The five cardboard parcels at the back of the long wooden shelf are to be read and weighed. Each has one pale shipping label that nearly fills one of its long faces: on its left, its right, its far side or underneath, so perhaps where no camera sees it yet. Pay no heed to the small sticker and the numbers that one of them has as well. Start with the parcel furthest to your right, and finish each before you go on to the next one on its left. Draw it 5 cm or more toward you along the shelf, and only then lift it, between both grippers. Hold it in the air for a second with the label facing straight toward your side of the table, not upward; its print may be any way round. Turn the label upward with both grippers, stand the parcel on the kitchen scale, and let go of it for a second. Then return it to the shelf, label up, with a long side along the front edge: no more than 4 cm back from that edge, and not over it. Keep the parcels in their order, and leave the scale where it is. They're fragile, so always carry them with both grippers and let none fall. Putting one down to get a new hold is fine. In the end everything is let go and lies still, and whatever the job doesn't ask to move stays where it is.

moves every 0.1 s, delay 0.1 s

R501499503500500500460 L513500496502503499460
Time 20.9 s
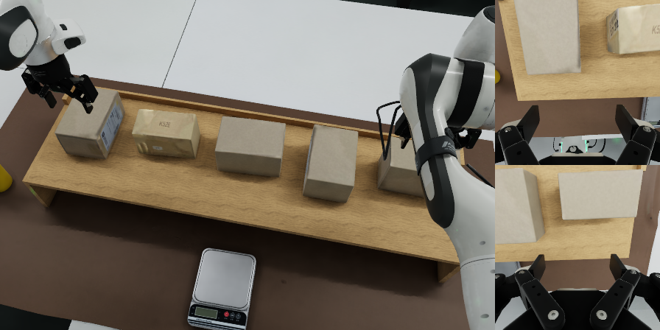C557 R592688379500600502597500476088e573646263 L400692410504600497598496479088e374647297

R502499506501500500460 L526501492504506498460
R504499511501500500460 L550502485507512497460
R505498516502500499471 L568503476509517495469
R507498522502499499486 L581504467511520494484
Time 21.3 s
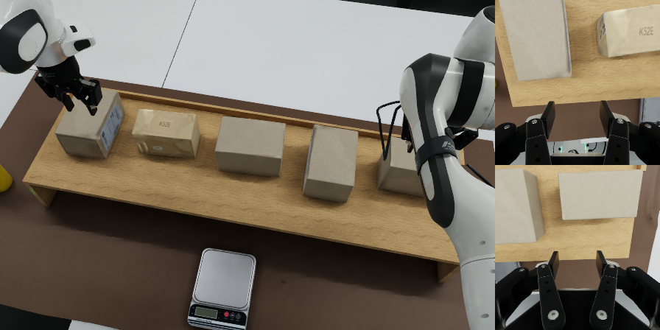C557 R592688379500600502597500476050e573647264 L408693410505600500596495473051e375646296

R509499526503499499495 L587505461513522493493
R510500528 L587507458513523492500
R511502529503499499500 L586509458513523492500
R512503529502499499500 L585511459512522491500
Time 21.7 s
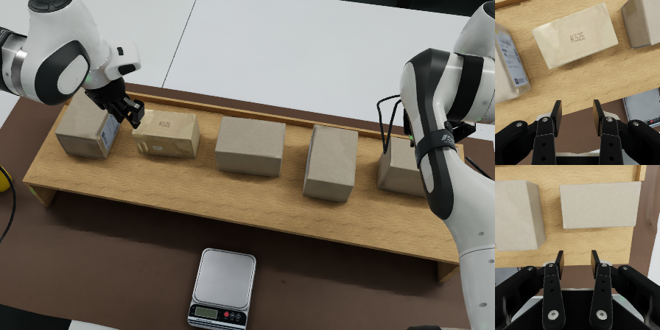C557 R593688384500600504597501476040e574648267 L436694402513599510587493452040e376646289

R513503529503499499500 L584513462512522490500
R514504528502498498500 L585514463511522489500
R514505528503498498500 L584515464510522489500
R514507528502498498500 L584516464510522489500
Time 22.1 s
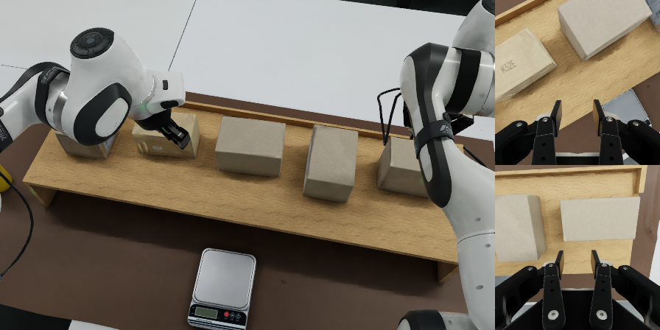C557 R595690391500600506597501476040e575649273 L464698392526595516573492433040e377645284

R514508528502498498500 L585517465509522489500
R515510528502498498500 L587519467508521488500
R515511528502498498500 L590522469507521488500
R515513528502498498500 L591524471507521487500
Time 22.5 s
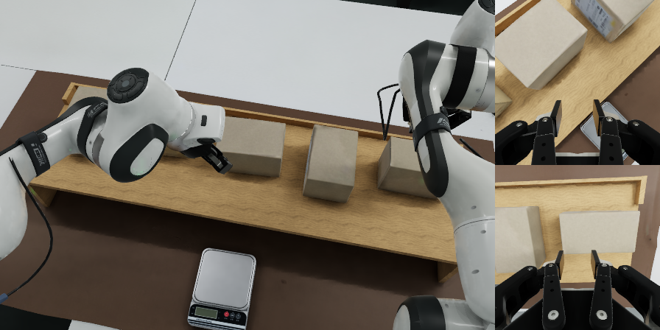C557 R597693397501600507597501477040e576652278 L490703381540590518556492418040e379646285

R515514527502498498500 L592526472506521487500
R514515527502497498500 L593527472505521487500
R514516527502497498500 L593527472504521487500
R514517527502498498500 L594525473503520486500
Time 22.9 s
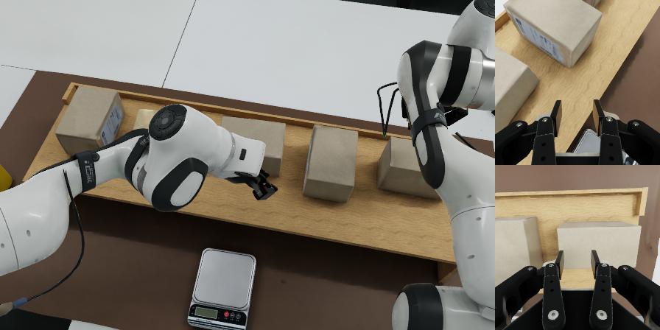C557 R599698403501600508597501478040e578654283 L516711371554583514537492407040e386647292

R514518527502498498500 L596524474503520485500
R514517526501498498500 L590522477502518486500
R514516524501498499500 L583520480501516487500
R513512521 L569515485500513489500
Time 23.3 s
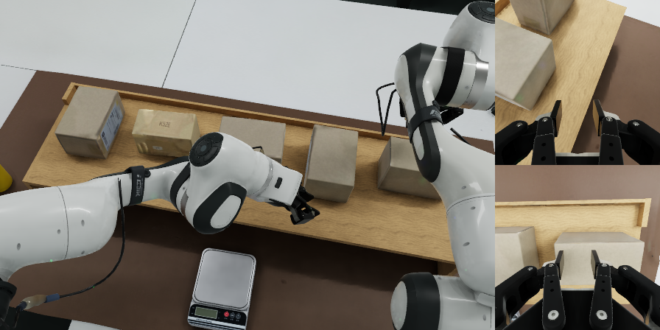C557 R601704409501600509598501478040e579657287 L540720362565576506518492402040e396652304

R512510518502498499500 L557509489500511491500
R509505514502498498500 L538502495500507493500
R507501510502498498500 L524496499500504495500
R506498507 L514493500501502496500
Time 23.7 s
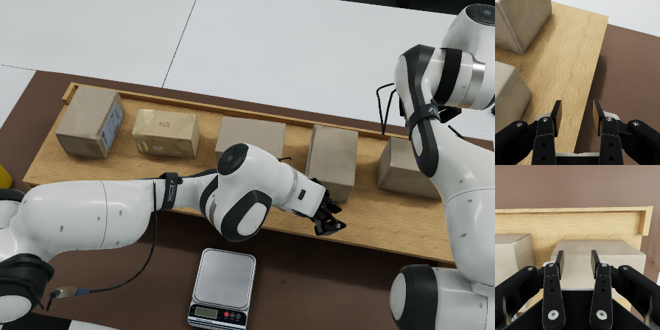C557 R603708413501600509598501479041e580660290 L554726358570571499508491401040e405659312

R506497506 L509491500501501497500
R505497505 L507492499
R505497505 L506493498
R505498505 L505495498
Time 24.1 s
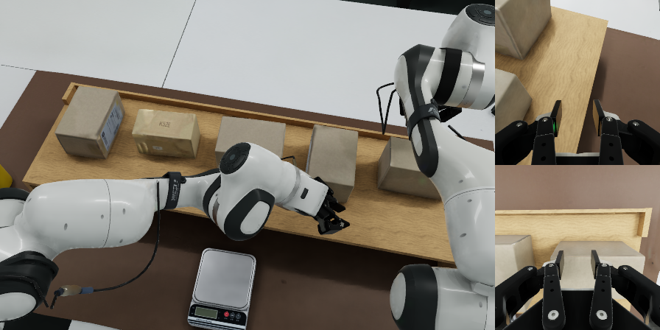C557 R603708413501599510598501479041e580660291 L556725358571570499507491401040e406660313

R504500504 L504497499
R503501503 L503499500
R502501502
hold
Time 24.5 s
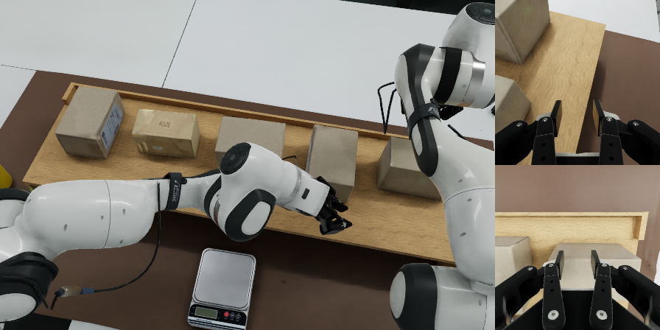C557 R604707414502599511598500480041e580660291 L557724358572569499506492401040e406660313

hold
hold
R499499498
R499500498
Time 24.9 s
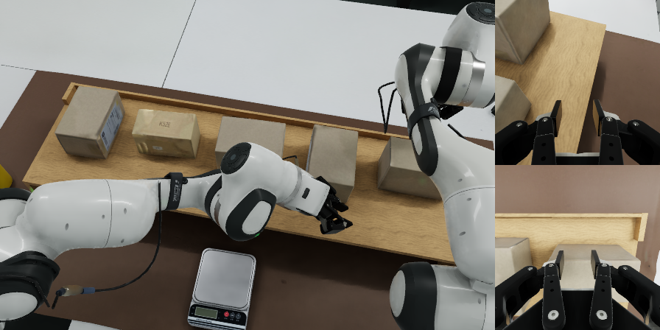C557 R605707415502599511598500480041e580661292 L557724358572569499506492401040e406660313

R499500498
R499500498
R499500498
R499500498
R499500498
R499500498
R499500498
R499500498
R499500498
R499500498
R499506499498500501500
R498512500497499501500 L499501500
R498523501495499501500 L500501500
R497533503494499501500 L501501500
R498541505494499501500 L502502500
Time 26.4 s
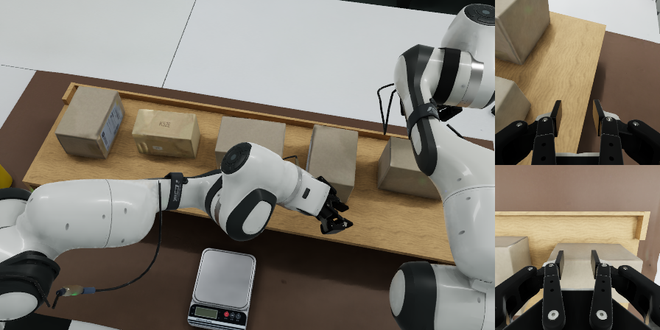C557 R604710414502600509598500481041e580661292 L557724358572569499506492401040e406660314

R498546505495499501500 L503502500
R499543501 L505503500
R499538497 L506504501
R497525484500497500500 L509504502500499500500
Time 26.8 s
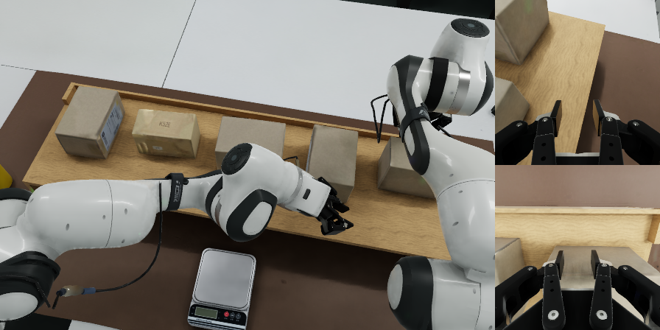C557 R604723415500600503598500481041e581663295 L558724357572569498506491401040e407660314

R495514470499495500500 L510505503501498500500
R493503458498491500500 L511505504
R493496450498489500500 L511505504
R494495446497488501500 L511505504501497501500
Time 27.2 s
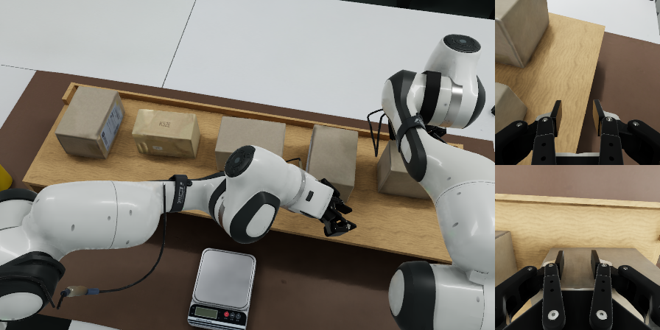C557 R602729409500600500599500487041e580660291 L560725357573568498506492401040e408661314

R495497445497488501500 L511505505500497501500
R496500446497488501500 L511505505500497501500
R496501447497487501500 L511505505500497501500
R497501448497487500500 L511505505501497501500
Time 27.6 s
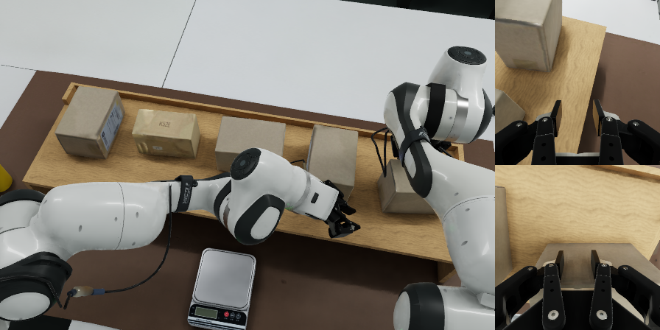C557 R601727395500600496600500499041e578653281 L562726357573569499507492401040e410663314

R499501449497487500500 L512505505501496501500
R500501454497489500500 L513505504501496501500
R502501459497490499500 L515505504501496501500
R506500477500490500500 L515505505501496501500
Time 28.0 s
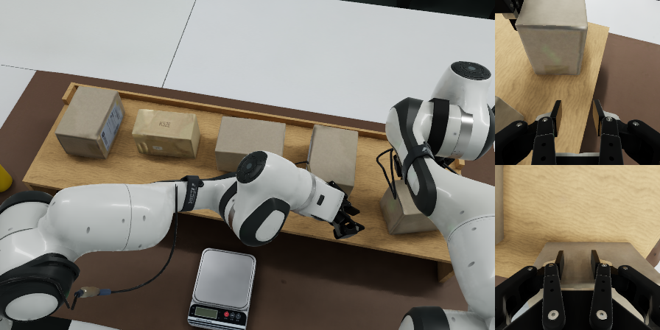C557 R601728383500600492599501512041e576649272 L565727357572569501508493401040e413665314

R509498494501490500500 L516506506501496501500
R524495511505482502500 L516506506501496500500
R538494523508474504500 L516507506501496500500
R550491528510468506500 L515506506501497500500
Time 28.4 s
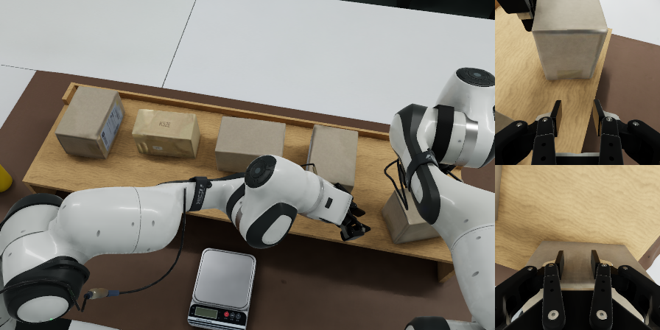C557 R604727380501600493597501526041e576648269 L569729357572569503510493401040e416667314

R555491532511466508500 L514505506501497501500
R556493532511461512500 L513504506501497501500
R556495530512457514500 L512504506501496501500
R550501518512451517500 L512505506500496501500
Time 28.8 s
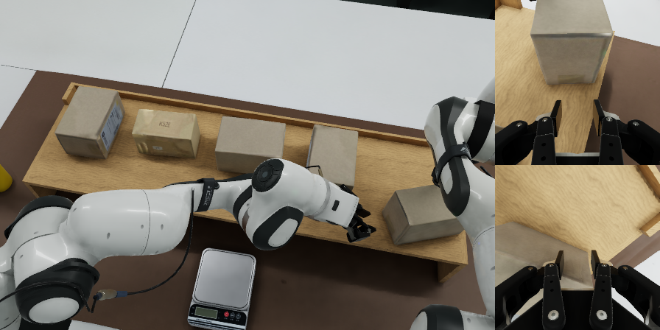C557 R620724384496600502580502560041e580650271 L572730358572569504511494401040e419669315

R543505505512449519500 L512505506500497501500
R527505500508461515500 L509504506
R517508486508459517500 L509504506501497501500
R508511475507455519500 L509504506501497501500
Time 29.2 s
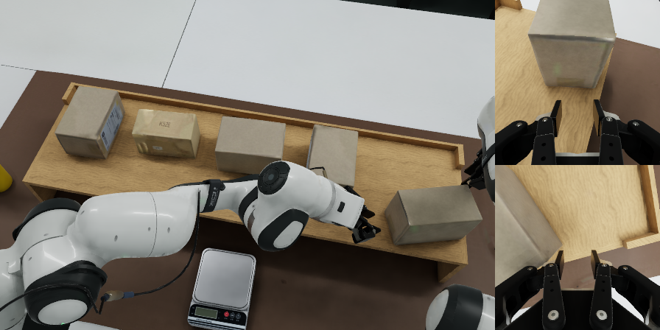C557 R634726383480598505543504590041e588653276 L575731358573569505512494401040e422671315

R501513468506456520500 L508504505501497501500
R500514466505461519500 L508503505501497501500
R498511475504471516500 L506503505501497501500
R494509482503477514500 L505502506500497501500
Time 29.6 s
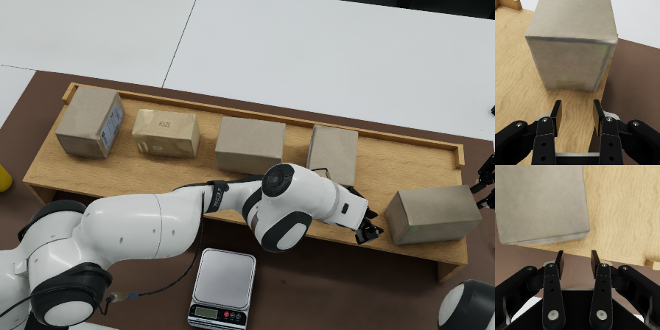C557 R637730371464593496500504600041e592654277 L577732358572569506513494401040e423673314

R492504494502486510500 L504501506500497501500
R493500502502493507500 L502501506
R494498507502497505500 L501501505
R496497508502499505500 L501502505
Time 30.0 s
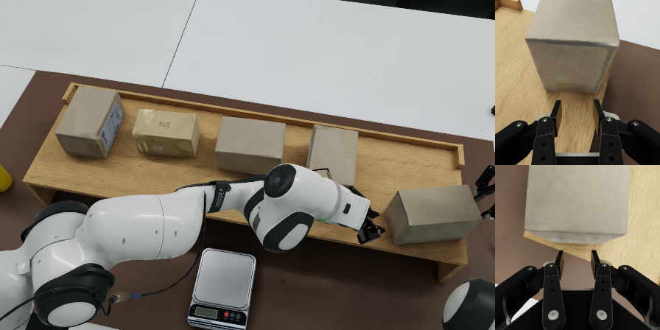C557 R636732366459591490485503599041e594655277 L578732358573569506514494401040e424674314

R497497507502500505500 L501502504
R498497507502500505500 L501501504
R499498506501500504500 L501501502
R500499505
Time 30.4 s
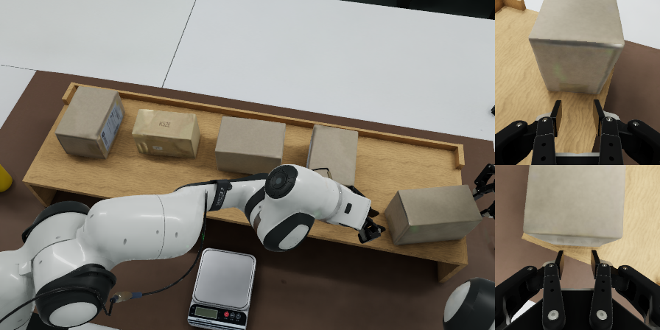C557 R635732367457590491484502599041e595656277 L578733359572569508516495401040e424674314

R500500504
R499500502
hold
hold
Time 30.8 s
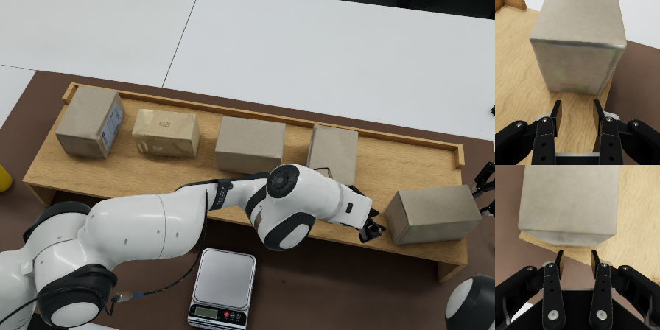C557 R635732368455589491484501599041e596657279 L578733359572569508516495401040e425674315

R499499498
hold
hold
hold
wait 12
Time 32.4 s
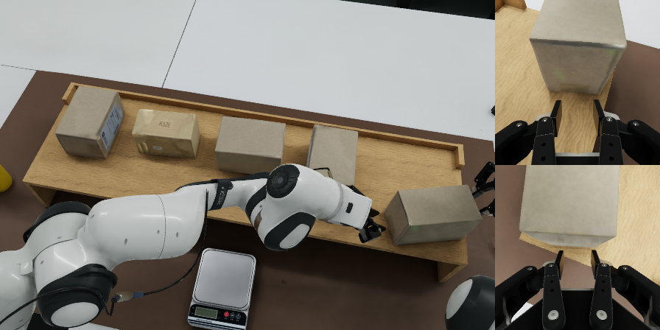C557 R635731368455589491484501599041e596657278 L578733359572569508516495401040e425674315

hold
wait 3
R501500500501502500500 L503500501501501500500
R500500498501503501500 L508499502502503499500
R498499496501505502500 L516498504503504498500
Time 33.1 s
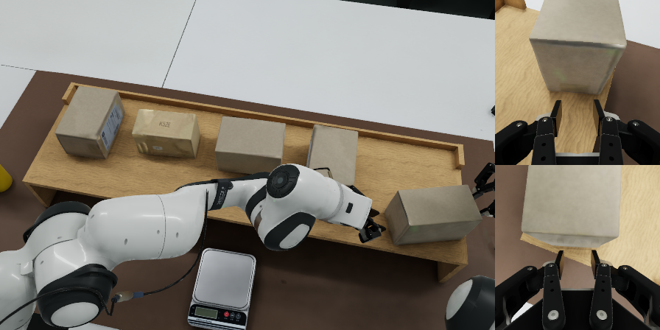C557 R635732367455589491484502599041e596656278 L578733359572569508516495401040e425675315

R496498495502506504500 L524497507504506497500
R492497496502506503500 L529499507503506497500
R488498496502505502500 L532500507502505497500
R477496497501503504500 L533496505502504495500
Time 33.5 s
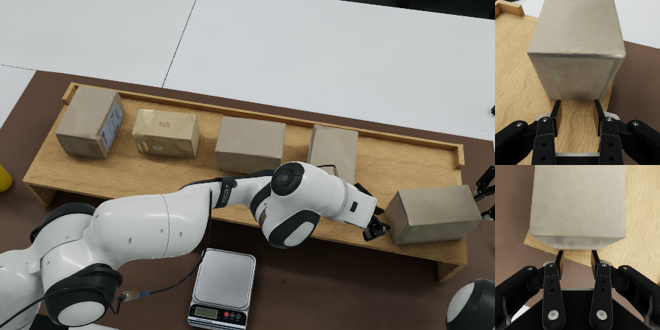C557 R634731365452588493488501599041e595655276 L582732360572569507513497401040e427677315

R467495498500501507500 L532491503502503492500
R463494498499500508500 L530488502502502491500
R459493498498499509500 L528485501502502490500
R455482497498499510500 L523475499502502490500
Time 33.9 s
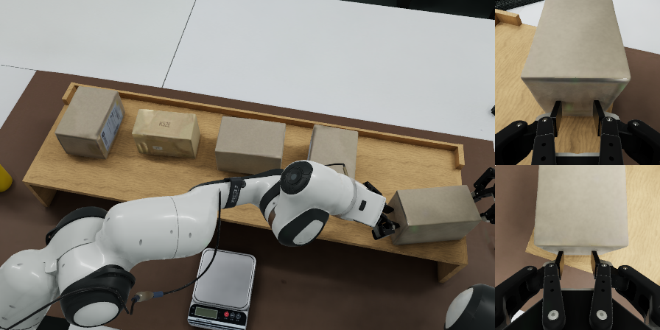C557 R632730364451587495490500599041e593653274 L587731361574567507511498401040e430682316

R452471495498499511500 L518464497502502491500
R437456491497499513500 L503448494501503491500
R421443487496499516500 L488436490501503492500
R403439483496499519500 L469431487500504493500
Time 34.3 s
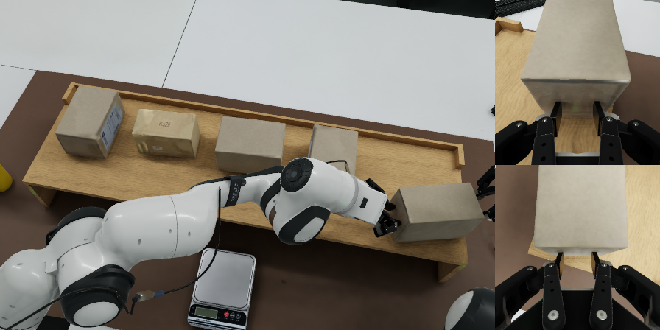C557 R631725364450587498492498600041e592652272 L587727361575566507510499400040e429681316

R388440480495499522500 L455432483499505493500
R378447477494499523500 L445439479499505493500
R374454475494498523500 L440447476499506494500
R372460475494498523500 L437455475499506494500
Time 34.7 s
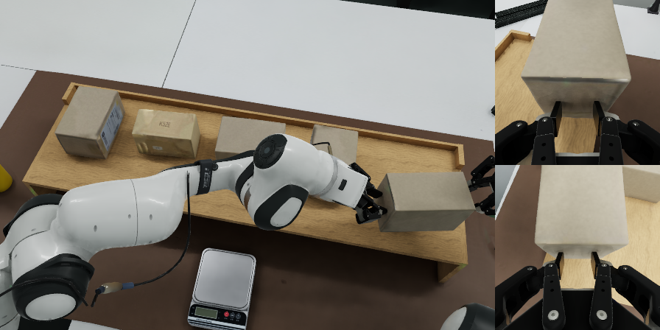C557 R616710361441581501497496600041e586649265 L572710361575566504506499400040e415667315

R373462475494498523500 L437460475499506494500
R373463479495498524500 L437464478499506492500
R375464482496498524500 L437467481500506490500
R376465487496498526500 L437469484500506487500
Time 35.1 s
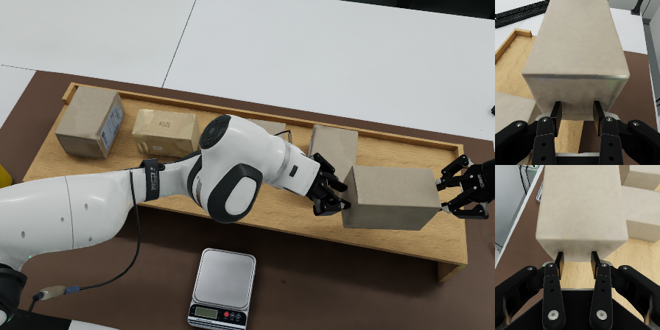C557 R593701357430571502501497600041e578645257 L549700359577564498500496400040e397653305

R377465491497498526500 L437472486501505486500
R379467495497498527500 L438475489501505483500
R381468498497497527500 L439476491501506481500
R383470503498497527500 L441477495501506479500
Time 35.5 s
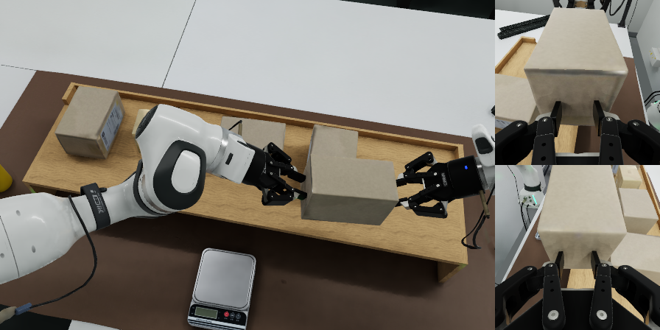C557 R569694357416554505505498600041e571644250 L526692360584554494495495400040e385647288

R385473506499498526500 L443477498500506477500
R388476510499498526500 L445477501500506474500
R391478511500498526500 L447477503500506472500
R394480513500498525500 L451478505500506471500
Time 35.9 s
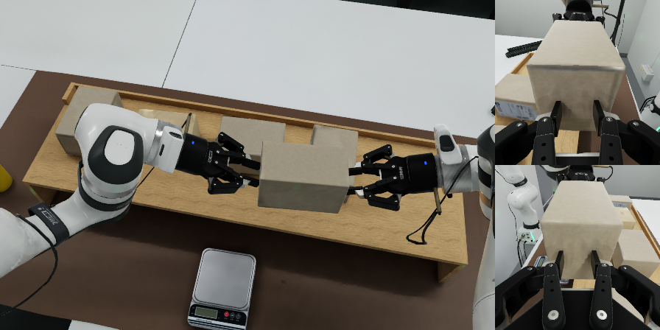C557 R545687361405532507507498600041e568644247 L503688366593536490491496400040e377646276

R397482514500498524500 L454478506500506471500
R405484514501498522500 L463479505500505473500
R413486513501498520500 L470480504500504475500
R434491508488498514500 L490483497488502484500
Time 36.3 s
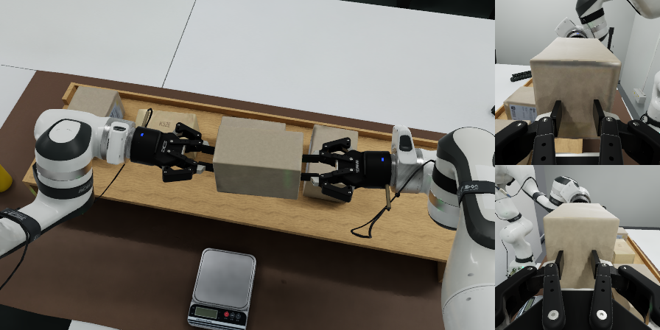C557 R523682367401508511511500599041e566644247 L482685373598512486487496401040e372646275

R452496504475497510500 L507486492475502492500
R465496502458496508500 L520490489459502499500
R470494502448495508500 L525491488449502502500
R470494502441495508500 L525491489442502504500
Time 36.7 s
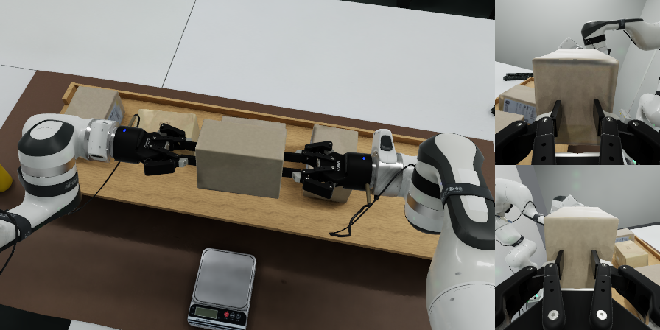C557 R516682368401501512512527596041e566644247 L476683374599503486488470405040e371646275

R470495502438495508500 L525492489439502504500
R469495502438494508500 L525492489439502505500
R470495502438494508500 L524493490439501505500
R470495501444494508500 L524493490445501504500
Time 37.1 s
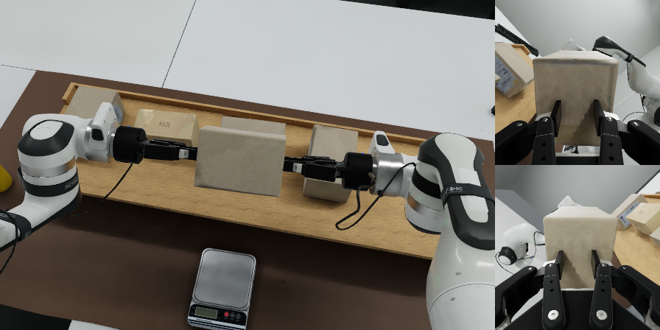C557 R517681368401501513509579561041e566644247 L476682374599502486494419441040e371646275

R470496501449494507500 L524493490450502503500
R469496501460493506500 L524494490460502502500
R469496500467493505500 L524494490468502501500
R469496500480493504500 L524494490480502499500
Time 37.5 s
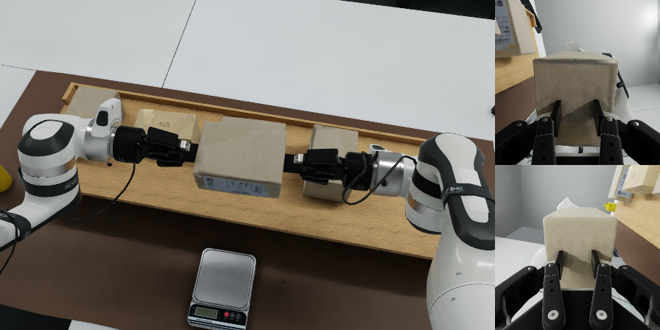C557 R517681368401501514503599515041e566644247 L476682374599502486500401487040e371646275

R469496500489493503500 L524495490489502498500
R469496500495493503500 L524495490495502497500
R469496500497493502500 L524495490497502497500
R469496500498493502500 L524495490498502497500
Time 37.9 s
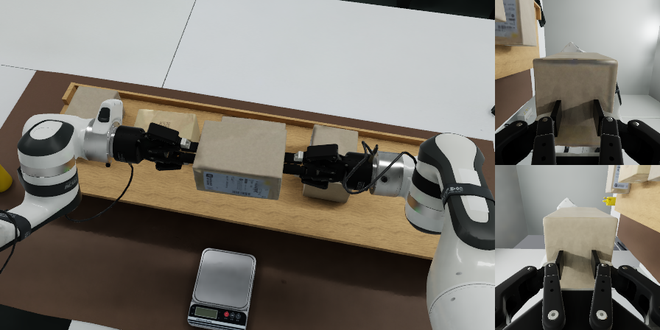C557 R517681368401501514501600502041e566644247 L476682374599502486502400500040e371646275

R470496500499493502500 L525495490499502497500
R470496500499493502500 L525495490499502497500
R470496500499493502500 L525495490499502497500
R470496500499493502500 L525495490499502497500
R470496500499493502500 L525495490499502497500
R470496500500493502500 L525495490499502497500
R470496500500493502500 L525495490499502497500
R469496500500493502500 L524495490499502497500
R470496500500493502500 L524495490499502497500
R470496500500493502500 L524495490499502497500
R470496500500493502500 L525495490499502497500
R469496500500493502500 L524495490499502497500
R469496500500493502500 L524495490499502497500
R470499499491494503500 L524499489490501498500
R470503499482494504500 L523503488482500499500
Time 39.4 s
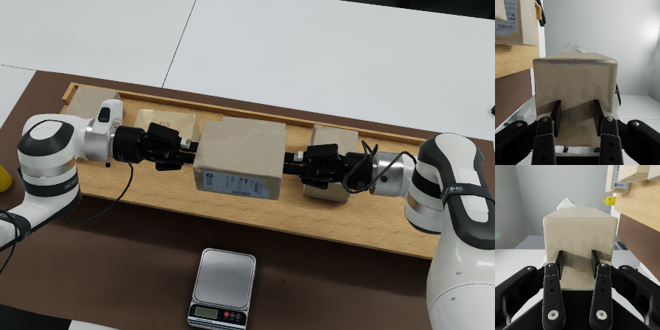C557 R517681368401501514501600501041e566644247 L476682374599502486502400501040e371646275

R468510496468495505500 L523509485468499502500
R466515494458496506500 L522515483458498504500
R464519491448497505500 L522519480448497507500
R462522489442498505500 L521522477443496509500
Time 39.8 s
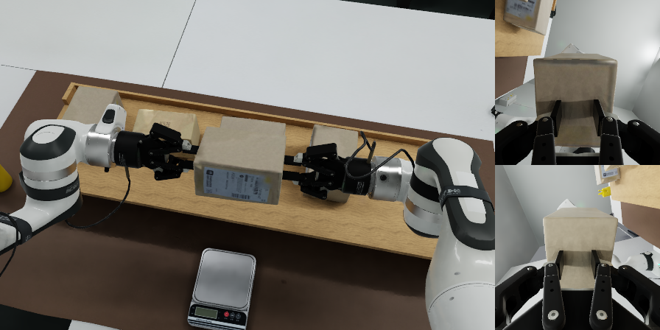C557 R517685368401501514497595469041e566644247 L476686373599502487507406533040e370646275

R460523485440499503500 L520523472441496511500
R458523481439499501500 L520523466441496512500
R457525474441499498500 L518525460443496515500
R456527467442498495500 L516526455445498518500
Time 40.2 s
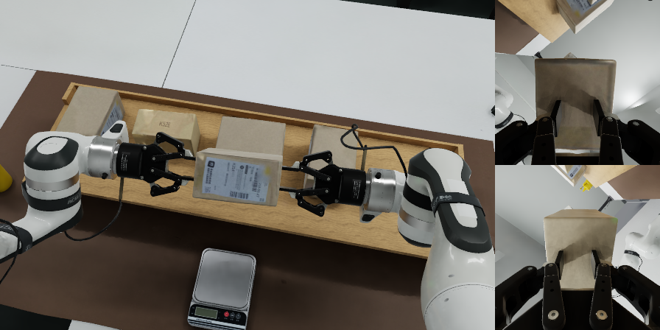C557 R516694366402505517489558419041e565644246 L475695372599507491512444582040e370646274

R454532458447497490500 L513531447451500522500
R452536452451496486500 L510534441456501524500
R450541444465496480500 L507539435472502526500
R448544437478496476500 L505542430486503526500
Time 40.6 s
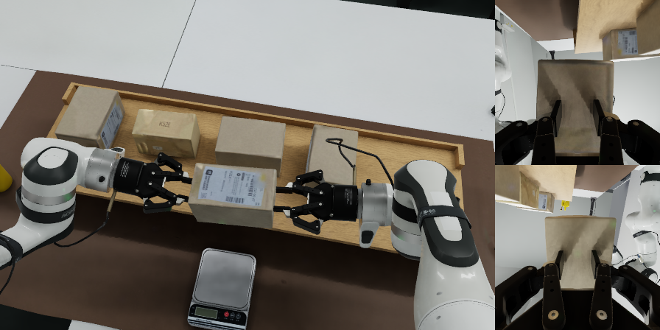C557 R513705358403519514488507401041e563644240 L472707363596524486516496599040e368647269

R448551438489495476500 L506547432496504523500
R449555439495495478500 L507550434501504519500
R452562450497494484500 L512555444502504513500
R455565460498493490500 L516559453501504508500
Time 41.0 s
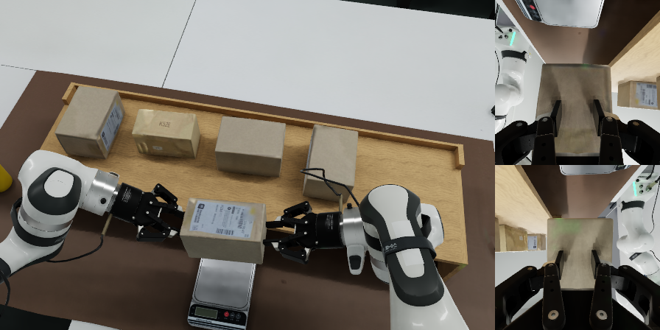C557 R508723345410542511485495401041e558646229 L466725351587547483516508598040e367649260

R458566472499493496500 L520561464501504502500
R459563484500493501500 L524560475501503498500
R460551493500493505500 L527552483500503495500
R460543499500493507500 L528544489499502495500
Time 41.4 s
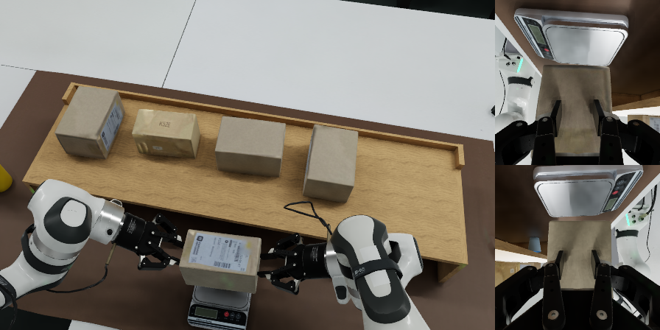C557 R506745336415552511484495401041e556647228 L464745342582555482516507598040e369649260

R461529504500493508500 L529531493499502494500
R460519506500493508500 L529521495499502494500
R460510506500493508500 L529512495500502494500
R460503506501493507500 L529506496500502495500
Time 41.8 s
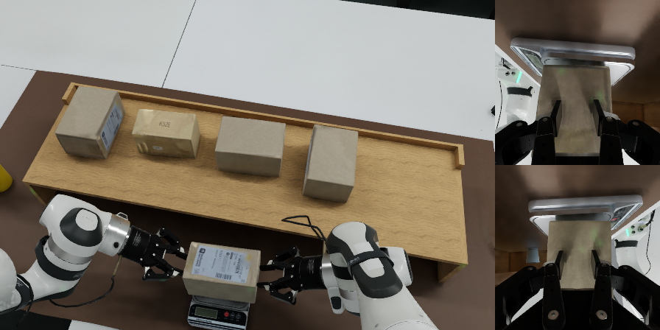C557 R506759334415552510485494401041e558645239 L464759341582554481517509598040e372646271

R460498507501494507500 L529501497501502495500
R459495507501494507500 L528500496501502495500
R459492507501494507500 L528499496500502495500
R459492506501493507500 L528498495500502496500
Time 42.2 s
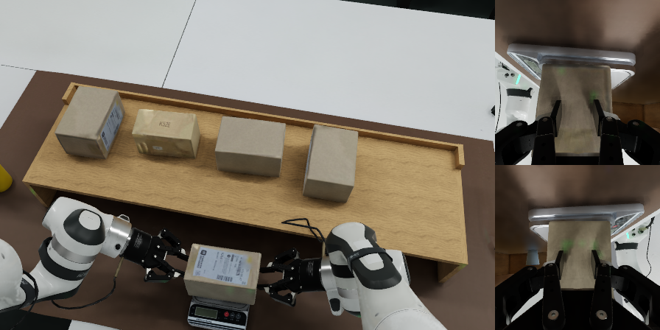C557 R507762335415552510485494401041e559645243 L464761341583553482517508598040e374646274

R459491506501493507500 L527498495500502496500
R459491506501493507500 L527498495500502496500
R459491506501493507500 L527498495500502496500
R459491506501493507500 L527498495500502496500
R459491506500494507500 L527498495500501496500
R459491506500494507500 L527498495499501496500
R466493506501495505500 L521501497500501497500
R474496506501495504500 L514503498500501499500
R479497506501496502500 L509505500501500500500
R485499507501497501500 L504507501
R493496505507492500500 L496504501508505501500
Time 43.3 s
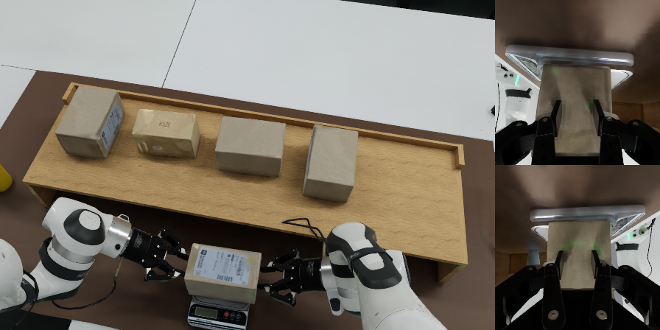C557 R507762335415552511484495401041e559645243 L464761342583553482516507598040e374646274

R501493504513488498500 L488501502514510500500
R504490502526477494500 L485497502529520500500
R507486502537469491500 L483492503540528500500
R508483503546462488500 L484488504550536500500
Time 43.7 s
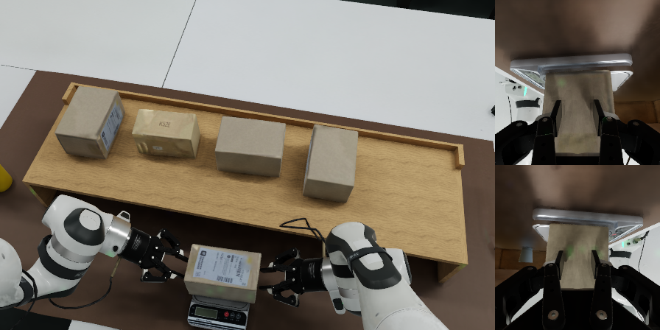C557 R508763334416554509496510401041e560645242 L462762341580557480529493595040e373646273

R508481502551457486500 L485487505556541500500
R506482501554454485500 L488487505559545500500
R504483501555452485500 L491489503560548500500
R502486502555450485500 L494491501559550500500
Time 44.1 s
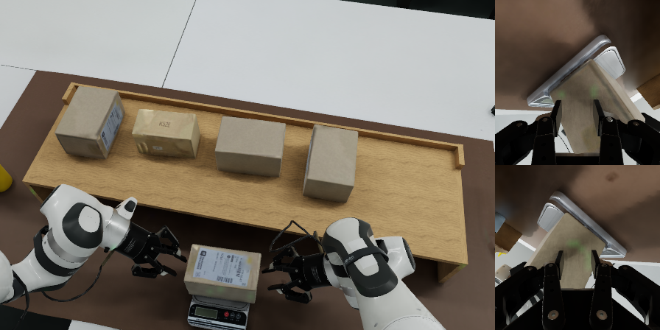C557 R512761334421562504537552423041e559645238 L458760341572567479563450559040e371647268

R500488502554448484500 L496492501558552500500
R498490502553446485500 L497494500556554501500
R497491502552445485500 L498494501555555501500
R496492502550443485500 L499495501554557501500
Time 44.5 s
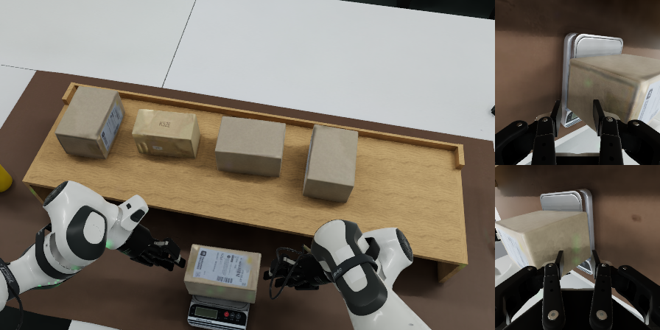C557 R514760333430571503570570486041e558645233 L457759341562577484576436486040e370648263

R495493503549442485500 L500495501552558501500
R495493503547441485500 L501495500550559502500
R494493504546440486500 L501495500549560503500
R493493504541443487500 L502495500544556504500
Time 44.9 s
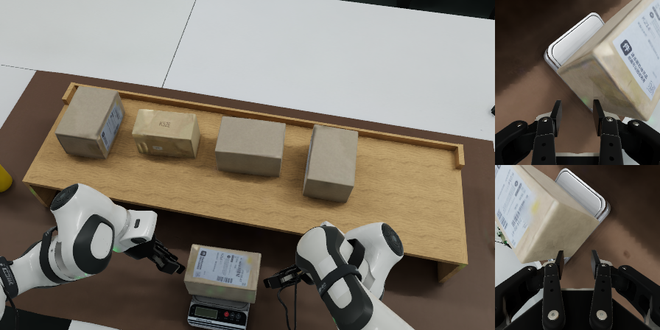C557 R514760332439579502566549557041e558646229 L457759342553584490546461420040e367648260

R492493504536447488500 L502495500540552504500
R491492505528456490500 L501496500532542504500
R491492505523463492500 L501496500526535503500
R492492506515475495500 L500496500517522502500
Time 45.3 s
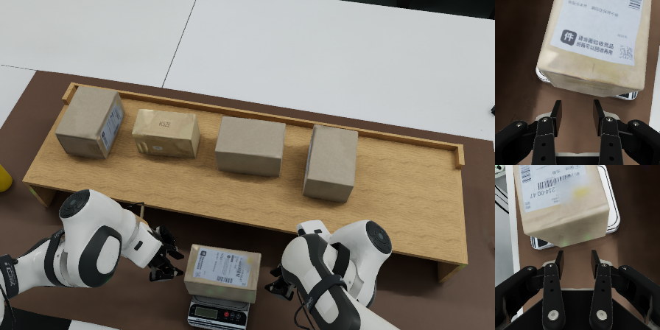C557 R514760332447585502531517593041e559646227 L458759342546589496500496400040e366649260

R493492506509485496500 L499496501511513500500
R494492506505491498500 L498496501507506500500
R494492506504494498500 L498496501505503499500e499504488
R494492505503495498500 L498496501505502499500
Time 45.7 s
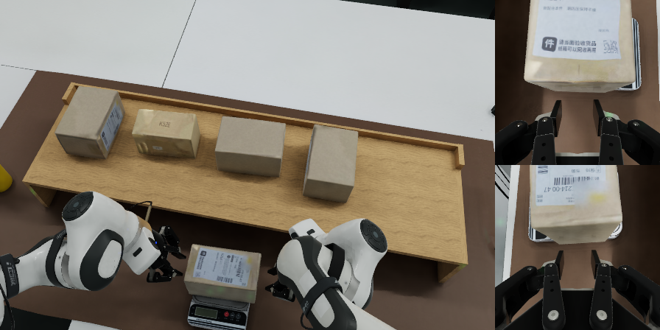C557 R513760332449586502519509598041e559646227 L459759341544590497486504401040e365649260

R494493505503496498500 L498496501505502499500
R494493504502497499500 L497496502504501499500
R496496503 L495498502
R498498501 L495499501
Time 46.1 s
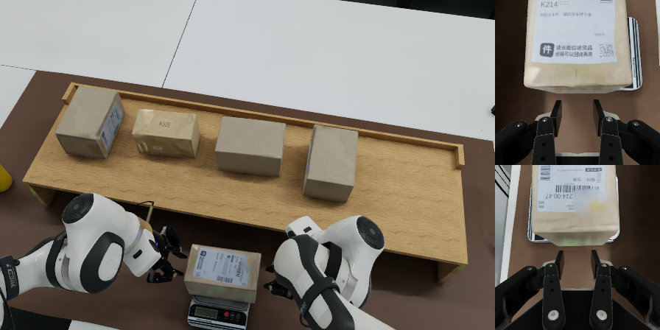C557 R512758333450587502515506599041e559646227 L459758342544590499484507402040e365649259

R500500500 L496501500
hold
hold
hold
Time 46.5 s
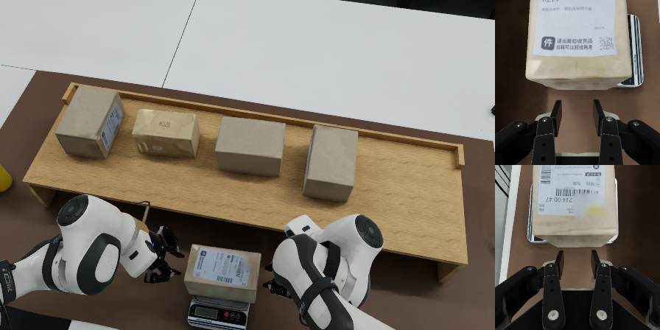C557 R512758334450587503515505599041e559646227 L458758342545589501485509402040e365650257

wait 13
R497500500502500501500 L506500498500500497500
R494500499505500502500 L510500496500500493500
R489500500505500502500 L515500495501500493500
R483499501506500503500 L517502496501501494500
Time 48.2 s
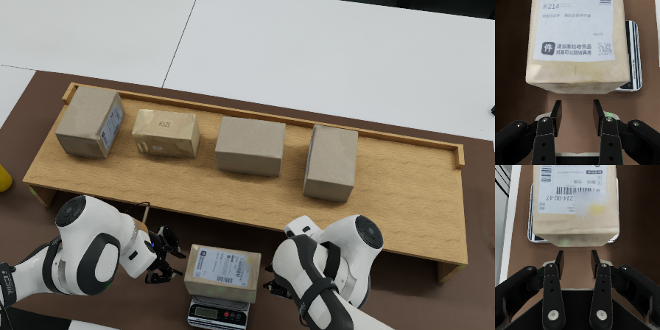C557 R512758333450587503515506599041e559646227 L460757341549587500485508401040e364650257

R475495501505499504500 L520500494500501496500
R469490502504498506500 L524497492499502496500
R467488503503498507500 L528493493498502496500
R461485503502498509500 L534489490497502495500
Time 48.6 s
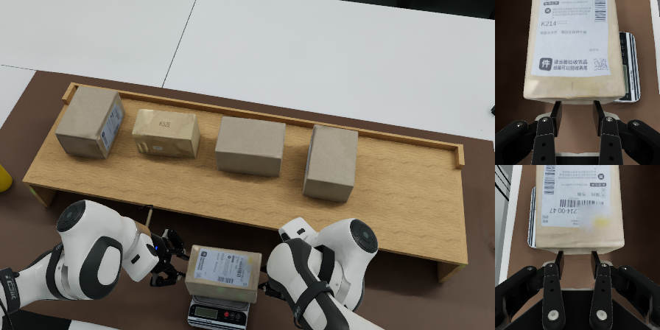C557 R508758333449586504514504599041e559646227 L463757340552585500485509402040e364650258

R463468503502498509500 L533472491497502495500
R465452502502498509500 L533456490498502495500
R468430501502498509500 L536434489498502495500
R471410498502498508500 L538415486498502495500
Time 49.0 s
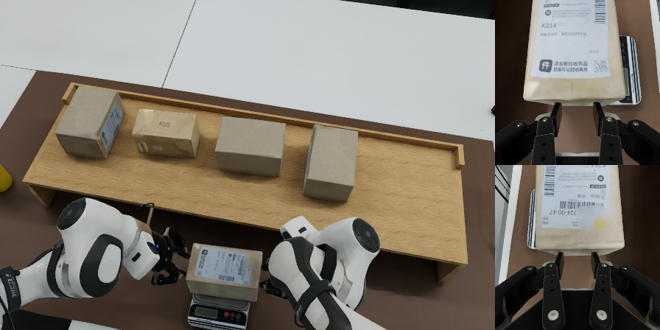C557 R509756334448586505515504599041e559647225 L464754340553585500485509402040e364650258

R478401496502498508500 L544406484498501495500
R483400494502498508500 L550405482498501495500
R497410494502498508500 L564415482498502495500
R509421497501499508500 L577426485498502495500
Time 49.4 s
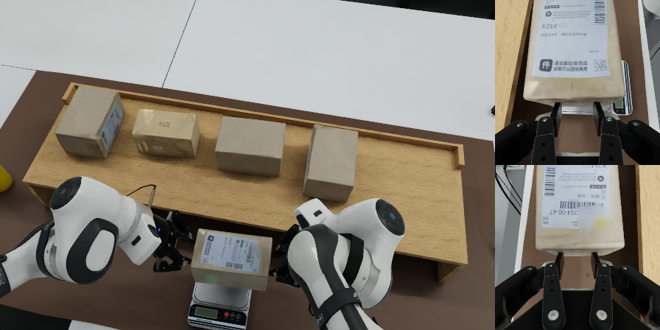C557 R514735334447585506515502599041e560649215 L470734341555584500485510402040e361652252

R521433500500499508500 L589439489497502495500
R528442504500499507500 L598450493496503495500
R533450507500499507500 L604460498495504495500
R536454510501499507500 L607467502495504495500
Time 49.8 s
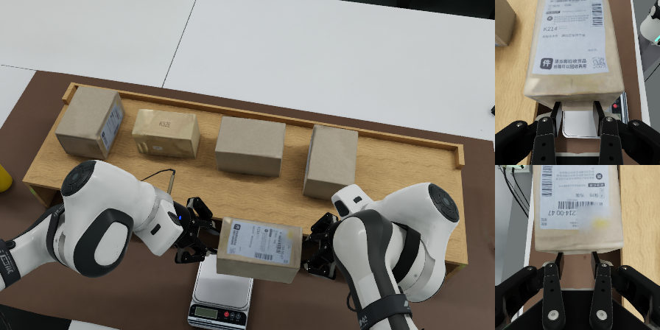C557 R531720334447584506516503599041e561651210 L486716340558581501485512402040e365651255

R539458513502498507500 L609472504495504494500
R539460515502498508500 L610474504495503492500
R539464518501497508500 L611476505494503491500
R539467521500496507500 L610477505494502490500
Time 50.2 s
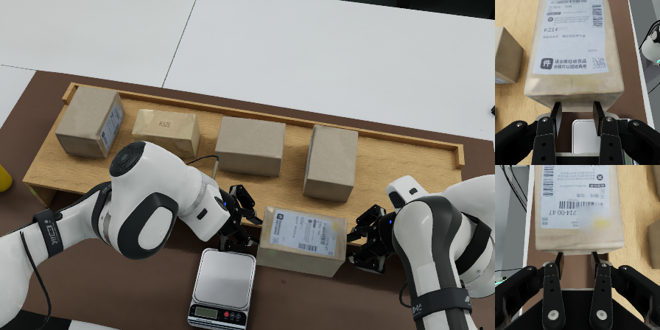C557 R553711334447584510520501598041e562651211 L508708342561579498482512402040e376647271

R540471524500496507500 L610478507494502488500
R540475526500495507500 L611479508493502486500
R541479528499495507500 L611481508493502485500
R542482528499495506500 L612482508493502483500
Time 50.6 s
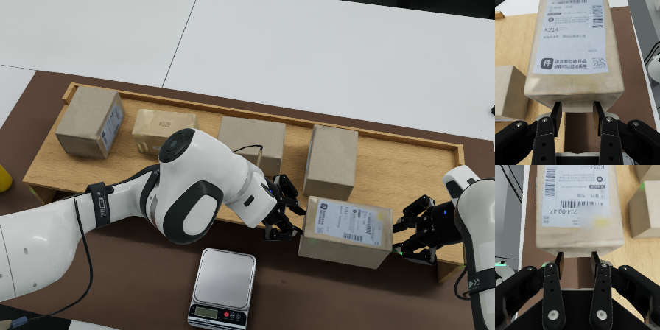C557 R575705337446584512521500598041e566648219 L531704346566575496480512403040e387647289

R543486529499495505500 L612486508493502482500
R544488529499494505500 L612489508493502481500
R544493530499494505500 L611493508493501481500
R544496531499494505500 L610497509493501481500
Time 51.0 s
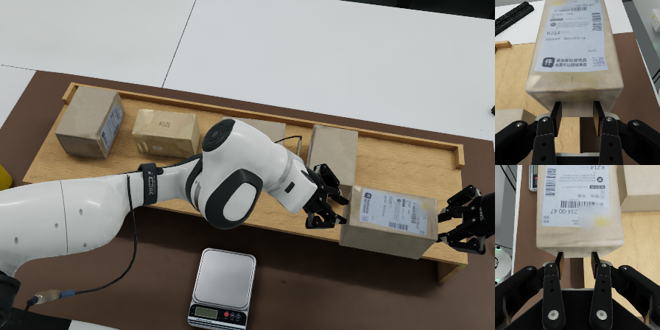C557 R597703342447584512523500597041e572645231 L554703351574567492479511403040e400655307

R541503533499494505500 L606504510493501482500
R538509534498494505500 L602511511494500482500
R522514533499494506500 L585516509495500485500
R508516531499494506500 L570520507497500487500
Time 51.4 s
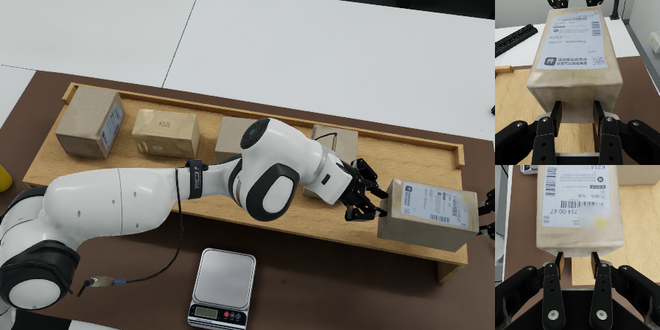C557 R619706346448584512523501597041e578644246 L576705356581557488479509403040e414669320

R490514527500494507500 L552517503499500490500
R477509524501494508500 L539512500500499492500
R468501520502494509500 L530502496501499493500
R464496518503494509500 L525496492501499494500
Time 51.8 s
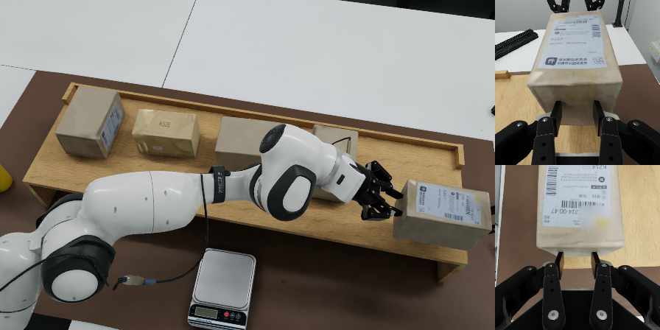C557 R628712350449586509523503597041e582646256 L585713360584552485479506402040e423680324

R462493516503495509500 L523493491502499494500
R461492515503495509500 L523492489502499494500
R461493515503495509500 L523494489502499495500
R461493514503495509500 L522495489502499495500
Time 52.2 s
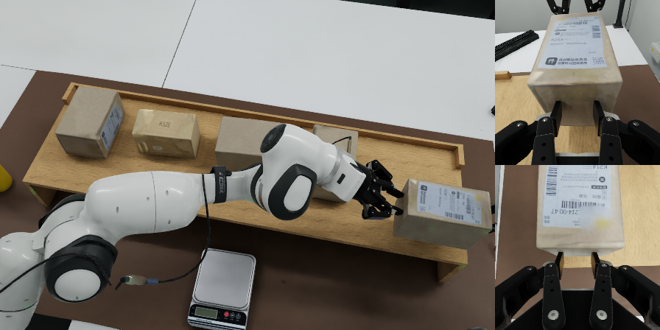C557 R629713350450586509523503597041e583646257 L586713361584552485479507402040e424681325

R461493514503495509500 L522495489501499495500
R461493514503495509500 L522496489501499495500
R461493514503495509500 L522496489501499495500
R462499516503495509500 L522502489502499495500
R464504518504494509500 L522508490502499496500
R463513520504494509500 L524517490503499496500
R463520522504494509500 L526525490503499496500
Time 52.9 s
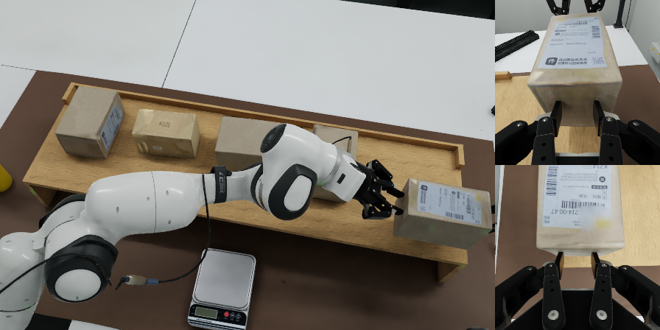C557 R629713351450586509522503597041e583646257 L586713361584552485479507402040e424682325

R461527524504495510500 L527533490503499496500
R460530524504495510500 L528536489503499496500
R457527524505495510500 L527533488504500496500
R454522523505495511500 L526528486504500496500
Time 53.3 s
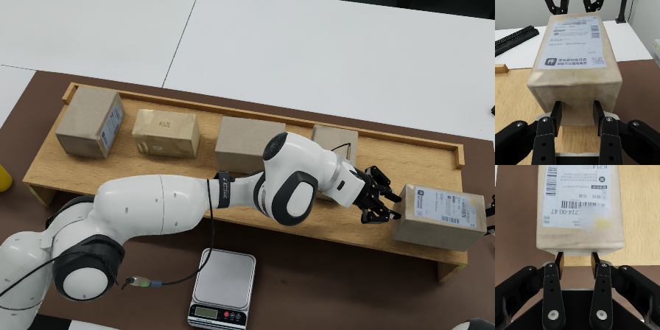C557 R630722353450586508521503598041e584647260 L587722362584552486479508402040e426685326

R452514521505495511500 L525521485503500496500
R451509520504495511500 L524515483503500496500
R451504518504496511500 L524509482503500496500
R450503518504496511500 L523510482502500496500
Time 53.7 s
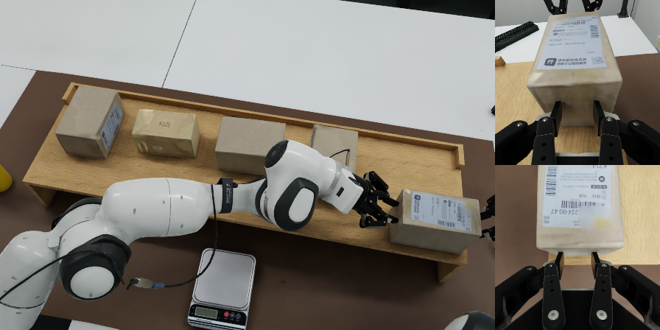C557 R631728354450586509520502598041e585647262 L588728363584552487479509403040e427688327

R449502517504496511500 L522510482502500496500
R449501517504496511500 L522510482502500496500
R449500517504496511500 L522510482502501497500
R449500517504496511500 L522510482502501497500
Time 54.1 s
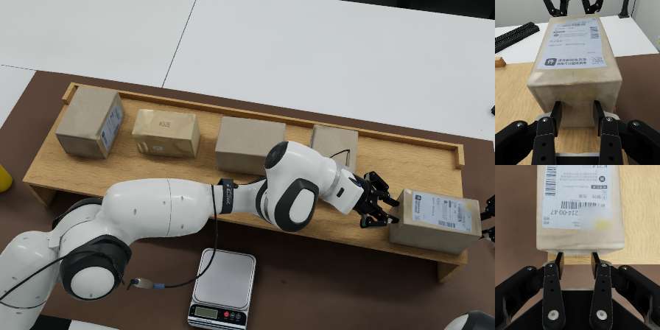C557 R631729354450586509520502598041e585647262 L588728363584552487480509403040e427688327

R449500517504496511500 L522510482502501497500
R449500517503496511500 L522510482502501497500
R449500517503496511500 L522510482502501497500
R449500517503496511500 L522510482502501497500
R449499517503496511500 L522512482502501496500
R449498517503496511500 L522514482501501496500
R448497517503496511500 L522514481501501496500
R448496517503496511500 L522514481501501496500
R458498516503496509500 L517516484501501497500
R469500514503497506500 L513517488501500498500
R477501513503497504500 L509518490501500499500
R485502512503497502500 L505520493502500500500
R489501511503497502500 L500518493
R493499510503497502500 L495517494
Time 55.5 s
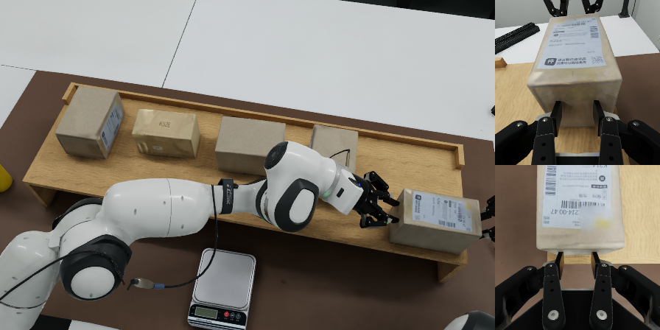C557 R632729354450586509520501598041e585647262 L588728363585552488480510403040e427688327

R502485509503497502500 L484504496
R511470508503497502500 L473491498
R512456510502496501500 L464477499500500502500
R512449512502494500500 L458467499501499503500
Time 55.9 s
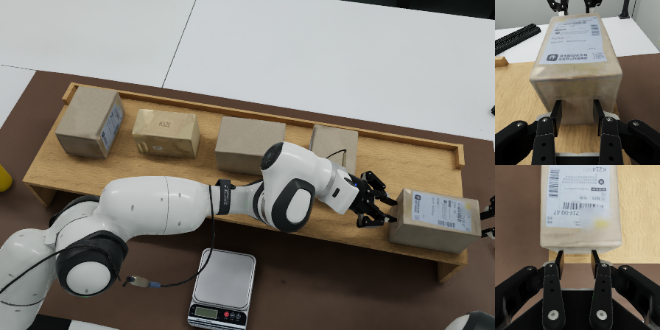C557 R633725354450586509519501598041e585648262 L586727364586550488480510402040e425685328

R495453524500488495500 L450466494500495506500
R479460536499481490500 L444471487499492509500
R458470550498473483500 L439481481497487512500
R443478560498468479500 L435488480496483515500
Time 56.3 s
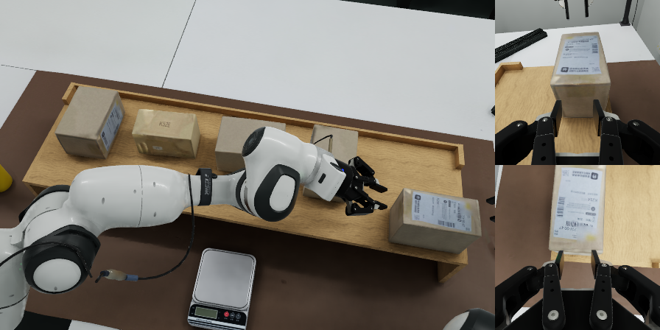C557 R631709357453588506509499600041e585648264 L576714365585551491484508402040e416674325

R434485565500465477500 L434496482496481516500
R433490566501464477500 L434500484496479515500
R436496567504464478500 L435506484495479515500
R439500570507463479500 L436511483495479514500
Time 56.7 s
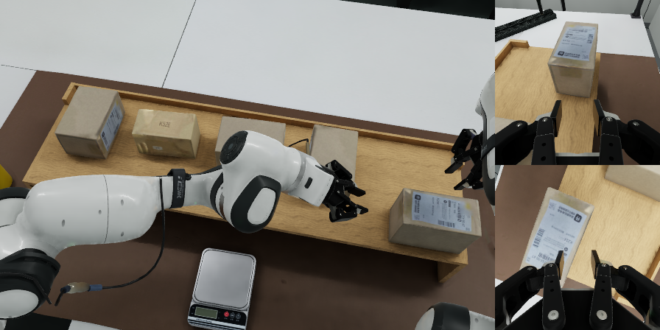C557 R610703373474596492476502597041e579649270 L562709359580560500499501400040e406660313

R441505572509463481500 L437516484494479513500
R441508574510463483500 L437519484493479512500
R440511575511463484500 L438523484493480512500
R440512576511462486500 L438525484493480511500
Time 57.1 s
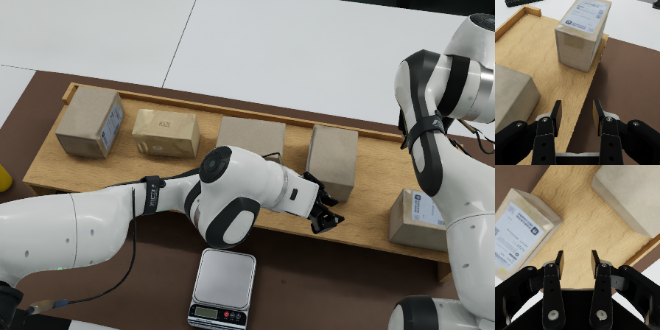C557 R591704390496600494445503583041e574652278 L547712355572569509518494402040e397652301

R439514577512462487500 L439527484493481510500
R438515577513462489500 L439528484492481509500
R442516573512465491500 L443527485493483508500
R445516567511468492500 L447525486494484507500
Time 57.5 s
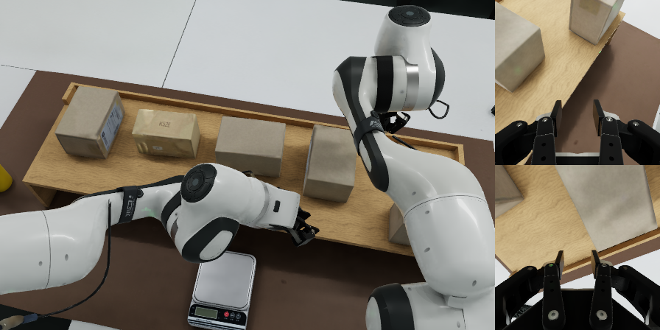C557 R573707410509599507420503559041e568656286 L534719350563576513536486408040e390648293

R455513556510474494500 L455521488496487506500
R463511548508478496500 L462518491497489505500
R475506534506485497500 L472512495499492504500
R485502524504490498500 L479507498500495503500
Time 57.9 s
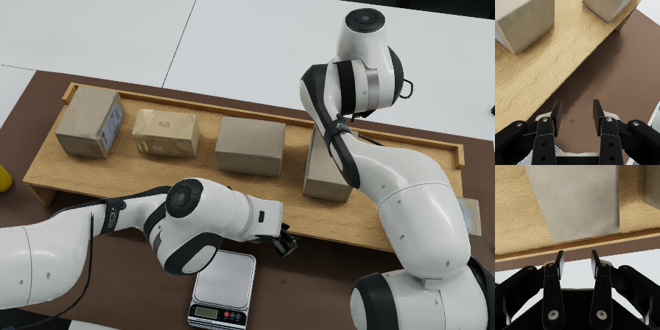C557 R561712423511598517408504539041e565661292 L524724347558580515547482413040e385647288

R491500517503493499500 L485503500501496502500
R492499513503495499500 L488502501502497502500
R492500512502495499500 L489501501502497502500
R492501511502496499500 L489501501502498502500
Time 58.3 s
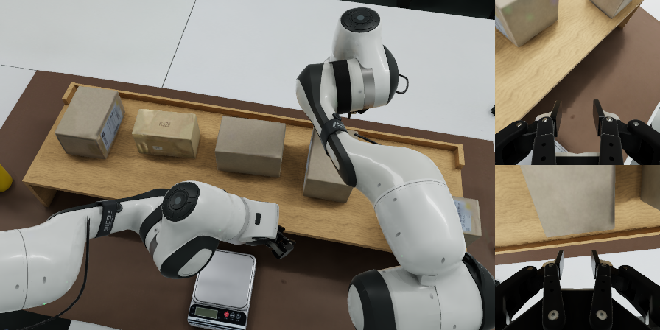C557 R560712425512598519407504536041e564662294 L522726346557580516549482415040e384646287

R493502510502496499500 L490500501
R494502508 L492500500
R497502505 L495500499
L499500498
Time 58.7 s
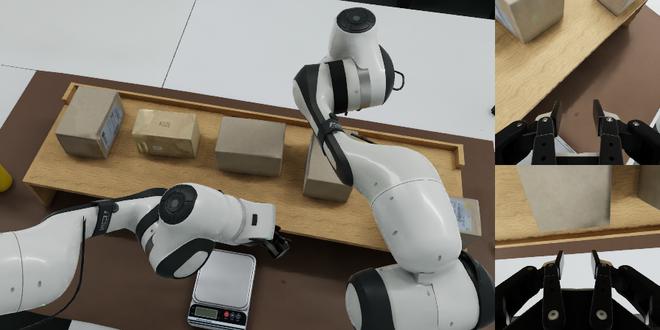C557 R558712428512597521406504533041e564663295 L519726347556581518550484415040e383646285

hold
R501498499 L503500499
R501499498 L503500499
R501499498 L503500499
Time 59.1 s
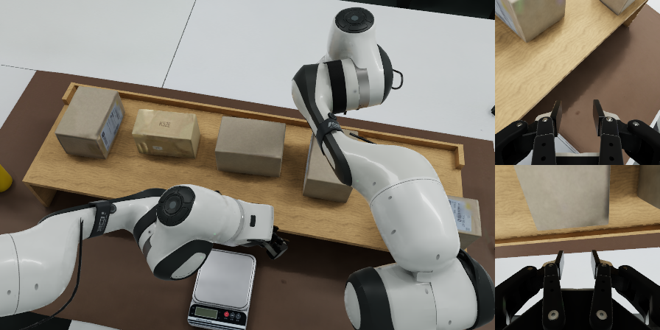C557 R557712429512597521405504532041e564663296 L519726346556581518551484415040e382646285

R501500498 L503500500
R501500498 L503500500
R501500498 L502500501
R501500498 L502500501
R501500498 L502501501
R501500498 L503501500
R501500498 L503501500
R501500498 L503501500
R501500498 L503501501
R500500498 L502501501
R500500498 L502501501
R500500498 L502500501
R500500498 L502500501
R500500498 L502500501
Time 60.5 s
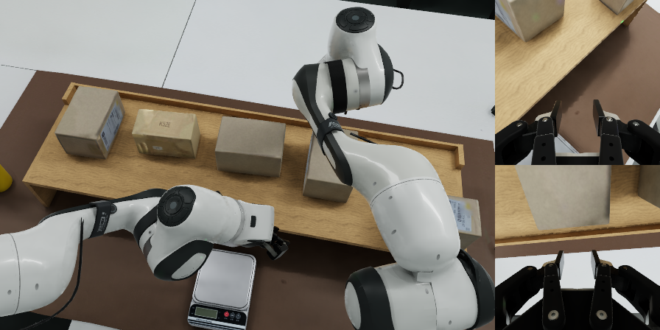C557 R558712429512597521405504532041e564663296 L519726346556581518551484415040e382646285

R500500498
R500500498
R500500498
R500500498
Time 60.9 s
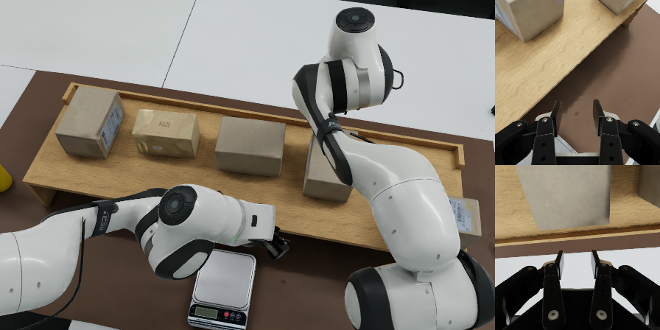C557 R558712429512597521405504532041e564663296 L519726346556581518550484415040e383646285

R500499498
R500499498
hold
hold
hold
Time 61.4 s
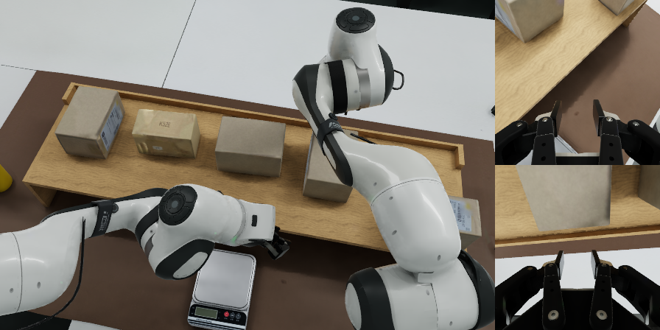C557 R558712428512597521405505532041e564663295 L519726346556581518550484415040e383646285

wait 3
R499506502499500500500
R499511504499500499500 L500500500
R499521507498499497500 L501500501
R500529510498499496500 L501501501500499500500
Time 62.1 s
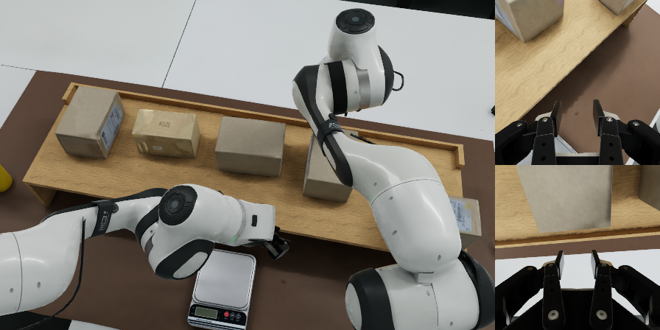C557 R558713427512597520405505532041e564663295 L519726346556581518550484415040e383646285

R500537514498498496500 L502501502
R500543517499499496500 L502502503501498500500
R501544516 L503503504501497500500
R501543514 L504504505501496500500
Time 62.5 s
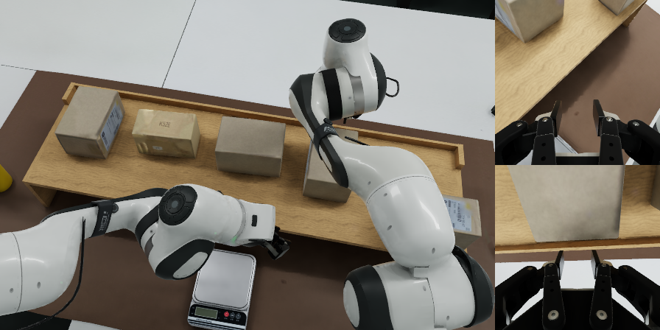C557 R559721428515597517405509531041e564664297 L519726346556581518550484415040e383646285

R502531500500502500500e507500500 L505506506501495500500
R503520488499505501500e509492492 L506507508501495500500
R507509477497511504500 L507507508501495500500
R512501468496515505500 L508506508501495500500
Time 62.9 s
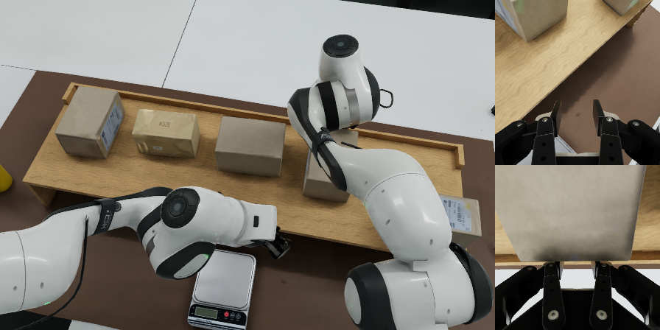C557 R560732427516598514406511532041e565665298 L520727347555581520553485417040e384646286

R514499460494518507500 L508505507501495500500
R511500454492520508500 L508505507502495499500
R507501452492521510500 L508505507502495499500
R504501452492521511500 L507505507501495499500
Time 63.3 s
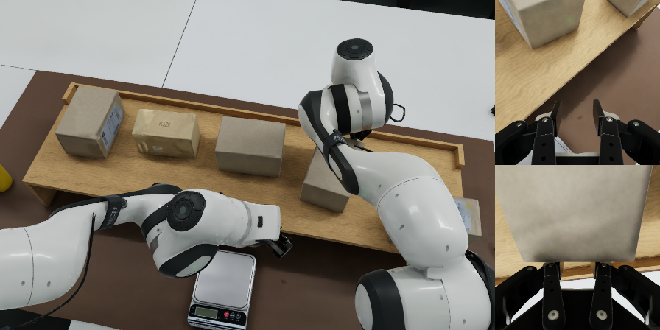C557 R565732418514599507411509546041e567661293 L521729349554581522556486418040e385647288

R501501452492521512500 L507506507501494500500
R500501452492521512500 L508506508501494500500
R499500452493521512500 L508506508501494500500
R497500453494521512500 L509506507501495499500
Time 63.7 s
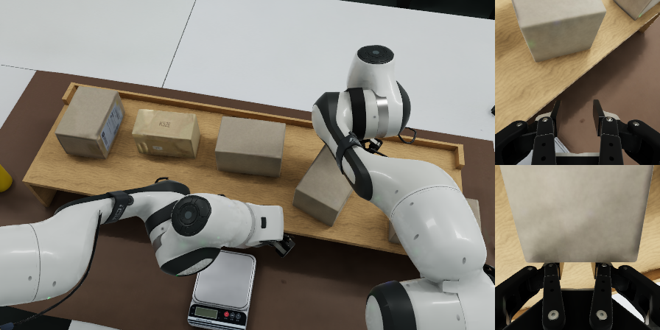C557 R567733405505600498421505561041e569656286 L522730351552581526559487421040e387647290

R496500458495519512500 L509507508501494499500
R495499462495518511500 L510508509501493499500
R496499475491511515500 L510507508501494499500
R496499487487506519500 L509505507501495499500
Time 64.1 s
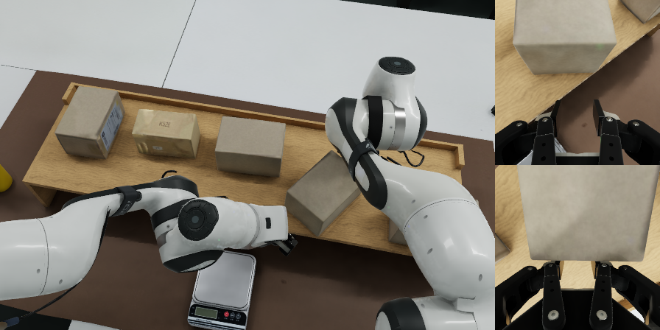C557 R567733394495600493432502573041e571652280 L523732353551581529563488423040e388648292

R498500498485502523500 L508504506501496499500
R500501509484498525500 L507503505501496499500
R500503517486497522500 L506503504501497499500
R498505522488497519500 L506503504500497499500
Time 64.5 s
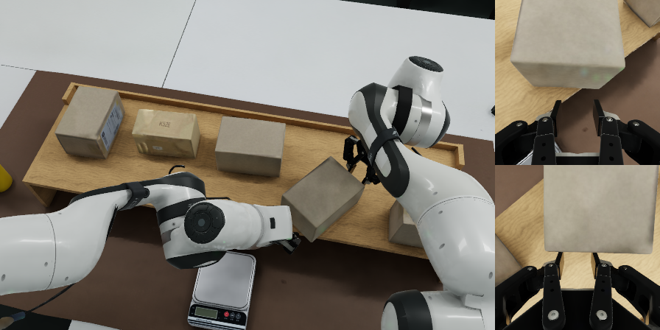C557 R568732387477595479434500575041e574654282 L525733354550581531566489425040e390648294

R496505522492498514500 L505502503
R494502520496499509500 L504501502
R494499516499499506500 L503501502
R494496513500500505500 L502501502
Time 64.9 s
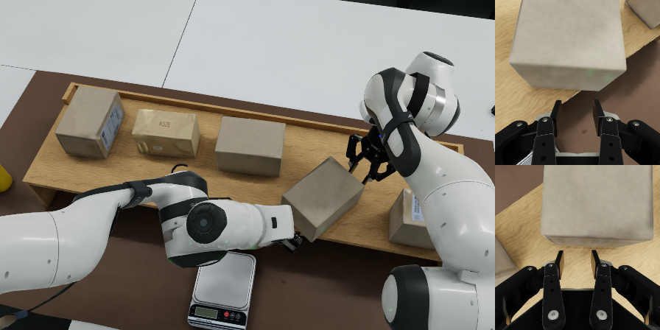C557 R569735389468590471432500574041e577660292 L525734354550581531566488426040e390649295

R493495511500500505500 L502501502
R494496510500500504500 L502501501
R496499510500500503500 L502501500
R499501509
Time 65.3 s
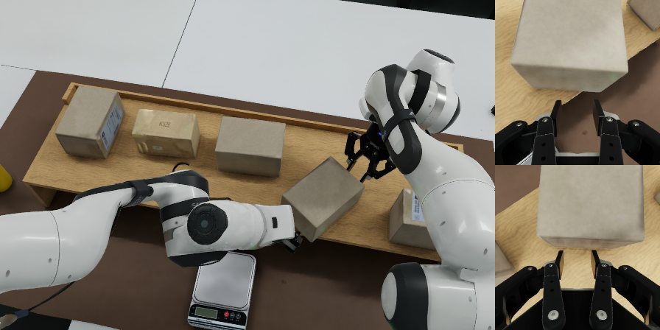C557 R567733390465589470432498574041e577661293 L526734355550581532567488427040e391649295

R500501506
R501500504
R501499501
R501498499
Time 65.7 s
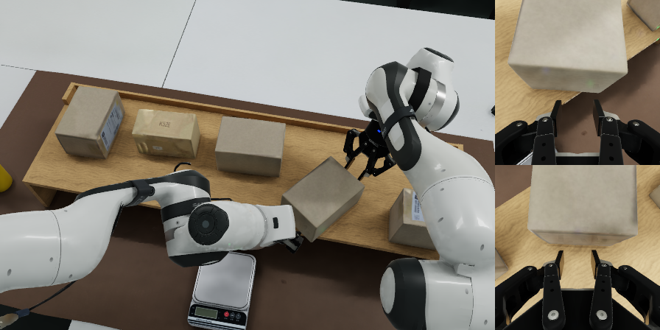C557 R567734393464588470432497573041e578663295 L526734355550581532567488427040e391649296

R500498498
R500499498
R500499497
R500499497
R499499497
R499499497
R499499497
R499499497
R500499497
R500499497
R500500497
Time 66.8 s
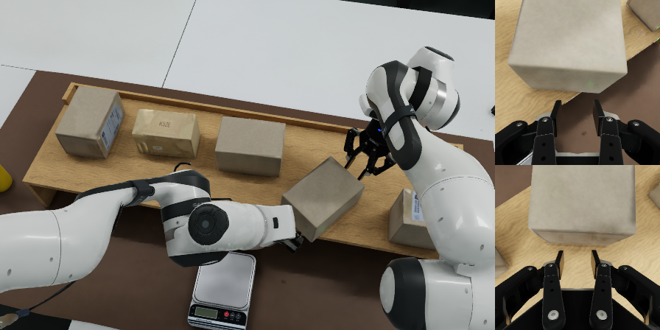C557 R567734393464589470432497573041e578663295 L526734355550580532567488427040e391649296

R500500498
hold
hold
hold
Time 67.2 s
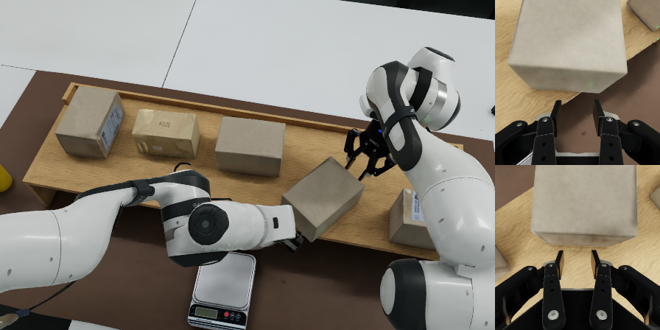C557 R567733392464589470432497573041e578663295 L526734355550580532567488427040e391649296

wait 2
R499501502 L500499503
R497500502500501500500 L501499507501501500500
R494500501500502500500 L503499512
R492499501 L505498518501503500500
R490499498500503500500 L509499520501503500500
R488499495500504500500 L513499520501503500500
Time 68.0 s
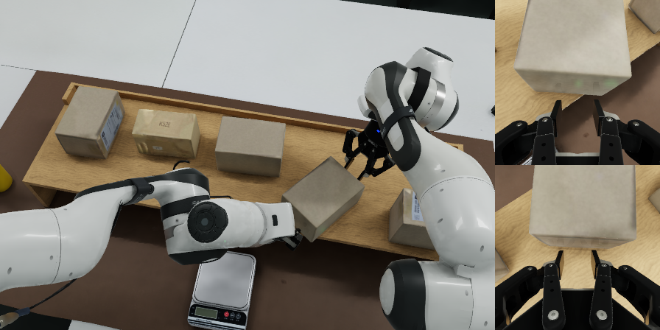C557 R566733392464588470432497573041e577662294 L526733357550580533567489427040e391649296

R481497488498503502500 L519496519501503498500
R476495482495502504500 L523491519501503496500
R473494478494501505500 L524488519502503495500
R468493473491500506500 L526484521502504494500
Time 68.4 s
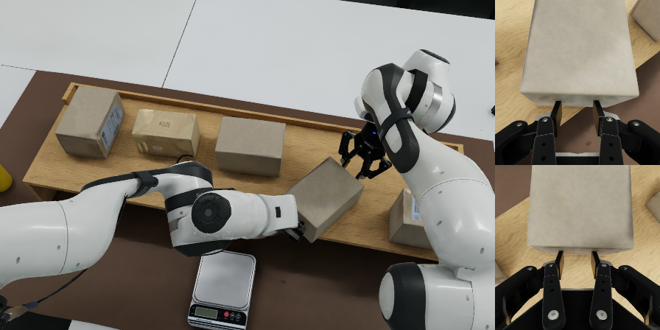C557 R563733390463588470433497574041e576661293 L528733361551579533566488426040e393650299

R465478471491501507500 L521469519503505493500
R462462469490502508500 L517454517503506492500
R453444463488507511500 L503436515505511491500
R443429457486512514500 L490424514507514490500
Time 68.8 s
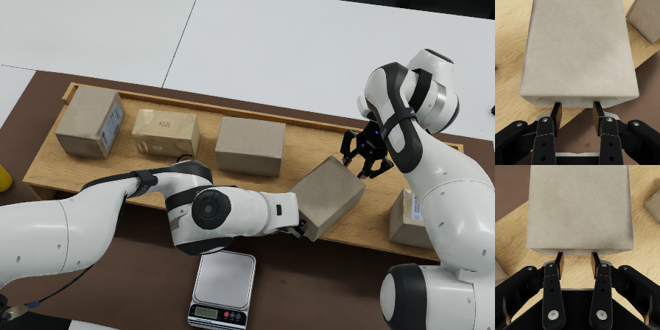C557 R564730390461587471435496576041e577660291 L529730361553579531564487424040e392650298

R441441459486509514500 L488431514508512490500
R431444455485512516500 L481436511509513490500
R436463460486507514500 L487450508507510491500
R431463457484511516500 L479449508507515490500
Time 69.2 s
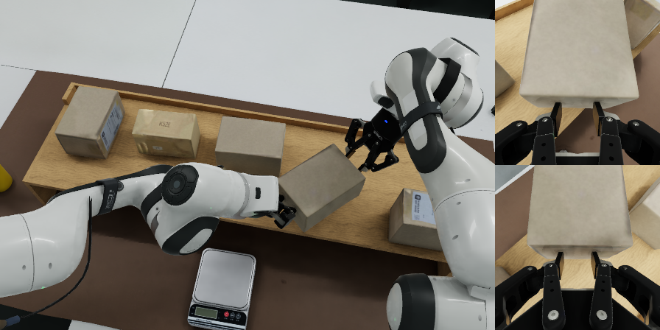C557 R559715386450583475447494584041e577656286 L522716362560576527554488417040e385647289

R423459454483515521500 L475449507507518488500
R431465457485512518500 L480453506506517488500
R425460454485515521500 L474448503507520485500
R421460457485516524500 L472448500507520481500
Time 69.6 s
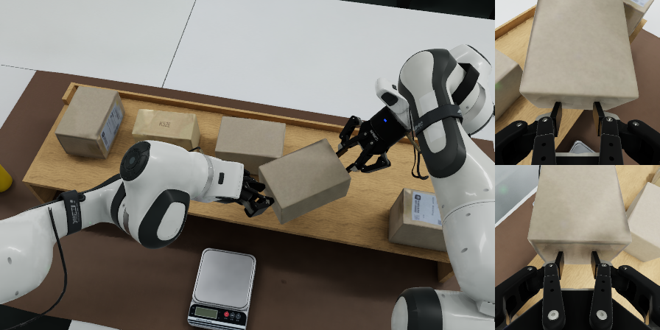C557 R550706381436574478461493592041e576652279 L510708365567572520539489409040e377646280

R416458459486518528500 L466448502506522476500
R415461464487517531500 L467449501506521472500
R417466468489515531500 L470451500505521469500
R421472474490513531500 L475453499503519466500
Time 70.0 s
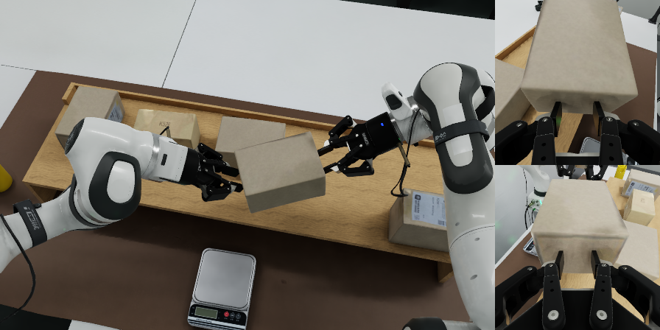C557 R536693376416552488482493598041e574648267 L494699369582557508518488402040e366646276

R423476478492512530500 L479454499502518465500
R426480484493511529500 L482456499501516464500
R428483487495510528500 L484457500501515463500
R433487489497508525500 L490459498500513466500
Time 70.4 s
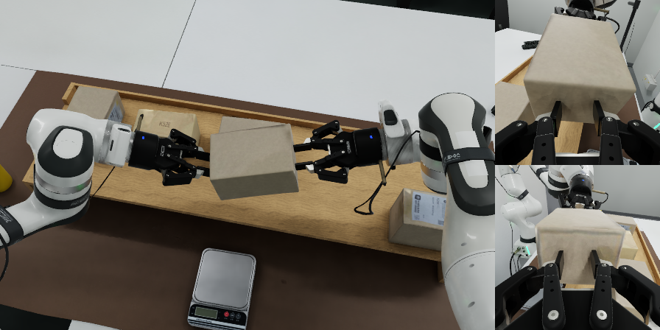C557 R522684374402522501499495600041e571645258 L480692374595531495499487401040e358646278

R438490492499507522500 L496463497500511469500
R451494493486504514500 L509472493487508479500
R462497493473501509500 L520480490474505489500
R469496494457498506500 L527485487459504497500
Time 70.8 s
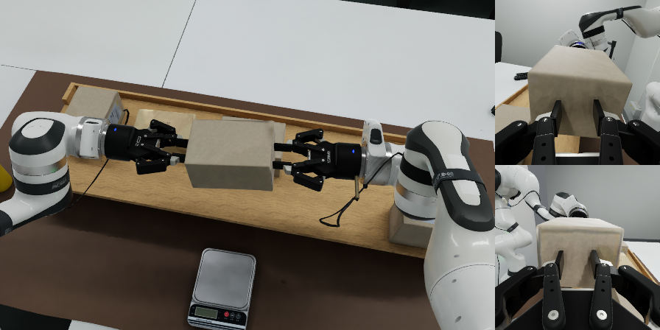C557 R512682373400500510510502599041e570644253 L471685377599506489490482402040e356647281

R472493494446497505500 L529485486448503501500
R471492494439496505500 L528485486441503502500
R471492494437496506500 L527485487438502503500
R470492493436495506500 L527486487438502503500
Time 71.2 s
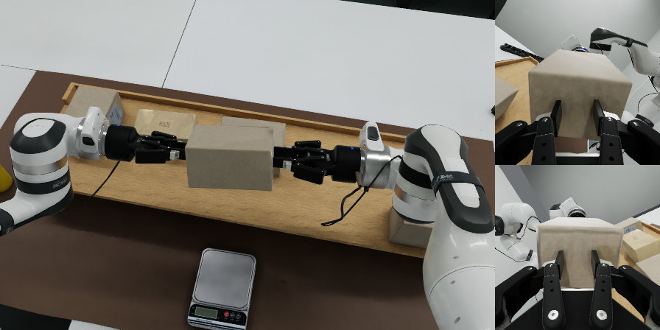C557 R512683373401499512509553585041e570644253 L471685377599504488493435424040e356646282

R469493493437495506500 L527487488439502503500
R469493492443495505500 L526488488444502503500
R469493492448494505500 L526489488450503503500
R469493492458494504500 L526489488460503501500
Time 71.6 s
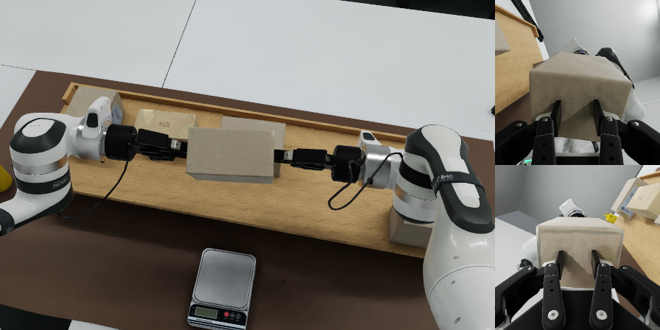C557 R512683374401499512504592538041e570644252 L471684377599503488500403476040e356646282

R469492492466494503500 L526490488468503500500
R469492492478494502500 L526491487480504499500
R469492491488494501500 L526491487489504498500
R469492491494494501500 L526491487495504497500
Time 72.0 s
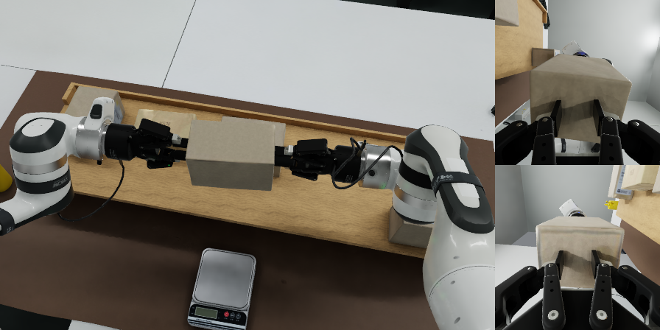C557 R512683374401499513500600507041e570644252 L471683377599503488504400507040e356646282

R469492491496494500500 L526491487497504497500
R469492492497494500500 L526492487498504497500
R469492492498494500500 L526492487498504496500
R469492492498494500500 L526491487499504496500
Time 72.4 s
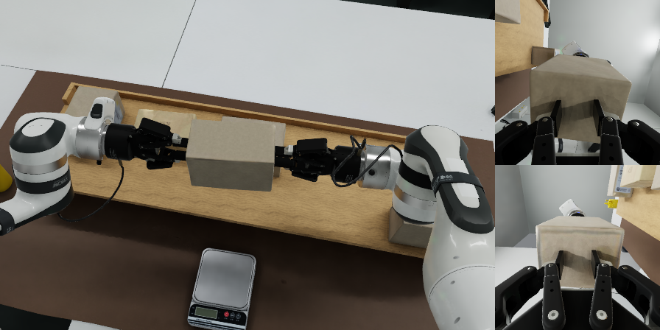C557 R512683374401499513500600505041e570644252 L471683377599503488504401509040e356646282

R469492492498494500500 L526492487499504496500
R469492491488494501500 L526492487489504498500
R469493491479494502500 L525492486480504499500
R468494489463493503500 L526492485464504500500
R466495488452492504500 L527493484453504502500
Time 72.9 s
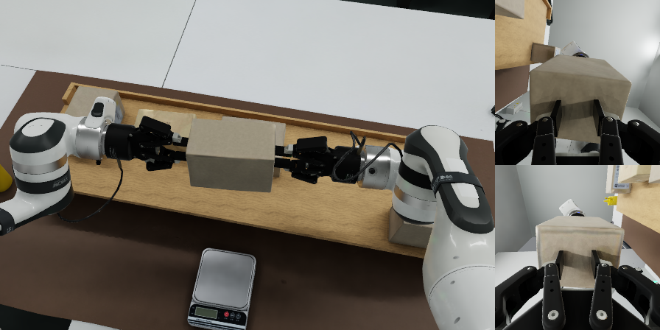C557 R512683374401499513498600493041e570644252 L471683377599503489505402521040e356646282

R464495487441492504500 L528493483443505503500
R463496485435491505500 L529494481437505504500
R461496483432491505500 L530494478434506504500
R460497482431491505500 L531494476433506504500
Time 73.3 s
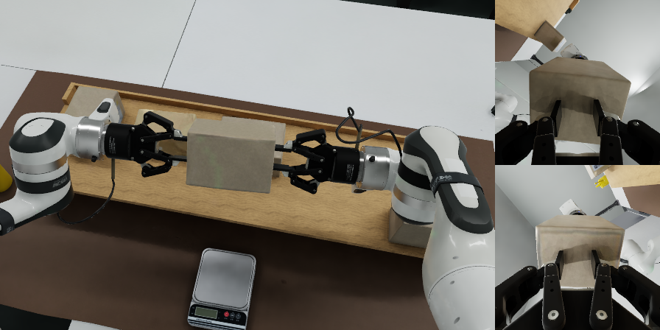C557 R512684373401499512492579439041e570644252 L471683378599503489510430571040e356646282

R460497482437491504500 L531493475438506503500
R460497482442491503500 L531493475443506503500
R460497482454491503500 L531492475454506501500
R460496482463491502500 L531491476463506500500
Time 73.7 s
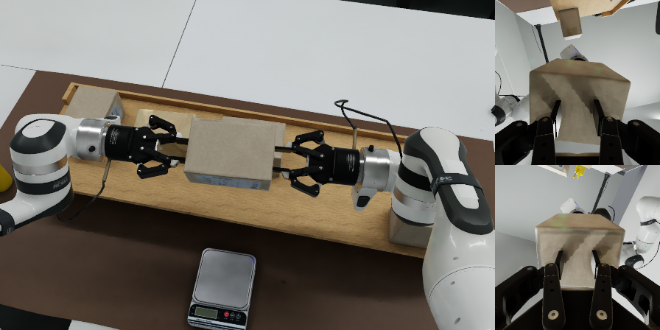C557 R512684373401499512488527404041e570644252 L471684377599503488512486598040e356646282

R460496483477491501500 L530491477477505498500
R460495483487491500500 L530490478487505497500
R460494484493491500500 L530490478494505496500
R460494484496491500500 L530490478496505496500
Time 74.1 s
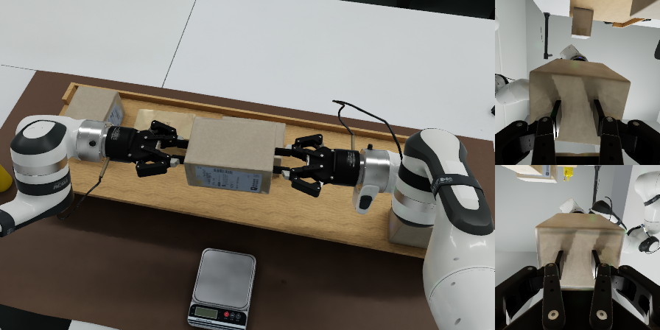C557 R512685372401499512488504401041e570644252 L471684377599503488512510599040e356646282

R460494484497492499500 L530489478497505495500
R460494484498492499500 L530489478498505495500
R460494484498492499500 L530489478498505495500
R460494484498492499500 L530489479498505495500
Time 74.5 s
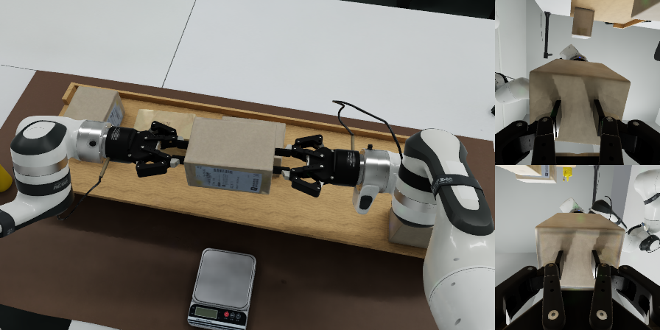C557 R512684372401499512488502401041e570644252 L471685377599502488512511599040e356646282

R460494485498492499500 L530489479499505495500
R460495485498492499500 L530489479499505496500
R460495485498492499500 L530489479499505496500
R460495485498492499500 L530489479499505496500
R460495485498492499500 L530489479499505496500
R460495485498492499500 L530489479499505496500
R460495485498492499500 L530489479499505496500
R460495485498492499500 L530489479499505496500
R460495485498492499500 L530489479499505496500
R460495485498492499500 L530489479499505496500
R460495485498492499500 L530489479499505496500
R460495485498492499500 L530489479499505496500
R460495485498492499500 L530489479499505496500
R459499483489492500500 L530493477489505497500
R459503481480493501500 L530496475480504498500
R458510477465494501500 L530503471465504501500
R458515474454495502500 L529507468455503502500
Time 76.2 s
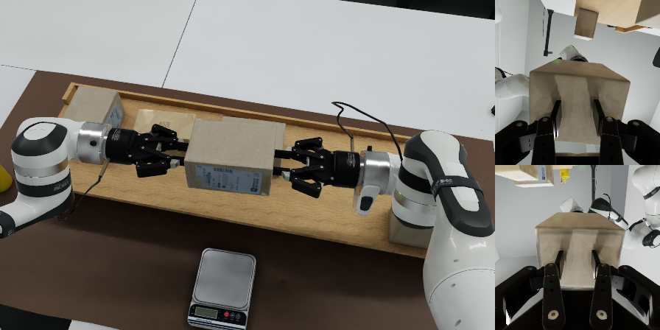C557 R512686371401500512488490401041e570644251 L471686376599502488511523597040e356646282

R458519471444497501500 L528511465445502505500
R457522468439498500500 L527513463440502506500
R457524465437499499500 L526515460438501508500
R457525463436500497500 L525516457438501510500
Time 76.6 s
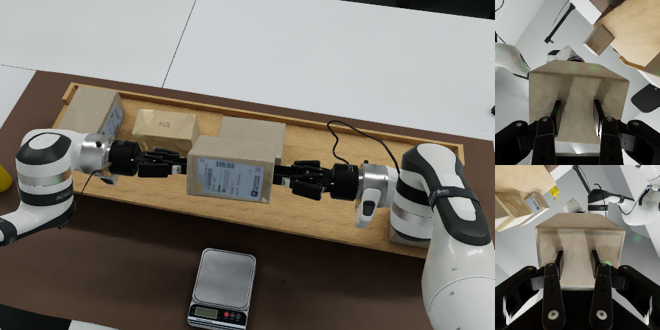C557 R512693367401502514487439422041e569644248 L471693373599504487507571570040e356646281

R458529459437500493500 L523520453439502512500
R458533455438498490500 L522524448441503513500
R458541446447498484500 L518531439452505515500
R458548438456497479500 L514537432462506517500
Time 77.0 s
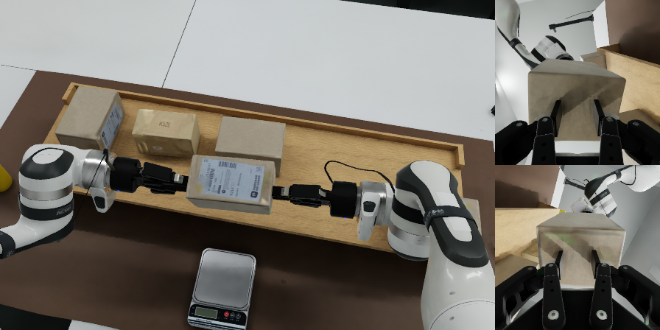C557 R512701360402512516484405475041e568644240 L471704366599509486493599515040e355647279

R457556431471497475500 L511540426477507515500
R457559427483496473500 L509540423489507513500
R457566431491495475500 L510542429496507509500
R458571436494494479500 L511543436499507505500
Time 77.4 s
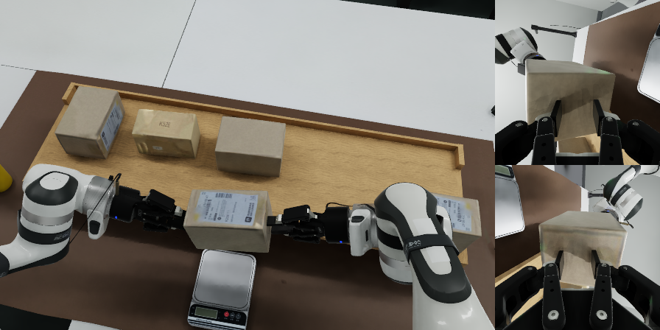C557 R511717347407534514466406505041e566645229 L467724353595524481474596490040e353647276

R460576450496493485500 L515544450500506500500
R461580463496492491500 L520545462501506496500
R463570477498492496500 L525538475501504493500
R464560487498492500500 L529534485500504492500
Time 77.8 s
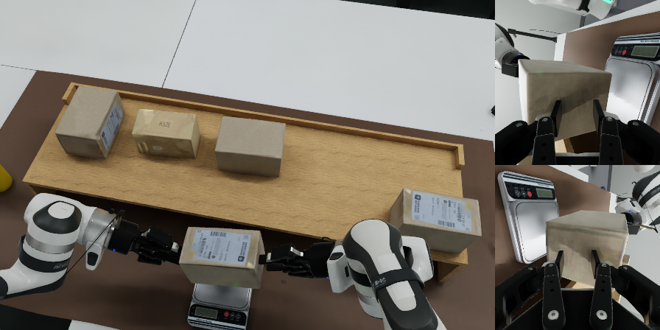C557 R508739334414549513452413508041e563647222 L463745341592532479466593490040e355647276

R465545494498492502500 L531523491500503492500
R464534498498492503500 L531514495500503492500
R464522500498492503500 L531503498500503492500
R463514501498493504500 L531495499500503491500
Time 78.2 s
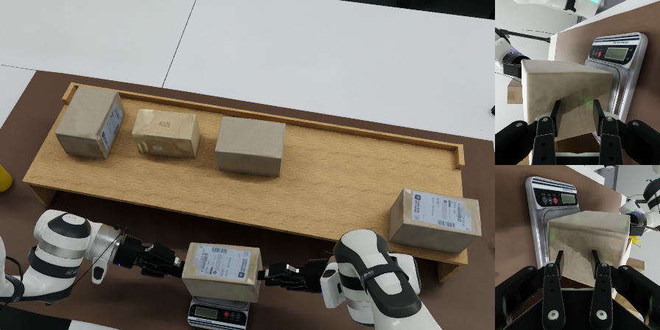C557 R508755332415550513450414508041e564645231 L463759338592533479465593490040e364646286

R463507501499493504500 L532489499501502491500
R462503502499493504500 L531487499501502491500
R462499501499493504500 L531486497501502492500
R461496501499493504500 L530485497501503493500
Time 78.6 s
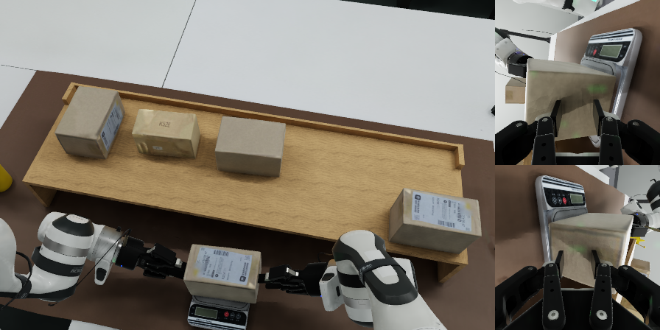C557 R509759332415550513450414508041e564644236 L463761339593531479466594490040e367646290

R461494501499493504500 L530485496501503493500
R461493501499492504500 L529485496500503493500
R461493501499492504500 L529485496500503493500
R461493501499492504500 L529485496501503493500
R461493501499492504500 L529485496501503493500
R461493501499492504500 L529485496501503493500
R468495501499493502500 L524488498501502494500
R475497502499495501500 L519491500501501495500
R481499502499495500500 L515493502501500496500
R486500503500496499500 L511494503501500497500
R494498501506491497500 L504493504509503496500
R500496500513486496500 L497491505517506496500
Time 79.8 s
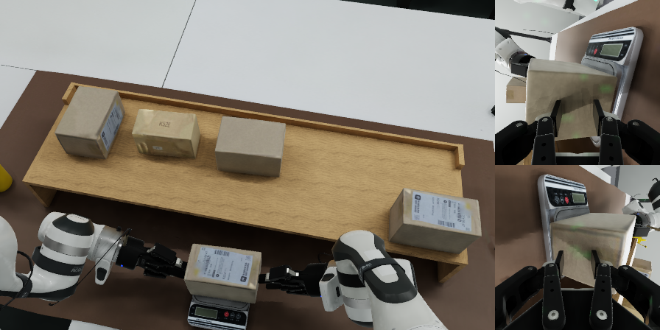C557 R509760332415551513450414508041e564644237 L463761339593531479467594491040e368646290

R504492500527476493500 L494488504533512495500
R507488501538468491500 L491485504546517494500
R507486502547460490500 L491482503558523493500
R507485503552456489500 L492480502564526493500
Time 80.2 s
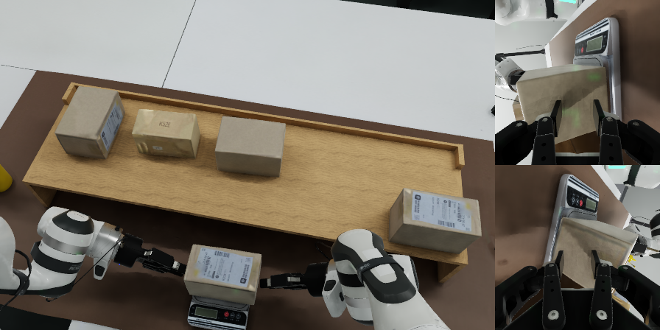C557 R511761331417554509445420474041e564644237 L461762340590536476470592524040e367646289

R506486503555453489500 L494479501567530492500
R505486503555451489500 L496479500568533492500
R503487503555449490500 L497481499567536492500
R502488503555448490500 L498483499567537492500
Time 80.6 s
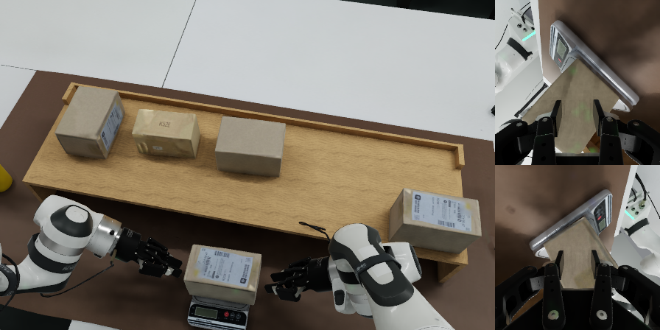C557 R513760331420560504464458417041e565644236 L459760340584548475492557582040e362646283

R500488503554448491500 L499485499565540492500
R500489503554448491500 L499486499564542492500
R499490504553448491500 L500487499562544492500
R500492505553448490500 L501488499561546492500
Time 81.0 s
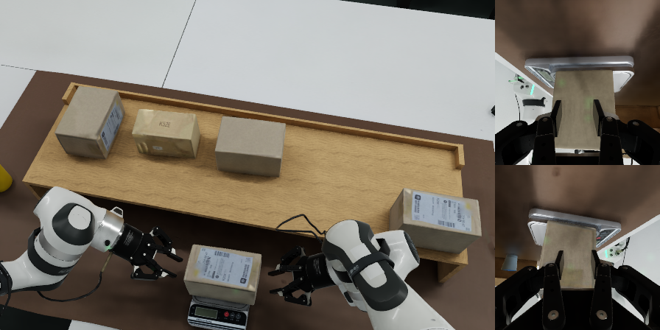C557 R514758331425566499512512401041e565644234 L457759340577560476533495594040e359646277

R500492506553447490500 L502489498559548492500
R499493506552446490500 L504489497558550492500
R499493506551446490500 L505489496556552493500
R499493507550445490500 L506489496555553493500
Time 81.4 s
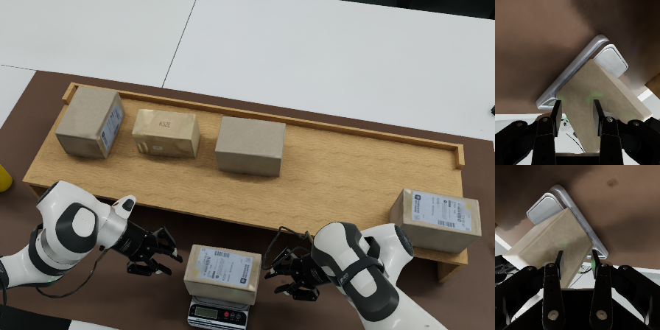C557 R514758331431572498558554440041e565645232 L456759341569570479569447549040e357647275

R499493507549445490500 L506489496553555494500
R498492507548444490500 L506490496552557494500
R498493507546443489500 L507490496550559495500
R498493506545442489500 L507491496548560495500
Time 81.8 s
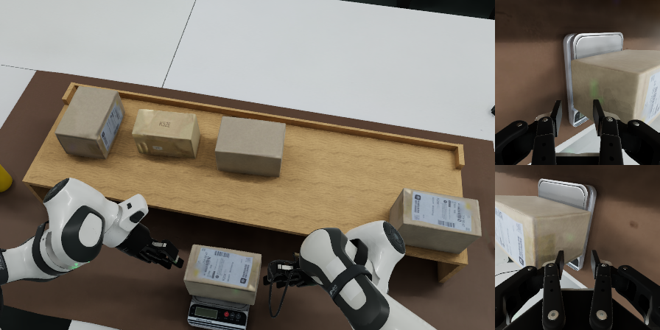C557 R514759331438578500578562510041e566645230 L456760342560578483574438474040e356647274

R497493507544442488500 L508491495545561496500
R496493507542441489500 L508491495544562496500
R496493507538445489500 L509491494539558497500
R495493506534449489500 L509491494534555497500
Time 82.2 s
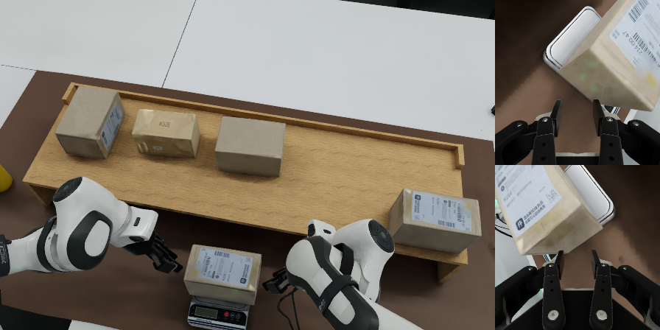C557 R513759331446584501558536573041e568645229 L456760343551585486536464414040e356647274

R496492507527458491500 L508492494526545498500
R496492506522466492500 L508492495521537498500
R497492506514478494500 L506493495513524498500
R498492507509487496500 L506494495507514497500
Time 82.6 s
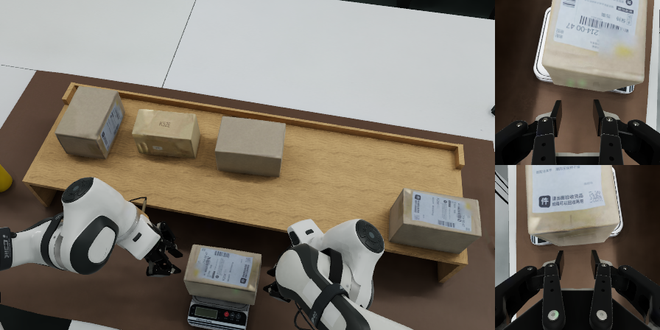C557 R512759331451587502524510597041e569645229 L457759343545589489494490401040e355647275

R499492506505493497500 L505495495503508497500
R499492507504496498500 L504495495501505497500
R499492507503497498500 L504495495501504498500
R499492506503497498500 L504495495500503498500
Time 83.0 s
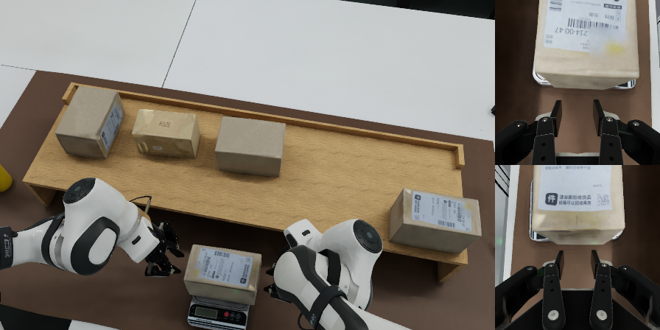C557 R512759332452588503517506598041e569645228 L458759343544589489487494401040e355647275

R498492505502498498500 L504495496500502498500
R498494504 L502496497
R498497502 L501496498
L500497499
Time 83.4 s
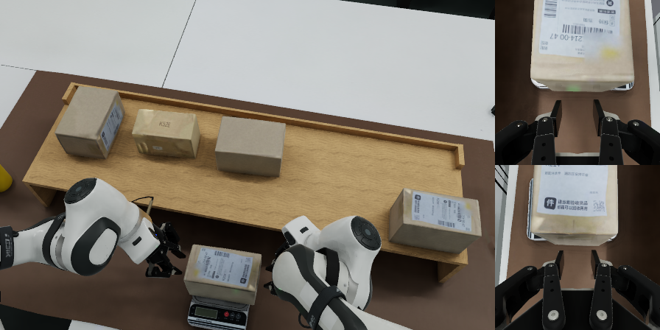C557 R512757333454588504515503599041e569645228 L459758342545589488484495401040e355647276

L500498499
L499498499
L499500498
L499500498
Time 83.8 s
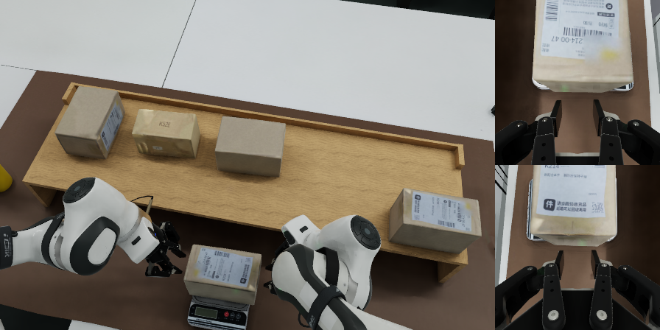C557 R512757333454589504515503599041e569645228 L459757342545588489484495401040e354647276

L499501498
L499501498
L499501498
L499501498
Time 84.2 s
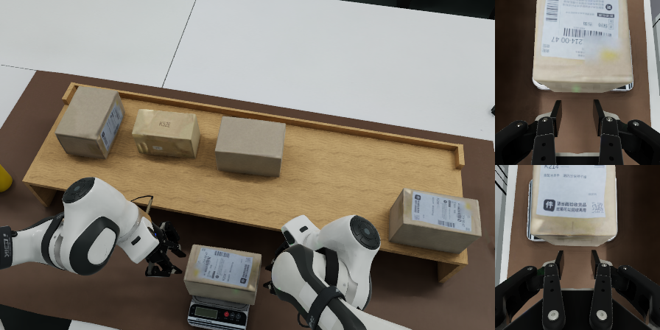C557 R512757333454589504516504599041e569645228 L459757342546588488484495401040e354647275

L499501498
hold
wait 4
R499500500502500502500 L504500499502500498500
R496500500505500504500 L508500498504500496500
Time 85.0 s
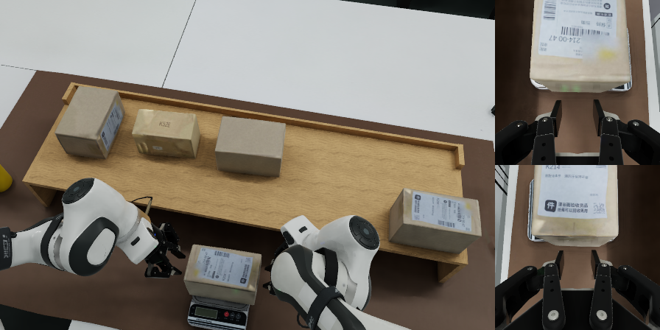C557 R512757333454589504516504599041e569645228 L459758341546588488485495401040e354647275

R491500500506500505500 L514500497504500496500
R485500501506500505500 L518501496504500496500
R479496501505500506500 L522496495503501497500
R474491502504500506500 L525492496502501497500
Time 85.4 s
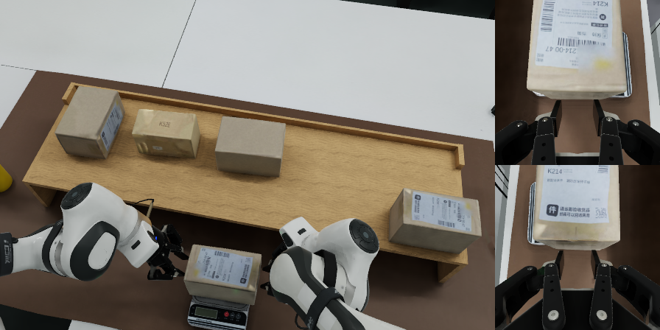C557 R510757333452588505515503599041e569645228 L462757340550586489484497401040e353647275

R472489503503499507500 L526490497502501497500
R467486502502499508500 L530486498502500496500
R468470502503499508500 L530471498502500496500
R469455502503499507500 L530455498502500496500
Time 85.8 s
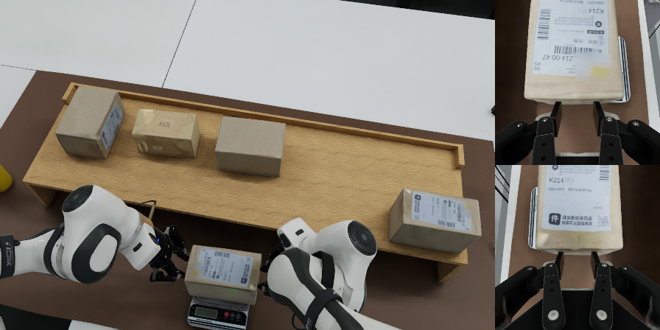C557 R508757333451587506516502599041e570645228 L463756339551586490484498401040e353648275

R471432502503499507500 L531433498501500496500
R472413499502498507500 L533414496501500497500
R477402499502498508500 L539404496501500497500
R481400500502498508500 L544403496501500496500
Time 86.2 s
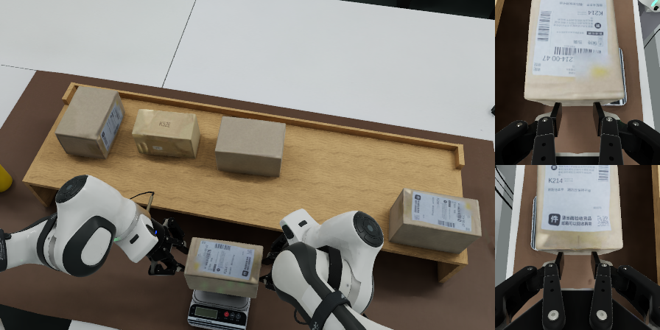C557 R509745334450587507516501599041e571647223 L464745341552585490484499401040e350649271

R493409506502499508500 L557412503500501496500
R503419513501499508500 L568423510500501497500
R514432523501499508500 L580438520499501498500
R522441531501500507500 L589452528499501499500
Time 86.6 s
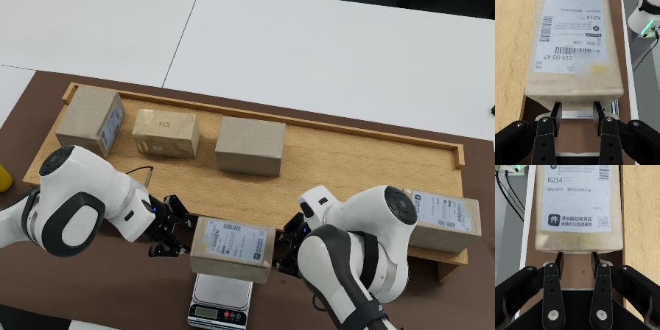C557 R516723336449585508516500599041e572649214 L471719342557581492484501401040e348650268

R529450536501499506500 L597467534
R533457541500499505500 L602478538497502501500
R536466544500498502500 L606486540497502501500
R537472547499497500500 L608491541496502500500
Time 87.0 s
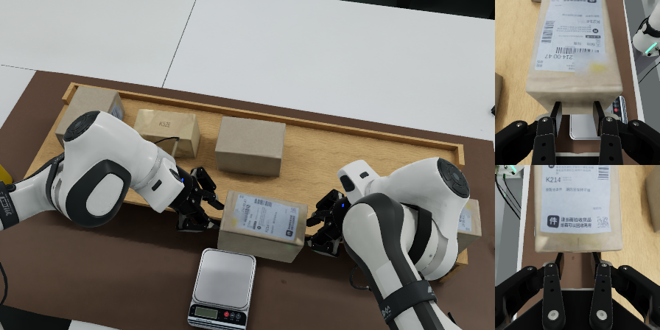C557 R532710344448585511520499598041e573648216 L488705351559580492482503402040e360647277

R537479548499497497500 L609497540496501500500
R537485548498497495500 L610502538496501500500
R533495548498496495500 L607511536497500499500
R529503547498496495500 L603519535497500499500
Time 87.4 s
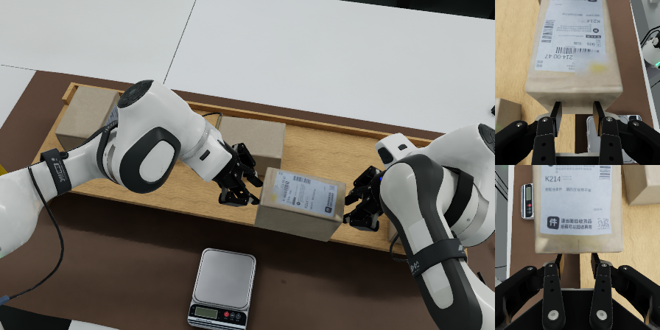C557 R553706354455589511522499598041e573646227 L508701362559580490480502402040e378646291

R514511541499496497500 L588527528
R500517535499496499500 L575532522
R485517527500496502500 L560532513
R475514522501496504500 L549529507
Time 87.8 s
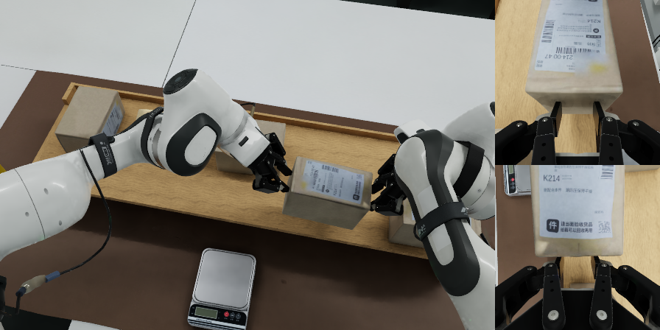C557 R567711362463593508523501597041e573644238 L523707371559580489480501402040e392650301

R468506518503496505500 L543521503
R465498515504496505500 L540514500
R464494514504496506500 L539510499
R464493513504496506500 L539509499499499497500
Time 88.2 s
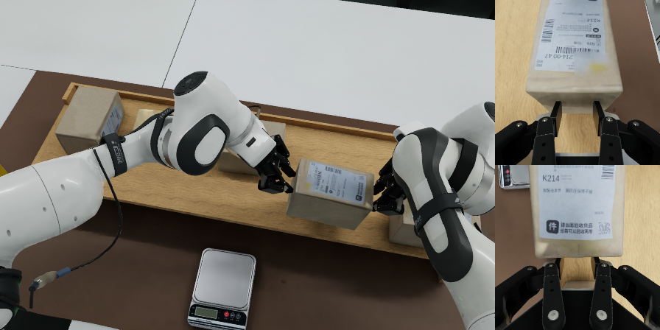C557 R569715364464593506522502597041e573644242 L525710373558581488480500402040e395652304

R464493513504496506500 L539510499
R464493513504496506500 L538511499
R464493513504496506500 L538511498
R464493513504496506500 L538511498
R466496513504496505500 L540518499
R469500514504496505500 L541524499499500499500
R470506515505496505500 L546532498
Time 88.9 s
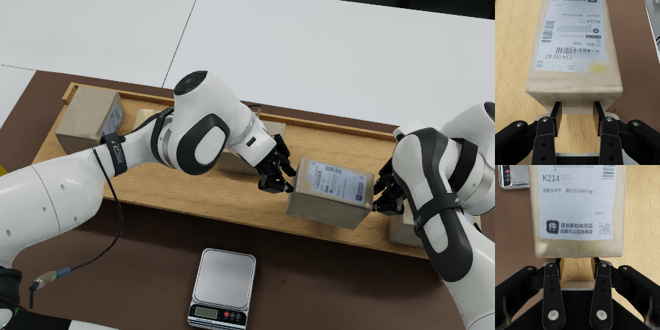C557 R569715364465593506522502598041e573644242 L525710373558581488480500402040e396652304

R472511516505495505500 L551539498
R473516516505495505500 L555544497
R472519516505495506500 L558547496
R469518515505496506500 L557546494
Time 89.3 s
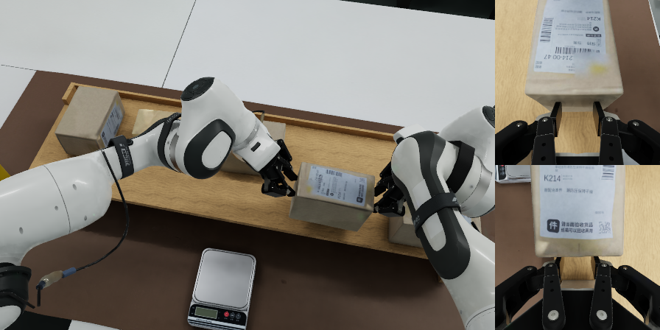C557 R572720365466594506521501598041e573644243 L527717374557582488480499402040e398653306

R464516515505496506500 L557544493
R460512514505496507500 L554536492499500497500
R458509512504496507500 L551529490499500496500
R456506511504496507500 L549522489499500495500
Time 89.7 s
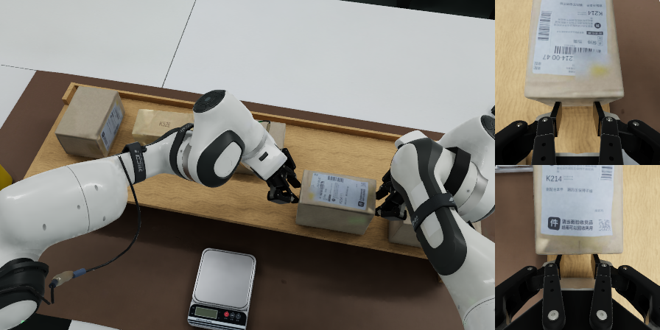C557 R575726366467594508521499598041e573644245 L530727375555583488480499402040e402656308

R455505511503496508500 L548517489500500495500
R455503511503496508500 L547517489500500495500
R454502511503496508500 L547517489499500495500
R454501511503496508500 L546517489499500495500
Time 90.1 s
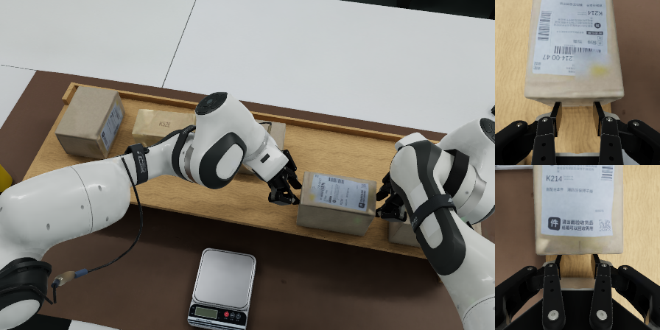C557 R575727366467594508521499598041e573644245 L530728375555583488480499402040e403656308

R453500511503496508500 L546517489499500495500
R453500511503496508500 L546517489499500495500
R453500511503496508500 L546517489499500495500
R453500511503496508500 L546517489499500495500
R453500511503496508500 L546517489499500495500
R462501510503496506500 L538519492499500497500
R472503509503496504500 L529521494500500499500
R479504508502497502500 L522523495500500500500
R486504507502497501500 L516524497500500501500
R490502507502497501500 L511521498
R493499506502497501500 L507519498
R499483505502497501500 L498503500
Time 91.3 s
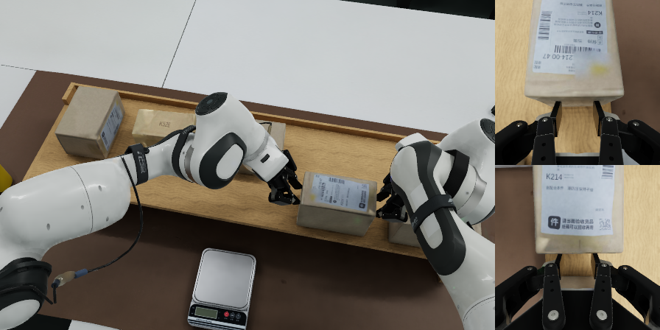C557 R576728366468594508520499598041e573644245 L530728375555583488480499402040e402656308

R505468504502497502500 L489488502
R505452506502499501500 L480472505
R505442508502502501500 L472460508499500501500
R489443519501512500500 L459461513499500500500
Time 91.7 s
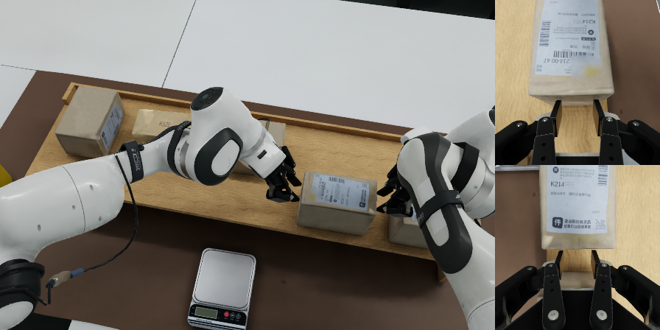C557 R577720367467594508520499598041e573644245 L528721374556582488479499402040e400654307

R474447529500521499500 L449468518
R454458543498531497500 L441482521499500500500
R440468553497536497500 L436494521
R432479564497540497500 L433506520498500499500
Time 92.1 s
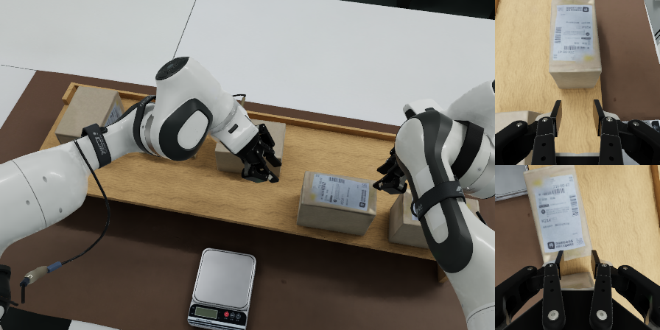C557 R570704374471595514543499590041e572644246 L514706379557581487479500402040e391650303

R431489573498541498500 L432513518
R432500579498542499500 L432520517498499498500
R433506582498542501500 L432525516
R433512583499541503500 L432530515499499499500
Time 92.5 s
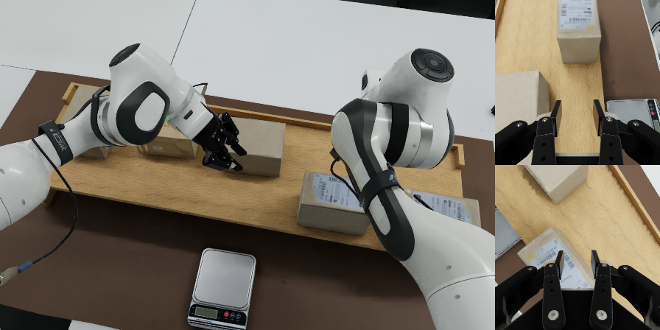C557 R550699389483596521578500563041e568645256 L494705385559579487479499402040e382647298

R433515583500540505500 L432534514499499499500
R432518582501539505500 L433537514
R432521581502539506500 L434540514498499499500
R435521576504534506500 L441540513
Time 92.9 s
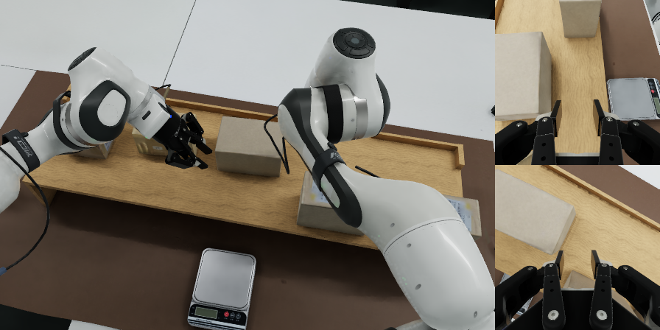C557 R531704409491596525597502524041e564651275 L474712389561578487479500402040e375646294

R438522570504530506500 L448539512498499499500
R449519559505523505500 L460534510
R458515549504519504500 L469530509
R473508534503511502500 L481522506
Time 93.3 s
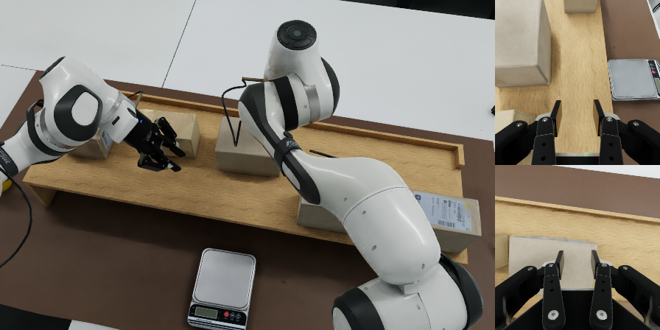C557 R515711425496595530599507492041e557661292 L458720393563577486479499402040e371646293

R483503522502506501500 L490516504
R490499513 L496511503
R494498508 L498509503
R494498506 L498509503
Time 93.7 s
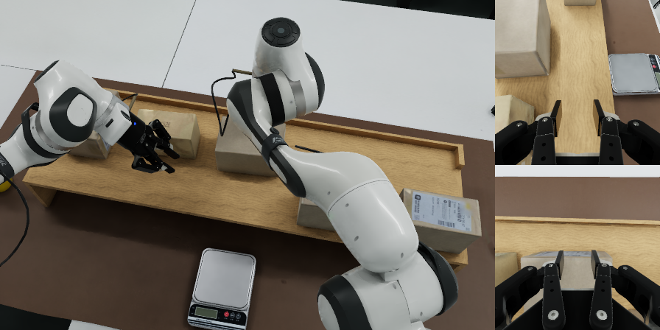C557 R511712431497595532598509484041e553667298 L455723393563576486479499402040e371646293

R493500505 L498509503
R493502504 L498508504
R494504504 L499506504
R497503503 L500504505
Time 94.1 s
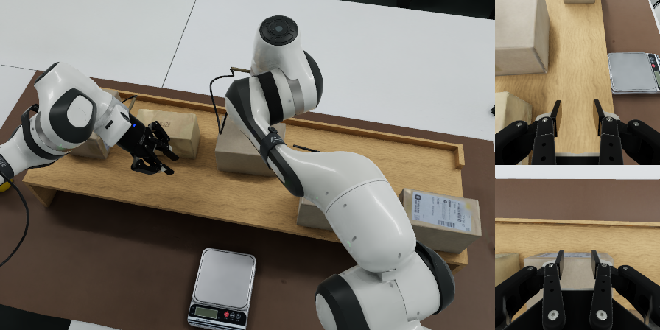C557 R510711432497595532598508485041e553668299 L454724393563577485480498402040e371646293

R500501502 L501503505
L502503504
R501498499 L502502504
R501499498 L502501504
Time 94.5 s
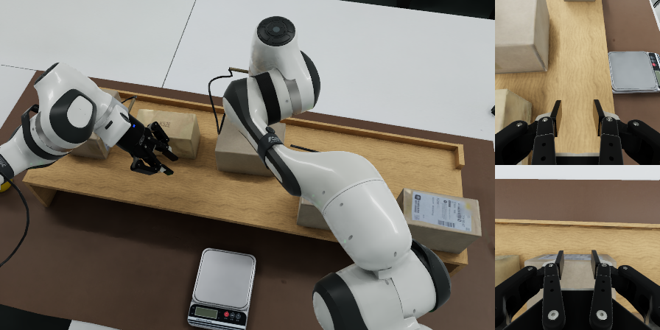C557 R510712433497595533598508485041e552669300 L454725393562577485480498402040e371646293

R500499498 L502499503
R500500498 L502498503
R500500498 L502498502
R500500498 L501498501
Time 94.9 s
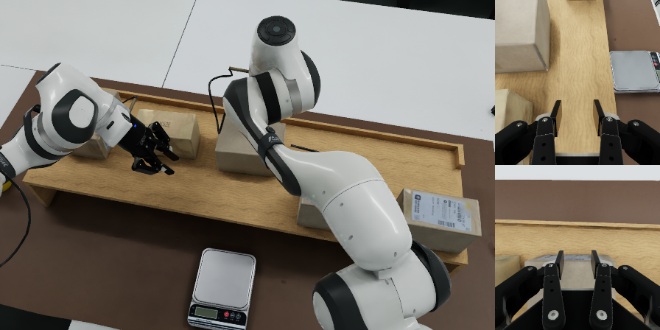C557 R510712433497594533598508485041e552669300 L454725394562577486480498402040e372646294

R500500498
R500500498
R500500498
R500500498
R500500498
R500500498
R500500498
R500500498
R499505500
R498510501500499499500
R496520504500499498500 L500501499
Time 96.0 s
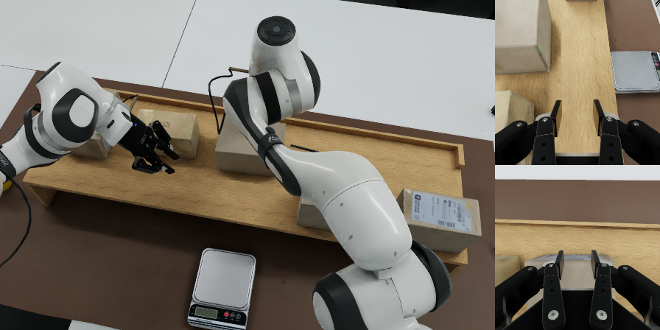C557 R510713433497595532598508485041e552669300 L455725394562577486480499402040e372646294

R495527508500499497500 L501501499
R494534514501500497500 L501501499
R494539520502500497500 L502502499
R495540520503500497500 L502502499
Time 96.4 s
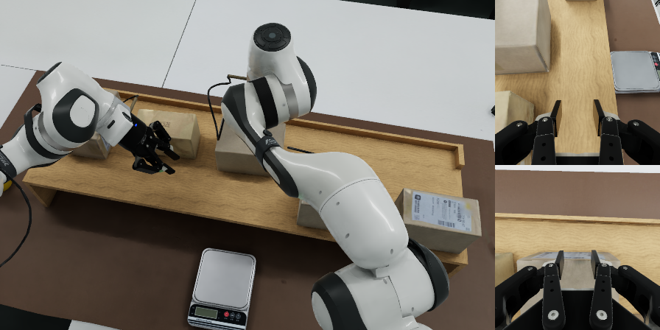C557 R509719432498596529599506485041e552670300 L455725394562577486480498402040e372646294

R497540518504501498500 L503502499
R496529503502501498500 L503502499500499499500
R494517488500502499500 L504503499
R492507474496502499500 L505503500
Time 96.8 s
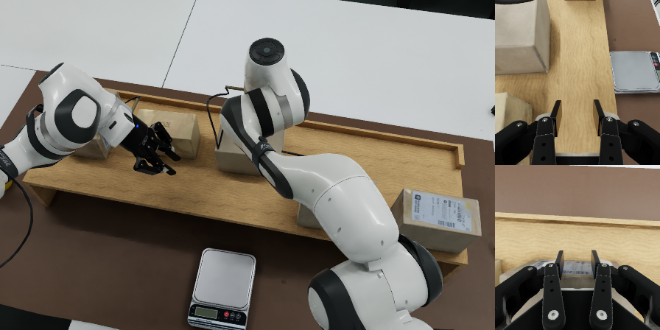C557 R508730434499596529599505486041e551672302 L456726393562577485479498402040e372646294

R491501464493503499500 L505504500
R490501456489503499500 L505505500
R489500453487503500500 L505505500501499498500
R487500453486503501500 L505505500
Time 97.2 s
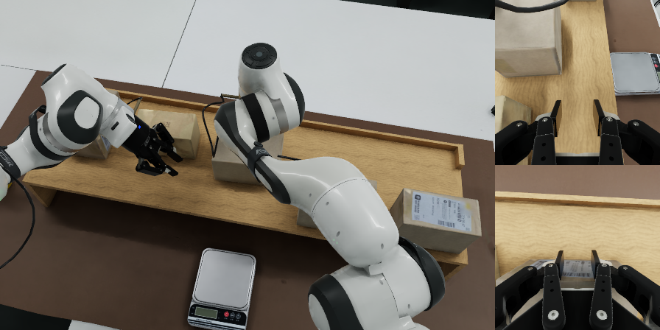C557 R506731425501598522599502486041e550670299 L457726393562577485479497402040e373646295

R486501454486504502500 L505505499
R486502455486504502500 L505506498
R486503456487504502500 L505506498
R486502461488504502500 L506506498
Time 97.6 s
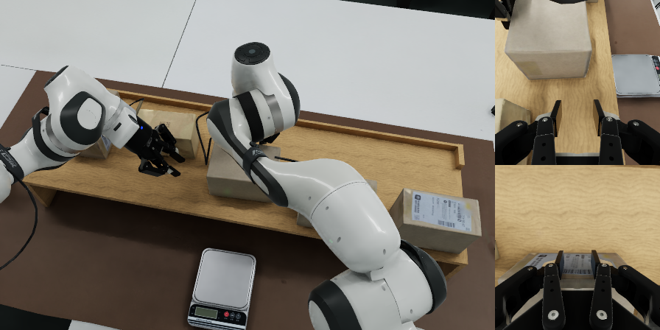C557 R503731412501600508599500484041e550668297 L458727393563576485480497402040e373646295

R487502465489504502500 L506507497502500498500
R496500480493500502500 L507508497
R504499495496496502500 L507508497
R522495505500485502500 L508509497502500498500
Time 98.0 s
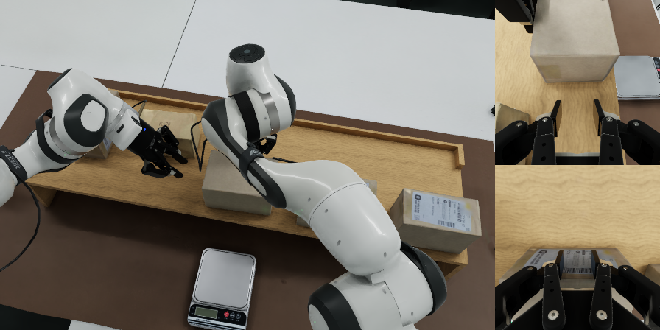C557 R501732404501600499599498484041e550667296 L460729393564576485481497402040e374646296

R537491510501474503500 L508508497502500498500
R550487510503466504500 L508508497502500498500
R556485508504462504500 L507507497502500498500
R552486498505456505500 L507507497502500498500
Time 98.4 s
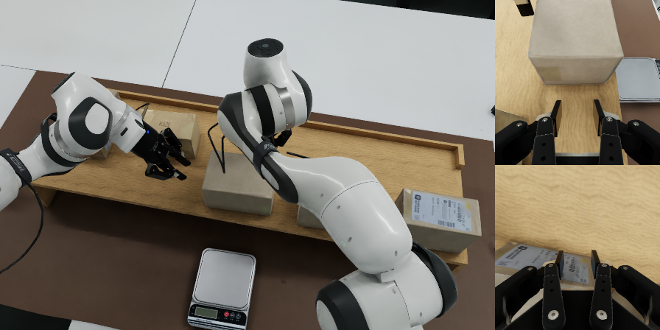C557 R512730407501600499599499510041e553665295 L462730393564575485481496402040e375646296

R545489489506452506500 L507507497502501498500
R531497472507446506500 L507507497502501498500
R520503459508443507500 L507507497503501498500
R505510446508445506500 L507506497503500498500
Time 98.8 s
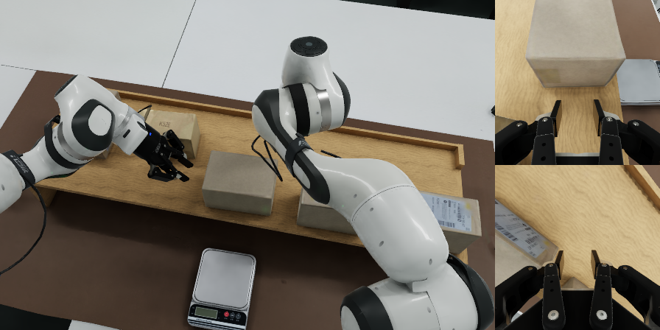C557 R526726405496600503581502558041e561658288 L463732392565574485481496402040e375647297

R496513439508448506500 L506506496503500499500
R491514441507457506500 L505505496
R489513447507464506500 L504504496
R491511460506474505500 L504503497
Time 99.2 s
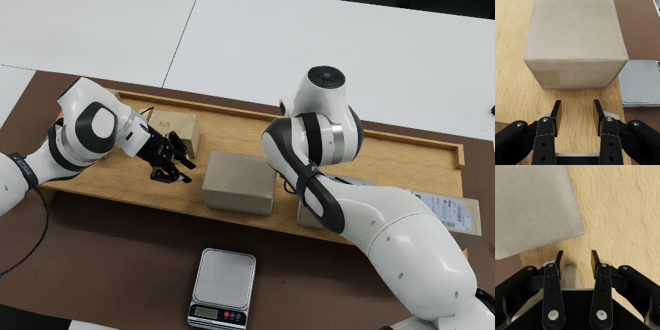C557 R525730390488599503540502592041e564650273 L464733392565574485481497402040e376647297

R492508470505480504500 L503503497
R495505484504488503500 L503503498
R496501494503494503500 L503503498
R497499501503498503500 L502503498
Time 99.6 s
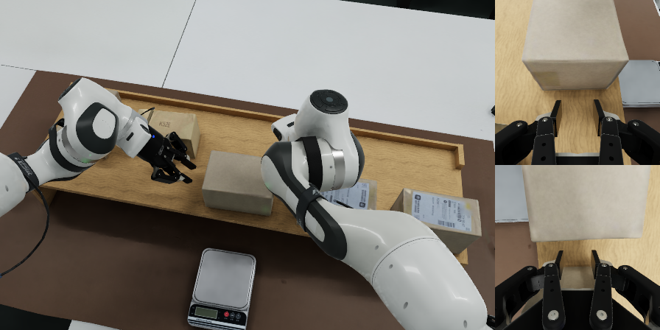C557 R523733379486599502520501598041e564647264 L465733392565574485481497402040e376647297

R498498504503500503500 L502503497
R498497505503500503500 L500501498
R498497505503501503500 L498499499
R499497504502501502500 L497498499
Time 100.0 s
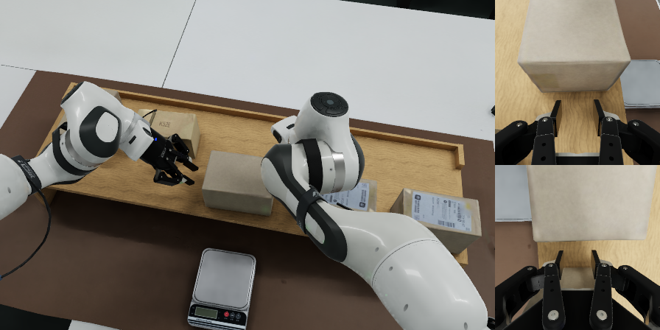C557 R523733379485599503518500598041e564646263 L466734392566574486481499402040e376647297

R499498502 L498497499
L499497498
L500497498
L500497498
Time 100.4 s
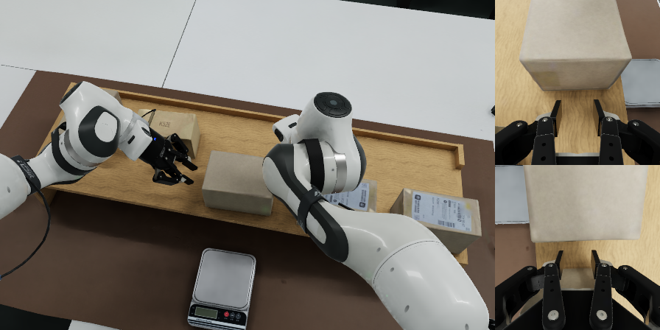C557 R523732380484599505519499598041e564646262 L465734392566574487481499402040e376647297

L499497498
L499498498
L499498498
L499500498
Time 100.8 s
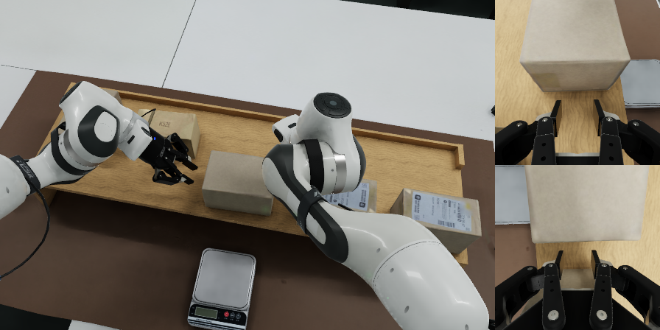C557 R523732380483599505519499598041e564646262 L465734392566574487481499402040e375647297

hold
hold
hold
hold
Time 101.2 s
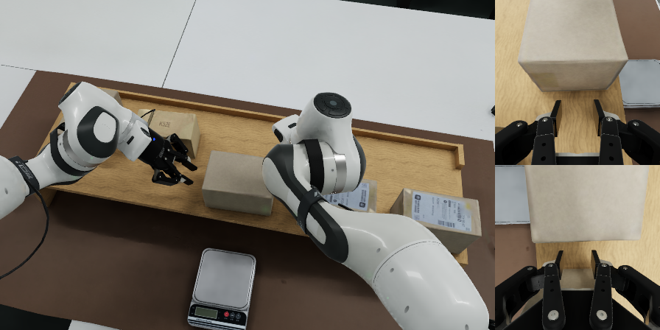C557 R523732380483599505519499598041e564646262 L465734391566574487481499402040e375646297

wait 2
R498500502500499503500 L504500500499499499500
R496499504500498505500 L508499499
R495500508500496509500 L515500498500497499500
R495502512500495511500 L520501497500495499500
R492503512500495509500 L523502498500495499500
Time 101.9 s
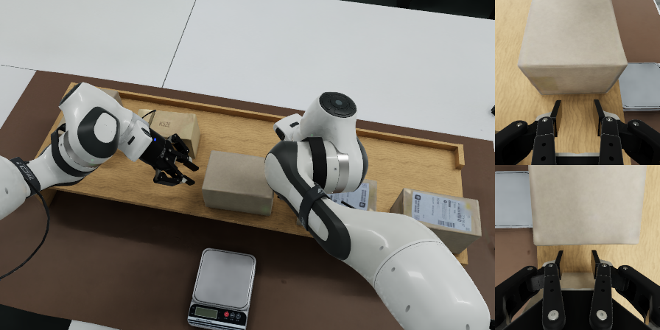C557 R521732380478597504517500598041e564646262 L467733391567573487482499402040e375646297

R490505513500496507500 L524502497500496500500
R478503512500498506500 L526498496499497499500
R468500513500498507500 L528494495498498498500
R463497513500498507500 L529492495498499497500
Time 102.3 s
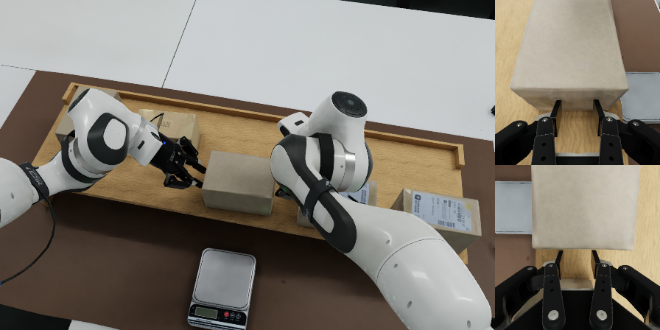C557 R519731382470595504515500599041e565647263 L473733389569572489484499401040e376646296

R456495513501498508500 L533489494497500496500
R456480510501498510500 L532474491498500496500
R456464506501498511500 L531459488498500495500
R455444497501497518500 L528439481498500493500
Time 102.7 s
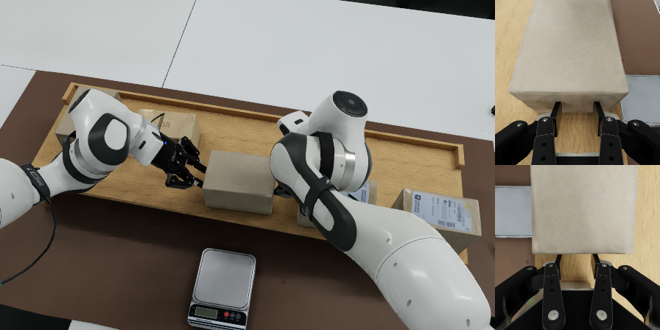C557 R518730383468595505516500599041e565646263 L474732389570571489485499401040e376646295

R454428486501496523500 L526423471497501492500
R452423475502496530500 L523419462496502490500
R451424467502496533500 L521420456496503490500
R451433466502496535500 L519431456496503488500
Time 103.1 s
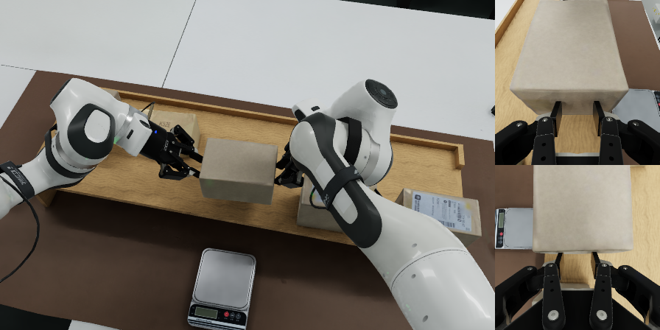C557 R517714381452587507515500599041e566645258 L473715387575566491488500401040e370646289

R452443466502495535500 L519441457495503487500
R455452471502495535500 L520450462495503483500
R457458475501495535500 L520456467494503481500
R458461480501494535500 L520460472495504478500
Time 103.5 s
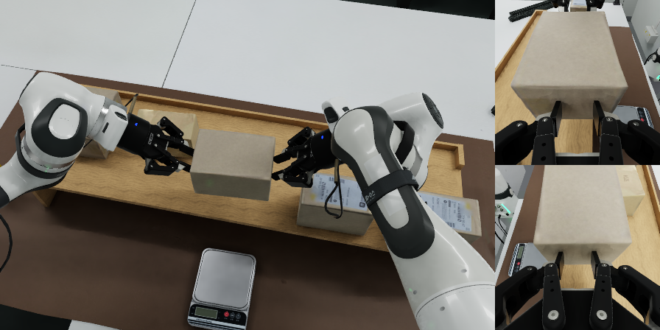C557 R513698375426567511514499599041e568644248 L470698380582556490488500401040e363646280

R459462483501494534500 L520463476496505477500
R460463486501494533500 L520465479496505475500
R461464487502493533500 L520467481496505474500
R462466489502493532500 L521469483497505474500
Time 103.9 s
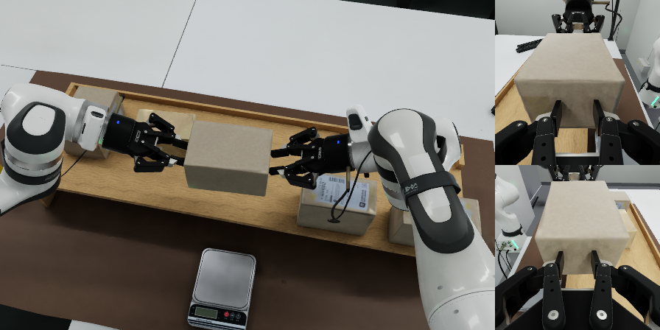C557 R511690373411543513514500599041e569644246 L469689378592538489489499401040e359646277

R462468490502493532500 L521471484497505474500
R463473492502493528500 L522475486498505477500
R463478495502492525500 L522479488498505479500
R465486495488493518500 L522486488486504488500
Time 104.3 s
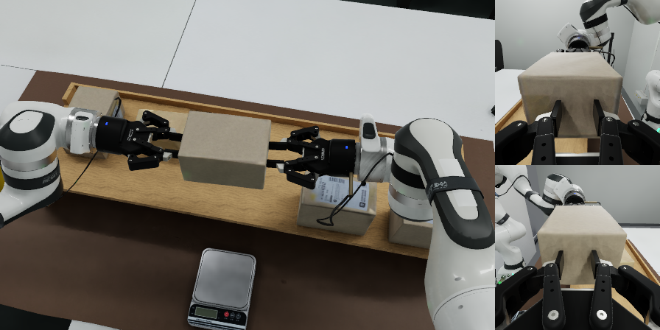C557 R509679373402511515515500599041e570644246 L468680377599508488488499401040e356647278

R467493496474493513500 L524493489474504496500
R469496496456493510500 L525498489458504503500
R470496495445493509500 L526498489447505507500
R470497494439492509500 L526497489441505508500
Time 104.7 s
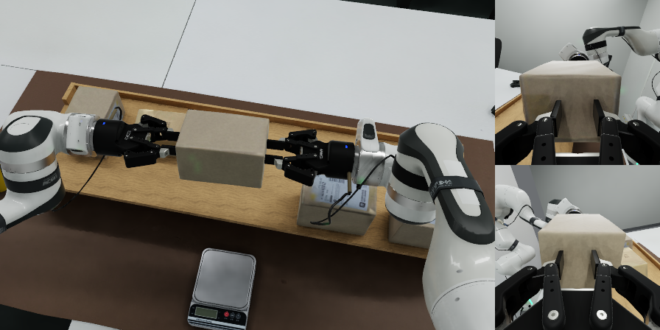C557 R508678373401501514514527595041e570644248 L467678377599499489489472405040e355647278

R470497494436492509500 L526497489438506508500
R470497494436492509500 L527498489438506509500
R470498494436492508500 L527498489438506509500
R470498494442492508500 L527498489444506508500
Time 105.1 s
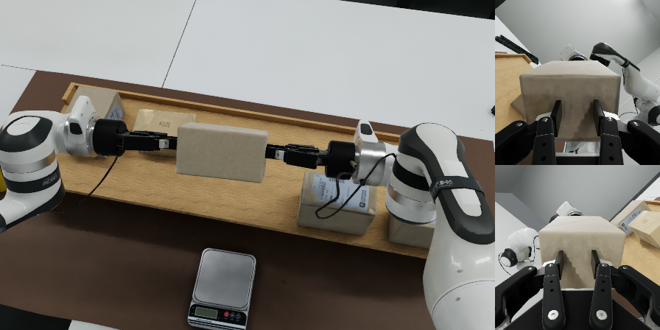C557 R508677373401500515509579561041e570644248 L467678377599498489492420440040e355647278

R470498494447492507500 L527499489449506508500
R471499495457492506500 L527499489459506506500
R471499494465491505500 L526499489467506505500
R471499494478491504500 L527499489479505504500
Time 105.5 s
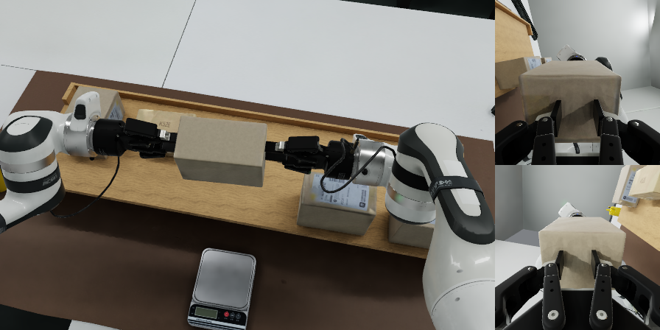C557 R508677373401500515503599515041e570644248 L467677377599498489497401486040e355647278

R471499494487491503500 L526500489488505503500
R471498495493492502500 L526500489494505502500
R471498495495492502500 L526500489497505502500
R471498495496492501500 L526500489498505502500
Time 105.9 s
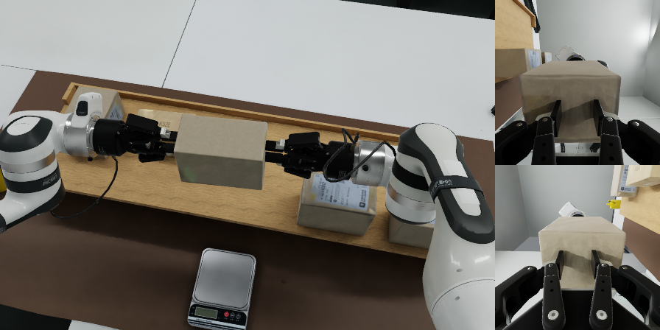C557 R508677373401500515500600502041e571644248 L467677377599498489498400499040e355647278

R471498495497492501500 L526500489498505502500
R471498495497492501500 L526500489498505501500
R471498495497492501500 L526500489499505501500
R471499495488491502500 L526501489489505503500
R471500494478491503500 L526503489480506505500
R470502493462491505500 L527505488464506507500
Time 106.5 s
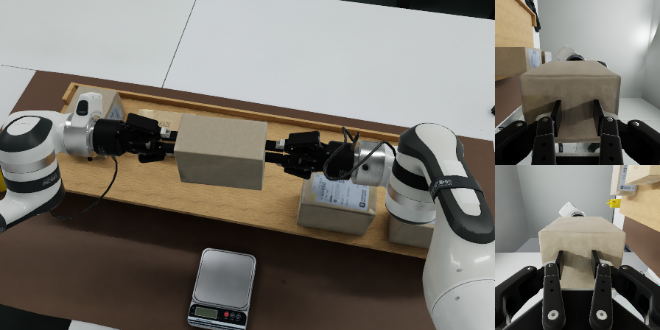C557 R508677373401500515500600497041e571644248 L467677377599498490498400504040e355647278

R469503493451490506500 L529507486453506509500
R467504491441490507500 L530510485443506510500
R466505490435490507500 L531512483437507511500
R464505489432490507500 L532512481434507512500
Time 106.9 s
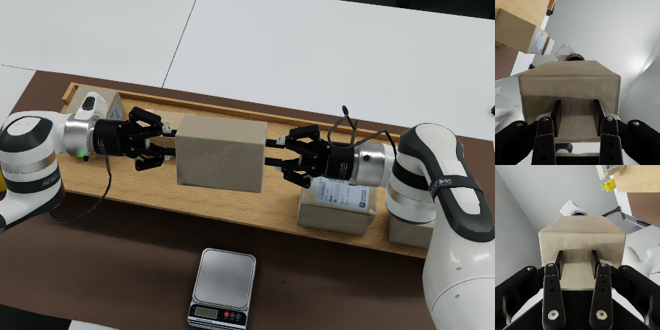C557 R508678373401500514493587451041e571644249 L467677377599498490503413549040e355647278

R463504487431489506500 L533512479433507512500
R463503487436490506500 L533510479438507512500
R462502487442490505500 L532509478444507511500
R463501487453490505500 L532508478455507509500
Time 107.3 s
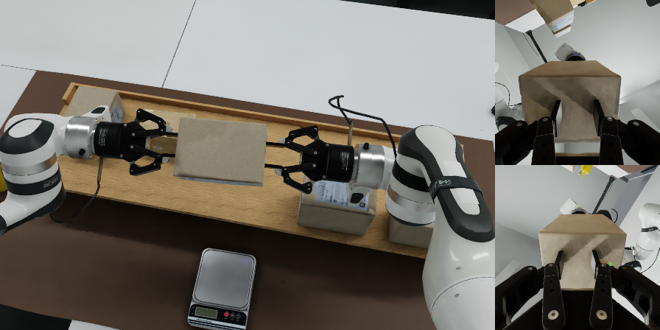C557 R508679372401500513488537408041e571644249 L467679377599499490509463592040e355647278

R462500486462490504500 L532507477464507508500
R462499487476490503500 L532506478477507506500
R462499487486490502500 L531505478487507505500
R462498488493490501500 L531504478494507504500
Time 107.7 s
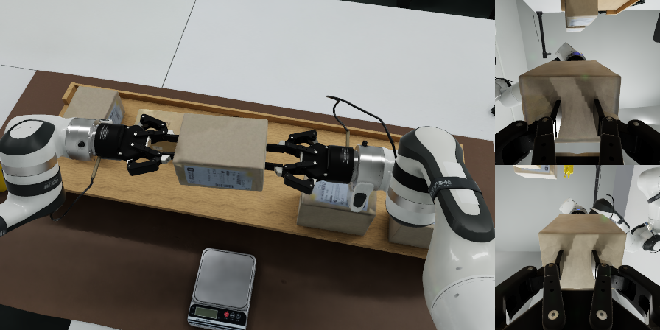C557 R508680371401500513487503401041e571644249 L467680377599499490510497599040e355647278

R462498488496490501500 L531503479497507503500
R462497488497491501500 L531503479498507503500
R462497488497491501500 L531503479498507503500
R462497488497491501500 L531503479498507503500
R462497488497491501500 L531503479498507503500
R462497489497491501500 L531503479498507503500
R462497489498491501500 L531503479498507503500
R462497489498491501500 L531503479499507503500
R462497489498491501500 L531503479499507503500
R462497489498491501500 L531503479499507503500
R462497489498491501500 L531503479499507503500
R462497489498491501500 L531503479499507503500
R462497489498491501500 L531503479499507503500
R462497489498491501500 L531503479499507503500
R462497489498491501500 L531503479499507503500
R461501486489491501500 L531506476490507504500
R460504483480491502500 L531509474481506505500
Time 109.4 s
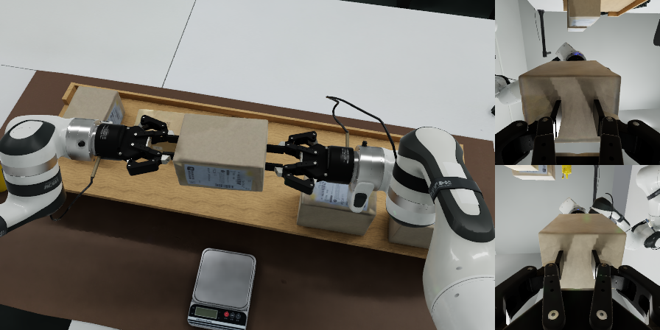C557 R508680371401500512488499401041e571644249 L467680377599499490510500599040e355647278

R460509479466492503500 L530515469467506508500
R459513475457494503500 L530518465458505509500
R459516469447495503500 L529521461449504511500
R459518466442497503500 L529523457444503513500
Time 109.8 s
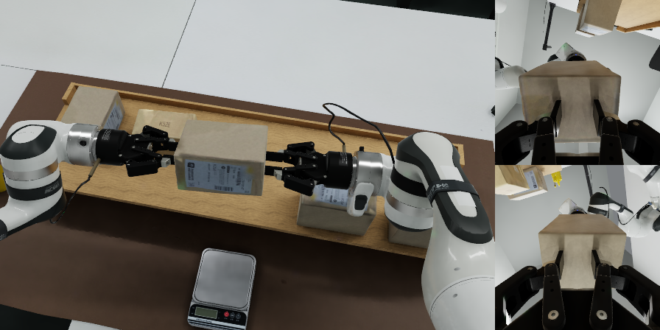C557 R507684369401500512488467406041e571644248 L467684375599501490510532594040e355647277

R459519462439498501500 L528524455441503515500
R459521460438499499500 L526526453440503516500
R460525457438500496500 L525530451442503519500
R461530454439500494500 L523535449443504521500
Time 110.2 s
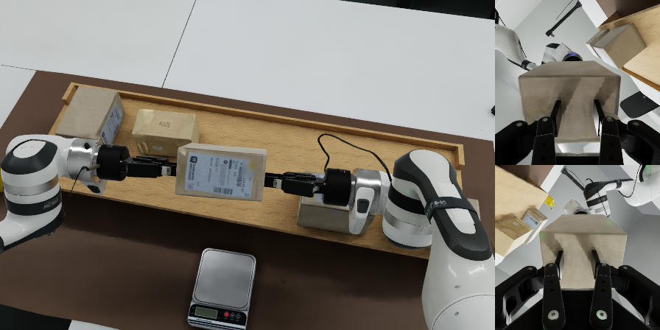C557 R507691363401503515489419443041e571644242 L467691369599504490503581558040e353648274

R463539447446499489500 L521544444452505525500
R465545441452499486500 L520552440459507527500
R466550437467499482500 L519559437475508527500
R467553435479499480500 L518562436488509526500
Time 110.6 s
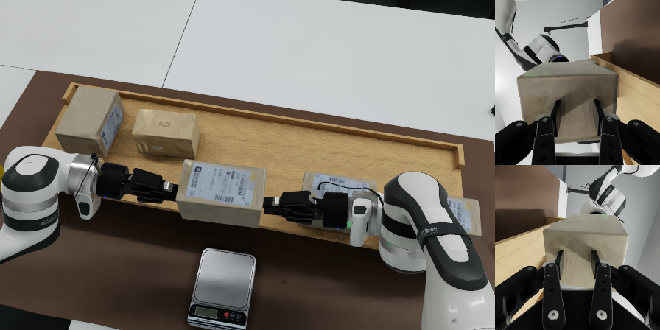C557 R508704353403519516480402494041e571645232 L465703360598517486485598512040e351649269

R467555437489498481500 L518565438497510523500
R467556440493497483500 L518565439500511520500
R466558449495495487500 L519567446500510514500
R465560457496494491500 L520567452500510510500e524492513
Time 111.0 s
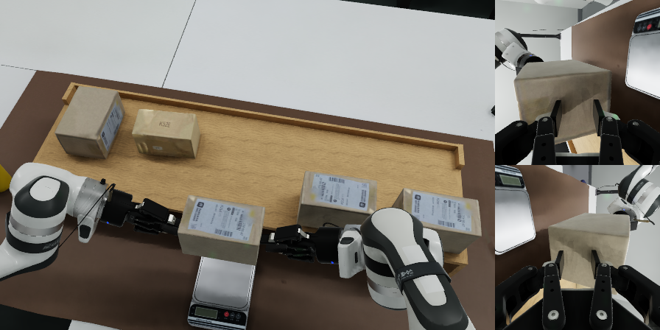C557 R508725340409538518463408508041e569647221 L463724349592535482466594506040e352649266

R463558469497492497500 L522567462501509506500e532489528
R463556481499493501500 L524567472500508502500
R463546491499493504500e495487557 L525559480499508501500
R462540497498493505500 L526552486498507500500
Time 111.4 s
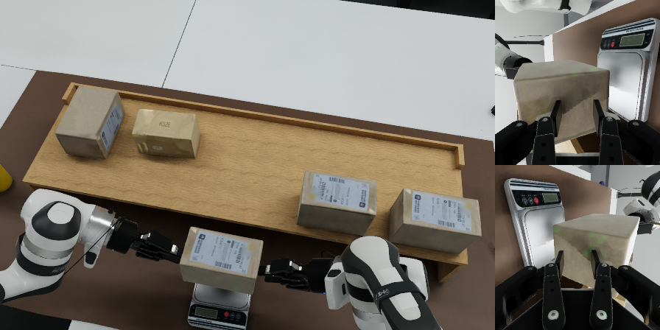C557 R508746331413546518455411510041e568647221 L462744341589541481460591509040e356648269

R463528502498493506500 L527539490498507500500
R463518504499493506500 L528528491498507499500
R464508505499493507500 L528517492498507498500
R464501506500493506500 L529509493499506498500
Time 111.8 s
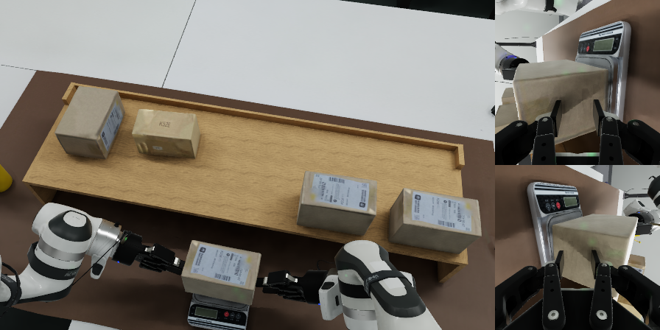C557 R507759329413547517455412511041e567645232 L462759339588542480458591509040e363646279

R465496507500493506500 L530503493499506497500
R465493507500493506500 L530500493499506497500
R465491506500494506500 L530496493498506497500
R465490505499494506500 L530495493498506497500
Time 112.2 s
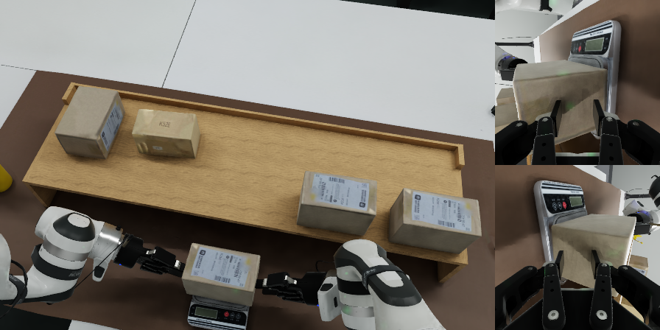C557 R507762329413546517455411510041e567644237 L461762339588543480458590509040e366645283

R465490505499494506500 L530494493498507497500
R464489505499493506500 L530494493498507497500
R464489505499493506500 L530494493498507497500
R464489505499493506500 L530494493498507497500
R464489505499493506500 L530494492498507497500
R464489504499493506500 L530494492498507497500
R471492504499494505500 L524497495499505498500
R477495504499495503500 L518499498499504499500
R483497504499496502500 L514501501499503500500
R488499504499497501500 L509503503500502501500
R494497502506493499500 L502501504507506501500
R501495500512488497500 L495499506514510500500
R504492498526479493500 L491496506528518499500
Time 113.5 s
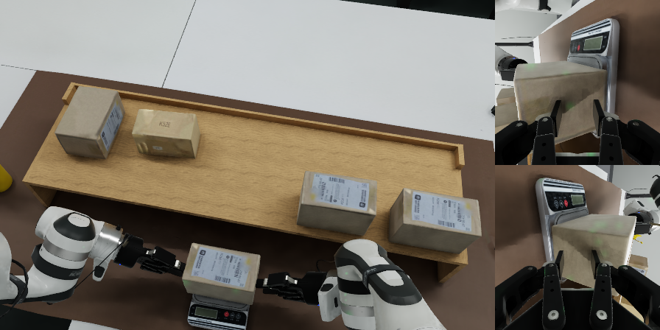C557 R507762330413547518454412507041e566644237 L461763340588543480459590512040e366645283

R506488497537472489500 L489492507540524498500
R505485498548464487500 L489489509551530497500
R505483498554460485500 L490487510558534496500
R504483499557457484500 L491486509561538496500
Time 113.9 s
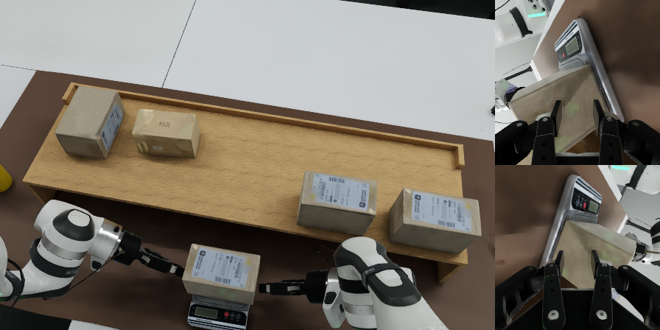C557 R510762329415551513448423463041e566644236 L459762340584549477470578554040e365645281

R504485499557456484500 L493487507562540496500
R503487499557454483500 L495488506561542496500
R502488500557453483500 L497489506560544496500
R500489500556452483500 L499490505559546496500
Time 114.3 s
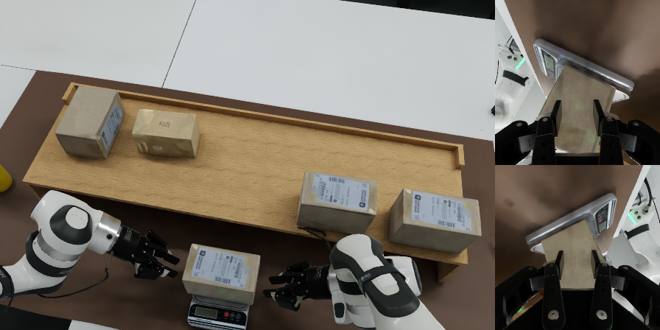C557 R512760329419558510467470411041e566645232 L456760341579557478505531595040e361646276

R498490500556451483500 L501491505559547496500
R497490500555449483500 L502492505558549496500e498502488
R496491499554448483500 L503493504557550496500e498502489
R496491500553447483500 L503493505555551496500
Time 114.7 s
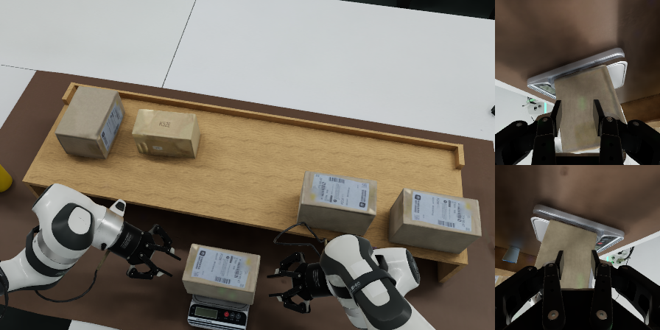C557 R513760329426566509513527405041e566645228 L456759341572566478549473583040e359647273

R495491500552446483500 L502493506554552497500
R495491501550444483500 L502493506553554497500
R495491501549444483500 L504493505552555497500
R494491502548442484500 L505493505550557496500
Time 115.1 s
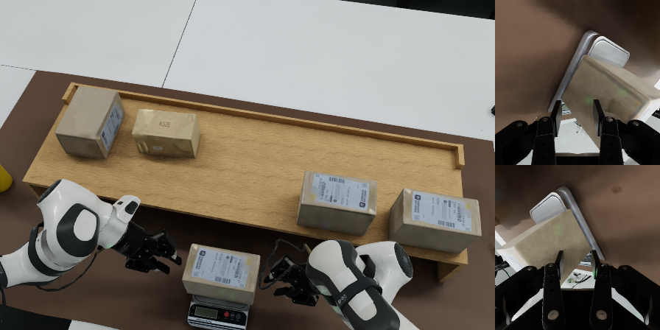C557 R514759329433574508562561450041e567646225 L455759341565573480576439523040e359647271

R494491502546442484500 L505494505549558496500
R494492502545440483500e503502493 L505494506547559496500
R494492502543440483500e503502493 L505494506546560497500
R493492502541439483500 L506494507544561497500
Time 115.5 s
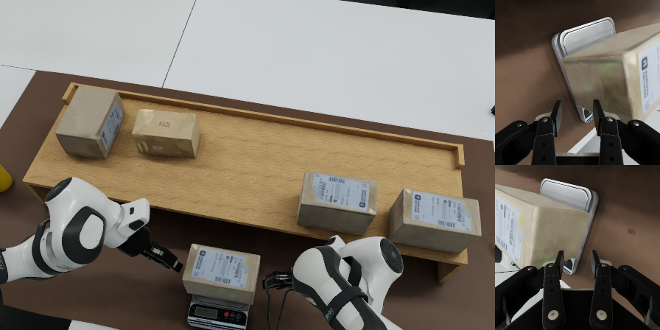C557 R514759330441581509580556523041e568646224 L456759341557580481564442449040e357647271

R492492503540439483500 L507494507543561497500
R491491503535442485500 L507494507538557497500e502499506
R491491502531447486500 L507494507534553498500e503499506
R491492502524456489500 L506495508527543499500
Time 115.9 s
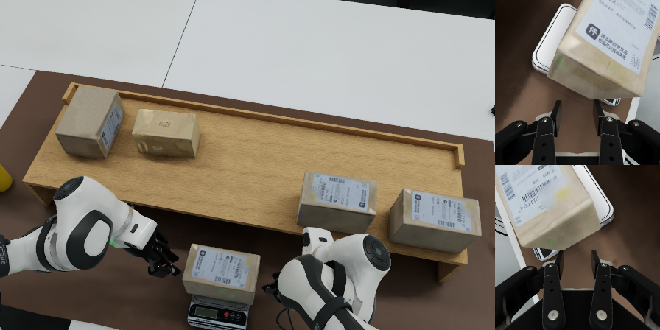C557 R513759330450586510555523581041e569646223 L456759341550585483515472405040e356647273

R492492502519464491500 L507496508522535500500
R494493502512476494500 L507496508515523501500
R495493502507486496500 L506497508509513501500
R496493502503492498500 L505498508505507501500
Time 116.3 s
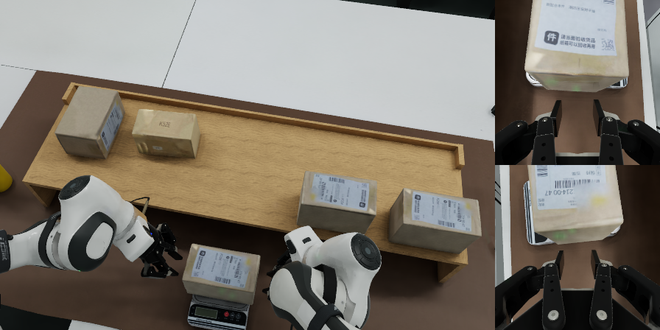C557 R512759330454588510527503596041e570646223 L457758341547587484483491402040e356647273

R496493502502495499500 L504498509504504502500
R495493502501496499500 L504498509503503502500
R495493502501496499500 L504498509503502502500
R496494502500497499500 L505498508
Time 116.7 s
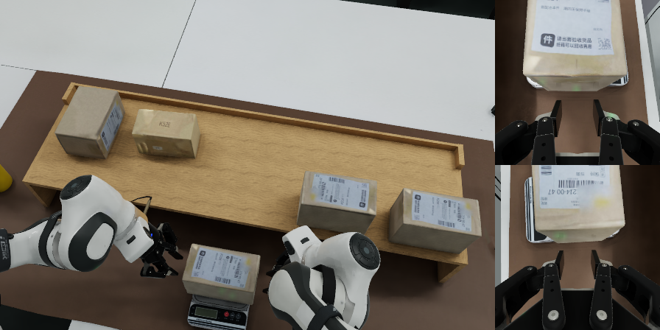C557 R512759331455589510523500597041e570646223 L457758341546588485479494402040e356647273

R497496501 L504500506
R498498499 L503502503
R499500498 L502504502
R499501498 L501503501
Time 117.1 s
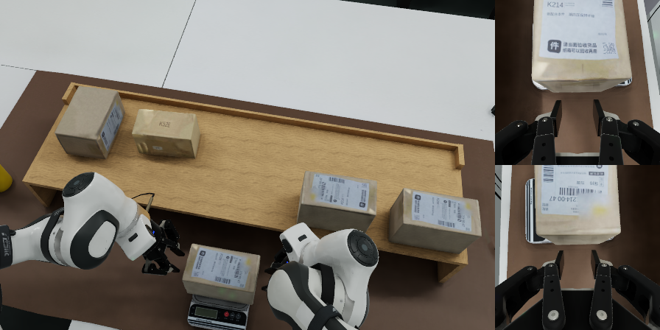C557 R511757331455589511521499598041e571646223 L458757343545588486478496403040e357647274

R499501498
hold
L499498499
L499498499
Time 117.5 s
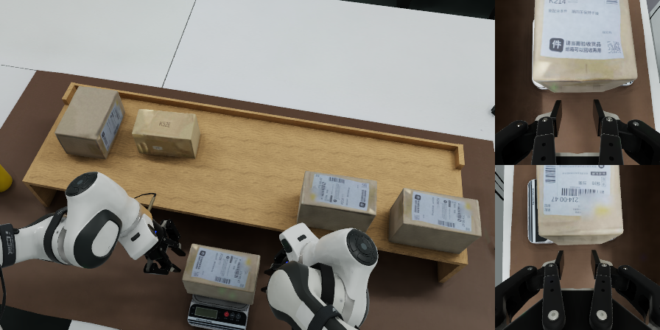C557 R511757331455589509521500598041e571646223 L458758343544589486478495403040e358647275

L499498499
L499498498
L499498498
L499498498
L499498499
L499498499
L499498499
L499498499
L499498499
L499498499
L499499499
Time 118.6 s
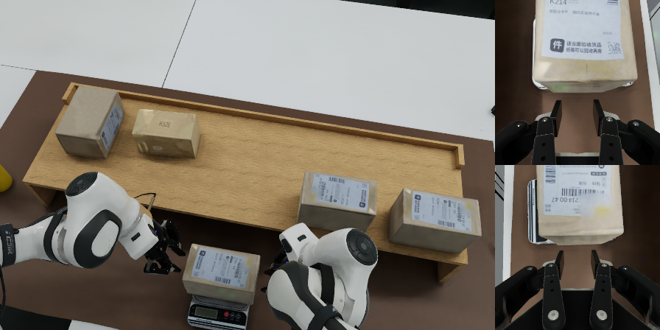C557 R511757331455589509521501598041e571646223 L458758343544589486479495402040e358647275

L499500498
L499500498
L498501498
L498501498
R498501503501498502500 L502501496501499498500
R496500504502497505500 L506501493502497495500
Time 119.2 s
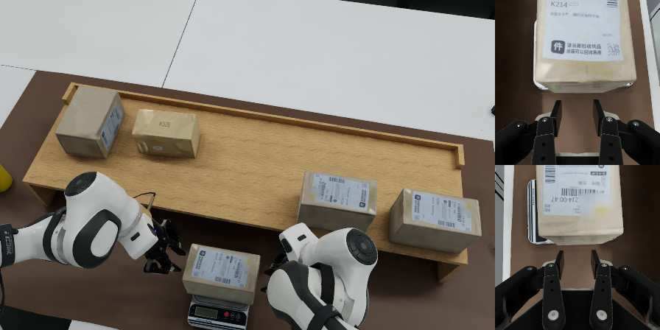C557 R511757331455589509521501598041e571646224 L458757343545588486479495402040e357647275

R491500505502496505500 L512500492502497494500
R485500506502497506500 L518500492502496494500
R476495505501497507500 L522495491501498494500
R469491504501498508500 L525491492500499495500
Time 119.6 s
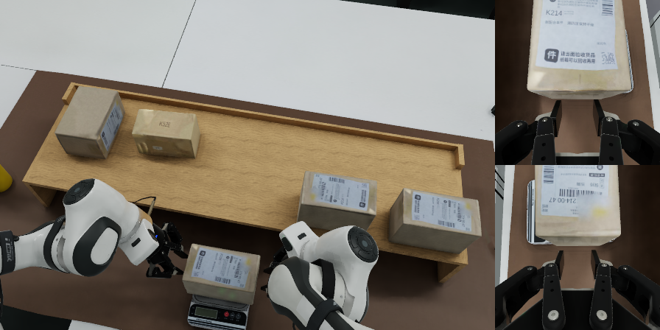C557 R510757332454588508519501598041e571646226 L461757341548587488480498402040e356647274

R467488504501498508500 L526488492499499495500
R466486503501499508500 L529485492499500494500
R467470502501499508500 L529469492499500494500
R468453502502499508500 L529453492500500494500
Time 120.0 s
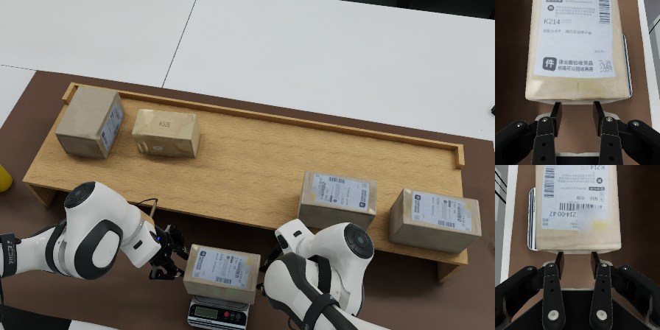C557 R507757333452587508518501598041e570645227 L463757340549586489481498402040e355647274

R469431501502499508500 L529431492499500494500
R469411499502499508500 L529412491499501494500
R469398500502500508500 L530401493499502494500
R469393502503500508500 L532398496500502494500
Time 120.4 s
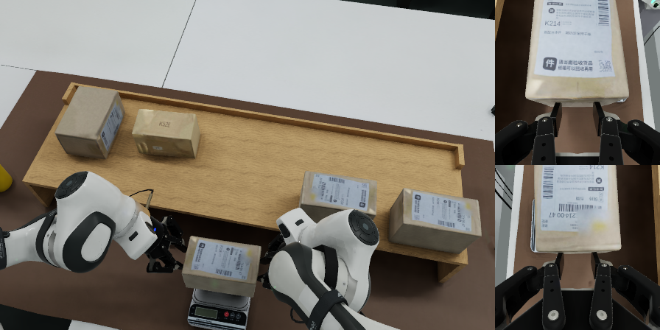C557 R507746335451587507517502599041e571646225 L463744342551585489483498401040e351649270

R471400514503500508500 L535406508500503494500
R472409527502501508500 L538416520499503495500
R474423543502501508500 L542431536498504495500
R475434556501501507500 L544444549497504496500
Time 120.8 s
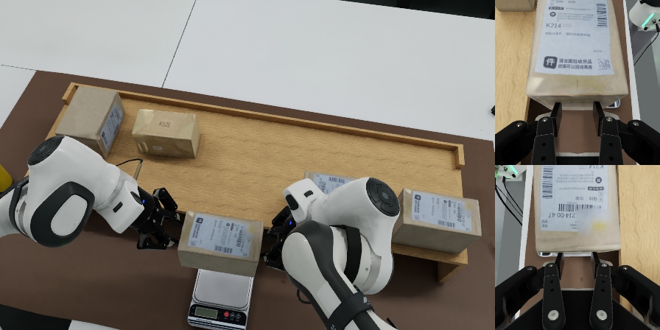C557 R508720340449586509518500598041e572647220 L463718346555583491484501401040e347651265

R476451570499500502500 L547463563497504498500
R477465579498500497500 L550478572497505499500
R476484581496500493500 L551498574497506500500
R474497578496500491500 L550512571498506500500
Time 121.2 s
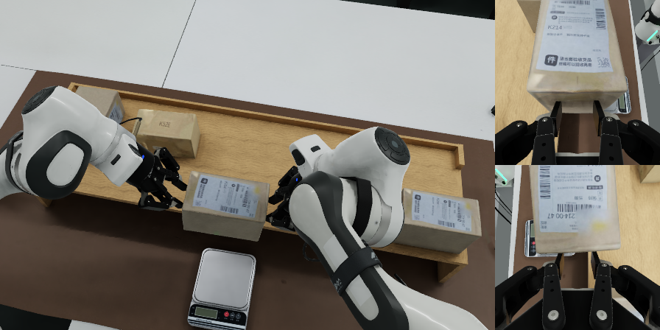C557 R511708357453587511519498598041e570645232 L466704363558581491485500401040e354648274

R471509563497500494500 L548524556498506500500
R467514549498500497500 L545531541498506499500
R465513531 L542530524497506498500
R463509519501500503500 L540527512498506496500
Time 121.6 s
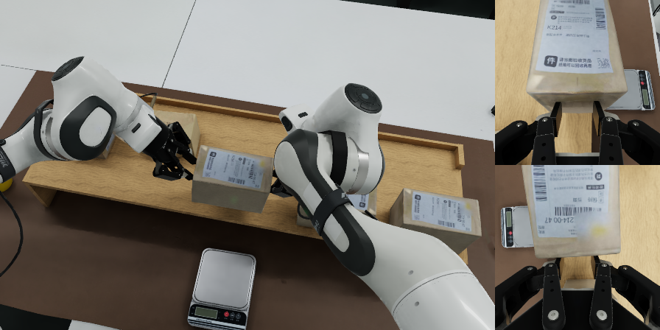C557 R514715375464593507520501598041e566645253 L469710381554583491484500401040e366645287

R462497511503500505500 L539518503498506495500
R461489507504500505500 L538510499499505495500
R460483506505500506500 L537504497499505495500
R460481505505500506500 L537502496499504495500
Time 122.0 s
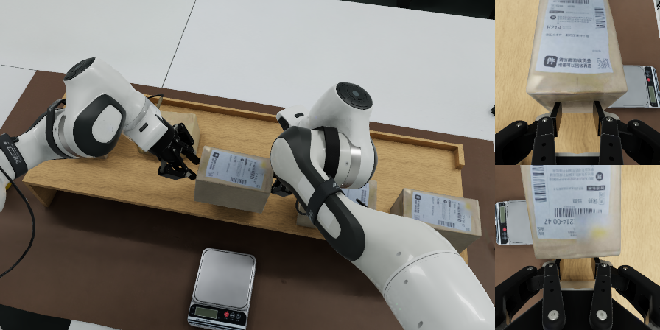C557 R515720378466594504519503598041e565645258 L470715384553584490483498401040e370646291

R460482505505501506500 L537502496499504495500
R460482505505501507500 L537503496499504495500
R460483505505501507500 L537503496499504495500
R460483505505501507500 L537503496499504495500
R461485504505500506500 L538507496499505495500
R463487503505500506500 L540511497499505495500
R464490502505500506500 L545516497499505495500
R464493502505500506500 L549520496499505495500
R464498502505500507500 L554525496499505495500
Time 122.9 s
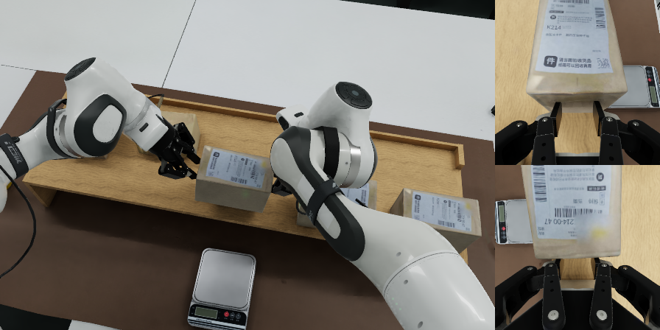C557 R516720378467594504519502598041e565645258 L471715385554584490483499402040e371646291

R463501501506499507500 L557528495499505495500
R461502501506499508500 L558529493499505495500
R457501500506498508500 L558529492499505494500
R455498500506498508500 L555526491499504494500
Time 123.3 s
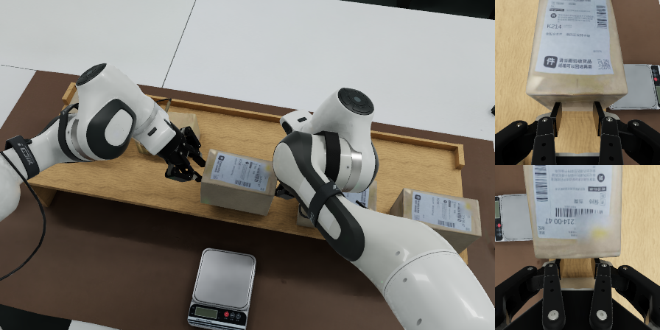C557 R518725378468595504520502598041e565645259 L473721386553584489481499402040e374646294

R453496500506498508500 L553523490499503494500
R451494500506498508500 L550519489499503494500
R450492501506498509500 L549515488498503494500
R450492500506498509500 L549512488498503494500
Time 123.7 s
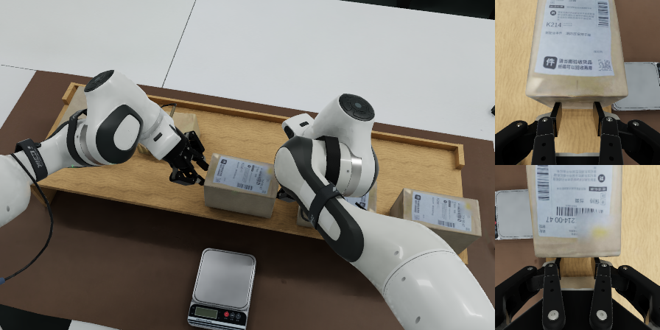C557 R519728378468595505521502598041e565645259 L475726386552584489481500402040e376646295

R449492499505498509500 L550510488498503494500
R449492499505498509500 L550509488498503494500
R449492498505498509500 L550508487498503493500
R449492498505498509500 L550508487498503493500
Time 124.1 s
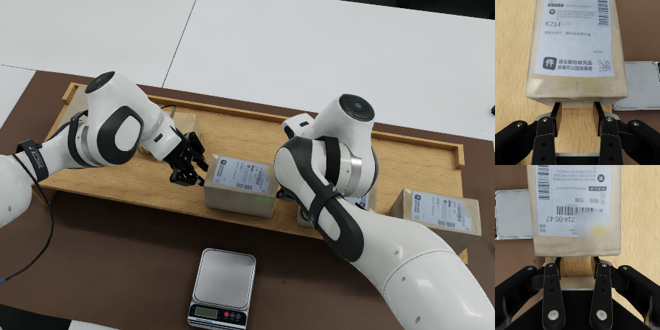C557 R519728378468595506521501598041e565645259 L475727386552585489481499402040e376646295

R449492498505498509500 L550508487498503493500
R449492498505498509500 L550507487498503494500
R449492498505498509500 L550507487498503494500
R449492498505498509500 L550506487498503494500
R458493497504498507500 L541508490499503495500
R467495496504498505500 L533510493499503497500
R474496495503498503500 L526511495500503498500
R481496494503498502500 L520512498500502499500
R484494494503498502500 L516509499
R486492494503498502500 L512506500
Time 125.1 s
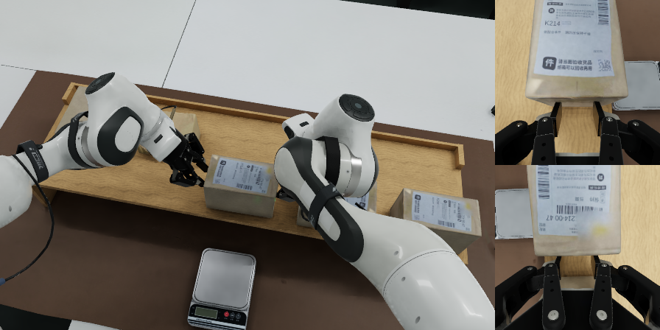C557 R520728379469595506520501598041e565645258 L474728386552585489481499402040e376646295

R491479493503498503500 L505494502
R496467492502498503500 L497482504501502498500
R498449492502498503500 L490463506501501499500
R501434491502498503500 L483448509501500500500
R488431492502499504500 L481446519500491503500
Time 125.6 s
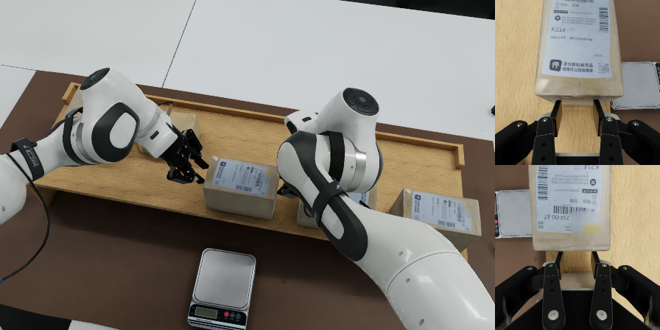C557 R521722379468595506520501598041e566645258 L473722387553584490481500402040e374646294

R476436492502501504500 L481450528500483506500
R451446494502502506500 L485462542499472510500
R432454496502503507500 L490471551498464513500
R415465498501503509500 L494482560495457515500
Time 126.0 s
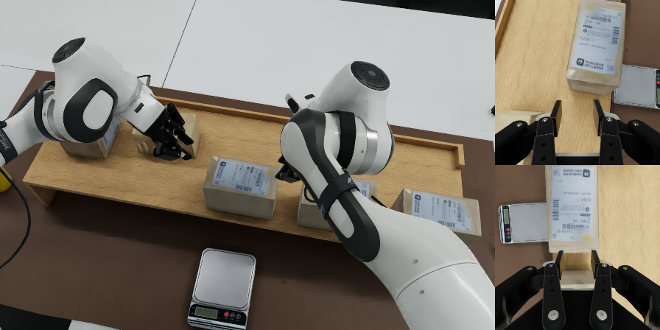C557 R516705379466594508522500598041e565645257 L465705394549587501501500400040e370646291

R407474502501503510500 L498490566494452516500
R404492508501503511500 L499504574491447515500
R404506514501504512500 L499516581489444515500
R408523515501504513500 L499528583488442512500
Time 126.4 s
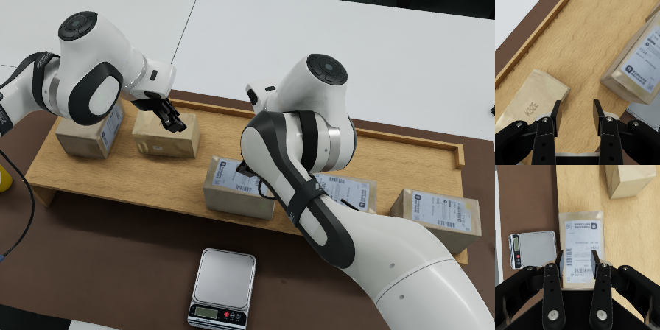C557 R494699379462592511526499597041e562646260 L460697408531594517551499414040e376647296

R413532515501504513500 L498535583487442511500
R423535512501503512500 L500538576488448508500
R432534509502503511500 L501538569489454506500
R445526504502502510500 L503535557492464504500
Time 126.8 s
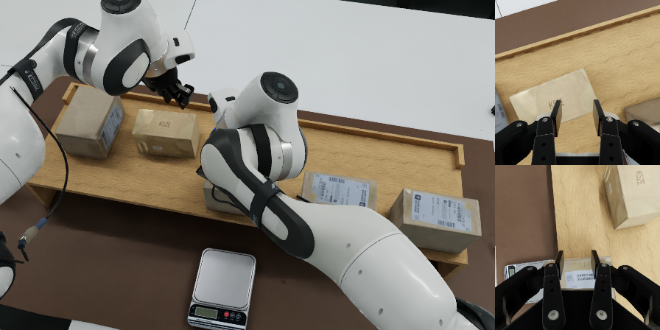C557 R472711384456589513530501595041e558649269 L456703426511598518591497458040e388652311

R454519501502502509500 L504532547493472503500
R468508497501502507500 L506525532495484502500
R478499495501501506500 L508519521496492501500
R484492493501501505500 L509516513497498500500
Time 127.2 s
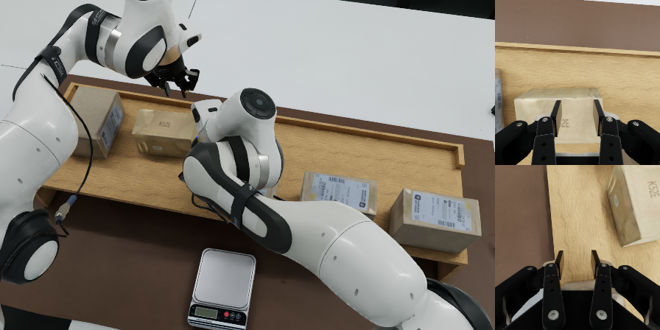C557 R462719387452587514531501595041e554652275 L455708437503599516599499487040e397660322

R487489493501501505500 L509515509497500499500
R487489493501501505500 L508515507497501499500
R487489493501500505500 L508517507497502500500
R489491493501500504500 L508517507497502499500
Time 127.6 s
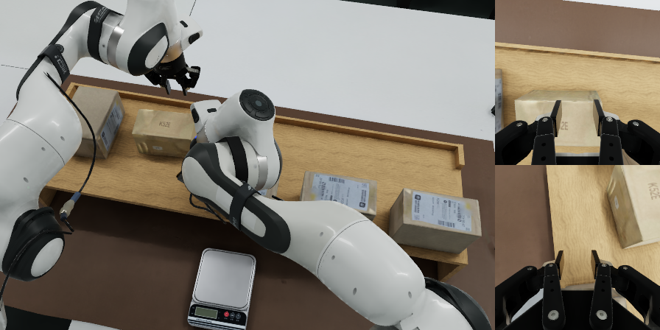C557 R461719387451586515532502595041e554652275 L455708439502599516599500489040e398662324

R494493493 L508515506497502499500
R498495495 L506511504
R502498496 L503504502
R504500497 L501498500
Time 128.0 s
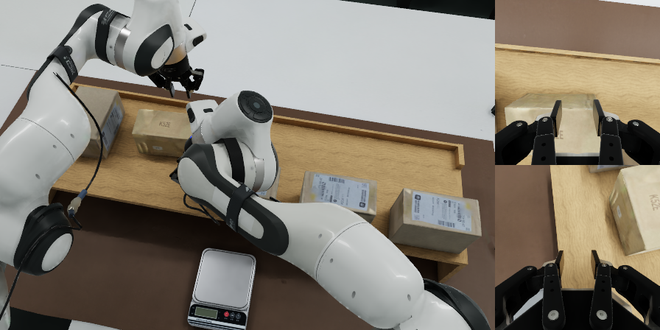C557 R457717386448584515532503595041e554652274 L457713441503599513599499489040e400665327

R504502498 L500495497
R503503499 L499495497
R503502500 L499498496
R502501501 L499500496
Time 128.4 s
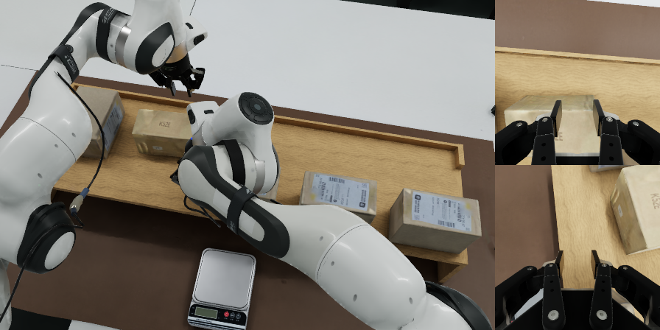C557 R458717385449584515532502595041e554651273 L457712441503599513599499488040e400665328

R502500502 L498500496
R501500502 L498500497
R501499501 L498500497
L498500497
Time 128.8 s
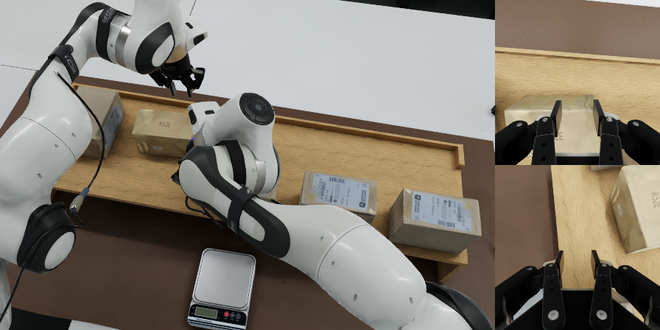C557 R458717385449584515532502595041e554651273 L457712441503599513599499488040e400665328

L498501497
L499501497
L499501498
hold
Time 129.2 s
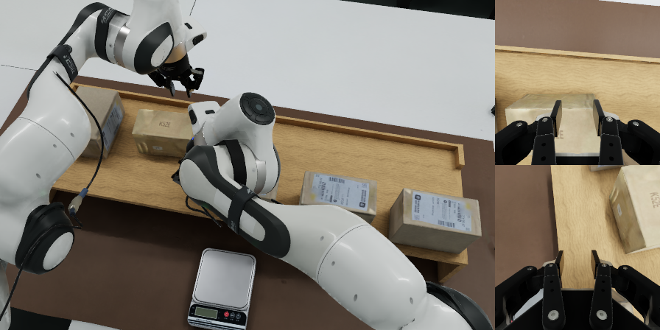C557 R458717385449584515532502595041e554651273 L457712440503599513599499488040e400665328

hold
hold
L502500501
L502500501
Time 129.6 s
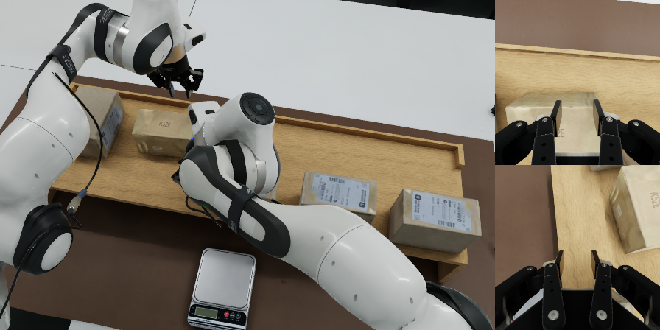C557 R458717385449584515532502595041e554651273 L457712440503599512599498488040e399664327

R499500500 L502506503
R500501500 L502512503499499501500
L502522504498499501500
R500502500500500499500 L502530506497499501500
R500503500 L503538508497499501500
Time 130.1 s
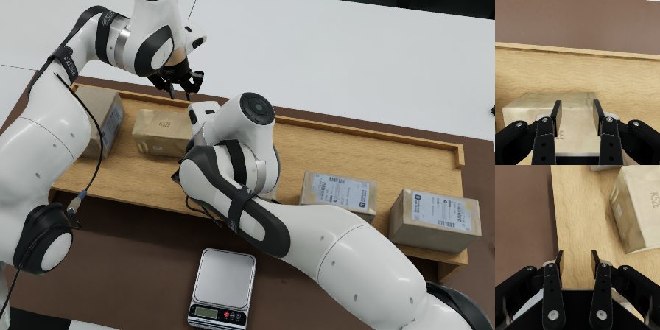C557 R458717385449584515532502595041e554651273 L457715439503599511599499488040e399665327

R500503500 L504544511
R500505500500501498500 L503544508
R500506500500501497500 L502542504
R501508500499502496500 L499529490499501501500
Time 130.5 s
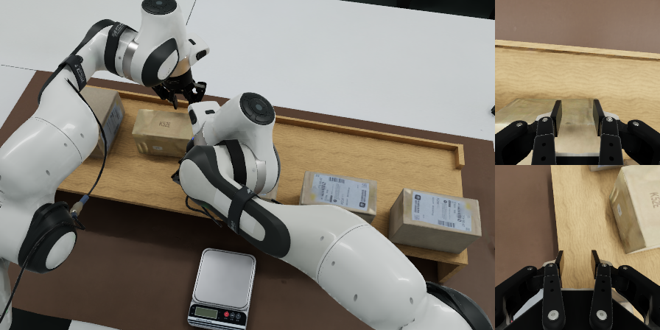C557 R458717385449584515532502595041e554651273 L457726440502600509599499488040e400666328

R501510500499502495500 L497517477498503501500
R502512500499503495500 L494506465496507501500
R502513501499503494500 L491498457495510501500
R502513501499503494500 L486496453494512501500
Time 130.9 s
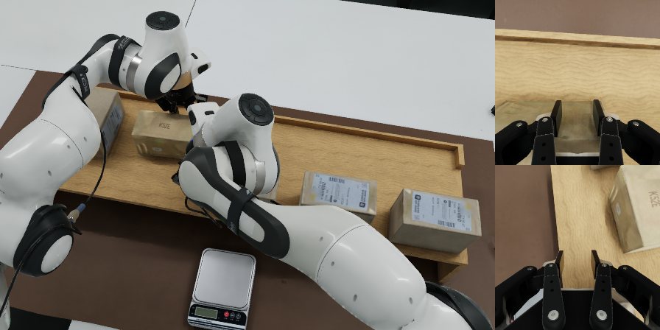C557 R459718384450585515532502595041e554651273 L457733436502600506599499485040e399663326

R502513502499503494500 L483498452494513502500
R501513502499504494500 L480499452494513503500
R501514503499504494500 L479500453493513504500
R501515503499504493500 L477500455494513504500
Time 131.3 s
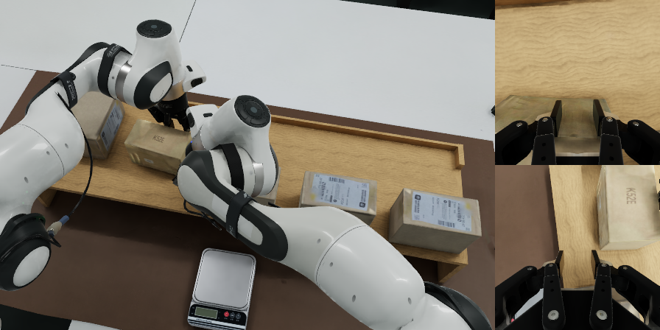C557 R459719384452586516534502594041e554651273 L454732423502600500596498472040e394657319

R501515504499503493500 L476499458494513505500
R501517504499503493500 L476499463495512505500
R501518504499504493500 L477498468496511505500
R501518505499504493500 L480497487499510504500
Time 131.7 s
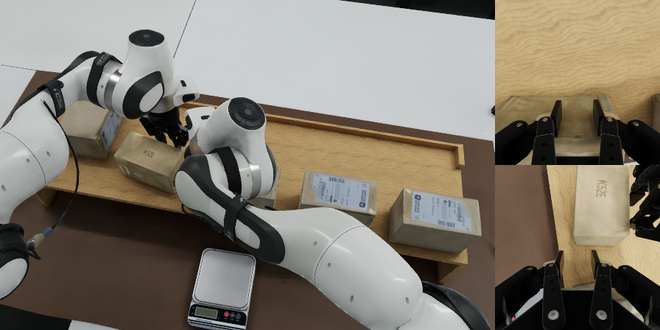C557 R460721384455588516536501593041e554651273 L449733411500600493592497460040e390653313

R501518504499504492500 L483495503501510503500
R500518504499504492500 L476492523503518502500
R500518504498504492500 L466489537504525500500
R500517505498504493500 L456486547506531499500
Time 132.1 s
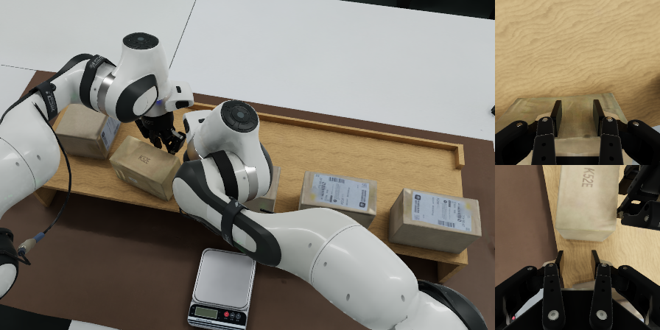C557 R460725383460590516538500592041e553652274 L445732409500600492585496447040e387652310

R500515506499504494500 L451483552506533497500
R500514507499504494500 L449483549507538496500
R499514507499504494500 L450484544506542494500
R499514507499503493500 L453489528506548491500
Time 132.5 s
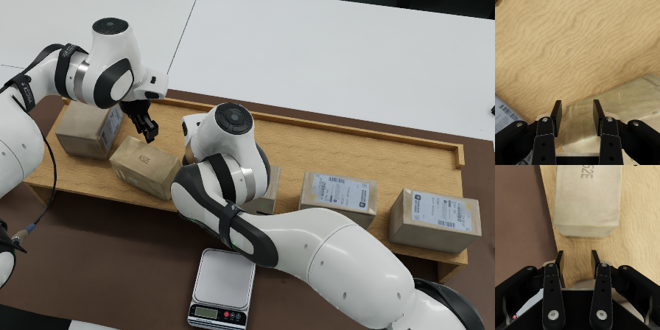C557 R461727383463591516540500592041e552652275 L431729421502600497559496420040e384652312

R499514507499503493500 L455493513505553489500
R498513507499503493500 L460500490504556488500
R498513508499504494500 L465506471504557487500
R498512508500503494500 L473509461503550488500
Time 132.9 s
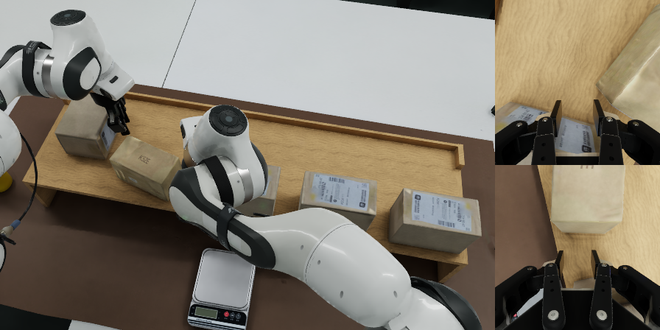C557 R461730382467593516542500591041e552653275 L418729424511599496507495400040e380651311

R498511509500503495500 L480509458502542489500
R497509508500503495500 L487507464501531491500
R497508508500503495500 L491505472501523493500
R497507508500502496500 L495502485501514495500
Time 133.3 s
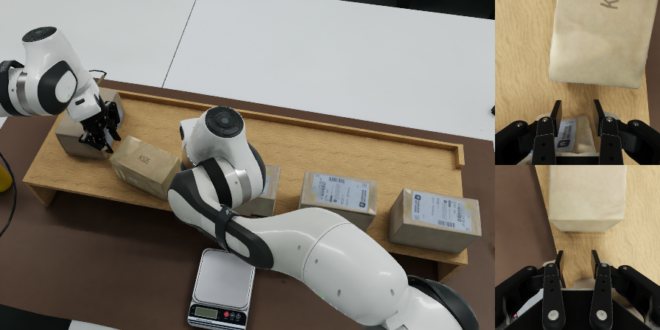C557 R462731382469594516543499590041e551653276 L412732412519598490464497407040e374648303

R497506508500502496500 L496499494501507497500
R498506509500502496500 L497497501
R498506509500502496500 L497495505
R496505508 L498495506
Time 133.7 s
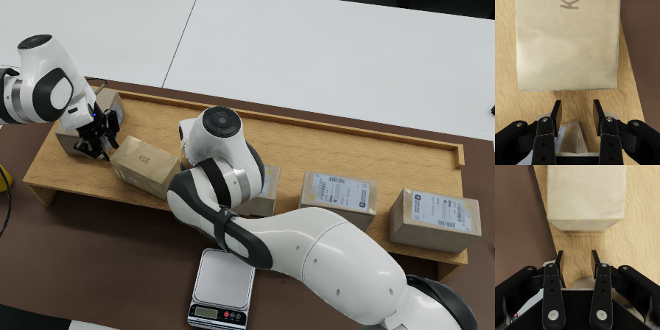C557 R462732383470594516544499590041e551653276 L411734408520597488455498411040e373647300

R496504506 L498495506
R498502504 L497495506
L498495505
R502498499 L498496504
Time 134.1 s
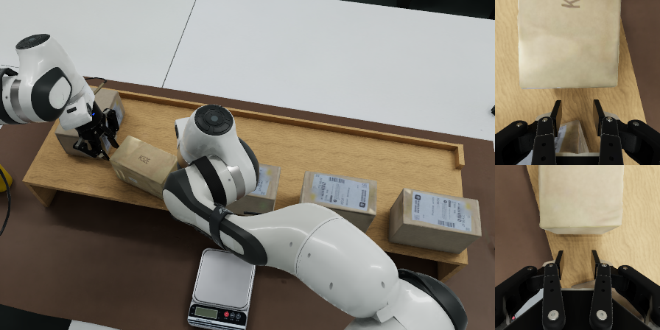C557 R460733385472595516545498589041e549655279 L411733409521597488455499411040e372647300

R502498498 L500497503
R502498497 L501499502
R502499497
R502499497
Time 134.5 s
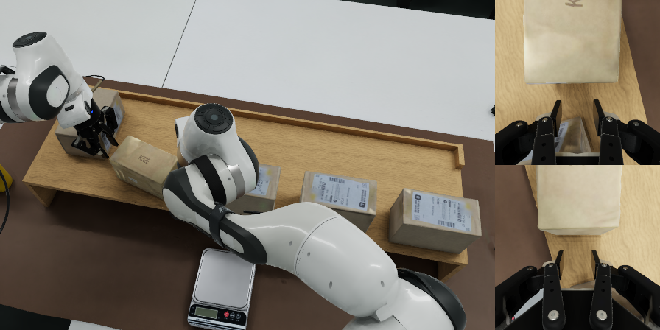C557 R460733385472595516545498589041e549655279 L410732410522597489455500410040e372647300

R502499497
R502499497
R502499497
R502499497
R502499497
R502499497
R502500497
R501501498
hold
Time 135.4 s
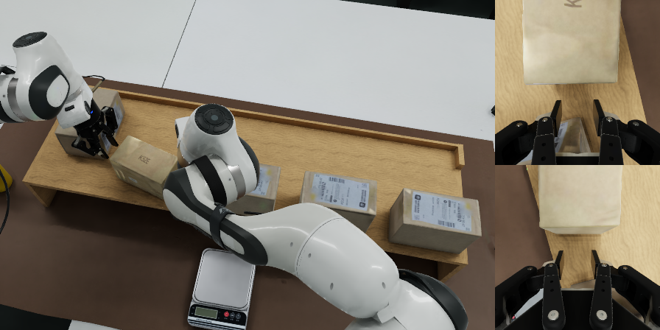C557 R461733385473595516545498589041e549655278 L410732409522597489455500411040e372647300

hold
hold
hold
hold
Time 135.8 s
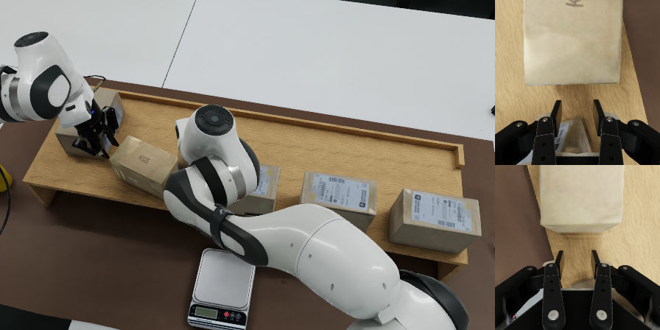C557 R461733384473595516545498589041e549655278 L411733410521597489455500411040e373647301

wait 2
R496499503501500503500 L502499498499500498500
R492498504502501505500 L504499497498501495500
R487499507503501509500 L508500498497502491500
R483501508504502513500 L509501499496503488500
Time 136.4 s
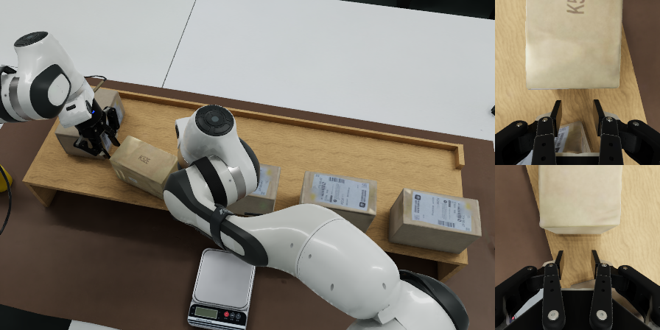C557 R461733385472595517545497589041e549655278 L412732409523597488455499411040e373647301

R481502507503502512500 L509503499497502490500
R482503507502500509500 L509504499498502493500
R477497510502500509500 L516501493497502494500
R470492514503499510500 L524497486496502494500
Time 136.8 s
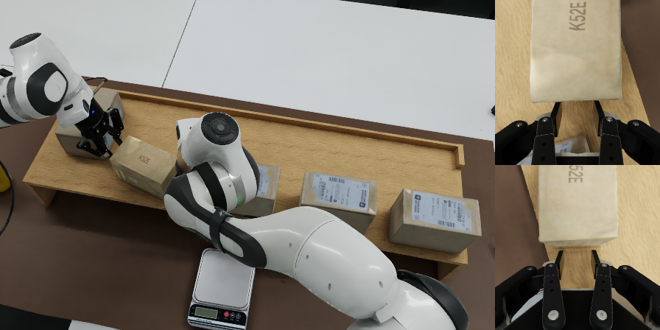C557 R456733387465591522548497588041e549655278 L416733408534593484453501411040e373648302

R465490517504499511500 L528494482496502493500
R460488521505499512500 L533493479496502493500
R463473518505498513500 L533477476495502492500
R465458515505498514500 L533462472495501491500
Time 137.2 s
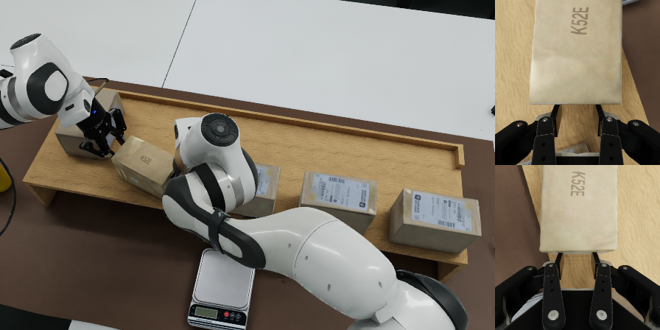C557 R455732387463590523548497588041e549655278 L418732408536592483454502411040e373648303

R472439507506495517500 L537443463492500487500
R478423497507493520500 L542428453490498483500
R487416487508490523500 L548420441487495478500
R493415478509488525500 L553418433486493475500
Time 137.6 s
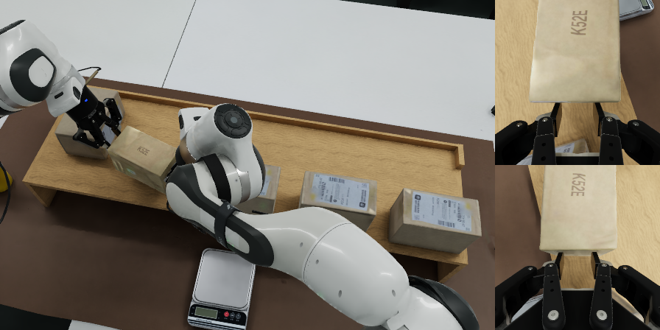C557 R456720388454586524545499590041e552652274 L418720407544588481456503410040e372647301

R500423473510487527500 L558423429485492471500
R504430470510486528500 L560429428485491469500
R508442472510485529500 L563441432485492468500
R510450474509485530500 L564451436486492467500
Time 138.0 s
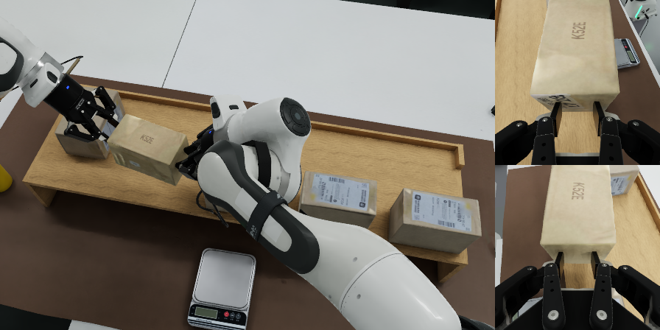C557 R464699382434571524534500594041e560646260 L426698397565573479466504406040e367646292

R512457478508486532500 L566460443487493467500
R513460481508486533500 L566468449487494468500
R515463484508487533500 L567476455489494469500
R516463487508487534500 L567481458490495470500
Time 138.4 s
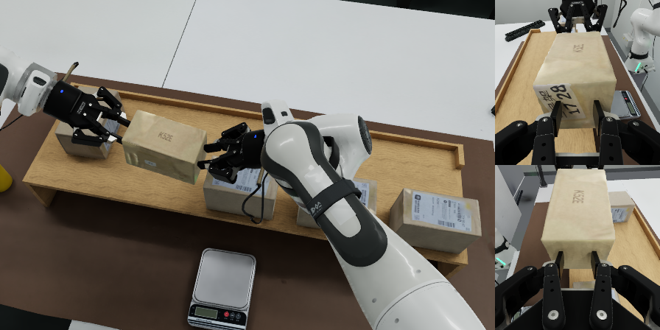C557 R477689377415548520524501597041e565644250 L439684388587545479475504403040e362646283

R516464489508488534500 L567487462492496471500
R515465490508489534500 L566492465493496473500
R511467491507490531500 L561498468494497477500
R506469493506490528500 L557502470495497480500
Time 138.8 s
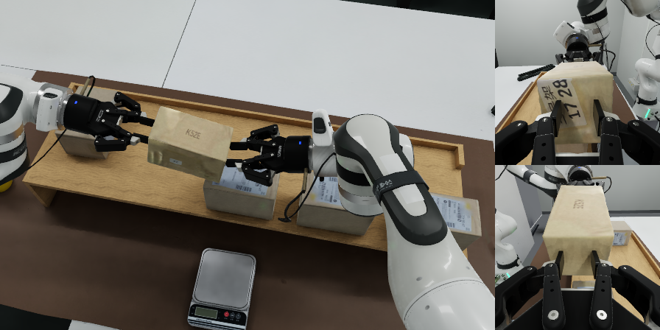C557 R491684375403520515516502599041e568644249 L454677383597514483482503402040e360646280

R492476495492493521500 L543505473484498489500
R480482497478494516500 L531506476472499498500e499501492
R471488498460495512500 L523506479456501505500e500501491
R468489498449495511500 L519504480445502508500
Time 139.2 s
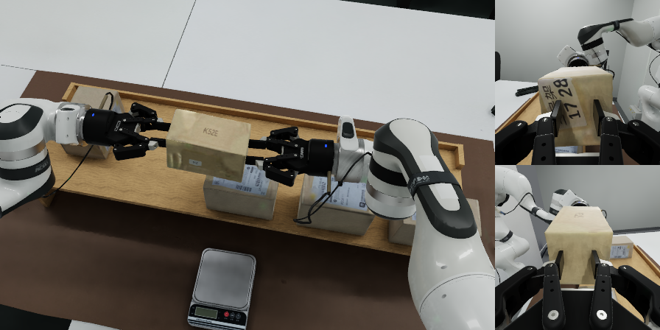C557 R498680374401504513513515598041e570644250 L461676381599499486486489402040e359646280

R468489499442496511500 L520504479439502510500
R469490500439496511500 L520504479436502510500
R469491502439497510500 L520504478436503510500
R470492503439497510500 L521504477436503510500
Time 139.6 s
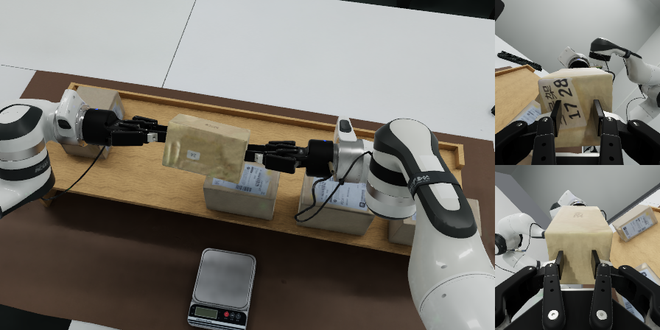C557 R498679373401503511510569572041e570644250 L461676382599499487490434425040e360646280

R471493504445497509500 L521504476442503509500
R472495505450497508500 L521503475447504508500
R472496505460497507500 L522502475458504506500
R472498506468497506500 L522501474465504505500
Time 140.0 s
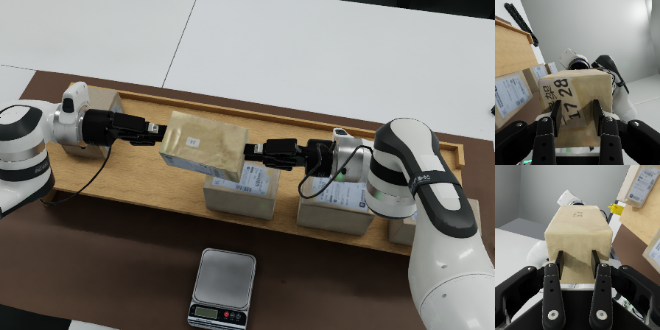C557 R497677372401501510504597523041e570644250 L461677382599499488496404473040e360646280

R472499506480497504500 L522500474478504503500
R473500506489497503500 L522499475487504502500
R473500506496497503500 L522498475493504501500
R472500506498497503500 L522497475495504501500
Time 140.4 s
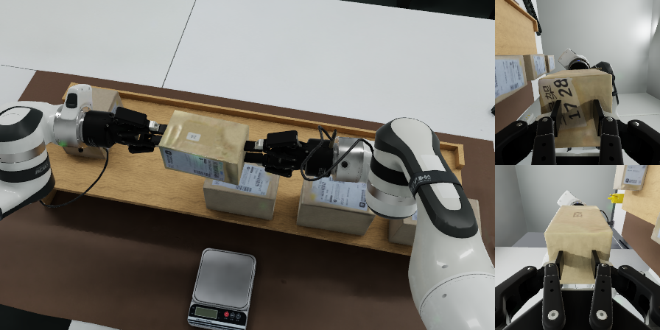C557 R497677372401501510501600502041e570644250 L461678382599499488499400494040e360646280

R472500506499497502500 L522497475496504501500
R472500506499497502500 L522497475496504501500
R472500506499497502500 L522497475497504501500
R472500506500497502500 L522497475497504501500
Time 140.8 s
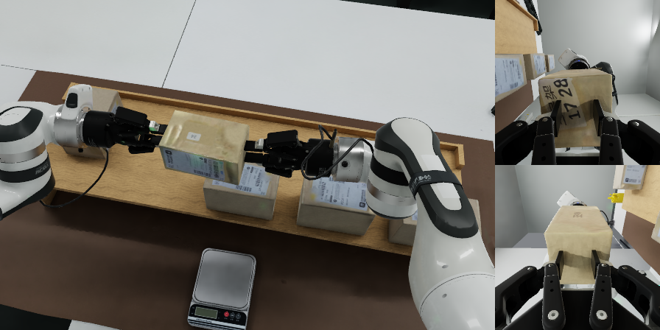C557 R497677372401501511501600501041e570644250 L461678382599499488499400495040e360646280

R472500505500497502500 L522497475497504501500
R472500505500497502500 L522497475497504501500
R472500505500497502500 L522497475497504501500
R472500505500497502500 L522497476497504501500
R472500505500497502500 L522497476497504501500
R472500505500497502500 L522497476497504501500
R472500505500497502500 L522497476497504501500
R472500505500497502500 L522497476497504501500
R472500505500497502500 L521497476497504500500
R471500505500497502500 L521497476497504500500
R472501505491497503500 L521500473488504502500
R474502504482498504500 L520503471479503504500
R473504501468499506500 L521507466465503506500
R472506498458500506500 L522510461455502509500
R472509493449500507500 L522514455446501511500
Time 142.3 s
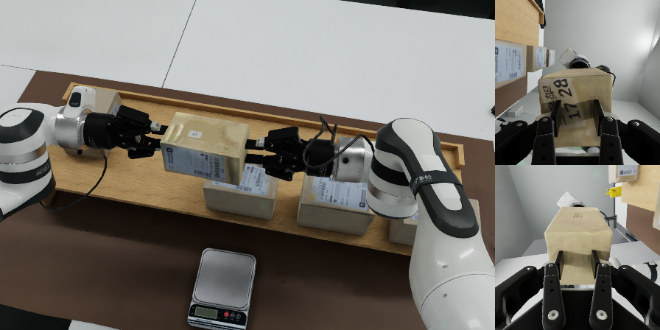C557 R498677373401501511499598480041e570644250 L461679381599500488502401516040e360646279

R471511488443501506500 L523516450440500513500
R470513481441502505500 L523520445438500515500
R468514475440502503500 L522524442438500517500
R468519467440501500500 L521530440440499520500
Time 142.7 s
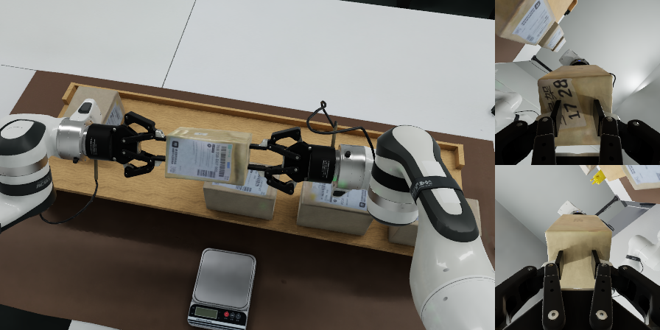C557 R499682372401502514492570429041e571644248 L462683376599503490509428569040e358647275

R469523462441501497500 L521536438442500522500
R471533455447501492500 L521547433449500526500
R473541449453500488500 L521555428455501528500
R474549445468499484500 L521563426471502528500
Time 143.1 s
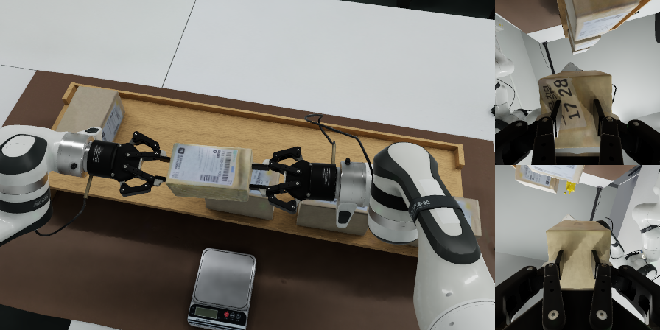C557 R500691363402513514488517402041e571644240 L463692368598516489514480597040e356648268

R476554443480498482500 L522566425484504527500
R476558445490498481500 L521568427494505524500
R475560447494497482500 L520567430498505522500
R474563452496497484500 L519566435500505518500
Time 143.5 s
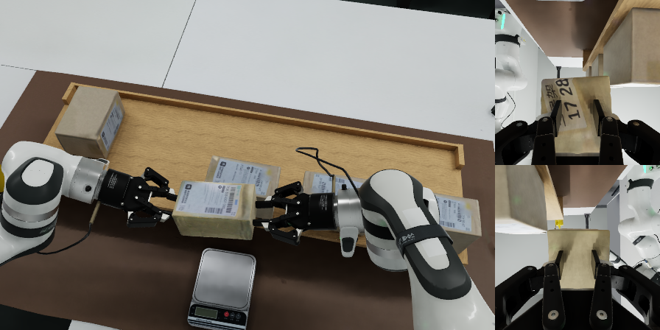C557 R503709350407534512486496401041e571645231 L465712355591538485515502599040e356649262

R473564457497496486500 L518565440500505516500
R472567467498496491500 L518564449500505511500
R472569477500496494500 L519563457500505506500
R472569488501496498500 L521561467500505501500
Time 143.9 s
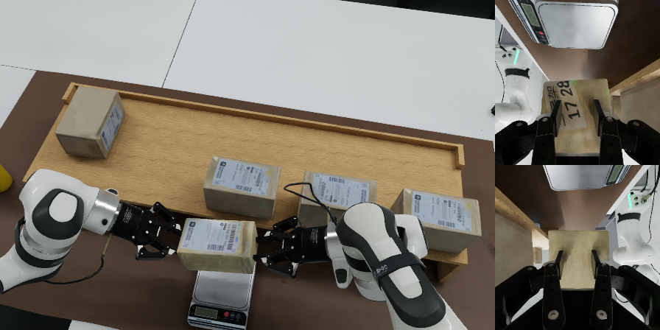C557 R504728340413547511484493401041e570646225 L465732345584552485516504599040e358650260

R471569497501496502500 L521563475499505499500
R470561504501496504500 L521556481498505498500
R469553508501497504500 L522548484498505498500
R469540511501497504500 L522535486498504498500
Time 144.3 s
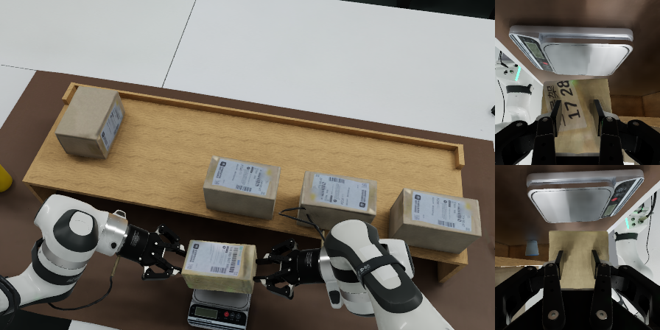C557 R504751335415552510485495401041e569645234 L465754340583554484517503599040e364647269

R469528511501497504500 L522523487499504498500
R469516512501497504500 L523512487499504498500
R469509512502497504500 L523505488500504497500
R469504512502497505500 L523500488500504497500
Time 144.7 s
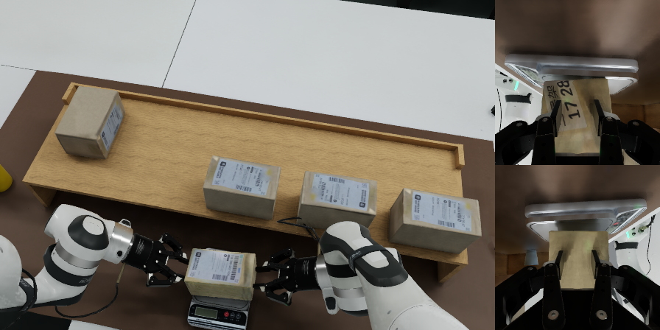C557 R504762335415552509485494401041e567644245 L465765340583554484517504599040e370645279

R468501512502497505500 L522499487500505497500
R467498511502497505500 L521498486499505498500
R467495511502497505500 L521498486499505498500
R466493511502497506500 L521498486498504498500
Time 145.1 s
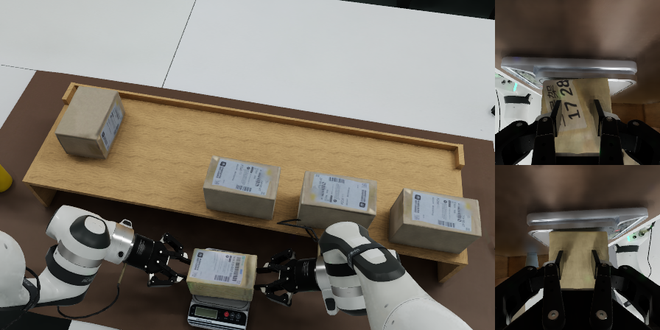C557 R505765335416553510485494401041e567644247 L466766340583553484517503599040e371645280

R466492511502497506500 L521498485498504498500
R466492511502497506500 L520498485498504498500
R466492511502497506500 L520498485498504498500
R466492511502497506500 L520497485498505498500
R466491511502497506500 L520498485499505498500
R473494511502498504500 L514501487499504500500
R480496512502499503500 L508504489499503501500
R486498512502500502500 L503506491500502502500
R492500513502501501500 L498509493500502503500
R500498511508496499500 L490507494507506503500
R508495510515492497500 L482505495513511503500
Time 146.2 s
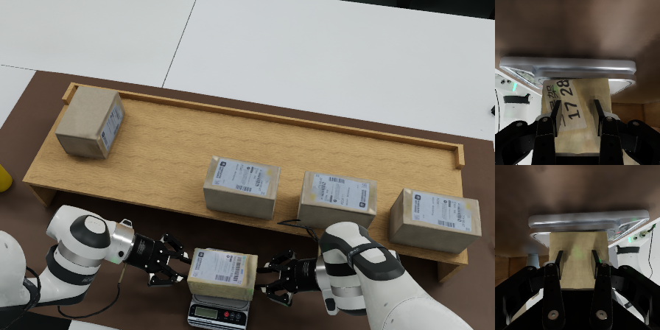C557 R505766336416553510485495401041e567644248 L466766341583553484517502599040e371645281

R511492508529482492500 L478502495527520503500
R514488507540474487500 L476497497538527502500
R514485505550466483500 L477493499548534501500
R512483503555461480500 L479489500554538501500
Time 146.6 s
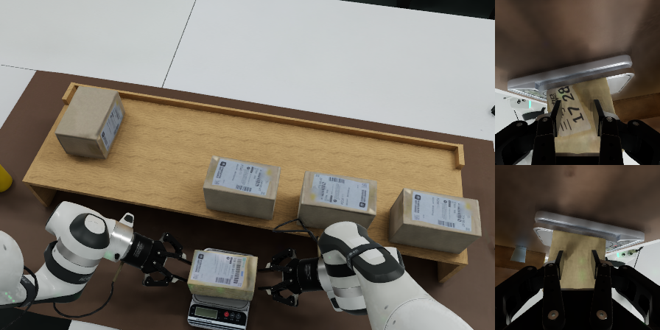C557 R508766335419558509504521402041e567644246 L463767340580558482536478591040e370645280

R507484501557457479500 L481489499557542501500
R504487497557454478500 L484490498558544502500
R502490496555450478500 L487492496557547503500
R502492496554448478500 L489494496556549503500
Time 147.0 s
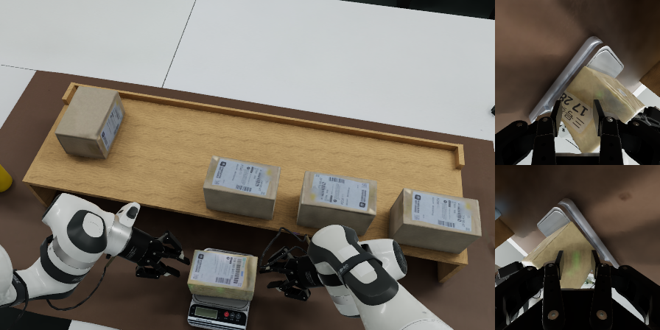C557 R511764335428569510550561438041e567644238 L460764342574565484565438544040e367646274

R501493497552446479500 L491496496555552503500
R501494498550444479500 L492497497553553503500
R500495499547442479500 L494498498552555503500
R499495500546441479500 L495498498550556503500
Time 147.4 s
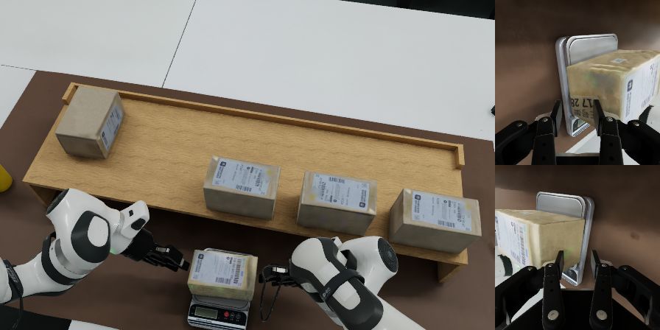C557 R511763334439578510579561509041e568645232 L459763342565574485569433470040e365646271

R498495501543439480500 L496498499548558502500
R498495501541438480500 L497498499547559502500
R497495501536442483500 L497499499542555502500
R495494503532446485500 L497500499537551503500
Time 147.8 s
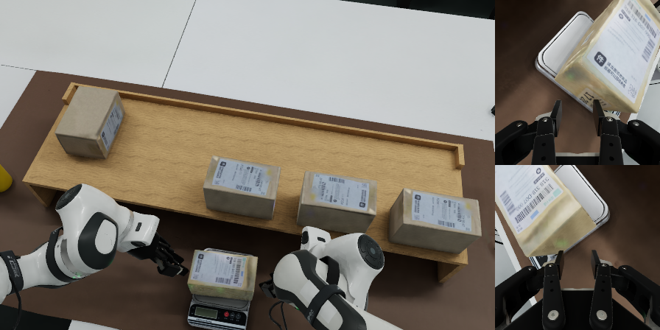C557 R512764333450586510561527574041e568645230 L460763342557581485532462413040e365646271

R495494503526456488500 L497501499530542503500
R495494504521463490500 L498501500524535502500
R495493505514477494500 L497502501516522502500
R496493505509486497500 L496503501510513502500e500501497
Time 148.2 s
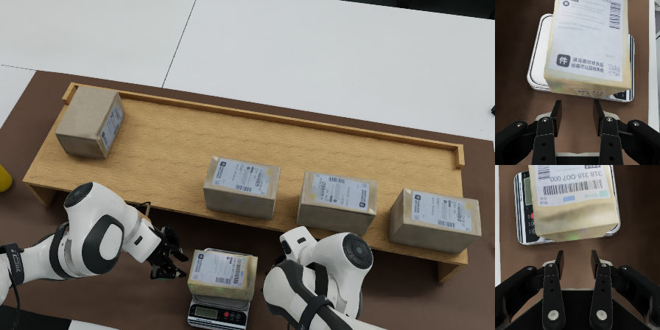C557 R511764332457590510524500597041e569645230 L461762341550585486492488401040e365646272

R496493505505493499500 L495504502507506502500
R497493505504496500500 L495504502505503502500
R497493505503497500500 L494504503504502502500
R496493505503498500500 L493503504504501502500
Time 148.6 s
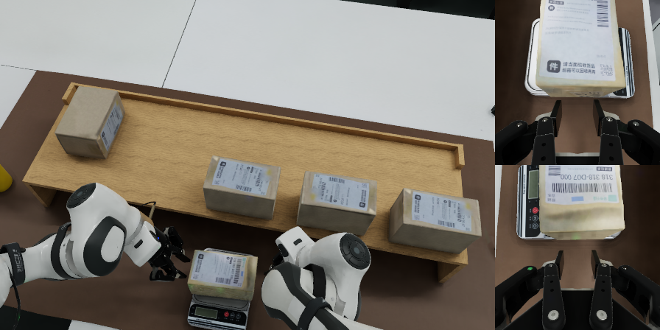C557 R511764332458590511517496598041e569645230 L461762341550586486485493401040e365646271

R496493505 L493504504503501502500
R497495503 L494503502
R498497502 L495503500
L496502499
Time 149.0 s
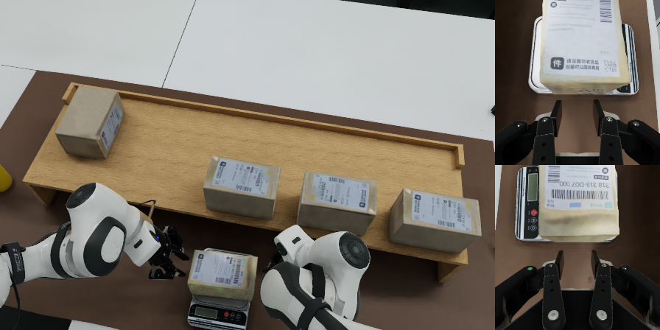C557 R510763334457590512515494599041e569645230 L460762342548587488484495401040e365646271

L497501499
hold
hold
hold
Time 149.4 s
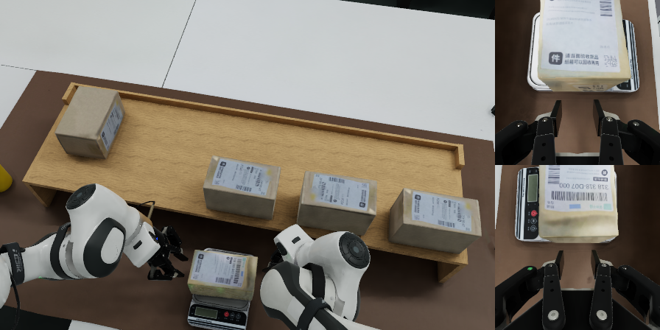C557 R510763334457590512515494599041e569645230 L460763342548587488484495401040e365646271

hold
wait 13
R498500502498498502500 L503500496501498499500
R496500503497497505500 L507499494502497498500
R491500504496496505500 L514499494502496498500
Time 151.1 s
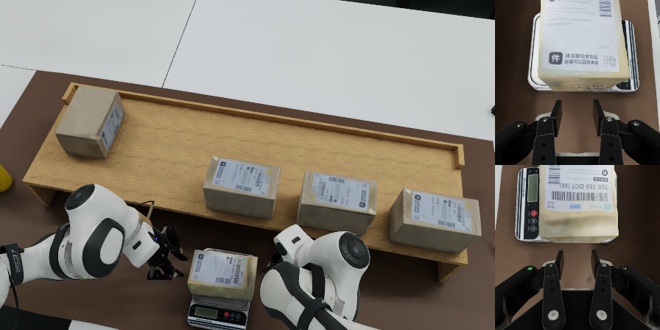C557 R510763334457590512515494599041e569645230 L459763342548587489484496401040e365646271

R485500505496496506500 L520499492502496497500
R474496504495496507500 L527494490500497496500
R466494503495496508500 L532490489498497495500
R463492502495497509500 L534487489497498495500
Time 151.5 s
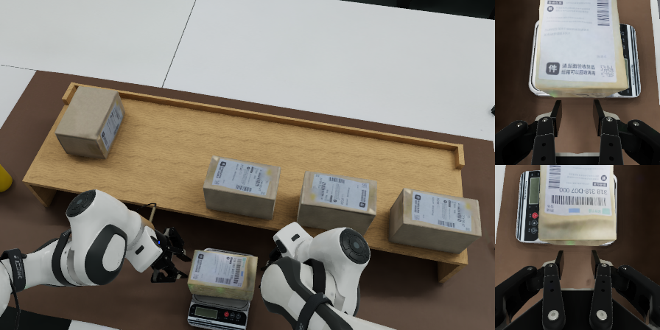C557 R508762334455589510513495599041e569645231 L462762341549587492485499401040e364647270

R464491501496497509500 L536485491497498494500
R468475500496498508500 L532469492497498495500
R469458499497498508500 L529452492497498495500
R464434497497498508500 L524429490497498494500
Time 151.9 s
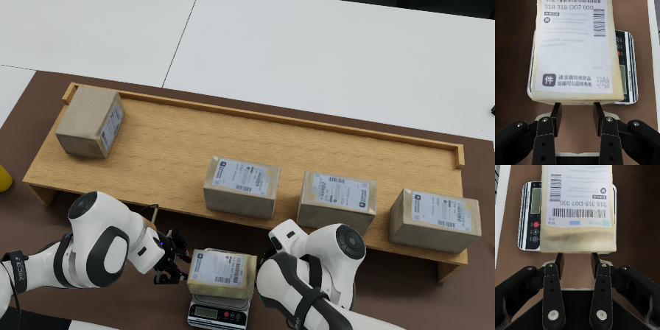C557 R506760335453588509513497599041e569645232 L464761340550586492486499401040e363647268

R459414494498498507500 L519410488497499494500
R449403494498499507500 L509400489497500493500
R440400494499499507500 L502398489498501493500
R428409501499500507500 L490407496498502493500
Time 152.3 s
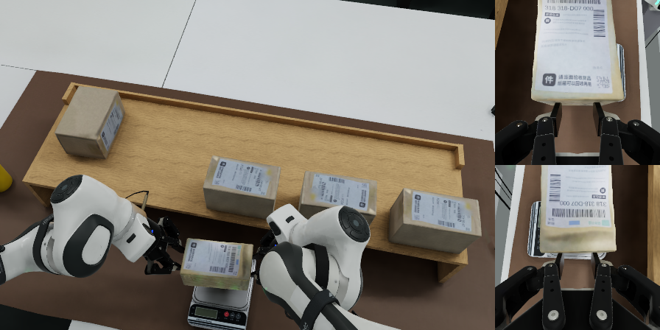C557 R502743337452587508512497599041e570646226 L460743341551586492488498401040e357651258

R418419508498500507500 L482418503497502493500
R410433518498500507500 L474431512496503493500
R405444525497500506500 L471441519496503493500
R403455535496500505500 L470450529496504493500
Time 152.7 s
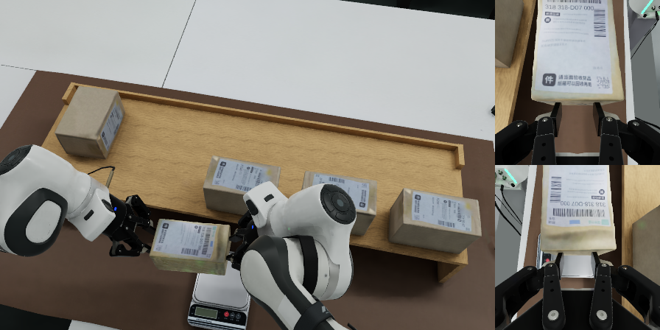C557 R488721339450585512514494599041e570646224 L446722344553585492487499401040e349657247

R401462543494501504500 L470455537497504493500
R405470555494501501500 L475461548497505494500
R409475565493501498500 L482466557497505494500
R420484575492502494500 L496478569496506496500
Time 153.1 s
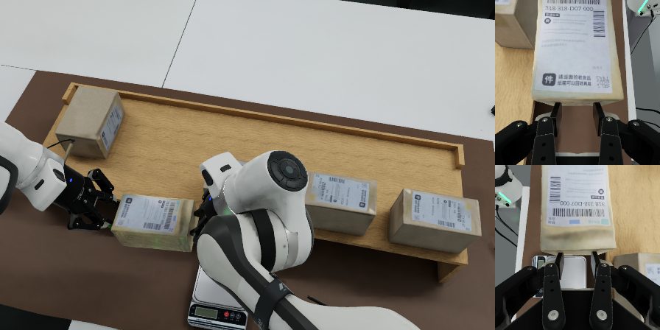C557 R469710349453587514516493598041e563645239 L428712354556583492486500401040e348657248

R429491583492502491500 L508489578495507497500
R439502586492503490500 L520504581495507499500
R444511585492503490500 L527515581494508500500
R449521571493503494500 L533524567494508499500
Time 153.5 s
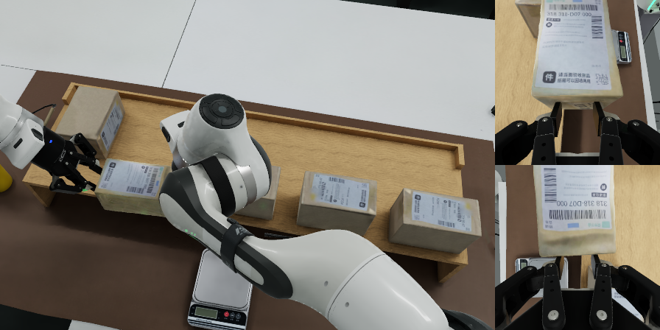C557 R460709370470595512517493598041e555649266 L418708375557582493485502401040e353650262

R452527558494502497500 L537528553494507498500
R456526540496502501500 L540526534495506496500
R459522527498501504500 L543521519496505495500
R461511515499501506500 L546511507497505494500
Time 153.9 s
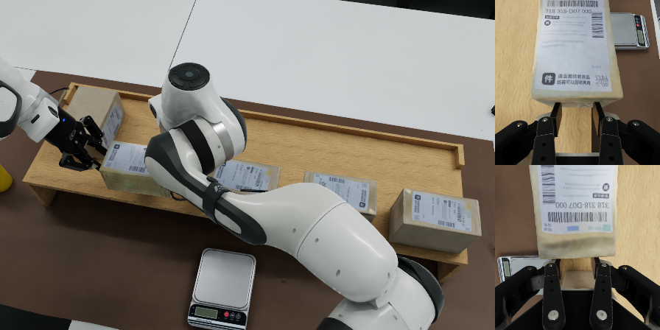C557 R458718385480598507518497598041e547661287 L415718391552584489483498402040e361646280

R462502508500501507500 L547501500497505493500
R463497504501501507500 L548495496497505492500
R463496504501501507500 L548494495497505492500
R463498503501501507500 L548495495497505492500
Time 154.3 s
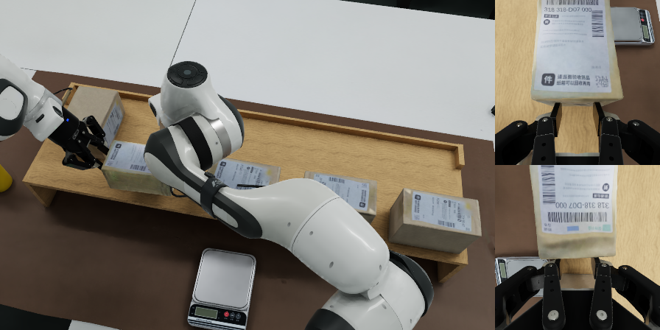C557 R457720388481598506518497598041e545664290 L415720393552585489482498402040e362646283

R463499503500501507500 L548496494497504493500
R463499503500501507500 L547496494497504493500
R463499503500501507500 L547496494497504493500
R462499503501501508500 L547496494497504493500
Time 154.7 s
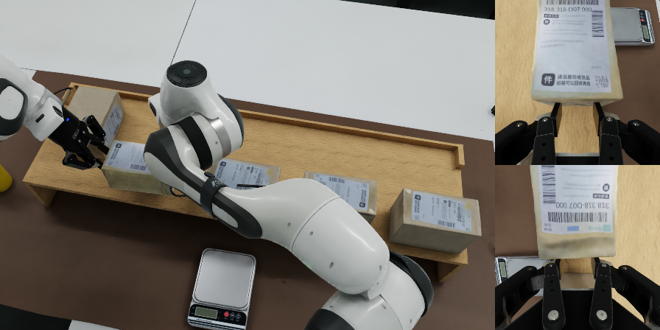C557 R457719387482598506518497598041e545664290 L415720393552585489482499402040e362646283

R462500504501501508500 L547496495497504493500
R462500504501501508500 L546496495497504493500
R465504504501501507500 L549500496497504493500
R468507504501501506500 L551503497497504493500
R470513504501501507500 L556509498497504493500
R471518504501501507500 L561515498497504493500
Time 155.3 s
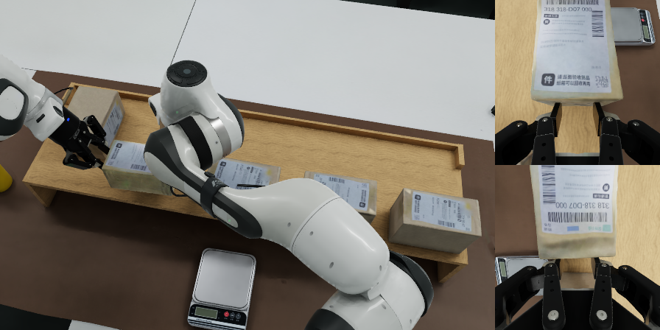C557 R458720388482598506518497598041e545664290 L416720394552585490482499402040e362646283

R472524504501501507500 L565521498496504493500
R471527504501501508500 L568523497496504492500
R468526503502500509500 L569523496496504492500
R465524502502500509500 L570521494496504492500
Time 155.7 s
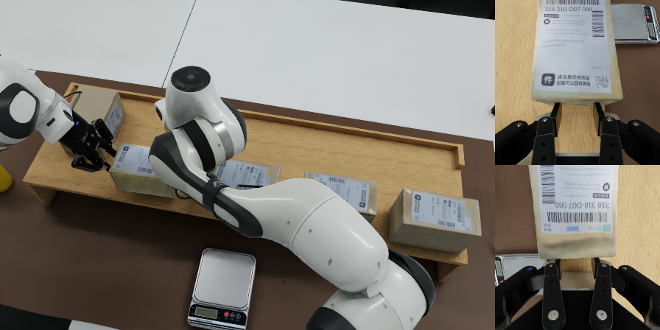C557 R461726389484599505520498598041e546664290 L418726395551585489481499402040e364646286

R463519500503499510500 L567516492497503492500
R461515499503499510500 L564511490497503492500
R459510498503499510500 L562506489496503492500
R458507497502499510500 L561503488496503491500
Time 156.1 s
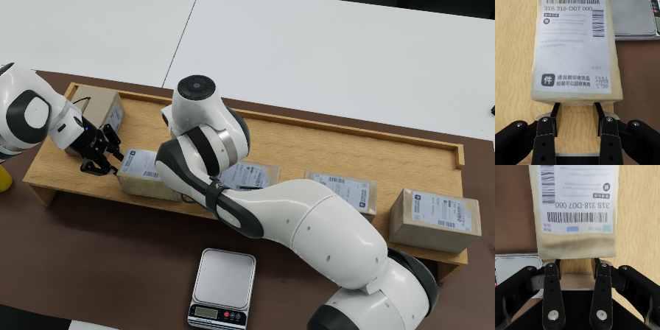C557 R463732390484599505520498598041e546663291 L420733397551585489481499402040e365646289

R458506497502499510500 L561502488496502492500
R457506497502499510500 L560502488496502492500
R457505497502499510500 L560502488496502492500
R458505497502499510500 L560501488496502492500
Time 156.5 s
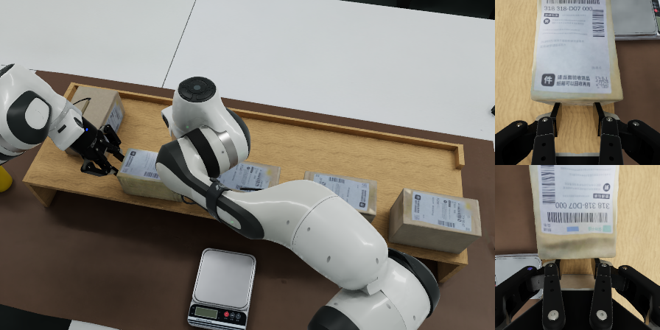C557 R463732390484599506520497598041e547663290 L421733397551585489480499402040e365646289

R458505497502499510500 L560501488495502492500
R458505497501499510500 L560501488495502492500
R458505497501499509500 L560501488495502492500
R458505497501499509500 L560501488495502492500
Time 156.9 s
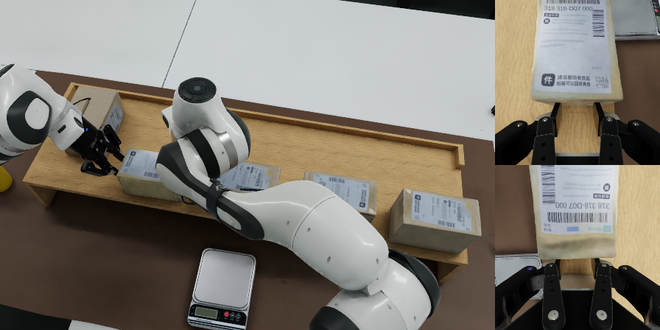C557 R463732390484599506520497598041e547663290 L421733397551585489480500402040e365646289

R468506496501499507500 L551503491496502494500
R478507495500499504500 L541505495497502496500
R486508494500499502500 L533507497498501497500
R494509493499499500500 L525508500499501499500
R497506493 L521506501
R499503493 L516504502
R503490493500499501500 L508493504
R508477492 L499481506
R508458491 L492462509500502500500
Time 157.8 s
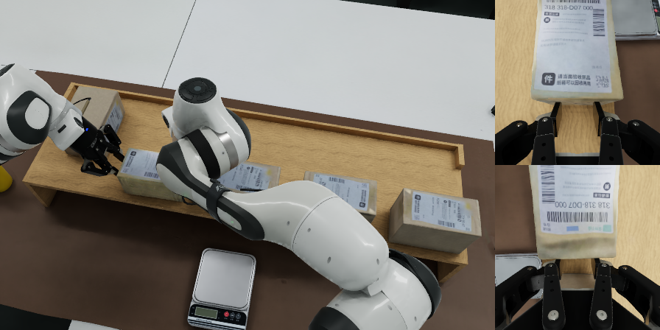C557 R463732390484599506520497598041e547662289 L421732397551585489480500402040e365646289

R508442489499500502500 L485447513500503502500
R494441483498504505500 L484444523502508511500
R480446479497509508500 L485449533503511520500
R461463474497515511500 L492462546506516531500
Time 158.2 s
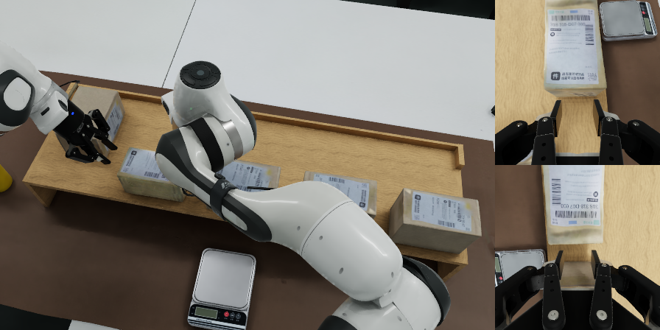C557 R464716389482598510522494597041e548660286 L415718398547587488474501403040e365646288

R447476469497518512500 L500474559508520538500
R436490467498520514500 L507489573511526540500
R431499468499521516500 L510499582512531540500
R431511468499522517500 L507508591513540536500
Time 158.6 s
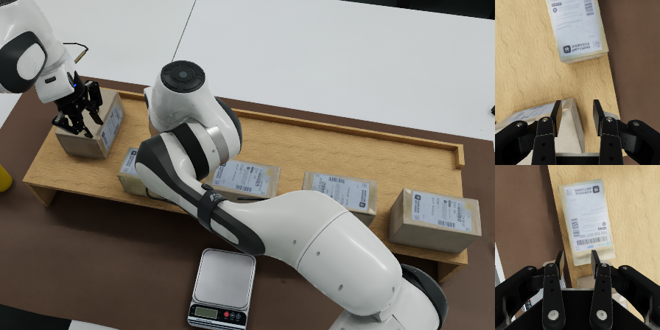C557 R449706382473595515540497592041e546658282 L408705409512599494455500411040e371647296

R434520468499522518500 L501513595512547532500
R438529470500521517500 L496516597511553527500
R441534472501520516500 L493518598511557523500
R451536476502518513500 L495520589509554518500
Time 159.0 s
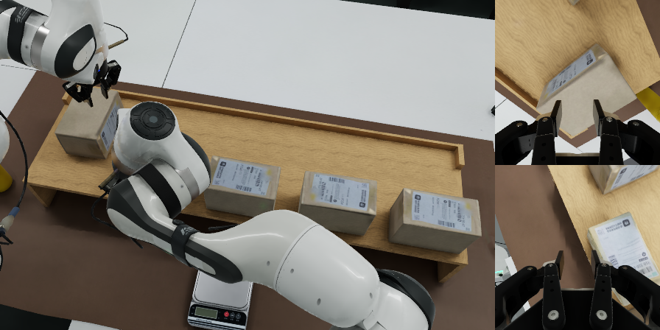C557 R426711374460588524559505581041e542658279 L405705433480597512421492440040e381651311

R457535481502516511500 L496522580508550515500
R467531488502512509500 L499522565506541511500
R473527494502510507500 L502522554504534509500
R484520500501506504500 L507521536502522506500
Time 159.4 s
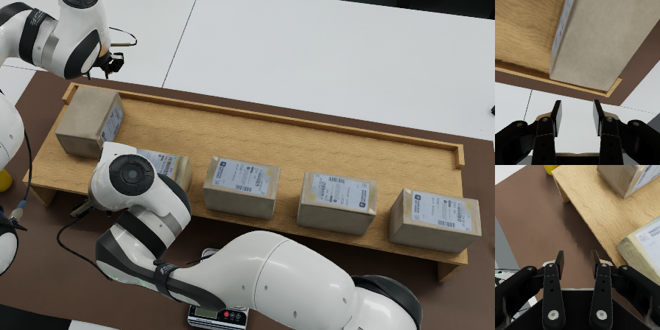C557 R412719366453582532569511572041e539658277 L401707454478592532403483481040e383653317

R492514504500504502500 L510520523501513504500
R497509506 L513518514500507502500
R499506506 L514517511500505502500
R499505505 L514517510499504501500
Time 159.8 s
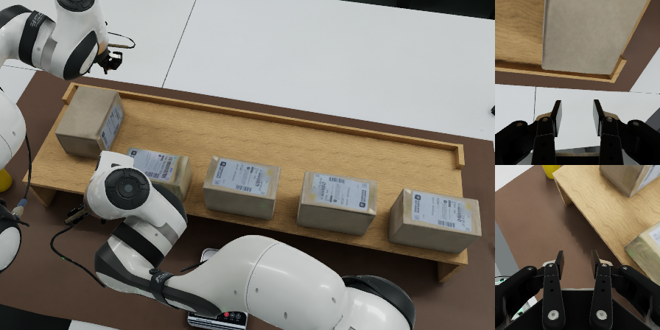C557 R410722366452581534571513569041e537659277 L400708459479591536402480493040e383654319

R498505504 L514517510499504501500
R498505504 L512516509
R497505503 L509512508
R497503502 L505505505
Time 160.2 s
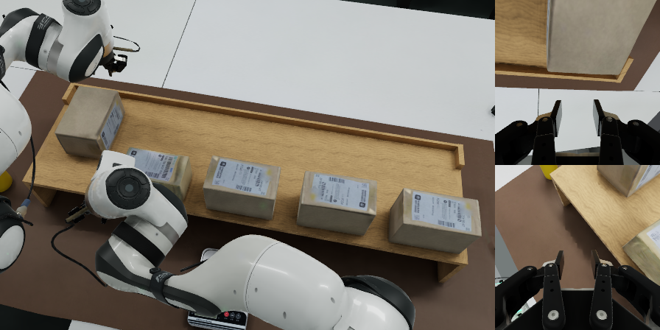C557 R410723367453581534572513569041e537659277 L402712460479591536402479496040e384655320

R498501501 L502498503
R498499501 L501494501
R499498501 L500494500
R499498501 L499497498
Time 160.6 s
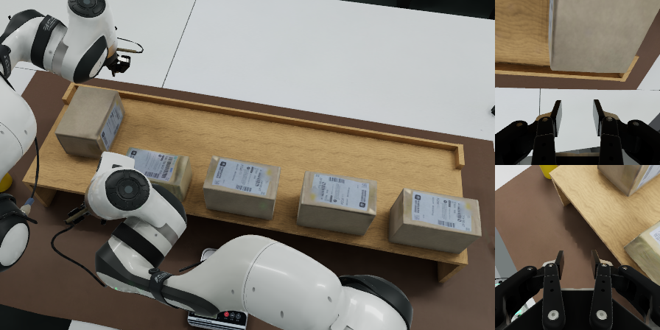C557 R409724367453581535572513568041e536660277 L403713462479591537402479497040e384656322

L499500497
L499502497
L499502497
L500501498
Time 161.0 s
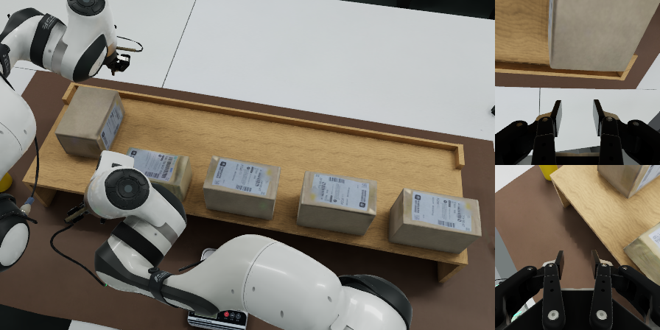C557 R409723367452581535572513568041e536660277 L403712462479591537402478497040e384656322

hold
hold
hold
hold
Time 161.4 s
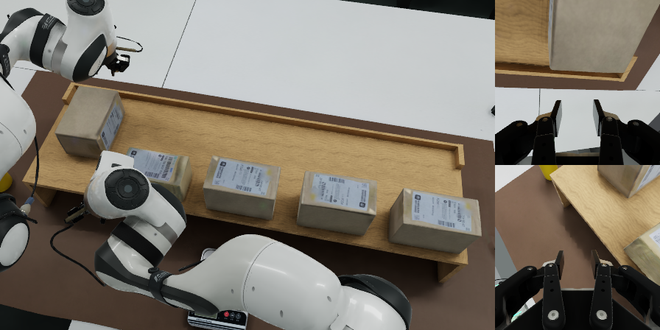C557 R409723367452581535572513568041e536660278 L403712462479591536402479497040e384656322

hold
L499505501
R501501500 L498510504
R500501501501501500500 L496519507
R500502502 L495528511
R499503503501502500500 L494535515
R498503503 L493540518
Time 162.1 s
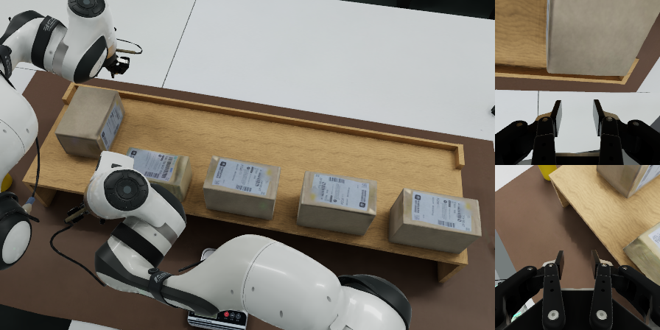C557 R409723367453581535572512568041e536660277 L402715462479591535402478496040e385657323

R496504505501503501500 L491541516
R495504506502504501500 L490540513e492506513
R494505508503505501500 L487530500500499498500e488500503
R492505509503505502500 L484519488498497498500
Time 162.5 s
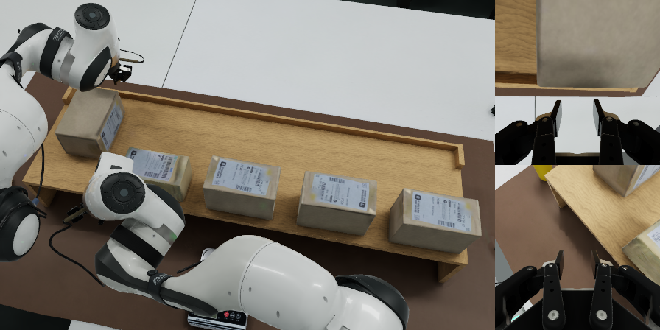C557 R409725368455581538575511566041e535661278 L400728466479592534402479497040e385659327

R491505509503504502500 L477508478496492497500
R491504509503504502500 L474501470494488496500
R492504510503503503500 L473498463492484494500
R492503509503503503500 L473497459490482492500
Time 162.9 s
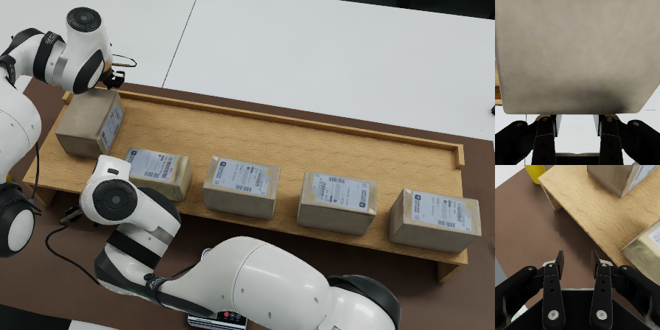C557 R408727370457580542578509562041e532662278 L394732463479594528402480492040e383659327

R492503509503503503500 L473498457490481491500
R493503509503504502500 L474500457490481491500
R492504509503504502500 L475501456490481490500
R491504509503504503500 L477502455490481490500
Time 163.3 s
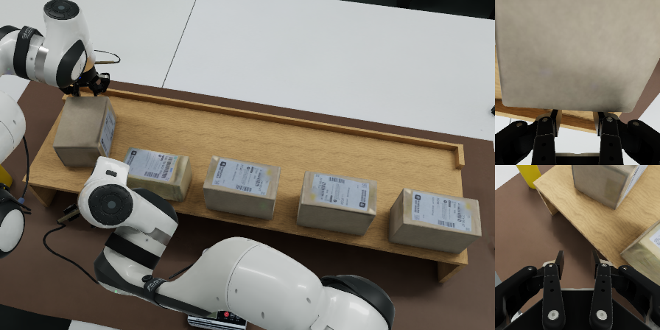C557 R406728372458579545580508559041e530664278 L386731453483598514404487477040e380657325

R491504510503504503500 L479502453490481490500
R491504511503504503500 L480502453491480490500
R491504511504505503500 L483501452491481489500
R491505511504505502500 L484501452492481489500
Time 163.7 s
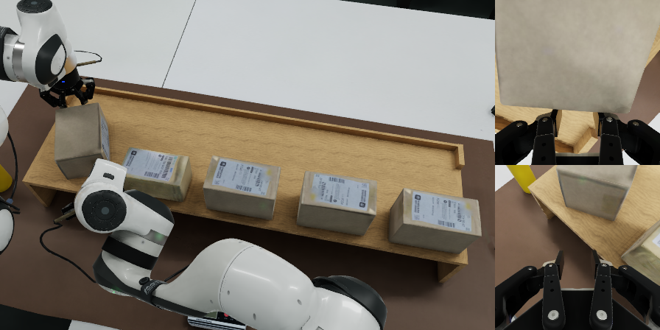C557 R405730374460578549583507556041e528665279 L380732443492600501408493463040e377655322

R490506512504505502500 L487501456493483490500
R489507513504506503500 L489501460494484492500
R490506513504506503500 L493501471491491496500
R491505512504505502500 L497502481487496499500
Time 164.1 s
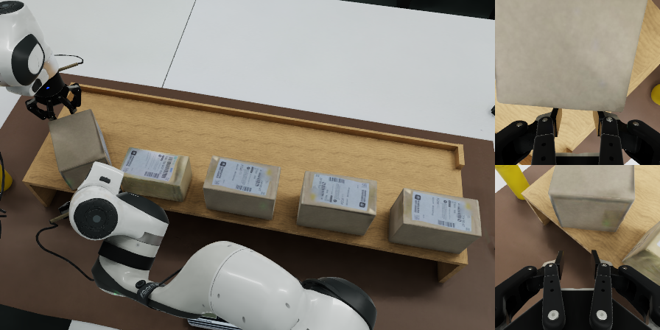C557 R403732377463576554586506551041e525668279 L376732433502600493413498450040e374653319

R492504510503503502500 L499502491484500502500
R493502510503503502500 L499502501484503503500e499523542
R495501509502503502500 L498504510486504504500e498526545
R496501508502502502500 L495506513488504505500
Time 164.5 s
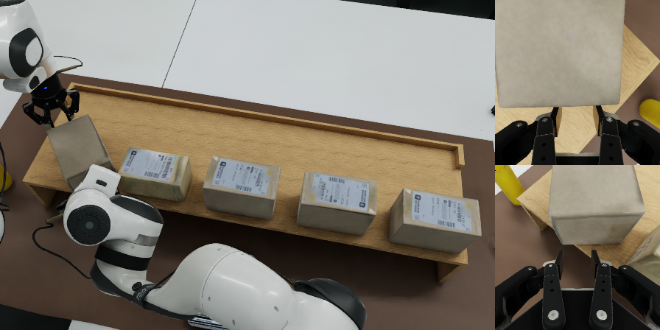C557 R401734379465574558588505547041e522670279 L377731427502598478413491452040e374655322

R497500506 L491506512493502505500
R498500504 L490504511496501504500
R499499504 L490501508499501504500
R499499503 L490499504500501503500
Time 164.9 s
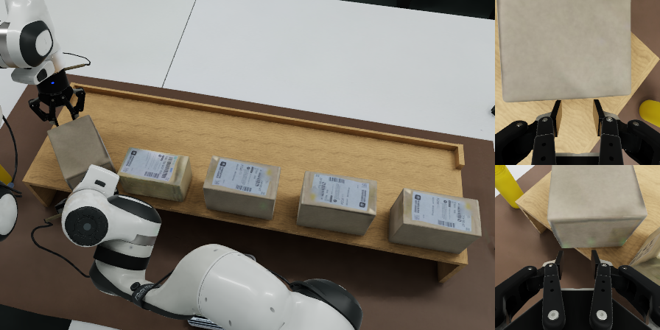C557 R400734380465573559589505546041e521672279 L377733430501595470412486455040e374661331

R500499503 L490499503500500503500
R499500503 L492500502
R499500502 L495501501
L498502501
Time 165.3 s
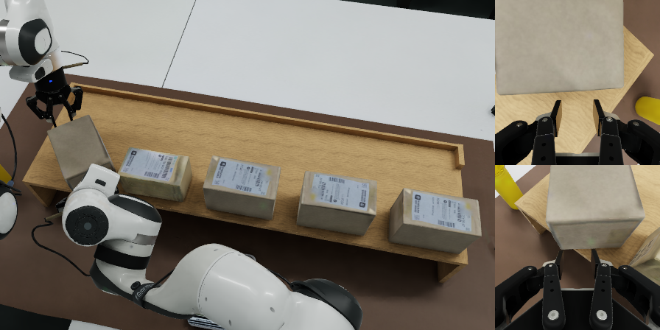C557 R401734381465573559589505546041e521672279 L375732430499595470412485455040e374661331

L501503501
L502502501
hold
hold
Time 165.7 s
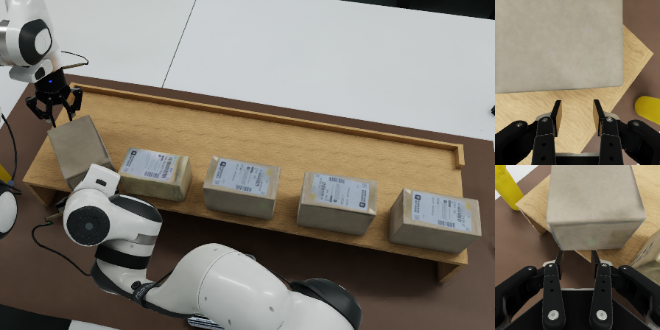C557 R400734381465572559589506546041e520672279 L375733430498595470412484455040e373661332

hold
hold
hold
hold
hold
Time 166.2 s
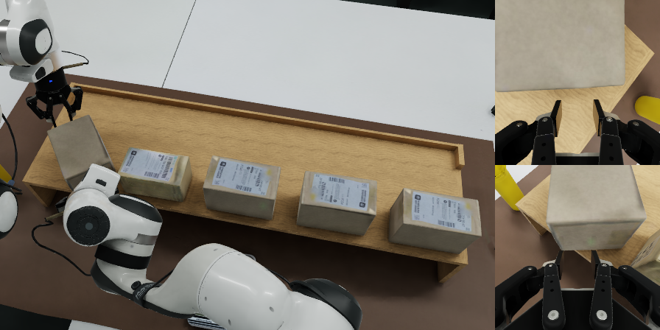C557 R400734381465572559589506546041e520672279 L375733431498595470412484455040e373662332

R502499503503500493500 L504500498498499496500
R505498507507499487500 L508500497497498491500
R509499512510498478500 L513500497495497485500
R510499515512497473500 L517500498495496480500
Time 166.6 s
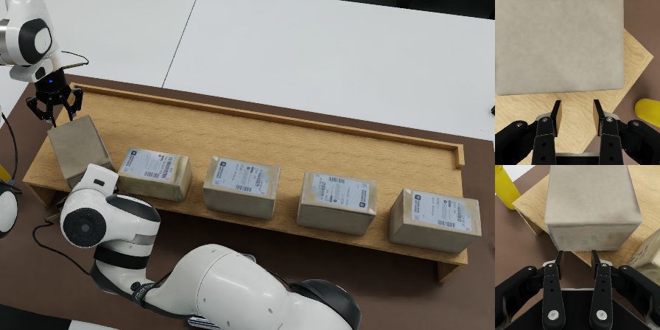C557 R401733382469572562589499546041e519673279 L376732429501595468412485454040e373662332

R506500518509497476500 L516501496496497482500
R501500520507498482500 L514501494497498485500
R496497523506498490500 L518498484496500489500
R494493527507498495500 L522494475493502490500
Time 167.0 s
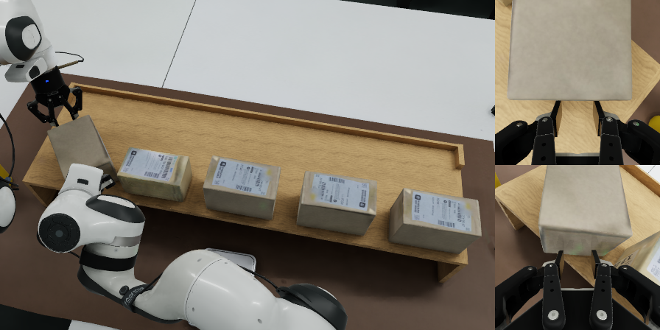C557 R403733385481571568585477547041e515676279 L379733428515592464413494450040e371663334

R493490526507498498500 L525493469492502491500
R493487527507497499500 L527491462490502490500
R497471524507496500500 L529475458489501490500
R500455520507494500500 L530458455488500489500
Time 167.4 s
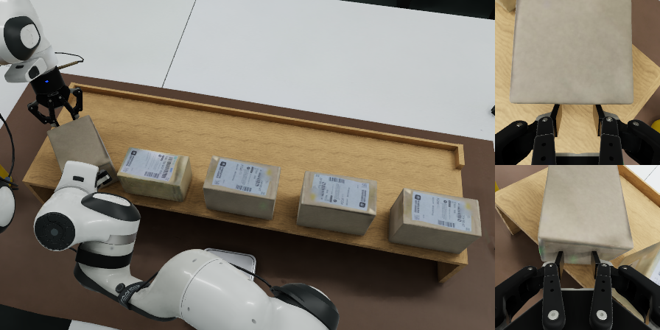C557 R401732388482569570585475547041e514679280 L379732427516591463414495450040e370663334

R507435514507490500500 L533437449486495488500e492487482
R514419508506485501500 L537421442484491487500e491486480
R522411503506481502500 L542413434482487485500
R528410498504477503500 L547409429481484485500
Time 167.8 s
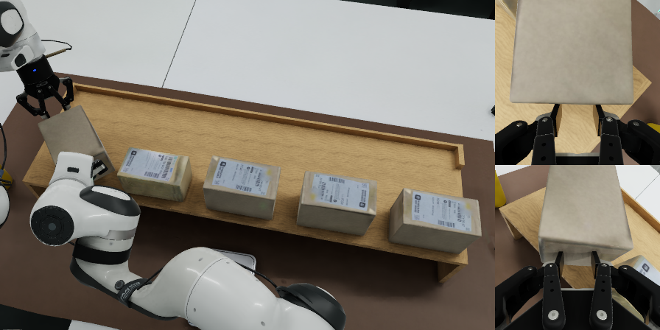C557 R402719388478567571581472552041e517675278 L378719425522590463417497444040e368663333

R531413495504474505500 L551410426480483484500
R532418493504472506500 L553411424480482483500
R532423491505471507500 L556413423480482481500
R531428489505471508500 L558413423481481480500
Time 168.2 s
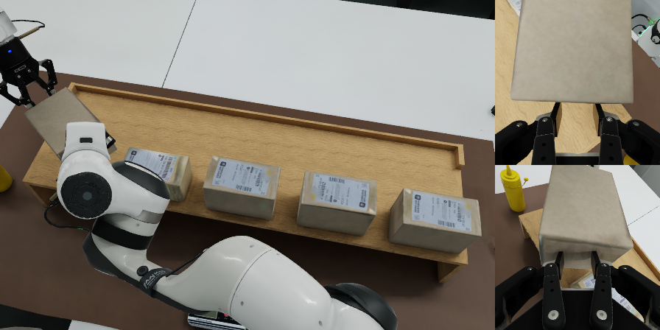C557 R412693385462566565567471568041e532661274 L381698416539584462431499428040e365659329

R535438488506472510500 L565419424481481478500
R537449487507473511500 L572426426482482476500
R525469488506480509500 L564448436485489480500
R526481486506482509500 L568459440487491479500
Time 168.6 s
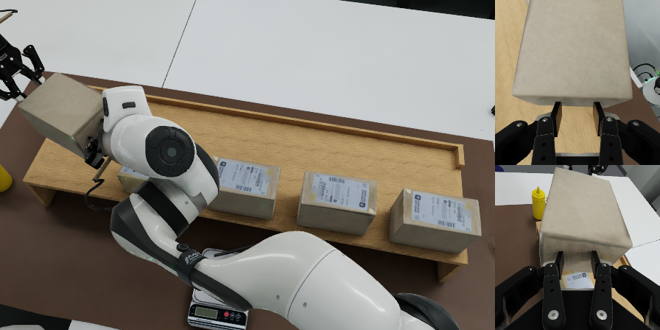C557 R426673383442560555549473583041e547651268 L389678405559573465449499414040e364654319

R523488485505483510500 L571466444488491478500
R516493488505486509500 L563474452490494481500
R519494487506486510500 L569476452491494479500
R507497486504489508500 L559481458493497484500
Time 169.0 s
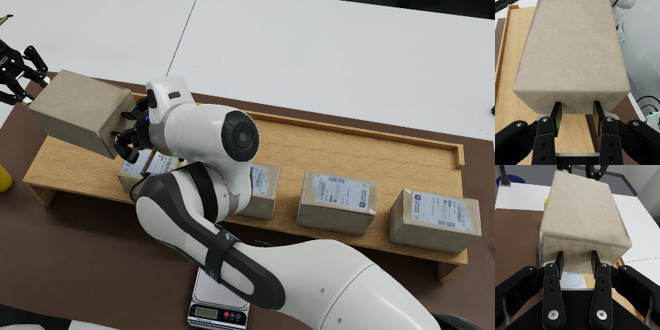C557 R437668381430554547539473588041e555647261 L398671399571562467459498409040e365650309

R515496484505486510500 L566480457493495481500
R525498482505483513500 L580482454492493477500
R521498481504485512500 L573484457493495479500
R530497478504481515500 L583489453493494477500
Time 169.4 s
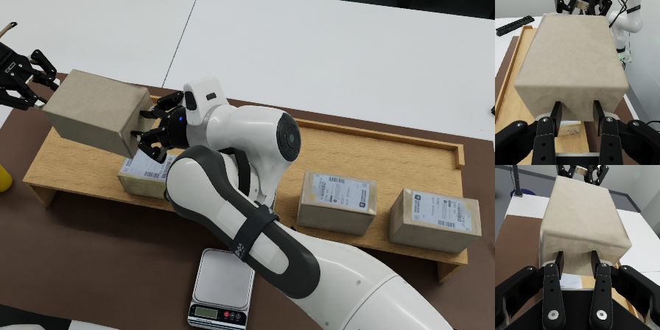C557 R447667381420544541532473591041e559646256 L407668395581550471467499406040e367647300

R536498474505479519500 L591495452493493475500
R546498473506476524500 L601499451493491471500
R551501474506476526500 L606507452493491471500
R549502472507477528500 L605514453493491472500
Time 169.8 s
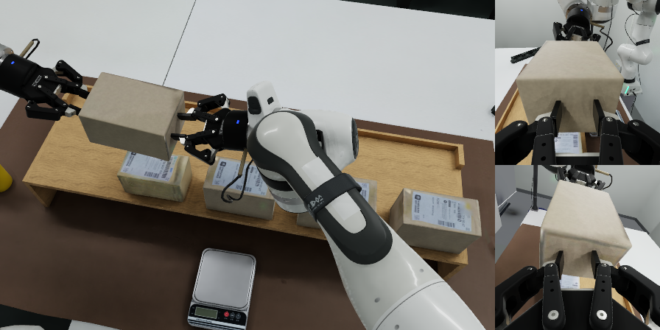C557 R467669381409529529521474594041e565644252 L426666390593529476475499403040e370646289

R536501472506480526500 L594518456495492475500
R525499473506482525500 L583520461497493478500
R501493476491487520500 L558517468485495488500
R482489480476491516500 L539510474472497496500
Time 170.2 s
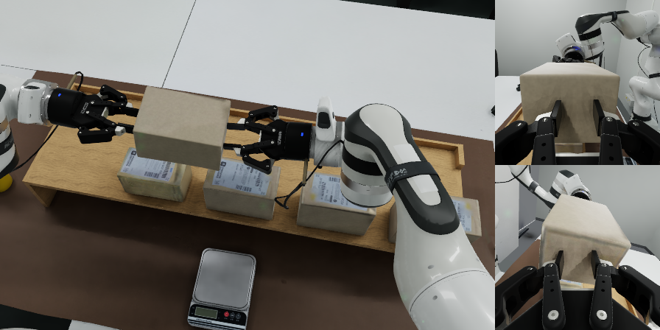C557 R489674379402509515513475596041e570644252 L448670383598505482482497402040e374645278

R468488483458494513500 L526502479455498502500
R463486485445495512500 L521495481444499505500
R464486486438496513500 L522493480438500507500
R465487487435496512500 L522494480435500508500
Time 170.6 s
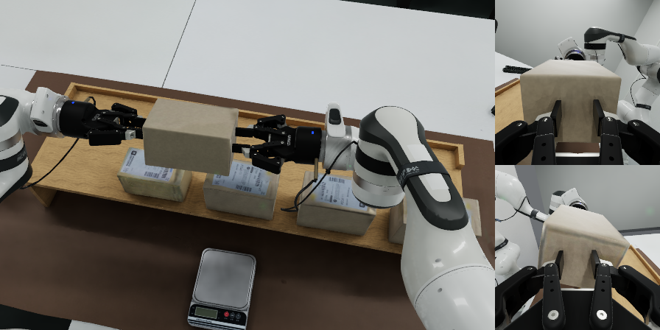C557 R492674377401505512513519597041e571644253 L451673382599501484487453413040e374646277

R466488488435496512500 L522495480434500508500
R467488489434496512500 L522495479434500508500
R467489489434496512500 L523495479434501508500
R467490490434496511500 L523495478434501508500
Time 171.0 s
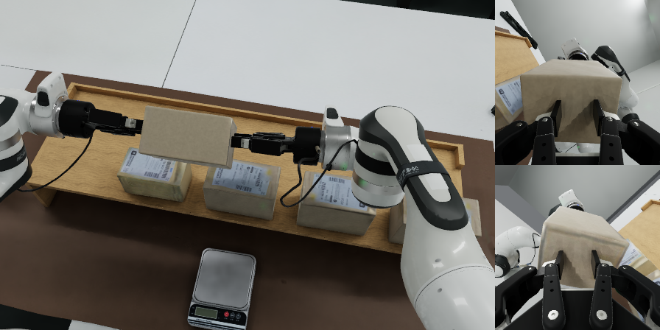C557 R491673377401504512510578562041e571644253 L451672383599501485495407463040e374646277

R468491490433496511500 L523495478433501508500
R468492490433496511500 L523496478433501508500
R468493489433496511500 L523495478433501508500
R467493489434496511500 L523495478433501508500
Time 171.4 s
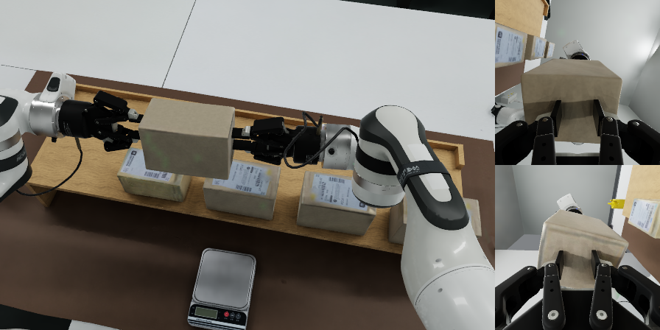C557 R491673377401503512503600495041e571644253 L450672383599501486505406533040e374646277

R468493489434496511500 L523495477434501508500
R468493489434496511500 L523495478434501508500
R468494489440495511500 L523495477440501507500
R468494488446495510500 L523495477445501506500
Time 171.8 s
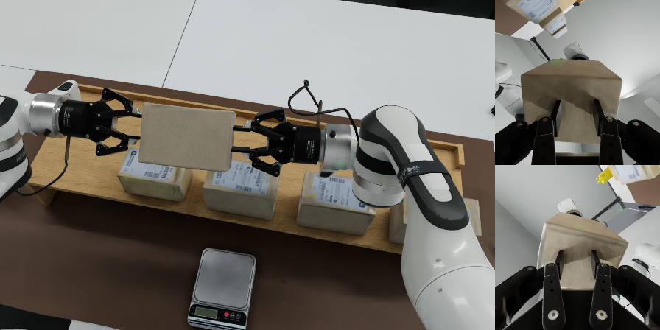C557 R491673377401504513494573432041e571644253 L451672383599501486512450585040e374646277

R468494488457495509500 L523496477456502505500
R468494488465495509500 L523496478465502504500
R467494488479495507500 L523495478478502502500
R467494488489495506500 L523495478489502500500
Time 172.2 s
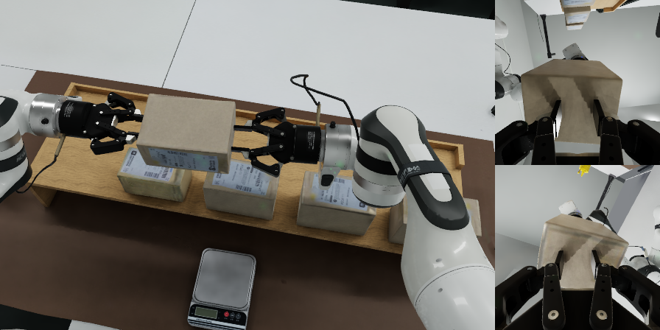C557 R491673377401504513490535407041e571644253 L451672383599501486514493599040e373646276

R467494488496494506500 L523495478495502499500
R467494488499494506500 L523495478
R467494488500494505500 L523495478
R468493488500494505500 L523495478
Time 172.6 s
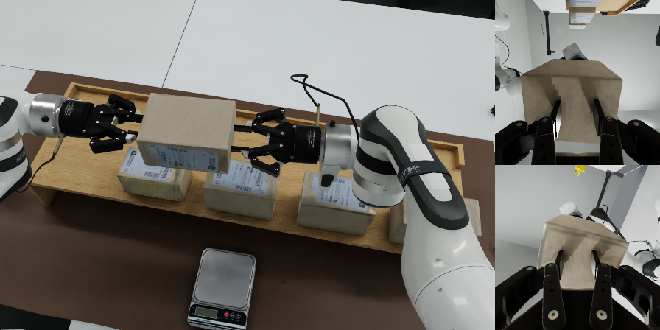C557 R491673377401504513489529405041e571644253 L451672383599501486514500599040e373646276

R468493487500494505500 L523495478
R468493487500494505500 L523495478
R468493487501494505500 L523495478
R467493487501494505500 L523495478
R467493487501494505500 L523495478
R467493487501494505500 L523495477
R467493487501494505500 L523495478
R467493487501494505500 L523495478
R467493487501494505500 L523495478
R467493487501494505500 L523495478
R467493487501494505500 L523495478
R467493487501494505500 L523496478
R467496483492495506500 L522500474491501500500
R467499479483496508500 L520504471482500501500
R466504472468497509500 L521511464467499504500
R465508465458498511500 L521516458457499506500
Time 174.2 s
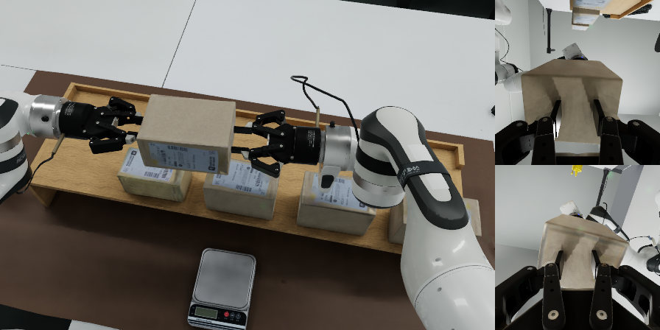C557 R491674377401504512488517402041e571644253 L450673383599501486513512598040e373646276

R466511457448499511500 L522521451448498508500
R467512450443501510500 L523525446443498510500
R468516445440502507500 L525529442440498512500
R468518442439503505500 L526533440440498513500
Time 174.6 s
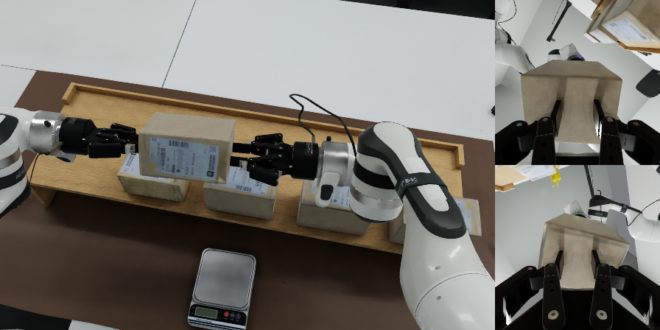C557 R491681372401503513487464408041e572644249 L450680377599503488507561579040e374646270

R472525439440505502500 L528539438442499516500
R476531436441505499500 L529546436443500518500
R482541431449505494500 L533555434452501521500
R487547427456504490500 L536561432460503522500
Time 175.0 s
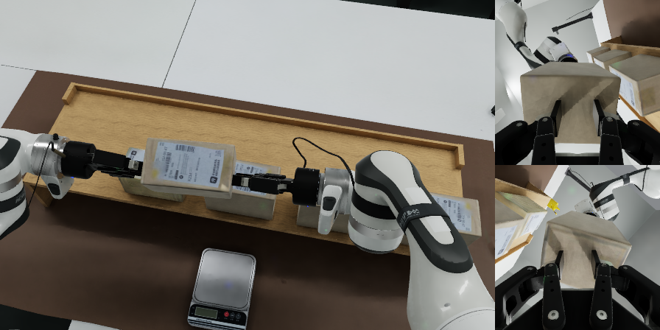C557 R492691362402511518481416450041e574644238 L451690367599509487495596528040e374648261

R492551426471504486500 L539566434476504522500
R494553425483503484500 L541568435488505520500
R494556430492502484500 L541570439497505518500
R493559433496500484500 L540571441501505515500
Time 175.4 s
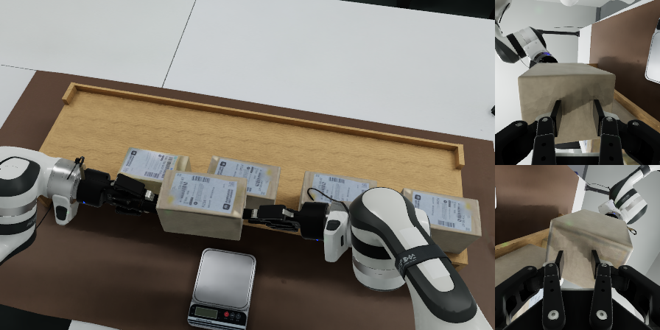C557 R499708349408531522465408483041e577646224 L455708356595524483476597501040e375650256

R488563442498498488500 L537573446502506512500
R484567451499497491500 L534572452503506508500
R479568464501495496500 L531570463503505502500
R475568475502495501500 L530569472501504498500
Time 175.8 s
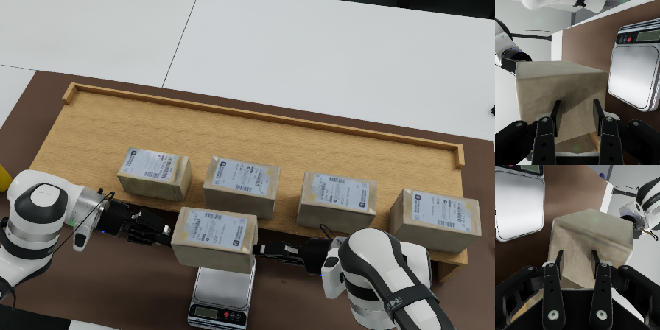C557 R505729338415545526451414489041e578649216 L460732346590539481460592502040e377650255

R471559484502494504500 L529560479500504496500
R470553491502494504500 L527553485499504495500
R468539496501494504500 L526539488499503494500
R468527497501495504500 L526527489499503494500
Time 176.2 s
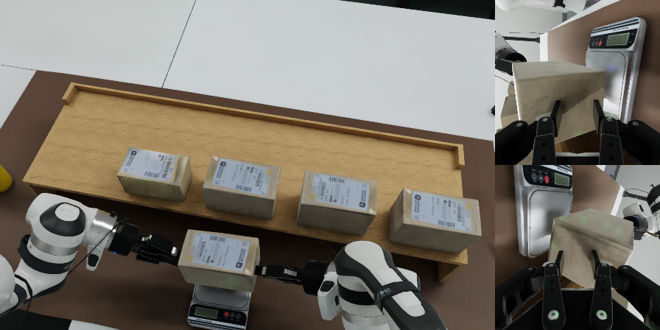C557 R507749334415546527449415488041e575646224 L461752343589542481458591504040e379648266

R467515497502495505500 L526516489499503494500
R467507498503495506500 L526508490500503495500
R467501498503495506500 L526502490500503495500
R466497498503495506500 L526499490500503495500
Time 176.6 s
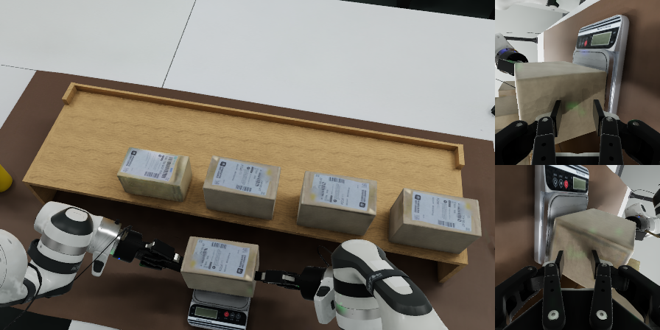C557 R507758334416548526448415489041e573644233 L461761343589541480459591502040e380646277

R466493497503494506500 L526495490500503495500
R466490497503494507500 L526493489501503495500
R466488497503494507500 L526492489501503495500
R466487496503494507500 L526491489501503495500
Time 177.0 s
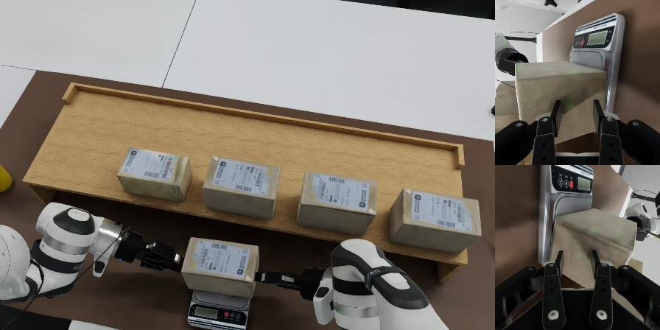C557 R507760335416548526448415489041e572644235 L461762343589541480459591502040e380646279

R466487496503495507500 L526491489501503495500
R466487496502495507500 L525491489501503495500
R466487496502494507500 L525491489500503495500
R465487496502494507500 L525491488500503495500
R473490497502496505500 L519494492501502496500
R480493498502497504500 L512497495501501498500
R485495498502498503500 L507499498502500499500
R491497499502499502500 L502501500502499500500
R497495497508494499500 L494500502509502500500
R503493496515489496500 L487498503516505499500
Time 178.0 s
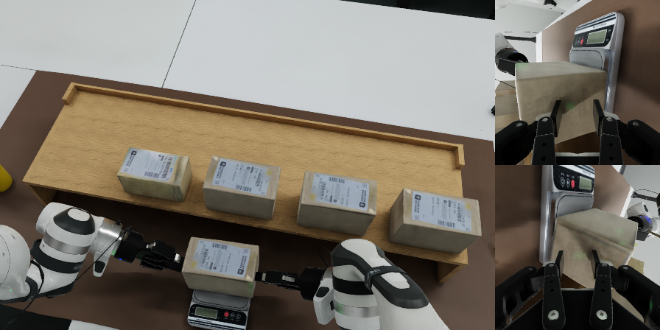C557 R507760335417548527447416489041e572644236 L461762343589541480459591503040e380646279

R505490494528479489500 L484495504531513498500
R507487494539472484500 L480492505543518497500
R507486493548464480500 L480490505554524497500
R507486491553460477500 L480490504561528497500
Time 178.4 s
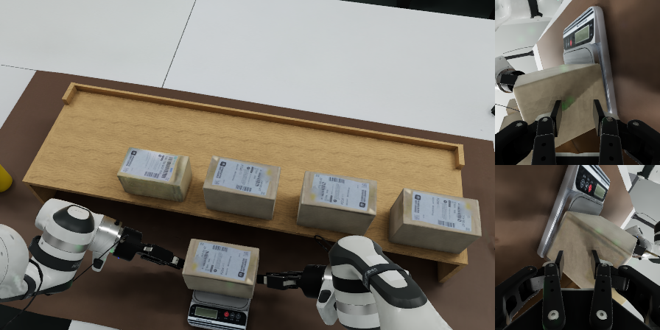C557 R509760335418553522443429458041e572644235 L460762344588544479465587534040e380646278

R507488490556457476500 L481490502564530497500
R506489490557455475500 L482492502565532497500
R505490490556452475500 L484494501565534498500
R505491490555451475500 L486496499565535499500
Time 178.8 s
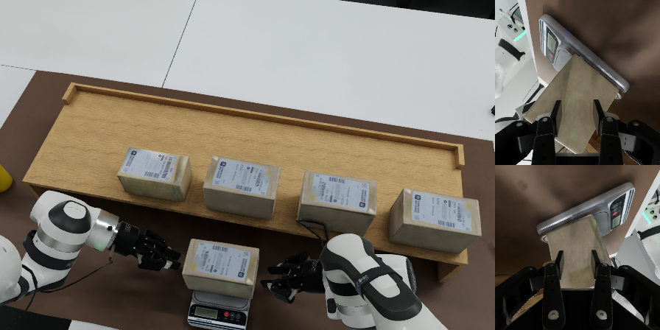C557 R511759335424562518461478410041e572645231 L457758345584550479491550586040e379647271

R504492491554449475500 L489497498565538499500
R503493491554448476500 L490497498565540499500
R501494491552447476500 L491497498564542499500
R500494491551446476500 L492497499563544499500
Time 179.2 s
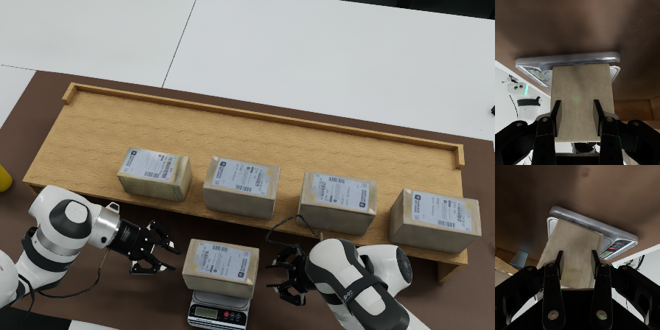C557 R512758335432572517512533406041e572645227 L456757344579558481531489595040e379648264

R499495491550445476500 L493497499562546499500
R499495491549444476500 L494498500561547499500
R499495491547443476500 L494498500559549499500
R500496490545443475500 L494498500558551499500
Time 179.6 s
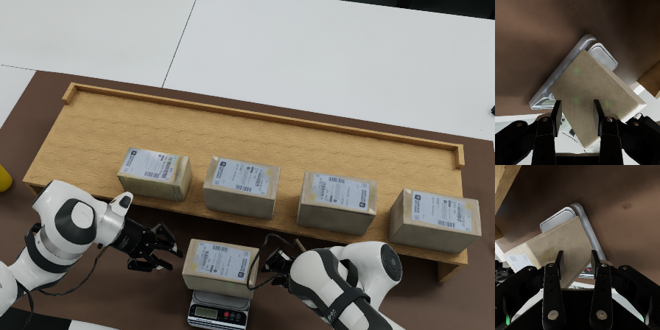C557 R512757335442579520565560453041e573646225 L457757343573566481566441548040e379649260

R500497489543443474500e503506477 L494498501556552499500
R500498489541442474500e503507477 L494498501555554499500
R501499488539442473500 L495499501554555499500
R503500488538441472500 L495499501553557499500
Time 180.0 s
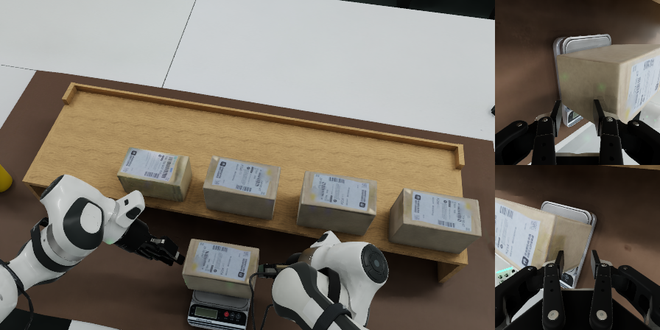C557 R511756336451584524587545522041e573646223 L457756343565574481569433472040e378649259

R502500488536441472500 L496499501550558499500
R501500487534441472500 L496499501548559499500
R501501487530446473500 L496499502543555499500
R502501487526450475500 L497499503539551499500
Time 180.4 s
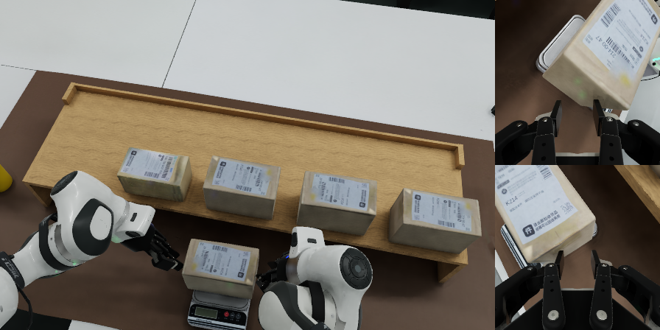C557 R510756337460587528564504577041e574646223 L458756343555581482530460413040e376649258

R503501487521459479500 L497500503531541500500
R505501487516466483500 L497501503525534500500e490500499
R506502488511478488500 L496502503517521500500e491500500
R507502488506486493500 L496502503511512499500
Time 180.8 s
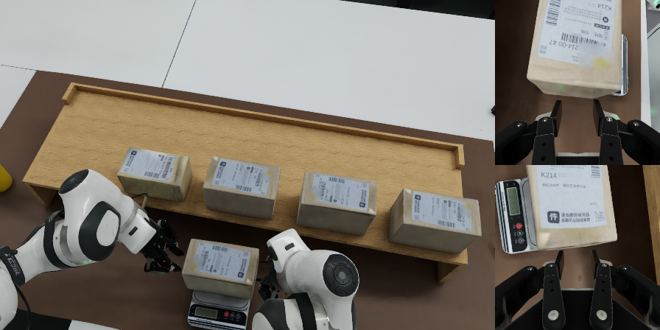C557 R509755337466589531527478594041e574646223 L458756343548586484489488401040e375649258

R508502488504492496500 L495502504506505499500
R508502488502495497500 L494502504504502499500
R508502488502496498500 L493503505503501499500
R508502488502497498500 L494503504
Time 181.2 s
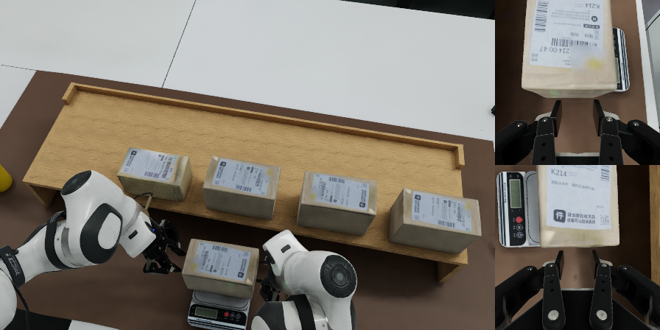C557 R509755336467589531520474594041e574647223 L459756343548587485482493402040e374649258

R507501489502498498500 L494504503
R505499492 L495504501
R503498495 L496504499
R502499499 L498502499
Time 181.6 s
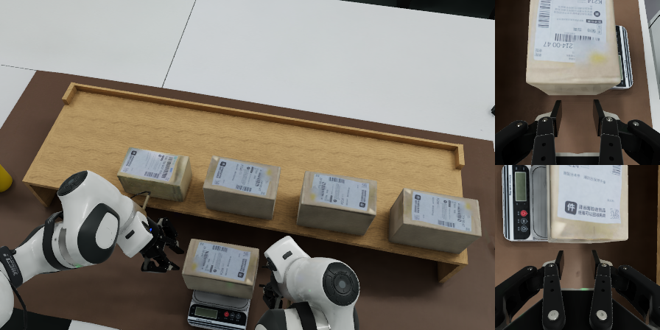C557 R510756334467589532517472595041e575647220 L457756344548586486481495402040e373649258

hold
R500501502
R499501503
R499501503
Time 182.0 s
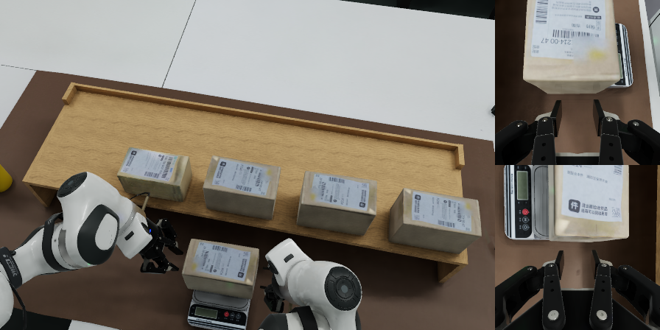C557 R511755333467589533517471594041e576648218 L457757343548587486481495402040e373649258

R499501503
R498501502
R498501502
R497501502
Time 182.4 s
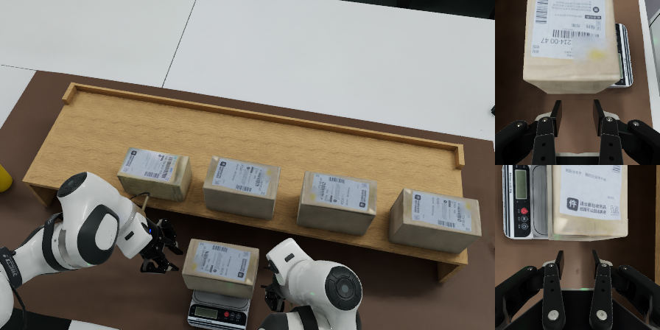C557 R511755333468589533518471594041e576648218 L457757343548587486481495402040e373649258

R497501502
R498502501
R498503501
R499503501
R499502501
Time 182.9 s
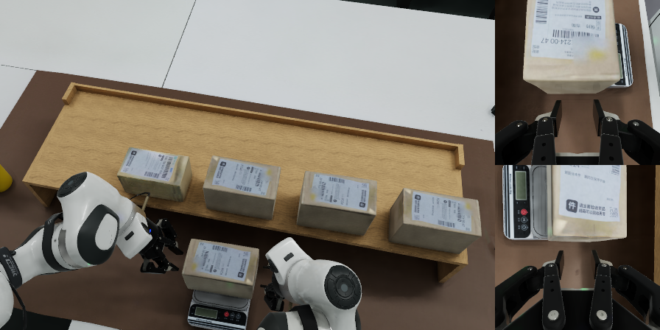C557 R511755333468589533517471594041e576648218 L457757343548587486481495402040e373649258

hold
hold
hold
hold
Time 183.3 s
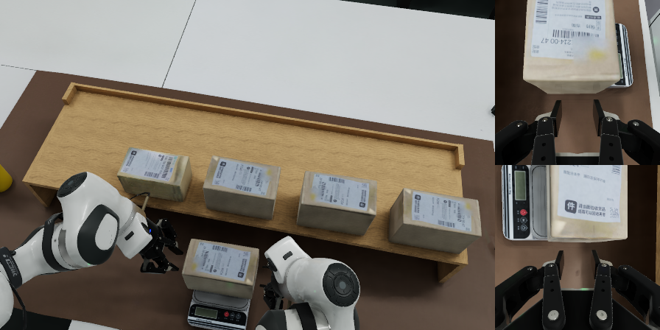C557 R510756334468589532518472594041e575647220 L457757343548587486481495402040e373649258

hold
R499500502502498503500 L505499501501498500500
R497500506504495506500 L509499501502497499500
R492500507504495507500 L515499499502497499500
R486502508504495507500 L520500497501497498500
R479500505503496506500 L527495493499497497500
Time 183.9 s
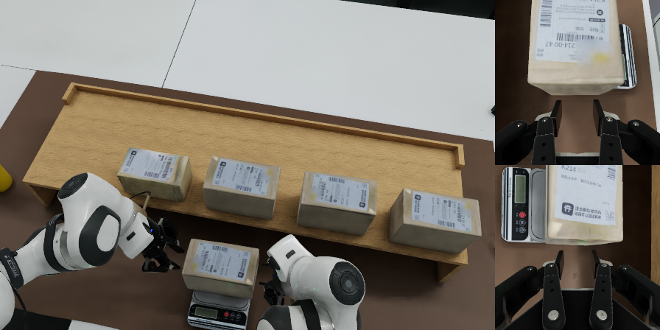C557 R510755335463587533516471594041e577647222 L458756344548587489482497402040e373649258

R473495503503496505500 L532492491497498495500
R471491502502497505500 L534490490496499494500
R468487501502496505500 L538488490495499493500
R467470501502497505500 L536470490495499493500
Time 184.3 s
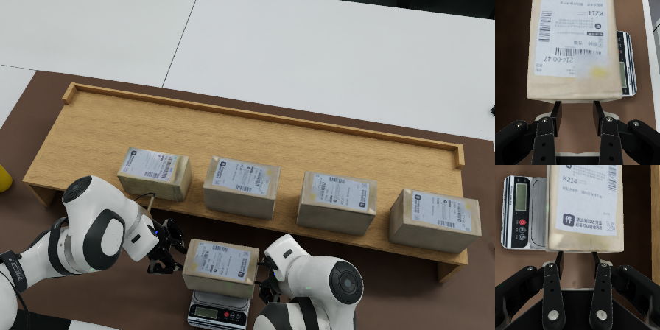C557 R507755336460586533515471595041e578646225 L461755343549586490483498402040e373649258

R467453500503497505500 L534454490496500493500
R462431498502497505500 L528431488496500493500
R455412493502496505500 L521412485496501493500
R445400490503496506500 L512401483496501493500
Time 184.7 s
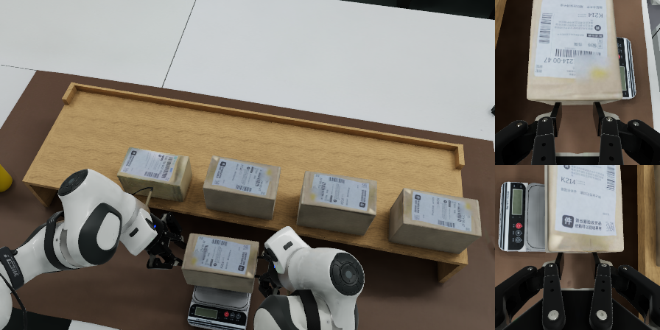C557 R506749339460586532516472595041e578647223 L461749345551586490484498401040e372650255

R438396489504496507500 L506398482497502493500
R426403494504496508500 L495406487497502494500
R417412500503496508500 L486417493497502494500
R408423508503495508500 L478429501496502495500
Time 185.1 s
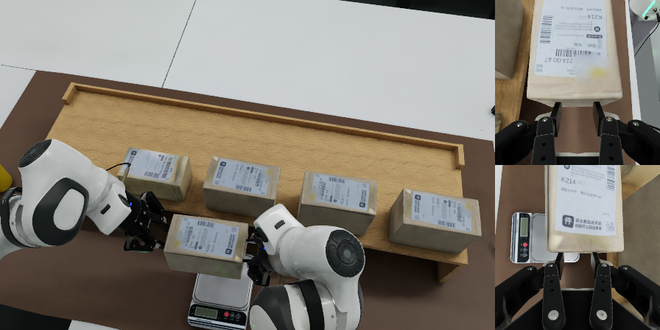C557 R498725339458584534516470594041e578649215 L453724346553584490484499401040e367655245

R402432515502495509500 L474437507496502495500
R397442522501495509500 L469445514496502495500
R395448526500495509500 L467449518497503495500e493490520
R393452529500495510500 L466453522497503495500e494487525
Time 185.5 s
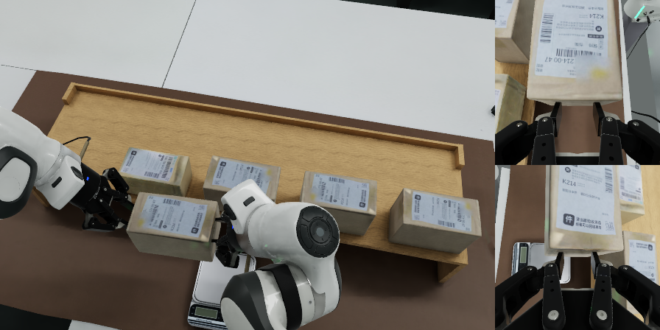C557 R481706344454581536516468593041e573647220 L436707351554584491485499401040e365656243

R392454530499495510500 L466455524496504495500
R392457532499496511500 L466459528496505495500
R391458533500496512500 L466464531495506495500
R390462535500496514500 L466470535495507496500
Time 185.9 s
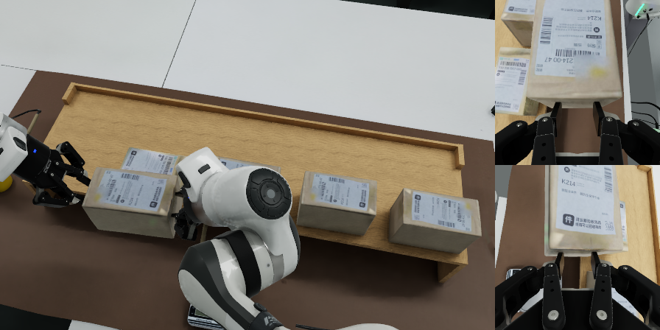C557 R461696353450579535515468594041e565645236 L416695359555583493487500401040e363654247

R389466536500496515500 L465476537495507496500
R389472538501496516500 L465484541495507496500
R388476541502496517500 L464490543495507497500
R389485542502495518500 L464500545495508497500
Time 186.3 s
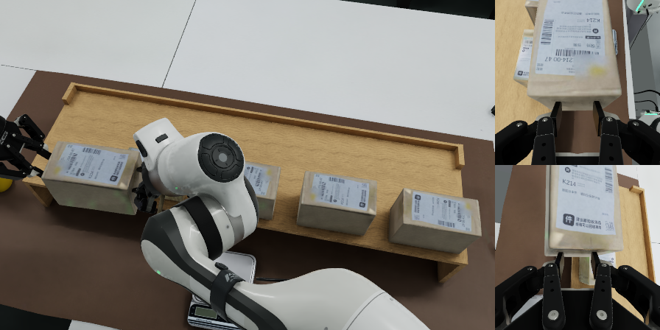C557 R443691363447577534516469594041e557645253 L398688369556582493486500401040e362650256

R389492542503495519500 L465508546495508498500
R393500543503496520500 L467517547495508498500
R395506542503496520500 L469524548495508498500
R401513540503497519500 L473532547494508497500
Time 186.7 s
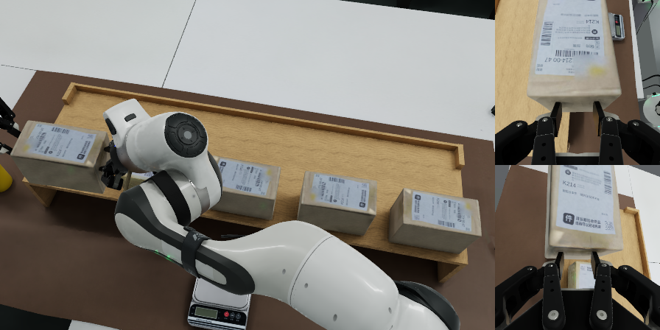C557 R421694379439571534517470594041e546655275 L377690384556583493485501401040e362646274

R405516539504497518500 L477537546494509497500
R416517532504498516500 L488539539494508497500
R427516525505498515500 L498539533495508496500
R442508515505498513500 L512532522495507495500
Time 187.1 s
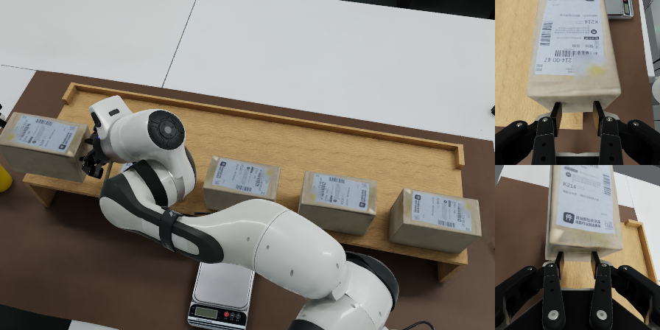C557 R405706392433566533518472594041e535670291 L361701398553584490483499401040e362646291

R452499506506498512500 L522525513496506493500
R460487498506498510500 L530514505496505492500
R464477492506498510500 L534506499497505492500
R466472489507497509500 L535501495497505492500
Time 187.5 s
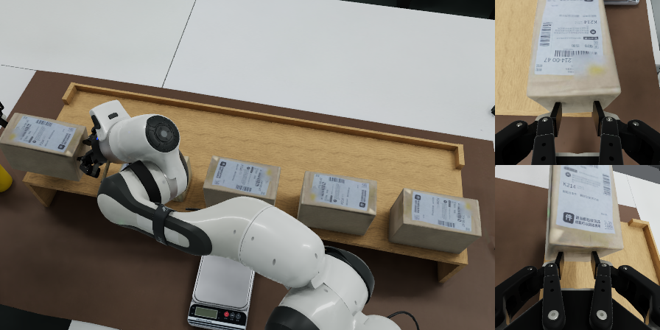C557 R400715398431565533520474594041e530679296 L356708404551585489482498402040e363647300

R467471488507497509500 L535500494497505491500
R467472487506497509500 L536501494496505491500
R467474487506497509500 L536502493496505491500
R467474487506497509500 L536502493496505491500
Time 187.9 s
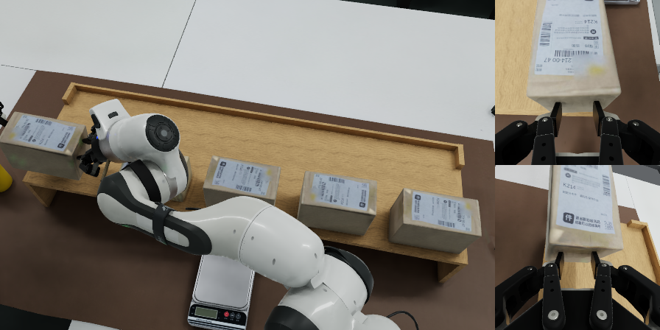C557 R400715398431564533520473594041e530679297 L356708404551585489482498402040e363647300

R467474487506497509500 L536502493496505491500
R467478487506497508500 L535508495496505492500
R468482488507497508500 L534514498496505492500
R468489490507497508500 L537524501496505492500
R467496492507497508500 L539532504496506492500
R466502493507497509500 L541540505496505491500
R466506493508497509500 L544544505496505491500
R466503491508497509500 L546541503496505490500
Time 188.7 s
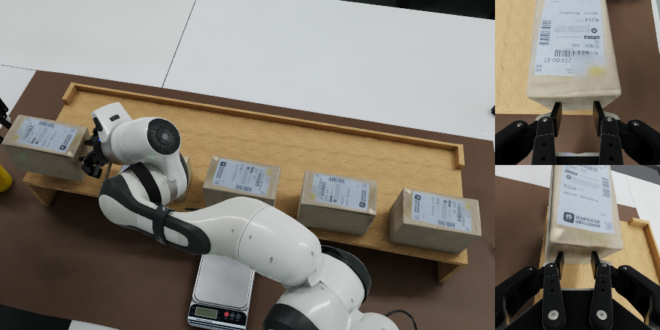C557 R399719400431564533520472594041e529681298 L356715407551586489482498402040e363648303

R465499488508496509500 L548536500496505490500
R466493485507496509500 L549529497496505490500
R466489483506496508500 L549523495496505490500
R466485482506497508500 L549517493496504490500
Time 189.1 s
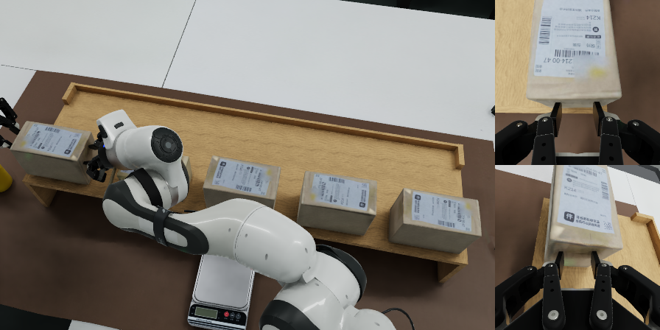C557 R399726402431563535520470593041e528684300 L355724410550586489481498402040e363649306

R466485481505497508500 L549513491496504490500
R466485481505497508500 L549510491496504490500
R466485480505497508500 L549508490495504490500
R466485480505497508500 L549506490495504490500
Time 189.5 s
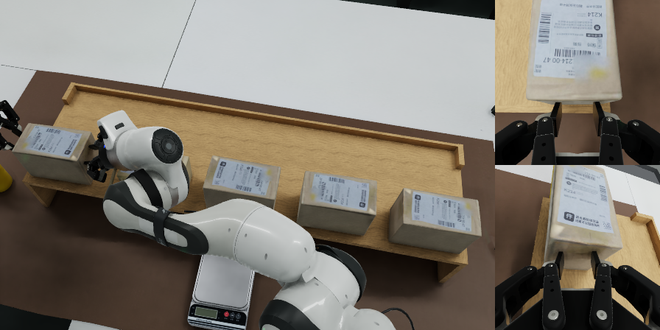C557 R399727402430563535520470593041e528684300 L355727410550586489481498402040e364649307

R466485480505497508500 L549506490495504490500
R466485480505496508500 L549506490495504490500
R466485480505496508500 L549506490495504490500
R466485480505496508500 L549506490495504490500
R466485480505497508500 L549506490495504490500
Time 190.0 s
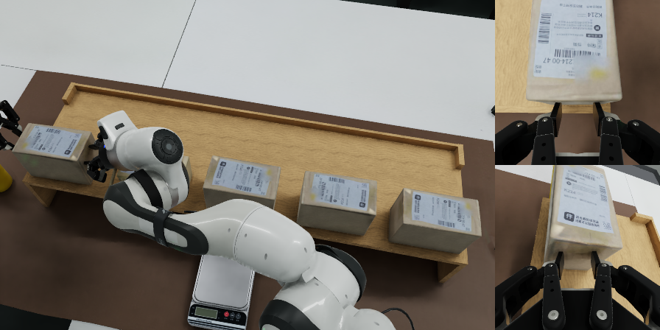C557 R399727403430562535520469593041e528684300 L355727410550586489481498402040e364649307

R472487482504497506500 L539507493496504492500
R478489484504497505500 L529509495497503494500
R483491485503497503500 L521510497498503496500
R488493486503498502500 L513511499498502498500
R491490485503498502500 L510509500498502498500
R495487484503498502500 L506507501498503498500
R505474481503498502500 L497491503498503498500
R516461477503498502500 L489476505498503497500
R528450470502498501500 L482460503499502498500
R539445462501499500500 L476451501
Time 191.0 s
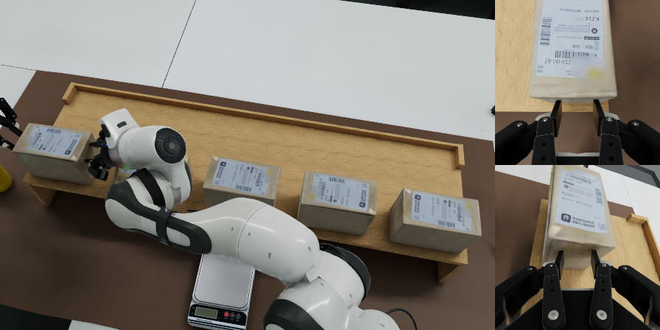C557 R401723403430561536521469593041e531681298 L354722410550586488480498402040e363649307

R554452447501501497500 L474453493
R567460433500503494500 L475457485
R577470423500504493500 L476463478498500500500
R584476418500506492500 L478467473
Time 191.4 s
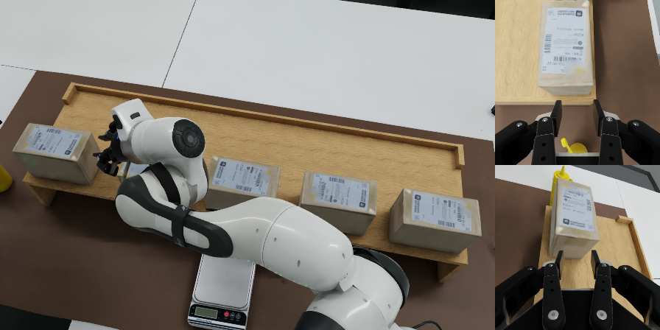C557 R414707395431562537522470593041e541665289 L347707407551585489480500402040e362649307

R589481418501507491540 L479469468499500501540
R591485419501508491540 L480470464499500501540
R591487419501509491540 L481471462500499501540
R591487420500509491532 L481473461500499501534
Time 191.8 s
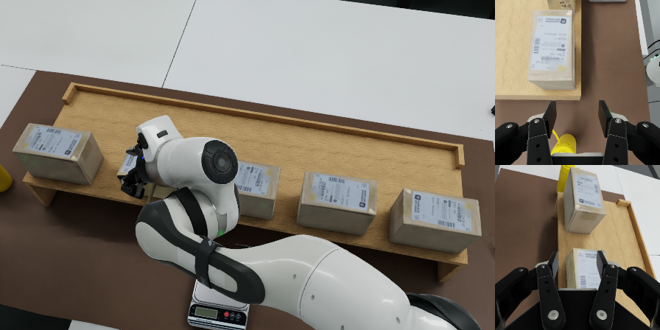C557 R435699376437566540527470592062e553649265 L340696399551586490481499402059e360648302

R585487426500508492520 L484477464499500501522
R579487433501507493508 L487481468499500500509
R565489444501506496500 L490487475
R552491453501505497500e520511424 L492491481
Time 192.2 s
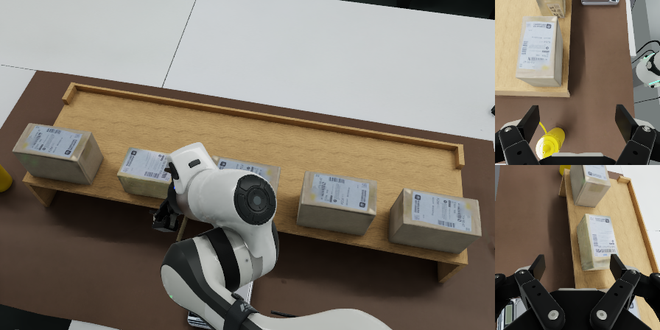C557 R456695358446572543530468590088e561645237 L335687388551586491483500401087e360647296

R534496466500504499500e513510447 L495497488
R521498478 L497501493
R512500487 L499503497
R507501491 L499504498
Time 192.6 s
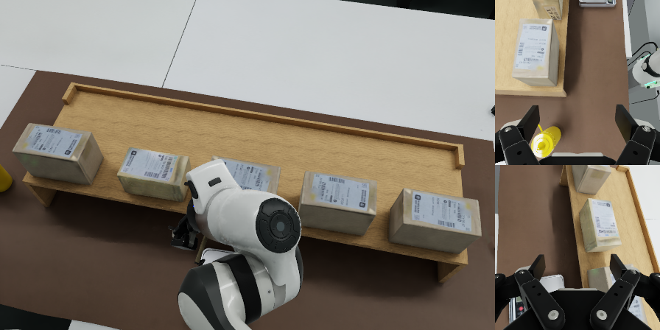C557 R465693350449573545532467589088e565646224 L334685385551586492484500401087e360647293

R505500492 L499504498
R504499491 L499504498
R504497492 L499504499
R504497493 L499504500
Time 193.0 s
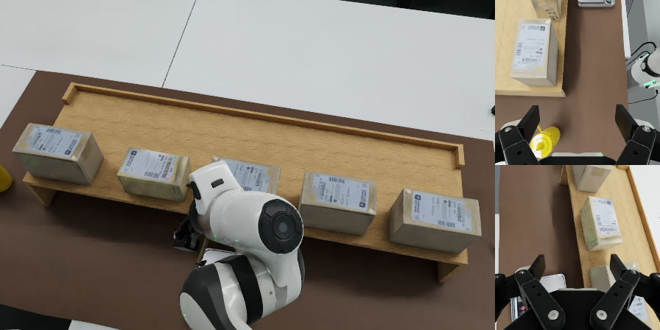C557 R465694349449573545533469589088e565647223 L334685384551586491483499401087e360647293

R503497495 L500503501
R502499497 L500503501
L500503502
R500501502 L499503501
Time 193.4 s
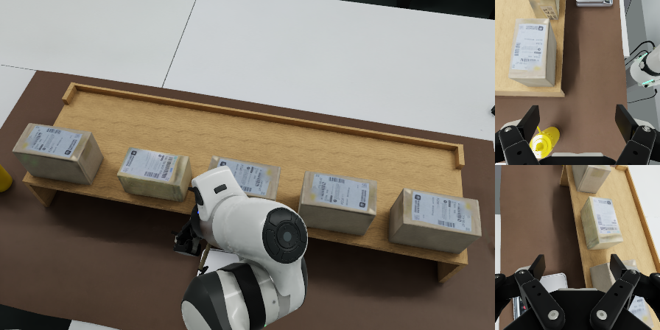C557 R466693347449573546534468588088e566647220 L334685384550586490482499402087e360647293

R499500503 L499502501
R498500503
R498500503
R497500502
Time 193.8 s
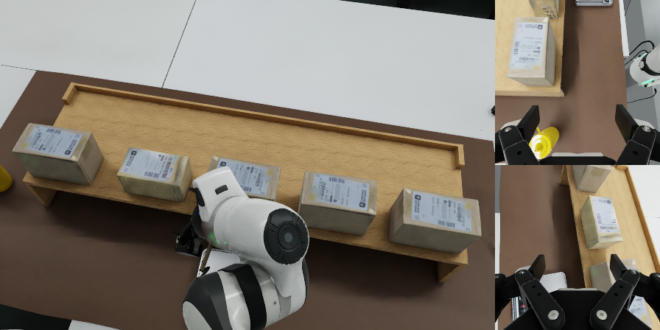C557 R467694347449573546533467588088e566647220 L334686384550586489482498402087e360647294

R497500502
R497500502
R497500502
R497500502
R497500502
R497500502
R497500502
R497499502
R497499502
R498499502
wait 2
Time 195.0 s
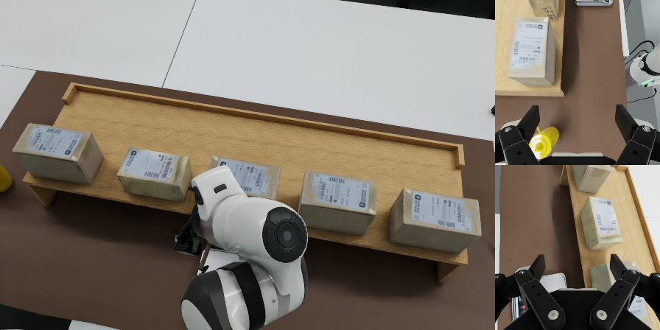C557 R466693348449573546533468589088e565647220 L334686384550586489482498402087e360647294

hold
hold
hold
hold
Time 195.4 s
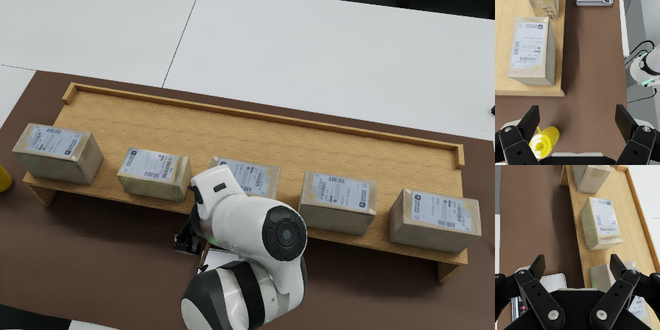C557 R466693348449573546533468589088e565647221 L334686384550586490482499402087e360647294

hold
hold
hold
hold
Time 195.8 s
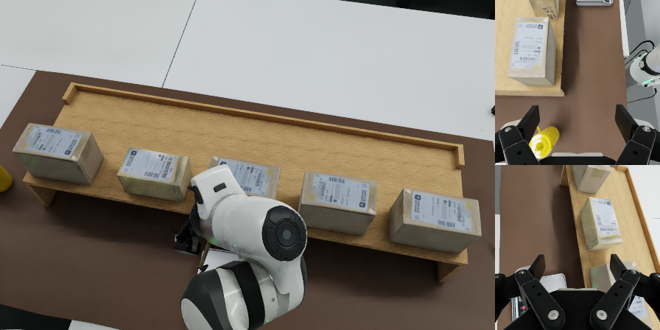C557 R466693348449573546533468589088e565647221 L334686384550586490482499402087e360647294

hold
hold
hold
hold
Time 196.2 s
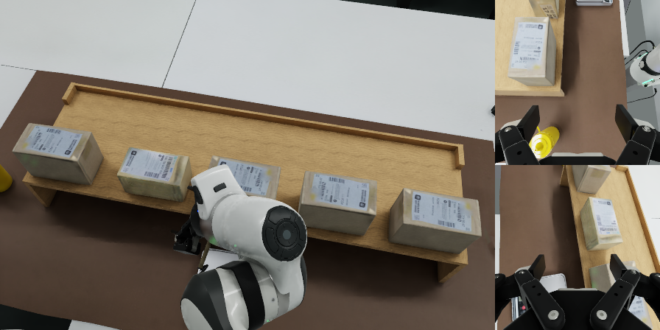C557 R466693348449573546533468589088e565647221 L334686384550586490482499402087e360647294

done
